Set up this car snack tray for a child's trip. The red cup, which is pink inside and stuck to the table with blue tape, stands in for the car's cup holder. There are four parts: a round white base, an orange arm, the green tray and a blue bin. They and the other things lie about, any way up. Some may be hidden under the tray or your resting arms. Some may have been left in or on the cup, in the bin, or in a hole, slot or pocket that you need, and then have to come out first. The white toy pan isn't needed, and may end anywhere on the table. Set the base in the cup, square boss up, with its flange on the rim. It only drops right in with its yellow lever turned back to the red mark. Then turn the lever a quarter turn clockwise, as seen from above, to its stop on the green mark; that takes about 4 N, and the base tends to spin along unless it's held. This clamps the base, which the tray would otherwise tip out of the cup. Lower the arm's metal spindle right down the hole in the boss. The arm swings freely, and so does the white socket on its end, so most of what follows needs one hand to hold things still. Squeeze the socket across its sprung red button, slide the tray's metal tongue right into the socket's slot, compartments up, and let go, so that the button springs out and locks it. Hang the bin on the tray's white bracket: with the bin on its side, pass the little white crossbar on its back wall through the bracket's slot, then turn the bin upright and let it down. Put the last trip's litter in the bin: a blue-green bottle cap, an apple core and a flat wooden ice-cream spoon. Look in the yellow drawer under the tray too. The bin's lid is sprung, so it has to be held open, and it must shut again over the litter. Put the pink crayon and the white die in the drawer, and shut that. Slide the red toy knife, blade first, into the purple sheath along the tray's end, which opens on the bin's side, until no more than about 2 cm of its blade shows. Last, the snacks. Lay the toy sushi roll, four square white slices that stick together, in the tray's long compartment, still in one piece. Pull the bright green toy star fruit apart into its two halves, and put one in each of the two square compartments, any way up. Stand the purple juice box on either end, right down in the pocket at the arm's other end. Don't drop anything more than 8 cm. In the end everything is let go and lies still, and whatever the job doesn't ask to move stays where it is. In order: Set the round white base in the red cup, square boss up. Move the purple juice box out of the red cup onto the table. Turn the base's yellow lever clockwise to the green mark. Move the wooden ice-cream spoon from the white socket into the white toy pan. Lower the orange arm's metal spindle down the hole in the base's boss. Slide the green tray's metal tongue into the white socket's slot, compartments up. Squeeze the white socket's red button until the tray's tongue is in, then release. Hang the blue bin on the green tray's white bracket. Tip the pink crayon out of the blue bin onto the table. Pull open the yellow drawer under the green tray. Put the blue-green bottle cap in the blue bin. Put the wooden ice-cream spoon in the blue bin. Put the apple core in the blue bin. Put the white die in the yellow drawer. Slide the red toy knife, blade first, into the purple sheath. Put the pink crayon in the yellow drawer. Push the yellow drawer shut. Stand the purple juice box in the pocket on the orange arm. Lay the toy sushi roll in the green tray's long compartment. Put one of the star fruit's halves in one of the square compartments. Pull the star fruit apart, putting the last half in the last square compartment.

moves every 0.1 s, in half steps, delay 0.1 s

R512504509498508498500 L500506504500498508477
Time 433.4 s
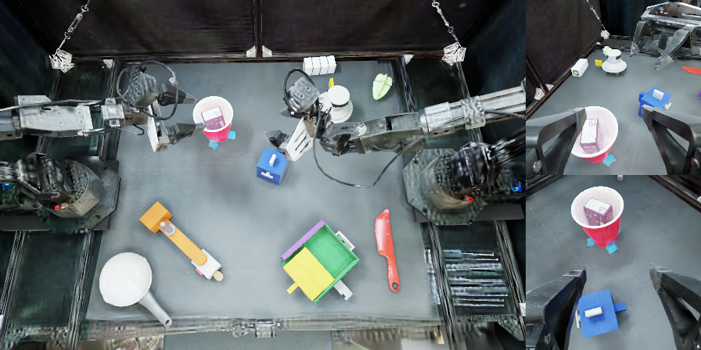C570 R504668342431556546558506581061 L466660344587537533466495594061

R525510515498514498500 L502510508497496514477
R558522537494534496500 L505518518496492532487
R584528552492548494500 L509522526496490546500
R607532569490562492500 L510528533491488560500
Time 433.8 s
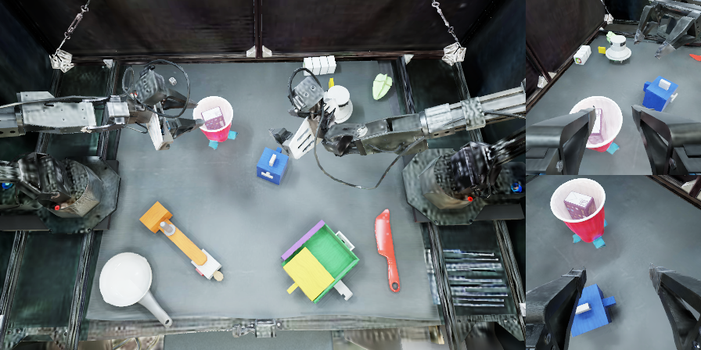C570 R512672347441560555571505570061 L465665347577553535463492593039

R618536576488570491500 L508532534487488567500
R626538584489574489500 L508534534479490569500
R628538584489576489500 L508530532473490569500
R614534574490568492500 L506528532467492564500
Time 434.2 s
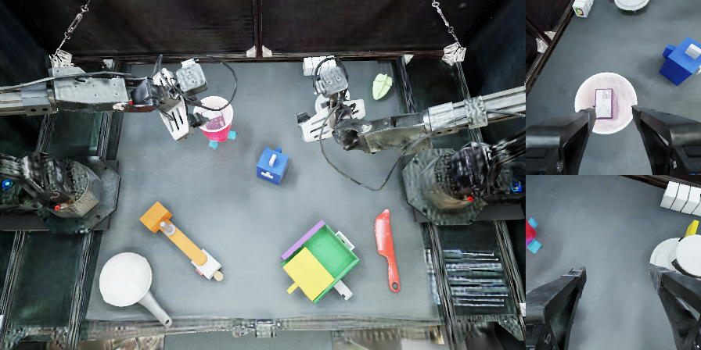C570 R529678358468566568591503540061 L466673351549581532463487592039

R599532563490558492500 L504526536463492562500
R570528546492538494500 L504518532463494550500
R546524536496526496500 L503514528466496540500
R523516519498514498500 L505502520475498525500
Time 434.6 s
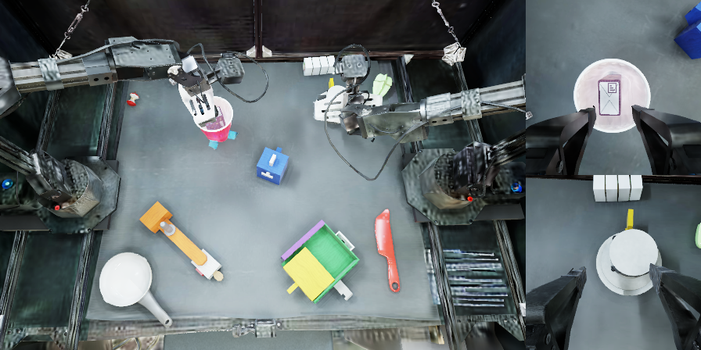C570 R545684369493570571600500509061 L467680356511599510465495593039

R511508511500508500500 L503496516483498513500
R508502504 L505488510492500504500
R506502504 L506484508
R506500504 L504484506
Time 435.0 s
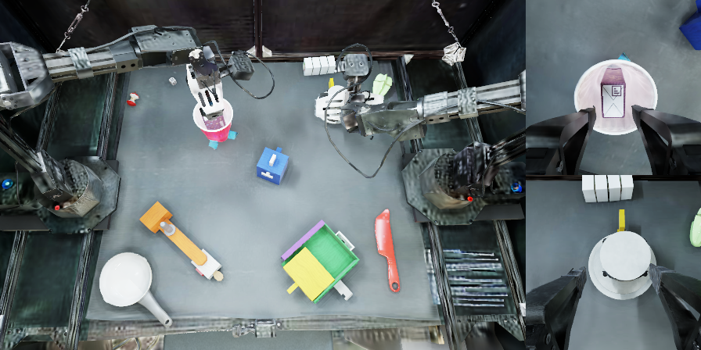C570 R546684370495571571600500507061 L467681357504600502464500593039

R504500504 L502484508
R504500504 L504484510
R504500502 L504484510
L502486506
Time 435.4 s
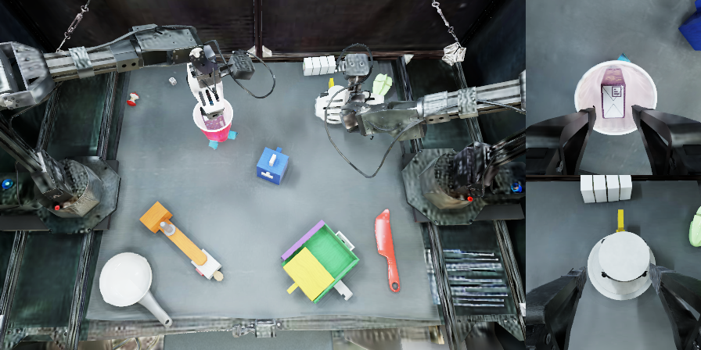C570 R546685370495571571600500506061 L467681358504600502465500594039

L500488502
L500490502
L502492502
L502494502
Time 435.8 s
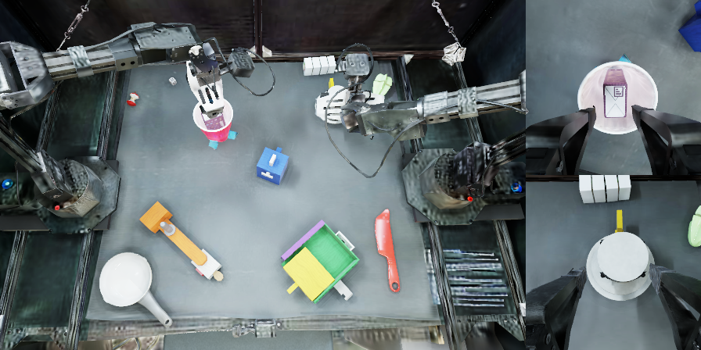C570 R547685370496571571600500506061 L467680358505600502464500593039

hold
hold
hold
hold
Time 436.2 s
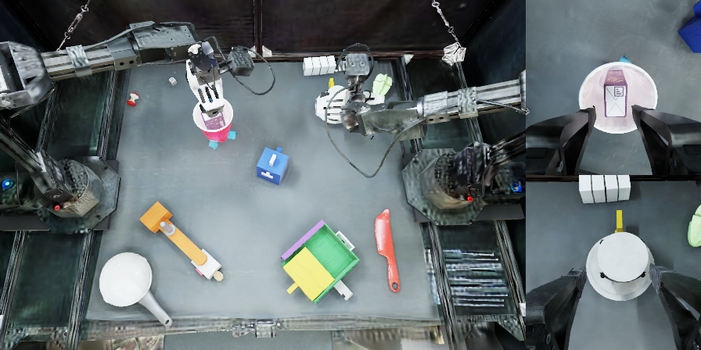C570 R547685370496571571600500506061 L467679358505600502464500593039

hold
R504510510500504500500
R507522516498506500500
R507532522
R505534524
R501528518
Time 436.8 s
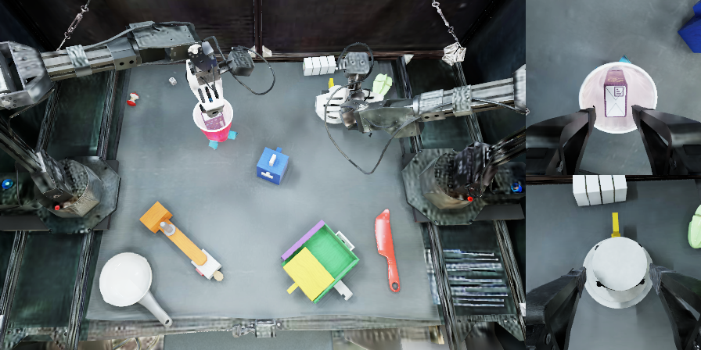C570 R548687374497570572600500503061 L467679358505600502464500593039

R502530510
R502530502
R502532494494502498500
R500518494
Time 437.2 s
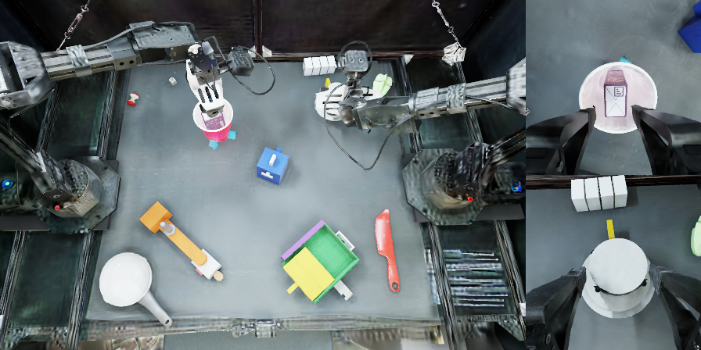C570 R548689376497570571600500503061 L467679358505600502464500593039

R500508496
R500506496
R500506496
R500504496
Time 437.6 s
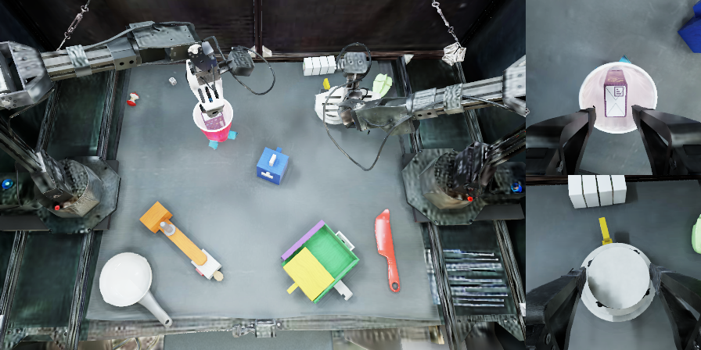C570 R548691376498570571600500503061 L467679358505600502464500593039

R500504496
R498502498500500500460
R498502498500500500460
R498500498500500500460
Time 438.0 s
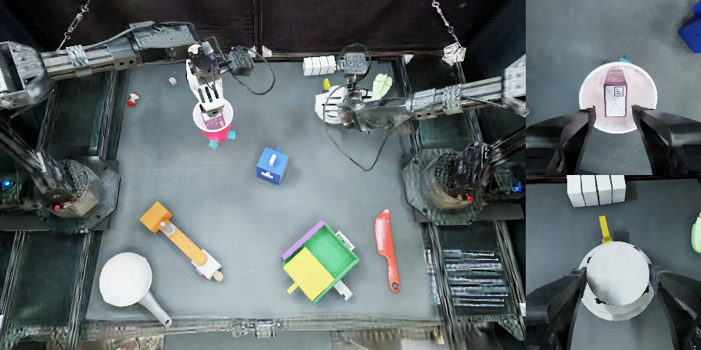C570 R548691376498570571600500503058 L467679358505600502464500593039

R498500498498500500460
R498500498498500500460
hold
hold
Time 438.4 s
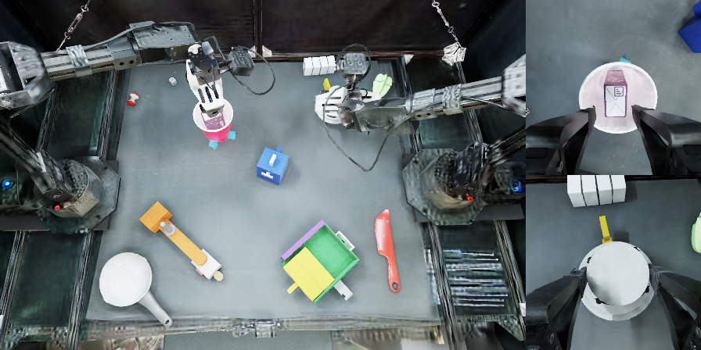C570 R548691376498570571600499503058 L467679358505600502464500593039

hold
hold
hold
hold
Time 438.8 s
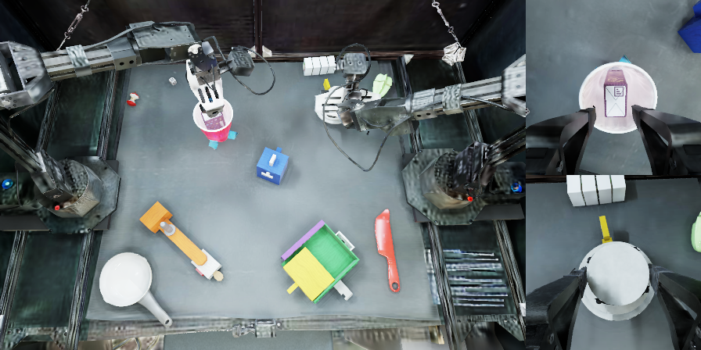C570 R548691376499571571600499503058 L467679358505600502464500593039

hold
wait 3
L502516498
L506532496
L504546494
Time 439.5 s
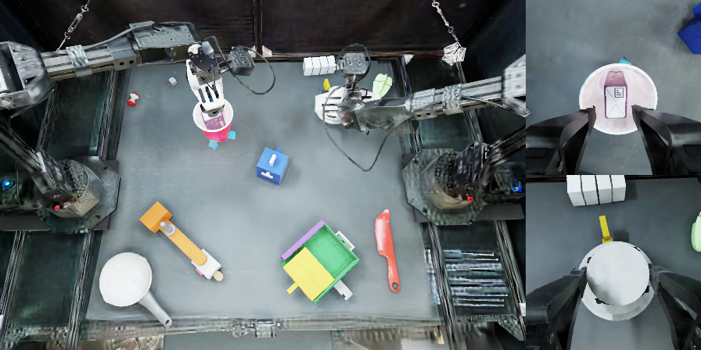C570 R548691376499571570600499503058 L468680359507600503464500593039

L498558492
L496552492
L495544490
L495532490
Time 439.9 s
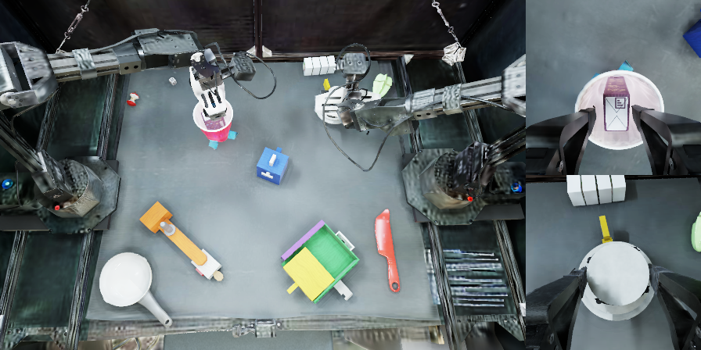C570 R548691376499571570600499503058 L469685359508600503464500593039

L495524490
L496520490
L496518490
L495518490
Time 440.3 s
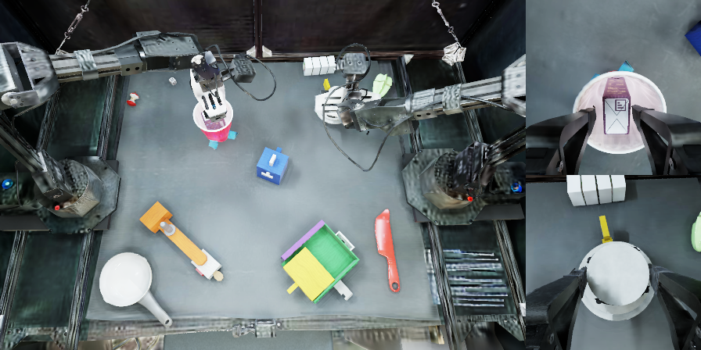C570 R548691376499571570600499503058 L469687359507600503464500593039

L496512492
L498508494500502502461
L500504496500502502461
L500502498500500500473
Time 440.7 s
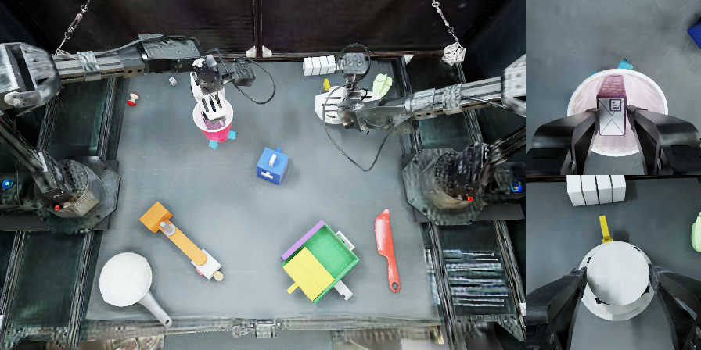C570 R548691376499571570600499503058 L468688358506600502464500593027

L500502500500500500473
L500500500500500500473
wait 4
R500484500 L500484500
R502470500 L500468500
R498442502498500506490 L502432500
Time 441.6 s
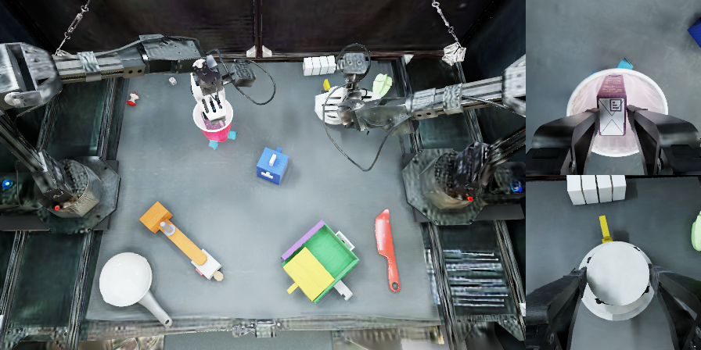C570 R548690375499572569600499503058 L468688358505600502465500594027

R494414504497500512490 L502398500
R480426503484502533490 L504382502
R470448503473502551490 L504382502502500494490
R456462502469500567490 L500404506
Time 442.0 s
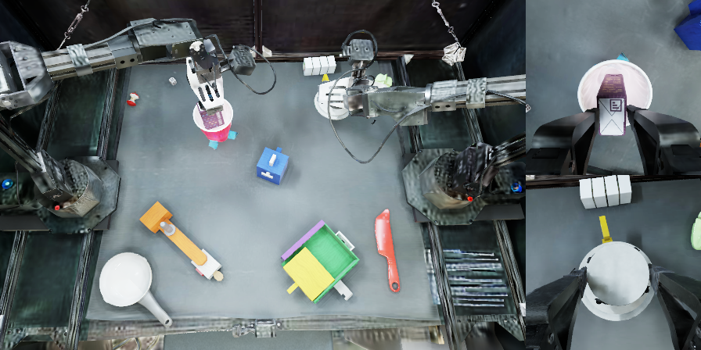C570 R545681374487578562599514503058 L468673357503600501465500594027

R450464500470498573490 L496424508
R450464496474496575490 L483428511502496496490
R450466496480498575490 L471424517502494496490
R444462495486500579490 L434426533502482498490
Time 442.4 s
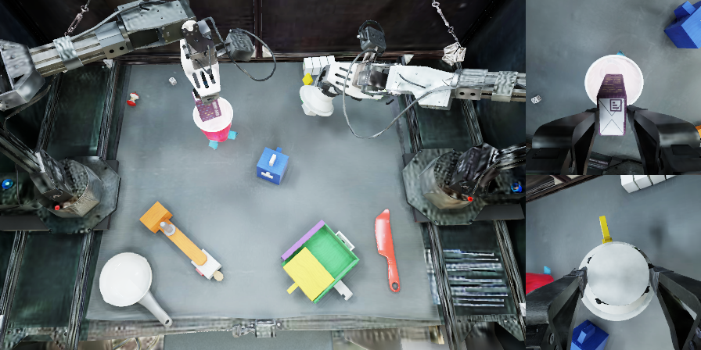C570 R536675373452574547583555498057 L466663357503600501464500593027

R438462493492500580490 L404434547502470500490
R436458493492500580490 L387490552500462502490
R436460491490502580490 L381546550500460504490
R434464493496506576490 L398594543500466504490
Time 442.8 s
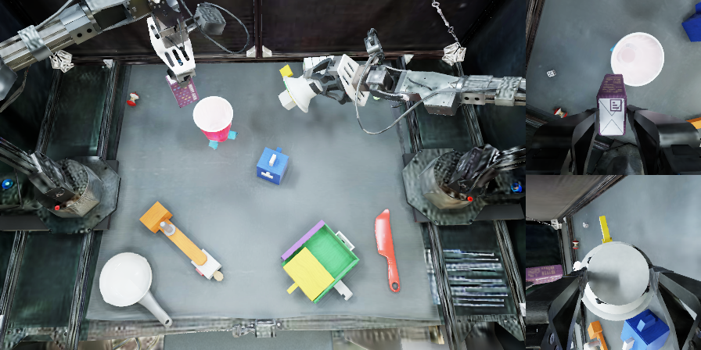C570 R524669371422546543548588493057 L449660364501600501448500585027

R434462495502510574490 L416614536500472502490
R440464493511514561490 L439620527500480500490
R450470492516516549490 L451620522500484500490
R468480494514516533490 L469600514500490502490
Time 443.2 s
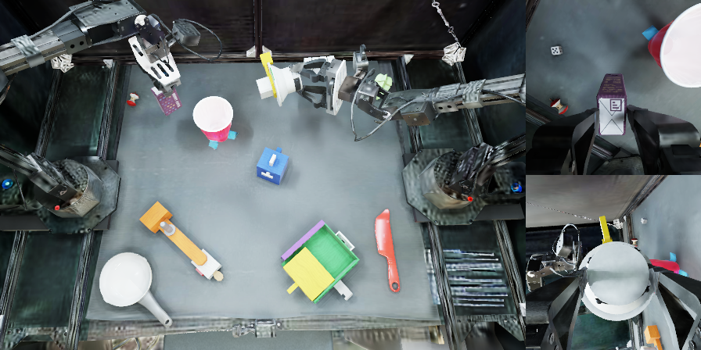C570 R514664371414516549514599493057 L438678369501600500438500578027

R478482499513514523490 L482584509
R486484501509508512490 L490558505
R492488502506502506490 L492540506
R496490500 L492520506
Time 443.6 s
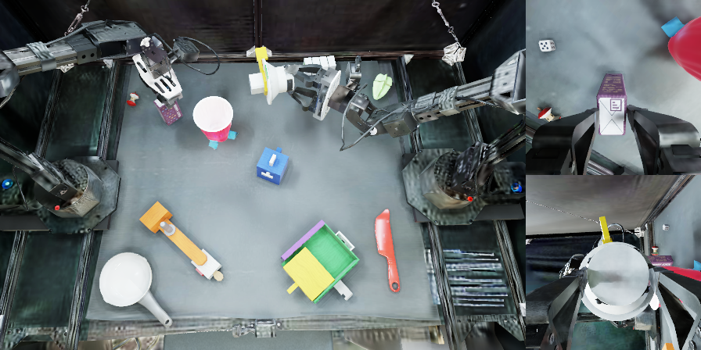C570 R511662370417503555502600498057 L436692369500600500436500577027

R496490500 L492508506
R498490502 L492506506500498500521
R498490500 L492506506500498500521
R498492502 L492504506500498500518
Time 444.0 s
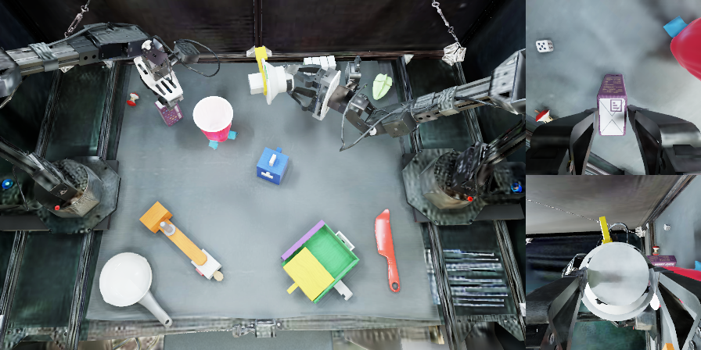C570 R511662370416502555502600499057 L436693370500600501435500576036

R498494500 L494500504
R500496500 L496500502
R500498500
hold
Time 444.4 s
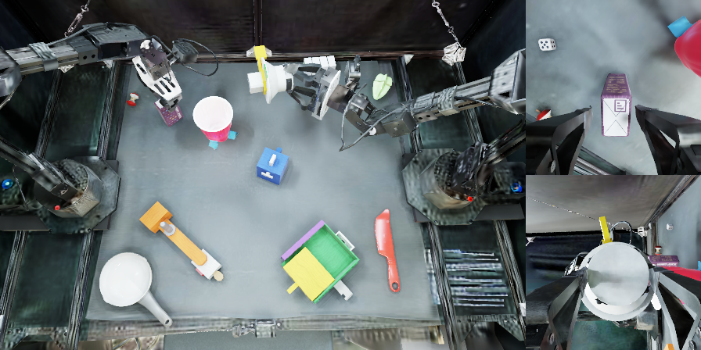C570 R510661370416501555501600499057 L435693370500600501435500576047

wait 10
R500496504498502504490 L502484500
R502494508498504508490 L502468500
R505490518493508520490 L512440501504494490500
R509488524489512529490 L522416505511490481500
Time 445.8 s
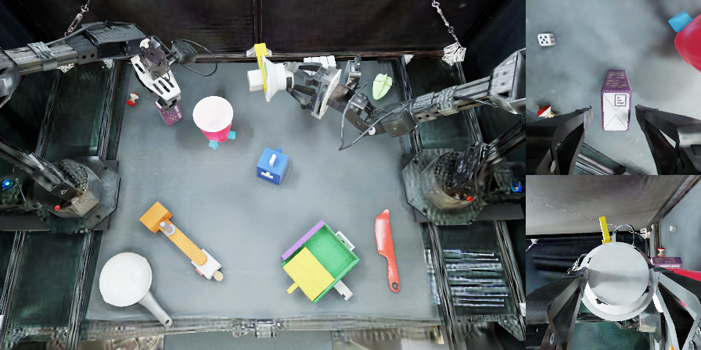C570 R510660371417498556496600498057 L435690369500600500435500576047

R509488526488512533490 L542422502520478461500
R509488524488512531490 L556434501527468447500
R507492520491510524490 L566446495525464437500
R505498512493506516490 L570450493523464433500
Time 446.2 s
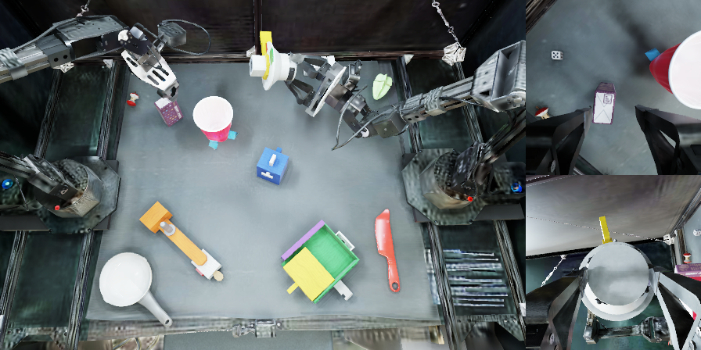C570 R512658375423488562479598493057 L441680370521597512425508566047

R502500504496502508490 L573450490517464433511
L575448488515464431511
L579446484509464430506
R500504498 L581444484505464430500
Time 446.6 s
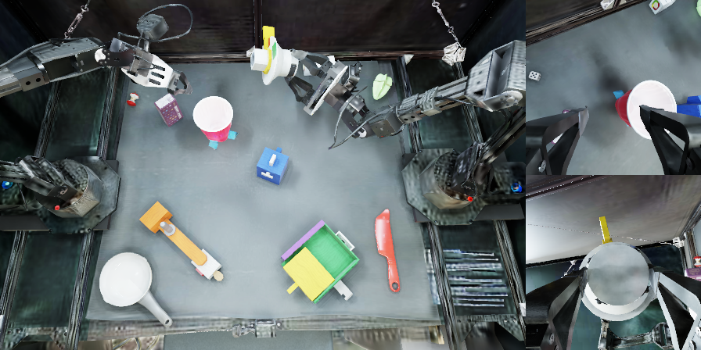C570 R512657377425485564474596492057 L452671369552580531419533549057

R500504498 L583442484501466430500
R498504498 L583442484497468430500
L579442484495472434500
L573446486491474435500
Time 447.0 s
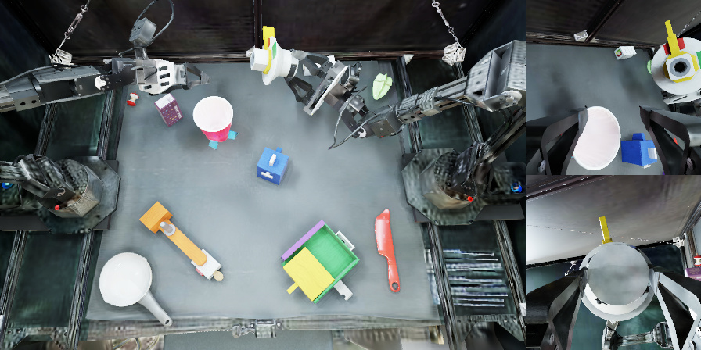C570 R512657377425485564474596492057 L466661367572553546432566531057

L575450486487476437500
L577450484487480435500
L575460492489486447500
L572472502492490460500
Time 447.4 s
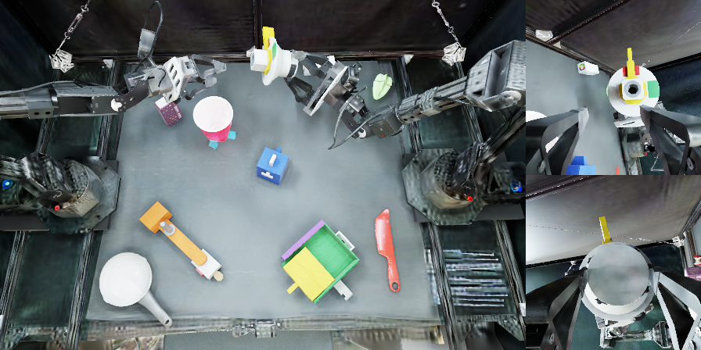C570 R512657376425485564474596491057 L479652365580525555462592513057

L560482511497494478500
L549488514503498488500
L532490508502502494500
L520490501
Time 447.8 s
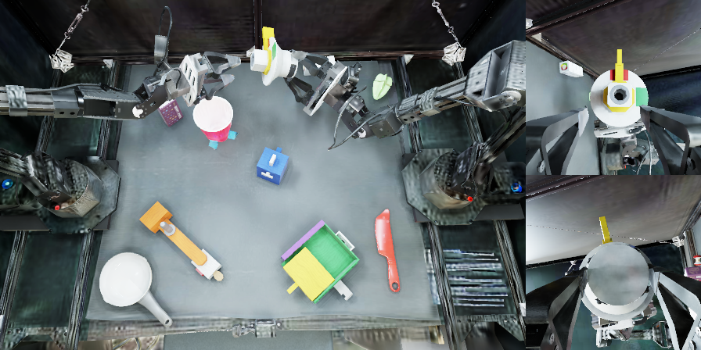C570 R512657376424485564474596491057 L485652367579519558470595510057

L512490499
L510492498
L510490498
L508492498
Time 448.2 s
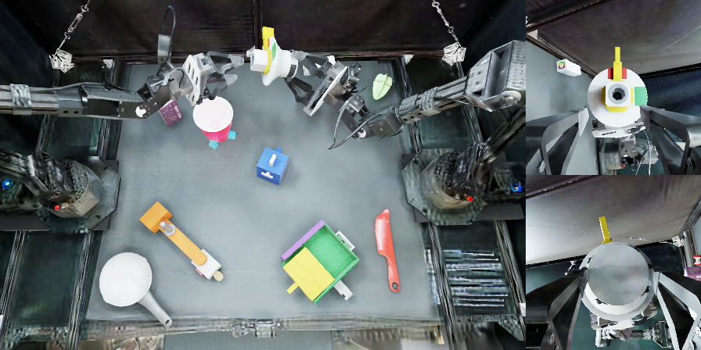C570 R512657376424485564474596491057 L487651367580519557471595510057

L504494498
L502496498
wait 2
L512502507
L523506515
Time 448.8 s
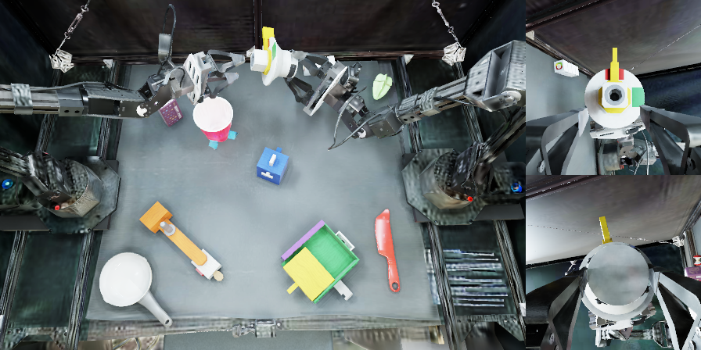C570 R512657376424485564474596491057 L488650368580518557471595511057

L531508524500498502500
L535508530
L532508532
L526508531
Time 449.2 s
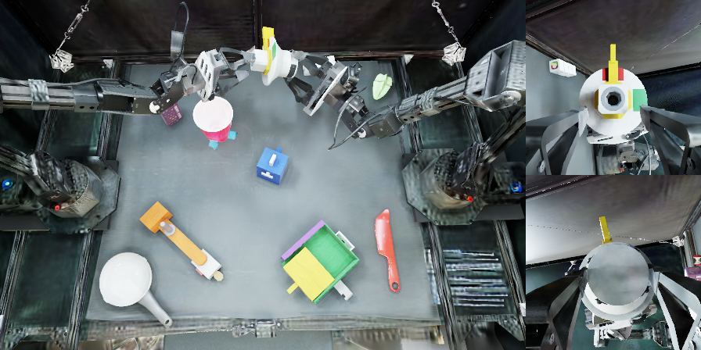C570 R512657376424485564474596491057 L494651370580518557471595511057

L521506525
L513504521
L505504514
L500500510
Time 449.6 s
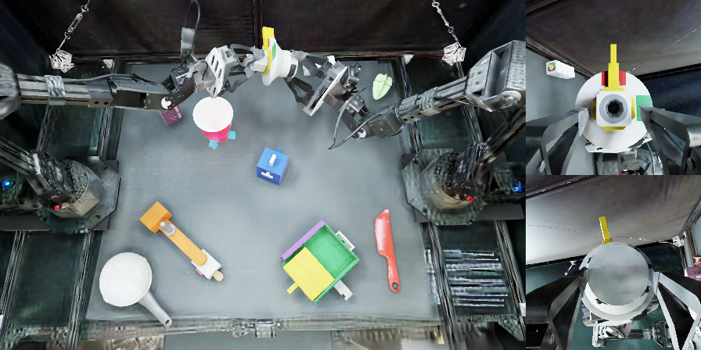C570 R512657376424485564474596491057 L498652373580518557471595512057

L496500510
L496500510
L496500510
L496502508
L496500506500498500460
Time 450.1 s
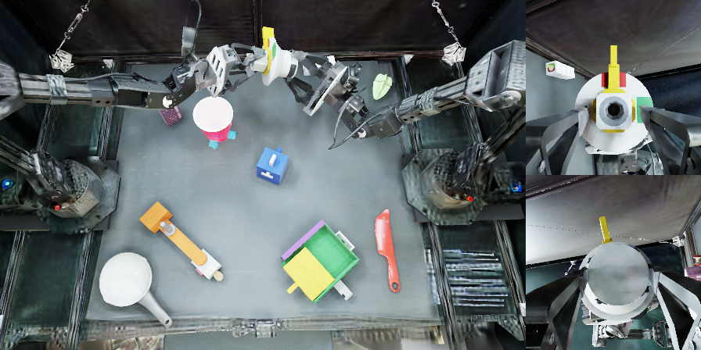C570 R512657376424485564474596491057 L498653374580518557470595511057

L496500504500500500460
L498500502500500500460
L498500502500500500465
L498500502500500500464
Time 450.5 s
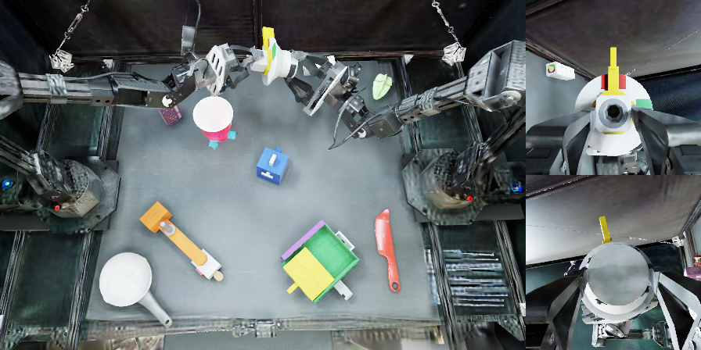C570 R512657376424485564474596491057 L498652374580518557471595511036

L498500502500500500464
hold
hold
hold
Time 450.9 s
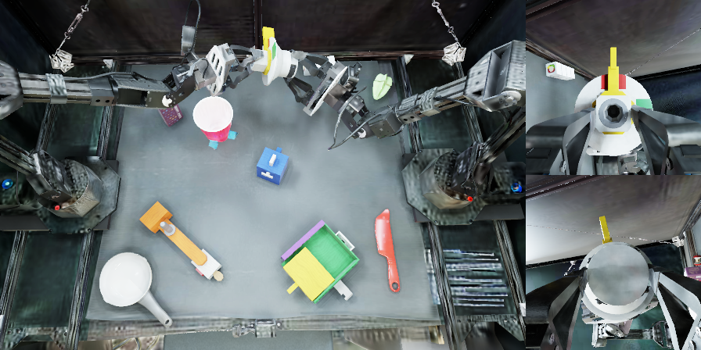C570 R512657376424485564474596491057 L498652374580518557471595511036

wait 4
R500500500500500500514
hold
hold
hold
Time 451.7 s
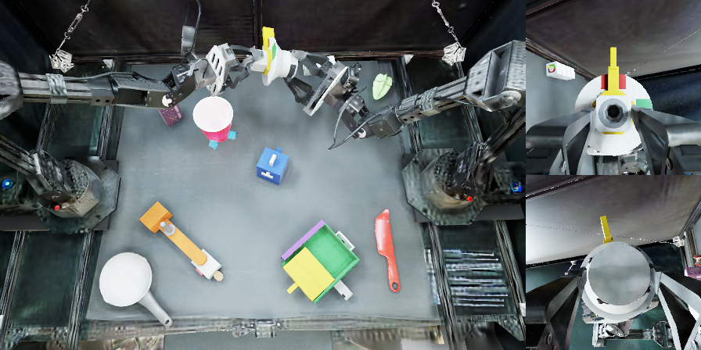C570 R512657376425485564474596492060 L498653374580518557470595511036

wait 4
R510502491
R521504483
R542510464
R558510453
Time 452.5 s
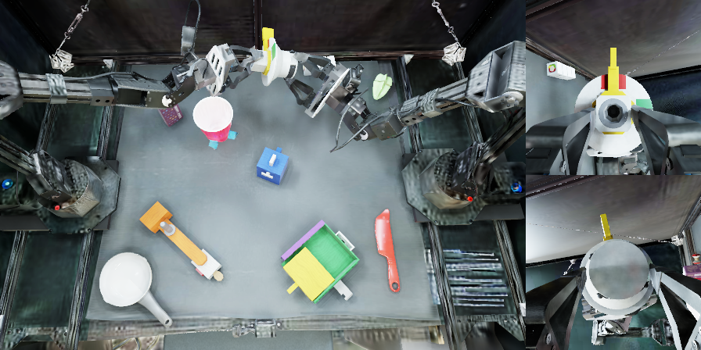C570 R514658374424485564474596491061 L498653374580518557471595511036

R552508459
R539510472 L504496496
R523510485 L498496490504504506490
R512508493 L493498488505508512490
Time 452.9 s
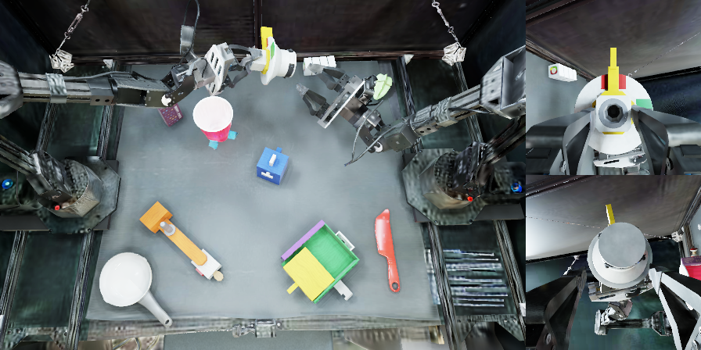C570 R522658368424484564473596492061 L497654375580520557468594512036

R508508498 L479494479513518529490
R506508498 L463490474518526543490
R500510500506498494475 L453490474523530553490
R494510500512496493475 L449490471525532555490
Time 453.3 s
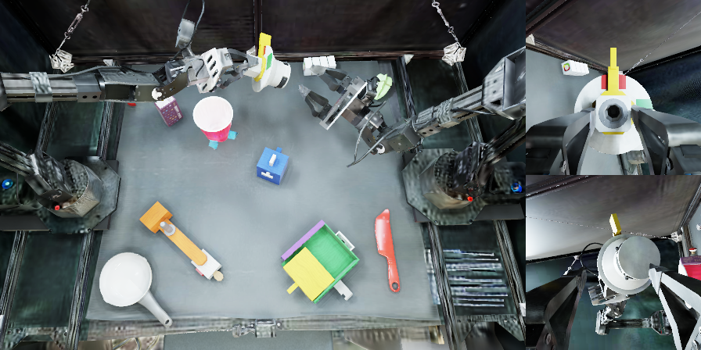C570 R522658368424484563473596492056 L493655371581532549452585523036

R482518503533488484485 L453490470525534553490
R474524507547484474500 L457482474524536549490
R463526510560478471500 L457480472523540551490
R456526506566474469500 L453482472523542553490
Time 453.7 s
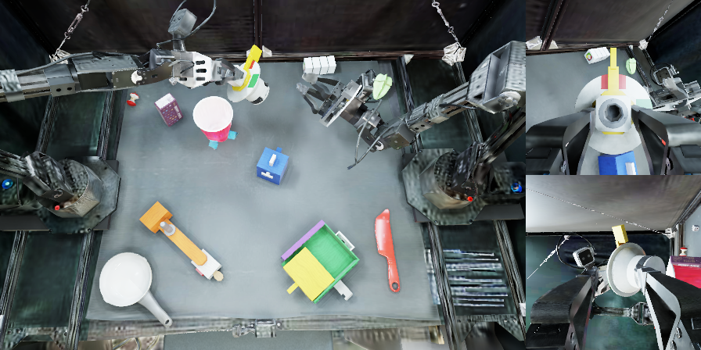C570 R518661367416479550485598515036 L483657365574556537433555551036

R454528506570472467500 L451482472525542557490
R454526506570472467500 L451484472525542561490
R454526506570472467500 L455482472523542559490
R454528504570472467500 L459482470521540557490
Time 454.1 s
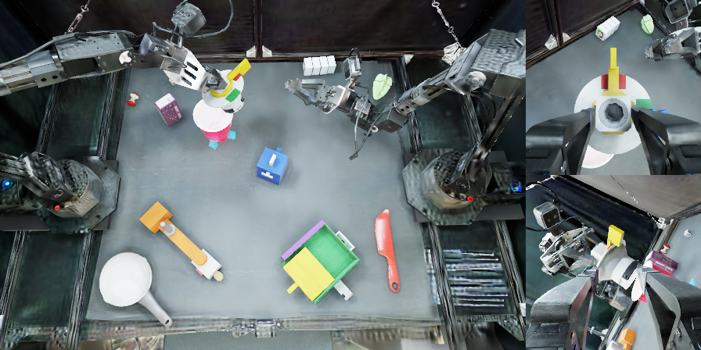C570 R511665367406479529496587549036 L475657362560575529434524571036

R454530506570472465500 L473494473516532545490
R454530508570472465500 L483508479512524535490
R456532508570472465500 L495526488505514518490
R457532510570472467500 L504538492502506506490
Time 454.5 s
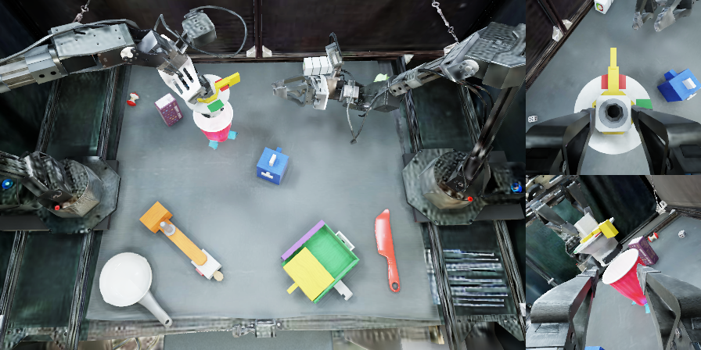C570 R502670366400494501498554584036 L468658358542586527446500584036

R457530514570474467500 L506548494
R457528516570474467500 L506556492
R463524514562478471500 L506554492
R467520514553482477500 L506554492
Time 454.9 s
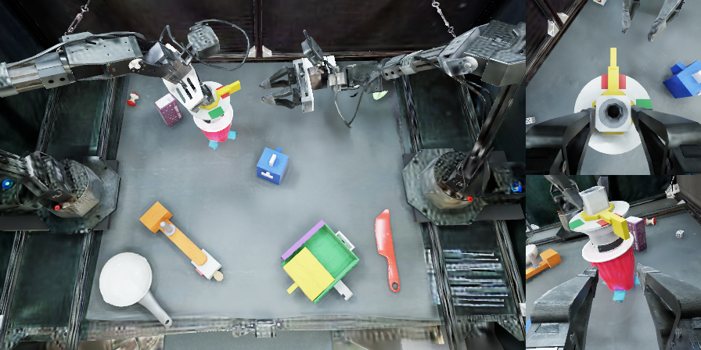C570 R496675367402513486489521597036 L468665358542586527447499585036

R475512513537488484500 L506546492
R482508509525492489500 L506540492
R488502507512496495500 L504526494
R492498508506500498500 L506514492
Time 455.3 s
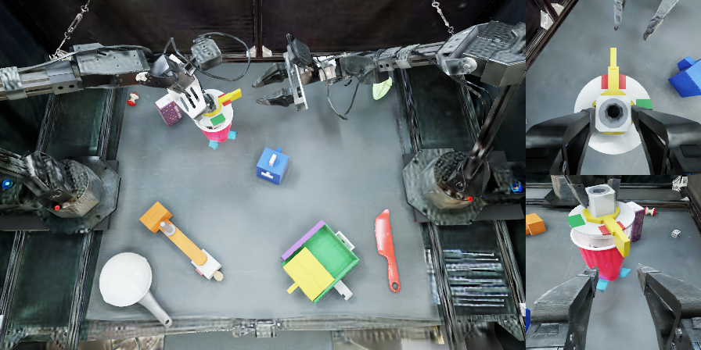C570 R493678368405527482482501598036 L468673358542586527447499585036

R494496508 L506506492
R494496508 L504504492
R494494506 L504504492
R494494506 L504504492
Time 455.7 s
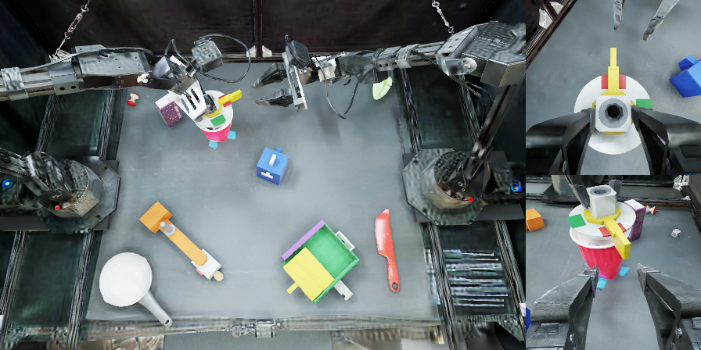C570 R493678368405527482482500598036 L469674358542586527447499585036

R496494506 L504502492
R498496506 L502502494
R498498504
hold
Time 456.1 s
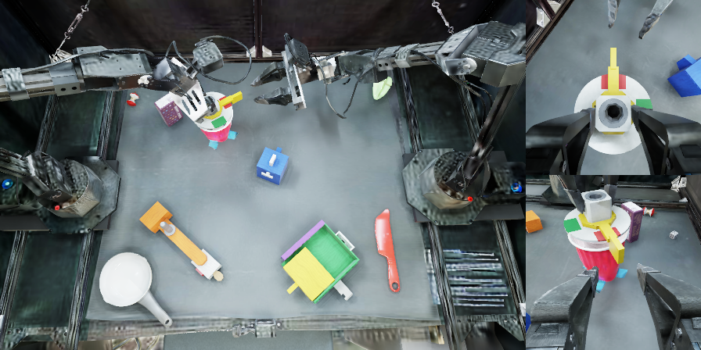C570 R492678368405527483482499598036 L469674357542587527447499585036

hold
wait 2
R492508500 L500506500
R482514497 L502510500502500500490
R472522495 L504516502
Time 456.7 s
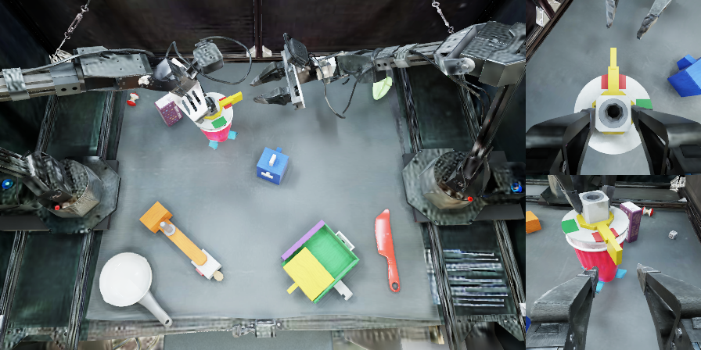C570 R491678369405527483483500598036 L469675357542587527447500585036

R466526492 L504520502
R464522494 L502520502
R464516492 L502518500
R468512494 L500510500
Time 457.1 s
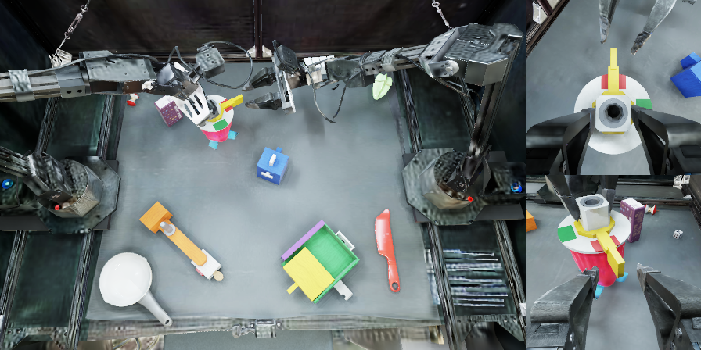C570 R485683368405527483483500598036 L470678358542586528447499585036

R472510495 L498508500
R489504489500506502484 L500508498
R503502482500514502484 L498506498
R514500465500528500491 L498508500
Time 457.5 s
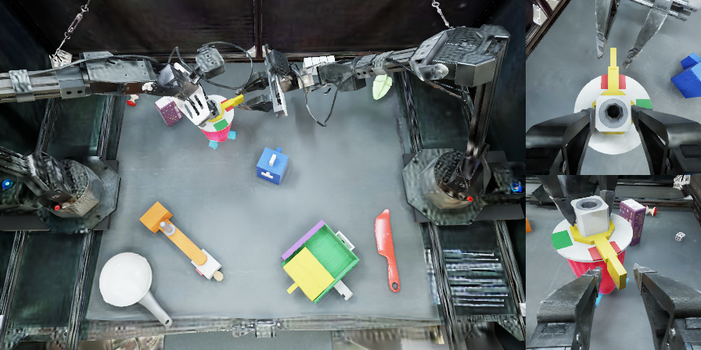C570 R482685367404526487486500599022 L470678358543586528447499585036

R518492451500538500500 L498508500
R515488439498540502500 L498508500
R509490434496538502500 L498508500
R501490438496536502500 L498508500
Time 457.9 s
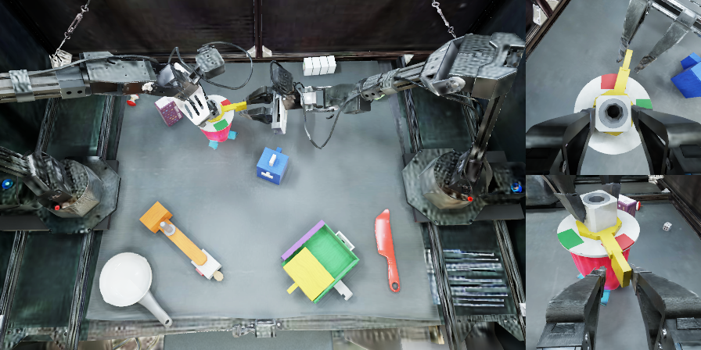C570 R484685361404526507507498600021 L470678358543586528447499585036

R499492444496534500500 L498506500
R495494448496534500500 L498506500
R490494449496534502500 L498508500
R485494447496536502500 L498508500
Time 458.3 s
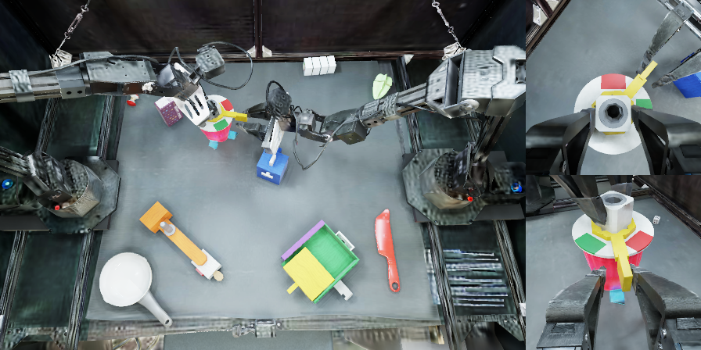C570 R483685353408527529529498596021 L470678358543586528447499585036

R477492449496536504500 L498506500
R466494452498538504500 L500506500
R458494454498538502500 L500506500
R460494452498528502500 L500506500
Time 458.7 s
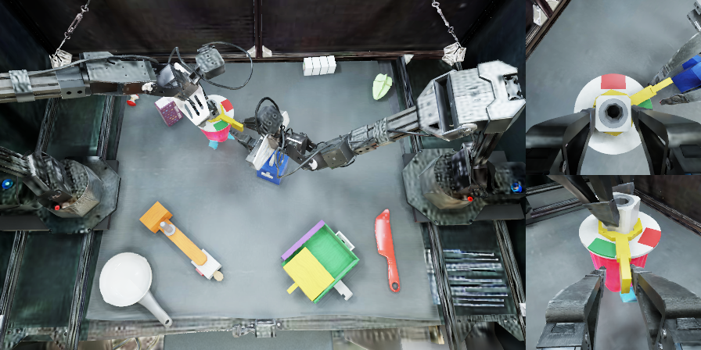C570 R479685348420527554556498583022 L470678358543586528447498585036

R464492450498518502500 L500506500
R476492459500506502500 L500506500
R482492467 L500506500
R486490469502492502500 L498508498
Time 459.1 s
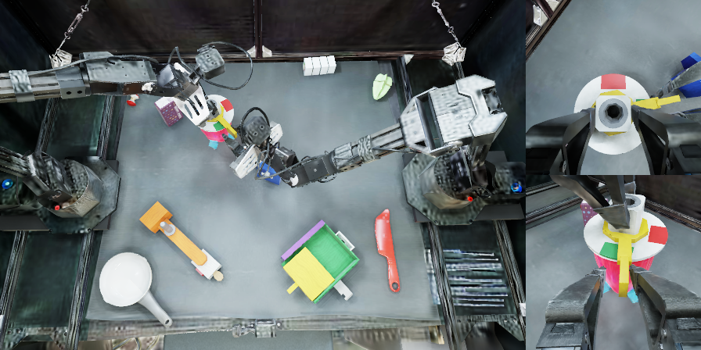C570 R476685346427527563565499576022 L470678358543586528447498585036

R488492469502490502500 L500506500
R488490469504490502500 L498508498
R487490471504490502500 L500506500
R489492471502492502500 L500506500
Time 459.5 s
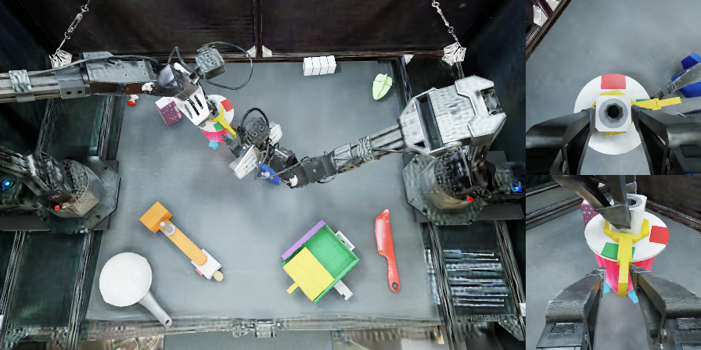C570 R476685346427527562564499576022 L470678358543586528447498585036

R489492473502492502500 L498508498
R491492478500494502500 L498508498
R493492480 L500506500
R496494490 L500508500
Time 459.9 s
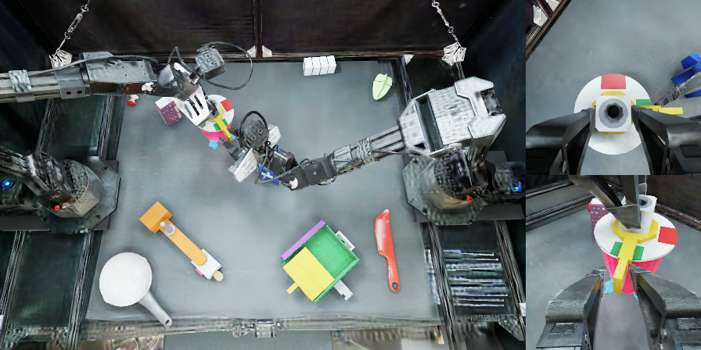C570 R475685343425526560562499578022 L470678358543586528447498585036

R498496496 L500506500
R498496496 L500506500
R498496496 L500506500
R498496496 L500506500
R500496496 L500504500
R500496496 L500506500
R500496496 L500506500
R500496496 L500506500
L500506500
R500498496 L500506500
R500496496 L500506500
R511490487 L500506500
R521484481 L500506500
R542474460506494502500 L500506500
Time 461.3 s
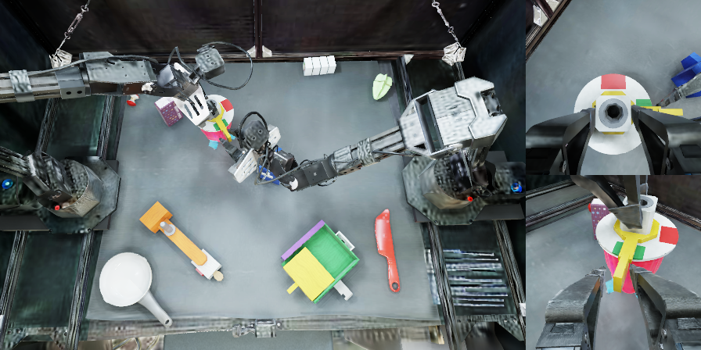C570 R476684342425526560563499578022 L470678358543586528447498585036

R557468449512490503500 L500506500
R557470447530476509500 L500506500498498500522
R552472461545468514500 L500506500498498500522
R552480497555468517500 L498506500500500500520
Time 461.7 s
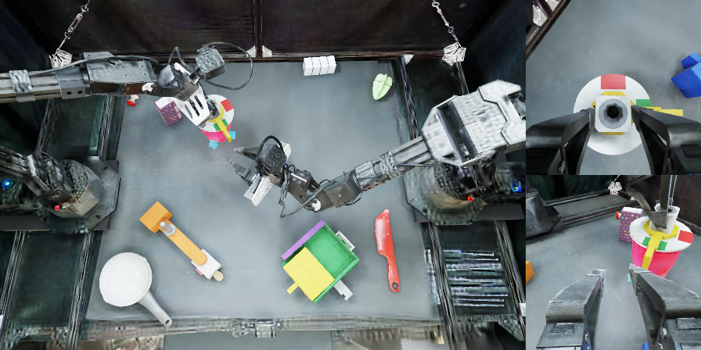C570 R481678325414516549549493587021 L470678358543586528447499585045

R552480507557468519500
R550480500557466519530
R550484498557466519530 L500496500
R550494504557468517519 L492482496
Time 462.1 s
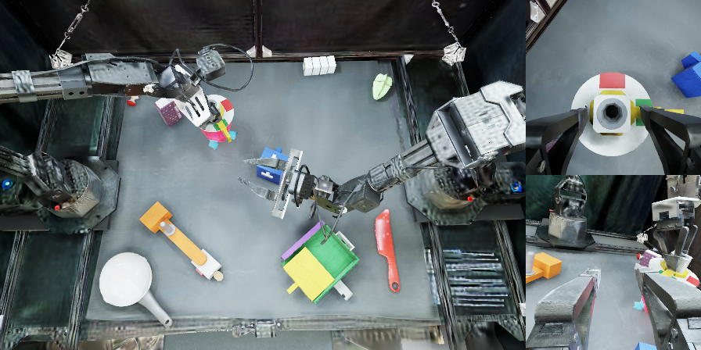C570 R488670313403487519522465591048 L470679357542586528447499585057

R550496504559468515500 L486468493
R548500500559466515500 L477442483
R546502498557466515500 L471426475
R544502496553466515500 L481440437502516506500
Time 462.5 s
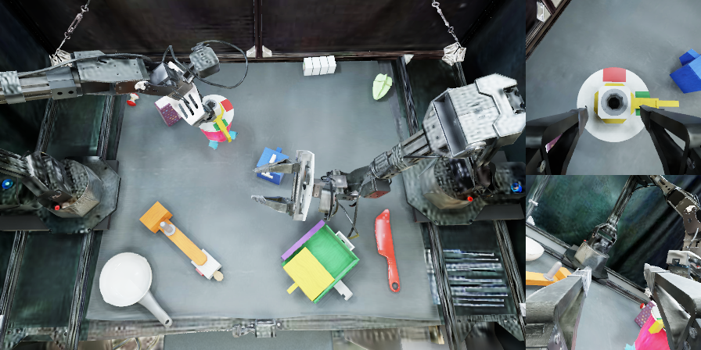C570 R496665303406472482505435576051 L465672355541587528447498585057

R542502498551468513500 L495464404501532514500
R538504506544476510500 L510500372501546520500
R531500512538482510500 L517524363503552524500
R521504523524490503500 L519536359503554526500
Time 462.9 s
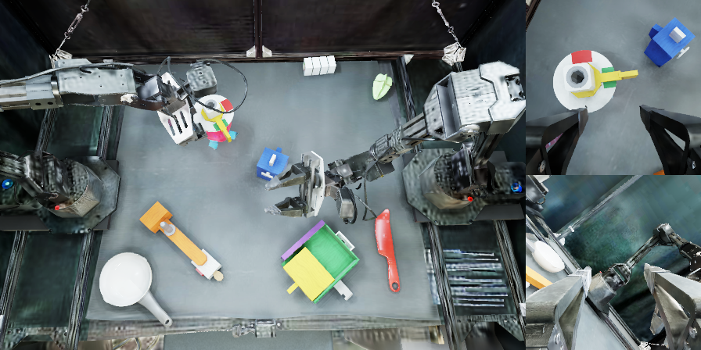C570 R501664295416472454497418556051 L465670339538590520464495593057

R512504533516498501500 L519546357503556528500
R504506546506508498500 L519546359503556528478
R497508552502512498500 L521542359503554526478
R493506556498516498500 L521542359503554526487
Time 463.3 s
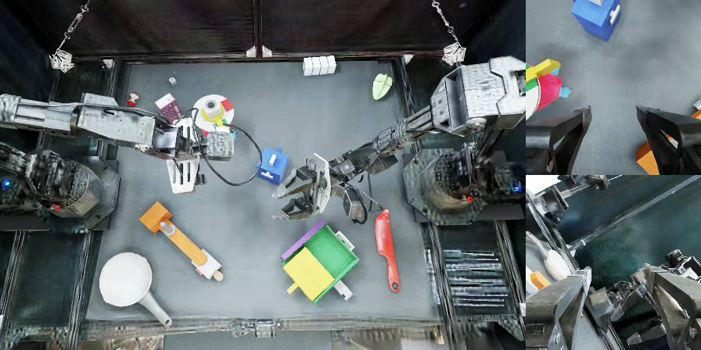C570 R505663291422475443494412547051 L468679311526596509502490599037

R493506558498516498500 L521544357501554526500
R493506558496516498500 L519544355501554528500
R491508558496516498500 L519544355501552528500
R494508546496514498500 L519542355501552526500
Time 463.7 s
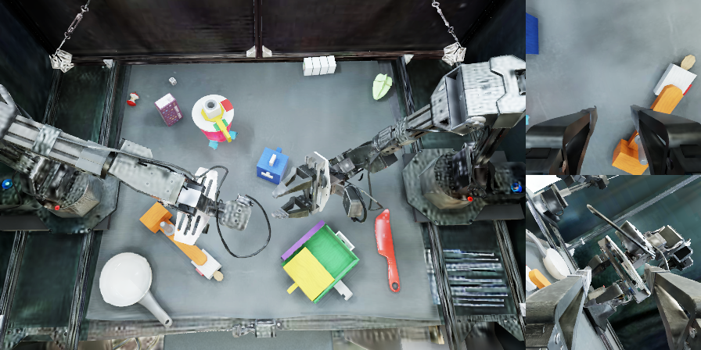C570 R504663293421474445496412547051 L470687290513599504532492595036

R499510526498508496500 L519540355501552526500
R501512512 L516538371501546522500
R502510506 L514536387501542520500
R500506502 L509530430499524512500
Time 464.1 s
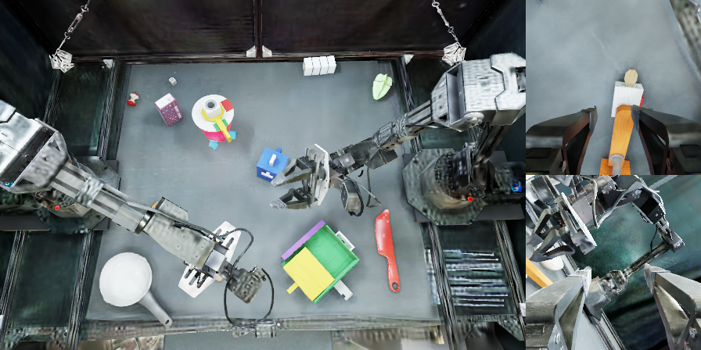C570 R503663298418474449497412548051 L473696264497600504562499579036

R500504500 L506526466498510504500
R500504500 L507512488
L506502496
L502496498
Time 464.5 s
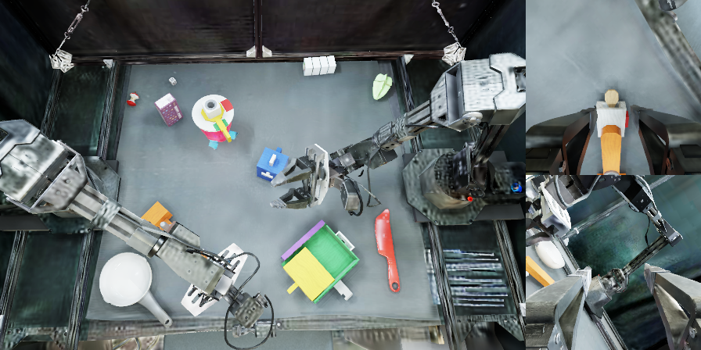C570 R503664298418475449497412548051 L474700260495600504565500576036

L500496500
L500494500
L500494500
L500496500
L500496500
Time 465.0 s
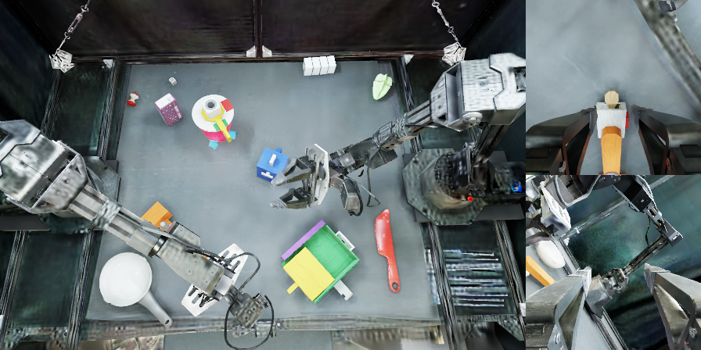C570 R503664298418475449497412548051 L474700260495600504565500576036

L500494498
L502496500
L502496500
L502496498
L502496500
L502496498
hold
L502496500
hold
L502496498
hold
L502512500
L502530500
L502544500
L496556504
L492552506
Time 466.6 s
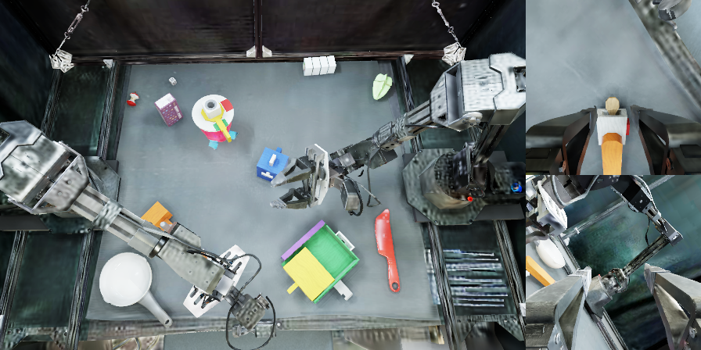C570 R503664298418475449497412548051 L475703259498600502566500576036

L490546507504500506500
L490534507504498504500
L490528507504498504500
L490522507504500506500
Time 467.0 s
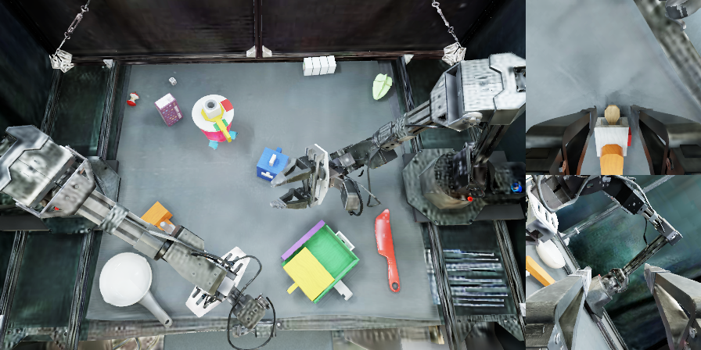C570 R503664298418475449497412548051 L475706259498600502566500576036

L490520509504500506500
L490520507504498506500
L492518506
L494514506
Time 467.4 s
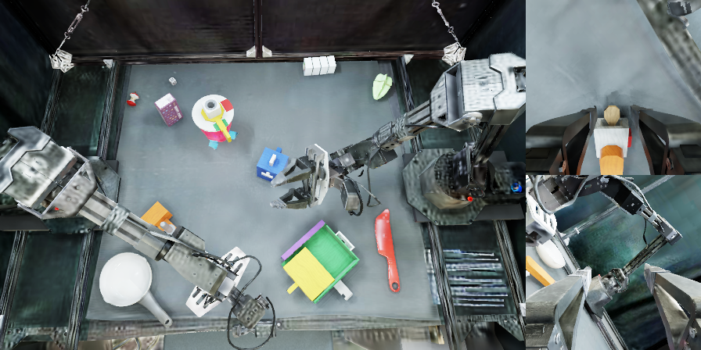C570 R503664298418475449497412548051 L475707259497600503566500576036

L494510506
L496506504500500502464
L498504502500500500464
L500502502500500500477
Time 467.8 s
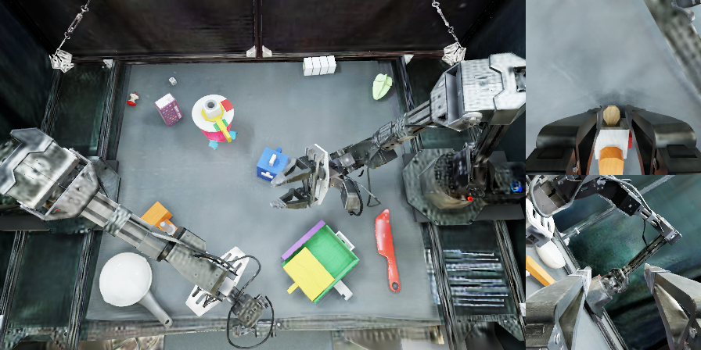C570 R503664298418475449497412548051 L474709260495600503565500576016

L500502500500500500484
L500500500500500500484
L500500500500500500484
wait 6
L508498492
L519496485
L531492474
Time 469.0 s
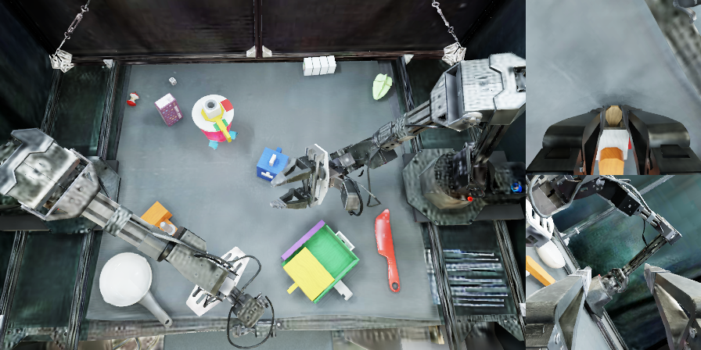C570 R503664298418475449497412548051 L475709260494600504565501576016

L542488464
L546486460
L544486456
L538480458
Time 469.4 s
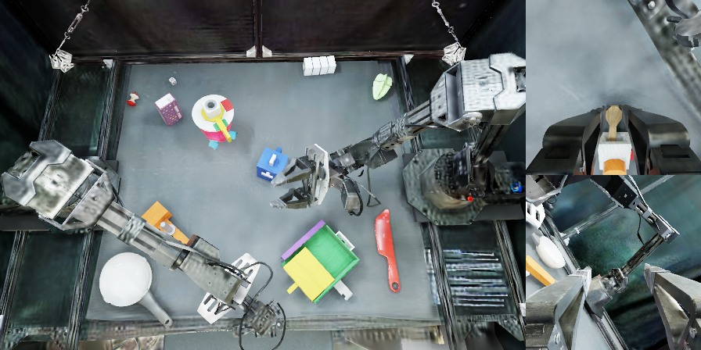C570 R503664298418475449497412548051 L482709255494600504565500576016

L530474455496504498490
L491464447486518497490
L455460440474532499490
L413446432462546496490
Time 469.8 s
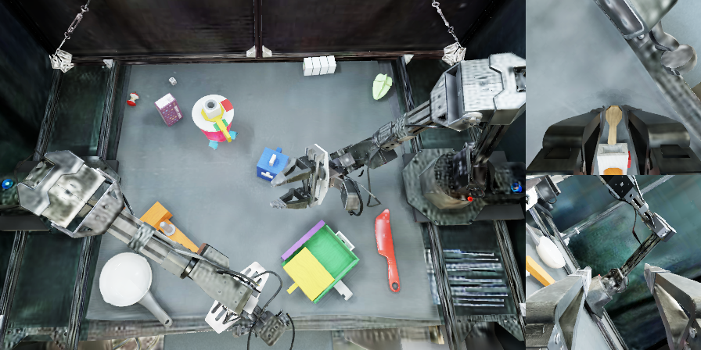C570 R503664298418475449497412548051 L483707251493600501568504573016

L388432426454552494490
L371432436452552490490
L363436443451548486490
L360444459451544482490
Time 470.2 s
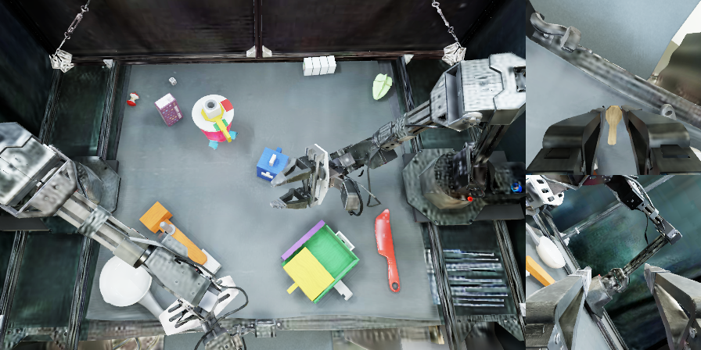C570 R503664298418475449497412548051 L464699241492597478587517546016

L357452471453542480490
L354464491457538474490
L354474505459536472490
L369494524465528470490
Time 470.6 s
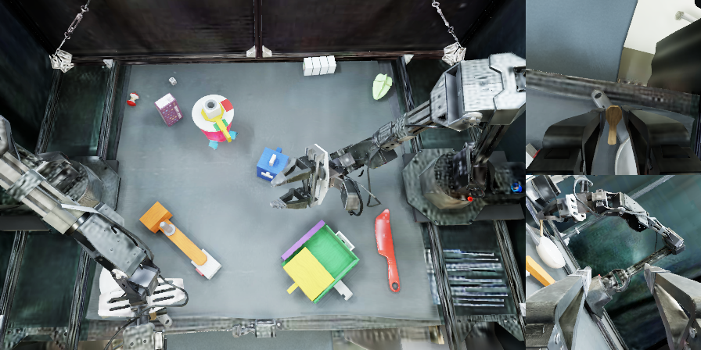C570 R503664298418475449497412548051 L436691239497587451598511514017

L382514534471522471490
L425536524483512481490
L459554512492504494490
L484548501
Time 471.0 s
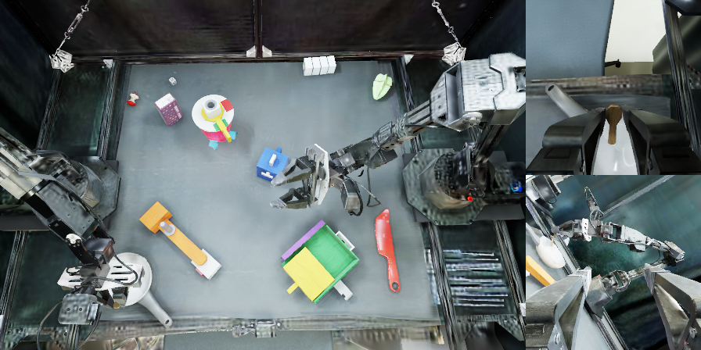C570 R503664298418475449497412548051 L422696244504580441600498503017

L490538498
L492522498
L490514498
L492508498502502502516
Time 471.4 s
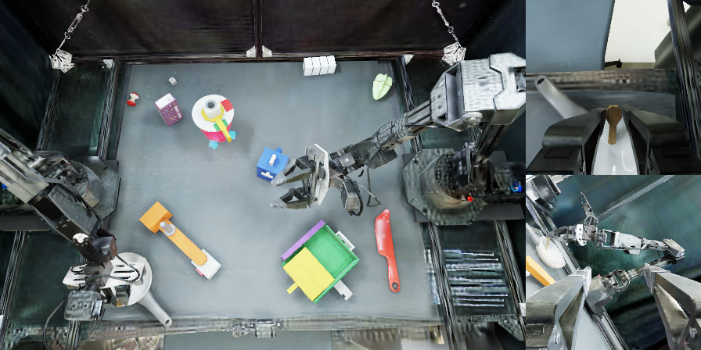C570 R503664298418475449497412548051 L422700245504580440600498505017

L492508496502504502516
L492508496502504502513
L492504496
L496502496
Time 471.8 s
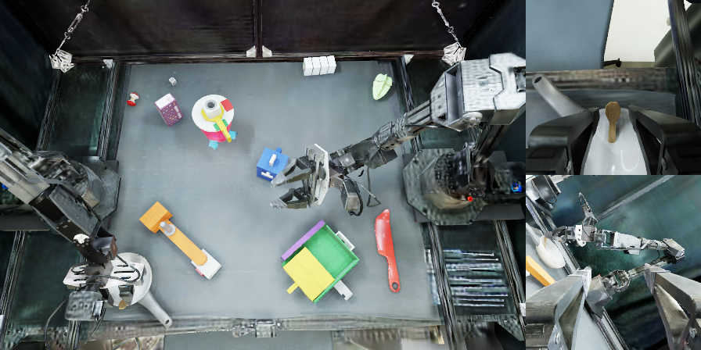C570 R503664298418475449497412548051 L421700245504580441600499504031

L498500496
hold
hold
hold
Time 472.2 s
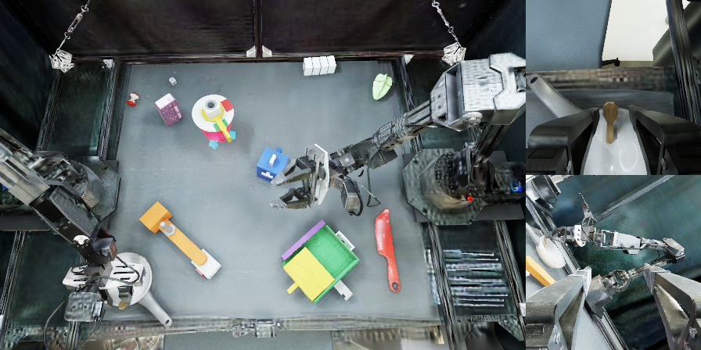C570 R503664298418475449497412548051 L421701244503581441600499503031

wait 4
L500484508
L499468516
L514452535508490502500
L531448552516480505500
L559470567529464511500
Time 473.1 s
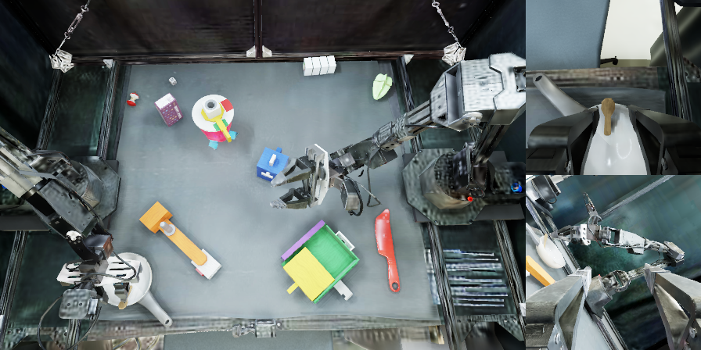C570 R503664298418475449497412548051 L421694248502583445600502508031

L578494576541454516500
L590508583549448520500
L594512585553444523500
L594514587555444523518
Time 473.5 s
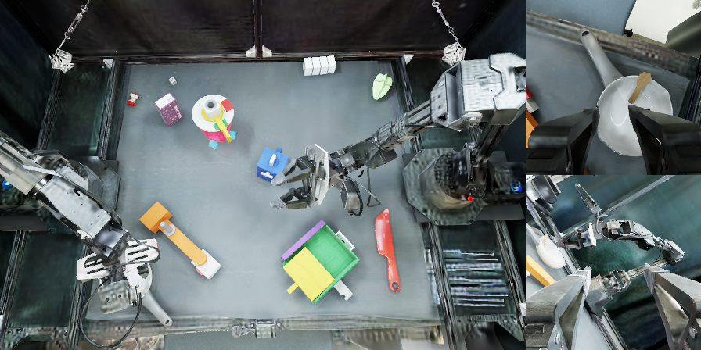C570 R503664298418475449497412548051 L432694259503594467593509535031

L592512587555444523518
L580510578547450520511
L571506568539456516500
L552506551527470511500
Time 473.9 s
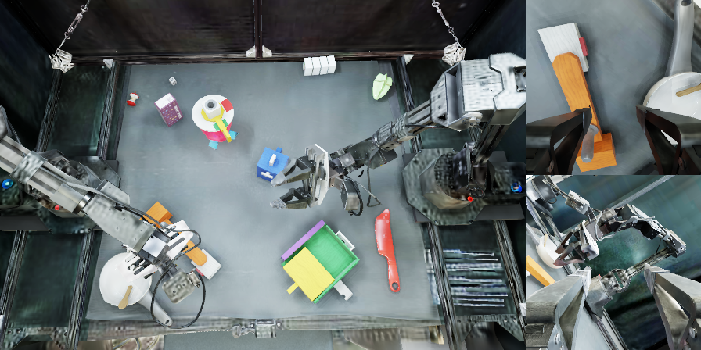C570 R503664298418475449497412548051 L446697272495600497576506565049

L536506536520480507500
L521502521510488502500
L513498513504494498500
L508496508
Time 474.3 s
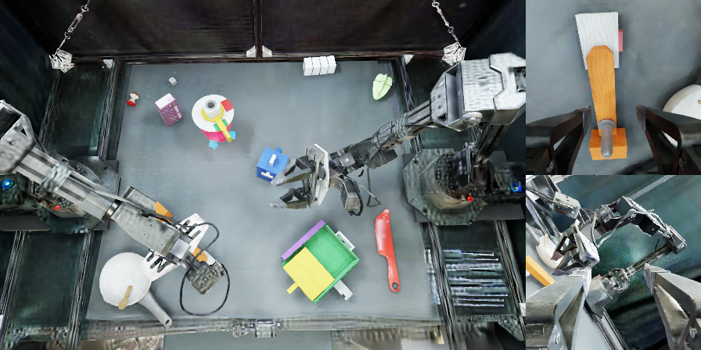C570 R503664298418475449497412548051 L451698277489599507568502573049

L506496506
L506496506
L506496506
L506496506
L504496502
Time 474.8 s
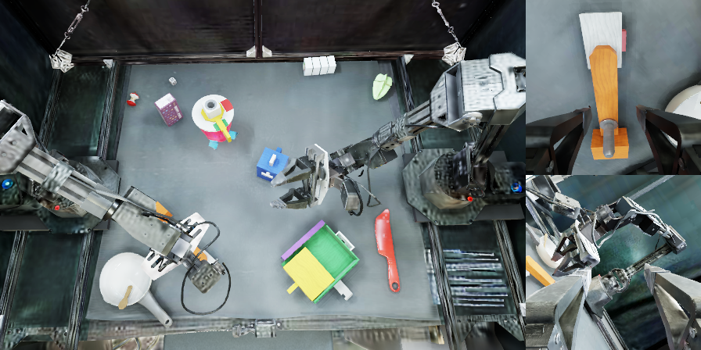C570 R503664298418475449497412548051 L452698277490599508568501573049

L502496502
hold
hold
hold
hold
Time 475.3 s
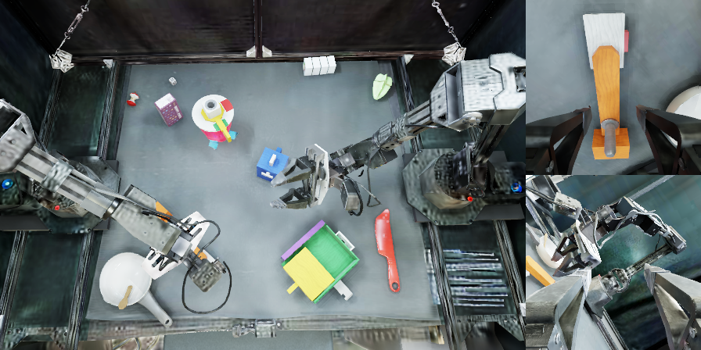C570 R503664298418475449497412548051 L452698277490599507567501574049

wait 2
L500516504502496502500
L504530508504494502500
L500544510504496504500
L494552508
L492546506
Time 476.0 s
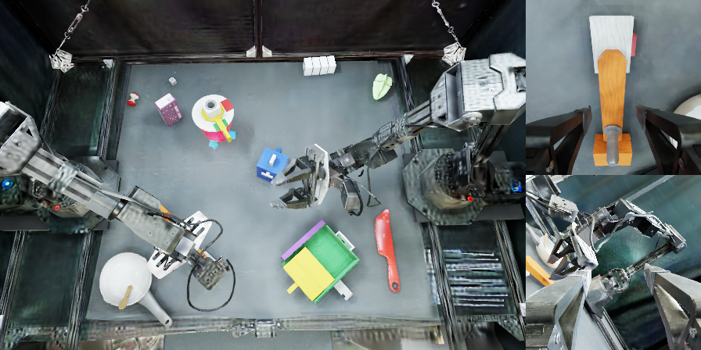C570 R503664298418475449497412548051 L453702278491599508565500576049

L490538505
L490526505
L490516505
L492512504
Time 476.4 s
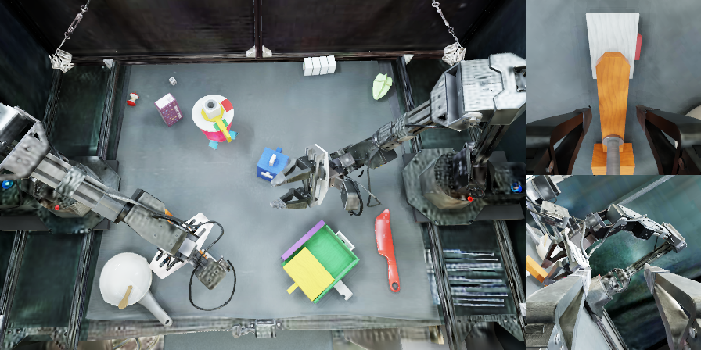C570 R503664298418475449497412548051 L453705278491599508565500576049

L490512504
L490512504
L490512504
L494508502502502502460
L496504502502500502460
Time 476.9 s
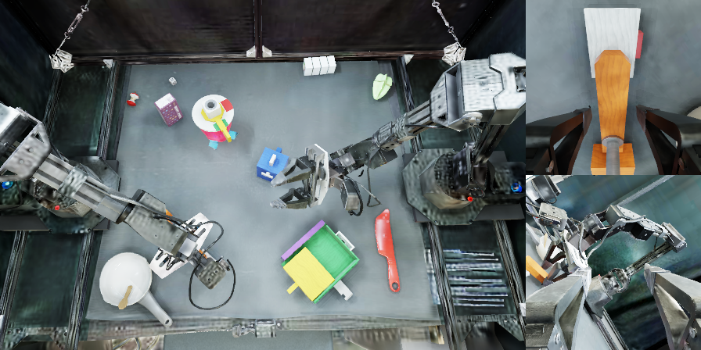C570 R503664298418475449497412548051 L453706279490599508565500576043

L496502500500500502463
L498502500500500500470
L498502500500500500470
L498500500500500500470
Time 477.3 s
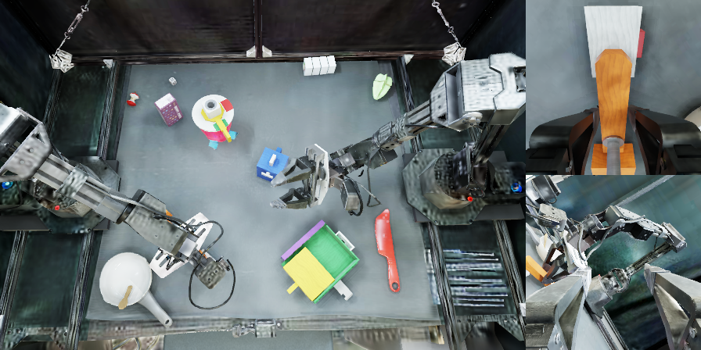C570 R503664298418475449497412548051 L453707279489599509565500576030

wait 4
L500486500
L500470500
L498434500487502511490
L502402496473506521490
L518394499468490506490
L528398503468474490490
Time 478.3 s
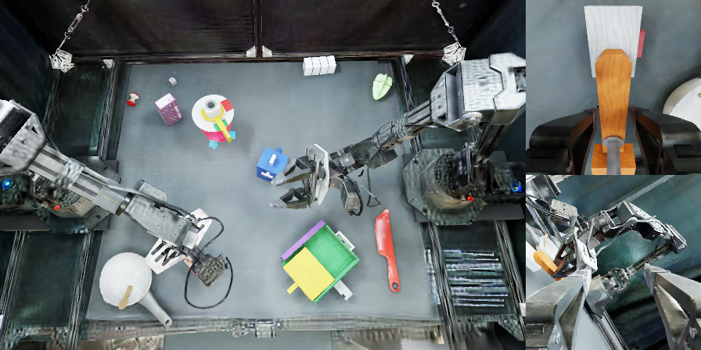C570 R503664298418475449497412548051 L450698279479598502566513575030

L536424506478458467490
L540446506486448451490
L542462508487440443490
L539468512485440443490
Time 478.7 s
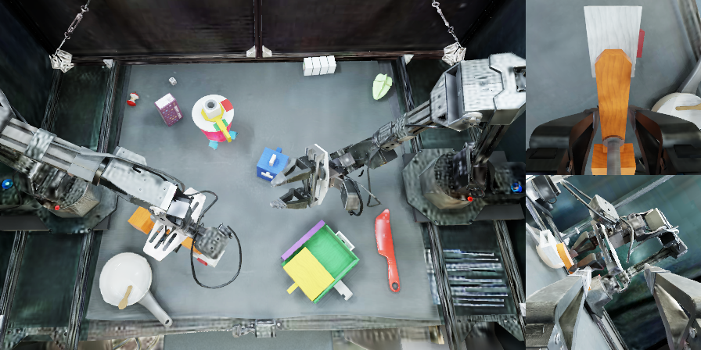C570 R503664298418475449497412548051 L455687280499599487545512588030

L541468514481440445490
L543466516477440447490
L545466518471440448490
L545466518466442450490
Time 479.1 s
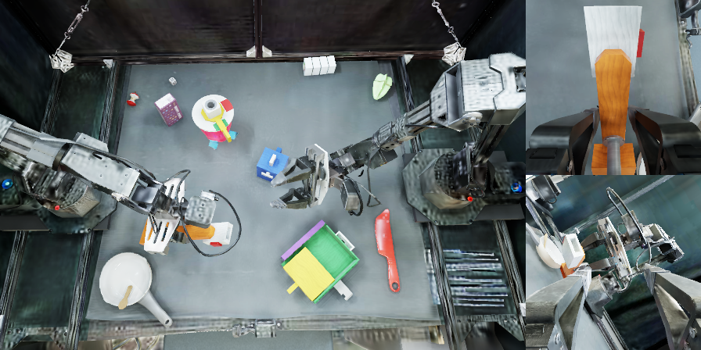C570 R503664298418475449497412548051 L461684282535592482511514598030

L545466518460444452490
L543464518458448454490
L545464520452450458490
L545462520448452457490
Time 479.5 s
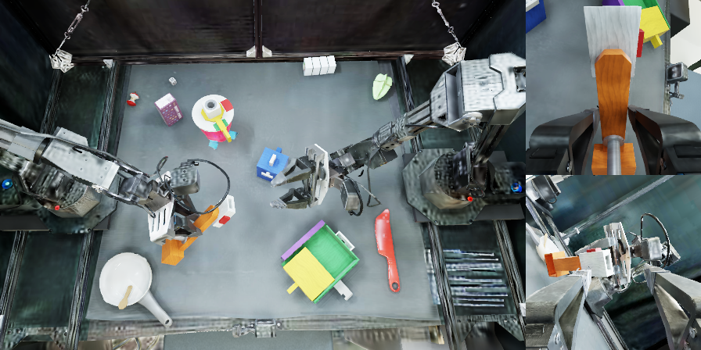C570 R503664298418475449497412548051 L467680285564574480483539590030

L545462522444452461490
L545462520442454463490
L545462522438462465490
L545466520440468463490
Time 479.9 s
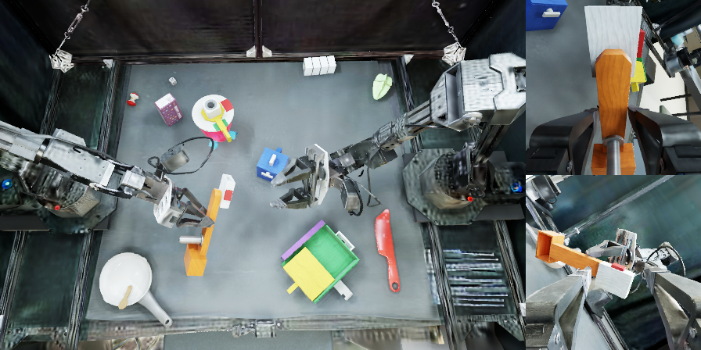C570 R503664298418475449497412548051 L474675288584551481469573560030

L543466518440474465490
L541466516436478467490
L541466520431482469490
L541466522429486470490
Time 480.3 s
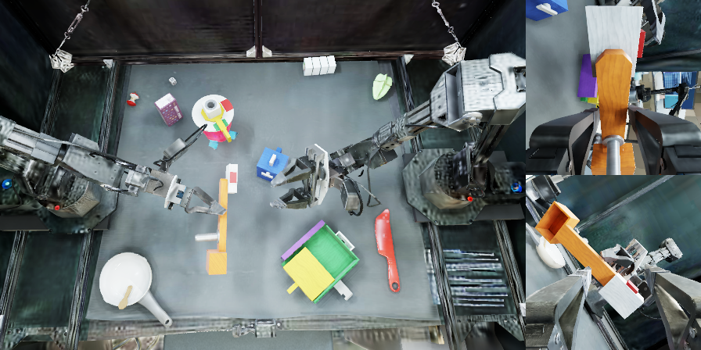C570 R503664298418475449497412548051 L481670292595526481477596519030

L539466520429492470490
L539468518429496470490
L535468516439500471490
L533466516447502471490
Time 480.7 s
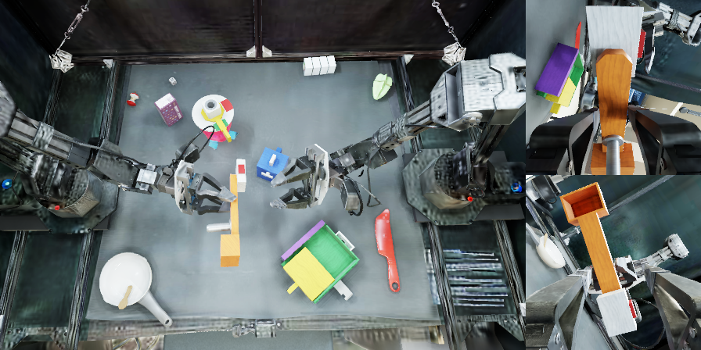C570 R503664298418475449497412548051 L487666295598501480493594468030

L525472511465502478490
L518476509479502483490
L512482505491502490490
L510484504496500492490
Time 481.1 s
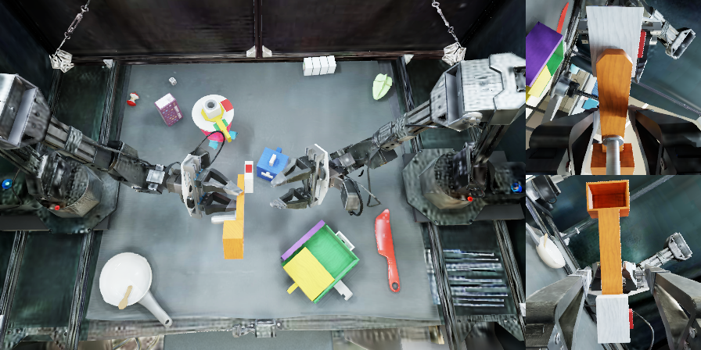C570 R503664298418475449497412548051 L489664296597490480499588452030

L508486504500500494490
L508486504502500494490
L508488504500498494490
L508488504500498494490
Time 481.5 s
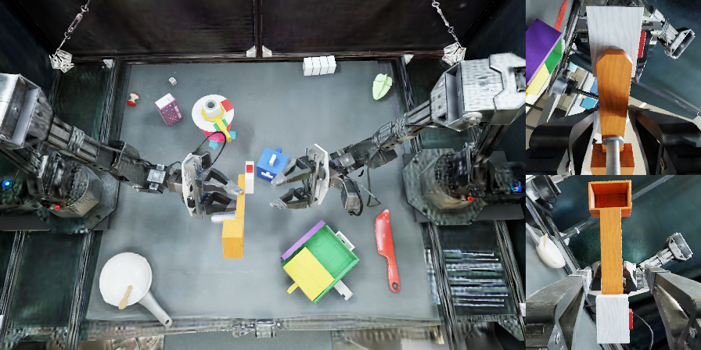C570 R503664298418475449497412548051 L490664297597489480500587451030

L506490502
L504492500
L502496500
L500500502
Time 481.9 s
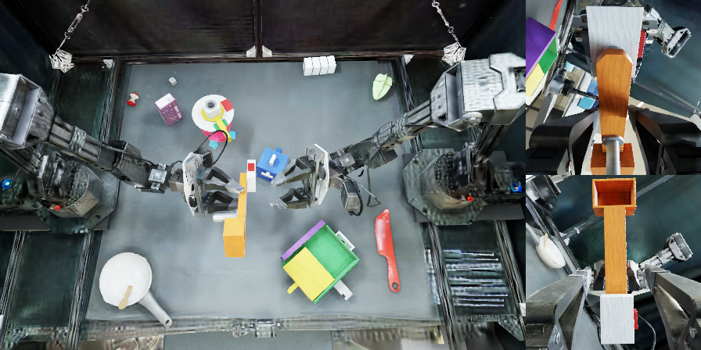C570 R503664298418475449497412548051 L490663297597487480501587451030

hold
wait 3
R488496491
R475492487500502500500
R455484476
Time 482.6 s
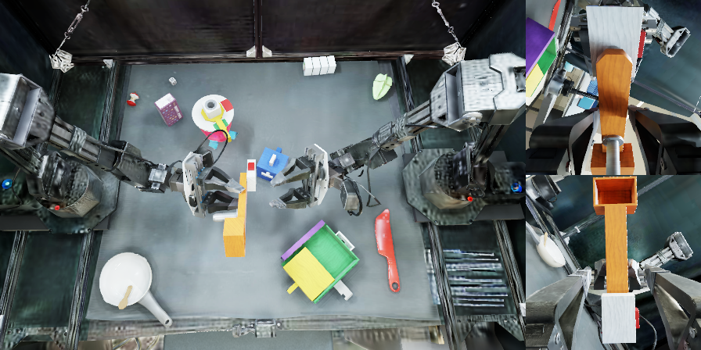C570 R503664298417475450497412548051 L491663297597487480502587451030

R442478465500502502500
R444480465
R450482467
R457482474
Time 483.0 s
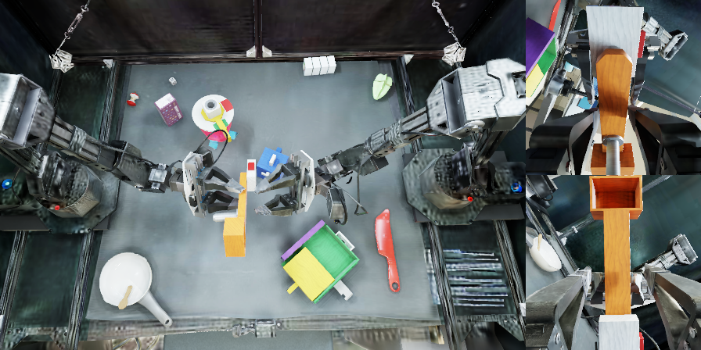C570 R494661293417476451497412547051 L491663297597487480502587451030

R463484478
R471486483
R477488483
R485488489
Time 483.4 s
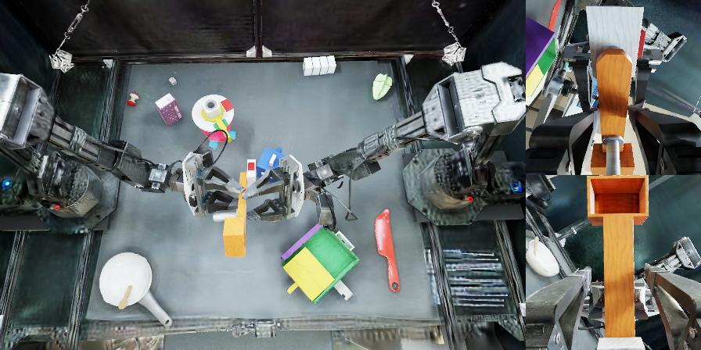C570 R489660290416476451497412547051 L491663297597487480502587451030

R490492492
R492492496
R494492496
R496494496
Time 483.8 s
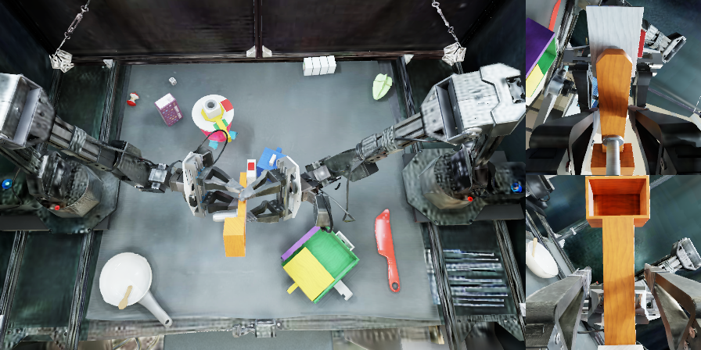C570 R488660290416476451498412547051 L491663297597487480502587451030

R498496498
R500498498500500502460
R500498500500500502460
R500500500500500502461
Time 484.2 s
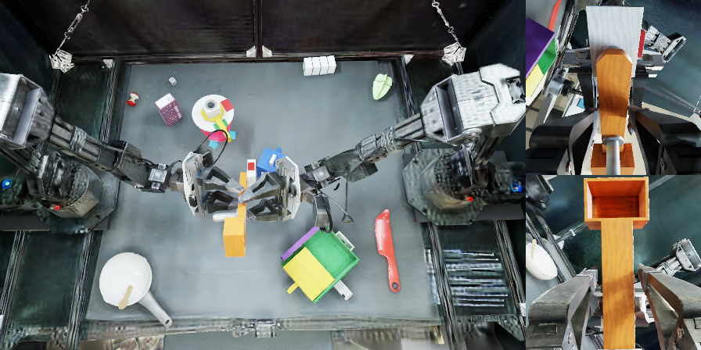C570 R488659289417475451498412548034 L491663297597487480502587451030

R500498500500500500471
R500500500500500500471
R500498500500500502471
hold
hold
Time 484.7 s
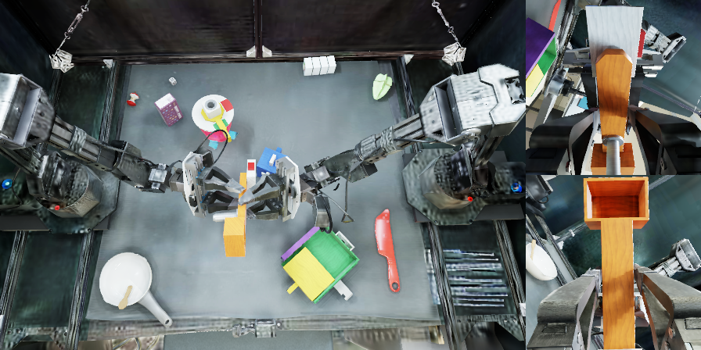C570 R488659289417474451498412548030 L491663297597487480502587451030

hold
hold
L500500500500500500520
L500500500500500500520
L500500500500500500518
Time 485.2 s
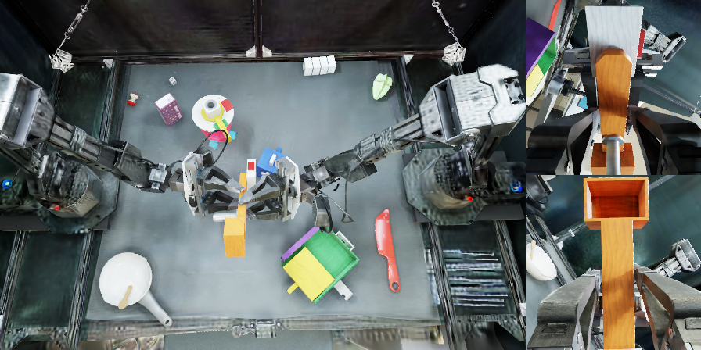C570 R488659289417474451498412548030 L490662297597487480502587451046

hold
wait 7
L490502502
L478504505
L454508508
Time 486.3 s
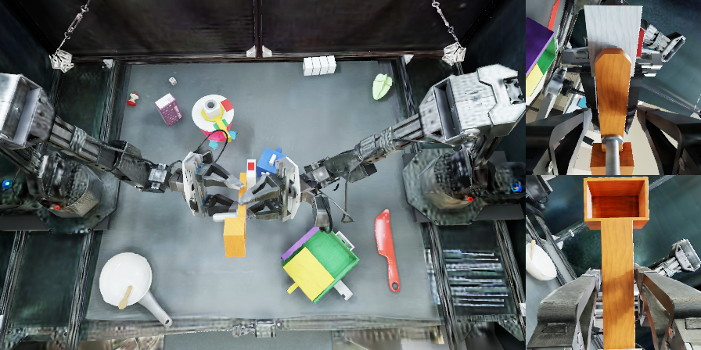C570 R488659289417474451499412548030 L490663297597486480502587451049

L435506515
L427506516
L427508516
R511496513 L443506513
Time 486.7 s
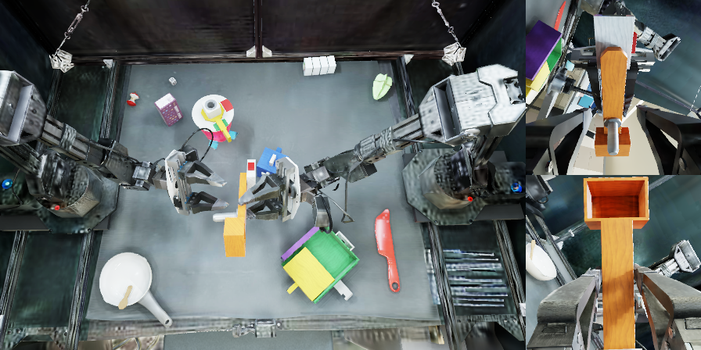C570 R488659289417474451499412548030 L480664299597486480502587451049

R521494525 L458506508
R547490560 L476504505
R567486593 L488502503
R570482620500510490490 L500504500496496504484
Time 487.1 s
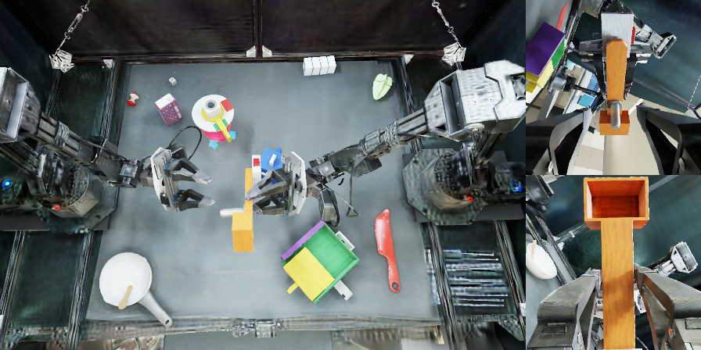C570 R492658294418474449498412548030 L474665300597486480503587451049

R568484630501518480490 L508508496492490508484
R531492610500532462490 L525514487477480517490
R495502592499542448490 L537520478467472524500
R470510571489548441490 L553522473459466528500
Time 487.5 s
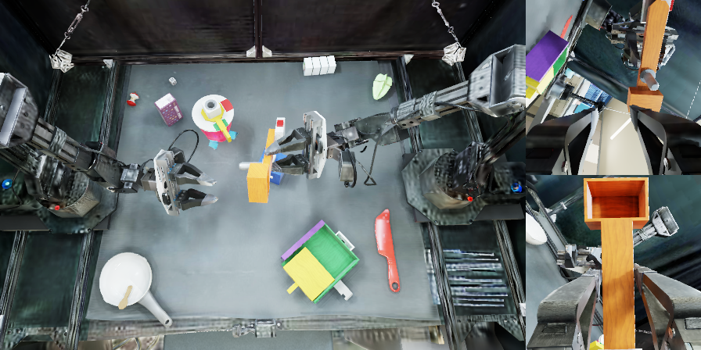C570 R499654317407490464491413549030 L478667300600493493501582442034

R463510568481552441490 L559524475454460530500
R457506564471552444490 L563528477448454533500
R457502562465552448490 L565528473446452535500
R459500562460552452490 L566528471444452535500
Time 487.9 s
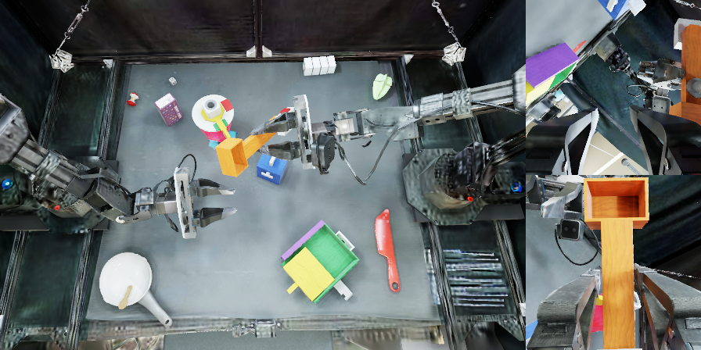C570 R492656328403521494480427565030 L489672297597514519506563423034

R459498558458552454490 L568532469444452535500
R461498556456552458490 L566532467444454535500
R461504554454554458490 L566532465444454533500
R463506552458556460490 L564532463444456533500
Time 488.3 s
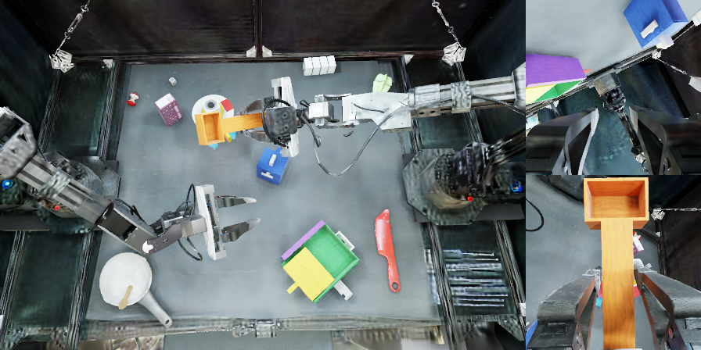C570 R485656338413548514489453588030 L500677293582543538521540411034

R463504552462556460490 L564528463444454531500
R463504550460556462490 L568528467444452533500
R465504550458558466490 L571526472442448533500
R467502552456556468490 L571526473442446533500
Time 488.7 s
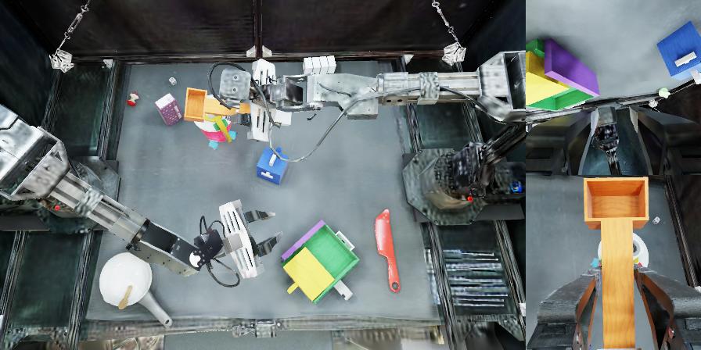C570 R478657345434571526513477596030 L511683286558571540540518410034

R469498555455556470490 L569522471442446531500
R473498555459550474490 L561522473451456526500
R478496549465542480490 L555520479457464522500
R488504533479526489490 L541520490473478511500
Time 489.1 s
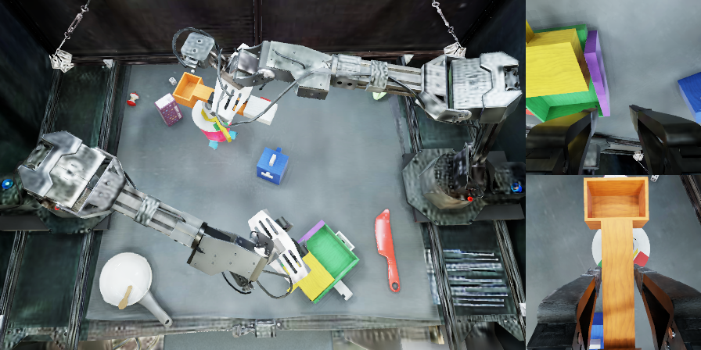C570 R472657352455586523540497591030 L521690282532590530562504421034

R497512522490514494490 L528520499486490501500
R499506514 L518506499494496496500
R502500510 L512494497496498494500
R504496510 L510484496498500494500
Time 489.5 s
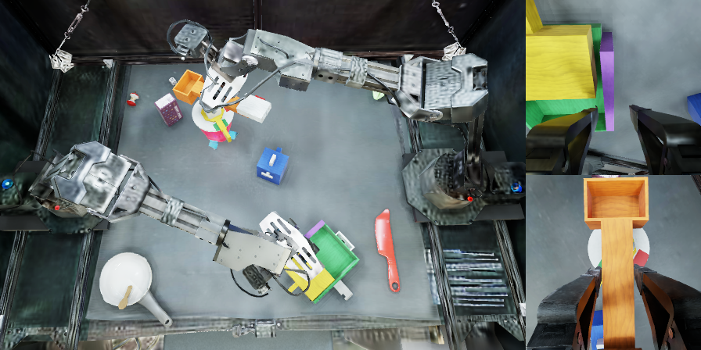C570 R472660354459589521545500589030 L523695283527592527565503424034

R502492510 L510482498498500494500
R502492508 L510482496496500494500
R504494508 L508484496496498496500
R502494508 L508484498
R502496508 L506486500
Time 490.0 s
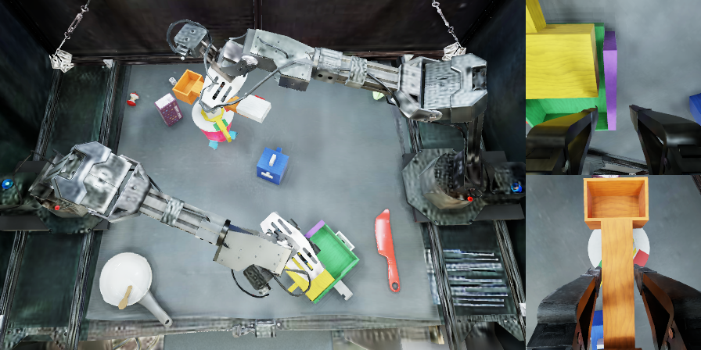C570 R472659354459589521545500589030 L524694282529592526565502424034

R502496508 L502490500
R502496504 L502490500
R502496504 L502492502
L500494502
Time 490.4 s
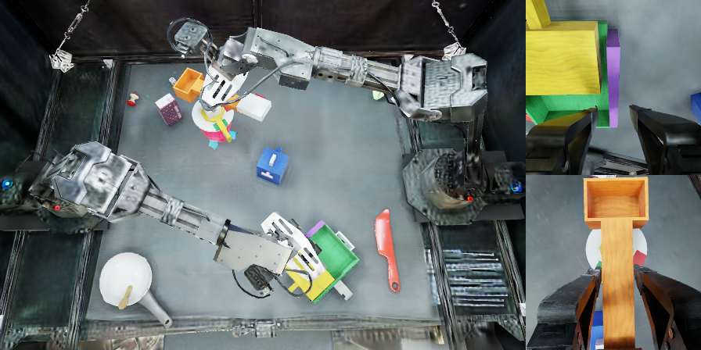C570 R472659355459588522546500589030 L524693282529592526565501424034

L502494502
L502494500
L500496500
hold
hold
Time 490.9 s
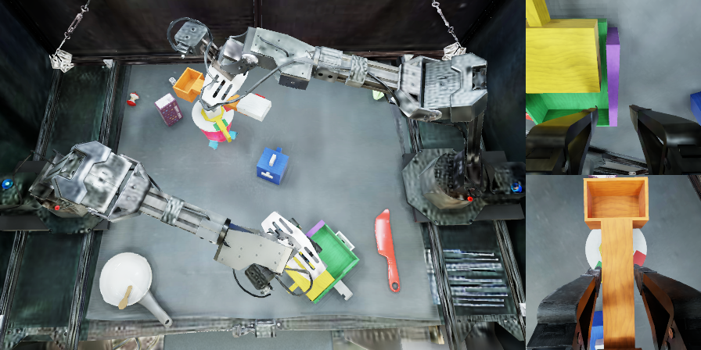C570 R472659355459588522546500589030 L525693282529592526565501424034

hold
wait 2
R500504502
R502508506
R502514506
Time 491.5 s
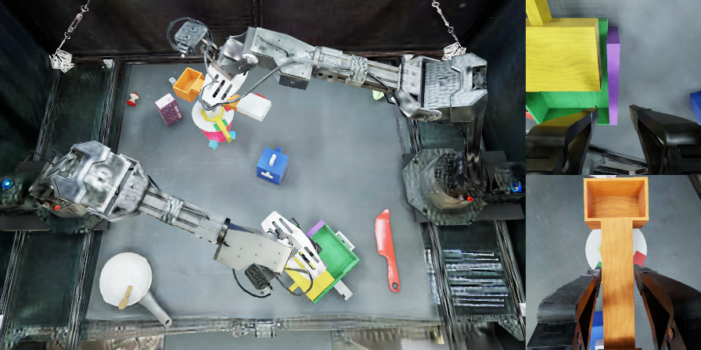C570 R472659355458588522546500589030 L525692282529592526565501424034

R502518504
R502518500
R502518500
R502522500
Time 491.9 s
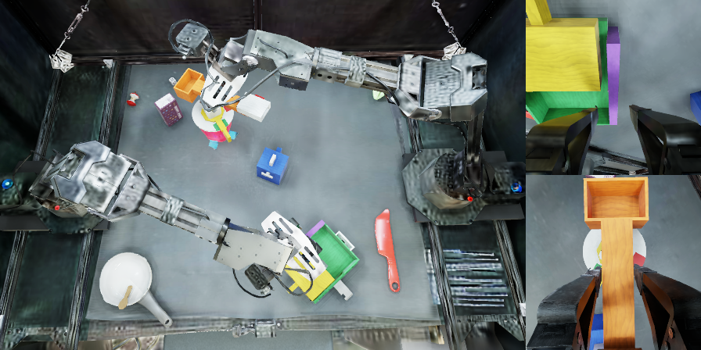C570 R472662356458588522546500589030 L525692282529592526565501424034

R500520498
R500528498
R498532500
R500540498
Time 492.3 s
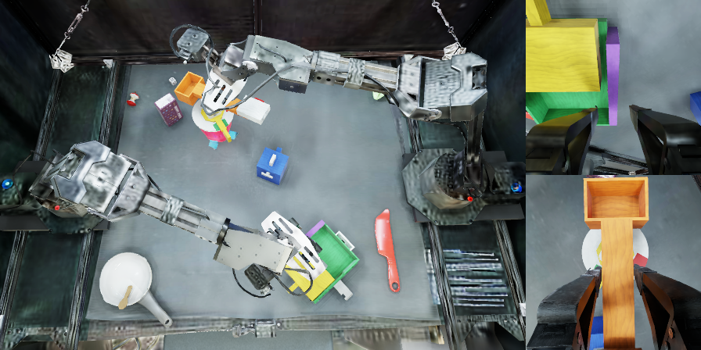C570 R471665356458588522545500589030 L524693282529592526565501424034

R500546500
R500548498
R502544500
R500532500
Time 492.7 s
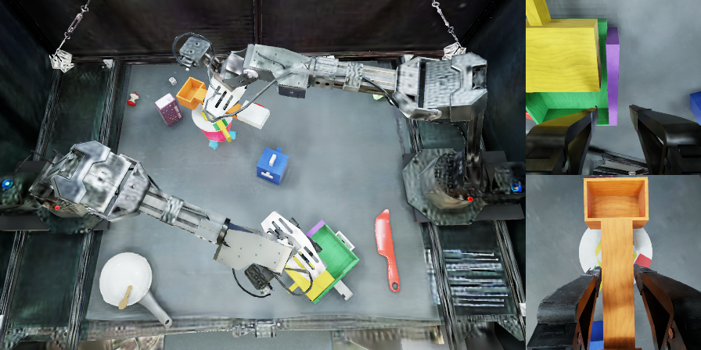C570 R471670356458588522546500589030 L524693282529592526565501424034

R500522500
R500518500
R502516498
R500518498
R500516498
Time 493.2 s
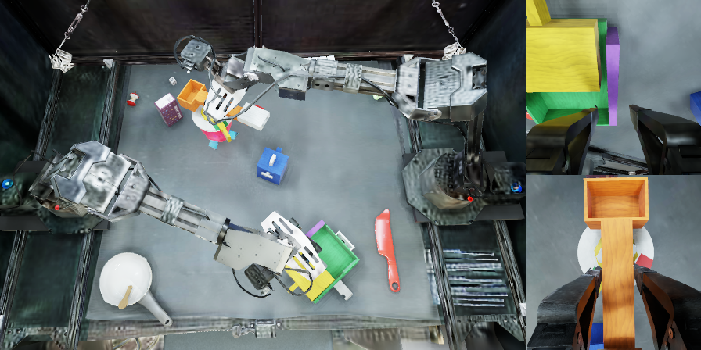C570 R471671356457588522546500589030 L524693282529592526565501424034

R502516498
R502514498
R500510500
hold
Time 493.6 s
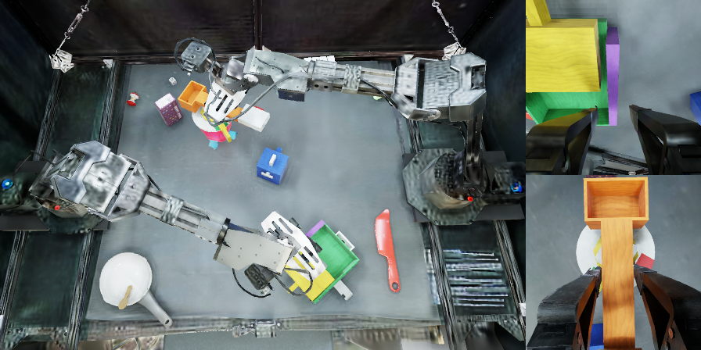C570 R471673356458588522546500589030 L524693282529592526565501424034

hold
R500504498
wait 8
L504508504
L508518506
L513536513
R502504500 L515552517
L513556519
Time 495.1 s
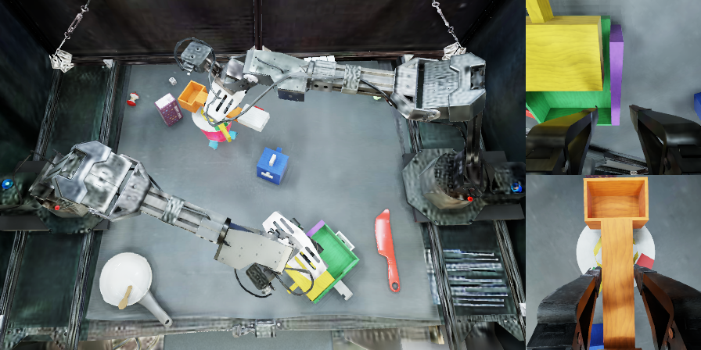C570 R471673356458588522546500589030 L526695283531592525565499424034

L507550516
L503540512
L504536508
L502530510
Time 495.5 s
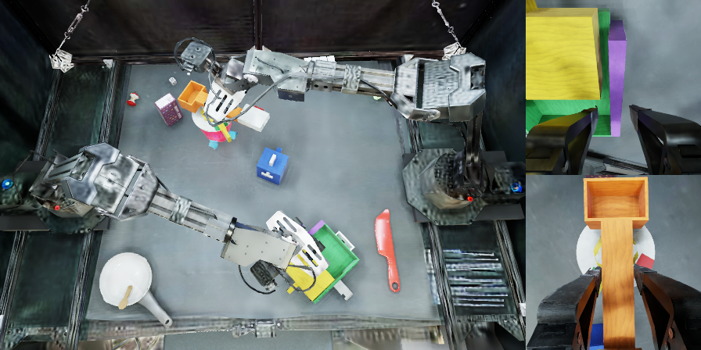C570 R471673356458588522546500589030 L528699284531592525565499424034

R502504498 L500526508
L500520506
L500518508
L498520508
L498518506
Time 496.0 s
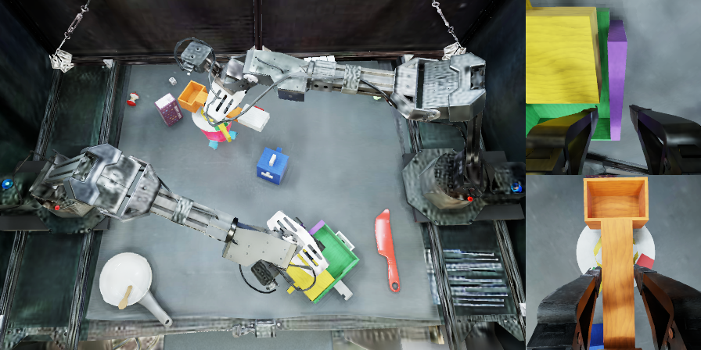C570 R471673356458588522546500589030 L528700284530592525565499424034

L500516504502500502466
L500510504502500502466
L500504502500500500479
L500502502500500500488
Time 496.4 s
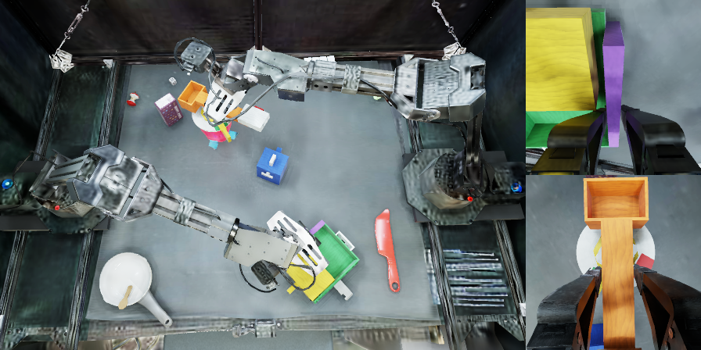C570 R471673356458588522546500589030 L528702285529592526565501424012

L500500502500500500488
L500500502500498500488
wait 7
L500490500
L500476498
L500460500
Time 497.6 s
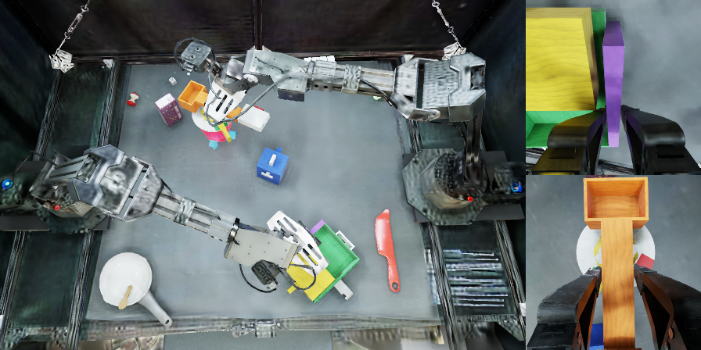C570 R471673356458588522546500589030 L527702285529592526566501425012

L502446496
L500426500
L496410502496502494490
L485392511496512496490
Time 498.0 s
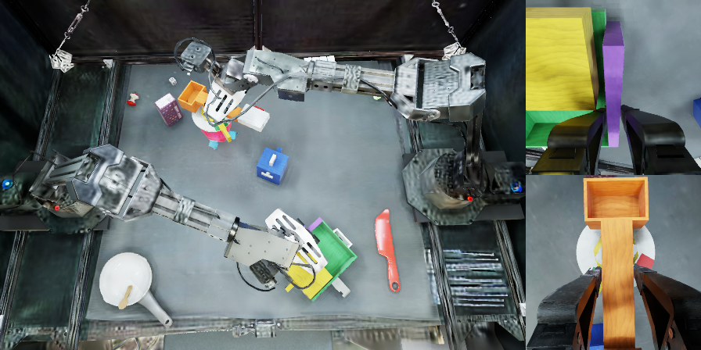C570 R471673356458588522546500589030 L526699286526593528566504425012

L473388515494520498490
L467414512496542508490
L468444504495560518490
L470462497497570524490
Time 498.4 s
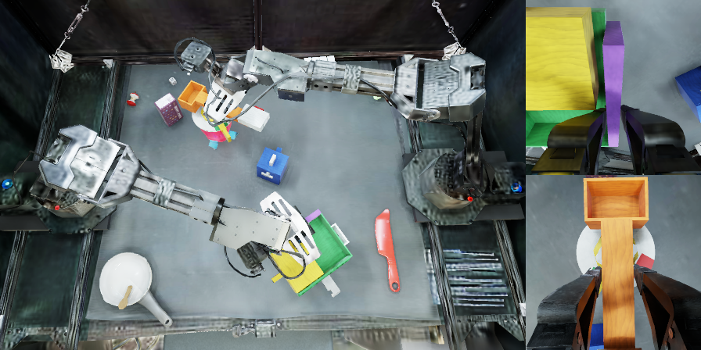C570 R471673356458588522546500589030 L521686289525594522551506414012

L468466494499570524490
L466468490501572524490
L468466490501572524490
L468468490505572524490
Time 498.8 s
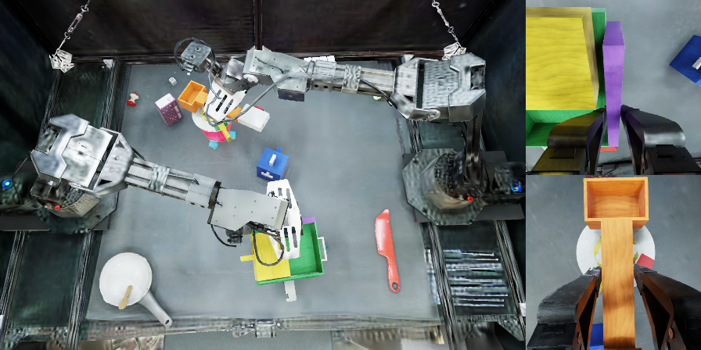C570 R471673356458588522546500589030 L515685289514598513500513401012

L474462491505572522490
R500500500500500502520 L472466491507572522490
R500502500500500500520 L475470489509572522490
R498498500500500502518 L475478489513574523490
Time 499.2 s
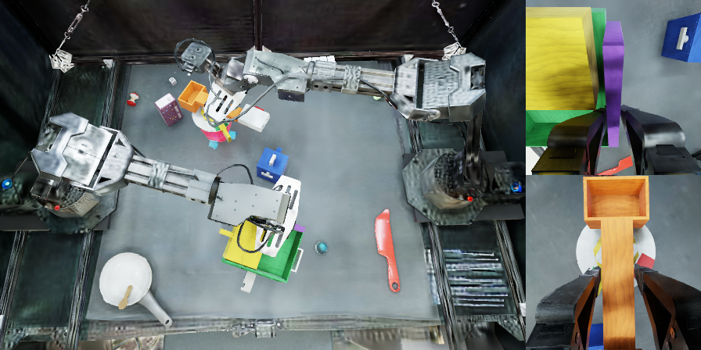C570 R472675355459589522546499589046 L510681289504599514455514412012

R496486502 L475482483515574525490
R496484500 L475484477519574525490
R498484500 L475484475523574523490
R504474496 L477484473527574521490
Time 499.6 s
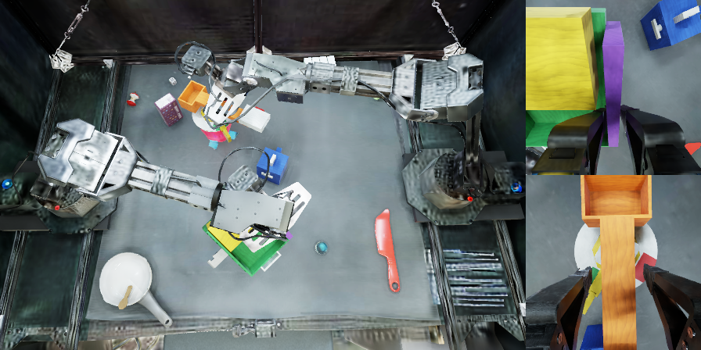C570 R471675355459589522546499589049 L506680288496597525420512441012

R510460495 L479484475529574519490
R525432481502498506500 L481486477535574518490
R536414468504496510500 L481486477539572516490
R551412434509484522500 L479490477544570510490
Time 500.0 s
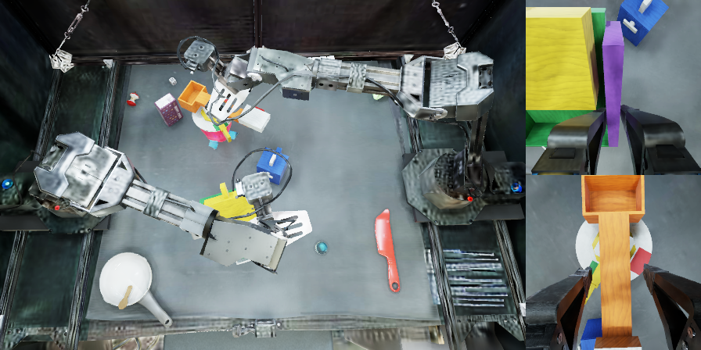C570 R475667354457588522546500589049 L503679285500590544402508483012

R559420403514474535500 L481488477546570506490
R564438379516462545500 L485480475546570498490
R568458371516458549500 L489472477546572492490
R572480373512456549478 L491472476547570484490
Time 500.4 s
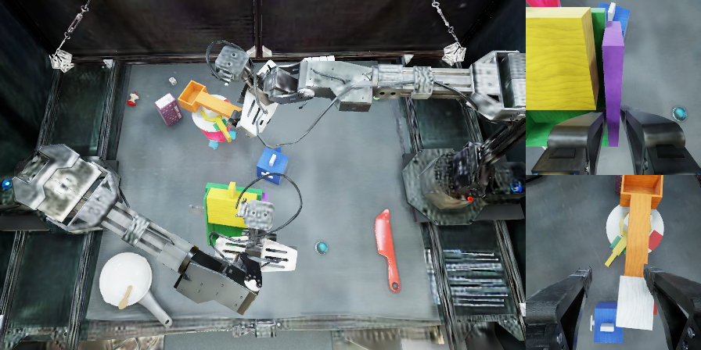C570 R486656337434573518528502596049 L499681282519575564403503525012

R574494374510456549478 L491472476547570480490
R574512374506454544487 L493474474545570474490
R574522372504452542500 L493476474546570470490
R572542377500454536500 L493474472542568464490
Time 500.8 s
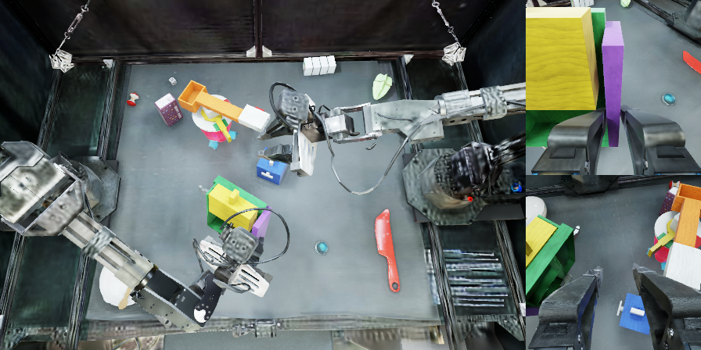C570 R500655315413550500501502600028 L497680279553552567420503560012

R570556381499456530500 L494476468540568460490
R543564400499464520500 L492478466536568458490
R520566419500472510500 L492478464534568456490
R492556450500484502500 L492480464528560459490
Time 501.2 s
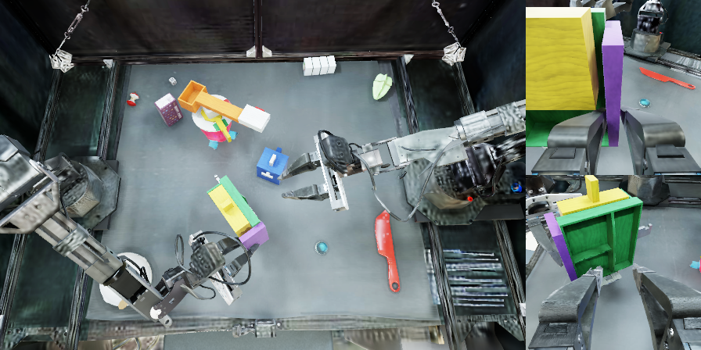C570 R508662298409535479478501598028 L496679276584522549449505586012

R479544471500492498500 L492482468524552463490
R483530487 L491484474517538475490
R488516491 L493494482515526483490
R492510492 L497498488510514491490
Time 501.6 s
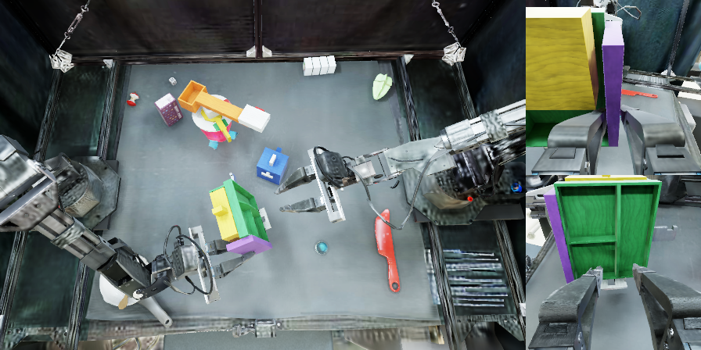C570 R507667296409535477476502597028 L495676272596503528471505596012

R494510492 L498500496506506496490
R494510492
R494510492
R494506494
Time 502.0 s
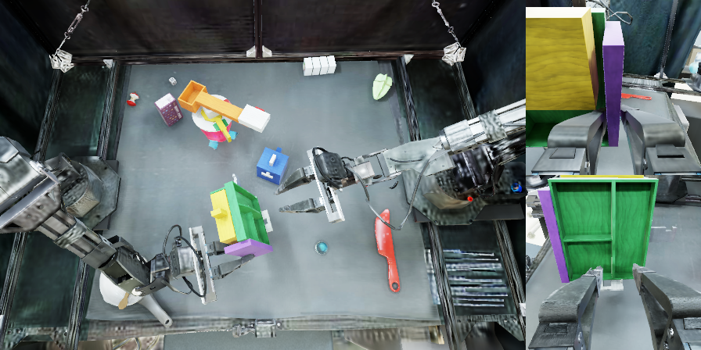C570 R506667295410536476475502597028 L495676271596501527473504596012

R496504496
hold
hold
hold
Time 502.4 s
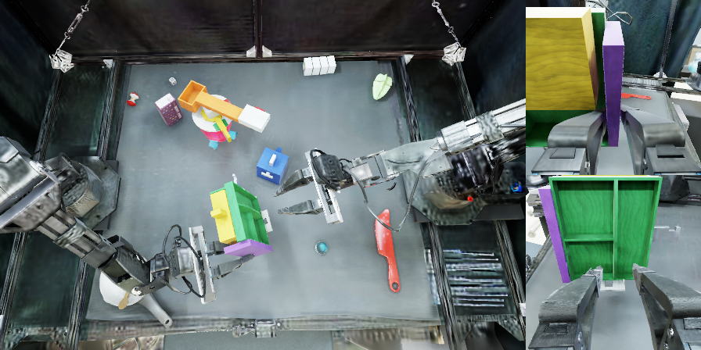C570 R506668295410536476475502597028 L495676271597501526474504596012

hold
hold
hold
R490506498
R480514495498500500500
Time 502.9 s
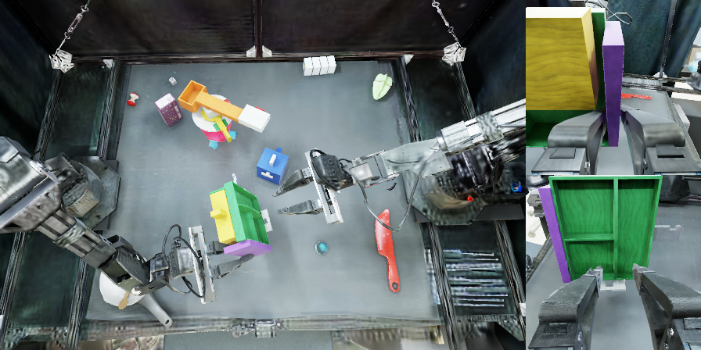C570 R506668294410536476475502597028 L495676272597501526474503597012

R464518492496498502500
R454522490496496504500
R454518492
R458516494
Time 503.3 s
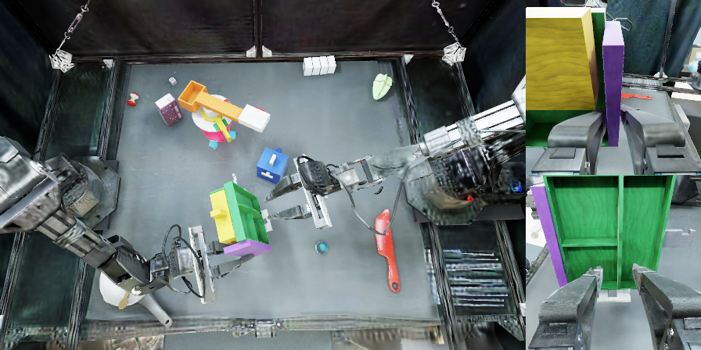C570 R499672292410535473472503596028 L495676272597501526474503597012

R464510498
R470508497
R478504499
R482504499
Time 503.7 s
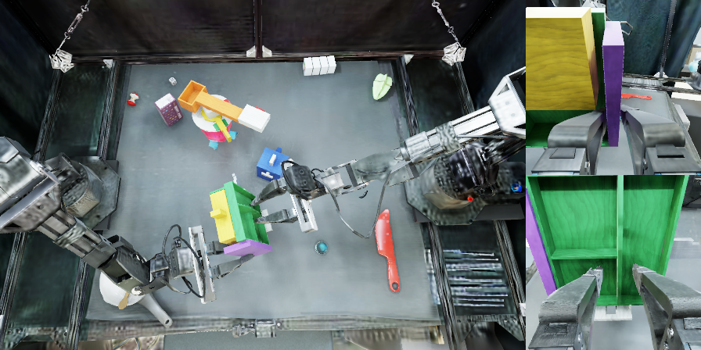C570 R494674291410535474473503596028 L495676272597501526474503597012

R490500500
hold
hold
R500496500
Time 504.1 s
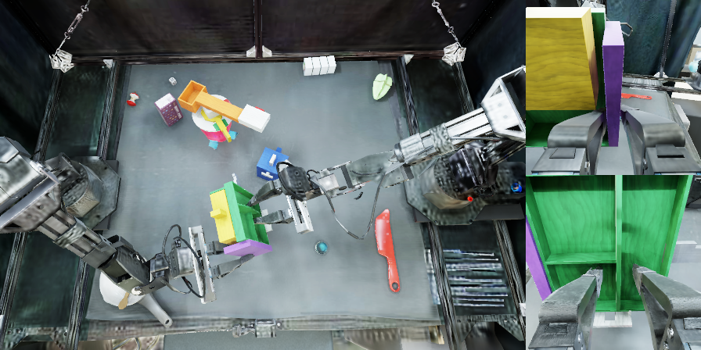C570 R492675291410535474473503596028 L495676272597501526474503597012

R500496500
hold
R500496500500500500471
R500496502500502500471
R500496502500502500484
hold
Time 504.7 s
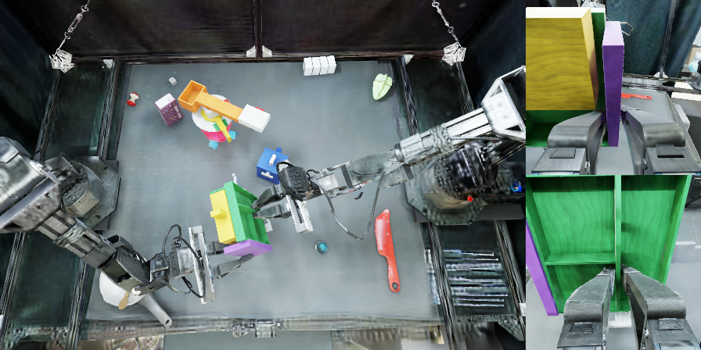C570 R492675291410535474474503596004 L495676272597501526474503597012

R500496500
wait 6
L500500500500500500522
L498500502500500500522
L498500502500500500518
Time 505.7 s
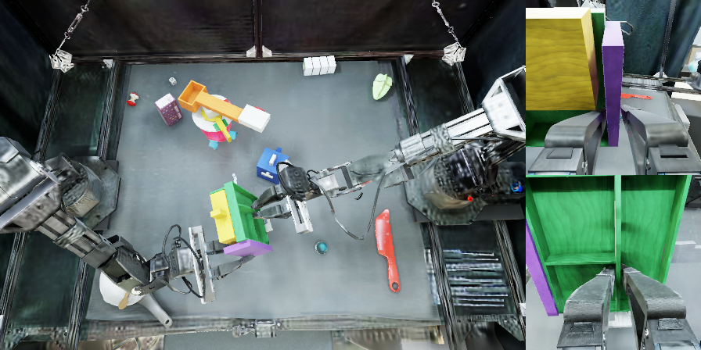C570 R492675291410535474474503596004 L495676272597501526474503597022

hold
hold
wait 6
L486498497
L470498491
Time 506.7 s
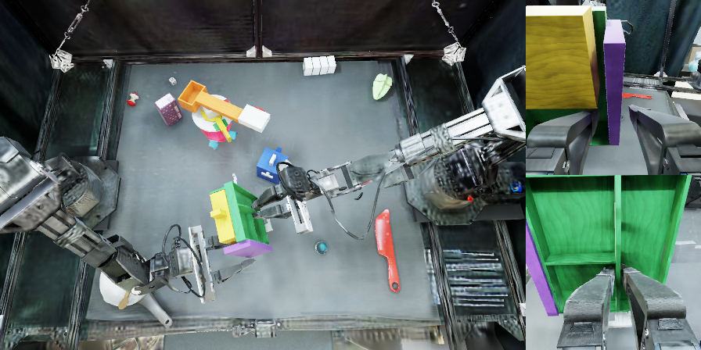C570 R492675291410535474474503596004 L494677272596501526474502596032

L439498485
L417494476496502502500
L400478497476512507500
L393464519457522510500
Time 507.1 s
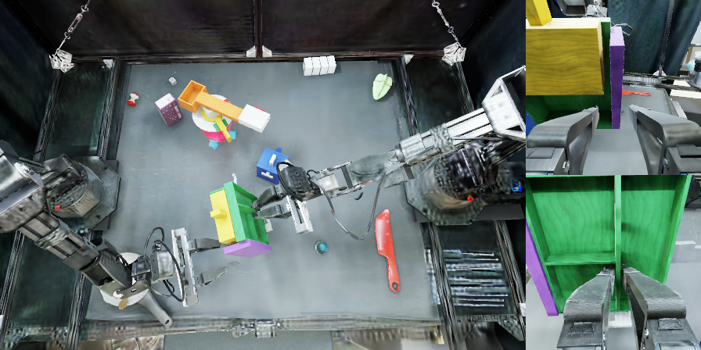C570 R492674291410535474474503596004 L482675269597503524476506597032

L400454543441526511500
L407456551433526513500
R502498502502502494496 L419460550429522511528
R502496502505502488496 L428464546427520508528
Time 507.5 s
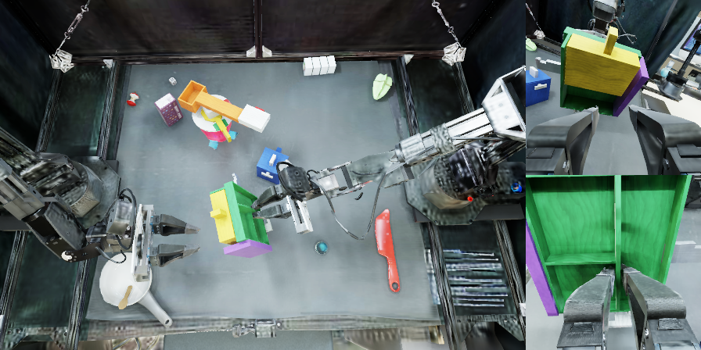C570 R492675291410536475474503597004 L465664279599514506488545589043

R502490506509506472496 L439470549428516504517
R502482508512510463496 L447472553428510504500
R504478508512514453496 L457476560428504502500
R506478508515514449496 L463478560428500502500
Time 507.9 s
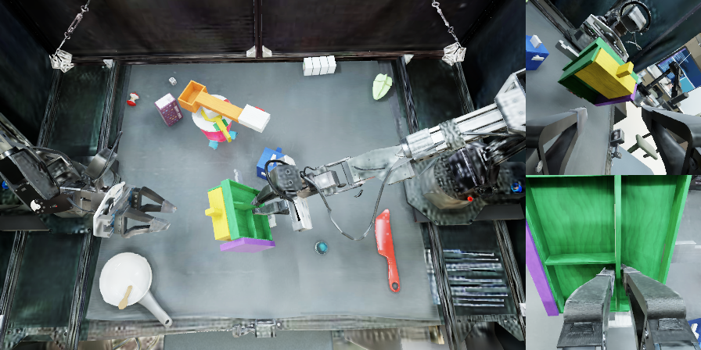C570 R493673293417552482479501598004 L456657287599513493494578562060

R506478506513514445496 L473480569430494503500
R506478508511514442496 L478478571430488503500
R508484508509514438496 L490480582433478509500
R510488506507512434496 L500482584435474513500
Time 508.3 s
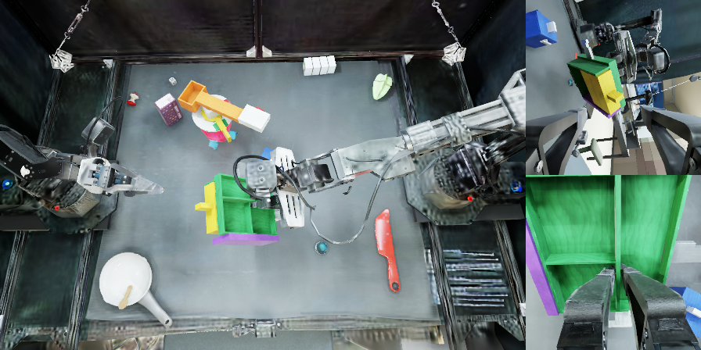C570 R494669296440580495489498599004 L450652301599509494492599514060

R510488506505510432496 L510482583439472517500
R509488510503510432496 L514476579443472517500
R509486514501508432496 L522478575443474521500
R509484518499506432496 L528484573445474525500
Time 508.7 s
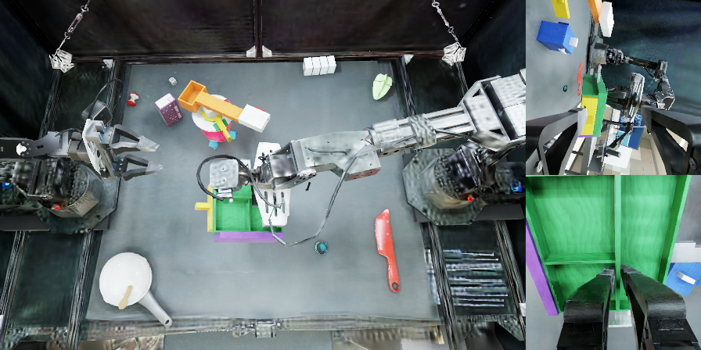C570 R496666297476597500494499600004 L451648316598518507485595473060

R509486526497502444496 L540494572442480533500
R508490536496500454496 L548498572440484537500
R504492542497500474496 L560506575434486539500
R502498540499500488496 L569508571432490539500
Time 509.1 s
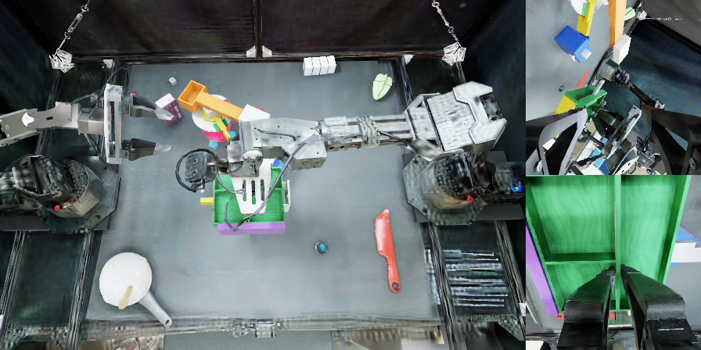C570 R497664301502600499495501600004 L456647327593537509475578442060

R501500522 L583516566432496541500
R502502510 L591518567432500541500
L605524563432506539500
L613528562432508539500
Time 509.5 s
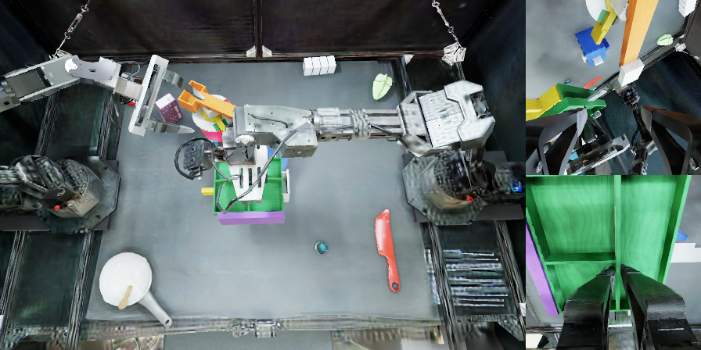C570 R497663305505600499496501600004 L469650338580559492462540417060

L609530553444508533500
L604530545457510528500
L575526524473508515500
L550524504488504505500
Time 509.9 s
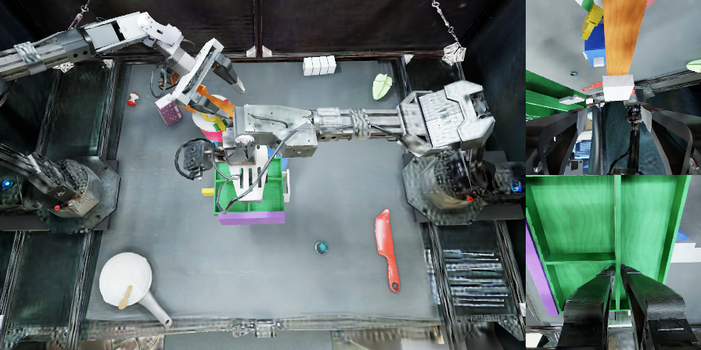C570 R497663305505600499496502600004 L487656347567568469454505411060

L528510495
L518500493
L514494495
L512494497
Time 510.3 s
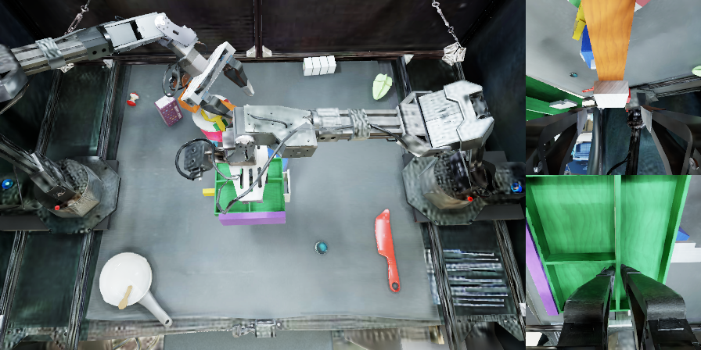C570 R497664305506600499496502600004 L490659347565568467453502412060

L512494499
L510494496
L508496496
L504496496
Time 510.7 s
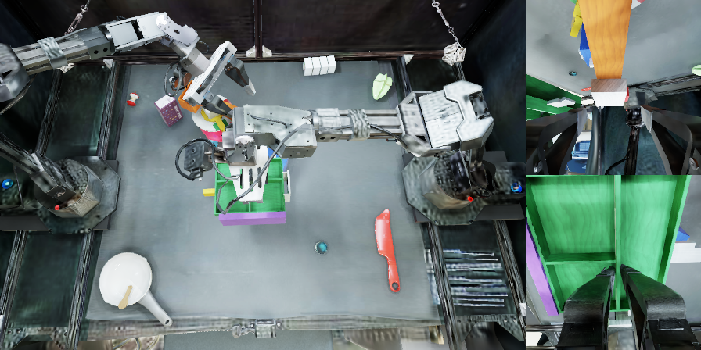C570 R497664305506600499496502600004 L491659347566568466453501412060

L502498498
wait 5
L506508496
L512514495
L521526489
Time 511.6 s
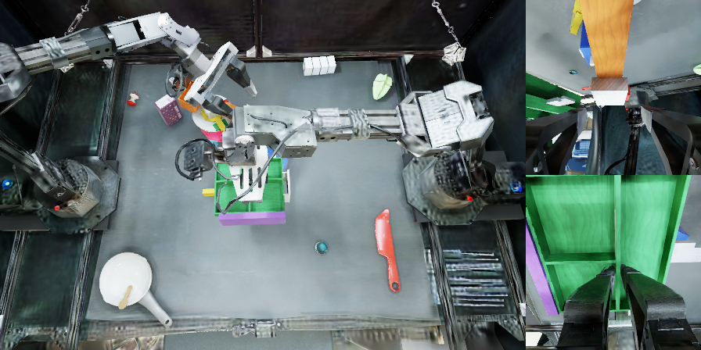C570 R497664305506600499496502600004 L492660347566567466453501412060

L527532487
L523532487
L517526489
L508520492
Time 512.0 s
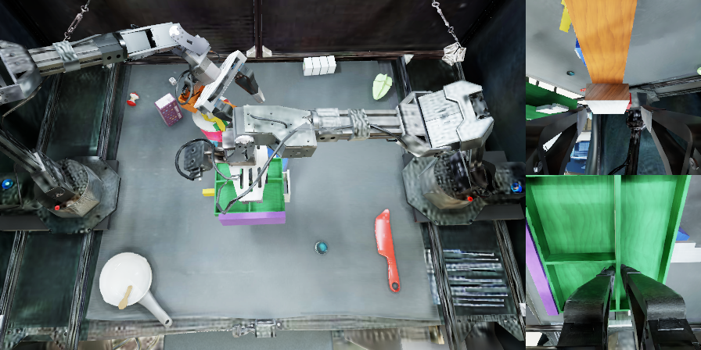C570 R497664305506600499496502600004 L497664345566567466453501412060

L506520494
L500516496
L498510496
L496508496
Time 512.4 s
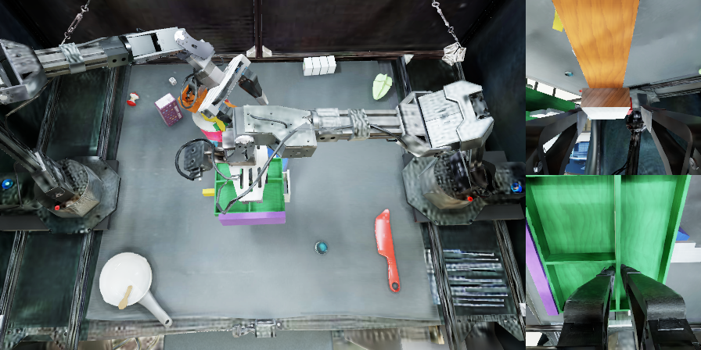C570 R497664305506600499496502600004 L498665344566567466453501412060

L496508498
L494510498
L496508498
L496506498
L498504500
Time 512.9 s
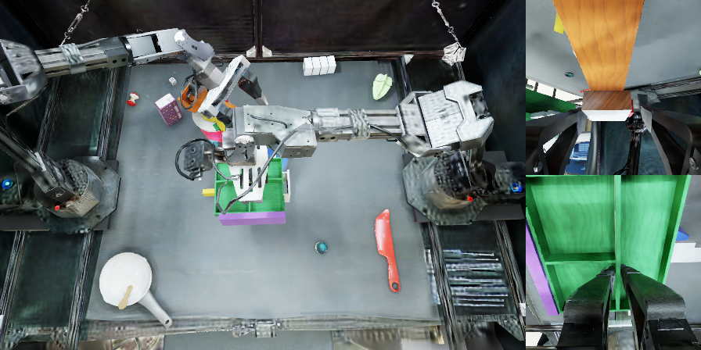C570 R497664305506600499496502600004 L498666344566567466453501412060

L498502500500500500460
L498498500500500500460
L500500500500500500460
L500500500500500500460
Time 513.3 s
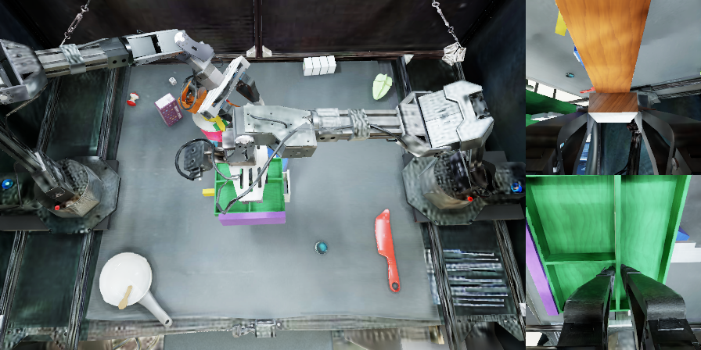C570 R497664305506600499496502600004 L498666344566567466453501412042

L500500500500500500460
L500500500500500500460
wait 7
L498500498500506500490
L498500498500512500490
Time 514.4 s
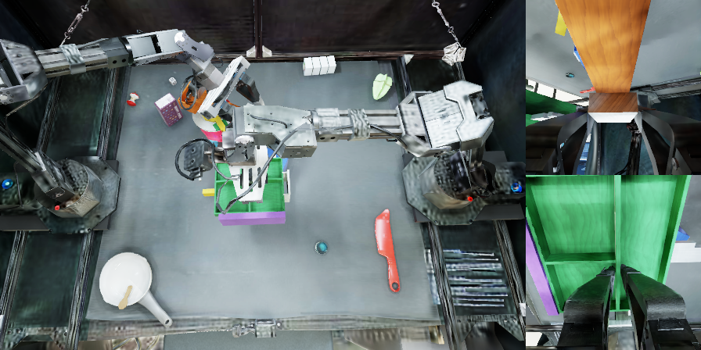C570 R497664305506600499496502600004 L497666344566567465453501412042

L496500496502530500490
L498502496502544500490
L494500494504560500490
L490502494504568500490
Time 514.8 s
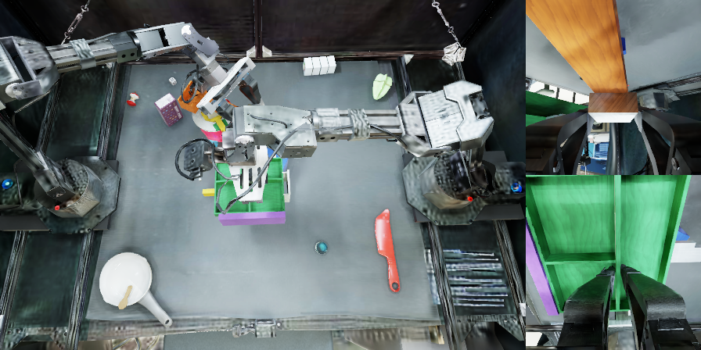C570 R497664305506600499496502600004 L497666342556567451433502426042

L488502495504572500490
L486500495504574500490
R500498504 L486502497504572500490
R500500508 L484502495504572500490
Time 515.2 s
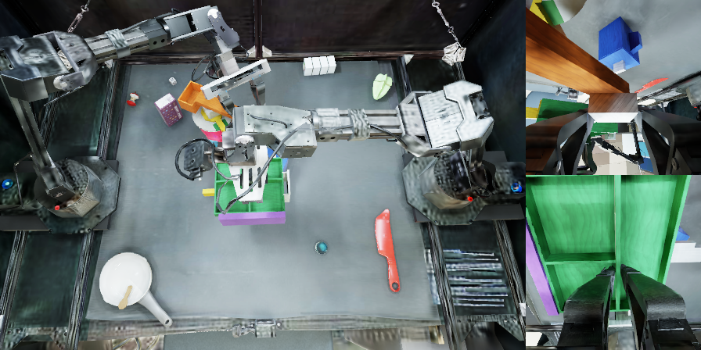C570 R497664305506600499496502600004 L495666341533568434410503457042

R501502516 L486500497504562500490
R503502522 L488500499506552498490
R503502524 L492500502504536500490
R505498520502502500496 L496500502504524500490
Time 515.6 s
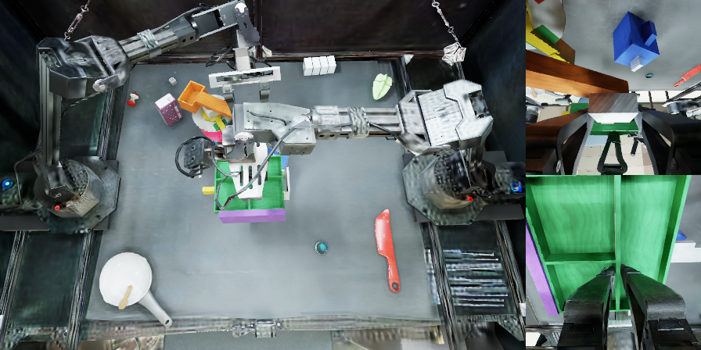C570 R497664307506600498495502600004 L493666340509568427400504492042

R505496512 L498500502504512500490
R504494504 L500500502504506500490
R504492504
R504492502
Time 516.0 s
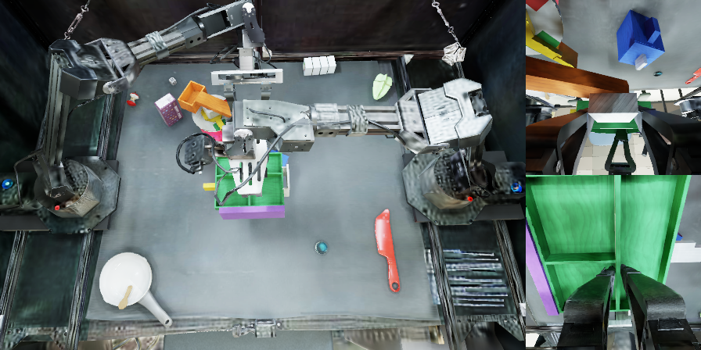C570 R497665309506600499496501600004 L492666340504568427400504499042

R504492502
R504492502
R502492500
R502496502
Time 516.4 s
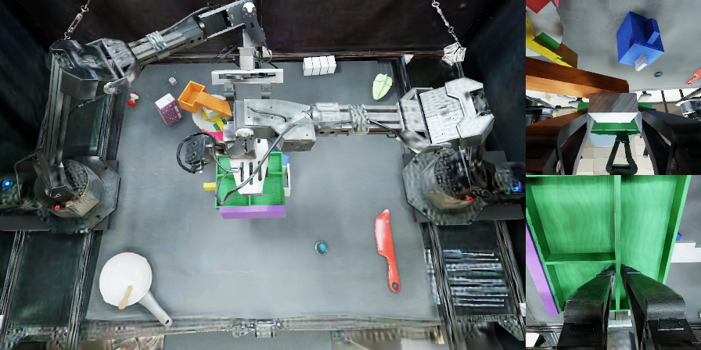C570 R497664309506600499496501600004 L492666340503569428400505500042

hold
hold
hold
hold
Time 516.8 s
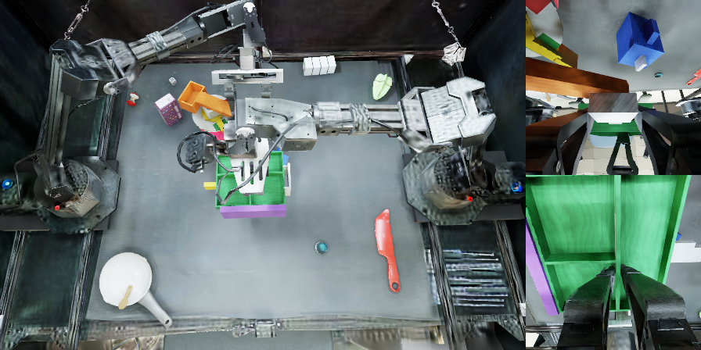C570 R498664309506600499496501600004 L493666340503570428400505500042

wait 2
R500500502
R500500506
R498500510
R497502512
R500502508
hold
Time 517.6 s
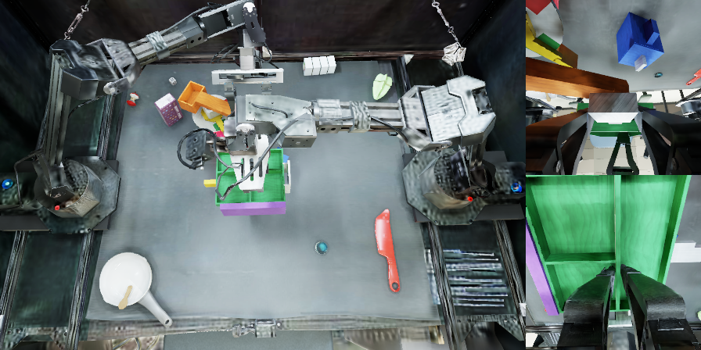C570 R497664311506600499496501600004 L493666340503570428400505500042

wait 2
R500502504
R500502508
R499500512
R499498516
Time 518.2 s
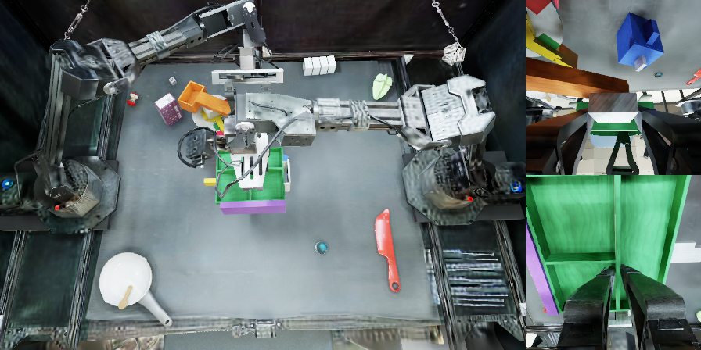C570 R497664312506600499496501600004 L493666340503570428400505500042

R499500516
R501500518
R499500518
R501500522
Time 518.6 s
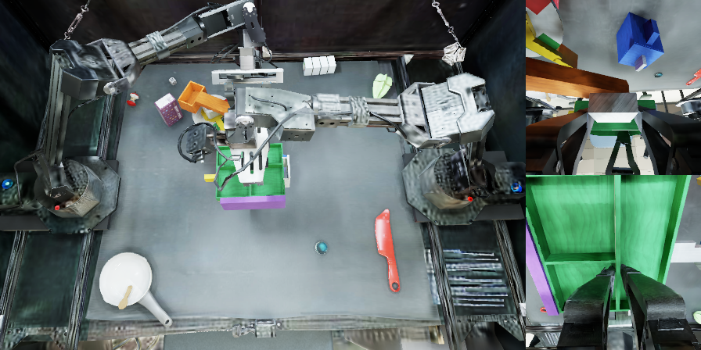C570 R497664314506600499495501600004 L493666340503570428400505500042

R501500526500504500496
R499500528500506500496
R499500518
R500500510
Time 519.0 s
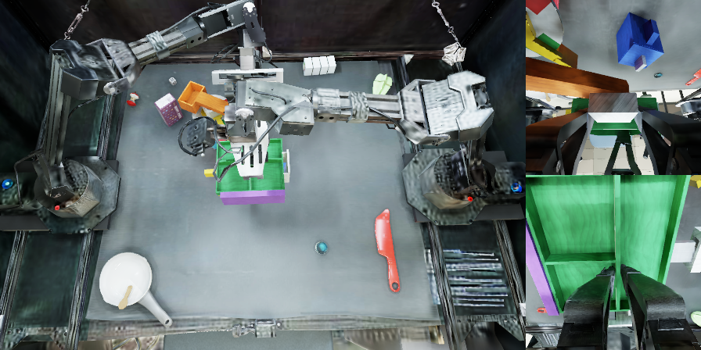C570 R497664317505600499496501600004 L493666340503570428400504500042

R500500506
R500500506
R500500506
R498500504
R500498506
R500500506
R500500506
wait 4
R500500510
R499500516
R499500526502502500496
R498500536
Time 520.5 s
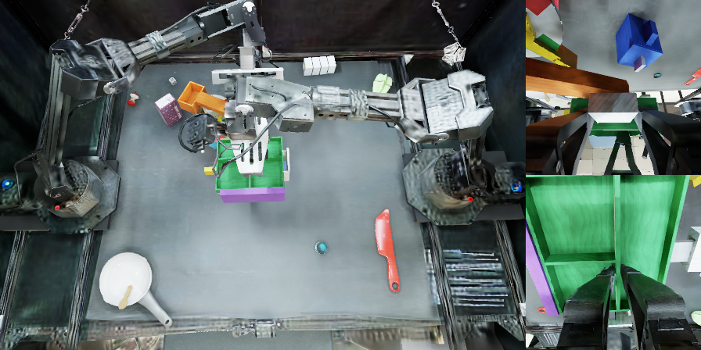C570 R497664318505600498497502600004 L493666341504570428400505499042

R498500544504504500496
R496502546
R498504542 L498500496
R496502536504502500496 L498500496
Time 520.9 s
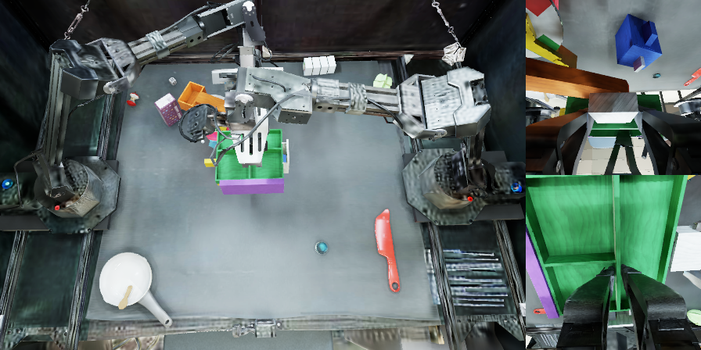C570 R497664323505600499498501600004 L493666341504570429400505499042

R499502526 L498500496
R499504526 L498500494
R499504526 L498500496
R499504526 L498500494
R497502526 L498500496
R499504524 L498500496
R499504524 L498500494
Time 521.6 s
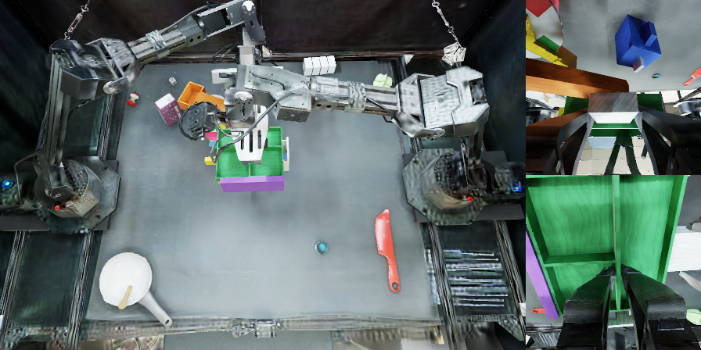C570 R497664324506600499498501600004 L493666341505570429400505498042

R499502522 L496502494
R497502522 L496500492
R497502522 L498500494
R499502522 L498500494
R499502522 L496502494
R499502522 L496502494
R499502522 L498500494
R497502522 L498500494
R497502522 L496500492
R497502522 L496502494
R499502522 L498500494
R499502516 L496500494
R498502508502502500496 L496502494
R498500502 L496502492
R498500496500500500496 L498500492
R498500496 L498500492498502500520
R498500496 L496500494498502500519
R498500496 L498500492498502500517
R497502484 L498498496
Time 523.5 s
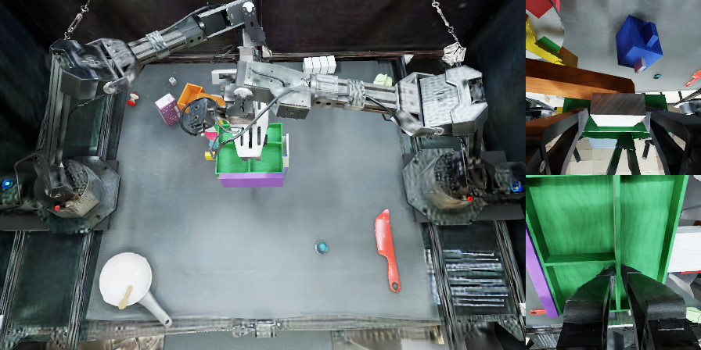C570 R497663327506600501501499600004 L493667341504570429400504499060

R497502470496494500496 L500496498
R497502470498494500496
R497502472498494500496
R497502474498494500496 L500496500
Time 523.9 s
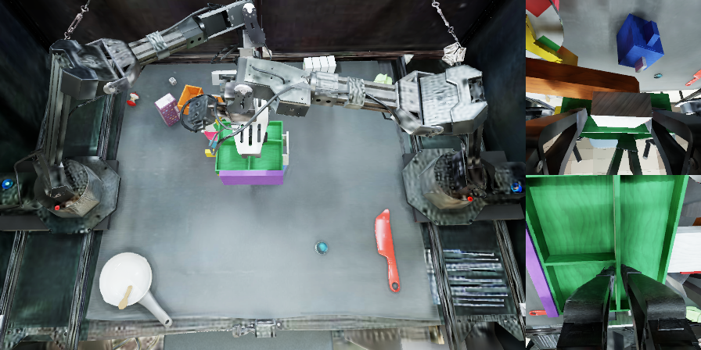C570 R497663327506600501500499600004 L493667340503569428400505500060

R499502480
R499504486 L500492508
R500508490500498500496 L499484514
R500510494502500502496 L501474526
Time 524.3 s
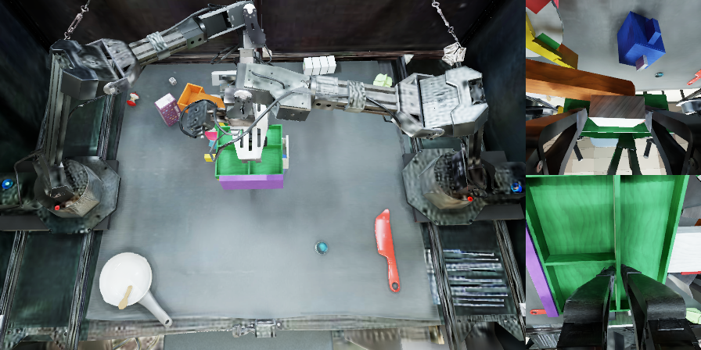C570 R497663325505600501499499600004 L492666340503569428400504500060

R504510494 L500466532
R504504496 L500474536
R506498502 L498482532
R506498500 L501490524
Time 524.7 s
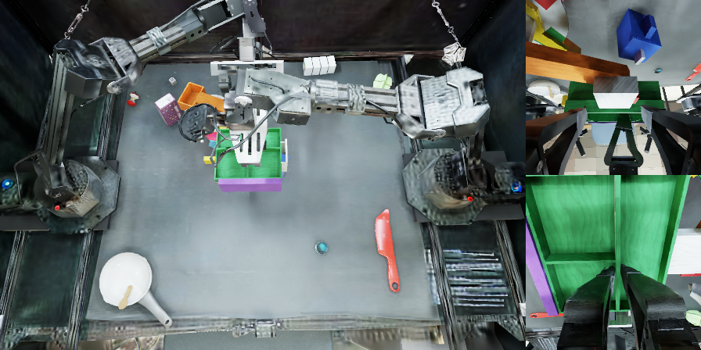C570 R496665324505600501499499600004 L492661343502569428400505501060

R506498500 L501498518
R506498500 L501500514
R504498500 L503502512
L503502512
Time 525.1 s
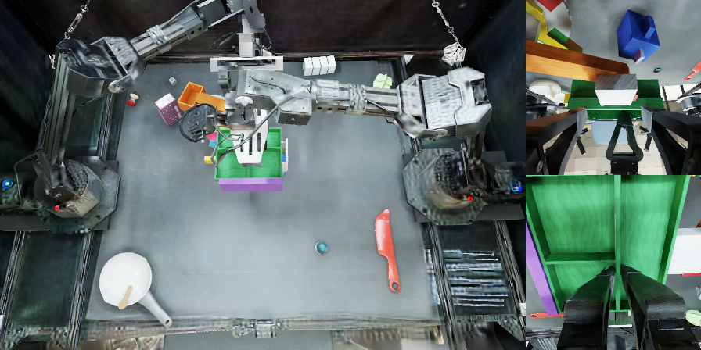C570 R497665324505600502499499600004 L492660344502569428400505502060

L501502512
L501500512
L500500508
hold
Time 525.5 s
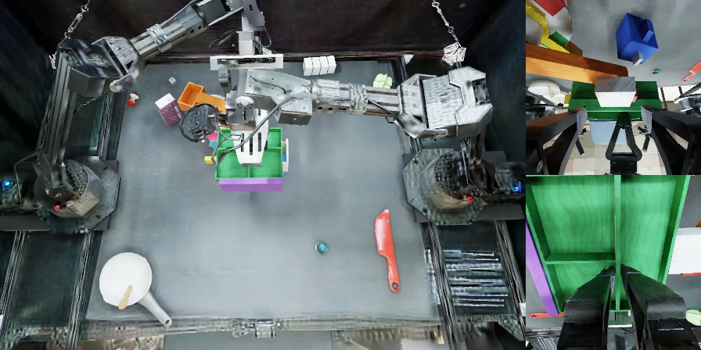C570 R497665324505600502499499600004 L492660345504569428400505500060

hold
hold
R502498500502500500522
R500498500502500500522
R500498500502500500517
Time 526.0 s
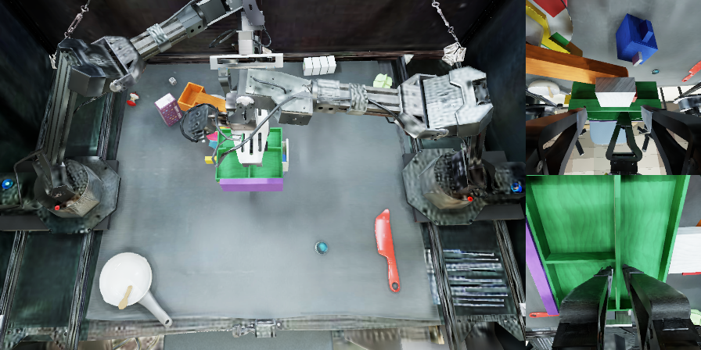C570 R497665324505600502499498600015 L492660345504569428400505500060

hold
hold
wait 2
R498486500
R498470500
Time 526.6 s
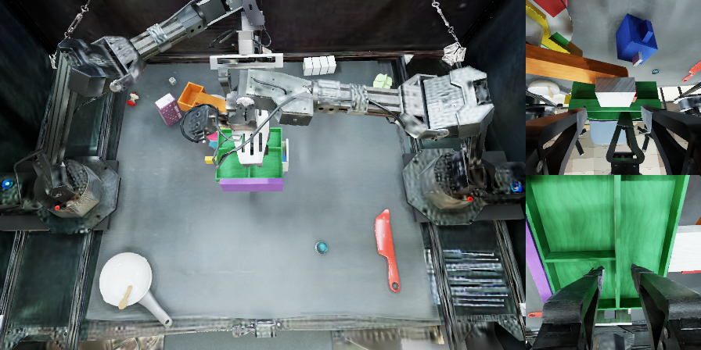C570 R497664324505600503498498600025 L492660345504569428400505500060

R512442499504492500500
R526424497508482498500
R556426497522462495500
R582430494532446496500
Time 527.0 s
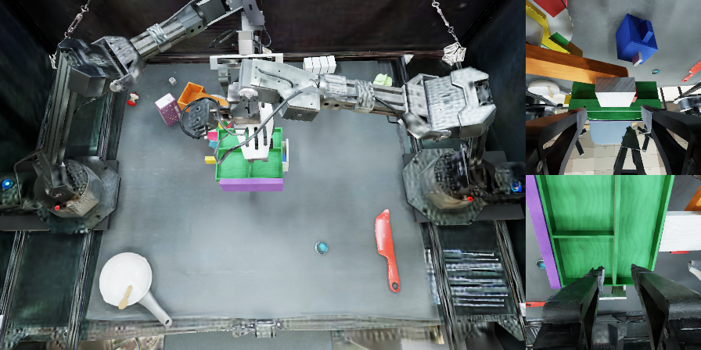C570 R501653324505599509488492599025 L492660345504569428400505500060

R590448494538436494500
R586466496540434492500
R576486502541434490521
R568500501541434490521
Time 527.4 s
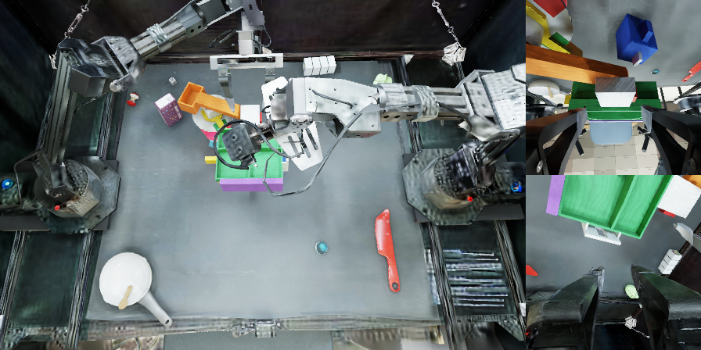C570 R517644323500595532449472581033 L492660345504569428400505500060

R556512503541434490512
R548520500543434490500
R540530502543434490500
R536536502543434490500
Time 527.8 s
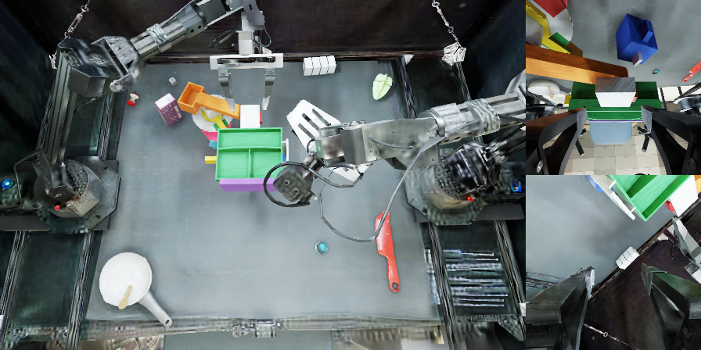C570 R525645322488586549423460550045 L492660345504569428400505500060

R530542501543434490500
R528546501543434490500
R524552499545434488500
R522554501545432488500
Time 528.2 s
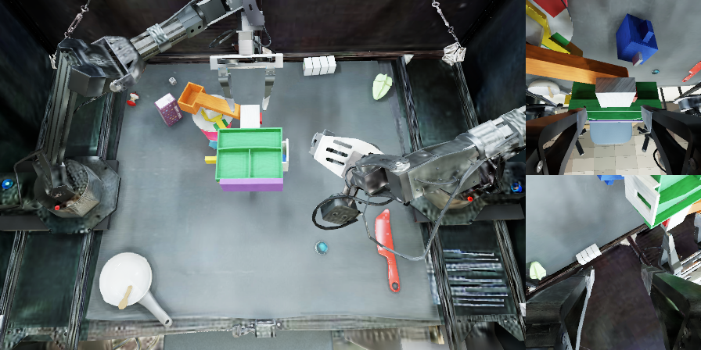C570 R531650322465572560410457499045 L492660345504569428400505500060

R516562499545432488500
R510568498545432490500
R502582498547432488500
R496590498547432488500
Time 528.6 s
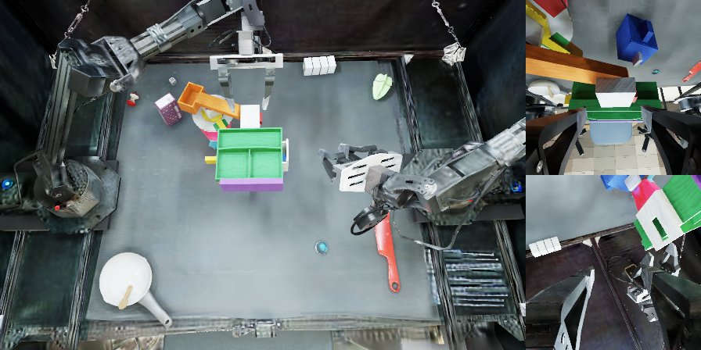C570 R533659321442558557419465453045 L492660345504569428400505500060

R486604497547432486500
R480612497545432486500
R476616501543440486500
R476612507539450488500
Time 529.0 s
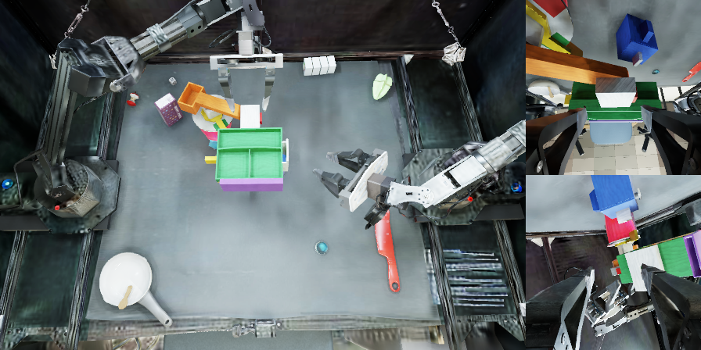C570 R530672320425549544441480422045 L492660345503569428400505500060

R469600511533460488500
R461586514527466487500
R465562520519480489500
R471542521513490489500
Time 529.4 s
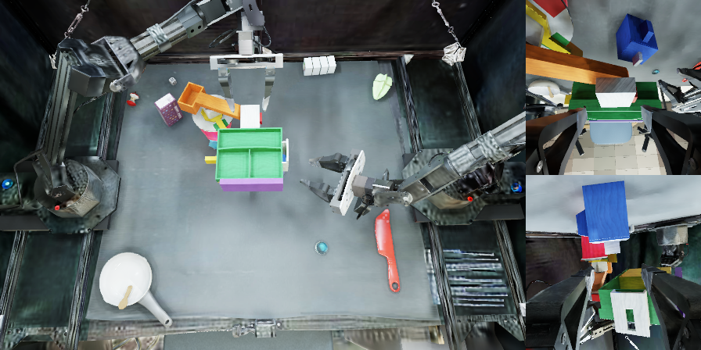C570 R522686321417545533461495408045 L492660345503569428400505500060

R483526513508498492500
R494520508504500494500
R500518506504500494500
R502518506504500494500
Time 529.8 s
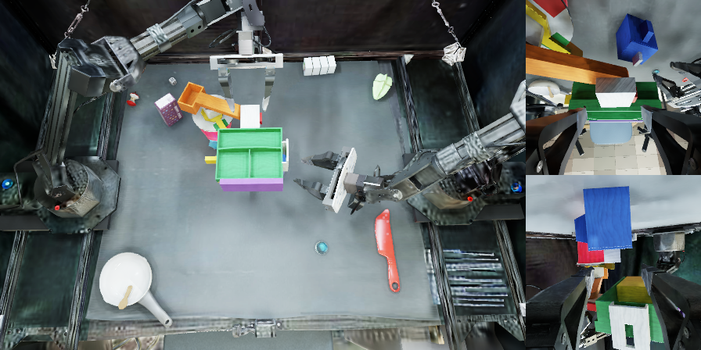C570 R520687322417545532462497407045 L492660345503569428400505500060

R502518508504500494500
R504518508504502494500
R502514506
R502508504
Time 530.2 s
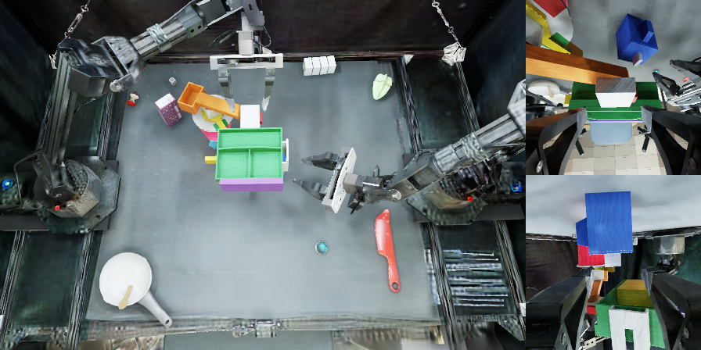C570 R520689322418547533462498408045 L492660345503569428400505500060

R502504502
R502504502
hold
hold
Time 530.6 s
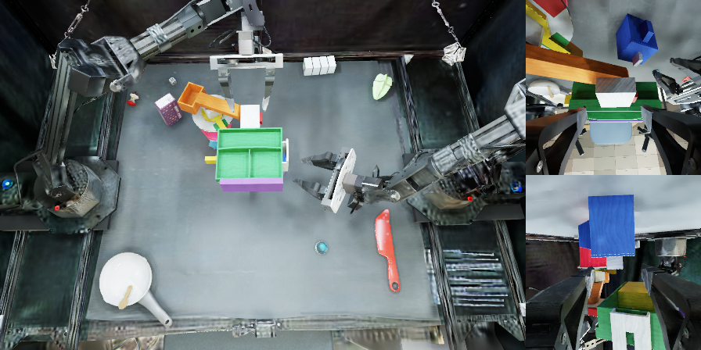C570 R520689322418547534462499408045 L492660345503569428400505500060

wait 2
R490500505
R477500511
R459498518
R449496523502500502500
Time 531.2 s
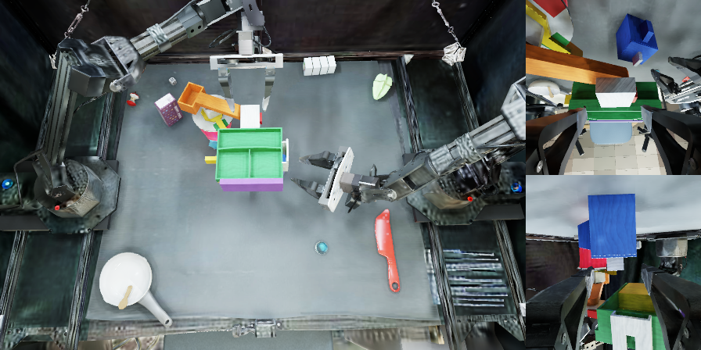C570 R517690324419547534461500408045 L492660345503569428400505500060

R445498523
R447500521
R453498516
R461496512
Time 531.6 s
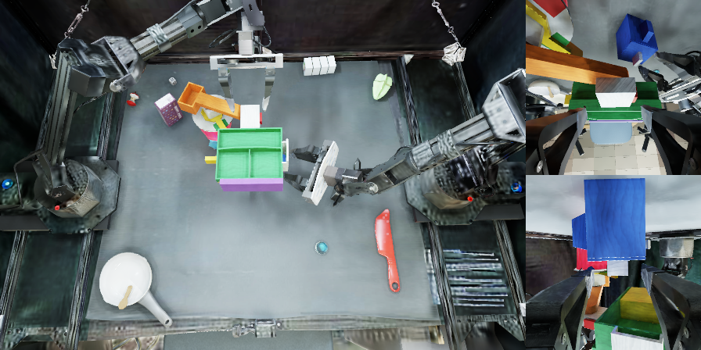C570 R509690328418546535461501408045 L492660345503569428400505500060

R472496509
R478496507
R486496503
R492494500
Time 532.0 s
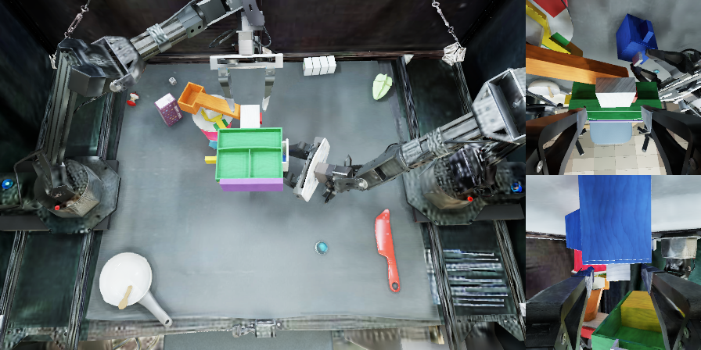C570 R505690329419547534461500408045 L492660345503569428400505500060

R496496500
R496494500
R496496500
R496496500
R498494500
R498496500
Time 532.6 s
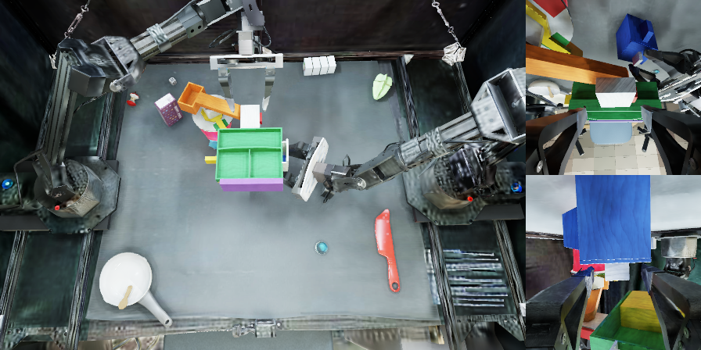C570 R504690329418546534461500408045 L492660345503569428400505500060

R498496500500498500460
R500498500500500500460
R502498500500500500468
R500496500500500502477
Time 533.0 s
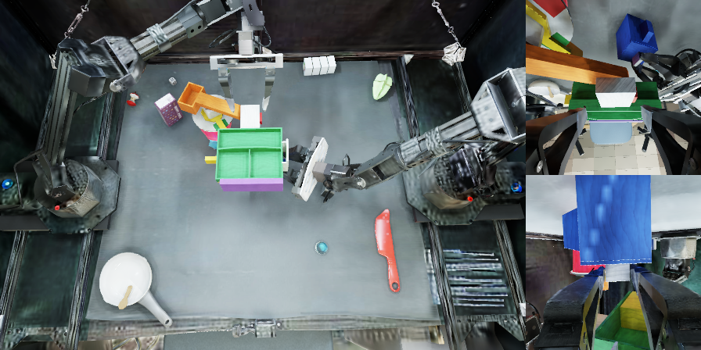C570 R504690329418547534462500408023 L492660345503569428400505500060

R500496498500500502477
R500496500500500500477
hold
hold
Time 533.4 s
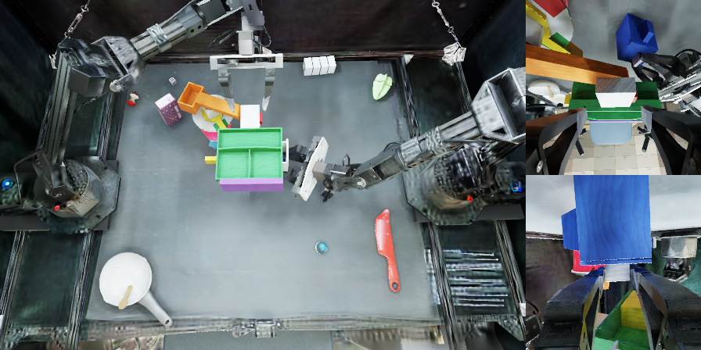C570 R504690330418547534462500408023 L492660345503569428400505500060

hold
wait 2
R508496496 L502486506
R516496493 L500470510
R537490484 L502452510501510488500
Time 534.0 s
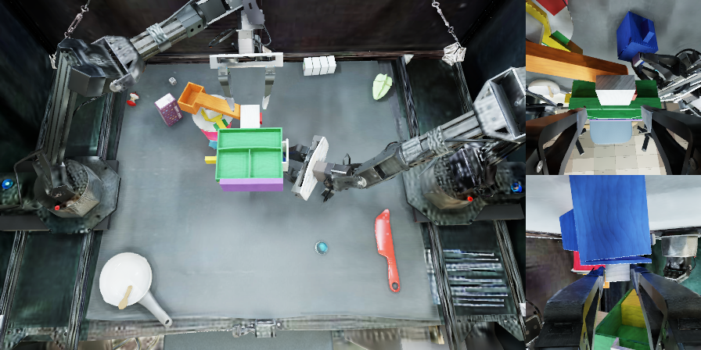C570 R504689330418546534461500408023 L492659345504569428400505500060

R553488475 L500448506499520478500
R566482465 L501454488496536462500
R572482462502498498490 L503464472494546450500
R573480446510496495490 L506472462493550444500
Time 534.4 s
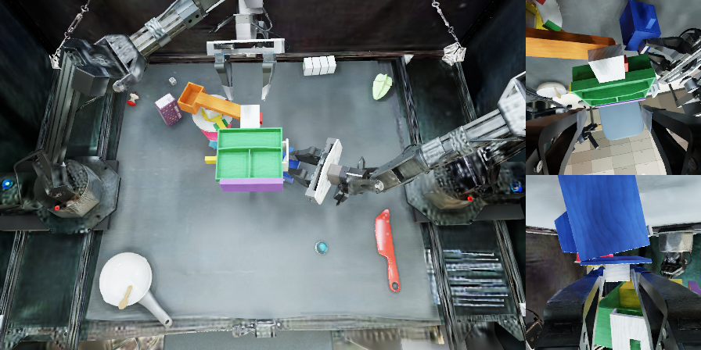C570 R514684325418546534461500408023 L492649344505568426405526518060

R574480430516496491490 L506472454493552444500
R569480405525496485490 L505468444493552442475
R563480393531496484490 L505468442493552440475
R558478387535494482490 L503472444491550439485
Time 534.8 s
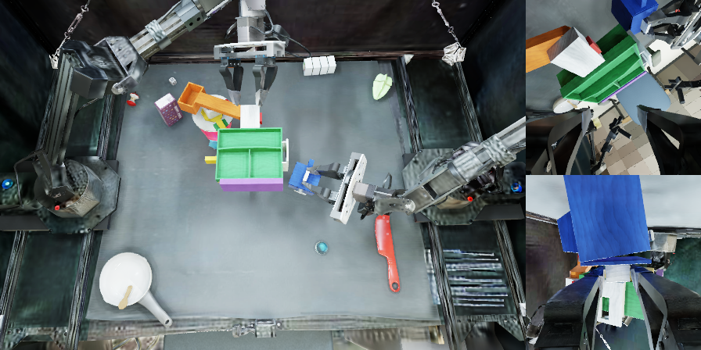C570 R526679310419545538466517408023 L492644337505563422431558543037

R552474386535494482490 L505476446491550439500
R528466389535494484490 L505480446489548439500
R505458392533494486490 L505482444487548437500
R468450408525492489490 L505484442485548437500
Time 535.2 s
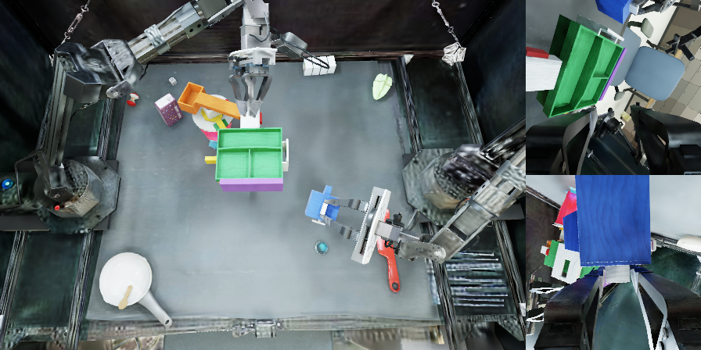C570 R531672293421544543472536411023 L493642330503557418466578553036

R442446423518492493490 L503484442485548437500
R421444440512492497490 L503486442485546437500
R408444453508494498490 L503486442483544435500
R402444457504494498490 L503488442481542435500
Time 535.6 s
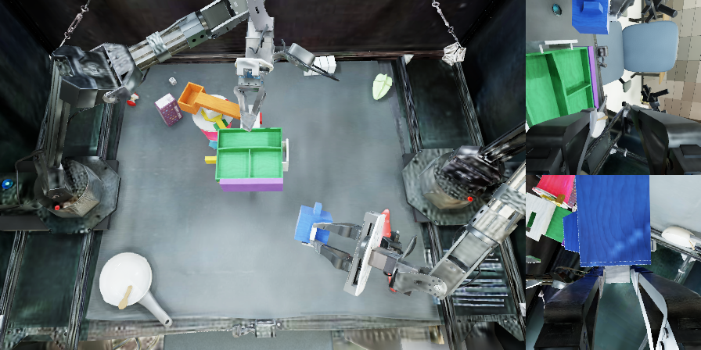C570 R519661278420543543479547414023 L493640321499548412520586547036

R400444459504492500490 L503490442479540435500
R400444457504492500490 L503492440477538433500
R400442457504492500490 L503494440475538433500
R404444459504492500490 L503496440475536433500
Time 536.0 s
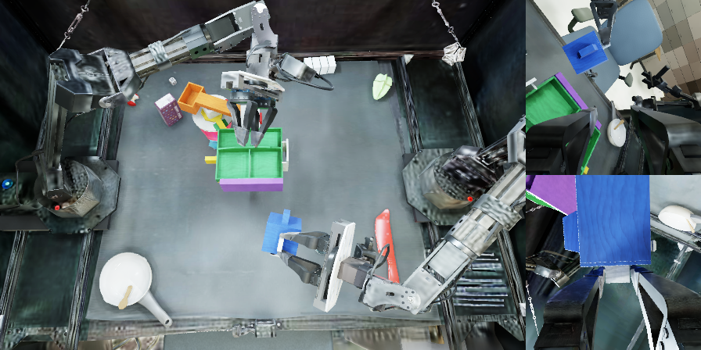C570 R505652272419542541483549415023 L493639313496539408558576530036

R410446459504492500490 L503498438473534433500
R431462471502494500490 L503504438471532434500
R451474478 L503508436469530434500
R473486487 L503514436465526436500
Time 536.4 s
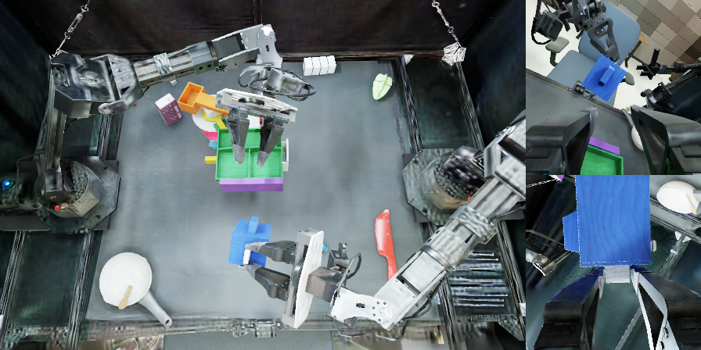C570 R491643266418542538486551415023 L494640303490525404591542501036

R484492491 L503522436463524436500
R492496496 L503526444467518448500
R494498498 L504532450470514458500
R494500500 L502528458479508477500
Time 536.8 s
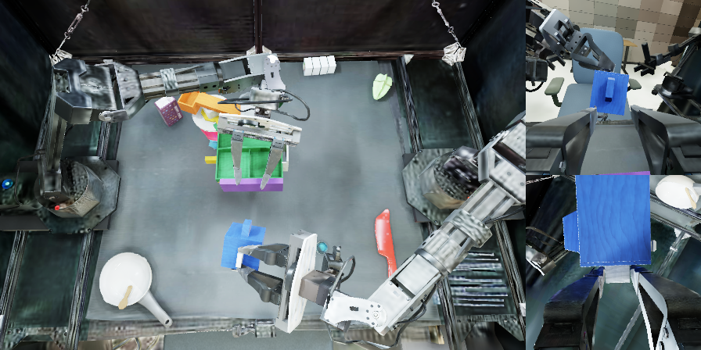C570 R489643265418542538486550415024 L494642295486513402599508487036

R496500500 L500522460489504489500
R496498500 L501514472494502498500
R496498498 L501508484
L500504492
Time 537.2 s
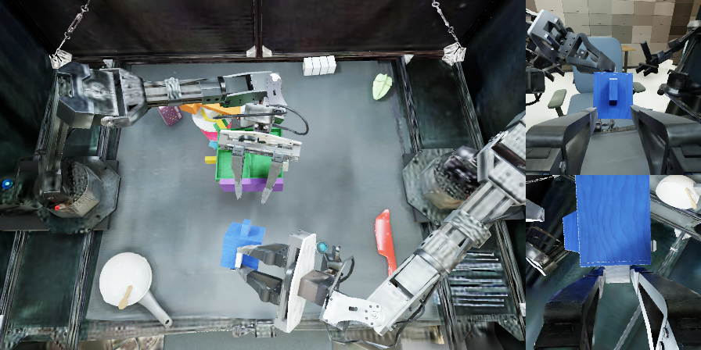C570 R489643265418542538486551415024 L494645290484508402599499484036

L500502494
L500502494
L500502494
L500504494
L500502496
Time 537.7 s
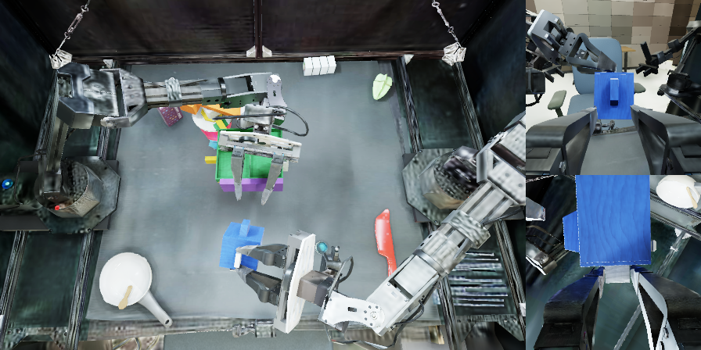C570 R489643265418542538486551415023 L494645289484508402599499484036

L500504498
hold
L500504500
hold
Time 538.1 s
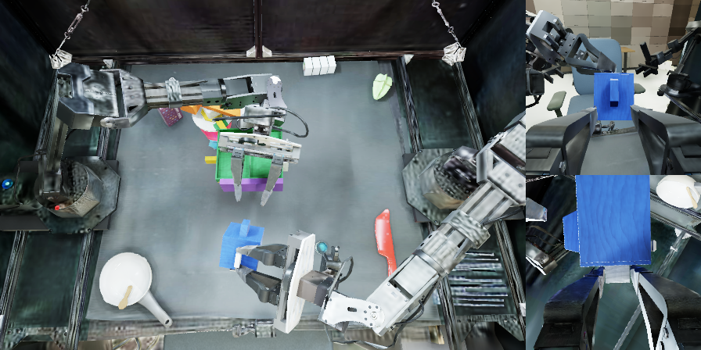C570 R489643265418542538486551415023 L494646289484507402599499484036

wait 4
L499502488498500502500
L495502476
L492502462496500500500
L490498453
L490490457
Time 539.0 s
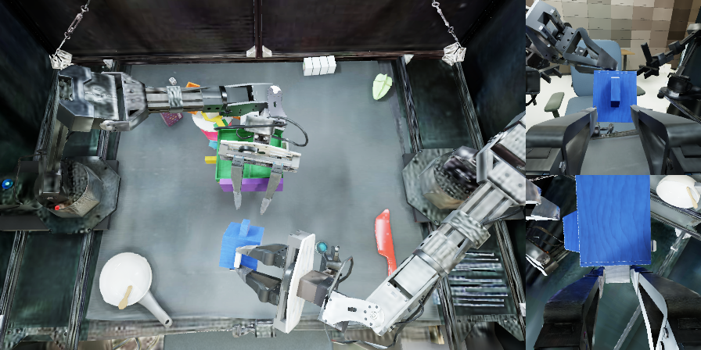C570 R489643265418542538486551415023 L494648285484505401599501484036

L490488463
L491488474
L493486480
L495486488
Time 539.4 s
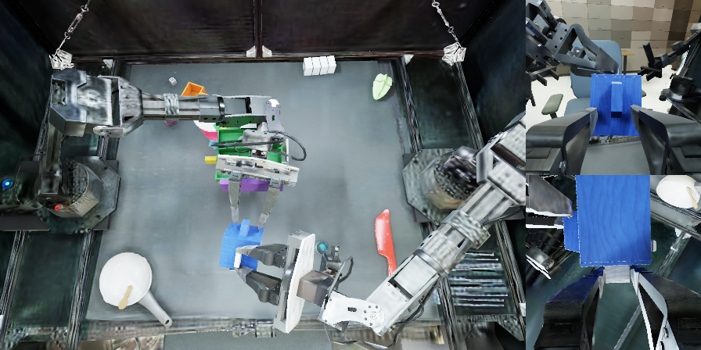C570 R489643265418542538486551415023 L493648278484505401599501484036

L494486496
L496486500
L496486500
L496486502
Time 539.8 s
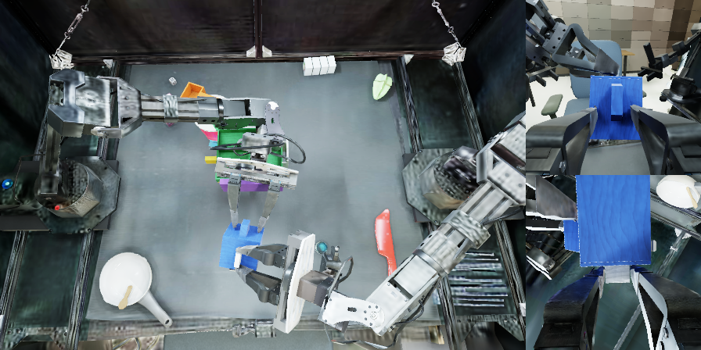C570 R489643265418542538486551415023 L493648277484505401599501484036

L496486502
L498488502500498498464
L498494500500500500464
L500496500500500500477
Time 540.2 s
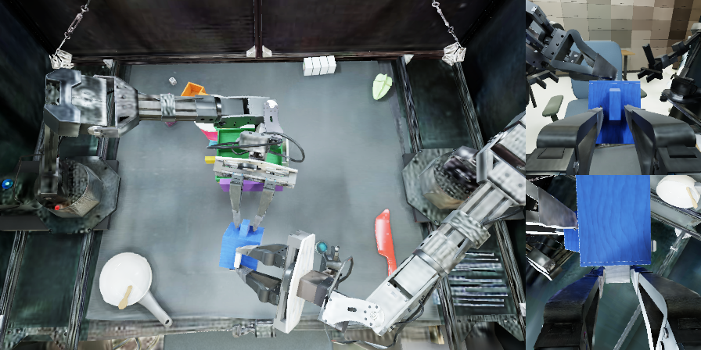C570 R489642265418542538486551415024 L492647277484505401599499484017

L500498500500500500489
L502498500500498500489
L502498500500498500488
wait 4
R502500502494500500490
R500498500488500501490
R500490502470500507490
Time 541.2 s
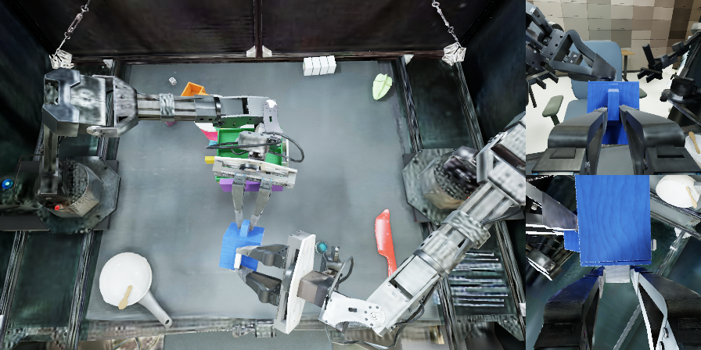C570 R489642265417542538486550414023 L492647277484505401599499484012

R500488502456500508490
R502484502441500509490
R502482504433498511490
R502480506429498513490
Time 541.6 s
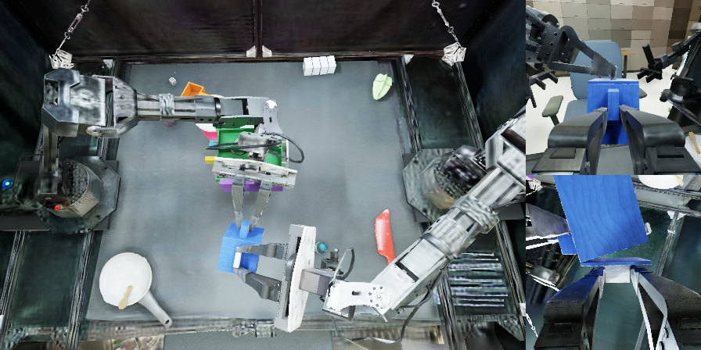C570 R488640264415547525484523404023 L492647277484505401599499484012

R502484508429498513490
R504484510429498513490
R501484512429498513490
R503486512429498513490
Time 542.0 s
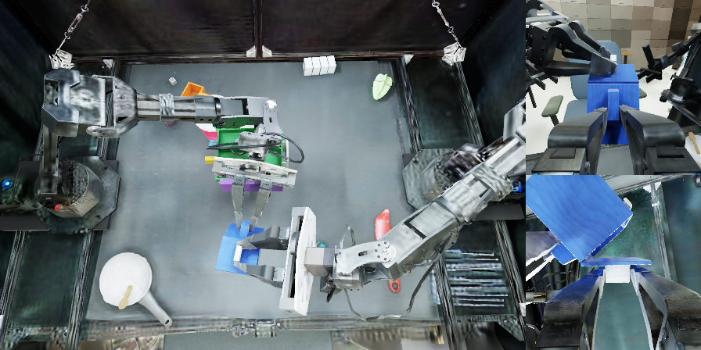C570 R489637265412547504484478404023 L492646277484505401599499484012

R503486514431498513490
R503490512443498509490
R501494512454498508490
R502498508468498506490
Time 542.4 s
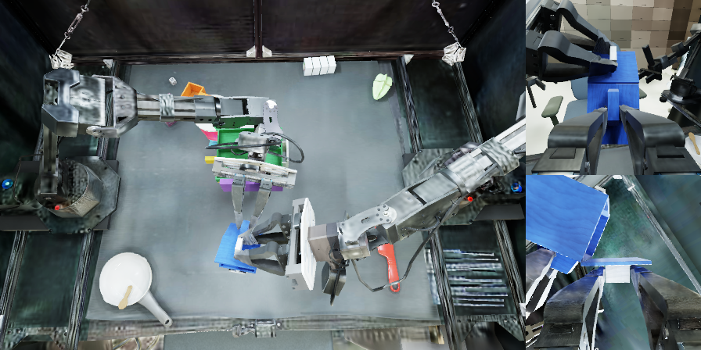C570 R489634268409539487487442420024 L492646277484505401599499484012

R502500506478500503490 L502502502
R502500504490500502490
hold
hold
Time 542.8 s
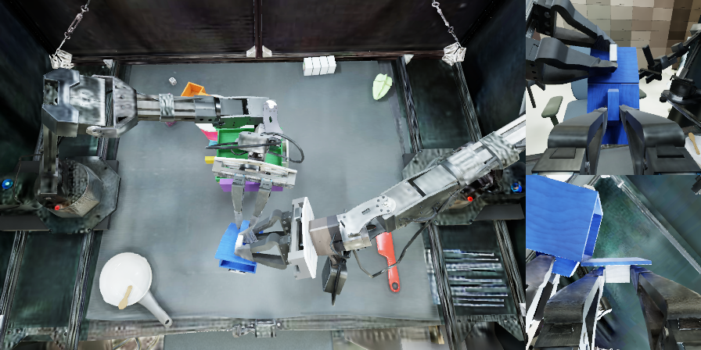C570 R489634268408535483488433427023 L492646277484505401599499484012

hold
hold
hold
hold
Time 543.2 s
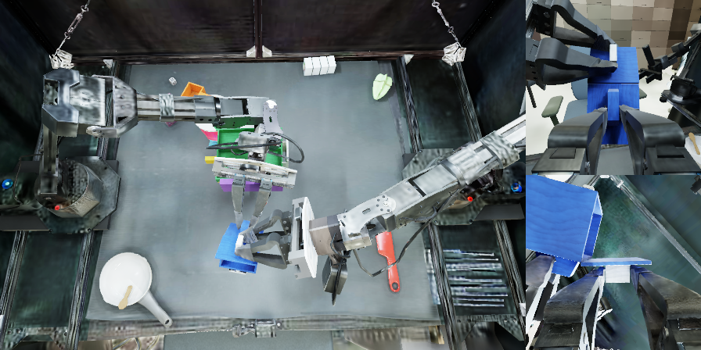C570 R489634269408535482488432427023 L492646277484505401599499484012

hold
R500494504496502500490 L500496502496502500490
R498488502492502502490 L498490502494504502490
R498472508484506503490 L498476502486506503490
R498458510478508505490 L498464500480508505490
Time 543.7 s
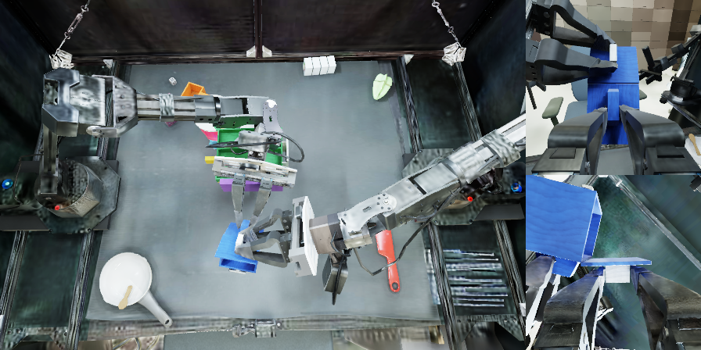C570 R489632269408534482488430430023 L492645277484503401599499484012

R496446510472510505490 L496452498476512505490
R493440512468510506490 L494448498472512507490
R495438512466510506490 L494444496470514507490
R496438510466510508490 L494444496470514507490
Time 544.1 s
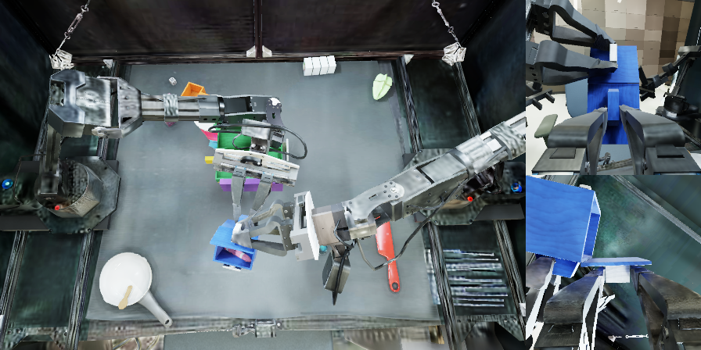C570 R488622272405526482487418445024 L491636278478487403598500478012

R496438508466510508490 L492444492470516509490
R496440508466510508490 L492444492470516509490
R496446506470510509490 L494450494472514509490
R498450506474508509490 L492454492476514507490
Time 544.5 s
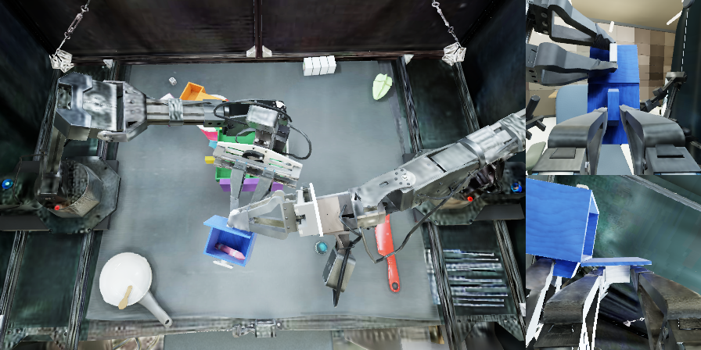C570 R488612275403518484489408462024 L490627278473472408596500472012

R498464502480506507490 L494464494482510505490
R498474498486504505490 L496476494486508505490
R498486496492502502490 L496488492492506504490
R498494494 L498496494494504502490
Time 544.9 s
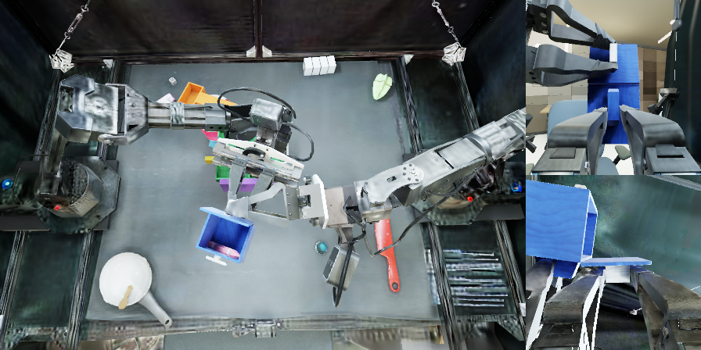C570 R488606277402513486491404473024 L489621278471462412595500469012

R496498492 L498500494
R496500492 L498502492
R496504492 L498504494
R498502490 L498504494
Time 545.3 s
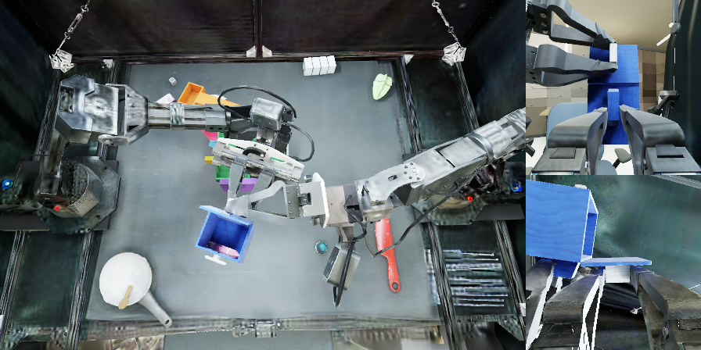C570 R488605277402512486491404474024 L489621278471461413595500468012

R498502494 L500504494
R498504492 L500504494
R498504492 L500506496
R498500496
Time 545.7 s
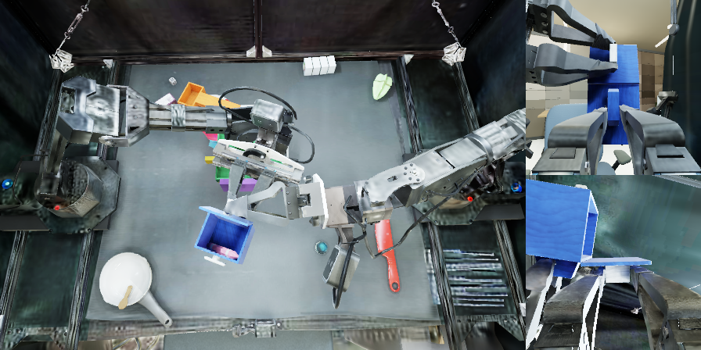C570 R488606276402513487491404474024 L489621277470460414594500467012

hold
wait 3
R502510494506498496490 L504510498508498496490
R502518490512498495490 L508518498512496493490
R507536480523494487490 L514534495525494485490
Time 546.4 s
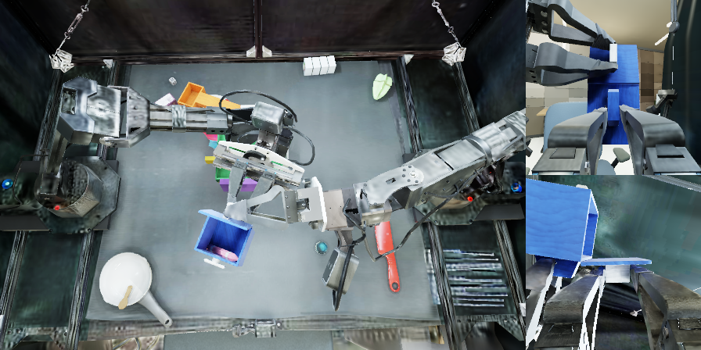C570 R488607275402515486490405471023 L489622276469463412594500467012

R509552474533492482490 L520548495533490480490
R509566470541488476490 L522558493543486474490
R512574467545488472490 L524564493550484470490
R512578469545486472490 L524566495552482471490
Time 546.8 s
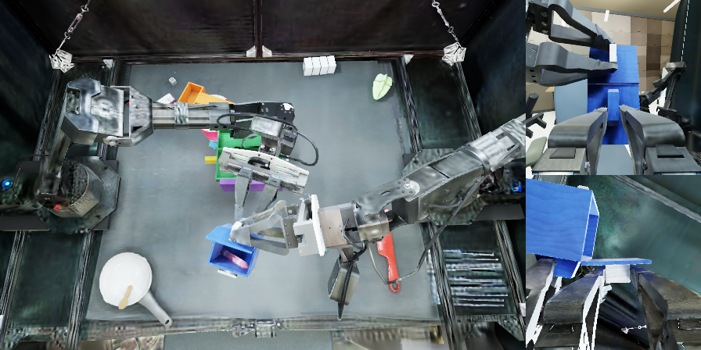C570 R490619268407532484481418446023 L493633274472489405596495472012

R514578469545486474490 L522564495554480471490
R511576471545484476490 L520558497553478473490
R511576473547484476490 L516556495551478473490
R511578475547482478490 L514556497551476475490
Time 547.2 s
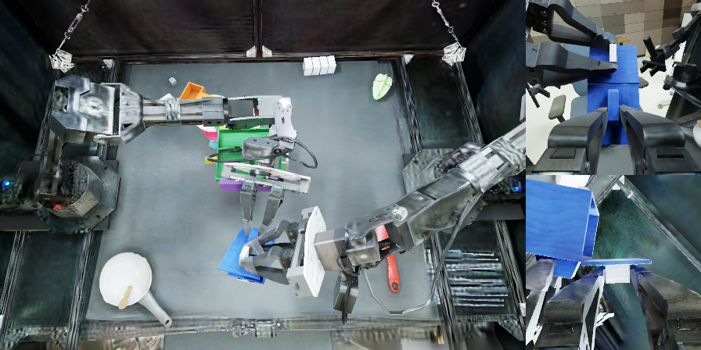C570 R492634262415551487477442422023 L497645272483523404597486480012

R511578479547482480490 L512556499549476474490
R511578483545480480490 L510554500549476474490
R511578487545478480490 L508556500547476476490
R511582489543476480490 L506558500547474476490
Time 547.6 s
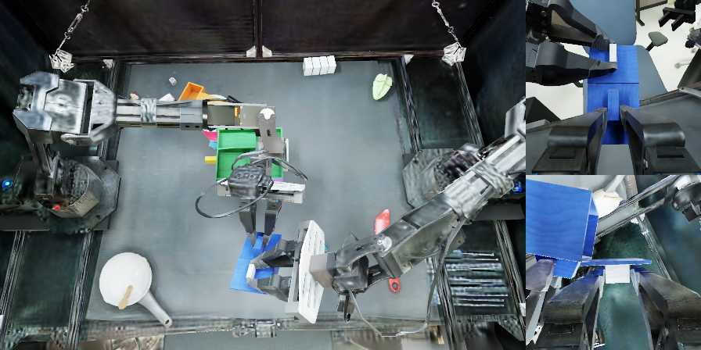C570 R495649258424565493482470406023 L499656271501552414597478487012

R511584487543476480490 L504562500545472476490
R511588489543474482490 L502564498543472476490
R510588493543474482490 L500562498543470474490
R510586495543472484490 L500560498543470476490
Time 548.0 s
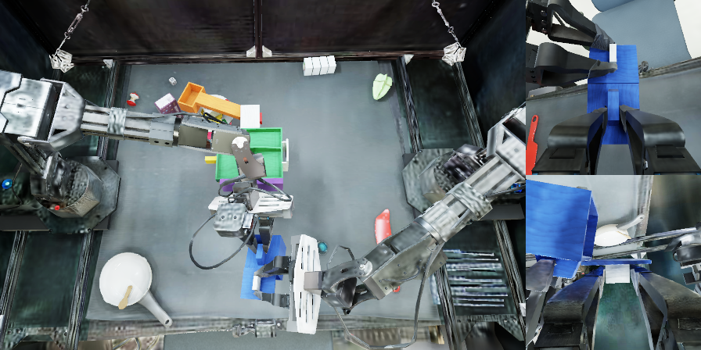C570 R497664255432574499494493400023 L499667269519569430595469495012

R512582497543472484490 L500558498543470478490
R512572499543472488490 L500552498543472482490
R514568501543472490490 L500546498543472484490
R514556501544472494490 L500534496543474488490
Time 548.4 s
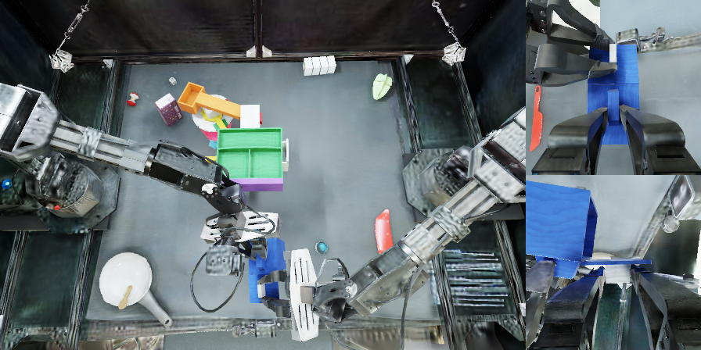C570 R499681252440579508514521403023 L499680267538583458591459503012

R514550505546474496490 L502528496545476490490
R516546509548476500490 L506522498546480492490
R520546509548476500490 L510522496548480494490
R522538507548476500490 L512518495548480496490
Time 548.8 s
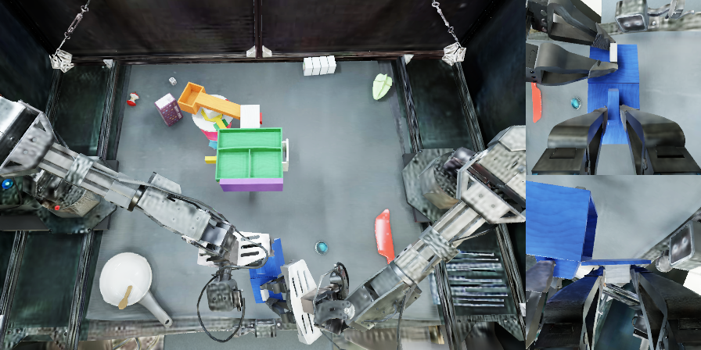C570 R501689252439577518527541413024 L499684266544588484590456507012

R522536509550474502490 L512514493550480498490
R521532513550474502490 L512510495550480498490
R521528513552474503490 L512510493550480500490
R519520513548476502490 L512502493548482500490
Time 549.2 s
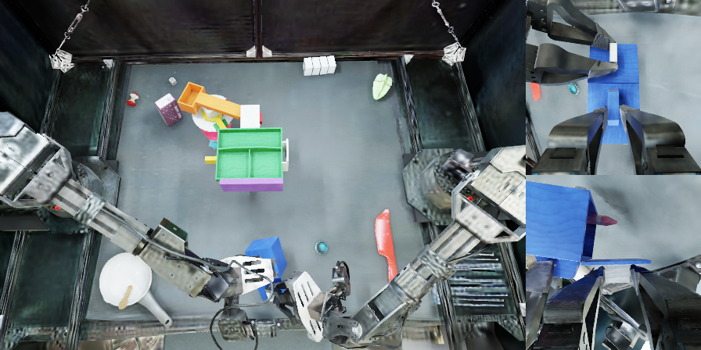C570 R504697252435570529537562431024 L500688264543589514589455507012

R517512513546476502490 L512498493544482500490
R513504513536480502490 L508494496534486498490
R509500512528486501490 L508492498526492497490
R505494510518490503490 L506490500516498499490
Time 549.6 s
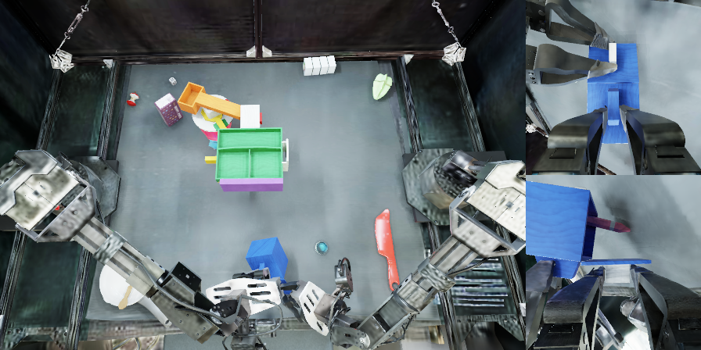C570 R507700253431563536544576452024 L501689262539583540589455507012

R506492508512494501490 L506490502508500496490
R504490508508496500490 L506488502504500496490
R502488508508496500490 L504490500504502496490
R502490506506496500490 L504492502
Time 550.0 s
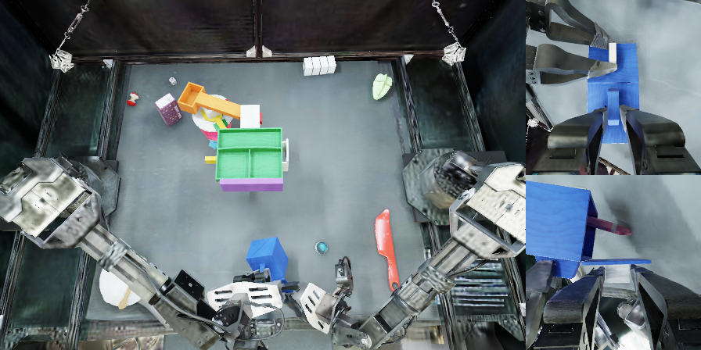C570 R507701253430561537544577454024 L501689262538582542589455506012

R502490506506496500490 L504492500
R502490506 L504494502
R502490504 L502492502
R500492504 L502494500
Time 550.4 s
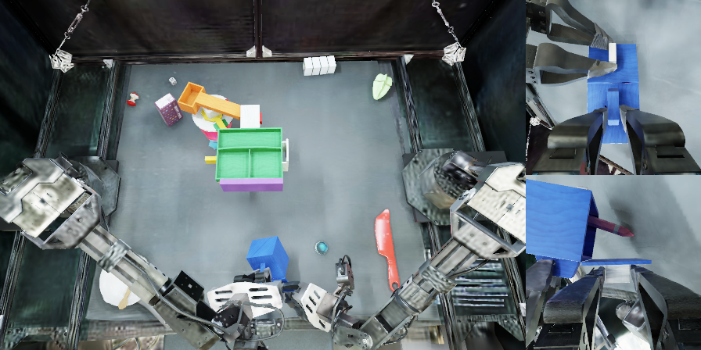C570 R507700254430561537545578457024 L502689262539582543589455505012

R498494500 L500496500
R498494500 L500496498
R498494500
R498494500
R496494502
R496494502
R498496500
R498496500
R498496500
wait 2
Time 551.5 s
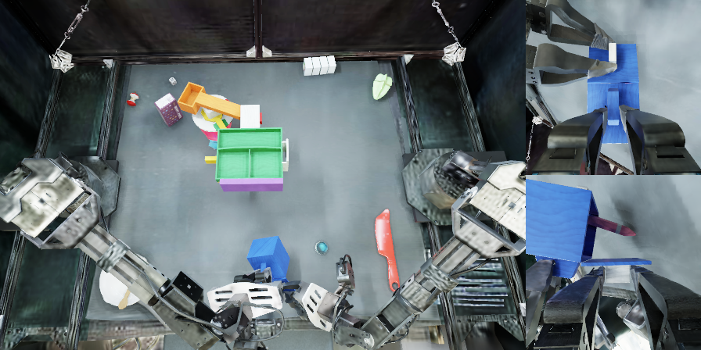C570 R508700254429561537545578457024 L502688262540581543589454505012

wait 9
R498500506 L498502504
R496500510 L498500508
R493498520 L493498518
R489496527 L491496524
R488492533 L489494529
R486488535 L486490533
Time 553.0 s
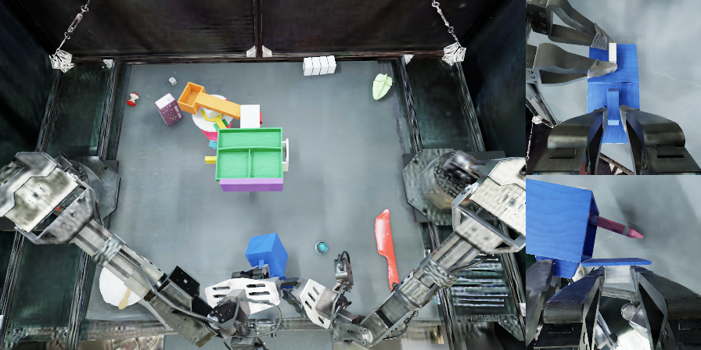C570 R506699256429560536545578457024 L501687265540581542589454505012

R488480533 L486482531
R488476531 L488478531
R491460530500502502490 L491462530498500504490
R491448528 L493450528496502504490
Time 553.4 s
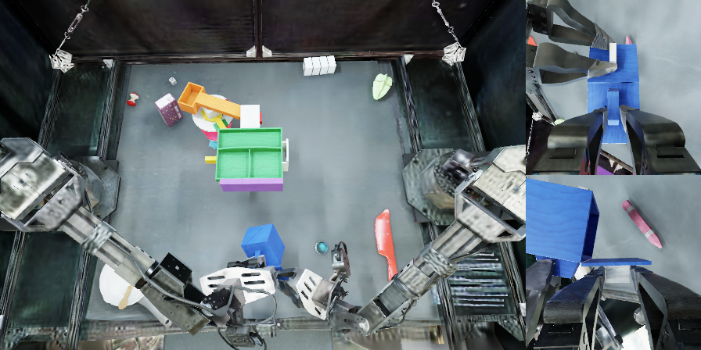C570 R504693260429560536545579457024 L498682269540582541589454505012

R493446522500502504490 L495448524494504504490
R493452516 L495456516492504506490
R495460512502502504490 L497462512486506505490
R496460506 L500464508482508505490
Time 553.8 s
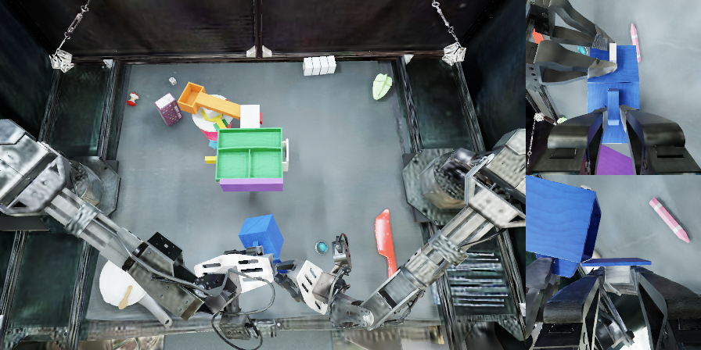C570 R503684263427558537542580457024 L498673272540584536590456504012

R494460500500502504490 L500464506474512505490
R494462498500504504490 L500466504468516504490
R494464498 L502472506462518504490
R496468500500504502490 L502476506458520504490
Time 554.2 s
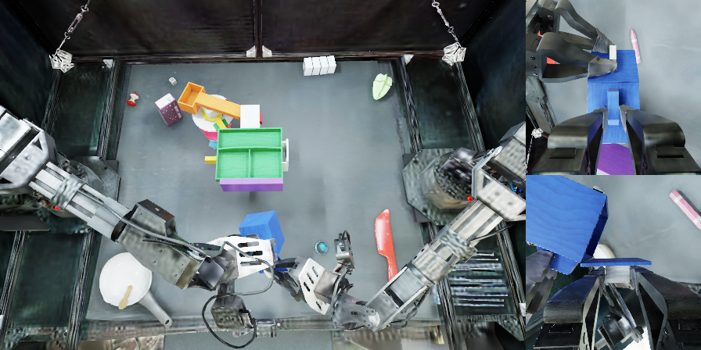C570 R502677263426556538539581457024 L497666274540590519591459503012

R496470498500506504490 L504480504452522504490
R494472496500506504490 L506484504448526505490
R496474494502506504490 L506486498442526505490
R496474492502504504490 L506492496438528507490
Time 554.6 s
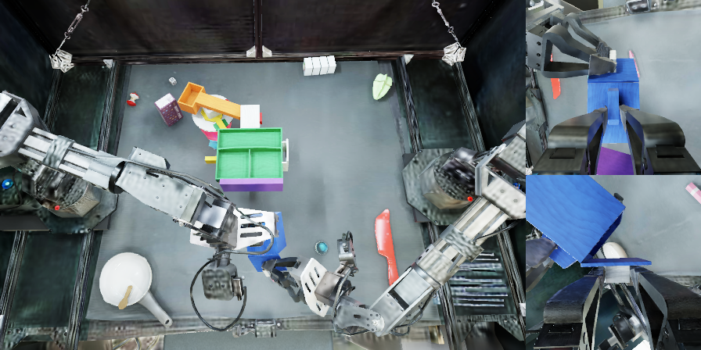C570 R501670263425553541534583456024 L498661276538591482592461499012

R495478490502506504490 L506496492431530509490
R495478488502506506490 L507500488425530510490
R497488486502506504490 L507506482427528514490
R497494486504506504490 L507514480429528517490
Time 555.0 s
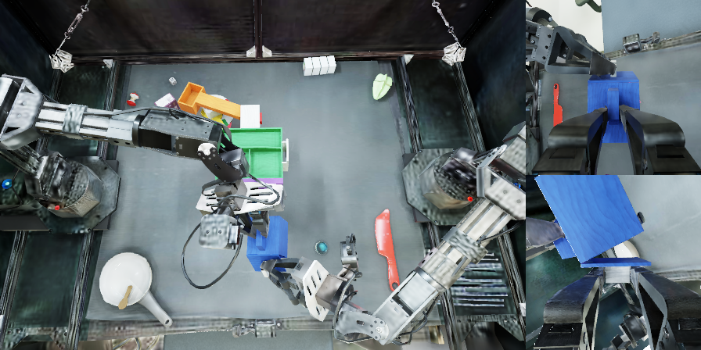C570 R500664262425550544530584455023 L499658276530579447592462496012

R497500486504504504490 L505514480443522515490
R499504488 L505516484455516514490
R498508490 L503516488475510511490
R498512492 L500514490488504507490
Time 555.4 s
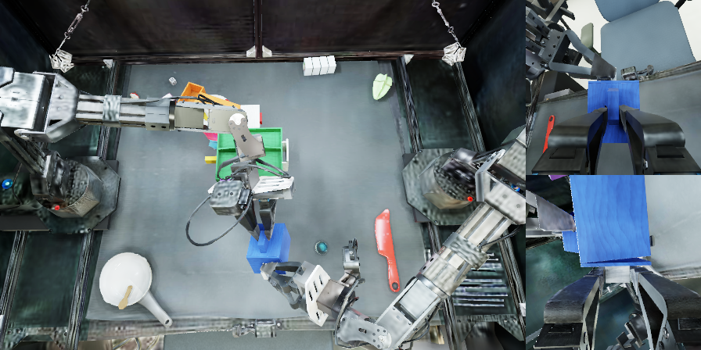C570 R500662261425547546527585455023 L501658274518559422594465496012

R496514494 L500516492494502506521
R498514494 L500516492496502506521
R498516494 L500514492496502506517
R500512494 L500514492496502506500
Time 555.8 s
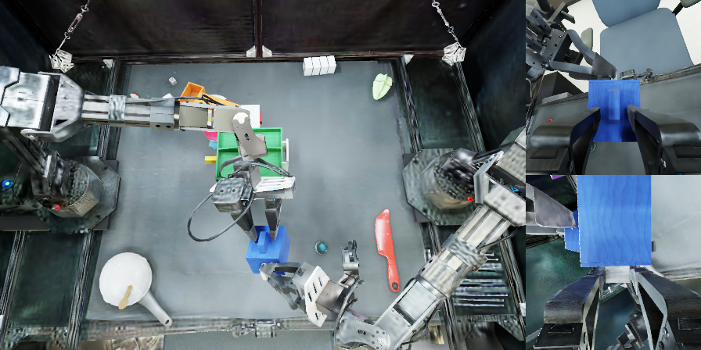C570 R500663261425547546526586456023 L501659274517559421594467496031

R500508496 L500508494
R502506496 L500502494
R502504500
R500502500 L500496498
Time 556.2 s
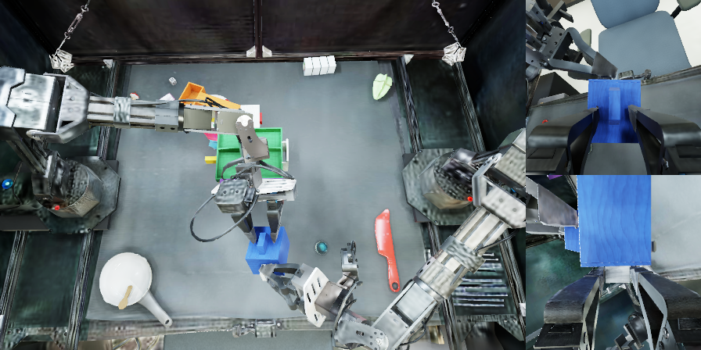C570 R500663261425547546527586456023 L501660274516558420595468496031

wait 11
L497490512
L497480524
L490454548500494502500
L484434571500486502500
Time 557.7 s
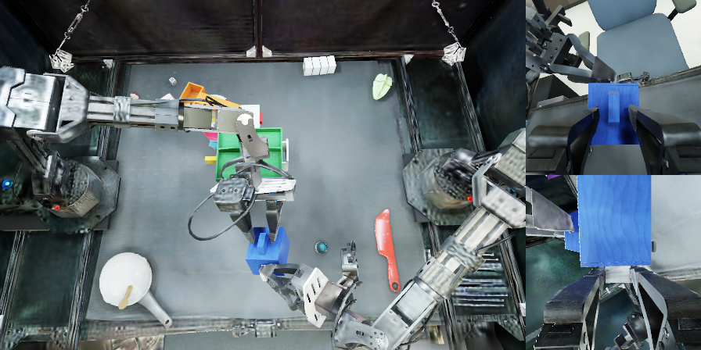C570 R500664261425547546527586456023 L500658274514558419595469494031

R504492508496508500490 L472418583502460508500
R507484514490514498490 L462412580503440514500
R516464533478532497490 L452432574503428518500
R522446549468546494490 L448458572503424518500
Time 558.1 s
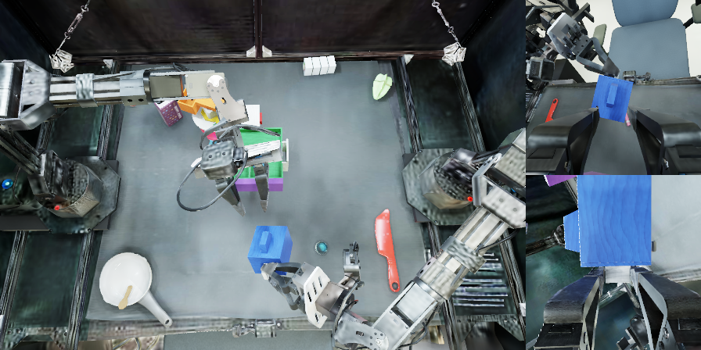C570 R501663262430551550525583450023 L494643287532560427595478523031

R529434566458560494490 L448486574505422520500
R532434576452566494490 L448502578505422522500
R536444578450570494490 L448518576503424522500
R538454576448570493490 L450526578505424522500
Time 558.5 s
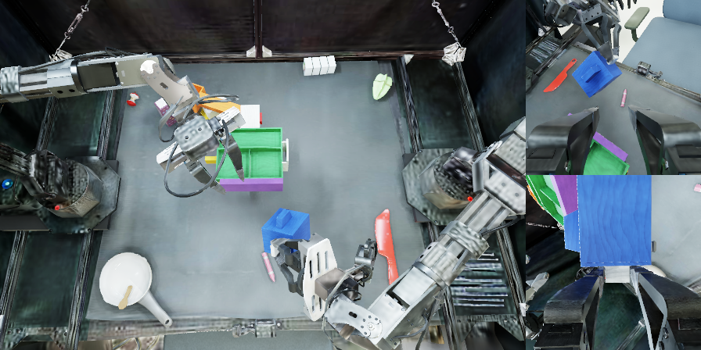C570 R506654273450565557508570429023 L486640296551566445580488559031

R538466572448570493490 L448538580505422522500
R536470572450568494490 L448550578505424522500
R537478570450568492490 L448568574507426522500
R537484568450568492490 L450582570507430522500
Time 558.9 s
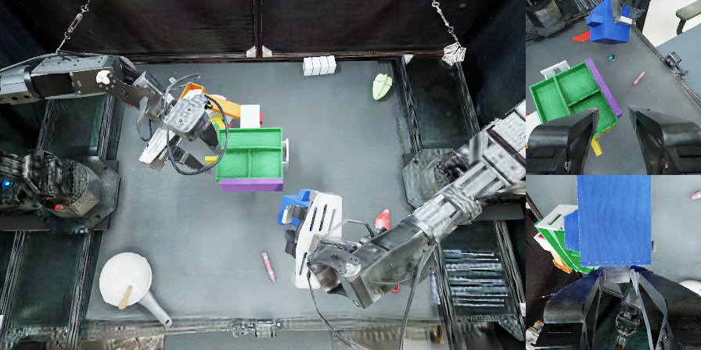C570 R512649288481585550473544414023 L476647310561576476538498593031

R537488568448568493490 L457588560507440520500
R537490568448568493490 L463588552507450518500
R537496566448570491490 L474572537507466512500
R539502566450570490490 L485556527506480508500
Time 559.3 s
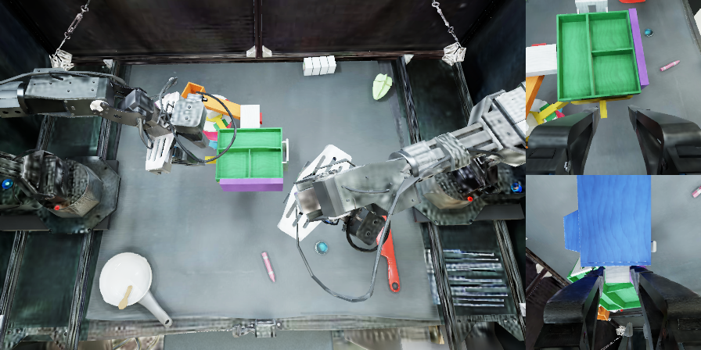C570 R518648301501596526439522423023 L469660318557582497505500600031

R539512564450568490490 L493534518506492504500
R539518562450568490490 L497522512504496504500
R537528560450568492490 L498516508
R535534560448570491490 L498516506
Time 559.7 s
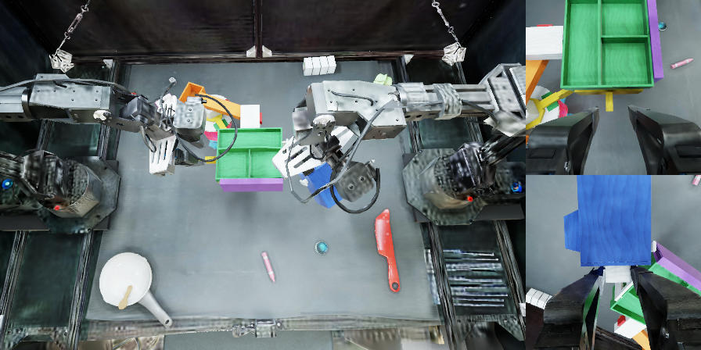C570 R523650312511599500416509446023 L469662319556583500502499600031

R533544558448570491490 L498516506
R531552558448570491490 L498516506
R514552547456558492490 L500510504
R496548536464548494490 L502506502
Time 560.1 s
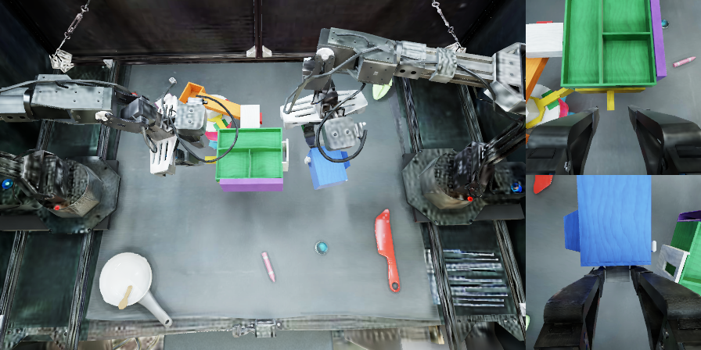C570 R529658325509594468402504482023 L468663319555583501502498600031

R477532511478528495490
R466522498486516495490 L500504502
R474512491492506498490
R483502489494504500490
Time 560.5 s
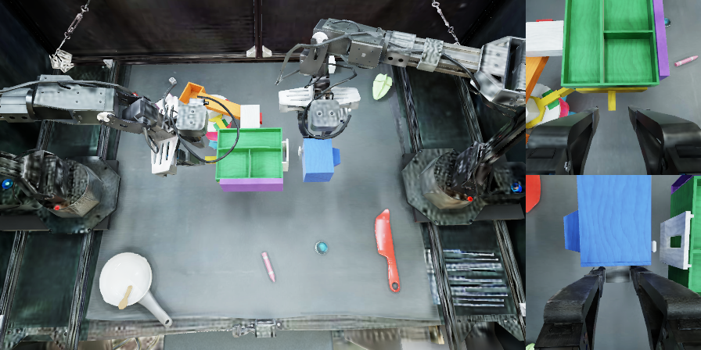C570 R527663329506590457400505497023 L468664320555584501501498600031

R491500490
R493500490
R493502490
R493502490
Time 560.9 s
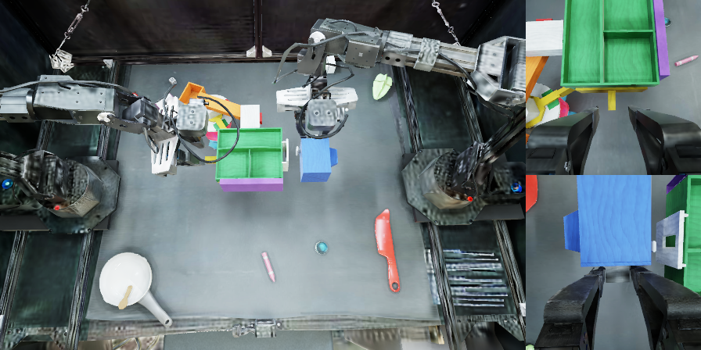C570 R526663329505590456400504498023 L468664320555584501501498600031

R494502492
R496500494
hold
hold
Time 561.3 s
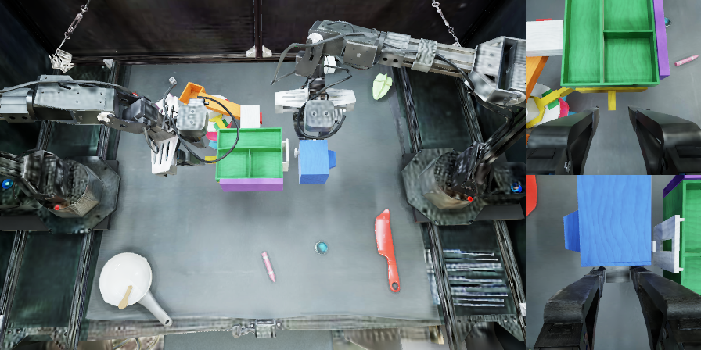C570 R525664328505589455400505499023 L468664320555584501501498600031

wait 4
L504514502
L508530504500496502500
L512538505
L516540503
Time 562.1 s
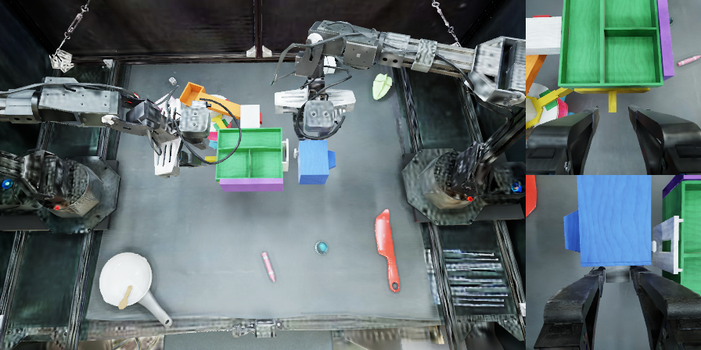C570 R525664328505589455400505499023 L470668320554584502500498600031

L514532501
L512524499
L506512498
L502506496
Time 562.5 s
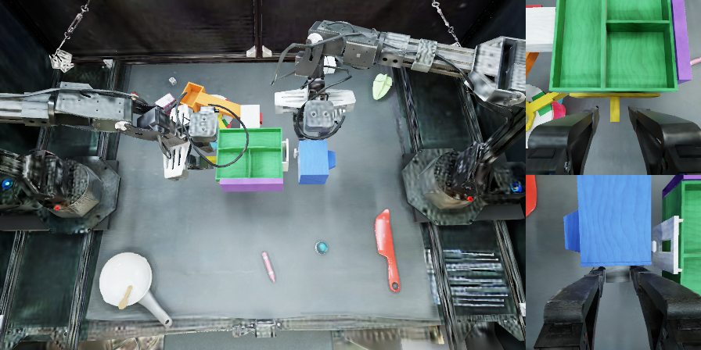C570 R525664328505589455400505499023 L472672321554584502499498600031

hold
L498502496
L498502496
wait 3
L500500500500500500468
L500500500500500500468
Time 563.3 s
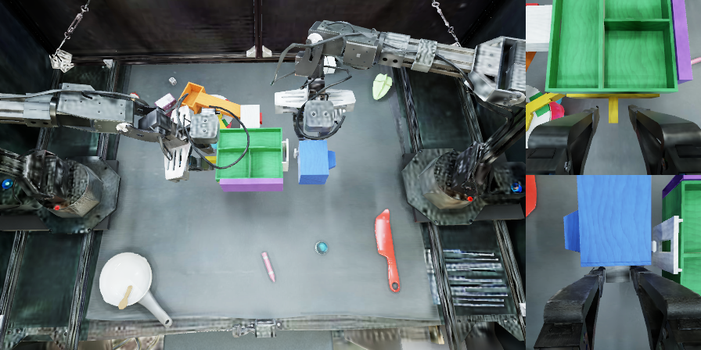C570 R525664328505589455400505499023 L472672320554584502500498600019

L500500500500500500481
L500500502500500500490
L500500500500500500490
L500500500500500500490
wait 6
R496500500
R492502500
R488500499
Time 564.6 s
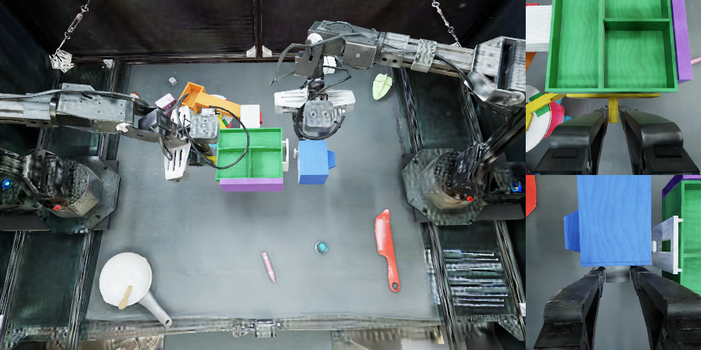C570 R525664328505589455400505499023 L472672320554584502500498600010

R486500497500500502490
R490498496
R494498496
R496498498
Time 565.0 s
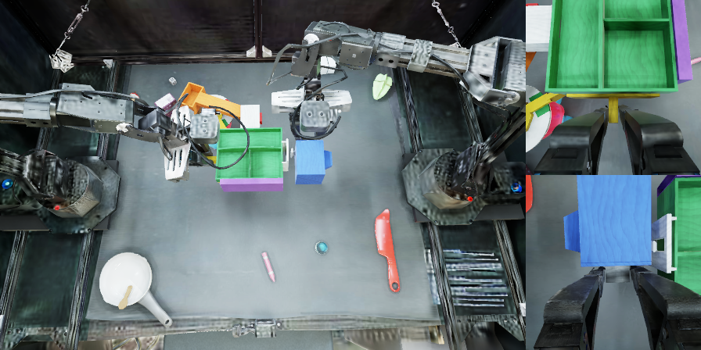C570 R523664328505589455400505499023 L472672320554584502500498600010

R496498498
R498498496
hold
R496500498
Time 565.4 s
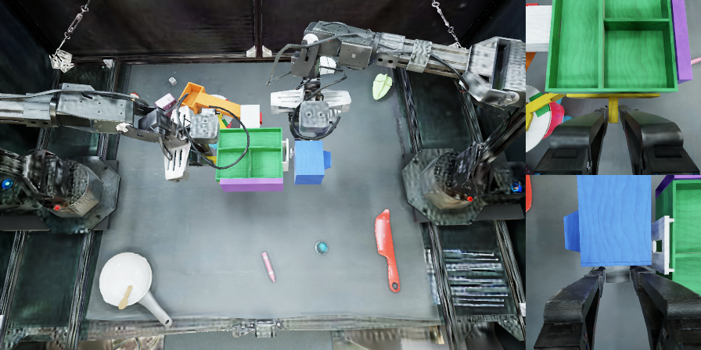C570 R523664327504589455400504499023 L472672320554584502500498600010

R492498502
R488500501
R488500499
R488502499
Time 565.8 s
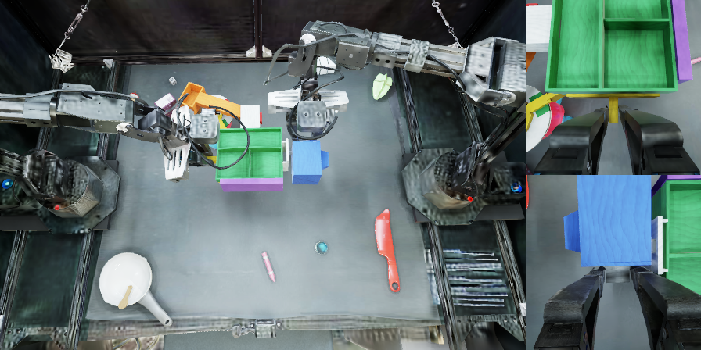C570 R521664328504589455400504499023 L472672320554584502500498600010

R488502499
R488500499
R488500499
R490500500
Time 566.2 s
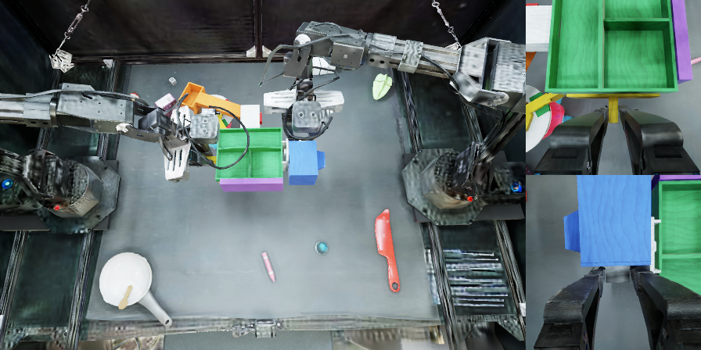C570 R520664328505589455400505499023 L472672320554584502500498600010

R492500500
R492500500
R494502500
R494502500
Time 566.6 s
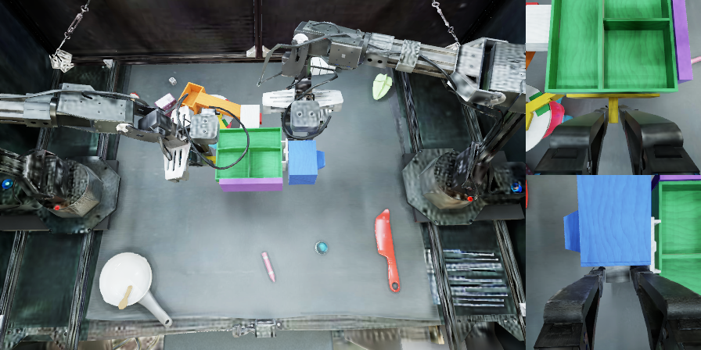C570 R519664328505589454400505498023 L472673320554584502500498600010

R494502500
R494502500
R494502500
R494500500
R494500500
R494500500
R494500500
R494500500
R494500500
R494502500
R494500502502508502490
R496500504504516502490
R496496508516528505490
R497492514526538505490
R498486506550524506490
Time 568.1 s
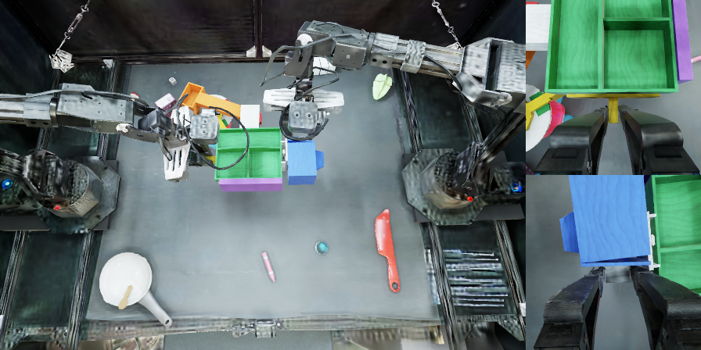C570 R519664329501591459401506510023 L471673320553584502500497600010

R498482500568508507490
R498480490578496506490
R498480490582494504490 L504496500
R498478494584494504490 L504496500
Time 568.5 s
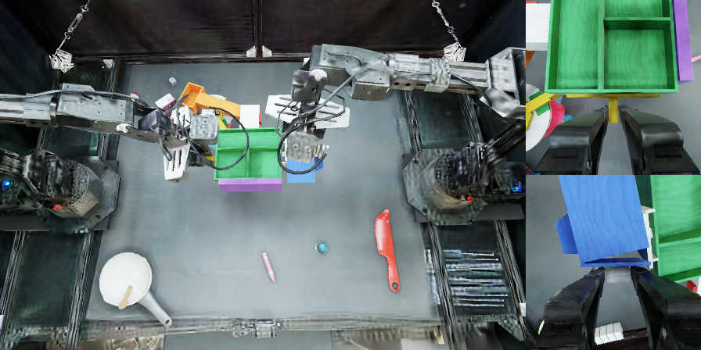C570 R519661328498600498402498517023 L471673320553585502500497600010

R500478494586492504490 L504496500
R500480492586492504490 L504496498
R501484488586490502490 L504498498
R501490488586490500490 L504496500
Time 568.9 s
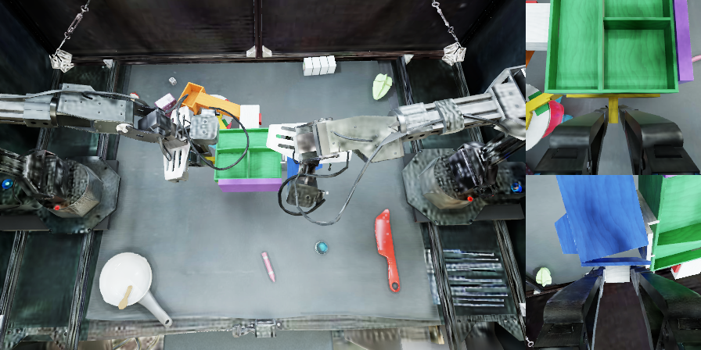C570 R519658326495586551401488511024 L471673320553585502500498600010

R499492486584492498490
R501496488574492498490
R500496490564494499490 L502498500
R500500496546494498490 L502498500
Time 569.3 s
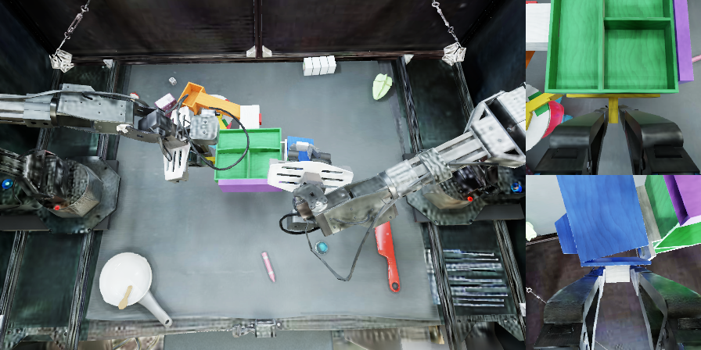C570 R519657323494560580401485503023 L471673320553584502500497600010

R500502498532496500490
R500502502520496499490
R500498504512496499490
R500496504508496500490
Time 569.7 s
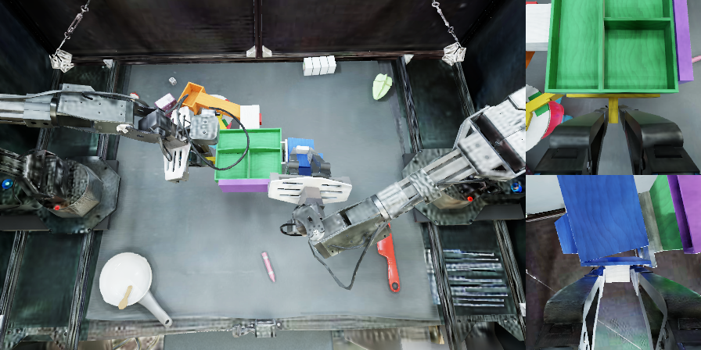C570 R519658322493547588401485500023 L472673320554584502500497600010

R500496504506498500490
R500496504506498500490
R500496504506498500490
R498496504
R498496504
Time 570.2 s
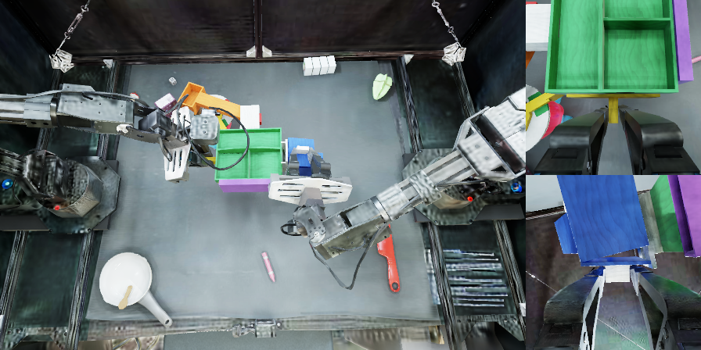C570 R519658322492546589401485499023 L472673320554584502500498600010

hold
R498496502
R500498504
hold
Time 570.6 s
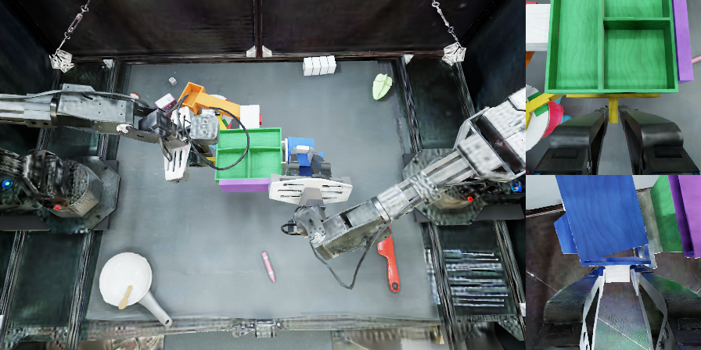C570 R519658322492545589401486498023 L472673320554584502500498600010

hold
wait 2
L486498499
L472500501
L452504500
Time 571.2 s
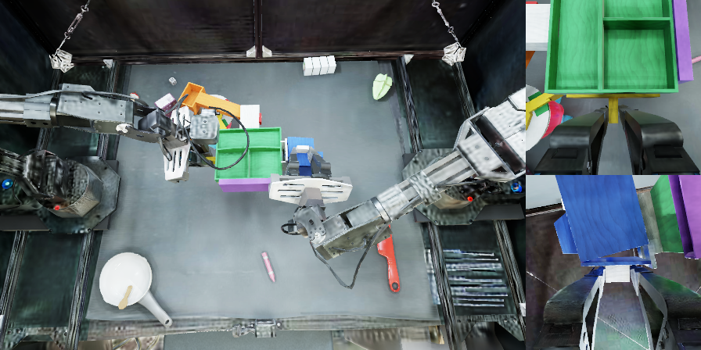C570 R519658322491544589401485497023 L471672320554584502500498600010

L438508501
R504500500 L430512501
R504500500 L426514502
L434514503
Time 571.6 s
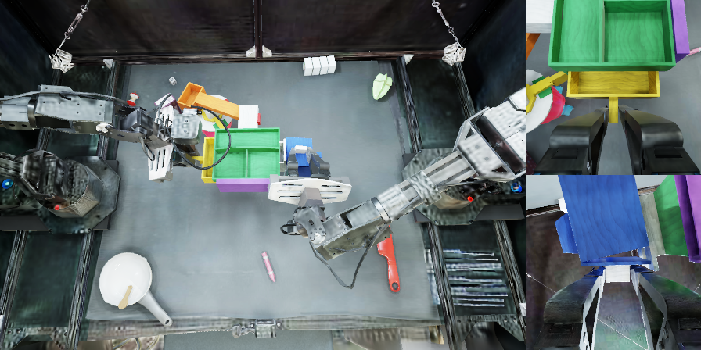C570 R519658322490544589401485497024 L462672320556583502500498600010

L442516501
L462516500
L476514501
L482516501500498506520
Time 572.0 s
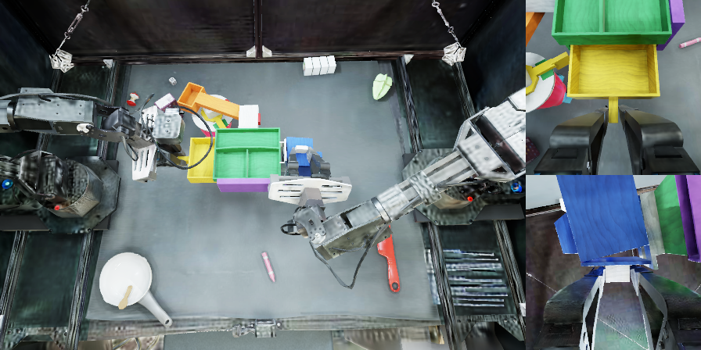C570 R519658322491544589401485497024 L457672320556583502500498600010

L484516503500498506520
L484518501500500506517
L484518501500500506500
L488514499
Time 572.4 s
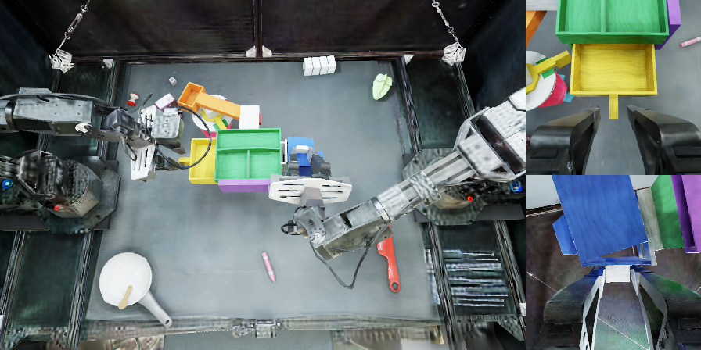C570 R519658322491545589401485498024 L456672320555583502500497600029

L492510500
L496506500
hold
hold
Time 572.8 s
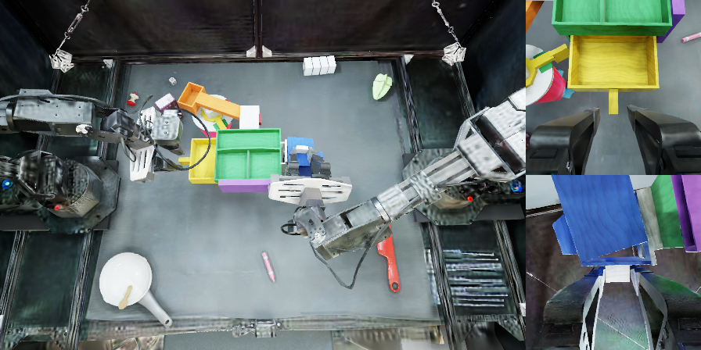C570 R519658322491545589401485498024 L455673320554584502500498600029

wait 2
R500498500500500506490 L488490501
R502496500499500512490 L474480499
R504492500501500530490 L458462490504508500500
R508486500502498544490 L451452482508518498500
R514482499501496560490 L474454459518540497500
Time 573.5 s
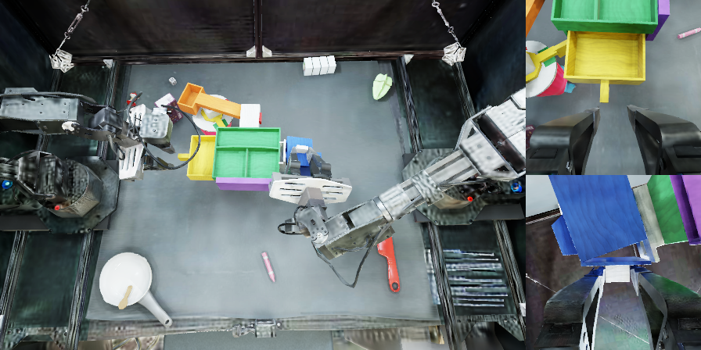C570 R519658322487543589404474499024 L450669319554584502502496600029

R516480497501494568490 L503460440528558493500
R518484497502494572490 L524466427532570492500
R520484497502496572490 L530468425534572492500
R522488497502496572490 L536472430536570492518
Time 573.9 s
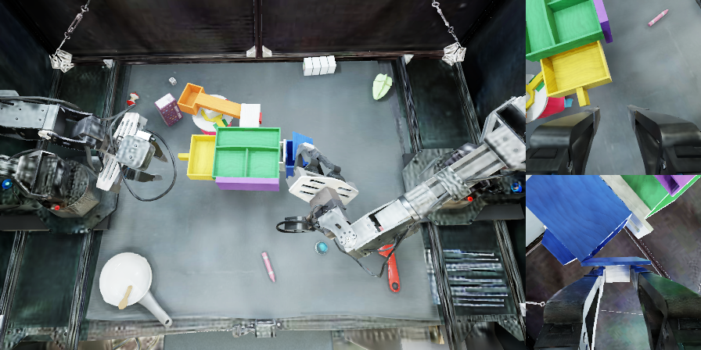C570 R522655322470534589423436499024 L448664310556583497535480592029

R522490497502496572490 L540476430538570494518
R522492497503494570490 L542482428540570494511
R522494499505494568490 L544486430540568496500
R522496499505496558490 L546488430542568494500
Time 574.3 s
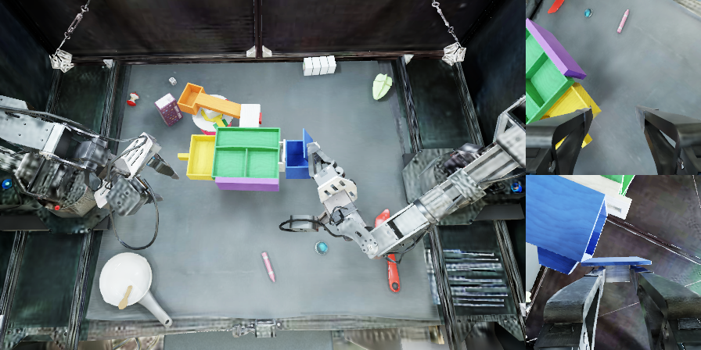C570 R525654322457518589460408499024 L454662299555583493568460562047

R518496499504496548490 L547494432542566496500
R512502499504498532490 L549498432544566494500
R508504496505498520490 L551500434544564494500
R506504496504498510490 L553502435544564494500
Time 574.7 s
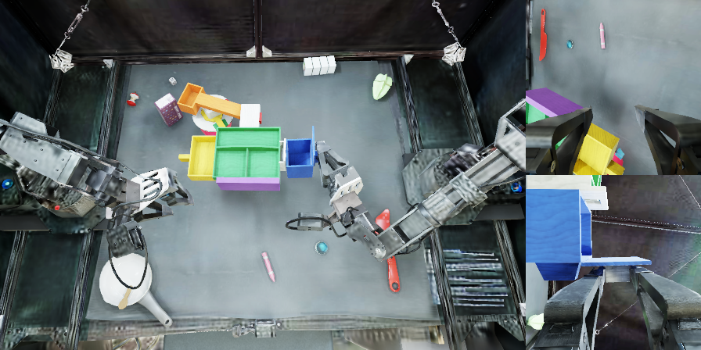C570 R527653322454505588487401499024 L461664290553585494584449517047

R504504496 L555504435546564494500
R504504496 L557508437546562494500
R504504498 L557510437546562494500
R504504498 L559514437548562494500
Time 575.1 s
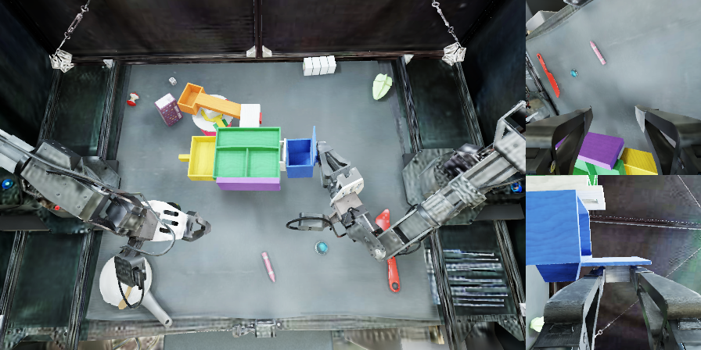C570 R528653322453503588490401498024 L470667280552585498581450468047

R502504498 L561516439548560494500
L565526443548560494500
L567532447550558496500
L576544456550556498500
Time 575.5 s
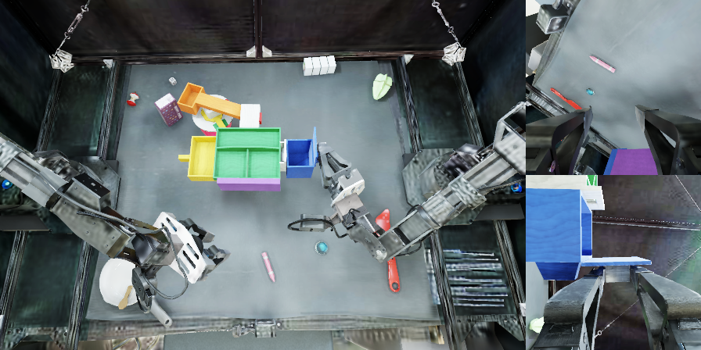C570 R528654322453502588490401497024 L480673273553585505560467427047

L582554464552554501500
L593560479540542500500
L600560493532532500500
L604554509518518499500
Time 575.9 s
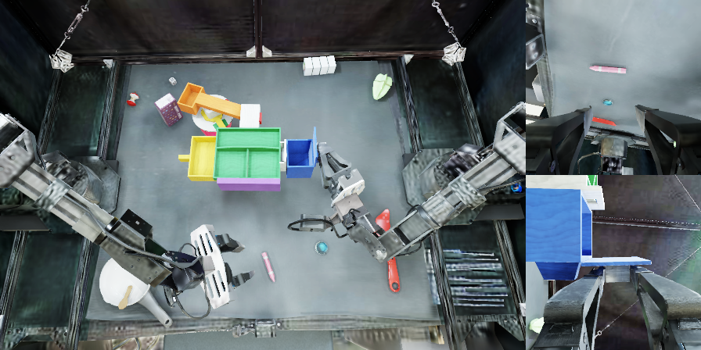C570 R528654322453502588490401497024 L494685268553584513534493406047

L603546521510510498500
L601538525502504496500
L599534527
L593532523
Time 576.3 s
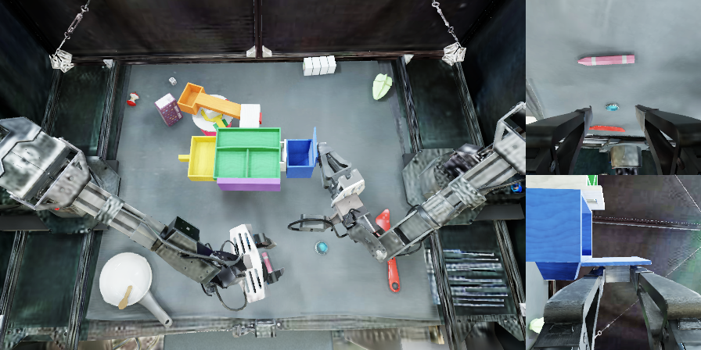C570 R528654322453502588490401497024 L513698272553583516528501404047

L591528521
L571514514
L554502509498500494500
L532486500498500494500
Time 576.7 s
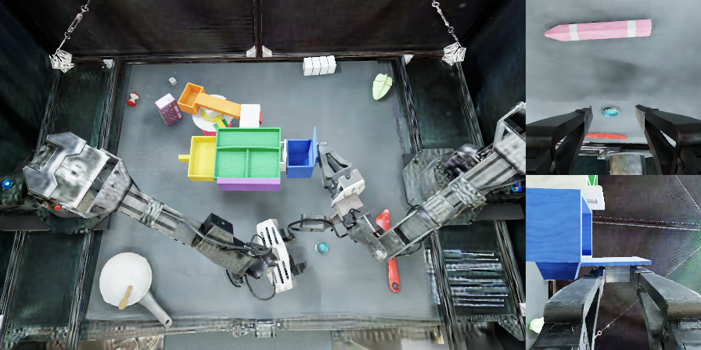C570 R528654322453502588490401497024 L524706276553583516528501404047

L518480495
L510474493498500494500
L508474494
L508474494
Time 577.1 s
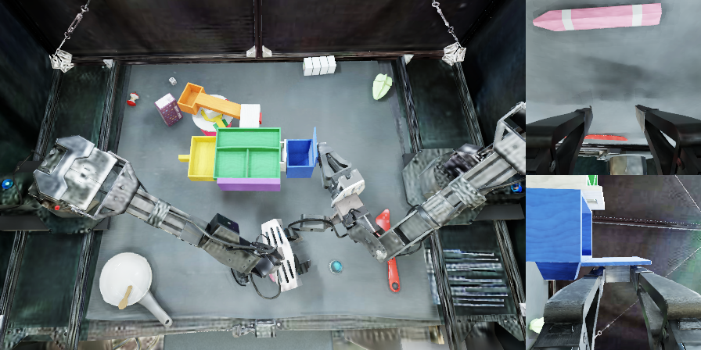C570 R528654322453502588490401497024 L526707277553583516528501404047

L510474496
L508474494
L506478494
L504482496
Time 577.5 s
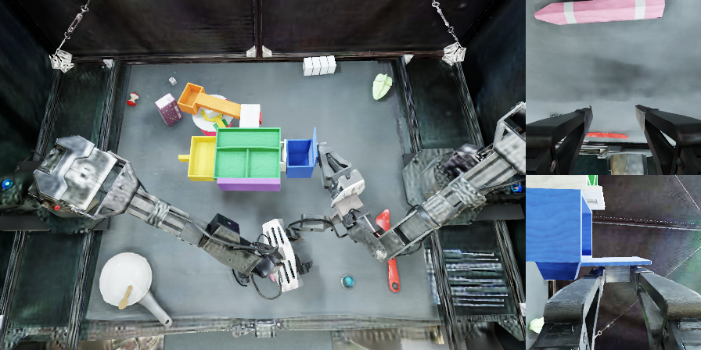C570 R528654322453502588490401497024 L526706276554583516528500404047

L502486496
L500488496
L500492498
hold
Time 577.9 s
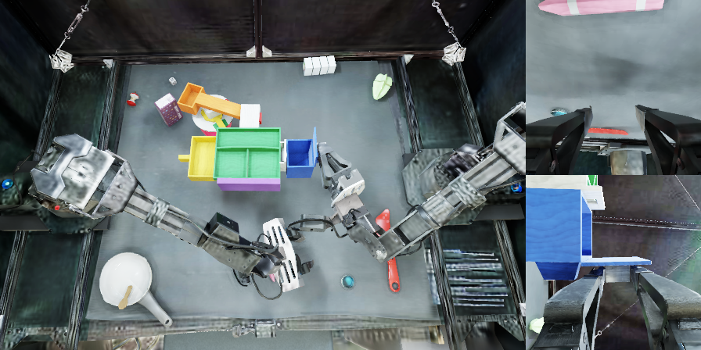C570 R528654322453502588490401497024 L527704276555582516528500404047

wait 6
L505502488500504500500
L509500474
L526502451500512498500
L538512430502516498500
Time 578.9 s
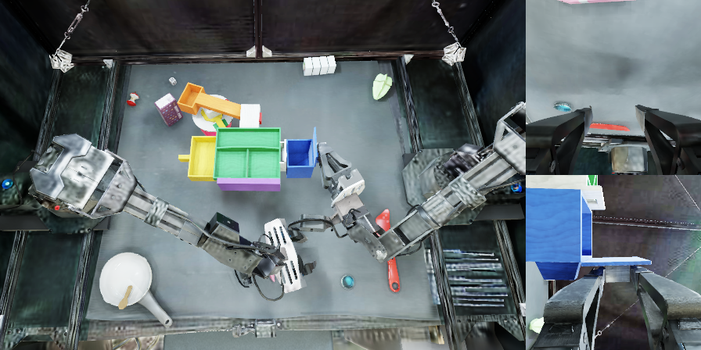C570 R528654322453502588490401497024 L529702275556581515527499404047

L548526426502520498500
L554526427502520498500
L561530443502520498500
L564532455502518498500
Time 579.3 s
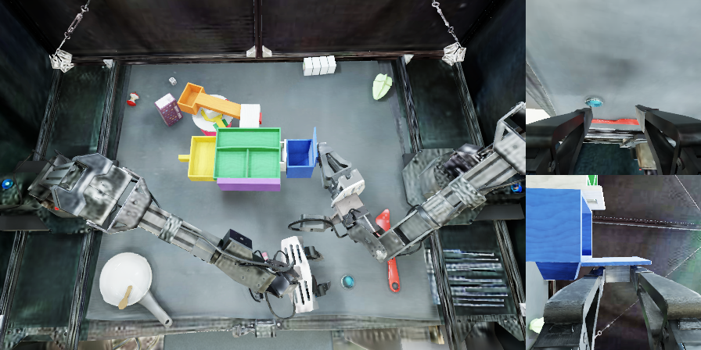C570 R528654322453502588490401497024 L539703262560579508515499401047

L555540473502512500500
L547544490
L536540500
L530538509
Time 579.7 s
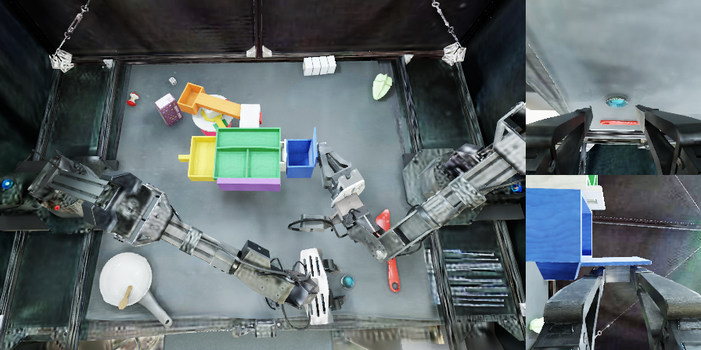C570 R528654322453502588490401497024 L548707257561579505509499400047

L523534513
L519528513
L510522508
L504520508
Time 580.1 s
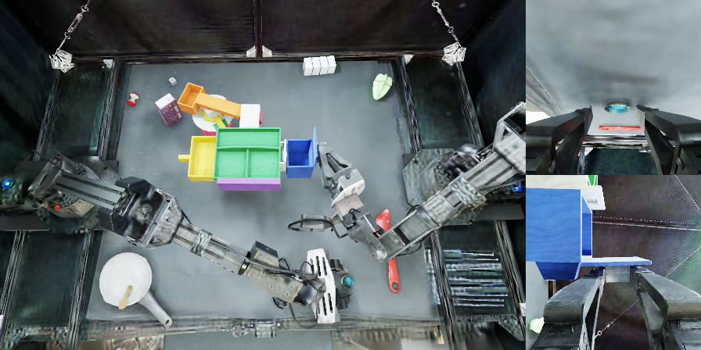C570 R528654322453502588490401497024 L551710258561579505509499400047

L502516508
L502514506
L502514506
L502514508
L502514508
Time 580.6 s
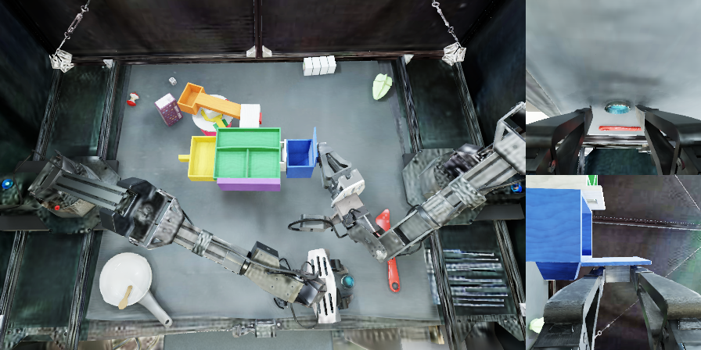C570 R528654322453502588490401497024 L551710258561579505509499400047

L502514508
L500512508500500502460
L498512508500500502460
L496512502500500502465
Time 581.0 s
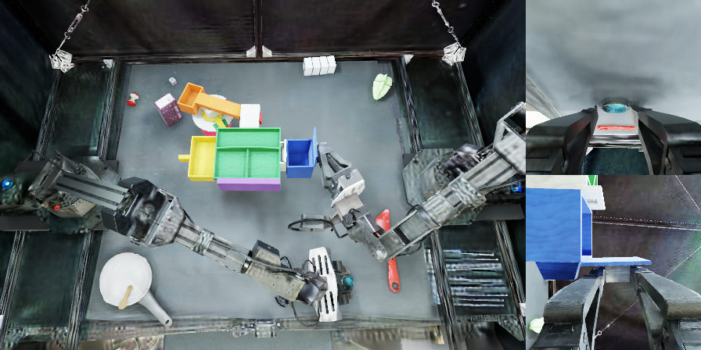C570 R528654322453502588490401497024 L552710259562578505509499400029

L492512496500500502471
L492512496500500502471
L494510498500500502471
L494510498
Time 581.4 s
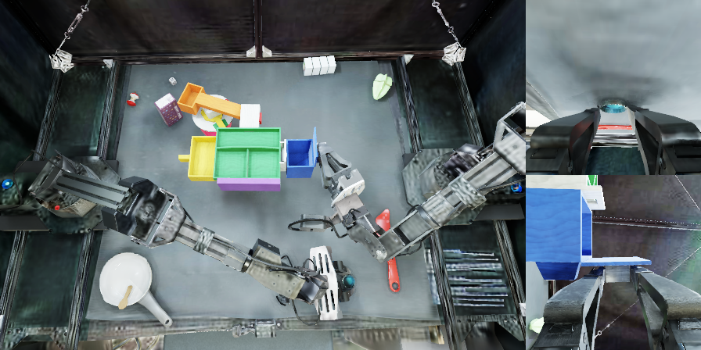C570 R528654322453502588490401497024 L552710259562578505509500400029

L494510498
L494510498
L492510498
L492510498
L494508498
L494510498
L494508498
L494508496
L492510498
L492512498
L494510496
L494510498
L494508494
L494510498
L494508496
L494508498
L494508496
L492510496
L492512496
L494508498
L488494495
L484478495
L446468497
L416460500
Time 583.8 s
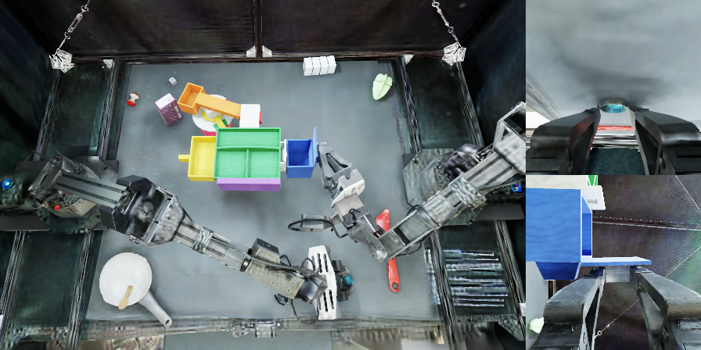C570 R528654322453502588490401497024 L550710260561579506510500400029

L392456497
L382452490500504496490
L380444488498504494490
L378442492496502494490
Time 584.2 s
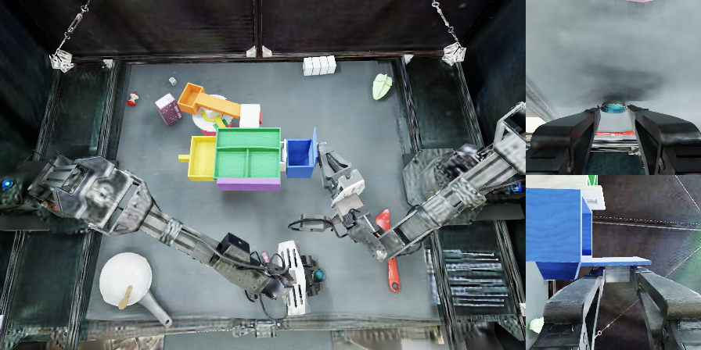C570 R528654322453502588490401497024 L531707262559581507512500401029

L392414497486492491490
L404384497479480489490
L430356503467466484490
L446342507457454484490
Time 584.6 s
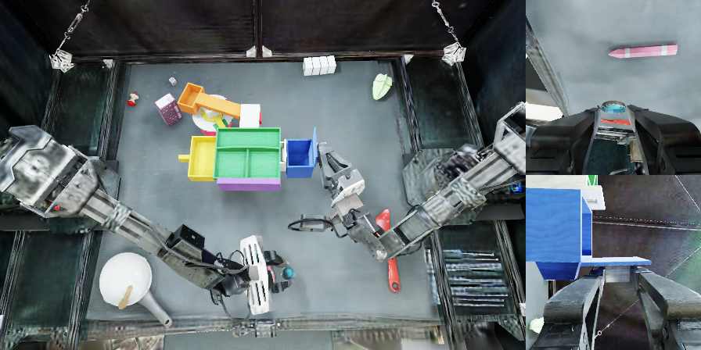C570 R528654322453502588490401497024 L514693263562579505521490403029

L461346516451446486490
L467354522447442487490
L473372527444442489490
L481378529444440489490
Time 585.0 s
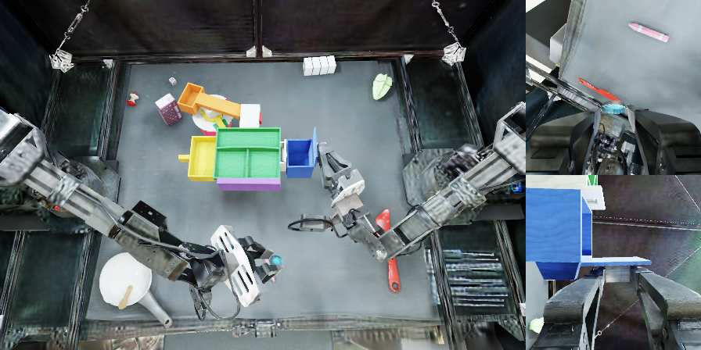C570 R528654322453502588490401497024 L506670267566575505550462422029

L488390535444438491490
L494400544444436493490
L501412552444436495490
L503416554444434495490
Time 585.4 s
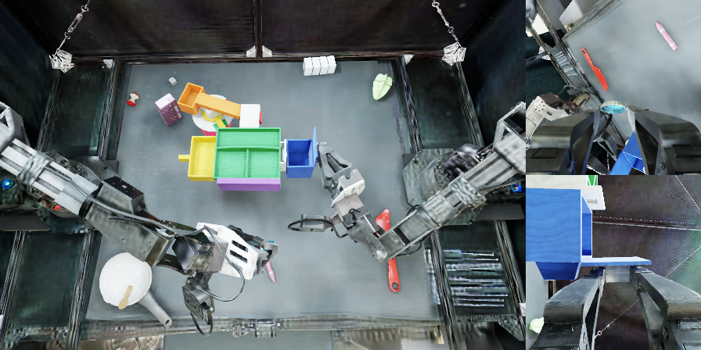C570 R528654322453502588490401497024 L503652273565575506573439469029

L505424556446434495490
L505430556446434497490
L509434561448434497490
L511438561448434497490
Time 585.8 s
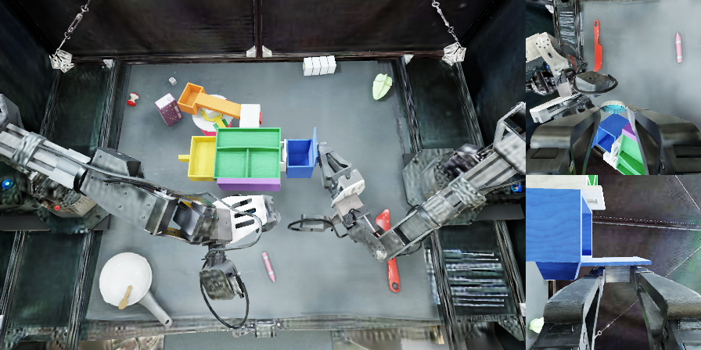C570 R528654322453502588490401497024 L504644282562578508577437514029

L513448563450432498490
L517460565450432502490
L521478567452432504490
L525490571454432506490
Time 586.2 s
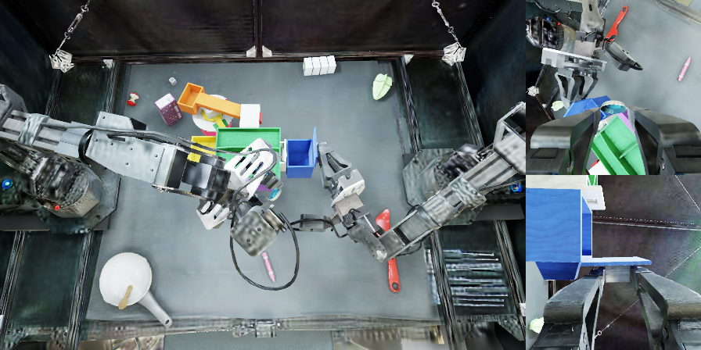C570 R528654322453502588490401497024 L506636294557582509557453567029

L532504576456430508490
L536514580457430510490
L542530586459428512490
L544544590461428512490
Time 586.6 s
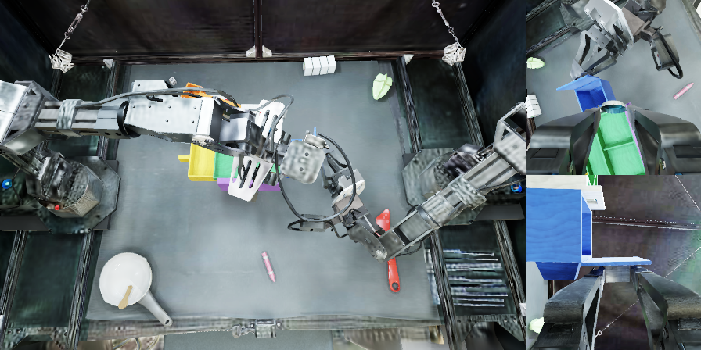C570 R528654322453502588490401497024 L510639305547588510528474592029

L544558580469440511490
L541568568476452509490
L532568542486472503490
L523564523494486500490
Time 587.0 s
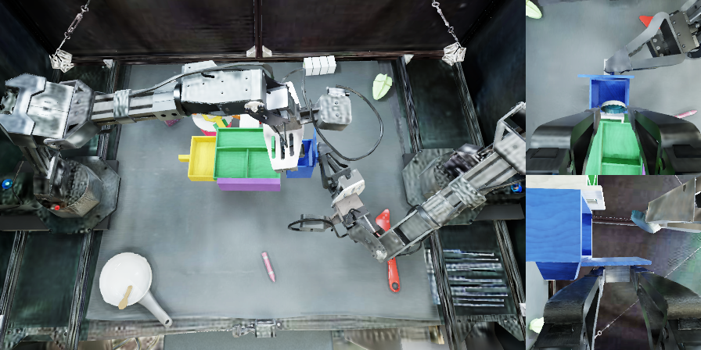C570 R528654322453502588490401497024 L517652320536593509493494600028

L516554507
L510548502
L506536504
L506526504
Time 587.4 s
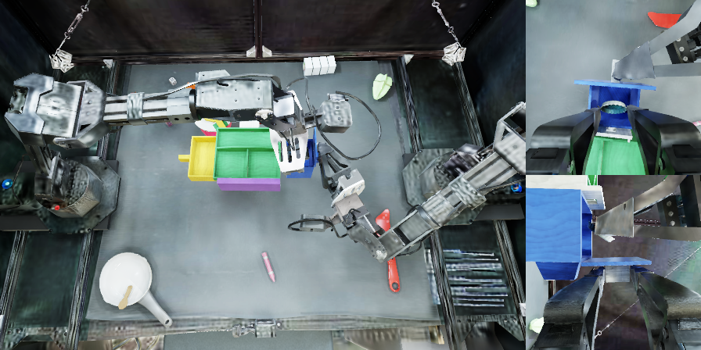C570 R528654322453502588490401497024 L519660320536593508492494599028

L504512504
L504506506
L502500506
L504500504
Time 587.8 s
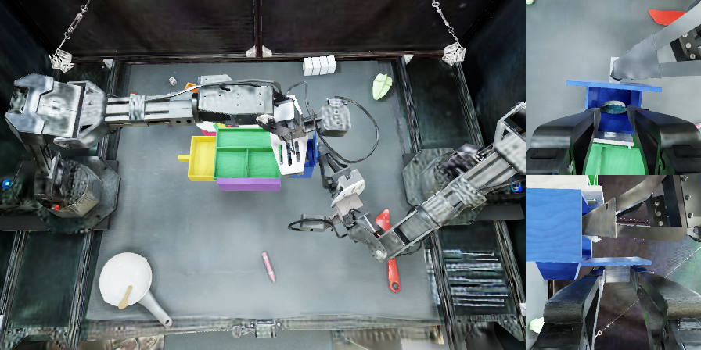C570 R528654322453502588490401497024 L519662320536593508492494600028

L502498504500498500514
L502498504500498500509
L502496504500498498507
L504494500
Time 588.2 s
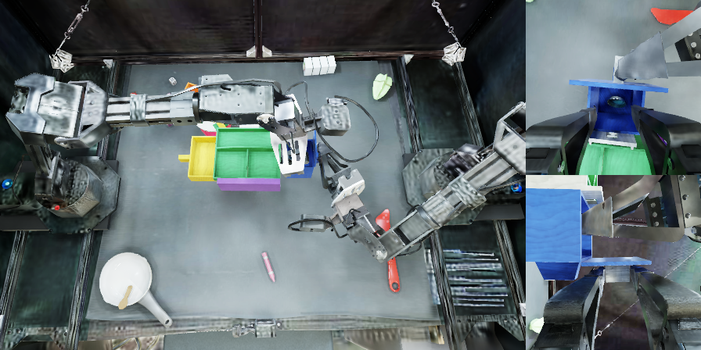C570 R528654322452502588490401497024 L519663321536593509491494599037

L502494498
L502494500
L502496500
hold
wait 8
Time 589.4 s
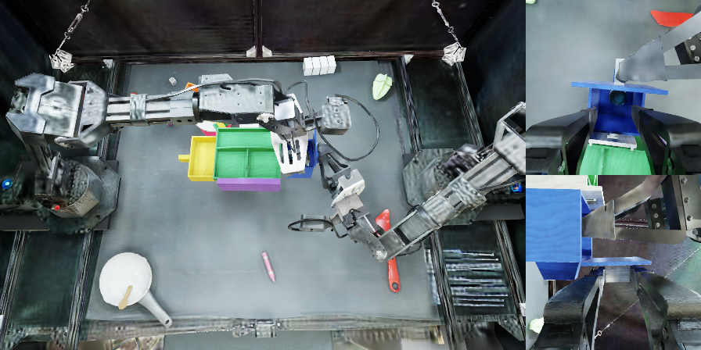C570 R528654322452502588490401497024 L520662321536593509490494599037

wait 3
L498484498
L496466498
L491440488500504502500
L487418477500506502500
L477446429502522504500
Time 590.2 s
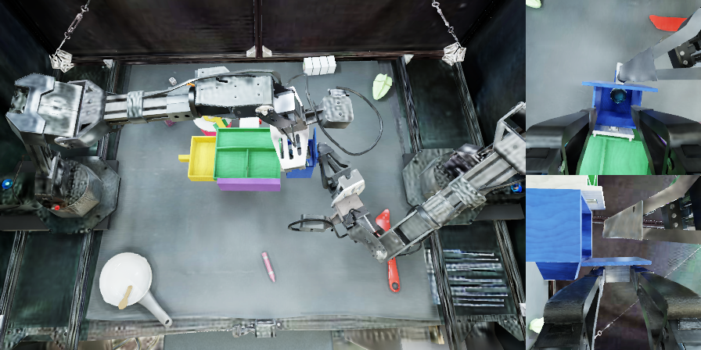C570 R528654322452502588490401497024 L519653321537593509490495599037

L468482382504538506500
L455514352506550508500
L444526345506552508500
L431538356506552508488
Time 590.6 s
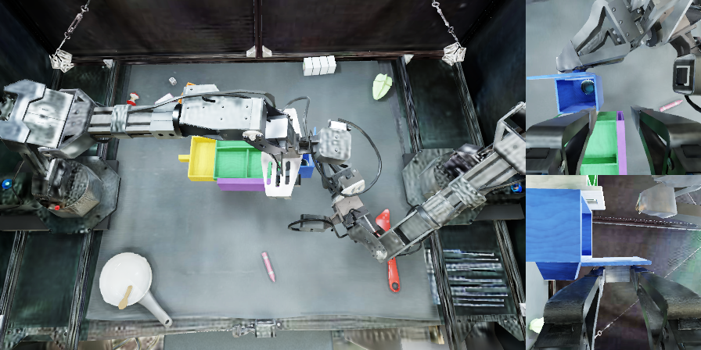C570 R528654322452502588490401497024 L513653299534594502516492598037

L423544364506552508488
L412546374506552508492
L406550379505552510500
L397554389507550510500
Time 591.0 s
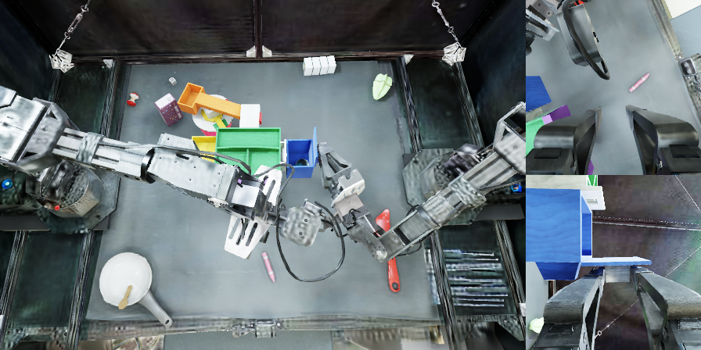C570 R528654322452502588490401497024 L501659279530595496542490590025

L389558396507550510500
L379558406507552510500
L372562416509552510500
L367564429509552512500
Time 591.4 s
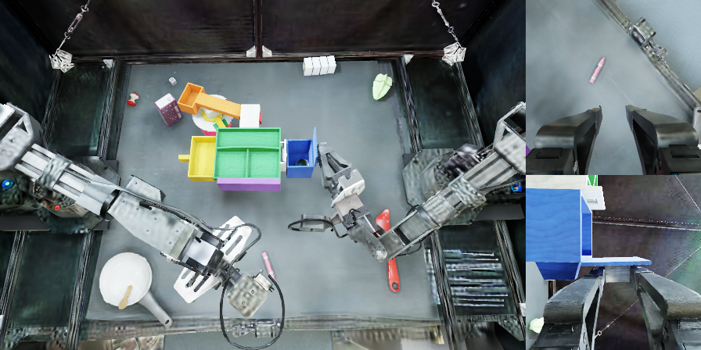C570 R528654322452502588490401497024 L483668261524597492568489573025

L363566437509554510500
L358570451511554513500
L354572461511554513500
L365568475511548513500
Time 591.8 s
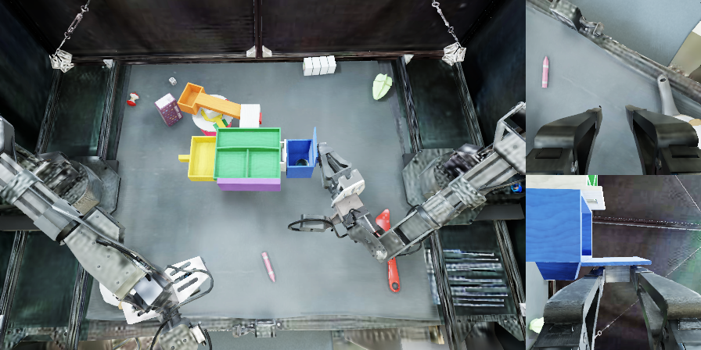C570 R528654322452502588490401497024 L460678250516598491588490547025

L378564488511542511500
L410550500510530508500
L436538505508522506500
L464526508504512504500
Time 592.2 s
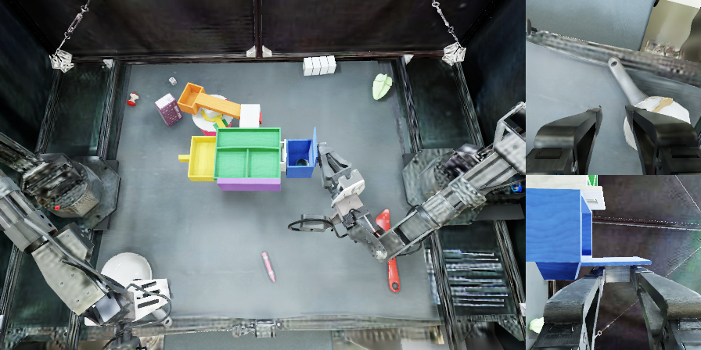C570 R528654322452502588490401497024 L441687247510599493597492524025

L480520509504506504500
L488514507504504504500
L490514507504502504500
L490512507
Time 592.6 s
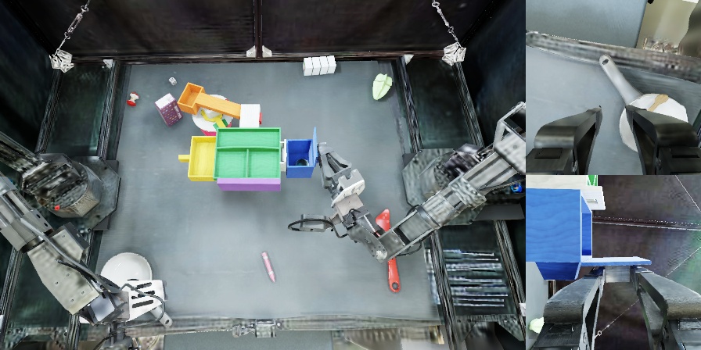C570 R528654322452502588490401497024 L440687247510599493597492522025

L490512507
L492510506
L492508502
L494506502
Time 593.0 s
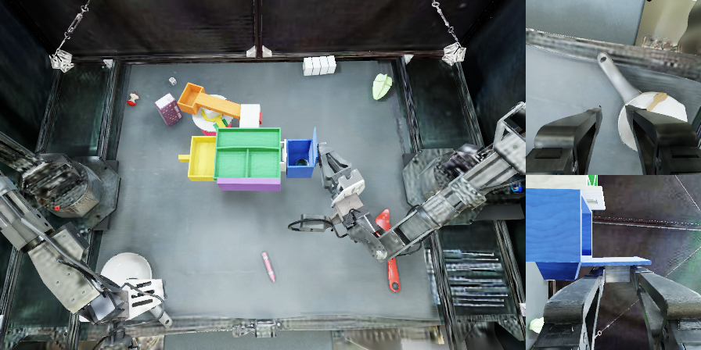C570 R528654322452502588490401497024 L439688248509599493597493522025

L496506500
L500504500
hold
hold
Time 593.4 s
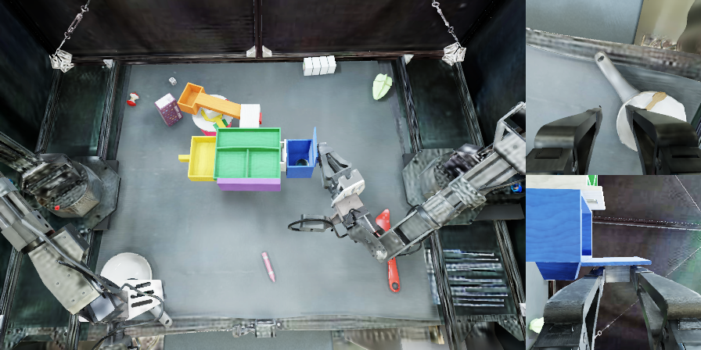C570 R528654322452502588490401497024 L439689248508599494597493521025

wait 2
L486508503502506502500
L472516505504512502500
L435536509508526504500
L407550511510536506500
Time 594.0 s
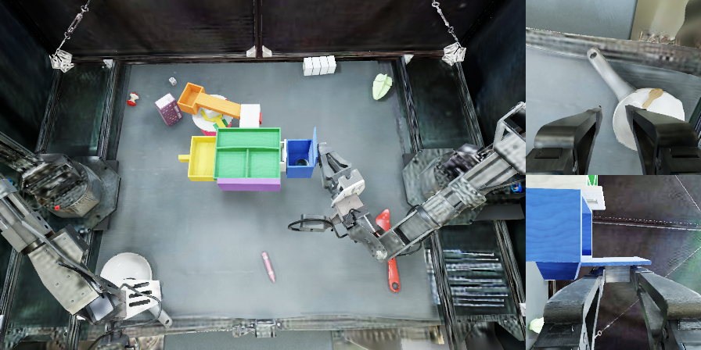C570 R528654322452502588490401497024 L435691249506600496598495517025

L417560510508532506500
L440564507504524504500
L470560505502512502500
L490552504
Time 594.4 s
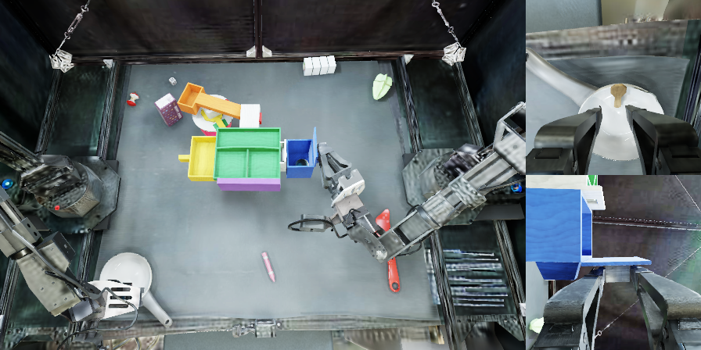C570 R528654322452502588490401497024 L422703250502600500600498499025

L498538502
L498528500
L500516502
L498508502
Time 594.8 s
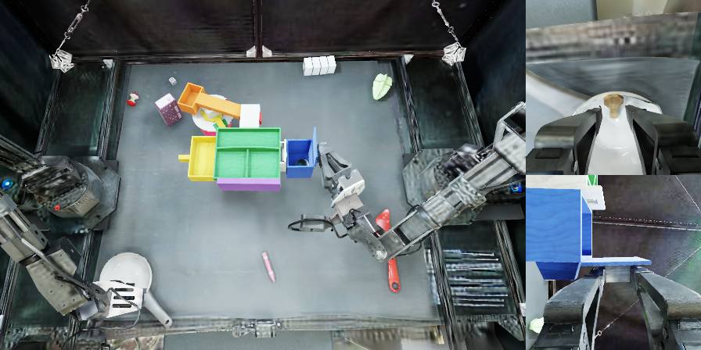C570 R528654322452502588490401497024 L422708250502600500600498498025

hold
hold
hold
hold
L500500500500500500475
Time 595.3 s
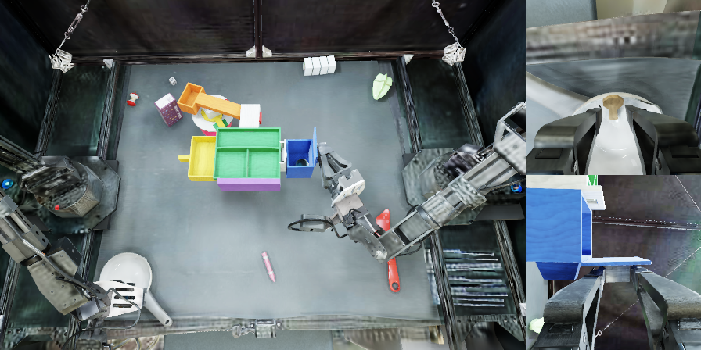C570 R528654322452502588490401497024 L421708250502600500600498498025

L500500500500500500475
L500500500500500500487
L500500500500500500492
L500500500500500500492
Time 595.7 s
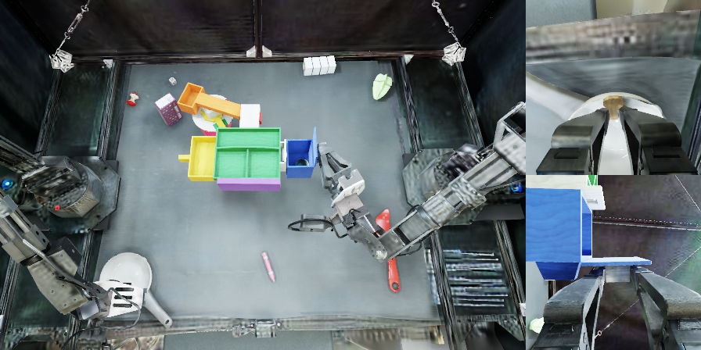C570 R528654322452502588490401497024 L421708251502600500600498498008

L500500500500500500492
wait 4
L500484500
L500466500
L521430513496492496492
L543402520494482494492
L572386540490468492492
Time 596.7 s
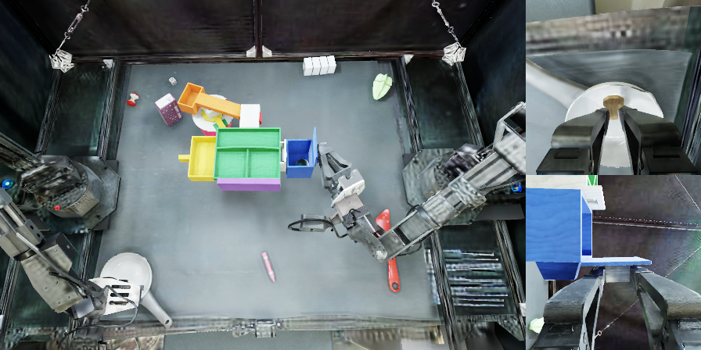C570 R528654322452502588490401497024 L422700253502600501600498500008

L591384555491458490492
L603386567489452489492
L607390571489452489492
L610398576489450487492
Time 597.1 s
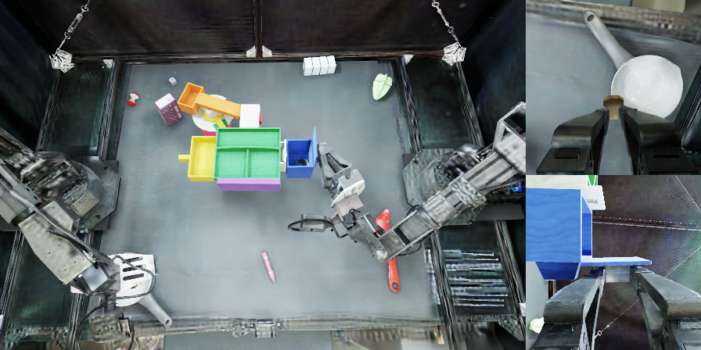C570 R528654322452502588490401497024 L438682264507600497596494526008

L614402578489448487492
L616410580489446487492
L620414582489444487492
L620424586489444487492
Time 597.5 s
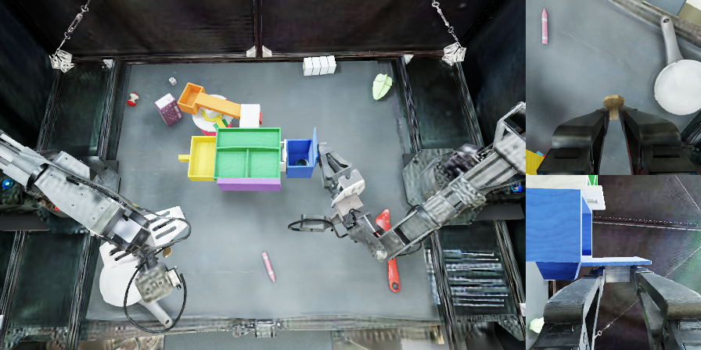C570 R528654322452502588490401497024 L457668277515599495584490554008

L622428588489442485492
L624432588489442485492
L624436590489442485493
L626442592489442485493
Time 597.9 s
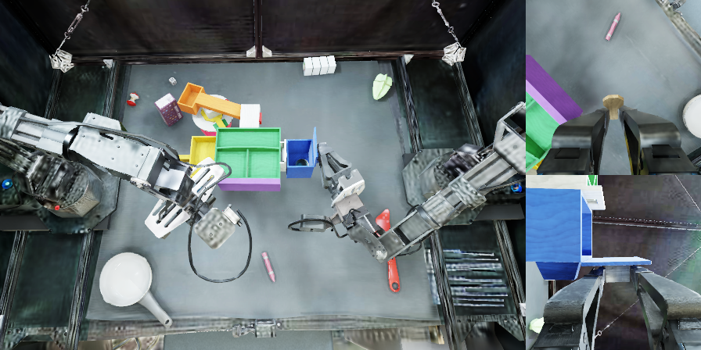C570 R528654322452502588490401497024 L475659289522597496564489576008

L627446594489440485493
L627458596489440485493
L627466598489440485493
L625484598489442483493
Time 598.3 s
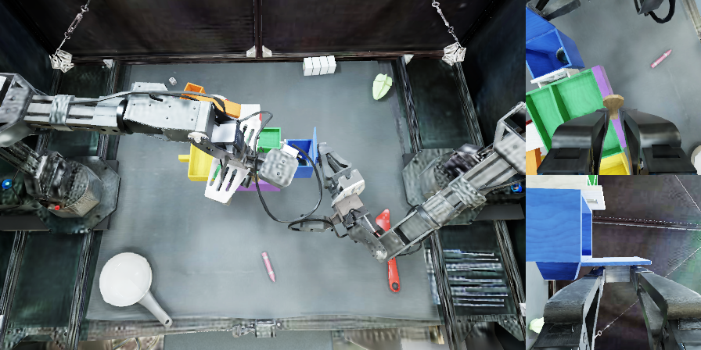C570 R528654322452502588490401497024 L497653304529596499532491594008

L623496600489442483493
L596518575493460486493
L570534552496474490493
L545536528498488492493
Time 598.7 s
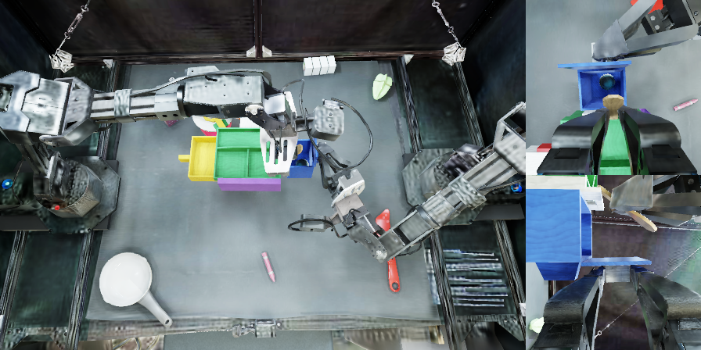C570 R529654322454502589490401497024 L516658318534594503502496600008

R494498496 L537540518500494494493
R496498496 L525530517500496494493
R492496496 L517526517500496496493
R490492494 L515520515
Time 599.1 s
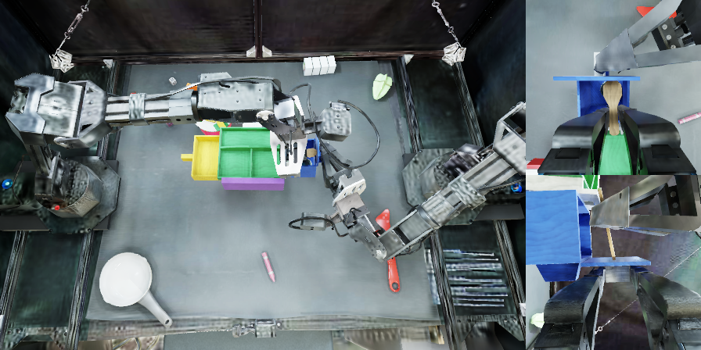C570 R530655323455503589488401498023 L519661318536593503501496600007

R488492491502494502490 L513516513
R488490491502494504490 L511516513
R488490491502494504490 L511516513
R488490491502494504490 L511516513500496498515
R488490491502494504490 L511516513500496498515
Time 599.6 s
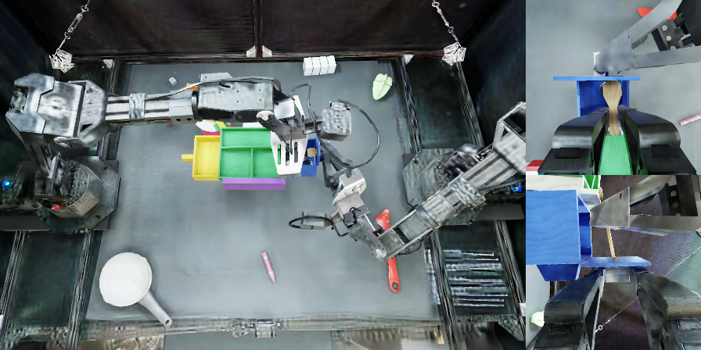C570 R530655323455503589488401498023 L520662319536593504501496600008

R488492491502494502490 L509514512500496498511
R494496498 L504492508
R496496498 L502492506
L502490504
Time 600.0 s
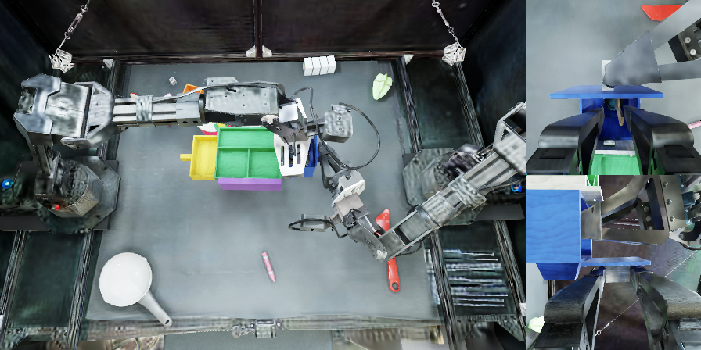C570 R528654322453502588489401497023 L521666320536593504499495600020

L500490504
L500492504
L500490504
L500492502
L500492500
L500492500
L500494500
L500494500
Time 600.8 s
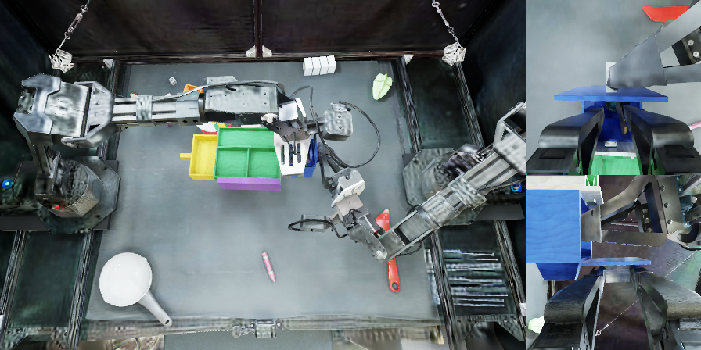C570 R528654322452502588489401496023 L521665320536593504499496600020

hold
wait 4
L494482500
L488466499
L474436503498498500500
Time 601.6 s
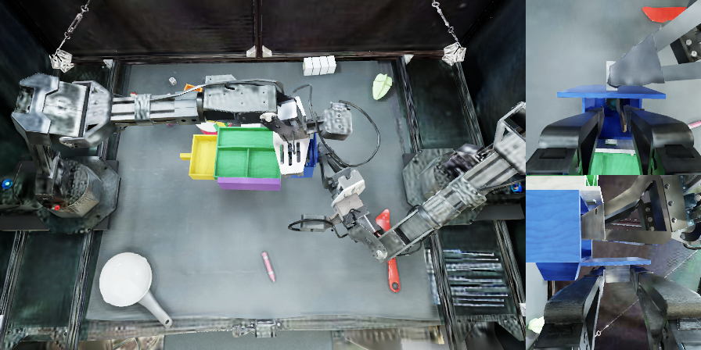C570 R528654322452502588489401497023 L520663320536593505499496600020

L462414506498496500500
L430414531494484506500
L401424551489470511500
L380448572485460517500
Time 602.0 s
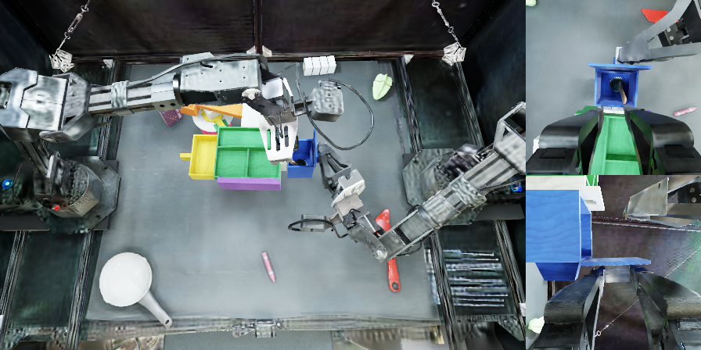C570 R528654322452502588489401497023 L510648324534594504490499600020

L368474580485458521500
L364500577483458521525
L362516575483458521525
L364536573483458523515
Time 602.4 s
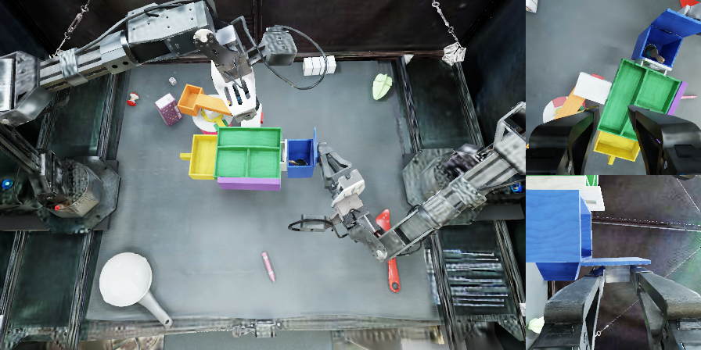C570 R528654322452502588489401497023 L489643337525597503467505594037

L366548573483458523500
L368558572481458523500
L370564570481458523500
L372570570481458523500
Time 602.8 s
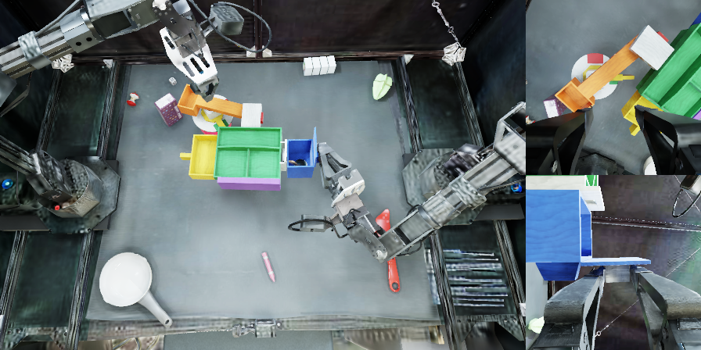C570 R528654322452502588489401497023 L463650352513599499440509580045

L373576566481460523500
L375582564481462521500
L379588564481462521500
L385596562481464519500
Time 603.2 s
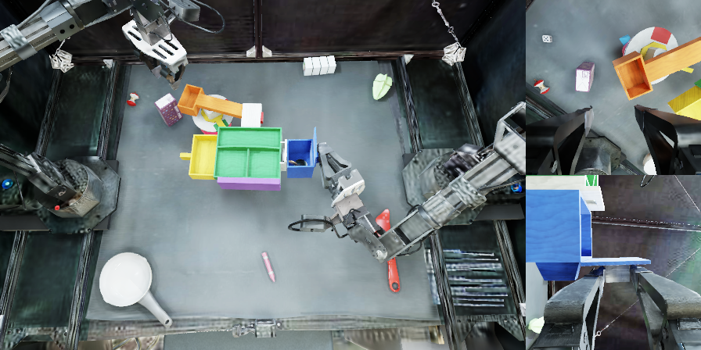C570 R528654322452502588489401497023 L442661365504600492421508561045

L387604558481466519500
L391616555481468519500
L393622553481468519500
L408618543481472517500
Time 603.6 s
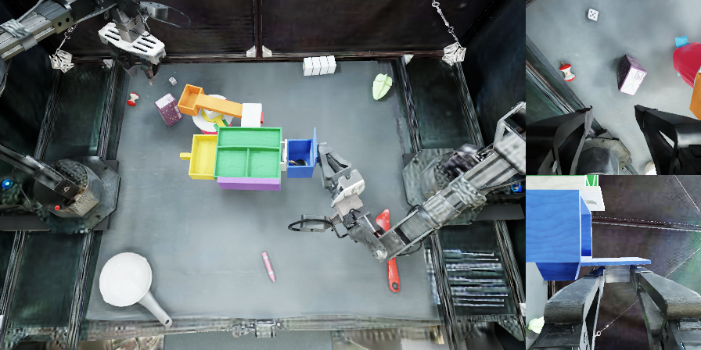C570 R528654322452502588489401497023 L425674375499599486410505544045

L420610536481476515500
L443586521485486511500
L461566510488492507500
L480542499490498505500
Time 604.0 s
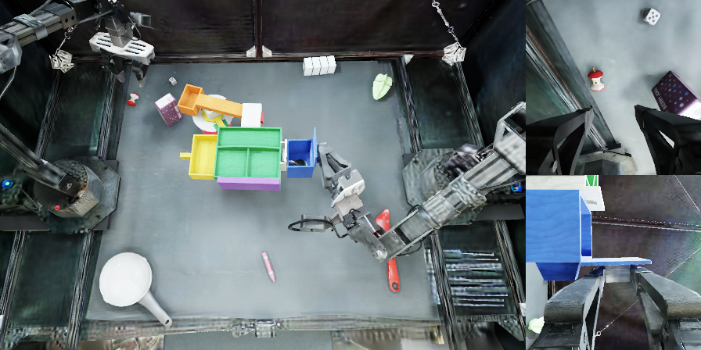C570 R528654322452502588489401497023 L413689383495598480405502530045

L490530494490500504500
L495524490492502504500
L495520490492502504500
L495520490492502504500
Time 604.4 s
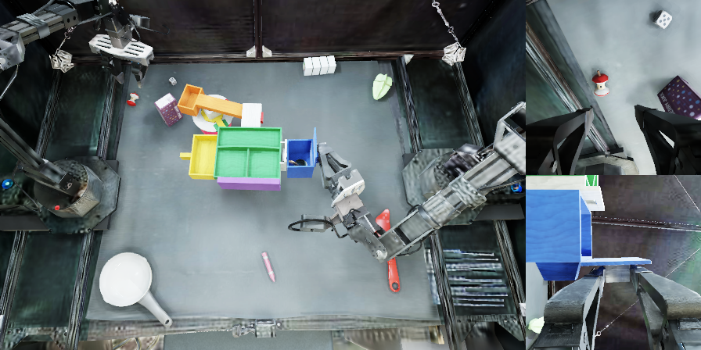C570 R528654322452502588489401497023 L412691383495598479404501529045

L496518490492502504500
L496514490494502504500
L498510494
L498504496
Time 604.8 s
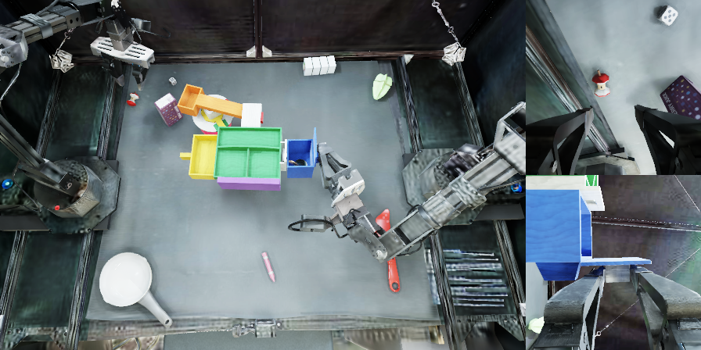C570 R528654322452502588489401497023 L411693383494597477404501529045

hold
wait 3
L492514506498498500500
L481528511498494502500
L474554509498490504500
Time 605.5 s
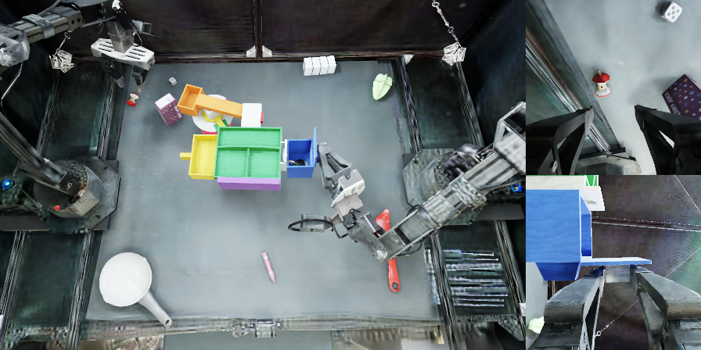C570 R528654322452502588489401497023 L410695383493597475404501529045

L470570507498490504500
L478566499498492502500
L486556495
L492538494
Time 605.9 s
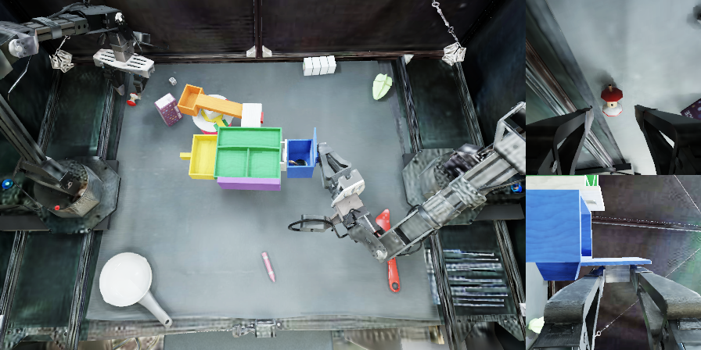C570 R528654322452502588489401497023 L407705383492596473404499526045

L496526496
L496514500
L496506500
L496502500
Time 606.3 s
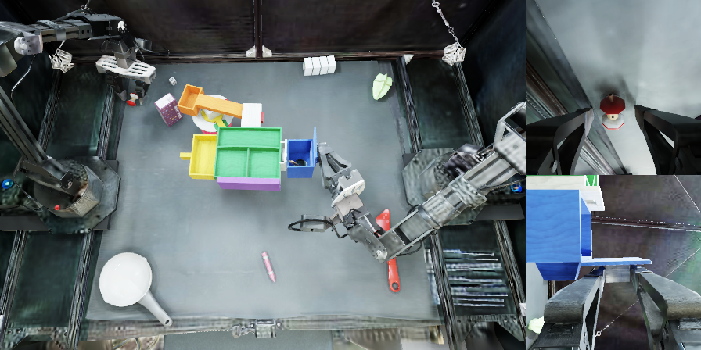C570 R528654322452502588489401497023 L406709382492596473403499526045

hold
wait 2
L496500502502498500460
L498500502502498500460
L500500502500498500467
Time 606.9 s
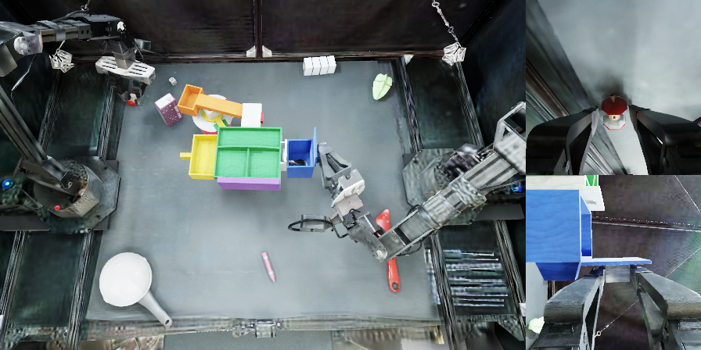C570 R528654322452502588489401497023 L406710382492596473403499525023

L500498500500500500477
L500498500500500500477
L502498502500500500477
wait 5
L502484502
L500468504
L507430488504506496490
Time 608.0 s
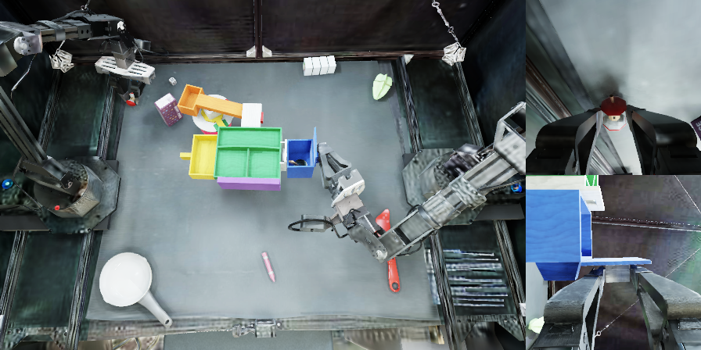C570 R528654322452502588489401497023 L406708382492596472403499525023

L513400473508510492490
L529380447513520489490
L540378424511530487490
L556382415513536485490
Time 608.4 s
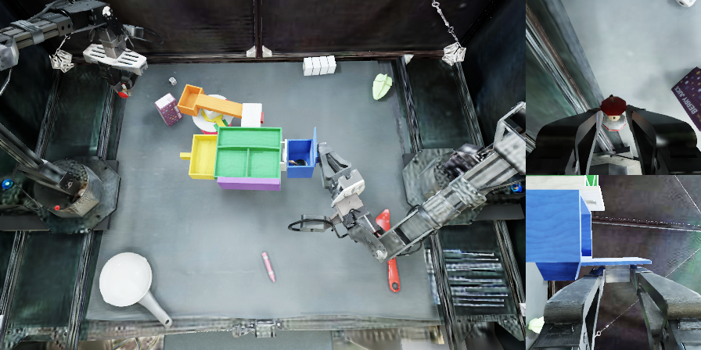C570 R528654322452502588489401497023 L408692377495598479405501531023

L562386413513536483490
L574396412513538481490
L582402412513540481490
L596412417515542481490
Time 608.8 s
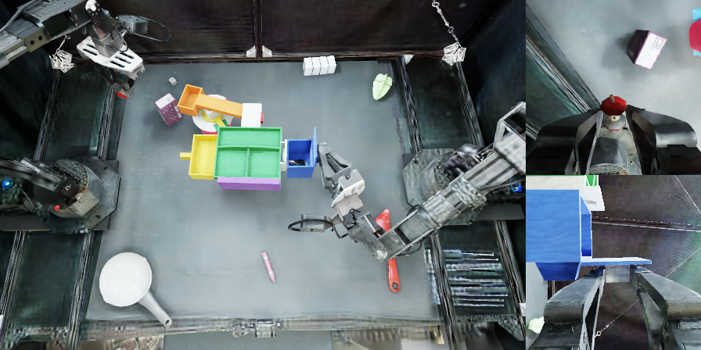C570 R528654322452502588489401497023 L418671363501599488414507550023

L606414421515542481490
L616422426515542479490
L622426426517542479490
L626434428517542479483
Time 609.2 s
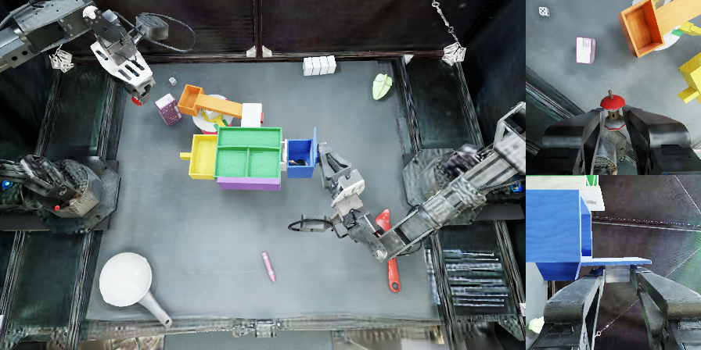C570 R528654322452502588489401497024 L436657349511599496430510570017

L632436428517542479483
L635444433517542479483
L639450435517542479490
L643460439517540479490
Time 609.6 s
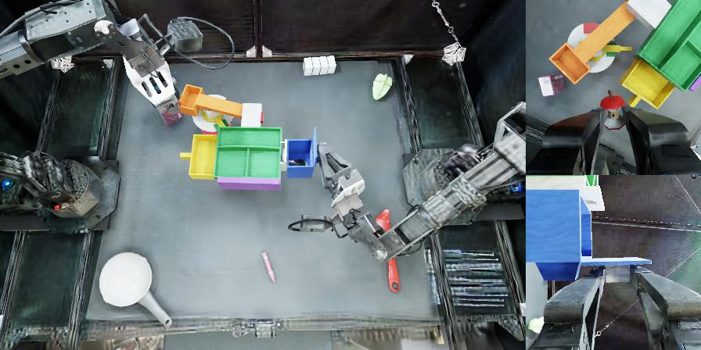C570 R528654322452502588489401497024 L457646338523597502450510586017

L647466441517540479490
L651480445517540481490
L655488448517540481490
L656502454517538481490
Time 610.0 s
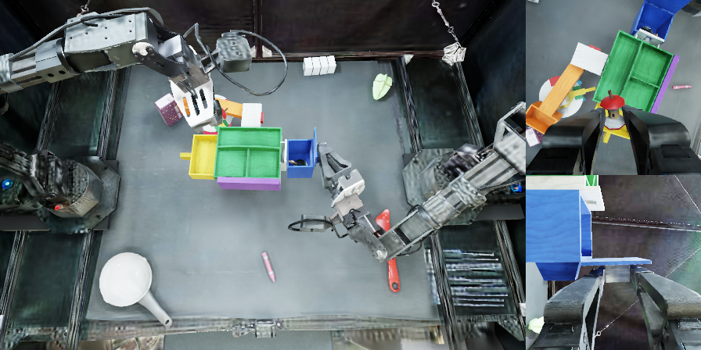C570 R528654322452502588489401497024 L485641327536593505474505597017

L656510458517536481490
L650522463515534483490
L646530467513530483490
L609546477509522486490
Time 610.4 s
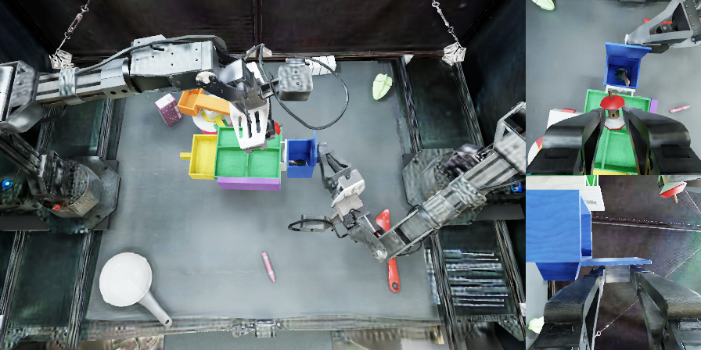C570 R528654322452502588489401497024 L510645322545589505494498600017

L575554484506516490490
L543554488502508494490
L525554489502506496490
L513552489
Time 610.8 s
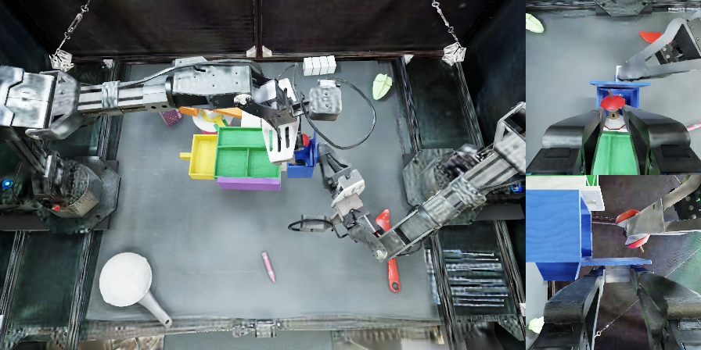C570 R528654322452502588489401497024 L520654322549587505498496600017

L508548490
L506536490
L506528490
L504516490
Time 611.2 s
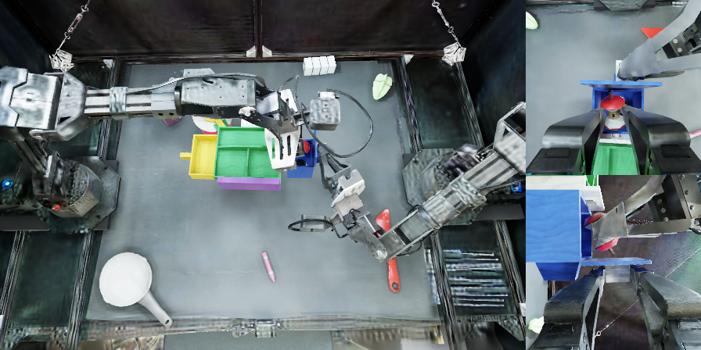C570 R528654322452502588489401497024 L520661322549587505498495600017

L502508490
L502504490
L502504490
L502502490500504498517
L502502490500504498517
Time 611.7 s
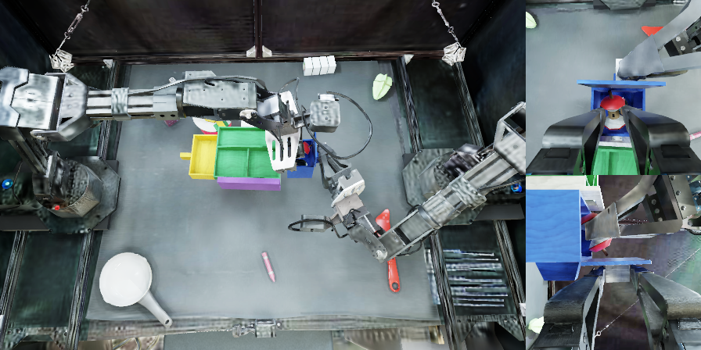C570 R528654322452502588489401497024 L521662322549587505499495600018

L500502490500502500515
L502498492
L500498494
hold
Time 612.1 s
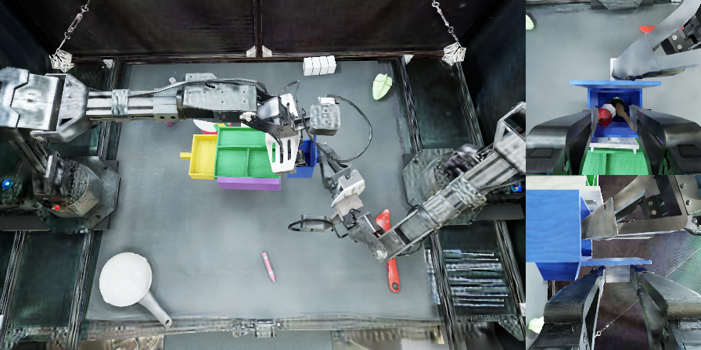C570 R528654322452502588489401497024 L521662321549587505500495600033

hold
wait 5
L500482500
L498464500
L492436502
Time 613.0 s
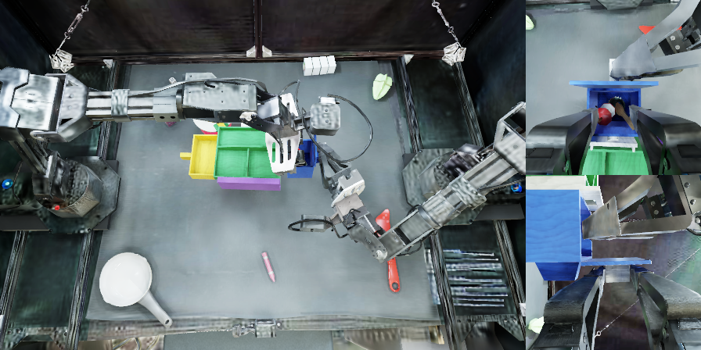C570 R528654322452502588489401497024 L521660321549587504500495600033

L488412501500498498500
L476424543494476498500
L466442588488454497500
L454476630486436499500
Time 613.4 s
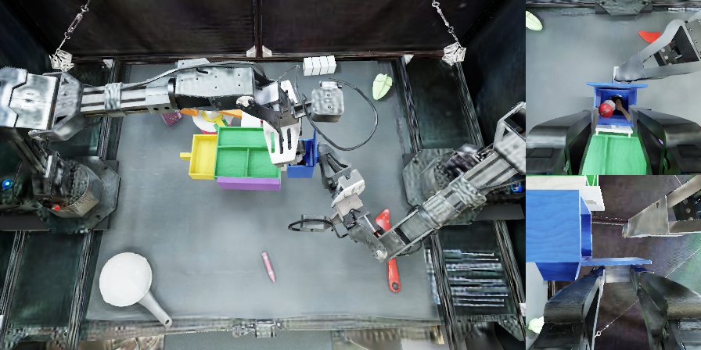C570 R528654322452502588489401497024 L519652322548588505493498600033

L442502657484426499500
L428524655484424501500
L421538646484426503500
L411544636486428503506
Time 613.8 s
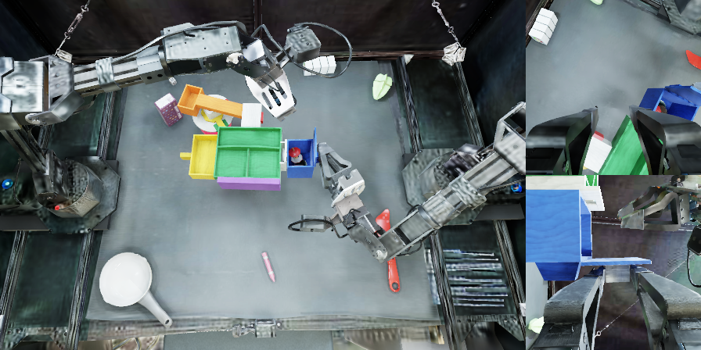C570 R528654322452502588489401497024 L509654350540590517446508584033

L405548629486426505506
L398552623486426505500
L390558615486426505500
L383558606486426503500
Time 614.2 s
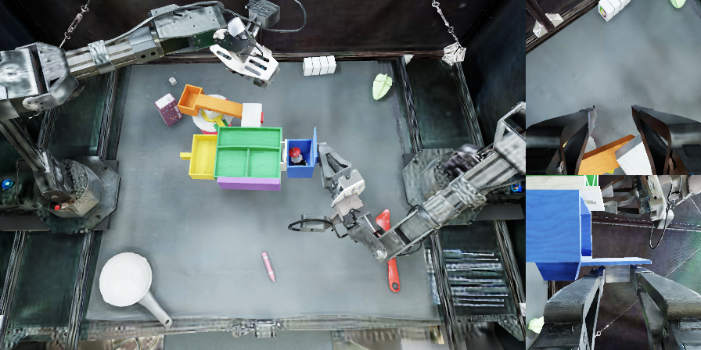C570 R528654322452502588489401497024 L493664370528593523414513550039

L379560600488426505500
L371562590488426505500
L368562582488426505500
L362566571490426507500
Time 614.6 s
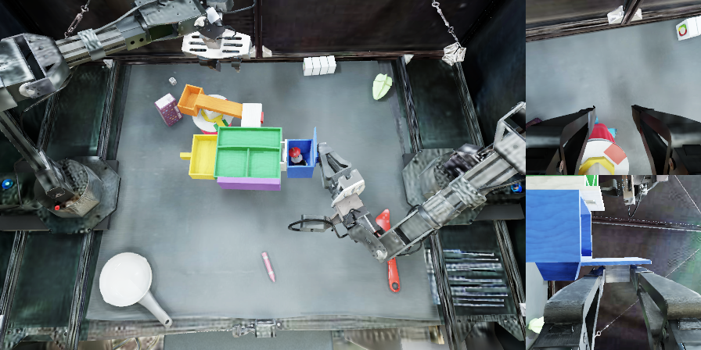C570 R528654322452502588489401497024 L474676386514596525401513505039

L359572563488426509500
L357578551488428509500
L358584541487428511500
L368584530487436511500
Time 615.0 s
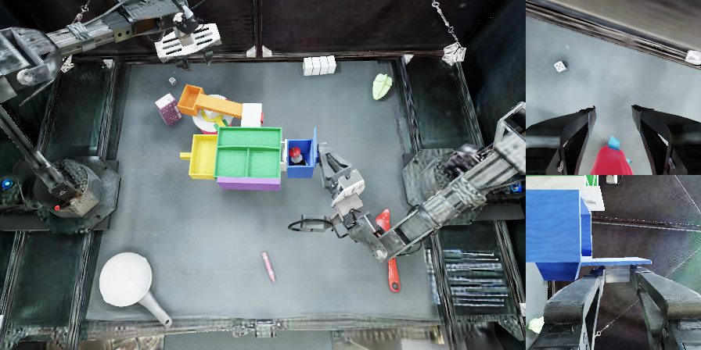C570 R528654322452502588489401497024 L454686395502598522407509466039

L381582518487444513500
L414566508489462511500
L440552503492476510500
L464532498494488506500
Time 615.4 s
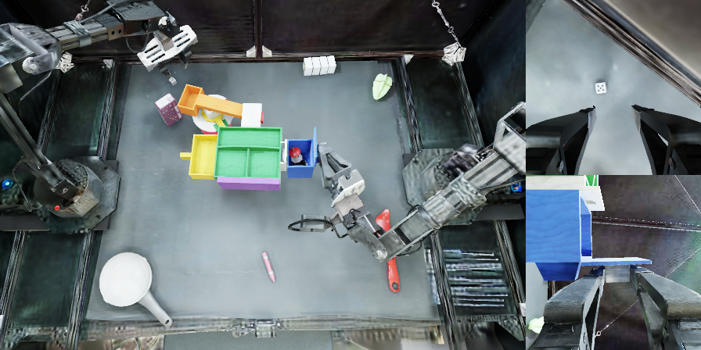C570 R528654322452502588489401497024 L438697399491598515421502439039

L476520495496494504500
L480512495
L482514493
L482512493496498504500
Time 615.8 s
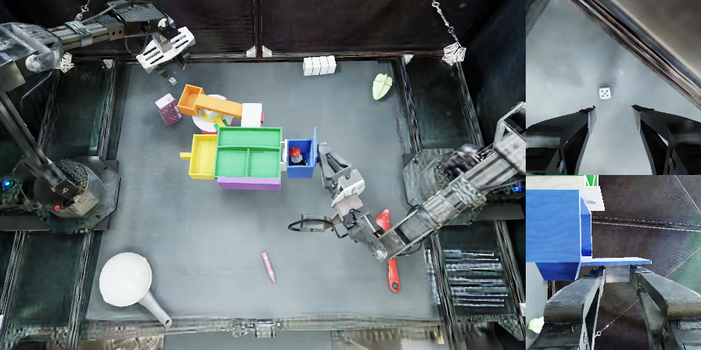C570 R528654322452502588489401497024 L437699400490598514423502437039

L482510495
L486508497
L490506498
L496502498
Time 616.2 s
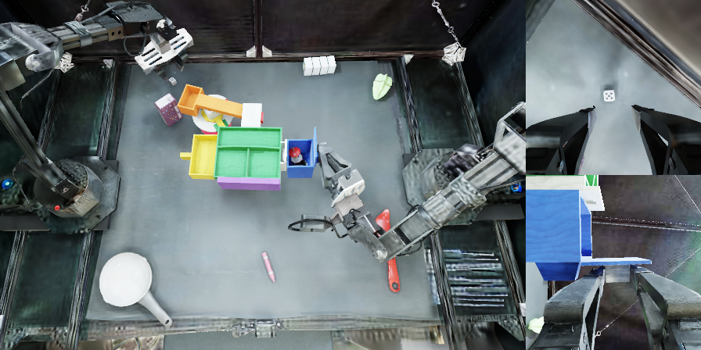C570 R528654322452502588489401497024 L435700399489599513423500436039

L498502498
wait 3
R498500500500500494490 L496516502500498500500
R494500500501502486490 L490532504500494502500
R488500497500502466490 L490544505
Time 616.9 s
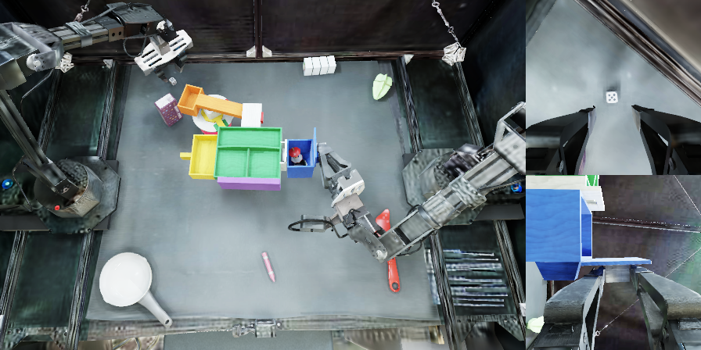C570 R528654322452503588485401496024 L434703399488599512424499435039

R484498499498504450490 L492546508
R480500499495504438490 L496536506
R478502499495506432490 L498528506
R478506499496508428490 L500514502
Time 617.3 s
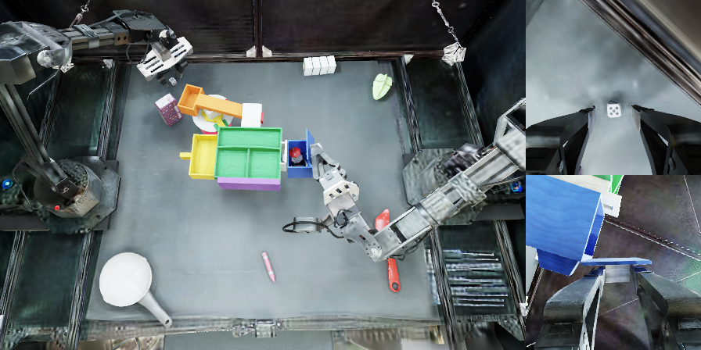C570 R525654322459519589450414495023 L433709400487598512425498434039

R478512499496508426490 L500506502
R480516499496508426490
R480520501496508426490
R484518499495508436490
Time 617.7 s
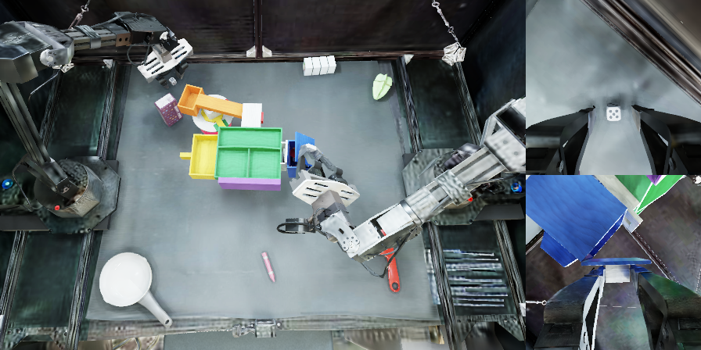C570 R522655322476535591416446498023 L433710400487598512425498434039

R486518499497508446490
R492514500498506462490 L500500502500500498461
R494512498497504474490 L500500500500500498461
R496508500497502486515 L500500498500500500474
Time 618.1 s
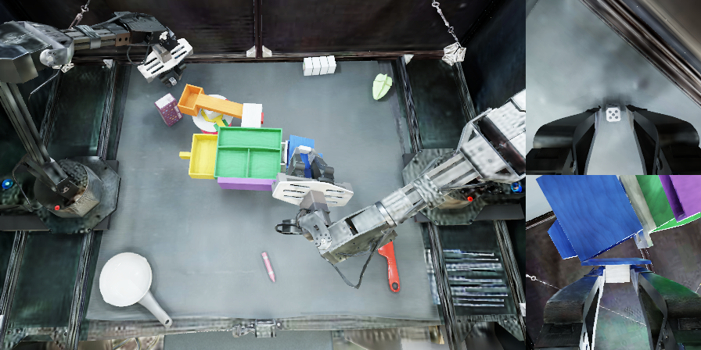C570 R520657322488540591405468502023 L433710400488598512425499434020

R496504500498500492515 L500502498500500500486
R498504498498500496513 L500502498500502500486
R498506498 L500502498500500500486
R498504498
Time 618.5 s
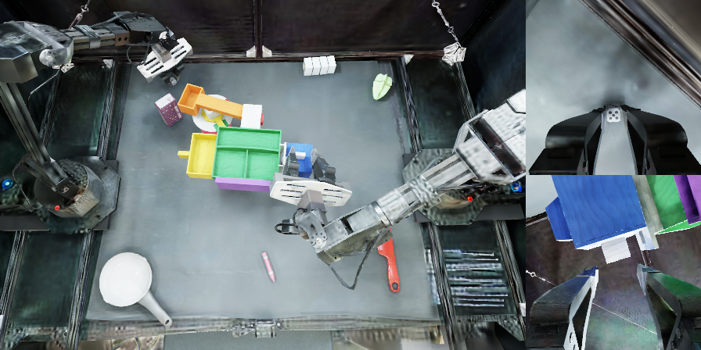C570 R520657322490540591404471503037 L432710400488598512425499434014

R498504498
R498504498
R500504500
hold
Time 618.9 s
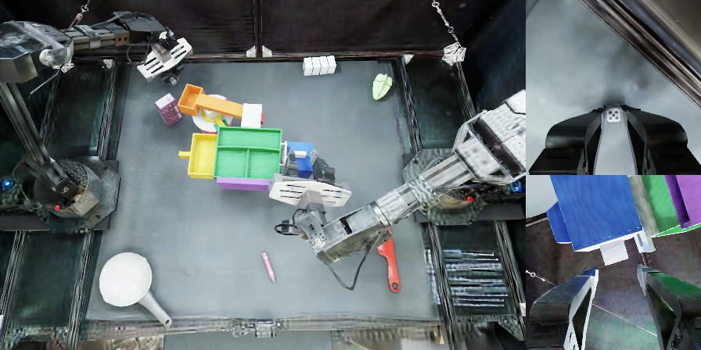C570 R520658322491541591404472503037 L432710400488598512425499434014

hold
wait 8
R501492486 L502482500
R501482470 L502466498
R519486439496498498500 L507426488500510500490
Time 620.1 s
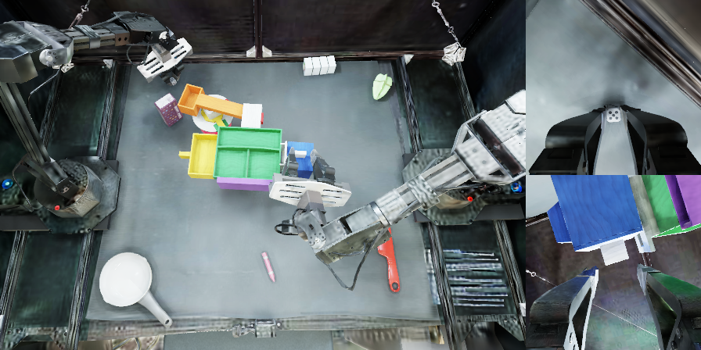C570 R520657321492541591404473503037 L432710400487598512425498434014

R536496412490496496500 L515386481502522498490
R565530399480494493500 L532356466506536498490
R585560402472492491500 L543348450506548498490
R601576407471492489500 L549346436506558498490
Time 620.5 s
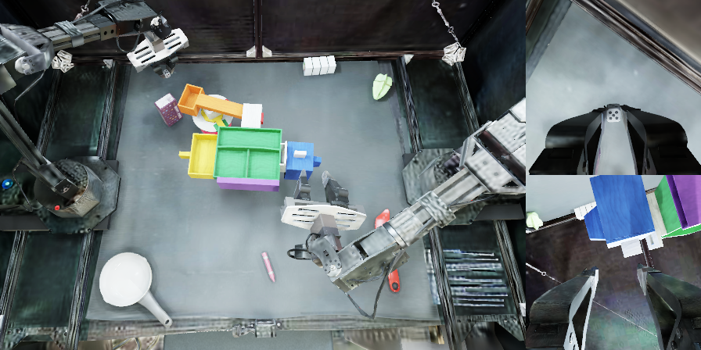C570 R527660308492548588403477503037 L433693395488598512417497445014

R605580409469492488500 L550348430506562498490
R607580409469492486500 L550356422506566498490
R607582409469492486500 L552362414506572496490
R607582409469494486500 L557378407504578498490
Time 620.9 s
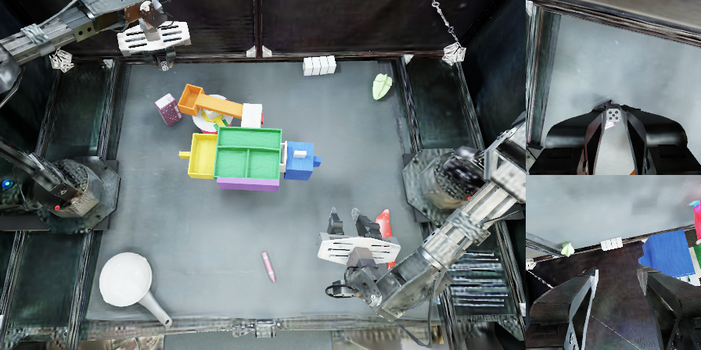C570 R544674292492563577401485502037 L440670383493598517402496480014

R609582409467494486500 L557390401504580498490
R609584409469494486500 L557408399504582498490
R609584409469492486500 L557418401504582496490
R600578417473494487500 L557430399504582498490
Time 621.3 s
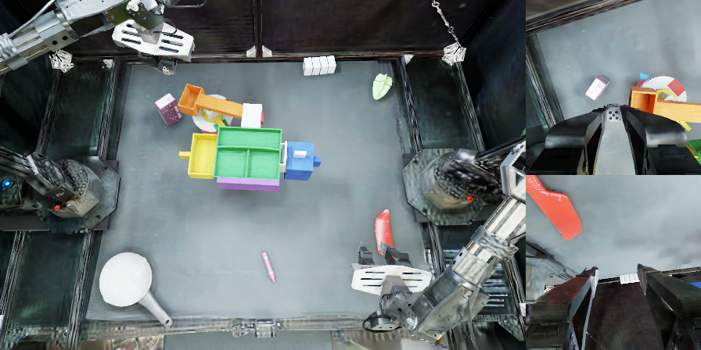C570 R562689277494577563400492501037 L448654366502598520405496530014

R592572426475494487500 L557436399504582498490
R566556453483496489500 L555450399504582498490
R547544472490498494500 L555462397504582496490
R526526491 L555484397504582496490
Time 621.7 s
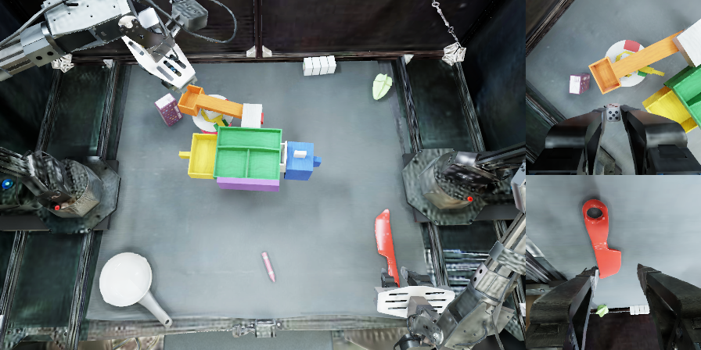C570 R575700265497586552400498497037 L456646349510598518431494572014

R516514499 L555500395504582496490
R510506500 L555530395502582498490
R508506500 L551558392502582500490
R508506500 L545582410500568500490
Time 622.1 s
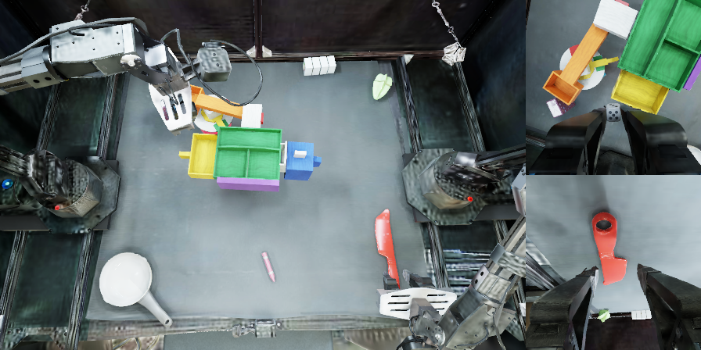C570 R577702264497586551400499497037 L466649329519597511480493598014

R508504500 L538598424500556500490
R506502500 L524592451500534500490
L515580471500518500490
L509568482500508500490
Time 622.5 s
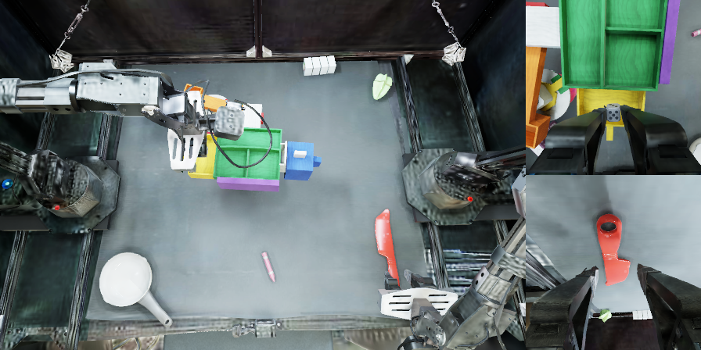C570 R578702264498586551400499497037 L470665321521597507503492600014

L507562488
L504546490
L504532492
L504516492
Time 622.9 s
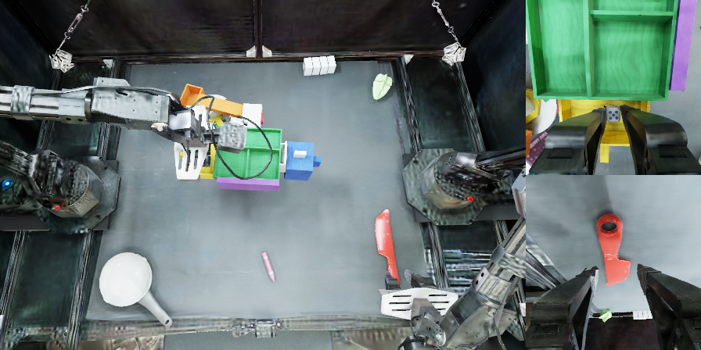C570 R578702264498586551400499498037 L470673321521598507504492600014

L504508490
L506504490498504500514
L504502490498504500509
L504502490498502500507
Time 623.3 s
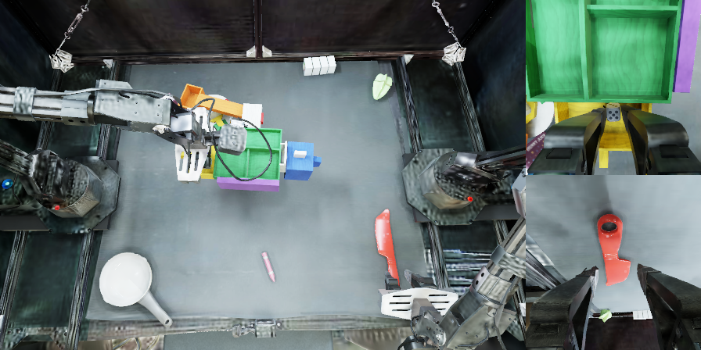C570 R578702264498586551400499498037 L470674320521598507505492600019

L506500492
L504500492
L504498494
L504496496
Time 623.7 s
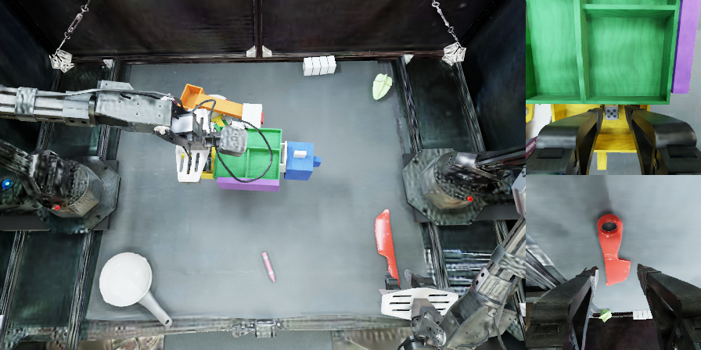C570 R578702264498586551400499497037 L470675320521598506505492600023

L504496498
L504496500
L502496500
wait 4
R502514504498500498500 L500482500
R508530506494502494500 L500466500
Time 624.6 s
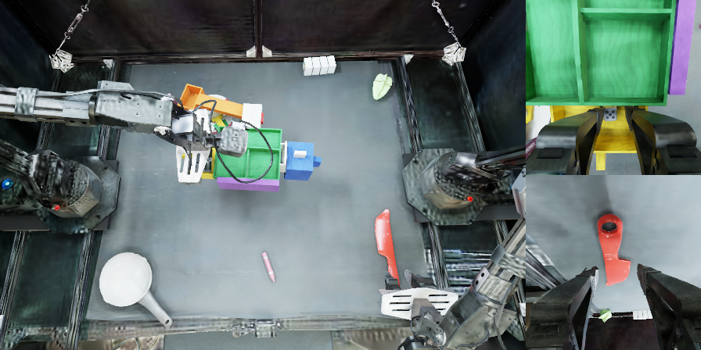C570 R578702265498586551400499497037 L470674320521598506506493600023

R507540512496502496500 L502436498502502498500
R503542518 L502412494502504498500
R499534518 L517394471502518502500
R497526516 L531390447502532504500
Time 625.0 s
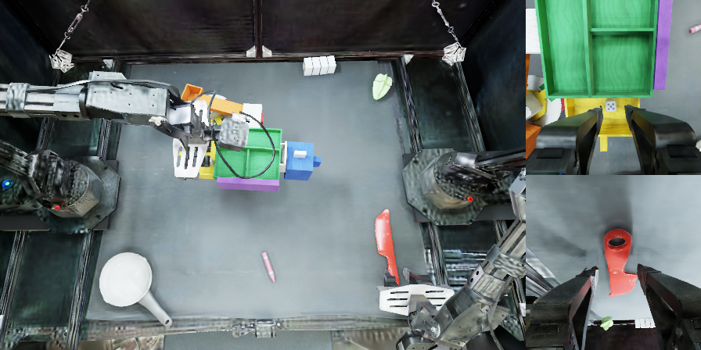C570 R579709266500587549400501497037 L472661318521598506509492599023

R498514510 L552424412504552510500
R498508508 L566462389503566514500
R498504506 L572514379505570514500
R498502506 L572548381505570514500
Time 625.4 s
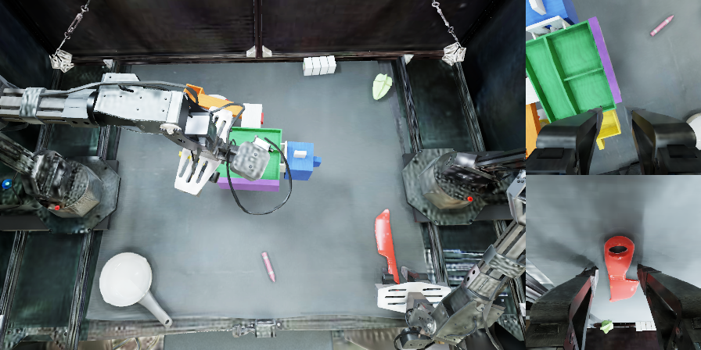C570 R579710267500587549400501498037 L481652304516599502541491591023

R498504508 L568576389503564514509
R498502506 L563588397503560512509
R498502506500500500462 L557602409504554510505
R498502506500500500462 L552610414504550508500
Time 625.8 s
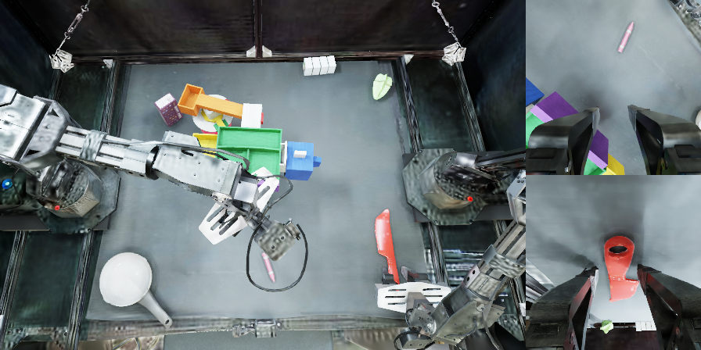C570 R580710267500587549400502498024 L493668283507600500577495564031

R496502502500500500476 L546620424502542508500
R494502502500500500480 L543624432502538506500
R494502502500500500480 L535616446500532504500
R496502502500500500480 L528604455500526504500
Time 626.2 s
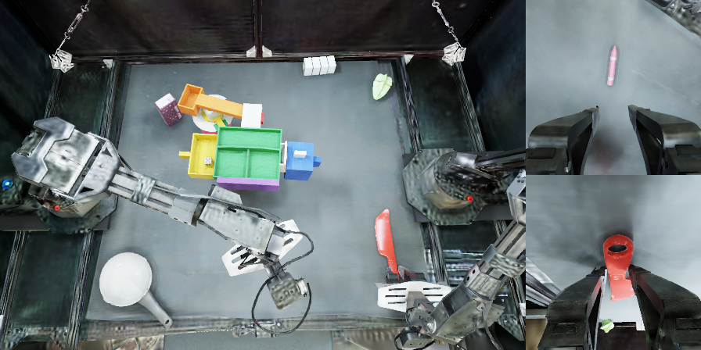C570 R580710267500587549400502498020 L500688272502600501590498544031

R496502502 L519572471500516502500
R496502502 L511546483500508500500
R496502502 L506516492
R496504504 L506500496
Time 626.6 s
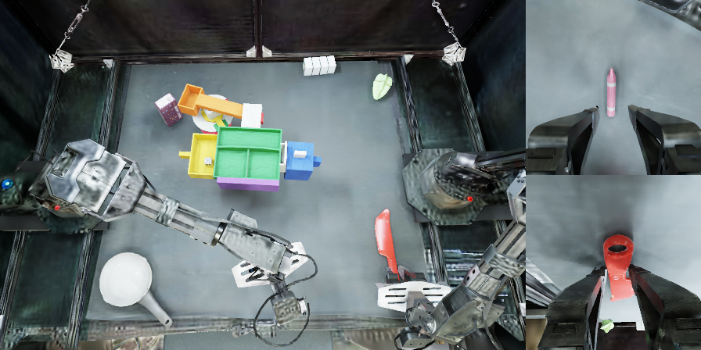C570 R580710267500587549400502498020 L503702267500600501593500536031

R496504504 L502494498
R496502502 L500492498
R496502502 L502490498
R496502502 L502490500
R496502502 L502490498
R496502502 L500492498
R498504504 L500492498
R496502502 L502492500
R496502502 L500492500
R496502502 L500492498
R496502502 L502492500
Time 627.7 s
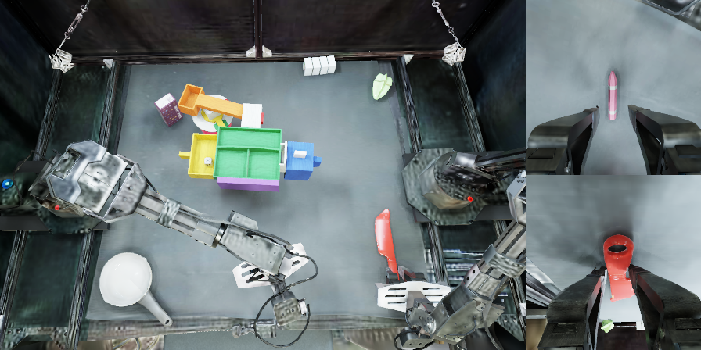C570 R580710267500587549400502498020 L503702267500600501594499535031

R496502502
R496502502
R496502502
R496502502
R496502502 L500516498
R496502502 L500532496
R496502502 L500544498
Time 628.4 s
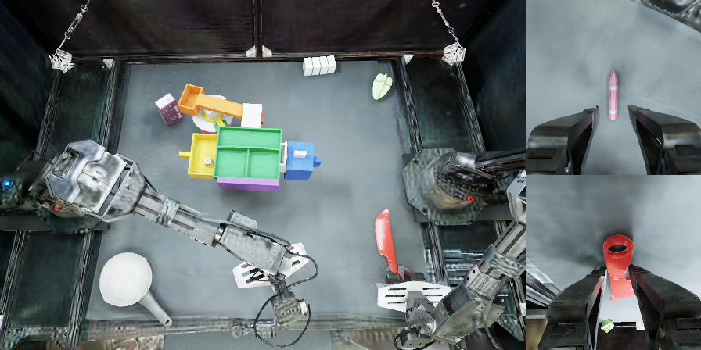C570 R580710267500587549400502498020 L504702266502600500594498535031

R496502502 L494558500
R496502502 L490560502502502506500
R496502502 L488554501502502506500
R496502502 L490540504502502506500
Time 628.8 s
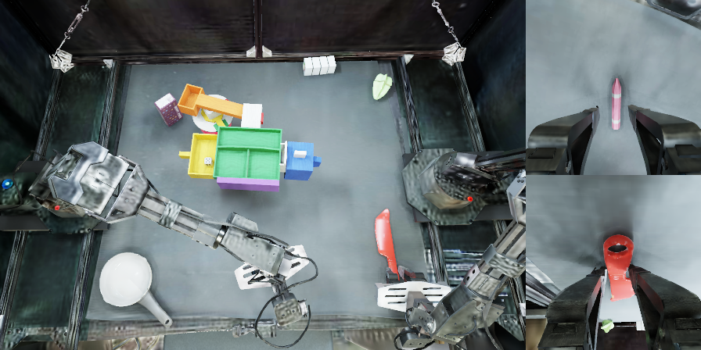C570 R580710267500587549400502498020 L505706266503600499594497535031

R496502502 L490534504502500506500
R496502502 L490530504502500506500
R496502502 L490528505504500506500
R496502502 L490528504502500506500
R496502502 L490528505504500506500
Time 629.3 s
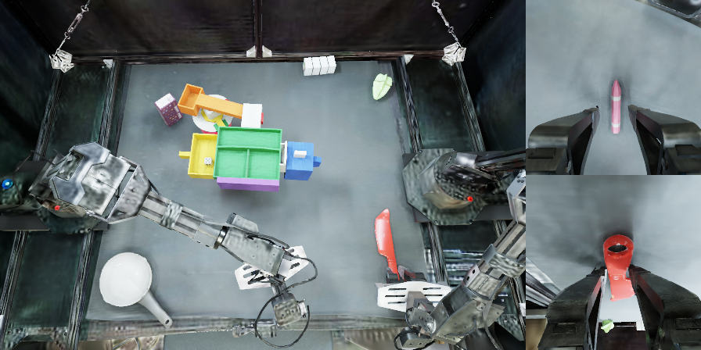C570 R580710267500587549400502498020 L504708266503600499594498534031

R496502502 L492520504502500504468
R496502502 L496512502502500502468
R496502502 L498506502500500500481
R496502502 L498504500500500500491
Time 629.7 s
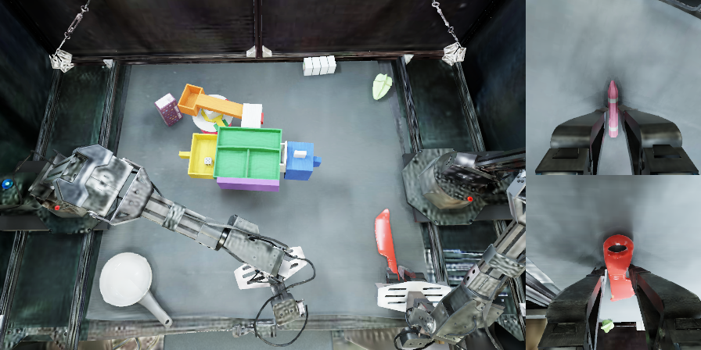C570 R580710267500587549400502498020 L504710266501600500594499534009

R496502502 L498504500500500500491
R496502502 L498504500500500500491
R496502502
R496502502
R496502502
R496502502
R496502502
R496502502
R496502502
R496502502
R496502502
R496502502
R496502502
R496502502
R496502502
R496502502 L500484500
R496502502 L500468500
R496502502 L492426510500504500491
R496502502 L491382518500508498492
R496502502 L490340532500514494492
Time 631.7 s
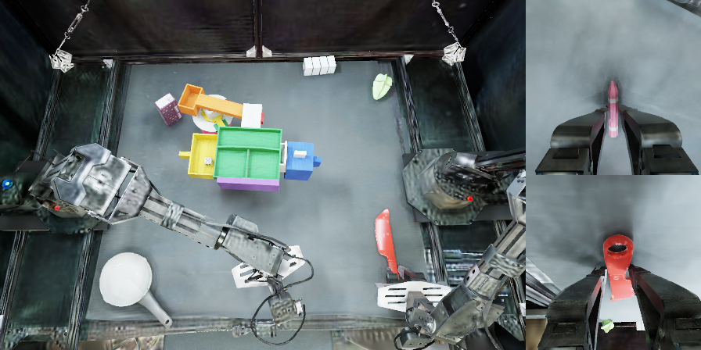C570 R580710267500587549400502498020 L501706267498600501595501533009

R496502502 L484328543500518492492
R496502502 L479326557500522492492
R496502502 L475330567500522492492
R496502502 L468336577500526492492
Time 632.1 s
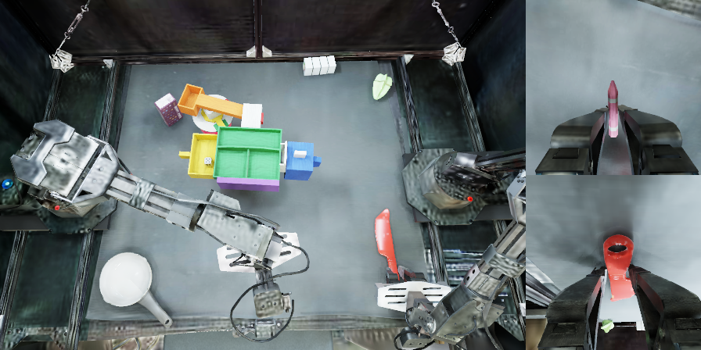C570 R580710267500587549400502498020 L496678274499600503599500517009

R496502502 L460344582500528494492
R496502502 L449358594502534494492
R496502502 L445368603502538494492
R496502502 L434388615504542494492
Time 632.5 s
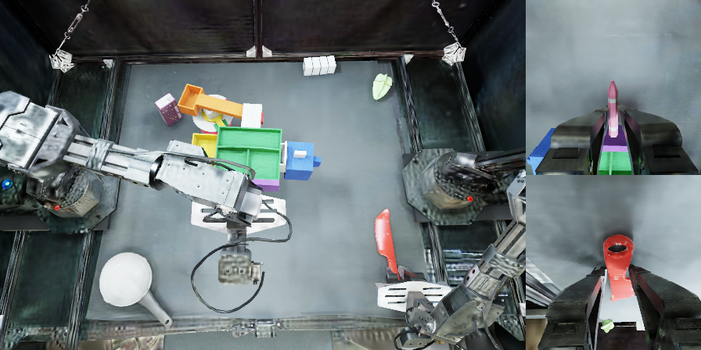C570 R580710267500587549400502498020 L489657286502600503600498496009

R496502502 L426406622504544496492
R496502502 L420446628504548496492
R496502502 L415482632506550496492
R496502502 L424540620506544496492
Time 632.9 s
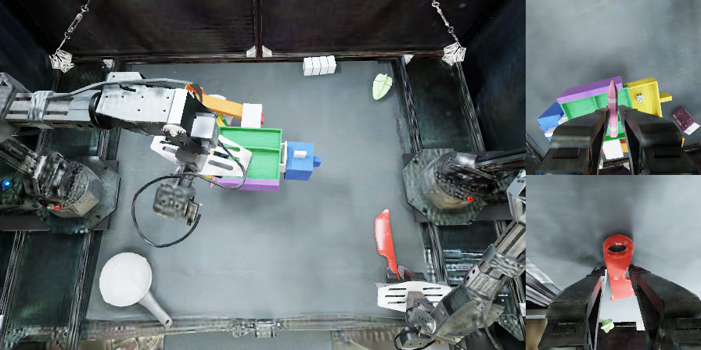C570 R580710267500587549400502498020 L475643310506600504592496460009

R496502502 L435582605504538498492
R496502502 L458600572502526500492
R496502502 L476598547502514500492
R496502502 L491586524
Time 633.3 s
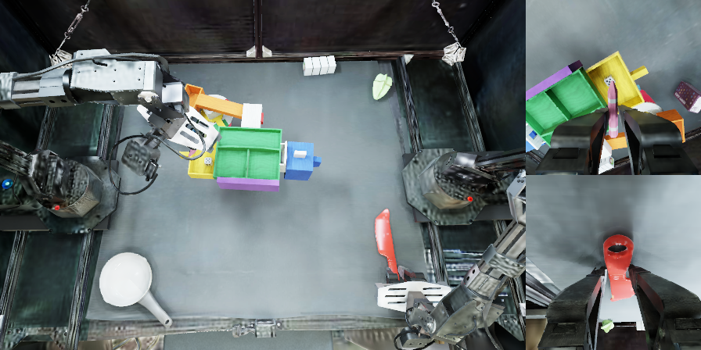C570 R580710267500587549400502498020 L466657324509599505582496443009

R496502502 L497574514
R496502502 L501562512
R496502502 L501554512
R496502502 L501546512
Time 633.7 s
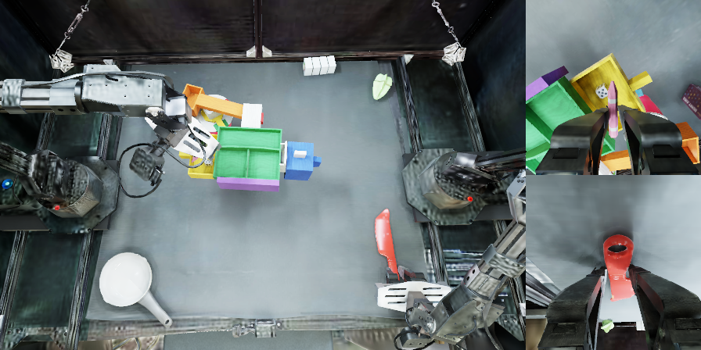C570 R580710267500587549400502498020 L466666324510599505581495442009

R496502502 L502536510
R496502502 L500526508
R496502502 L500516508
R496502502 L498512508500498504514
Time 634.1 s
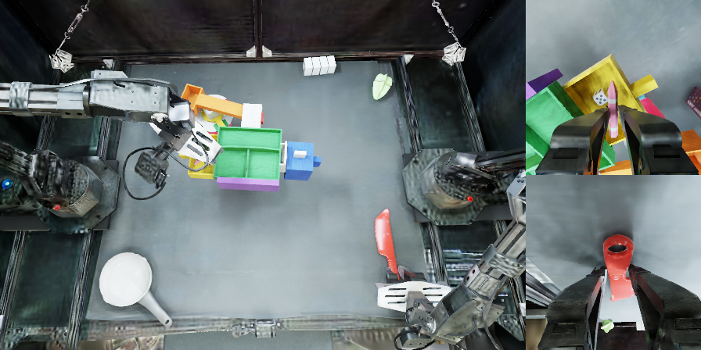C570 R580710267500587549400502498020 L467670325510599505581495442009

R496502502 L498510508500498504508
R494502500 L498510508500498504506
R496502502 L498508508
R496502502 L498508506
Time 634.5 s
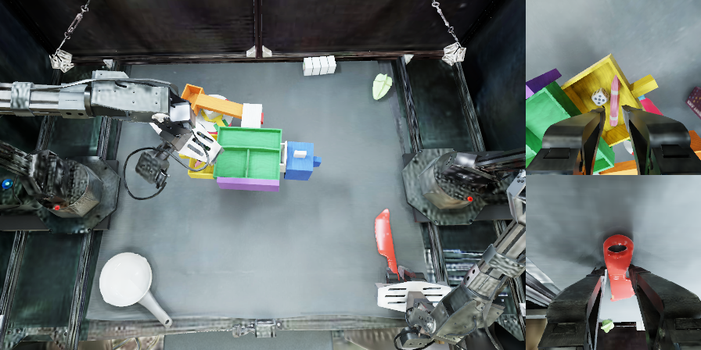C570 R580710267500587549400502498020 L467671325510599505581495442017

R496502502 L498506502
R496502502
R496504502
R496502502
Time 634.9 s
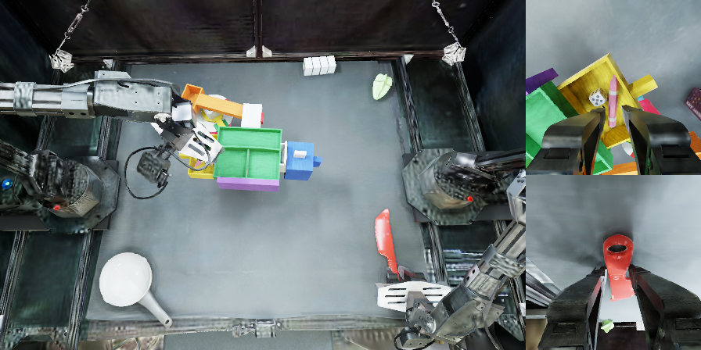C570 R580710267500587549400502498020 L466672326509599505582496442017

R496502502
R496502502
R496502502
R496502502
R496502502
R496504502
R496502502
R496502502
R496502502
R496502502
R496502502 L498484500
R496502502 L498468498
R496502502 L498436498498498498500
R496502502 L498412496
R494502500 L494420496492478492500
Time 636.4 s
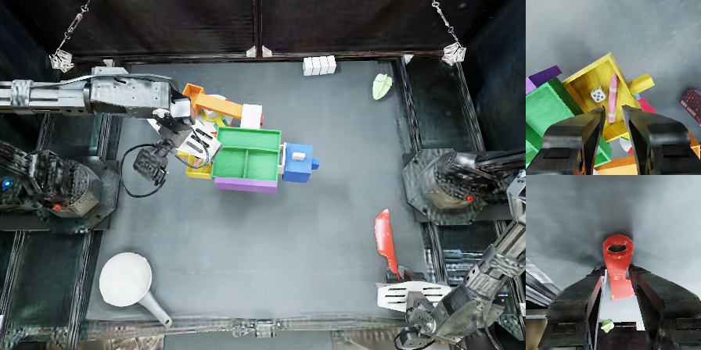C570 R580710267500587549400502498020 L465665325507600505582497443017

R496502502 L488440495487458487500
R496502502 L488468497479440485500
R496502502 L488488499477432483500
R496502502 L486500499475428483500
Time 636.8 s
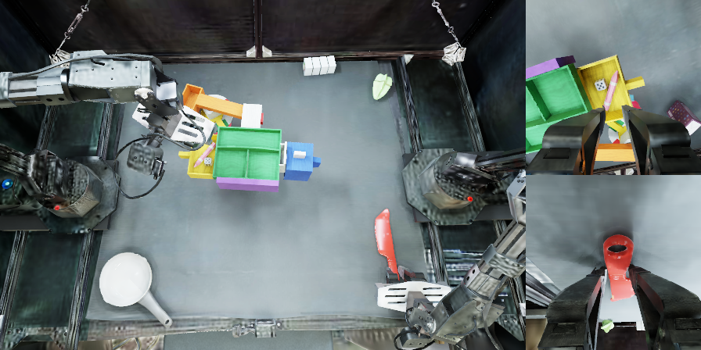C570 R580710267500587549400502498020 L463659325512599499594489467017

R496502502 L486506495475430483500
R496502502 L484508495475430483515
R496502502 L486508497475430483515
R496502500 L486508497475430483509
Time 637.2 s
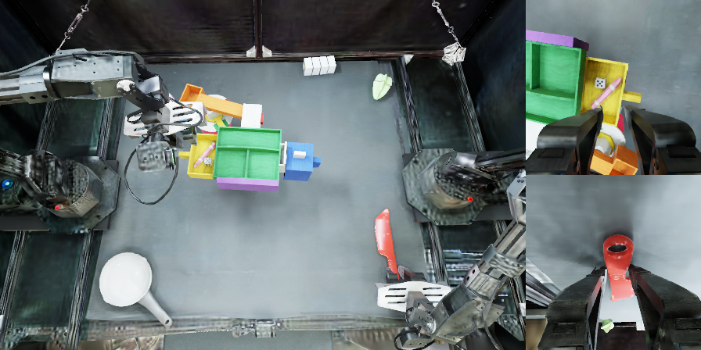C570 R580710267500587549400502498020 L460661324524597492596478519030

R496502502 L486510497475430483500
R496502502 L486510497475430483500
R496502502 L488508497475428483500
R496502502 L488508499475428483500
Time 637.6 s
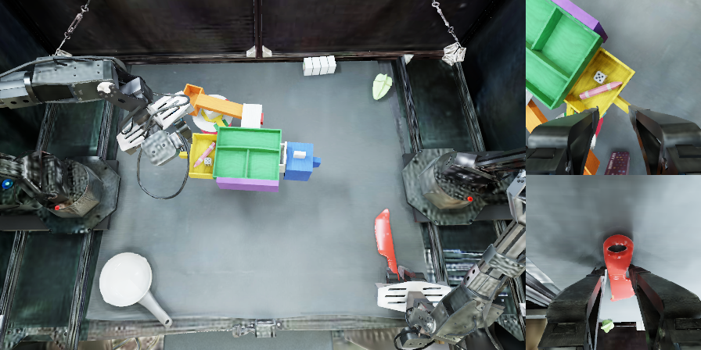C570 R580710267500587549400502498020 L457663324537593491575476562031

R496502502 L488510499475430483500
R496502502 L488510499475432483500
R496502502 L490510500477432485500
R496502500 L490508502481442487500
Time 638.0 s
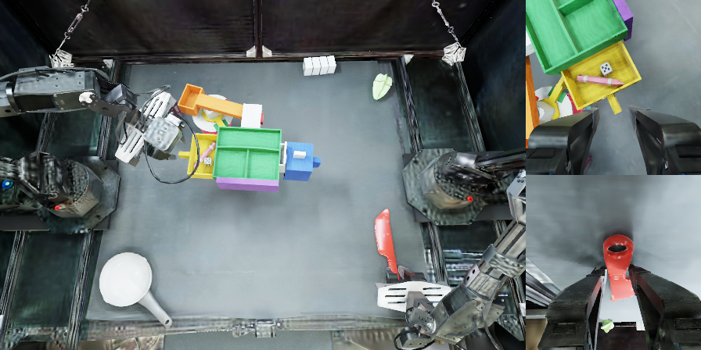C570 R580710267500587549400502498020 L455665324546589495543482588031

R496502502 L494506500485454487500
R496502502 L498502496491470490500
R496502502 L500504494492482494500
R496502502 L502502496496492498500
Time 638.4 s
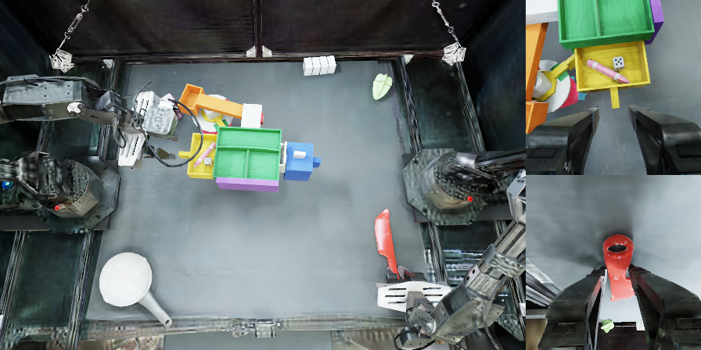C570 R580710267500587549400502498020 L453666324552585501516489598031

R496502502 L504500496
R496502502 L504500496
R496502502 L504498496
R496502502 L504498496
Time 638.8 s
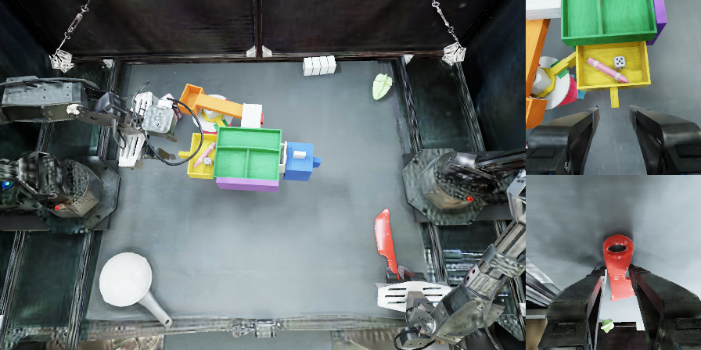C570 R580710267500587549400502498020 L453667324552585502513490599031

R496502502 L504498496
R496502502 L504498496
R496502502 L504498498
R496502502
R496502502
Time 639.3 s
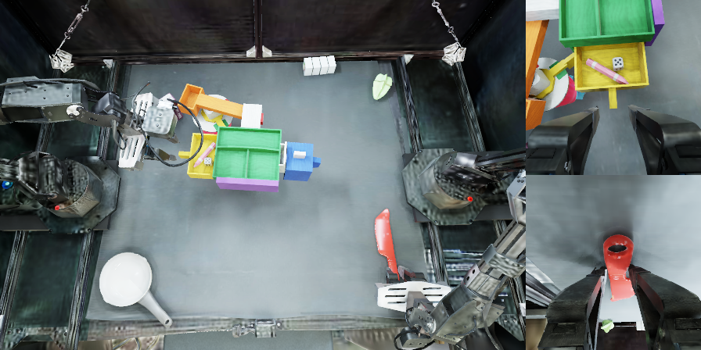C570 R580710267500587549400502498020 L453667324552585501513490599031

R496502502
R496502502
R496502502
R496502502 L506510502498494498500
R496502502 L510522502496486496500
R496502502 L512538501496488498500
R496502502 L512546499
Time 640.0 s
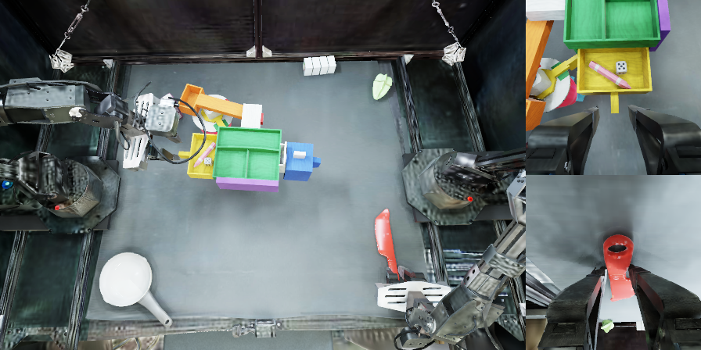C570 R580710267500587549400502498020 L455668324554584503508492599031

R496502502 L510542498
R496502502 L506532498
R496502502 L500522498
R496502502 L496512498
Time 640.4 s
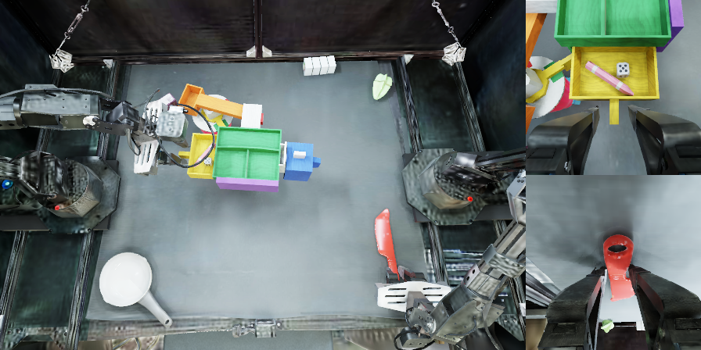C570 R580710267500587549400502498020 L457673324554584503507492599031

R494502500 L494510500
R496502502 L494508498
R496502500 L494508498
R496502502 L494508498
R496502502 L496506498
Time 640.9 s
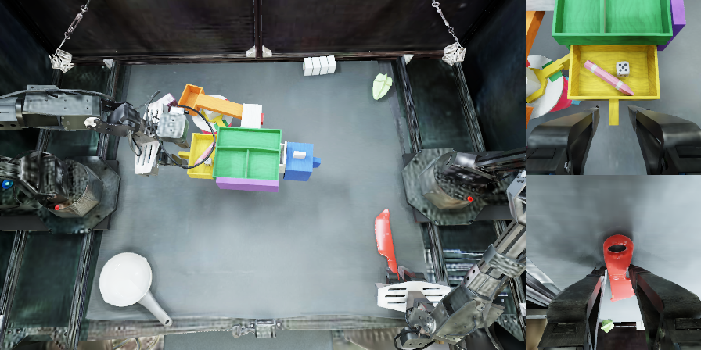C570 R580710267500587549400502498020 L457674324554584503507492599031

R496502502
R496502502 L498502500498500500468
R496502502 L498502500500500500468
R496502502 L500500502500500500481
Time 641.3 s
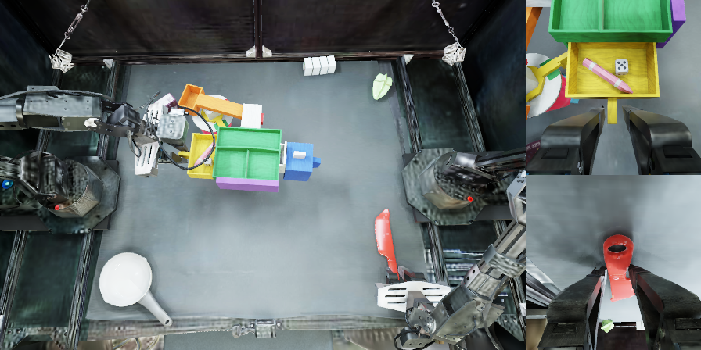C570 R580710267500587549400502498020 L457675324554584503507493599014

R496502502 L500500502500500500491
R496502502 L500500502500500500491
R496502502 L500498502500500500491
R496502502
R496502502
R496502502
R496502502
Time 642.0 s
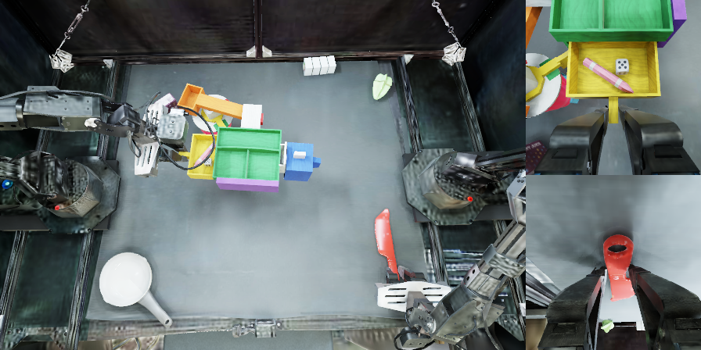C570 R580710267500587549400502498020 L457675324554584503507493599010

R496502502
R496502502
R498504504
R496502502
R496502502
R496502502
R496502502
R496502502
R496502502
R496502502
R496486502 L514500499
R496470502 L528498499
R489450511506484496490 L542496496
R485434515508466492490 L552494495
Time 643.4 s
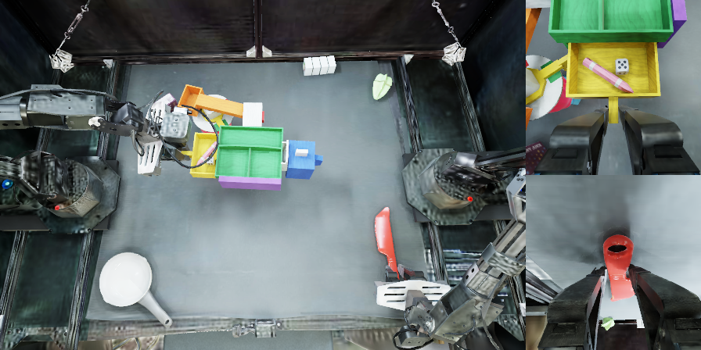C570 R579709269501586551400502497020 L459675324553585503506493600010

R477434521517448489490 L557496487
R473438527523436487490 L561494487
R473442529529432483490 L553492487
R472444535533432482490 L545492486
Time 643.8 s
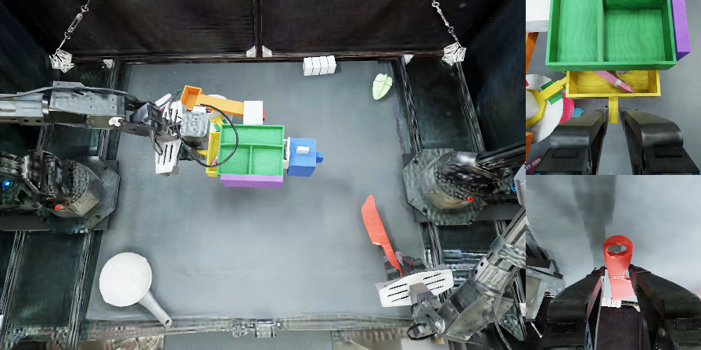C570 R574699274491579560406513468020 L468674325553585503505493600010

R472446539539436478490 L527496487
R472448539543438476490 L517496487
R474446539547442474490 L509496488
R474446541551444475490 L507494488
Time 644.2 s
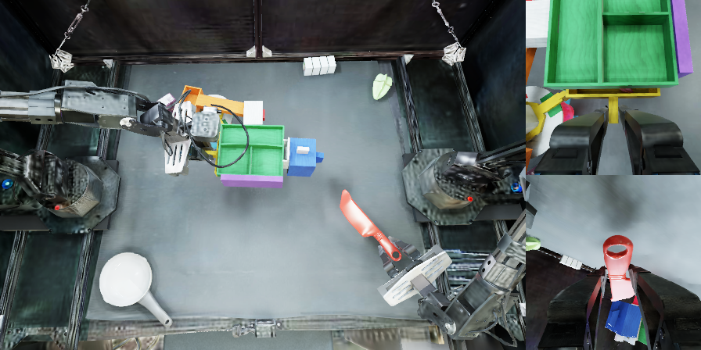C570 R568690282475563573432542440020 L471674324553585503505493600010

R474446541553450473490 L507496488
R474446539558454471490 L507496488
R474446541560460469490 L506494490
R474448541564464467490 L504496494
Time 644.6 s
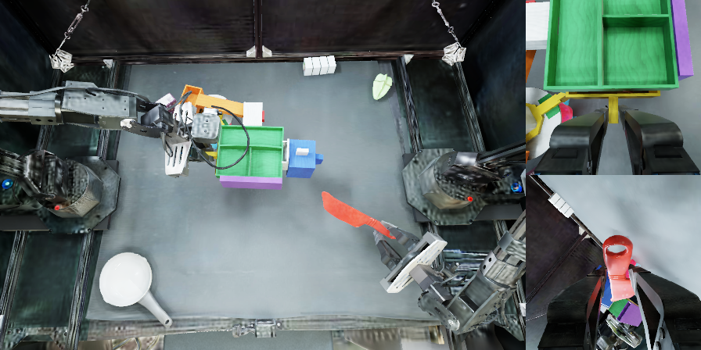C570 R563683289464546581457569442020 L472674323553585503506493600010

R474448541568470465490 L502496496
R472450541570476463490 L502496500
R472450541570484463490 L502496500
R474450543568490463490 L502496500
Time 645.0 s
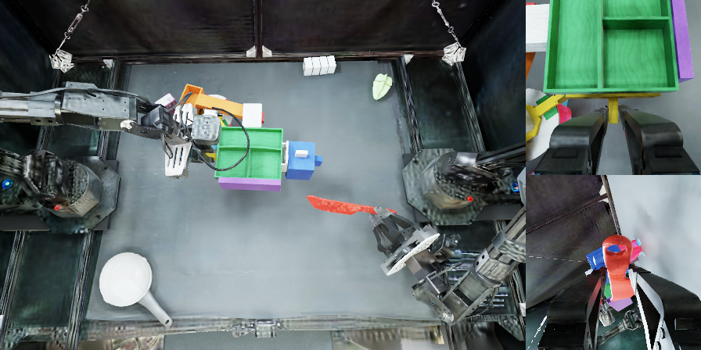C570 R558675295456521587484594469020 L472674323553585503506493600010

R472456537560494469490 L502496500
R472464531551498473490 L502496500
R469478518531500484490 L502496502
R467486510516500493490
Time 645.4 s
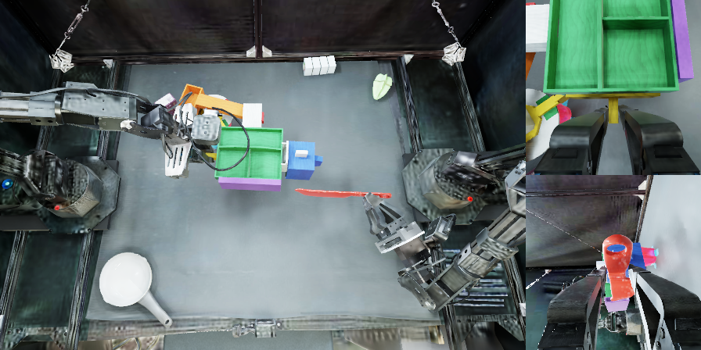C570 R552668302455499589503600503020 L472674323553585503506493600010

R478492503506500498490
R490496498
R496496494
R498496492
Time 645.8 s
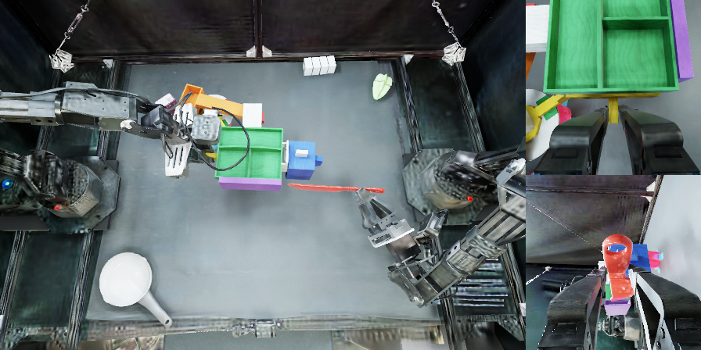C570 R550668303456497590504600505020 L472674323553585503506493600010

R498496492
R498496492
R500496494
R502496496
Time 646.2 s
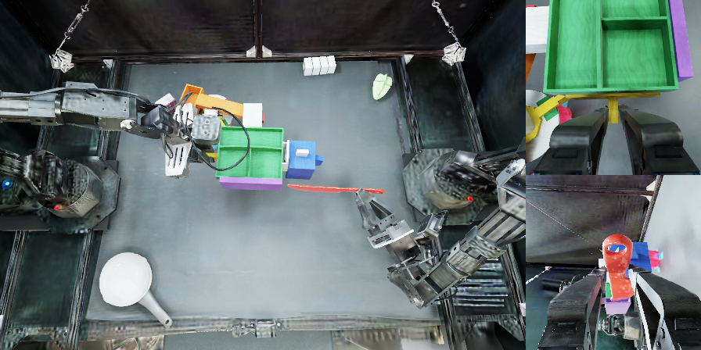C570 R549668303456497590504600505020 L472674323553585503507493600010

R502498496
hold
hold
hold
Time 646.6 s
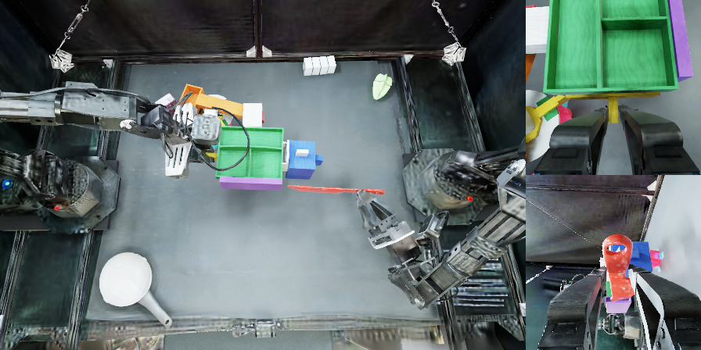C570 R549667302455497589504600506020 L472674323553585503507493600010

hold
R496502506500498502490
R494504510498498504490
R491506514498496506490
R491506518498498506490
R493504518
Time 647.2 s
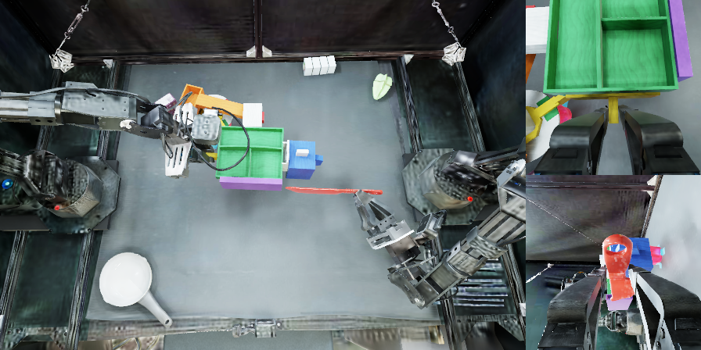C570 R548668302453497588502600504020 L472674323553585503507493600010

R495502512
R500502508
R500502508
R502502508
R502502508
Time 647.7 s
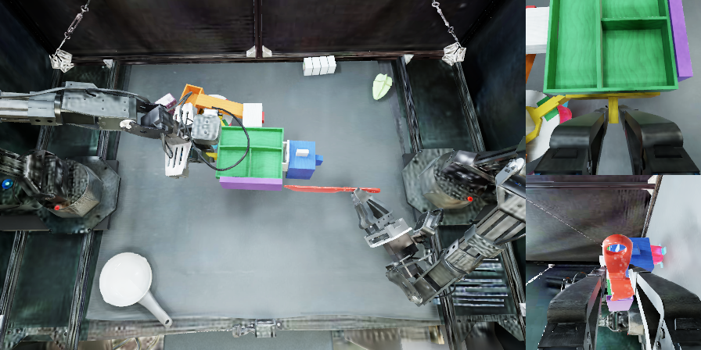C570 R548668303453497588501600504020 L472674323553585503507493600010

R496500508
R490500505
R486500503
R486502501
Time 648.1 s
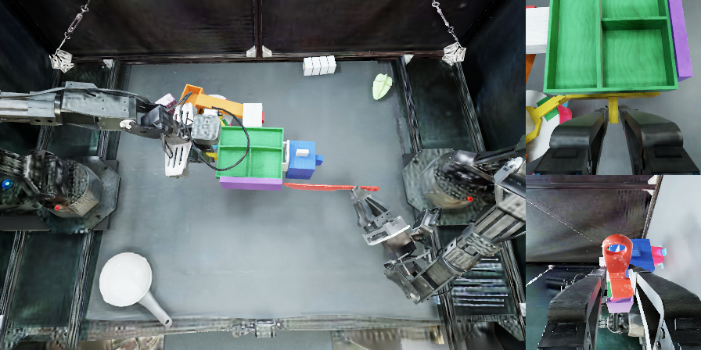C570 R547668305454496588500600504020 L472674323553585503507493600010

R482498499
R480496497
R480494497
R480494497
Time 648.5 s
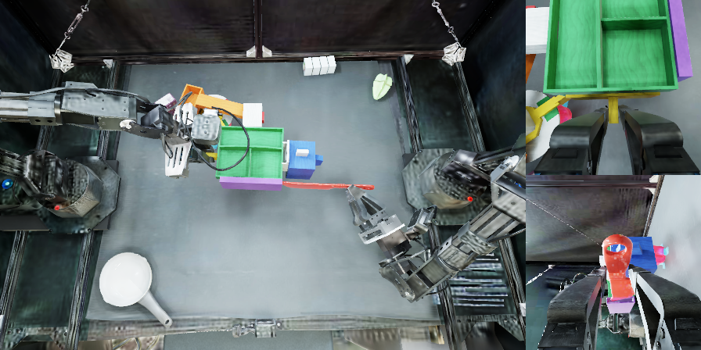C570 R544668305454496588500600505020 L472674323553585503507493600010

R486496497
R492498496
R496500496
R496500498
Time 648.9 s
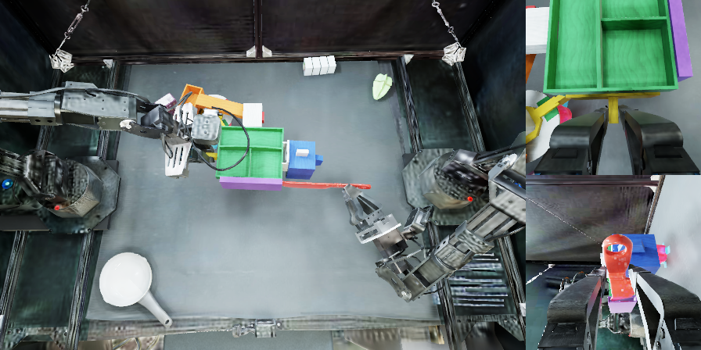C570 R543667305453496588500600505020 L472674323553585503507493600010

R496498496
R496500496
R498500498
R498500498
hold
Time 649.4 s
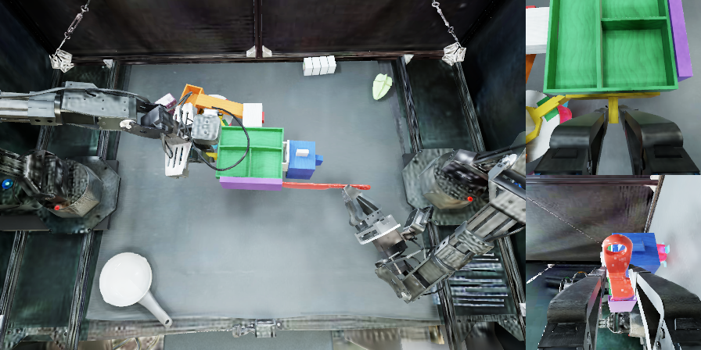C570 R542667305453496588501600504020 L472674323553585503507493600010

R490498500
R482496503
R466496504
R454498504
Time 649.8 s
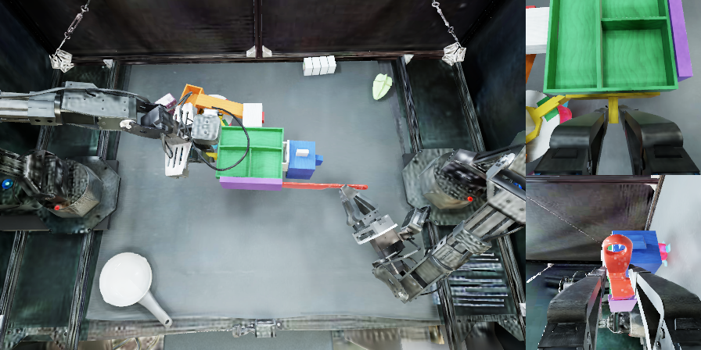C570 R539667305453497588501600504020 L472674323553585503507493600010

R446498503
R440500503
R438500501
R438500501
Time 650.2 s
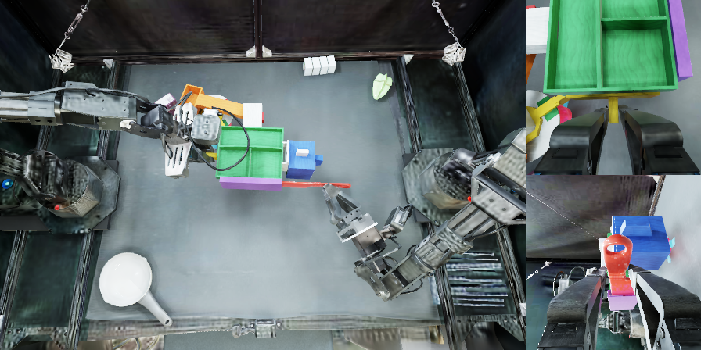C570 R529667305453497588501600505020 L472674323553585503507493600010

R436498503
R436498503
R448498503
R458498502
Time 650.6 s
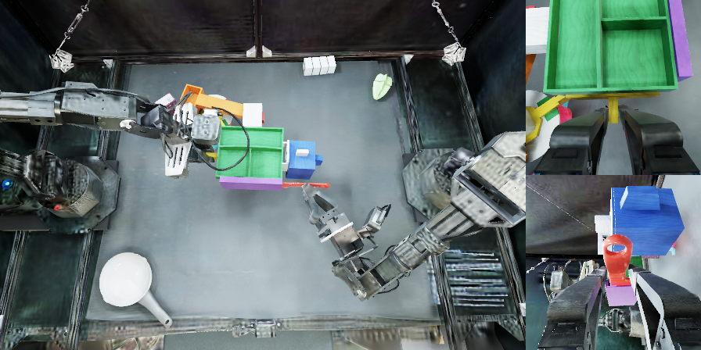C570 R519667305454497588501600505020 L472674323553585503507493600010

R476498503
R488496501
R494496500
R494496502
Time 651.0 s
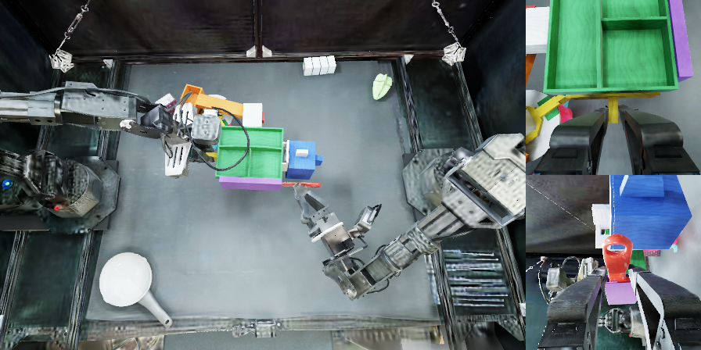C570 R516667305454497589502600505020 L472674323553585503507492599010

R494496502
R494496502
R494496502
R496496500
R496496502
R498496500
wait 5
L502500496
L502500498
R498496500500498502524 L502500498500500498523
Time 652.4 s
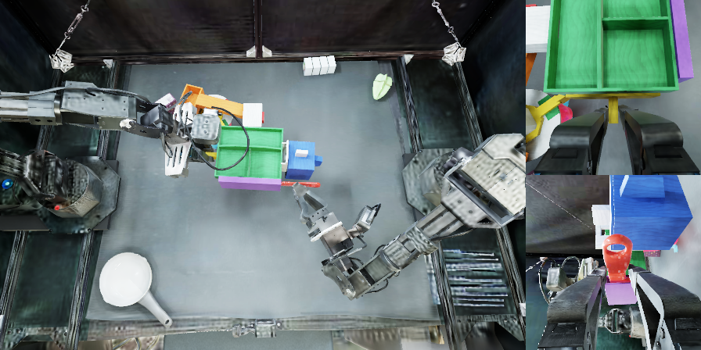C570 R516667306454497589502600505020 L472674323553585503507492599010

R498498500500498502524 L502500498500500498523
R502498500500500502520 L502500498500500500517
R506502496 L496504496
R506502496 L496504498
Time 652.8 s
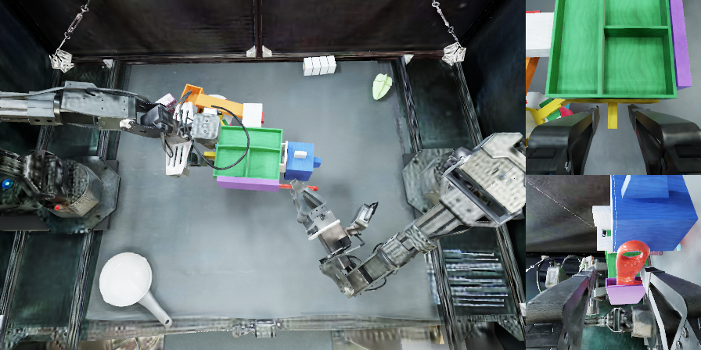C570 R515667306453496588500600505043 L472673323554584503506492599031

R506502496 L498504498
R504502496 L498504500
R504502496
hold
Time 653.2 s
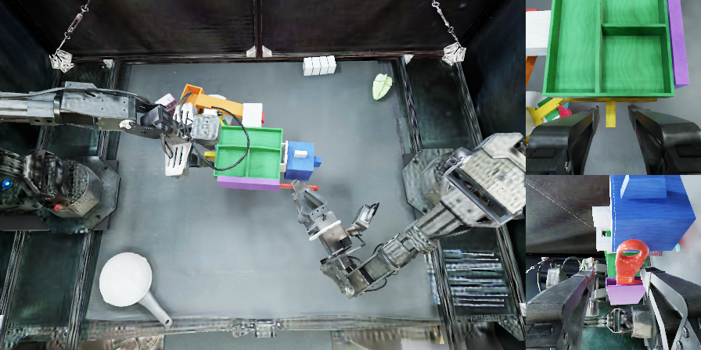C570 R515667306453496588500600504043 L472673323554584503507492599031

hold
hold
L492488500
L484472499
R509500484 L469442512498492498500
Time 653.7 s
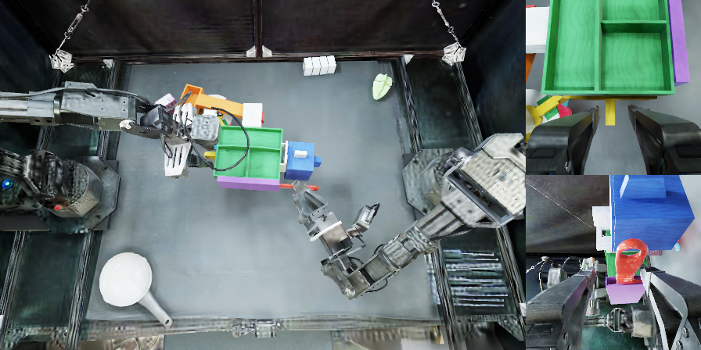C570 R515667306453496588500600504043 L471673323553585503507493599031

R518502469 L457416526498486498500
R542484458490496504500 L437416561496468498500
R560468457480492509500 L421428592496452498500
R582438492457490520500 L412468612496442498500
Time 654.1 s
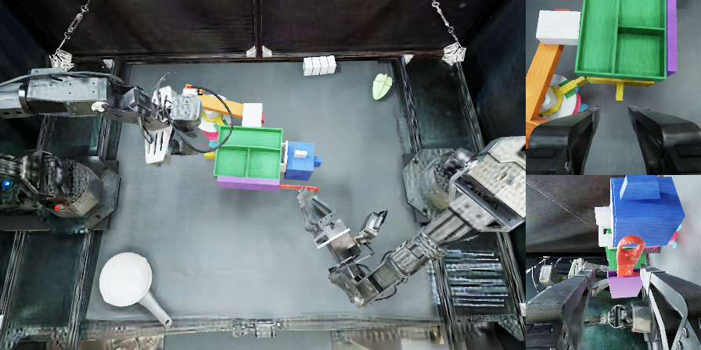C570 R522665300452500588498600499043 L461660330552585508492495600031

R593422525440488529500 L406502617494438500500
R586424546430490533500 L404540613494440502520
R578438550426492532500 L405562607492440504521
R566454549426496532516 L415584596492446502513
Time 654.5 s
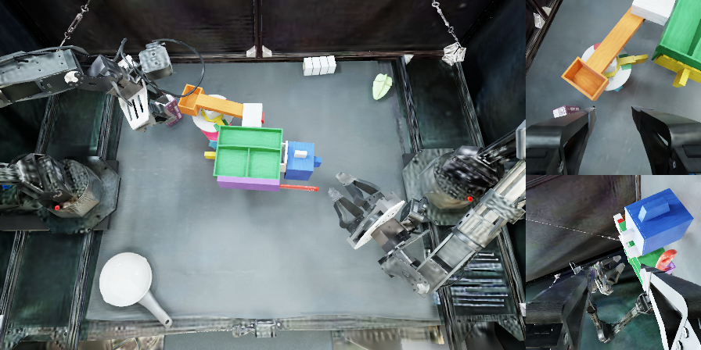C570 R537651305444523580480589460043 L446663350546585524457498590049

R558462549426498532516 L422598586494450500500
R550472551428504532510 L437602569494462502500
R545478552426508532500 L447598555496470502500
R539488556430514533500 L464576534496480502500
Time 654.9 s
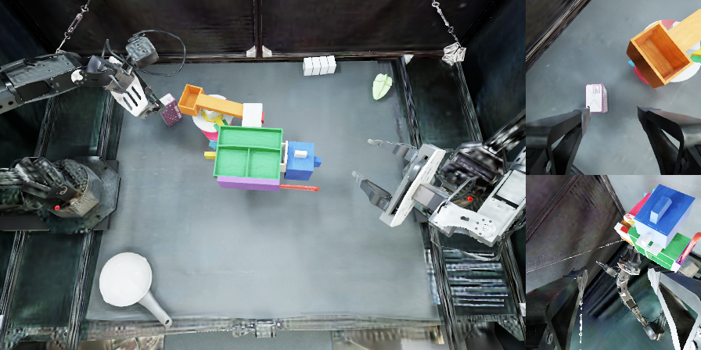C570 R547643315437545564463555425059 L435678363539586532436501576051

R533492562430522531500 L477554523498488500500
R529498566436532529500 L488532509498494502500
R525502569438540529500 L490518504
R521510571445550527500 L492510500
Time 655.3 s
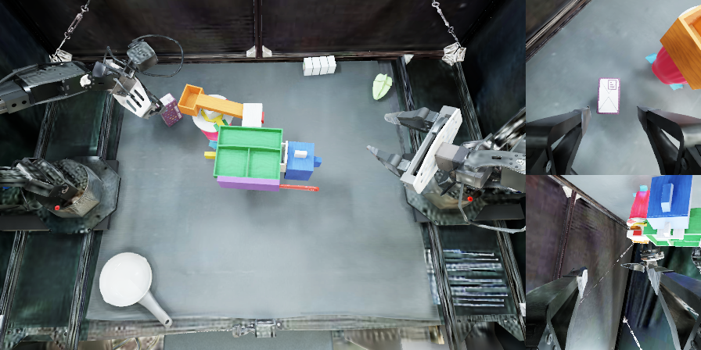C570 R553641325437556554444516418059 L433684365538586534432501573051

R516516575449558523500 L492510500
R514520577455564522500 L492510500
R510522577459568520500 L492510500
R506522576463570520500 L494506500
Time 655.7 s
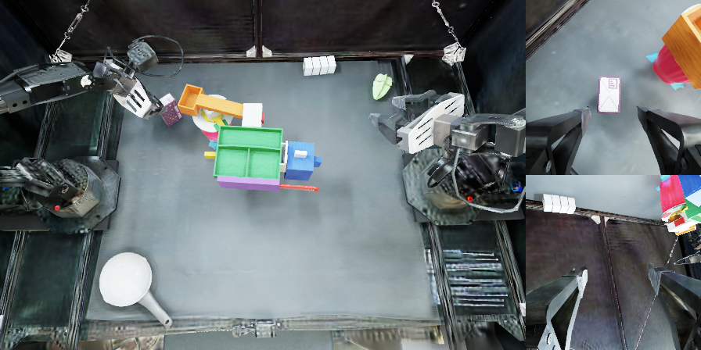C570 R558644340447564556419482444059 L433685365537587534432501573051

R502522578465570520500 L496504500
R498524580467572520500
R496526582467572520500
R490534586467574520500
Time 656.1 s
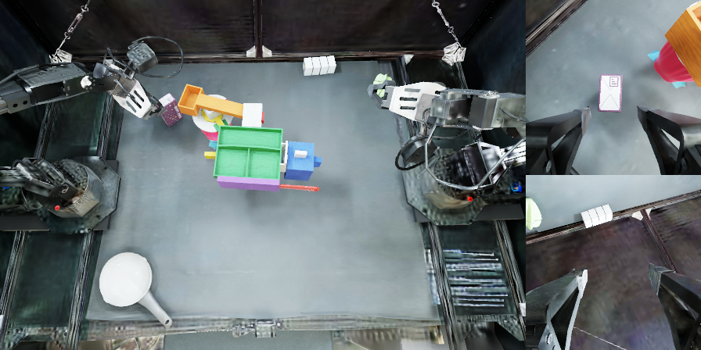C570 R561648354465571561408463489059 L432685365537587533431501573051

R487540591467574520500
R479552597467574520500
R475560603469574522500
R463576610469574522500
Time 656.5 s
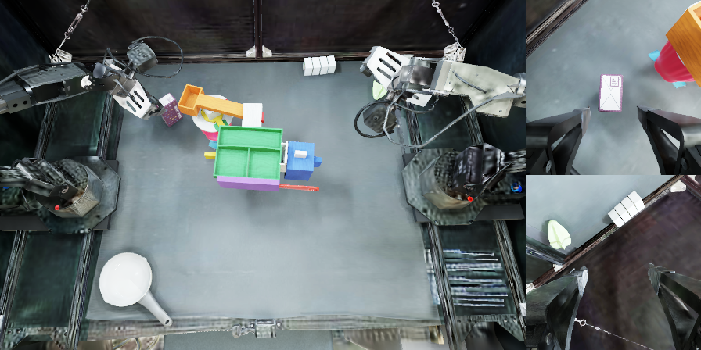C570 R560656369484580558419456538059 L432685365537587533431501573051

R456584616469572524500
R448596618469568522500
R444600617473562525500
R438606613477556523500
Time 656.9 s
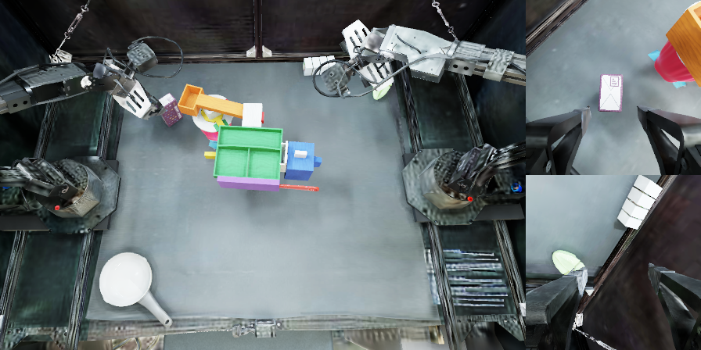C570 R553674390498589545453460578059 L432685365537587533431501573051

R435608609479552523500
R439600597485542521500
R444590585489536521500
R459566562493524516500
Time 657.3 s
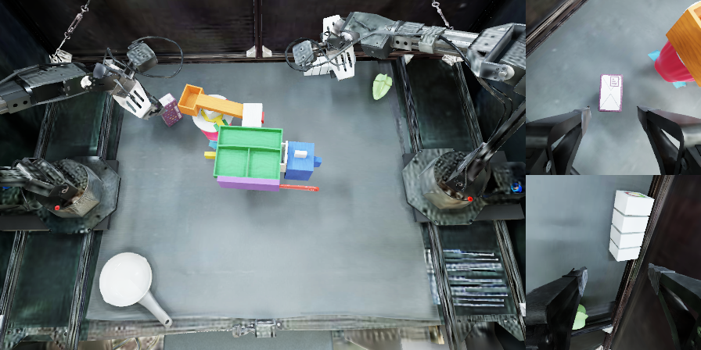C570 R544693405499594535479465591059 L432685365537587533431501573051

R470544545497516512500
R481520529500508508500
R489506519502506506500
R493496516502506506500
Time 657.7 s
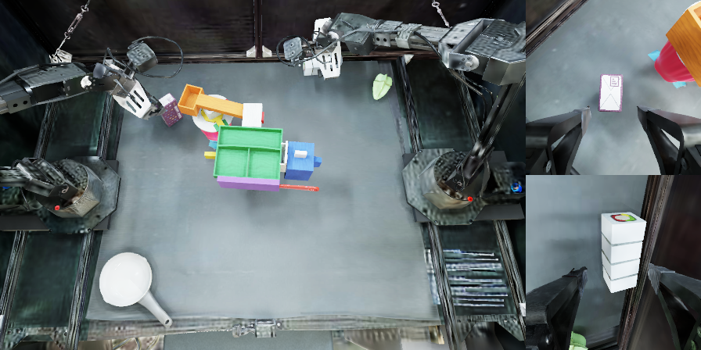C570 R541699409498594533485467593059 L432685365537587533431501573051

R493496514502504506500
R493496514502504504500
R493496514502504504500
R496496510
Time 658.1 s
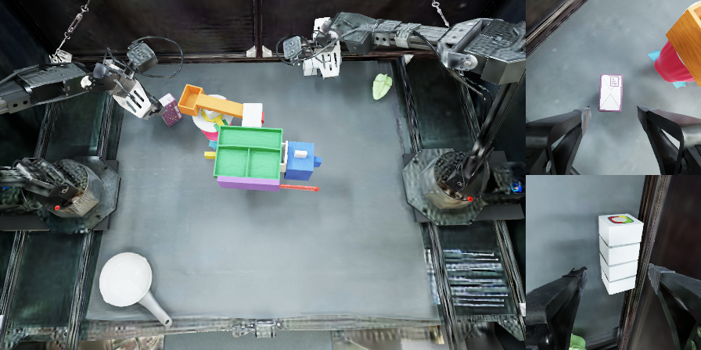C570 R540699410497594534486466593059 L432685365537587533431501573051

R498498506
hold
hold
hold
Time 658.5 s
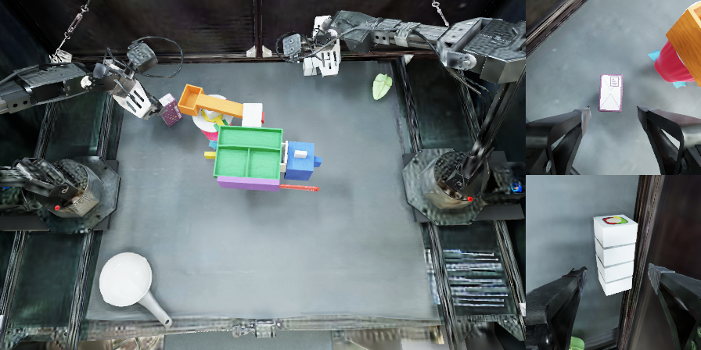C570 R540699411497594534487466593059 L432685365537587533431501573051

hold
R500508504 L502510506502504500500
R498520506500502502500 L502522510504508502500
R500530510 L505538514502508502500
R500534510 L509548516502508502500
R502532508 L509544516
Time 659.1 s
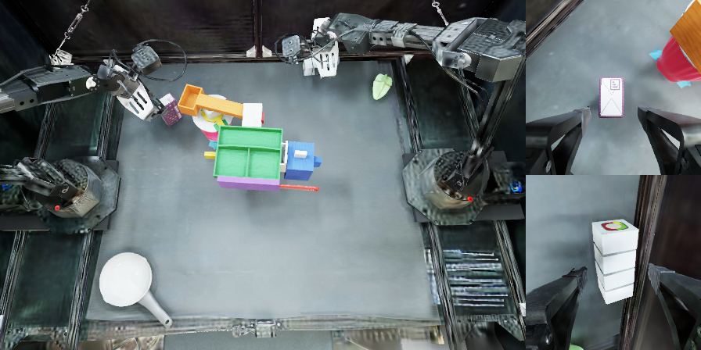C570 R540702412496594534489466593059 L434689367538587533435499576051

R500524506 L507536512
R500518506 L506526508
R500514506 L502520504
R502510504 L500512502
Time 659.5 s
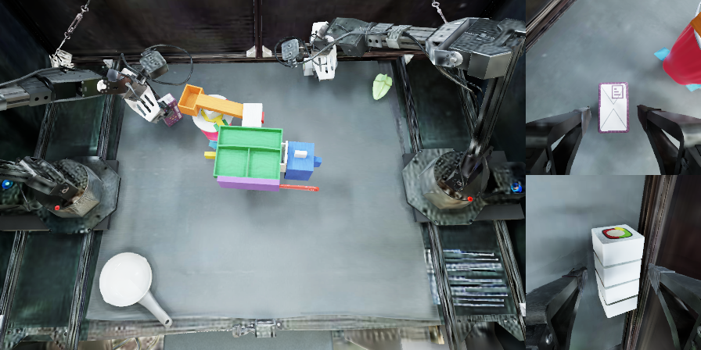C570 R540706413496594534489466593059 L435695369538586533436499576051

R502504502 L500508500
L498504500
L498502500
L496504498
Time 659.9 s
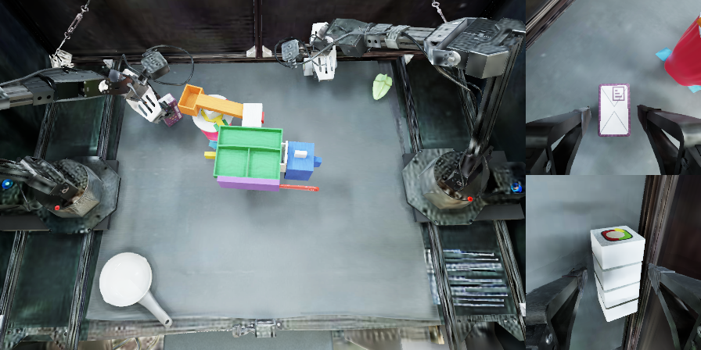C570 R540707414496594534489466593059 L435695370538586533435499576051

hold
L498502498500500500460
L500500500500500500460
L498502500500500500461
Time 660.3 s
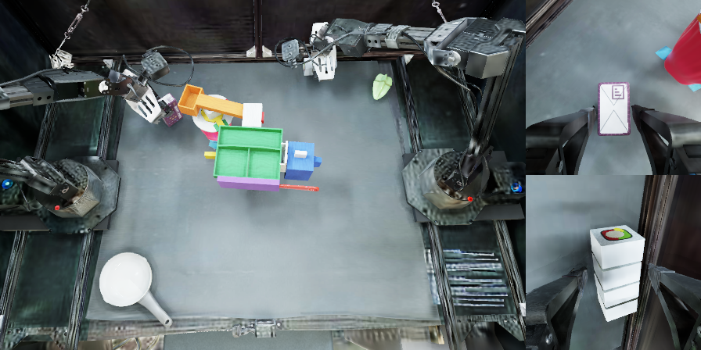C570 R540707414496594534489466593059 L435696369538586533436499576028

L498502500500500500472
L500500500500500500472
L498502500500500502473
R500502498500500500469
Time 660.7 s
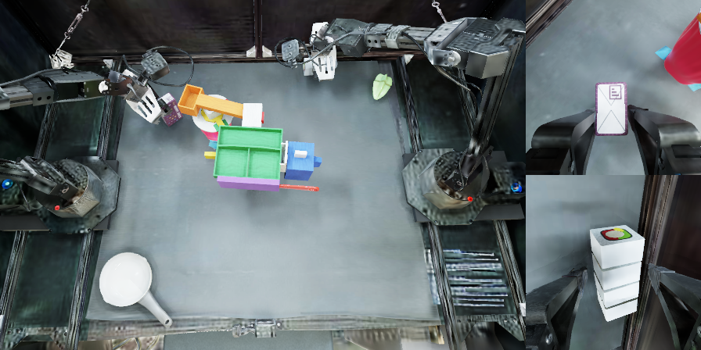C570 R540707414496594534489466593059 L435696369538586533436499577028

R500502498500500500469
R498500498500500500481
R498500498500500500486
R500502498500500500486
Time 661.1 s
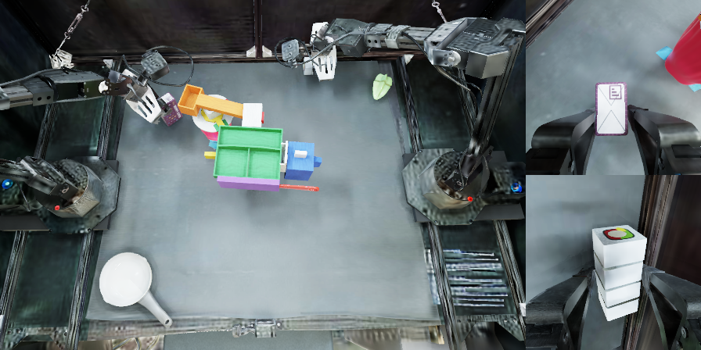C570 R540707414496594534489466593043 L435696369538586533435499576028

R502500500500500500486
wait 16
R500500492
R501500484
R503500474
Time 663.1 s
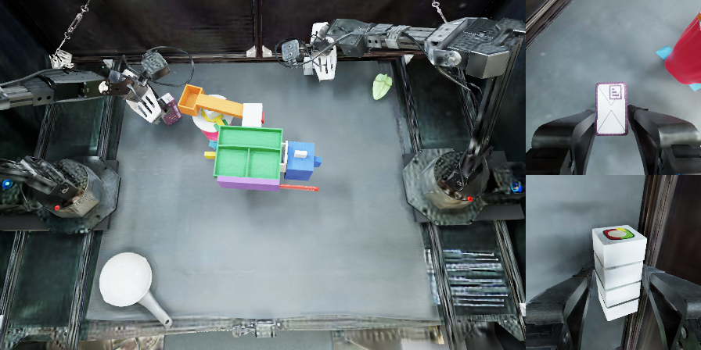C570 R540707413496594534489466593043 L435696369537587533436498577027

R502500464
R500500458
R498500456
R498500460
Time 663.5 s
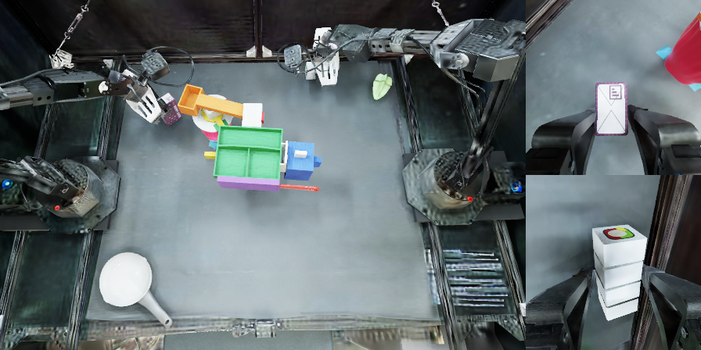C570 R542707408497594534489466593043 L435696369537587533436498577027

R496500464
R495500478
R493500486
R494500492500500500516
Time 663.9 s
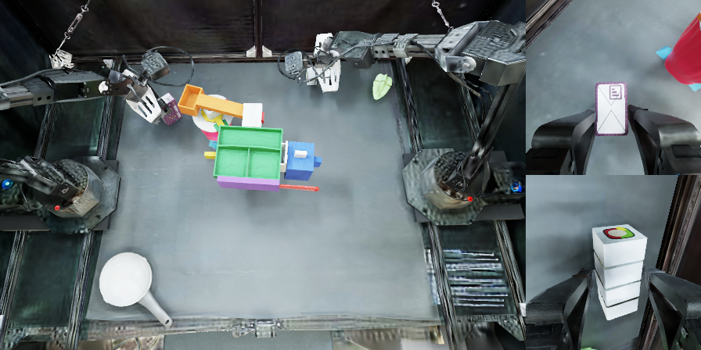C570 R542707404497594534489466593043 L435696369537587533436498576027

R492500492500500500516
R492498494500498500512
R494498496
R496498500
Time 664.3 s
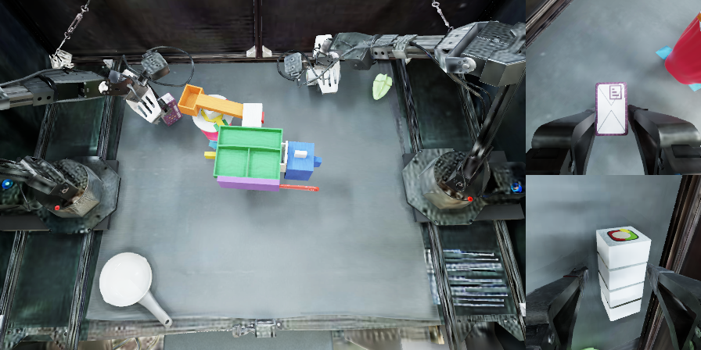C570 R541707403497594534489466593057 L435696369537587533436498576027

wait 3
R498496502
R498496502494500500500
R498496502488500499500
R500498502474502499500
R504502504462504496500
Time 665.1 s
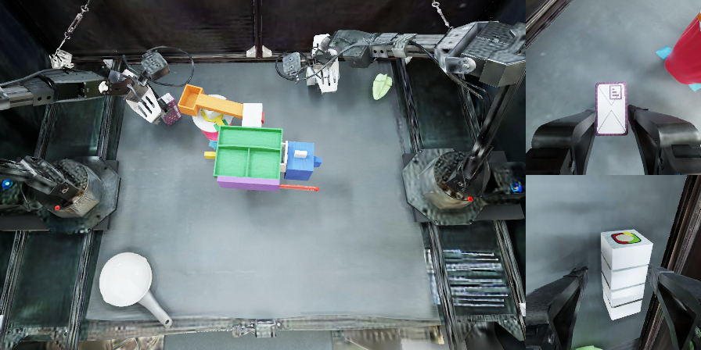C570 R540706402497596527486472595057 L435696369537587533436499576027

R508504504458506496500
R506502504460506498500
R504502504470506499500
R502502504478504499500
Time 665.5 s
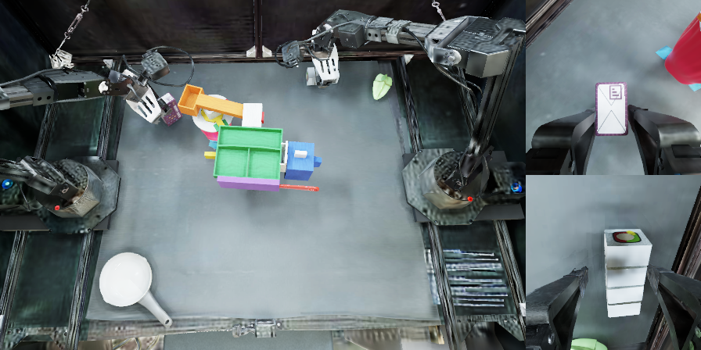C570 R541706402500600505488495599057 L435696369537587533436499576027

R500502504488502499500
R502502504
R504502506
R504502508
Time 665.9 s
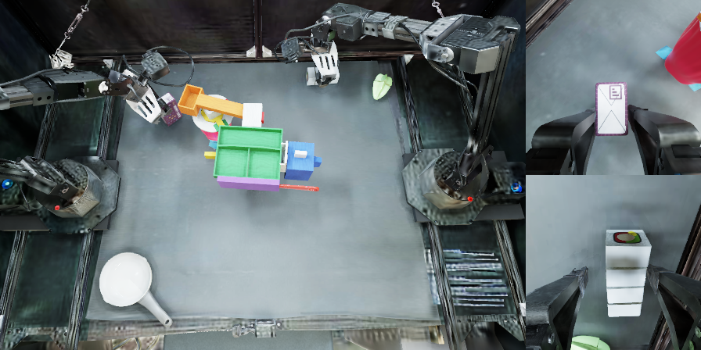C570 R541706402501600500488500599057 L435696369537587533436499576027

R504504506500500500470
R504504504500502500470
R502502502500500500482
R500500502500500500492
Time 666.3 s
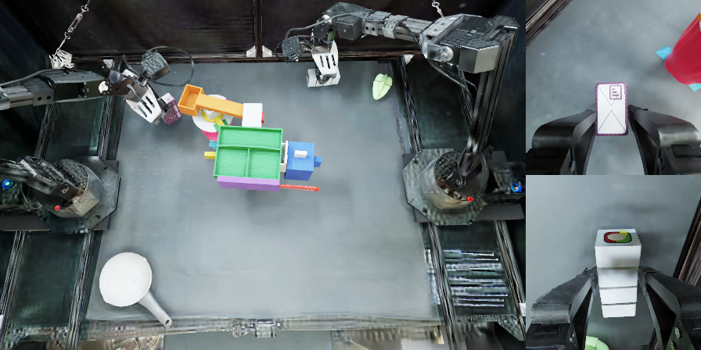C570 R541706403501600500489500599036 L435696369537587533436499576027

R502502500500500500492
R500500502500500500492
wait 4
R502494498
R500486494
R500474490
R499460488
R495440482
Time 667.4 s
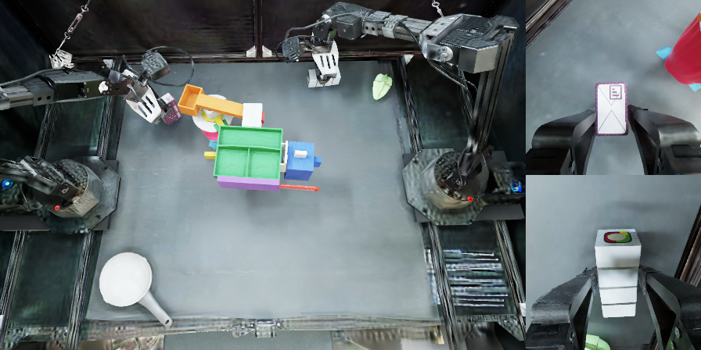C570 R542706402502600499489502599036 L435696369537587533436499576027

R489424479
R474404463504502504490
R462390450506502504490
R451382438506502506490
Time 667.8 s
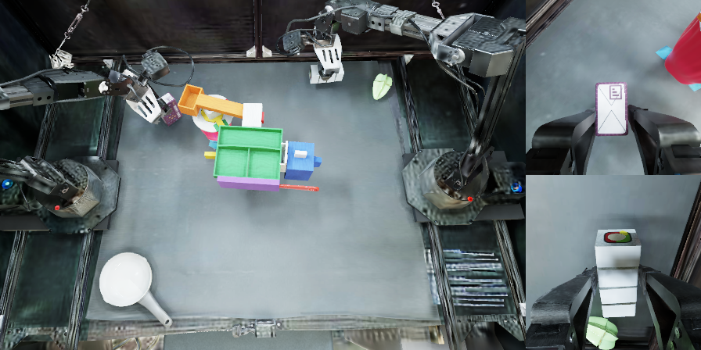C570 R541696398502600498491502600036 L435696369537587533436499576027

R447384431504502506490
R448386427504502506490
R448388425504504506490
R444394421506502506490
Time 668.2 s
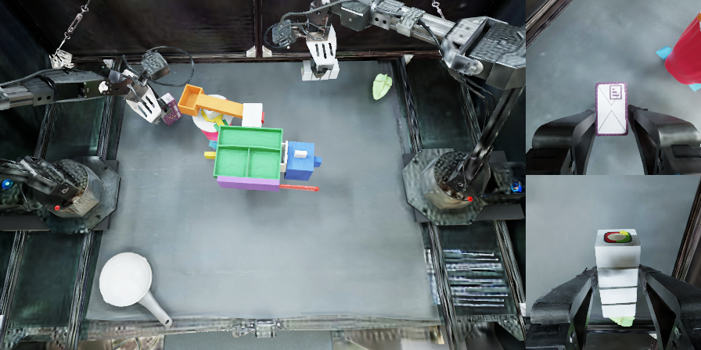C570 R533679388500600500493500600036 L435696369537587533436499576027

R442400417504502506490
R440404415504504506490
R440408411504504506490
R440412409506504508490
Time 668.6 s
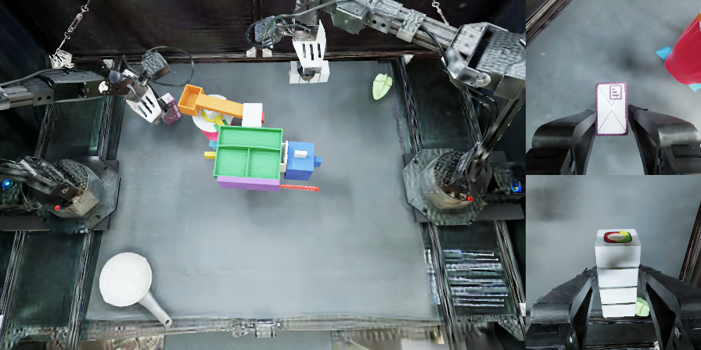C570 R522663373499600501497499600036 L435696369537587533436499576027

R440416409506504508490
R439422405504504506490
R437430405504504506490
R435446401504504504490
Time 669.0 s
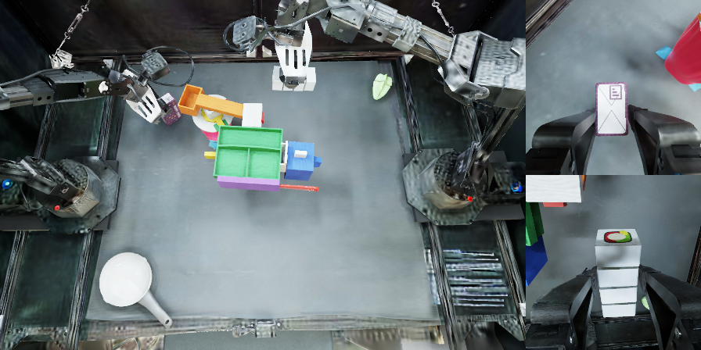C570 R511650357495600503501497600036 L435696369537587533436499576027

R435454399504504504490
R433468397502504504490
R431482394502506504490
R441508407504504504490
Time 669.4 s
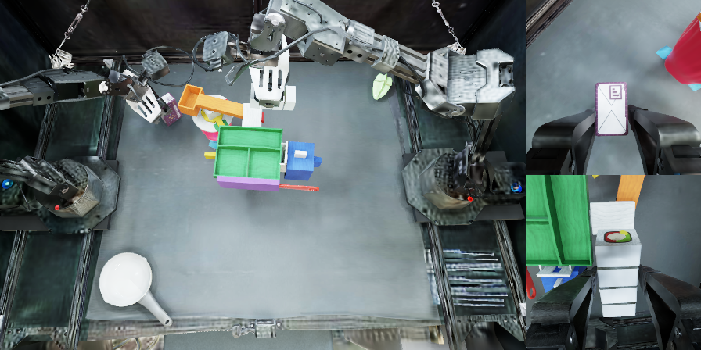C570 R499646340494600504505496600036 L435696369537587533436499576027

R452528420504504504490
R470532450
R487532477
R498522494
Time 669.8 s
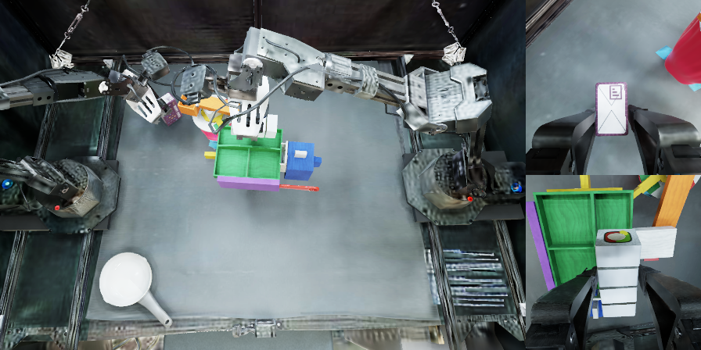C570 R493651331492600506506495600036 L435696369537587533436499576027

R502502498
R504490498
R506488498
R504488498
R506488498
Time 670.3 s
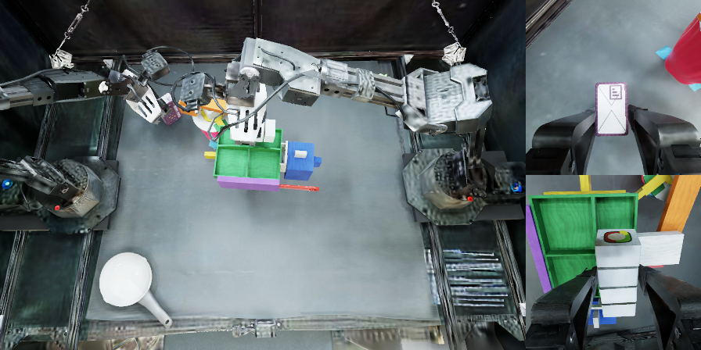C570 R492654330493600506506495600036 L435696369537587533436499576027

R504486498
R502486498
R502492498
R502494498
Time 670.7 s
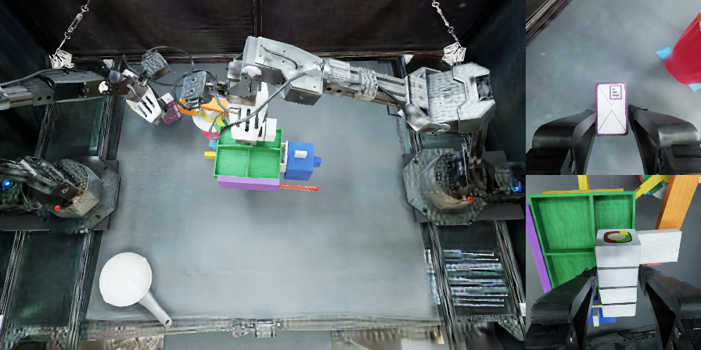C570 R493653331492599506507494600036 L435696369537587533436499576027

R500498496
hold
hold
hold
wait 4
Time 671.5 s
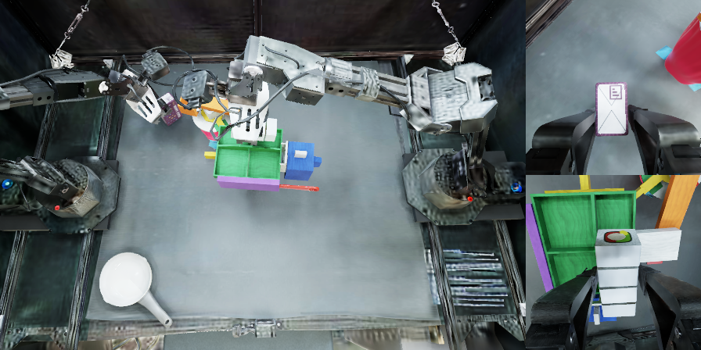C570 R493652330492599506507494600036 L435696369537587533436499576027

R500506502500500496490
R500508502498500492490
R498518500499500486490
R496528500499500480490
R496528502499500482490
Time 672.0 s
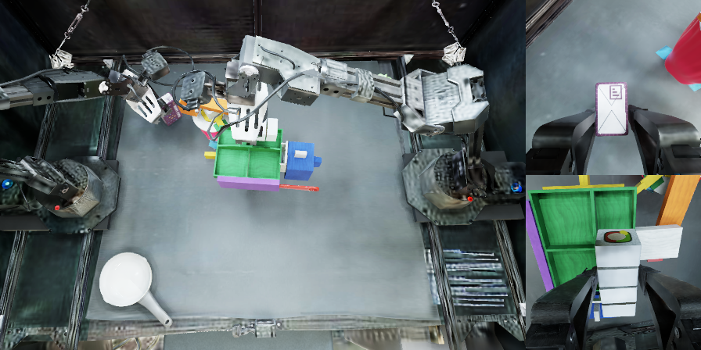C570 R493653330497600506507494600036 L435696369537587533436499576027

R496524500499500486490
R496514500500500492490
R496510500
R496508502
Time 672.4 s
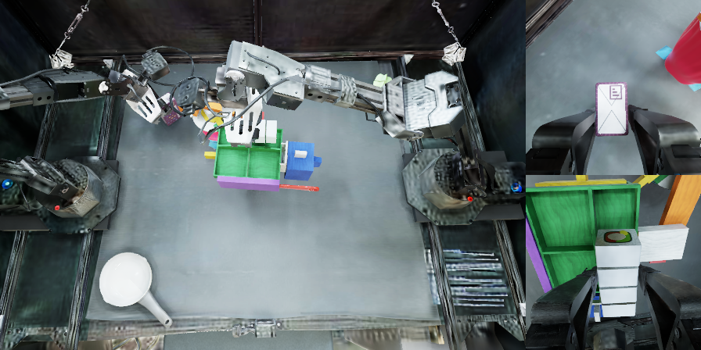C570 R493655330504600506507494600036 L435696369537587533436499576027

R496508500
R496516500
R498518502
R500524502
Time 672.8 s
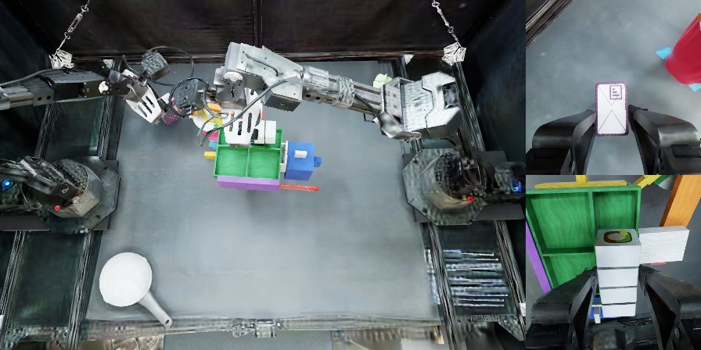C570 R493656330504600506507494600036 L435696369537587533436499576027

R502524500
R504520502
R504512502
R504502500
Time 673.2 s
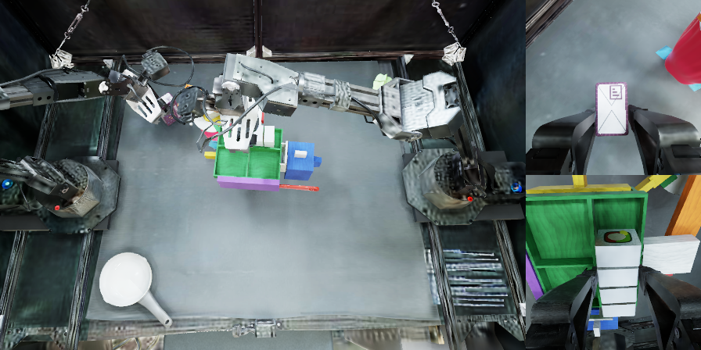C570 R492661330505600506506494600036 L435696369537587533436499576027

R504500500
R506502502
R504502502
R504500500498500498514
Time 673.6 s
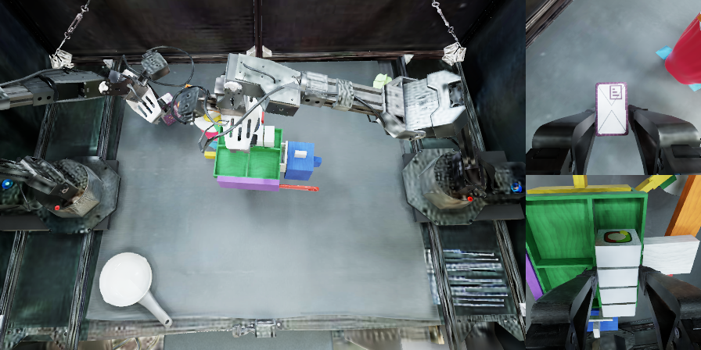C570 R492661330504600506506494600036 L435696369537587533436499576027

R504502500498500498512
R504500502500500498509
hold
hold
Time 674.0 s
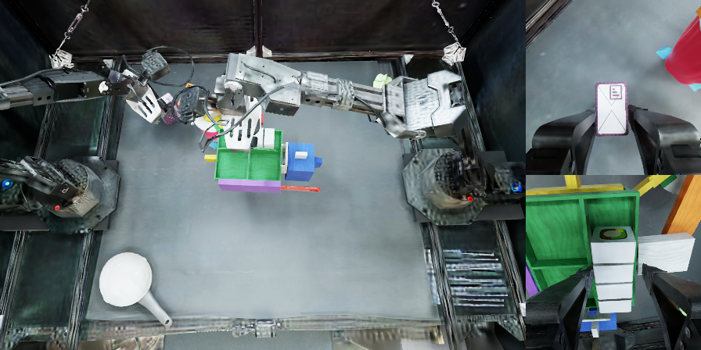C570 R493661330504600506506494600047 L435696369537587533436499576027

hold
hold
hold
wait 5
R504488498500500500513 L500486500
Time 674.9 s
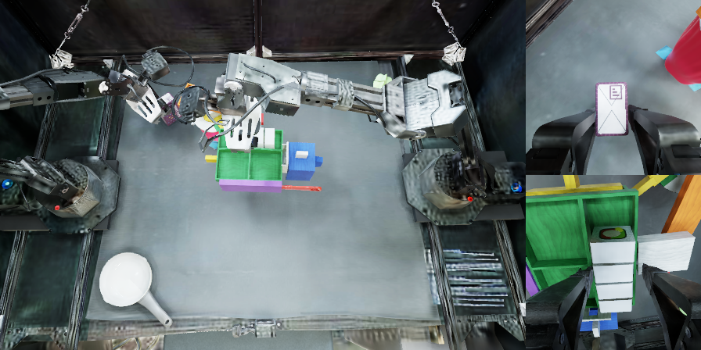C570 R493661330505600506506494600047 L435696369537587533436499576027

R506472496500500502513 L500470500
R510454495500500502508 L504438500
R512438493 L506410504502498496490
R522444499500502504500 L512380503502494496490
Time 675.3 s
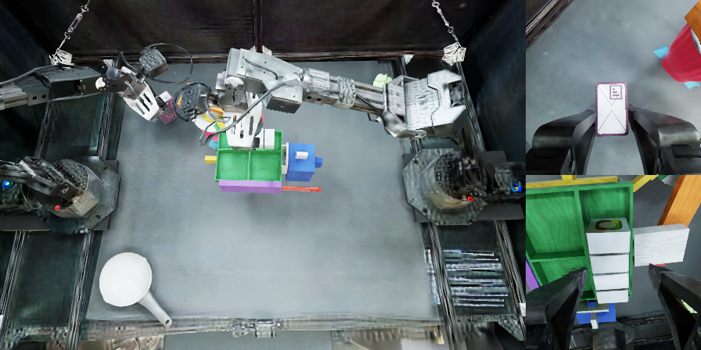C570 R495657330506600506507494600060 L435689369536588532435499576027

R530456501502504504500 L516360499502492496490
R530468532508522508500 L522350493504490496490
R527476561513542513500 L529346487504490496490
R533488596521560517500 L533346486506490498490
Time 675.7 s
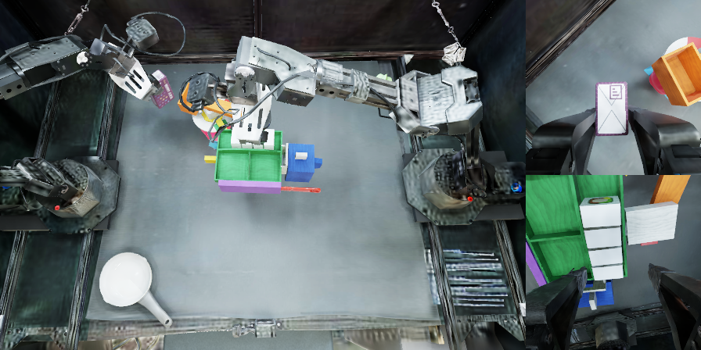C570 R499653332505600508514492599060 L436669369535587534430500571027

R540496616525572517500 L533344486504488498490
R552502623527574517500 L539346482504480496490
R562510623529574517500 L545350478504474494490
R576520620531574518500 L560374469506466496490
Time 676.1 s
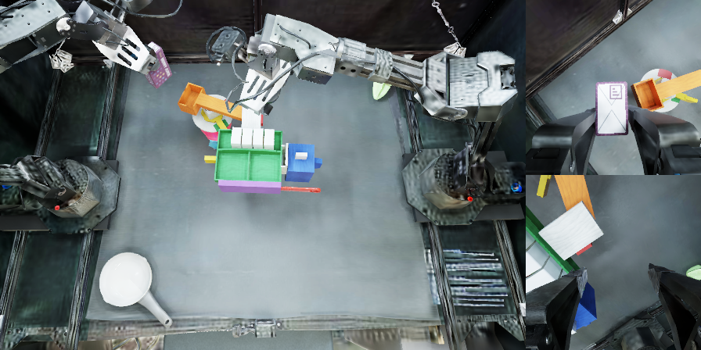C570 R507655354503597523560480578060 L443641366530587540420500560027

R584526618531572518500 L568398463506460496490
R597532613531570518500 L566478465506464496490
R605538607531568516500 L556552471506468496490
R611542596531564518500 L537586482504478498490
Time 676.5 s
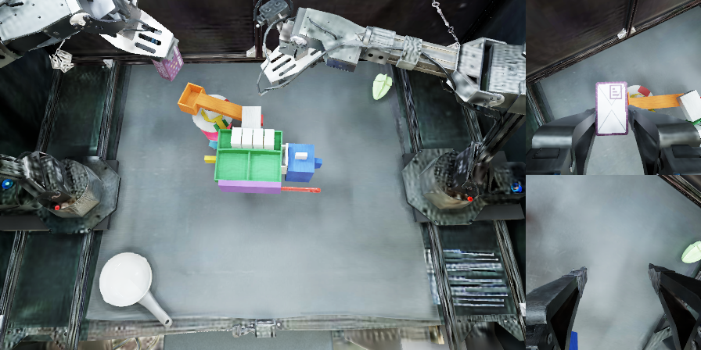C570 R521660371507593536586477545060 L452634361522586547409501541027

R618546588531560518500 L525592487504490500490
R624552576529556517500 L512570493
R629556564527554517500 L506548494
R630564548525550517500 L502522496
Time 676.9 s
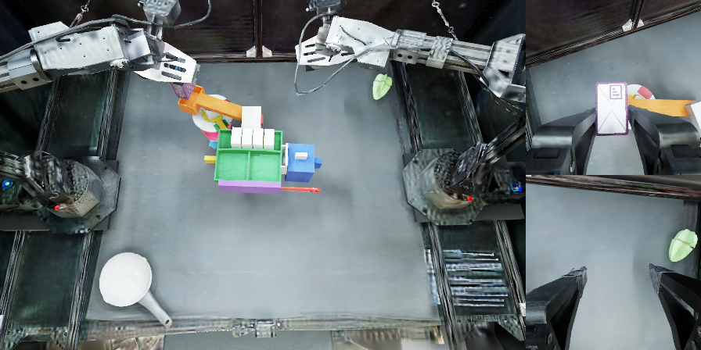C570 R541670386513587548598483505060 L456649360517585549405501532027

R630572536523546515500 L502508496
R627580520517542513500 L502498496
R624588508513538511500 L502498496
R608586495508532508500 L502498494
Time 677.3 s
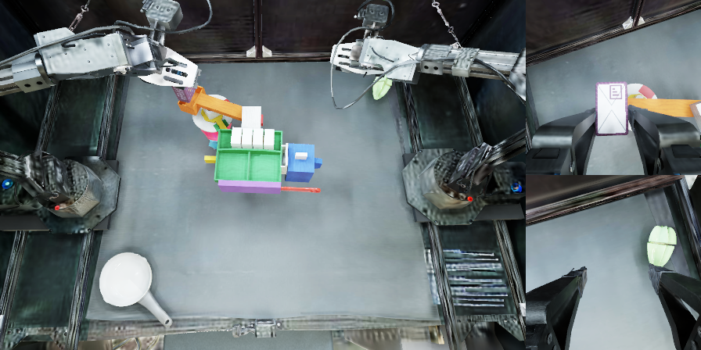C570 R567684392520582554595496470060 L456651360517585549405500533027

R595582489504526504500 L502498494
R565562489502516502500 L502498496
R542546494500508500500 L500496498
R522528497
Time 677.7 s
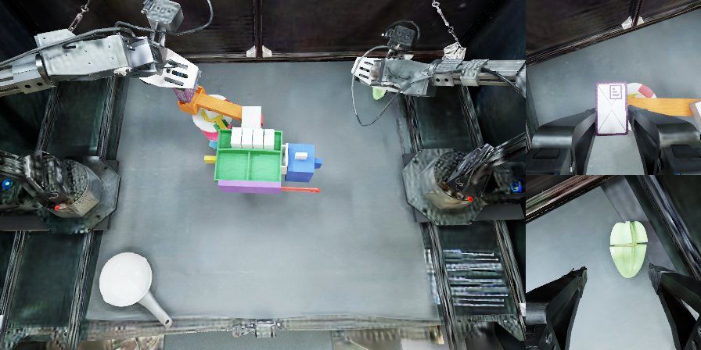C570 R578694390524582553591500459060 L456651359518585550406500533027

R512516499
R508512498
R506510498
R506510498
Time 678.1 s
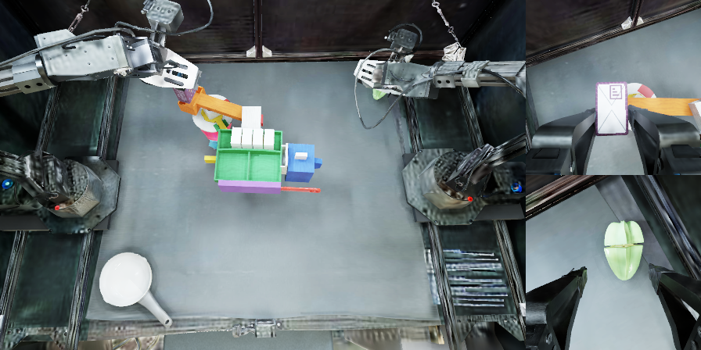C570 R580696390523582553591501458060 L457651359518585550406500533027

R506510498
R504508498
R502504500
hold
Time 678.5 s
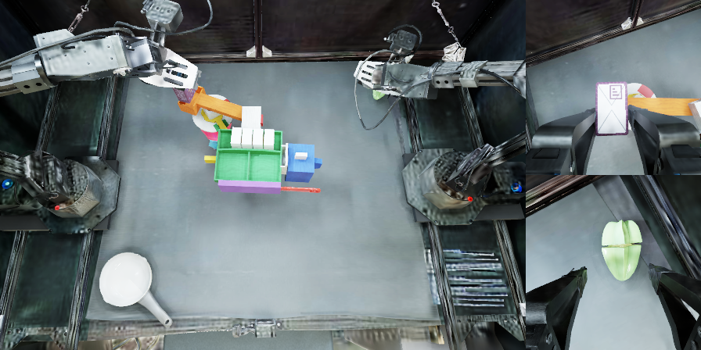C570 R580697390524582552591500458060 L456651359518585550406500533027

hold
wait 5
R508514506
R513530511502500498500
R515540515
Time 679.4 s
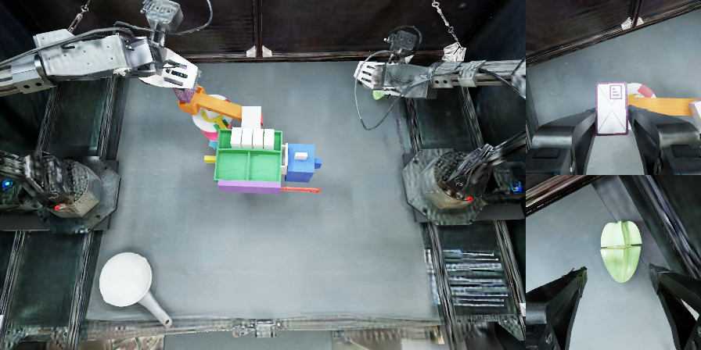C570 R581699391525581552591499458060 L456651359518585550406500533027

R515542517
R511534515
R509524510
R504512504
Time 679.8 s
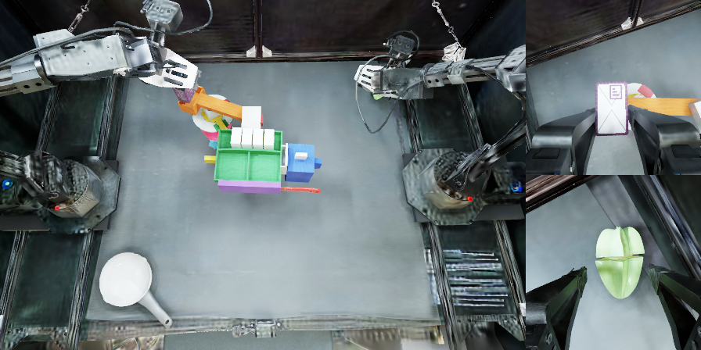C570 R583705394525581553591499458060 L456651359518585550406500533027

R502506500
hold
hold
R502502498500502500495
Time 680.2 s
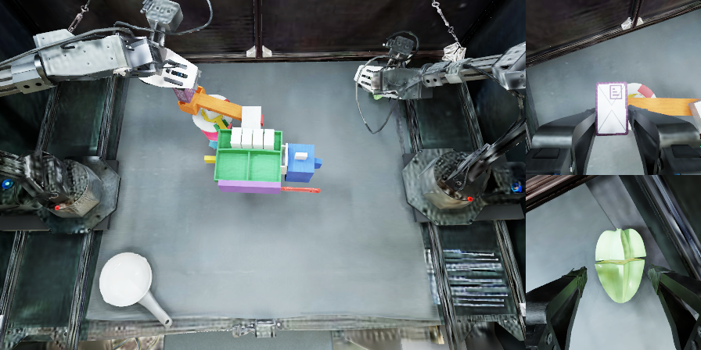C570 R583706394525581553591499458060 L456651359518585550406500533027

R500500498500502500495
R500500500500500500490
R500500500500500500490
R500500500500500500490
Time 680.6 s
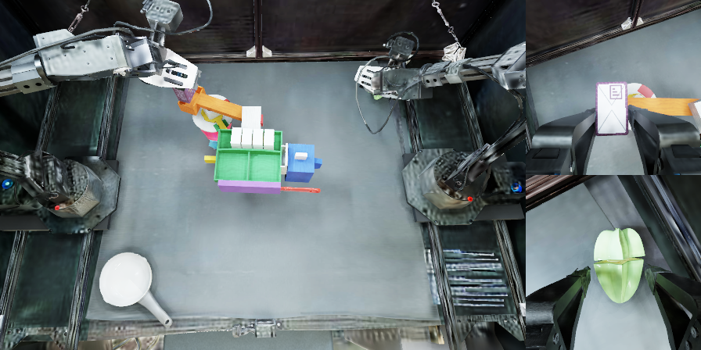C570 R584706394525581553591499458048 L456651359518585550406500533027

R498500500500500500490
R500500500500500500490
R500500500500500500490
R500500500500500500490
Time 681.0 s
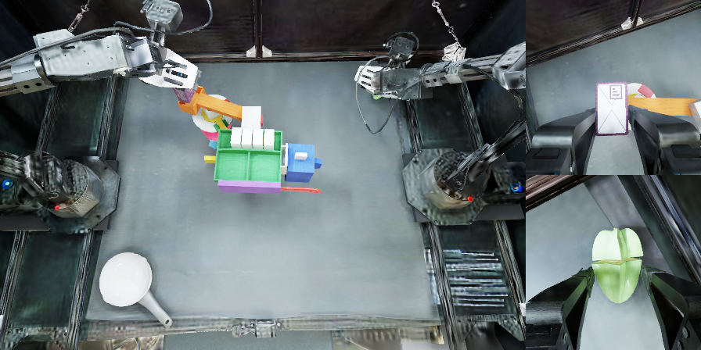C570 R584706394525581553591499458044 L456651359518585550406500533027

R500500500500500500495
R500500500500500500495
R500500500500500500495
R500500500500500500505
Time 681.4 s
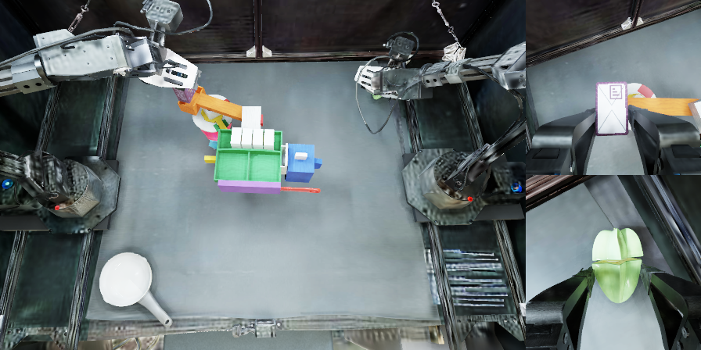C570 R584706394525581553591499458043 L456651359518585550406500533027

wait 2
L500506502498500502490
L502512502496502504490
L504516504494504506490
L506516506494506506490
L504510508496502504490
L502502508
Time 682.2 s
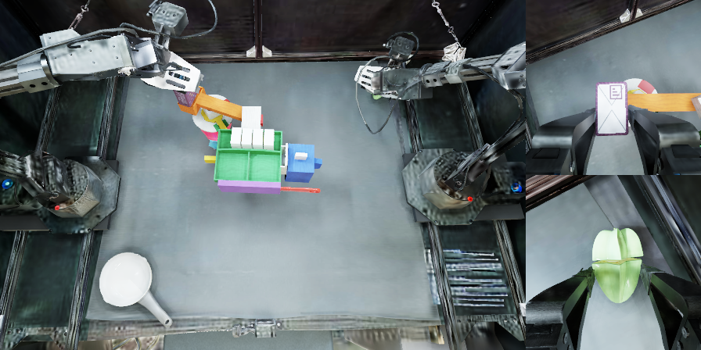C570 R584706394525581553591499458043 L457654359517587546407498536027

L502498506
L502496508
L504502506
L504506508
L502510506
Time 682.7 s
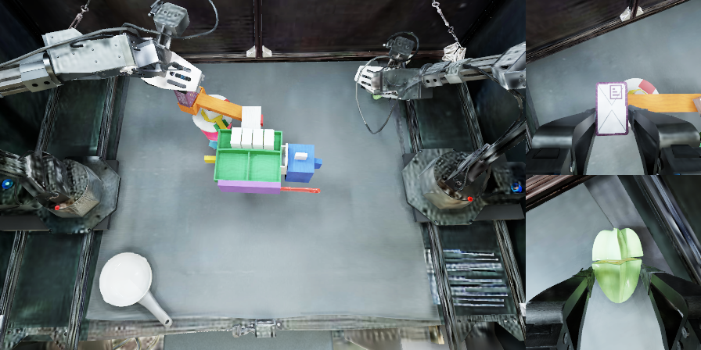C570 R584706394525581553591499458043 L457654359517587546407499536027

L500514504
L498520504
L498524504
L498532502
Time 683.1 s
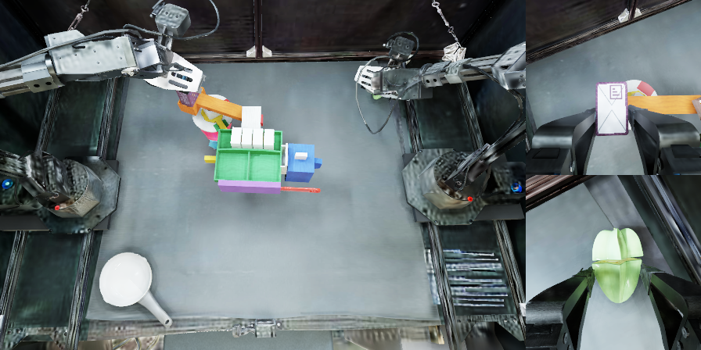C570 R584706394525581553591499458043 L458656360518587547407499537027

L496536502
L496536502
L496534502
L496530504496500500490
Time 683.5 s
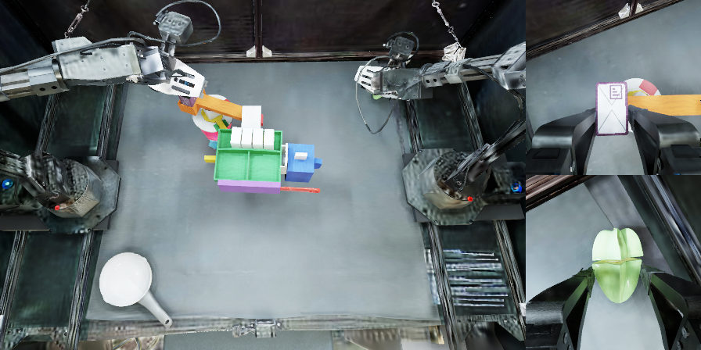C570 R584706394525581553591499458043 L458660360518587547407499537027

L496528504
L494524506494498498490
L492530504492498500490
L494532504492498500490
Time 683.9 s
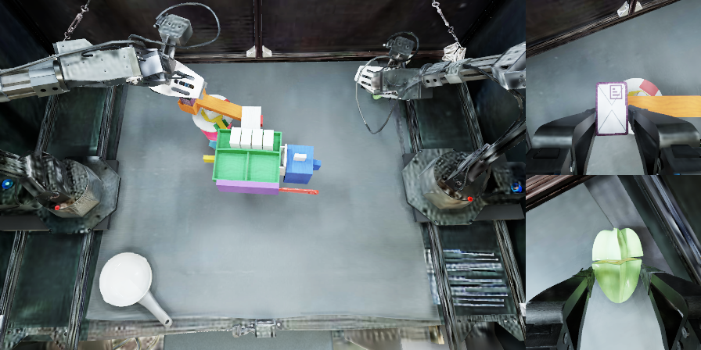C570 R584706394525581553591499458043 L458662361520587546407502537027

L492534504492498500490
L492532502494498502490
L492530500494498504490
L494528498494498504490
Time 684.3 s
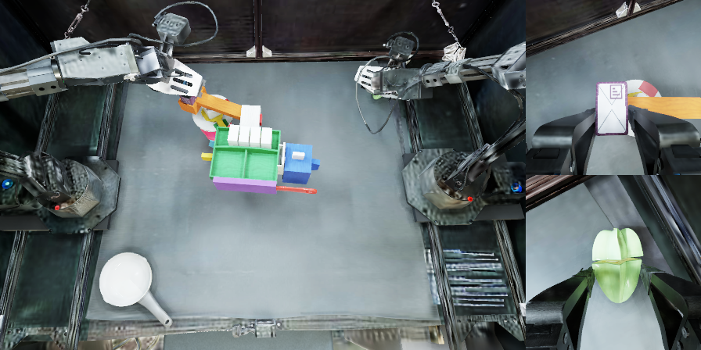C570 R584706394525581553591499458043 L458662362522587545408504538027

L492530498494498504490
L492530498494496504490
L492528498494496506490
L492530496494496506490
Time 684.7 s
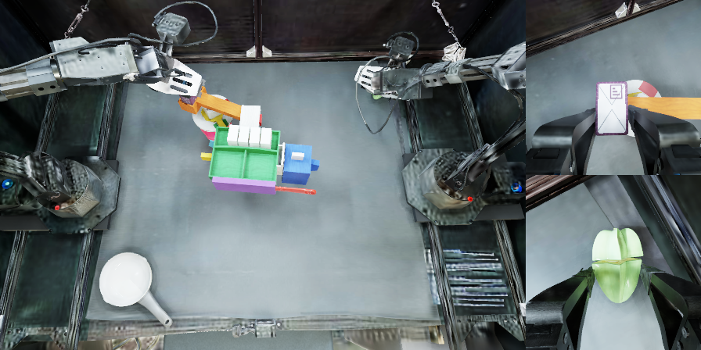C570 R584706394525581553591499458043 L458662362523586545408505538027

L492528496494496506490
L494530496494496506490
L494530496494496506490
L494528496494498506490
L492528498494496506490
L492528496494496506490
L494528496494496506490
L494530496494496506490
R500484500 L494528496494496506490
R500468500 L492530498494496506490
R483438489502492502500 L492528498494496506490
R465414478508486504500 L494528498494498506490
R432398459512474507500 L494528496494498506523
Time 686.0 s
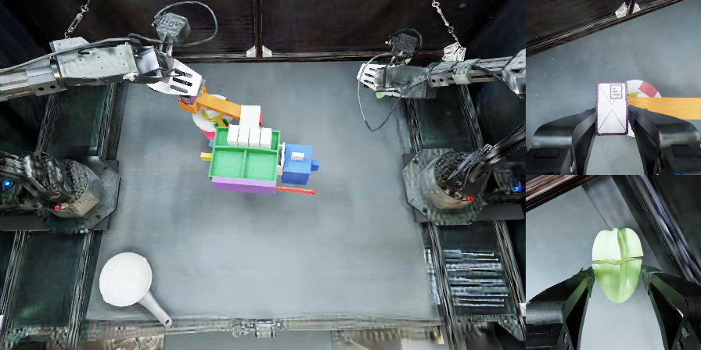C570 R583699392525581553592498461043 L458662362523587545408505538027

R413396440514464507500 L492528498494496506523
R401398431512458507500 L494526498496498506520
R400402425510458506500 L494512500
R400406423508460504500 L496506500
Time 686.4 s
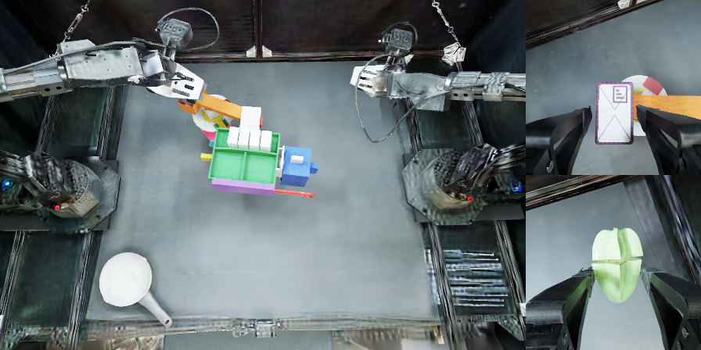C570 R569683380510578562598502483043 L457666361520588542407503537049

R398410421506462504500
R394412419502464502500 L496486496
R394414417500464500500 L495468488
R394420415498468498500 L493438476498498498500
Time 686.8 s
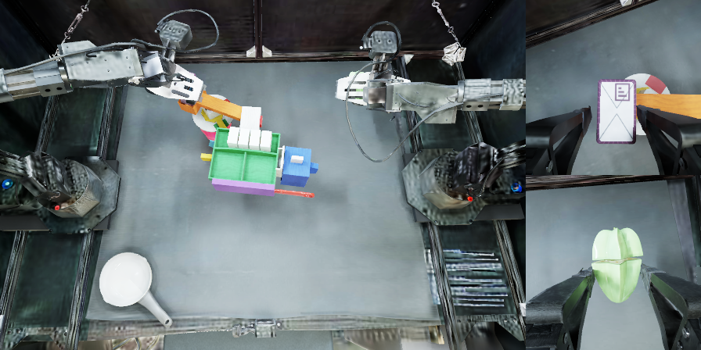C570 R554670368497577564600502502043 L456666361518589542407502536049

R392424413496470496500 L498410466496498496500
R392426413496474496500 L524400451476490495500
R392426411496476496500 L547400442456480494500
R392430409494478494500 L567414439440472493500
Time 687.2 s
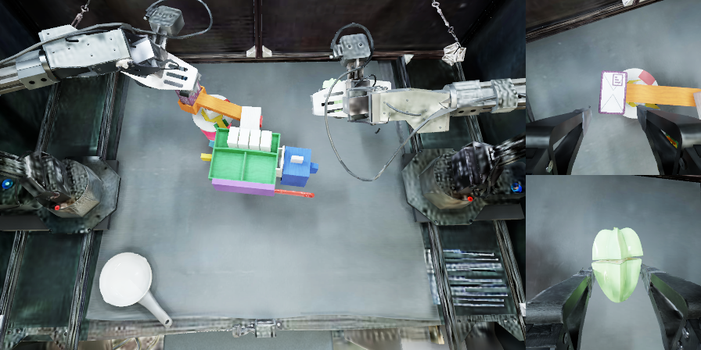C570 R534657351489579561598498521043 L458652354516594531404507528049

R390432406492478496500 L573426440432466495500
R391438404490482496500 L575436442428464494511
R391440404490482496500 L575442442428464494511
R389446402488482497500 L577446440428466492507
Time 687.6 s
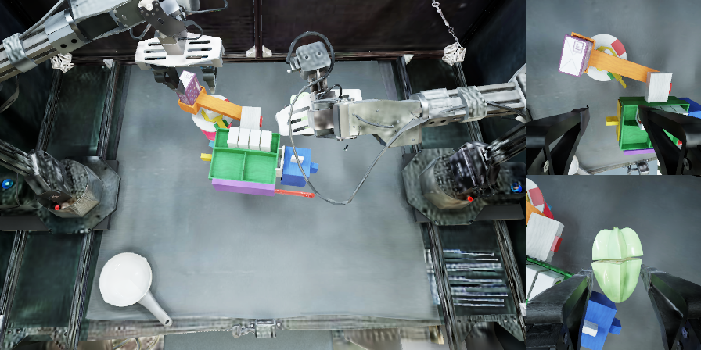C570 R518649337487582556595494531043 L469643345515599499401515504056

R389452400486484497500 L577448438428466492500
R402466411488486499500 L575454440428468492500
R416476422488488501500 L573460440430468491500
R448494449492492504500 L563472445438474491500
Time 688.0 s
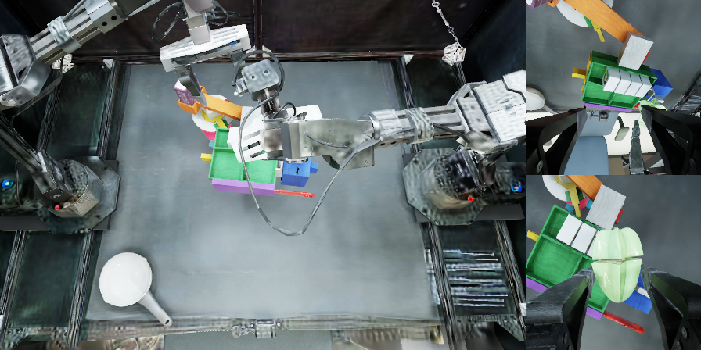C570 R500645321487586549592492539043 L482637336521590461404511474060

R475506475496496506500 L555478451448478491500
R491498490498496506500 L538494460468488492500
R496494494 L522510467484494495500
R500488496 L509506476494500498500
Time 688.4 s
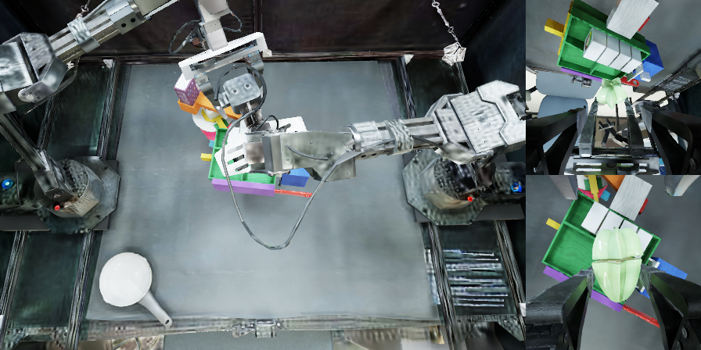C570 R495647317485587546591493542043 L491637330530577443409505459060

R500488496 L503496480
R500486496 L501490482
R500486496 L499488482
R500486496 L499488482
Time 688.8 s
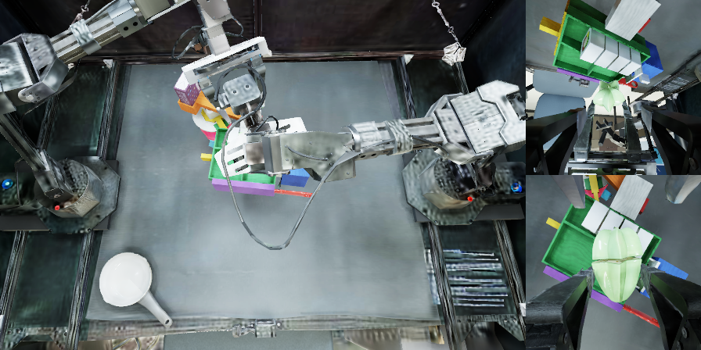C570 R495647317485588546591493542043 L492638330531576442409505458060

R500486496 L501490486
R500488498 L498492490
R500488500 L496492494
R500490502 L498492498
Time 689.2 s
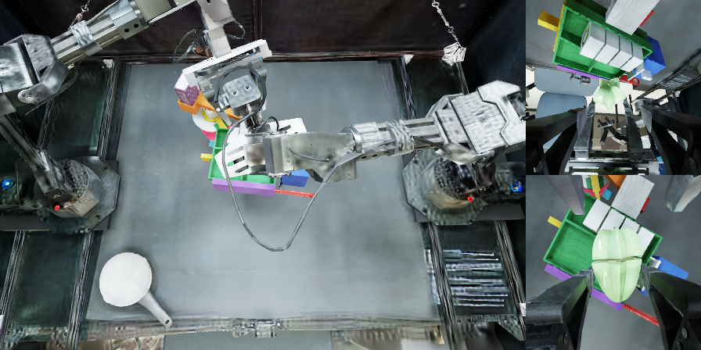C570 R495647316485588546590494542043 L492638328530575442409505459060

R500494502 L498494500
R500496502
hold
hold
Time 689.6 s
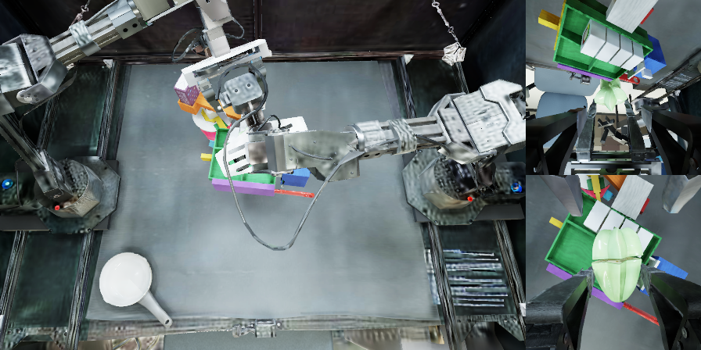C570 R495646316484587546590495543043 L492637328531575442409505459060

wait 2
L502508494500498502500
L503516486500498506500
L507528478500500506500
L509534474
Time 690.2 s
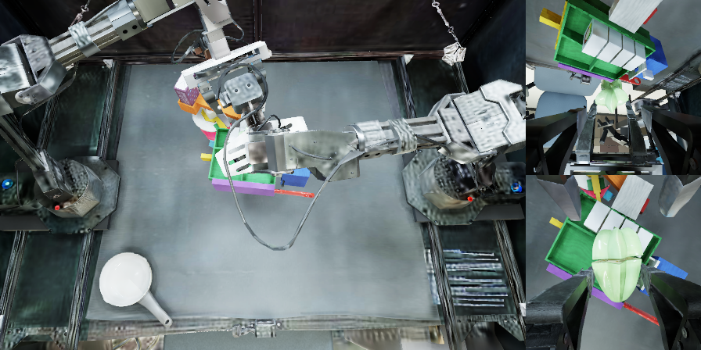C570 R495646316484587546590495543043 L492638327530575442409504459060

L511534477
L509530480
L507524486
L505520488
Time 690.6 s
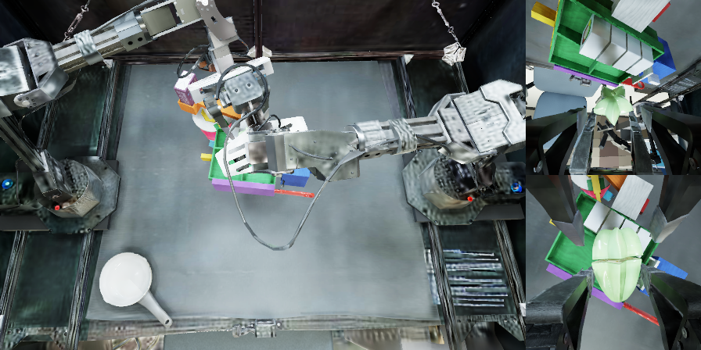C570 R495646316484587546590495543043 L494643323529576441409502458060

L504512494
L502508496
L500506500500502500495
L500504498500502500495
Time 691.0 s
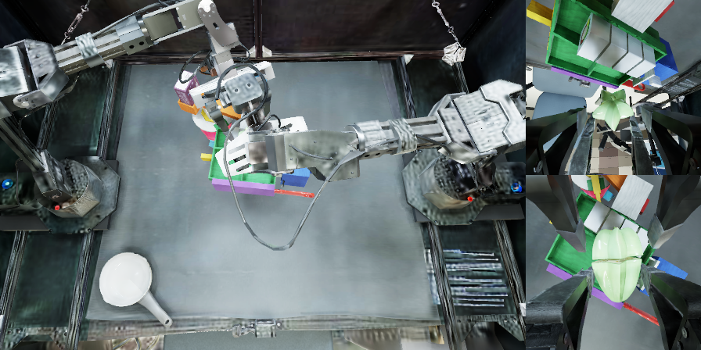C570 R495646316484587546590495543043 L494645322529576441409502458059

L500504500500502500490
L502504500500502500490
L502504500500500500490
L500504500500500500490
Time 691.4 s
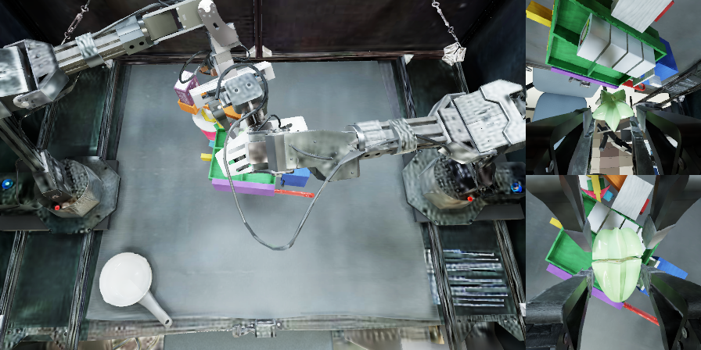C570 R495646316484587546590495543043 L494645322529576441409502458047

L502502500500500500490
L502504500500500502490
L502502500500500500490
L502502500500500500495
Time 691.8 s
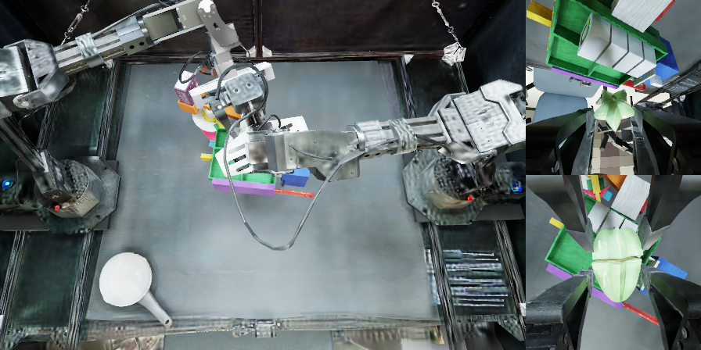C570 R496646316484587546590495542043 L494645322529576441409502459043

L502502500500500500495
L502502500500500500495
L502502500500500500505
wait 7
L500502504
L496502508
L495502512
L493500516
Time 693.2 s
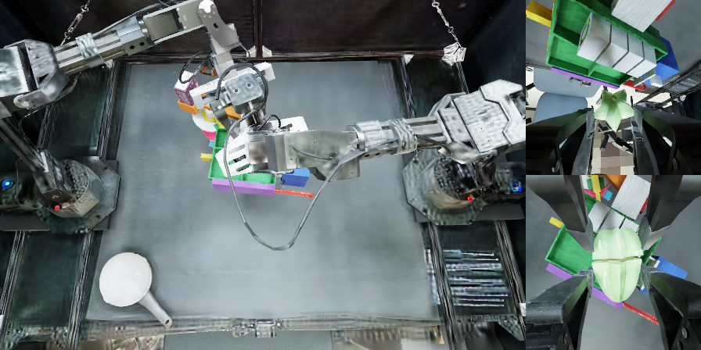C570 R496646316484588546590495543043 L494645322529576441409503459043

L489498525
L484492533
L480486545
R502500496 L475480553
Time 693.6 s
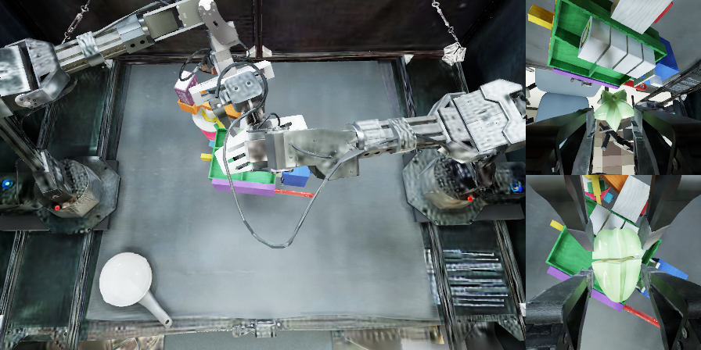C570 R495646318483587547591495542043 L493644323528575440408502460043

R503500488 L475478555
R503502488 L477478553
R500500496 L485484527
L489488511
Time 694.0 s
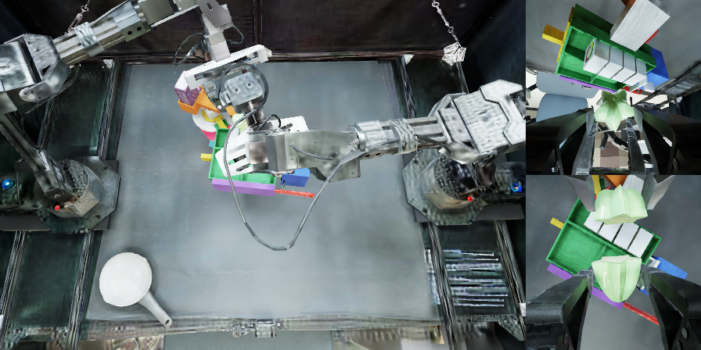C570 R495645316483587546590495543043 L490643331528576441409502459043

L494490506
L494490506
L494490506
L494490506
L496490506
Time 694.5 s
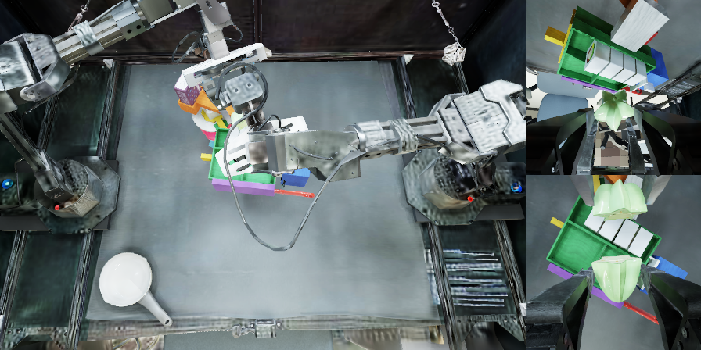C570 R495645316483587546590495543043 L490642331528576441409502459043

L498492506
L498494502
L498496500
hold
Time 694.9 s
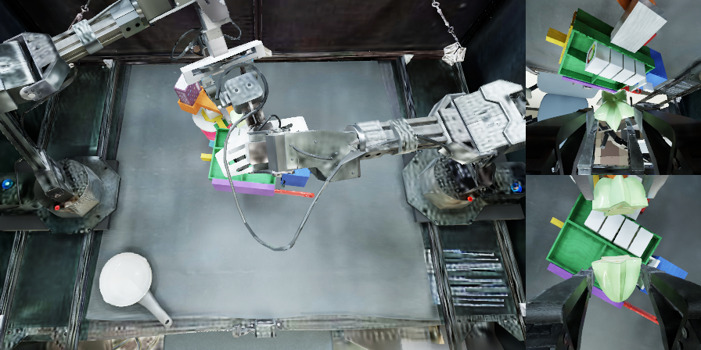C570 R495645316483587546590495543043 L490642332528576441409502459043

hold
hold
hold
hold
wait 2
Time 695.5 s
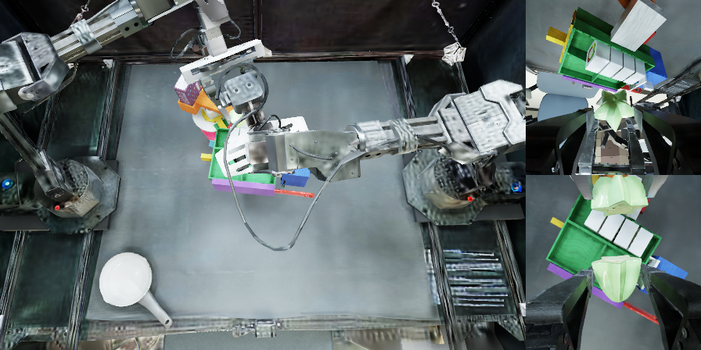C570 R495645316483587546590495543043 L490641332529576441409503459043

hold
R500518498
R502536496
R502552496
R504558496
R504546496
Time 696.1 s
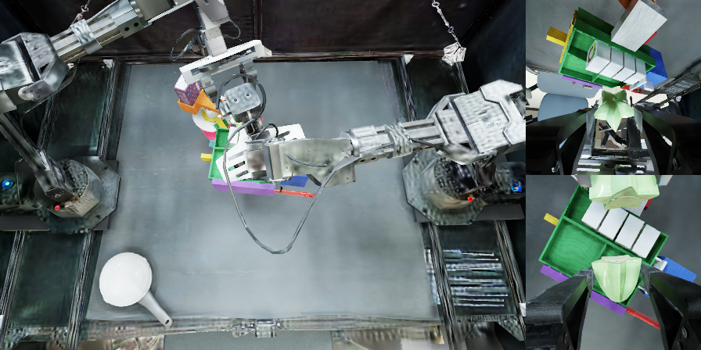C570 R495655316485587546590493542043 L489641332529576441409503459043

R504534496
R504520496
R504512496
R504500496
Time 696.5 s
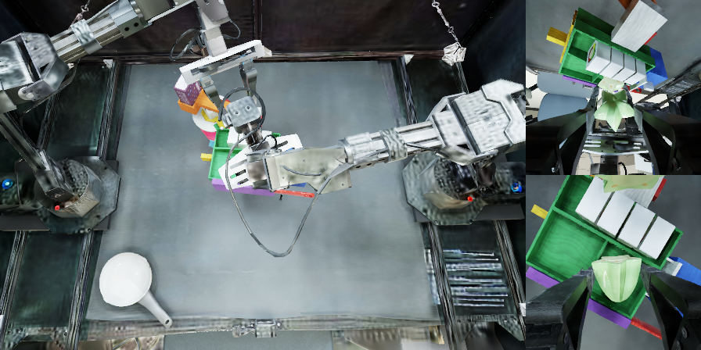C570 R495661316485587546590493542043 L489641332529576441409502459043

R504494496
R502490496500500504514
R504490496500500504512
R504488496498500504507
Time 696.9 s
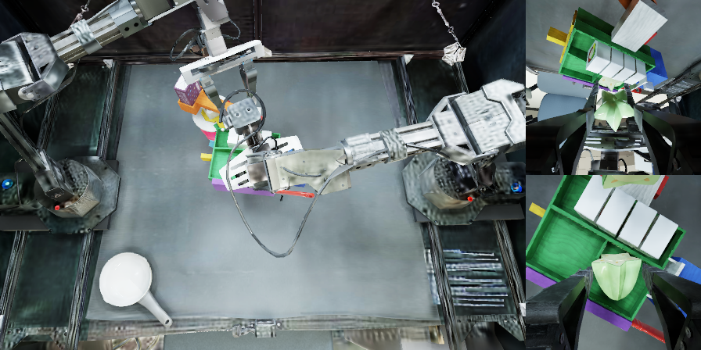C570 R495662316485587546590494542054 L489641332529576441409502459043

R504488496
R502492496
R500496496
hold
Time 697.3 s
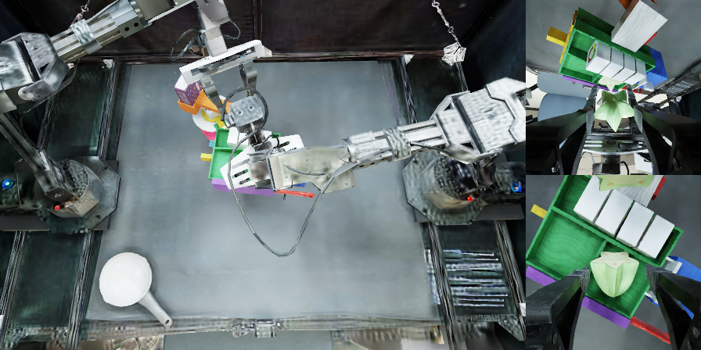C570 R496661316483587546590495542055 L489641332529576441409502459043

hold
hold
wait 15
R502486494
R507472488
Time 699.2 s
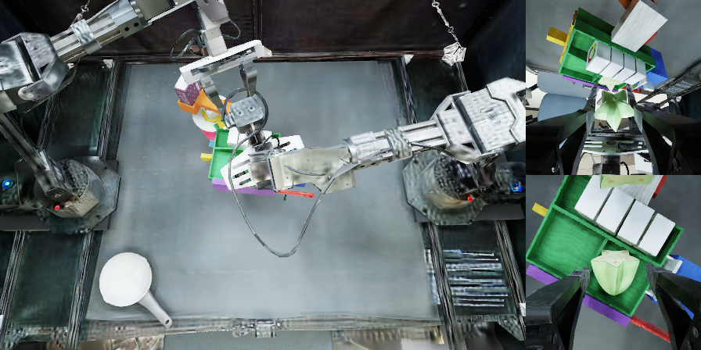C570 R496661316483588545590495542055 L489641332529576441409502459043

R525448479
R542432470
R581440476 L496506490
R613456484 L491514480
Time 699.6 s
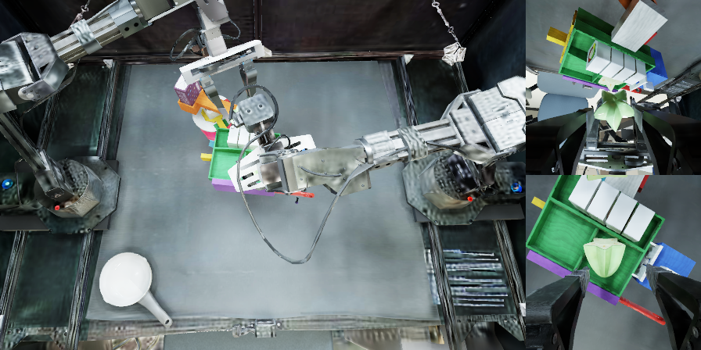C570 R502653312484588545591495542055 L489642332529576441409502459043

R619474492 L480530451
R608486495 L472544427
R576496498 L468552412
R552500499 L468554412
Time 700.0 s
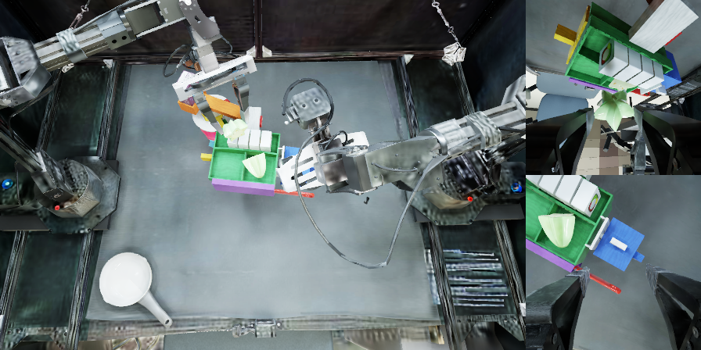C570 R522646310482588544590497543055 L485647322529576441409503458043

R524506501 L479554437
R510508502 L488552461
R502510502 L495548482
R500510502 L498540490
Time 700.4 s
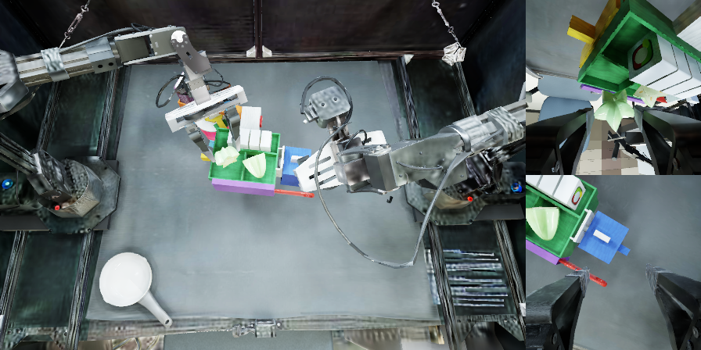C570 R526646310481588544590497543055 L482655315530576442409503458043

R498510502 L500532492
R498510500 L500526492
R498508502 L500522492
R498508500 L502516492
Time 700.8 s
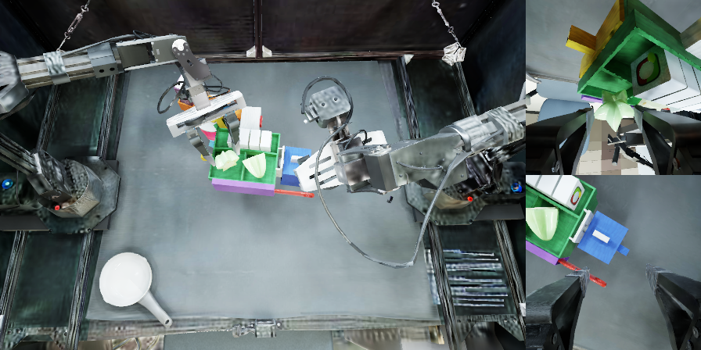C570 R526646310482588545590497543055 L481658315530576442409504458043

R498508500 L500512492498502504514
R498506500 L502514492498502504512
L502514492498502504508
L502512492
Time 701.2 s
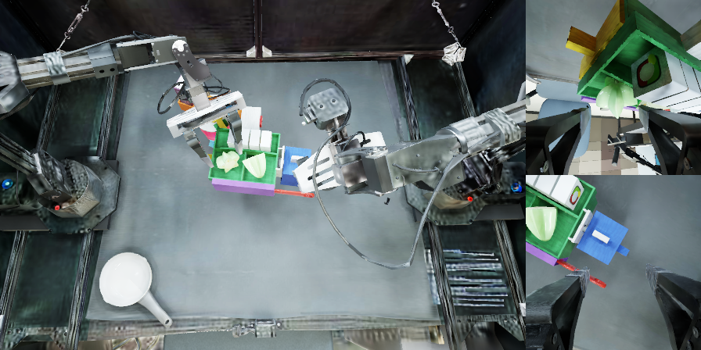C570 R526647310483588545590496543055 L481659315530576442409504458054

L502510494
L500506496
hold
hold
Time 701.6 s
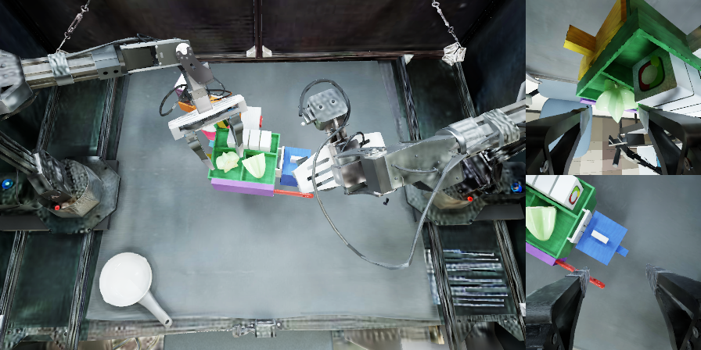C570 R525647310483587545590496543055 L482660314529576441409503459054

hold
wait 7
L496488508
L491476516
L470454531
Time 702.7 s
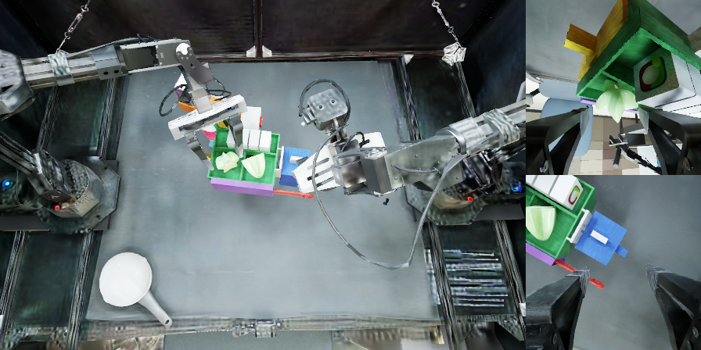C570 R525647310483587545590496543055 L481660314528576441409502459054

L452436544
L410440542502496496500
L380452528504498496500
L375470518
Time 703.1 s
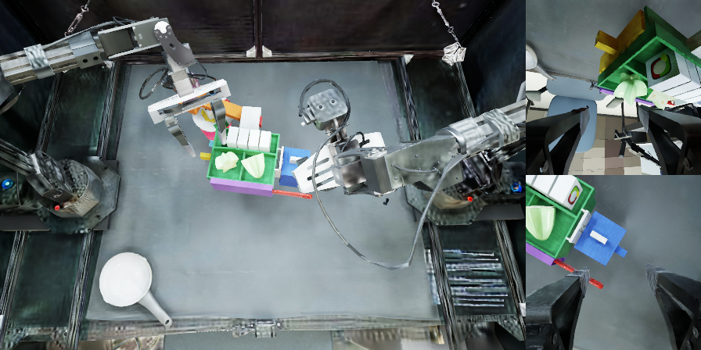C570 R525647310483587545590496543055 L470652319528575440409502460054

L385480512
L416488508
L442492507
L470498505
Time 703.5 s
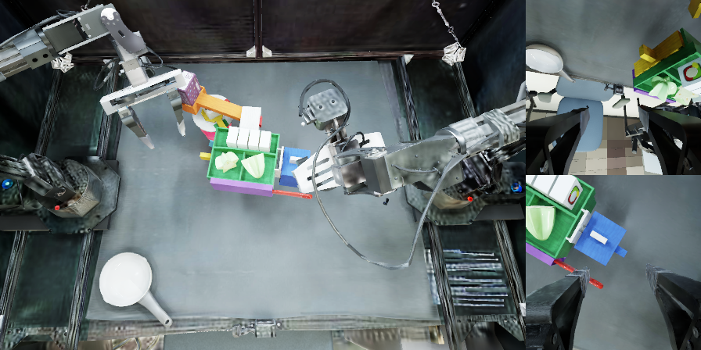C570 R525647310483587545590496543055 L453648320528576441409503460054

L488500505
L496502504
L496502504
L496502506
L498500504
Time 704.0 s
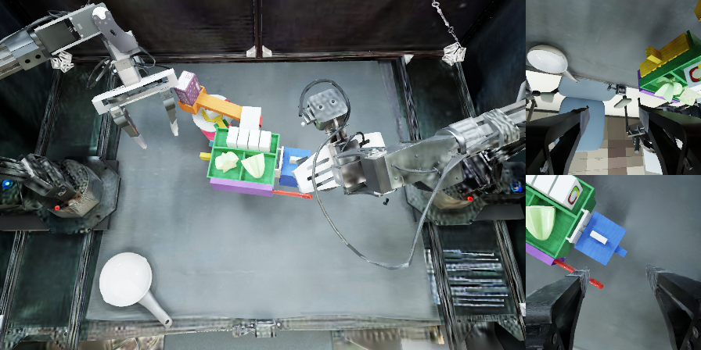C570 R525647310483587545590496543055 L450648320528576441409503460054

L498500504
hold
hold
hold
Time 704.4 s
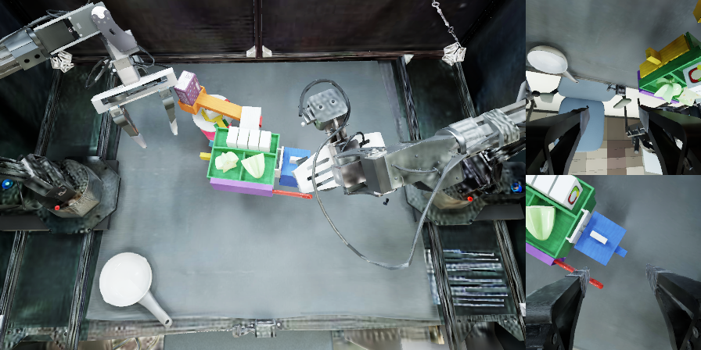C570 R525647310483587545590496543055 L450648321528576441409503459054

hold
hold
hold
hold
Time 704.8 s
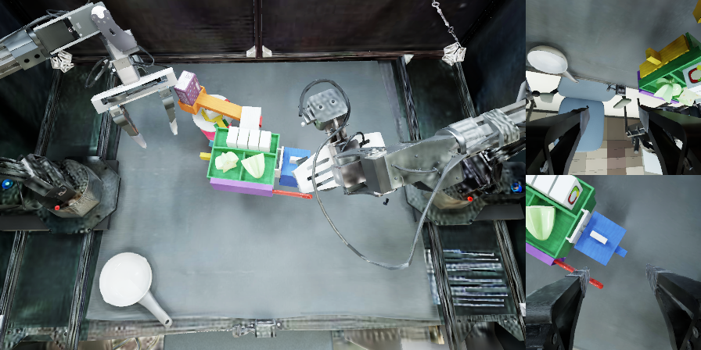C570 R525647310483587545590496543055 L450648321528576441409503459054

hold
hold
hold
hold
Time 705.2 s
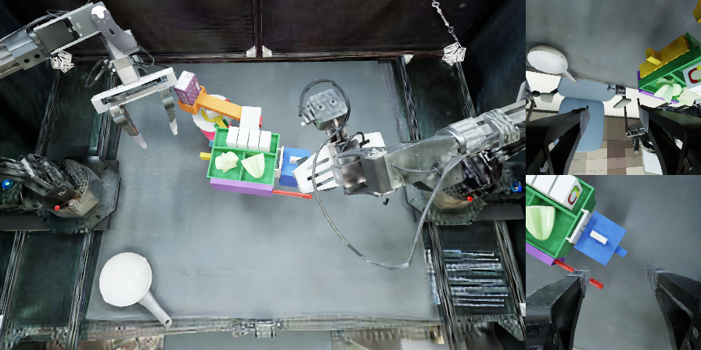C570 R525647310483587545590496543055 L450648321528576441409503459054

hold
hold
hold
hold
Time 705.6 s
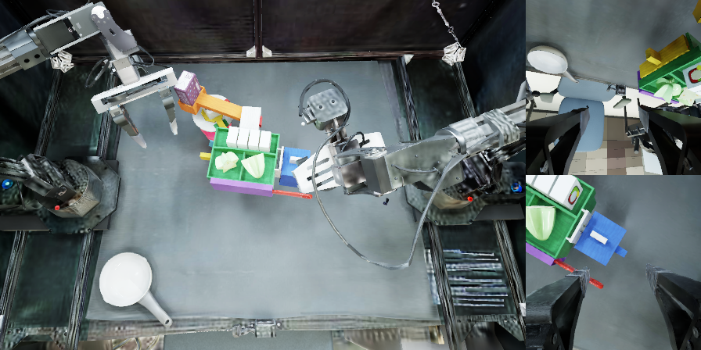C570 R525647310483587545590496543055 L450648321528576441409503459054

done
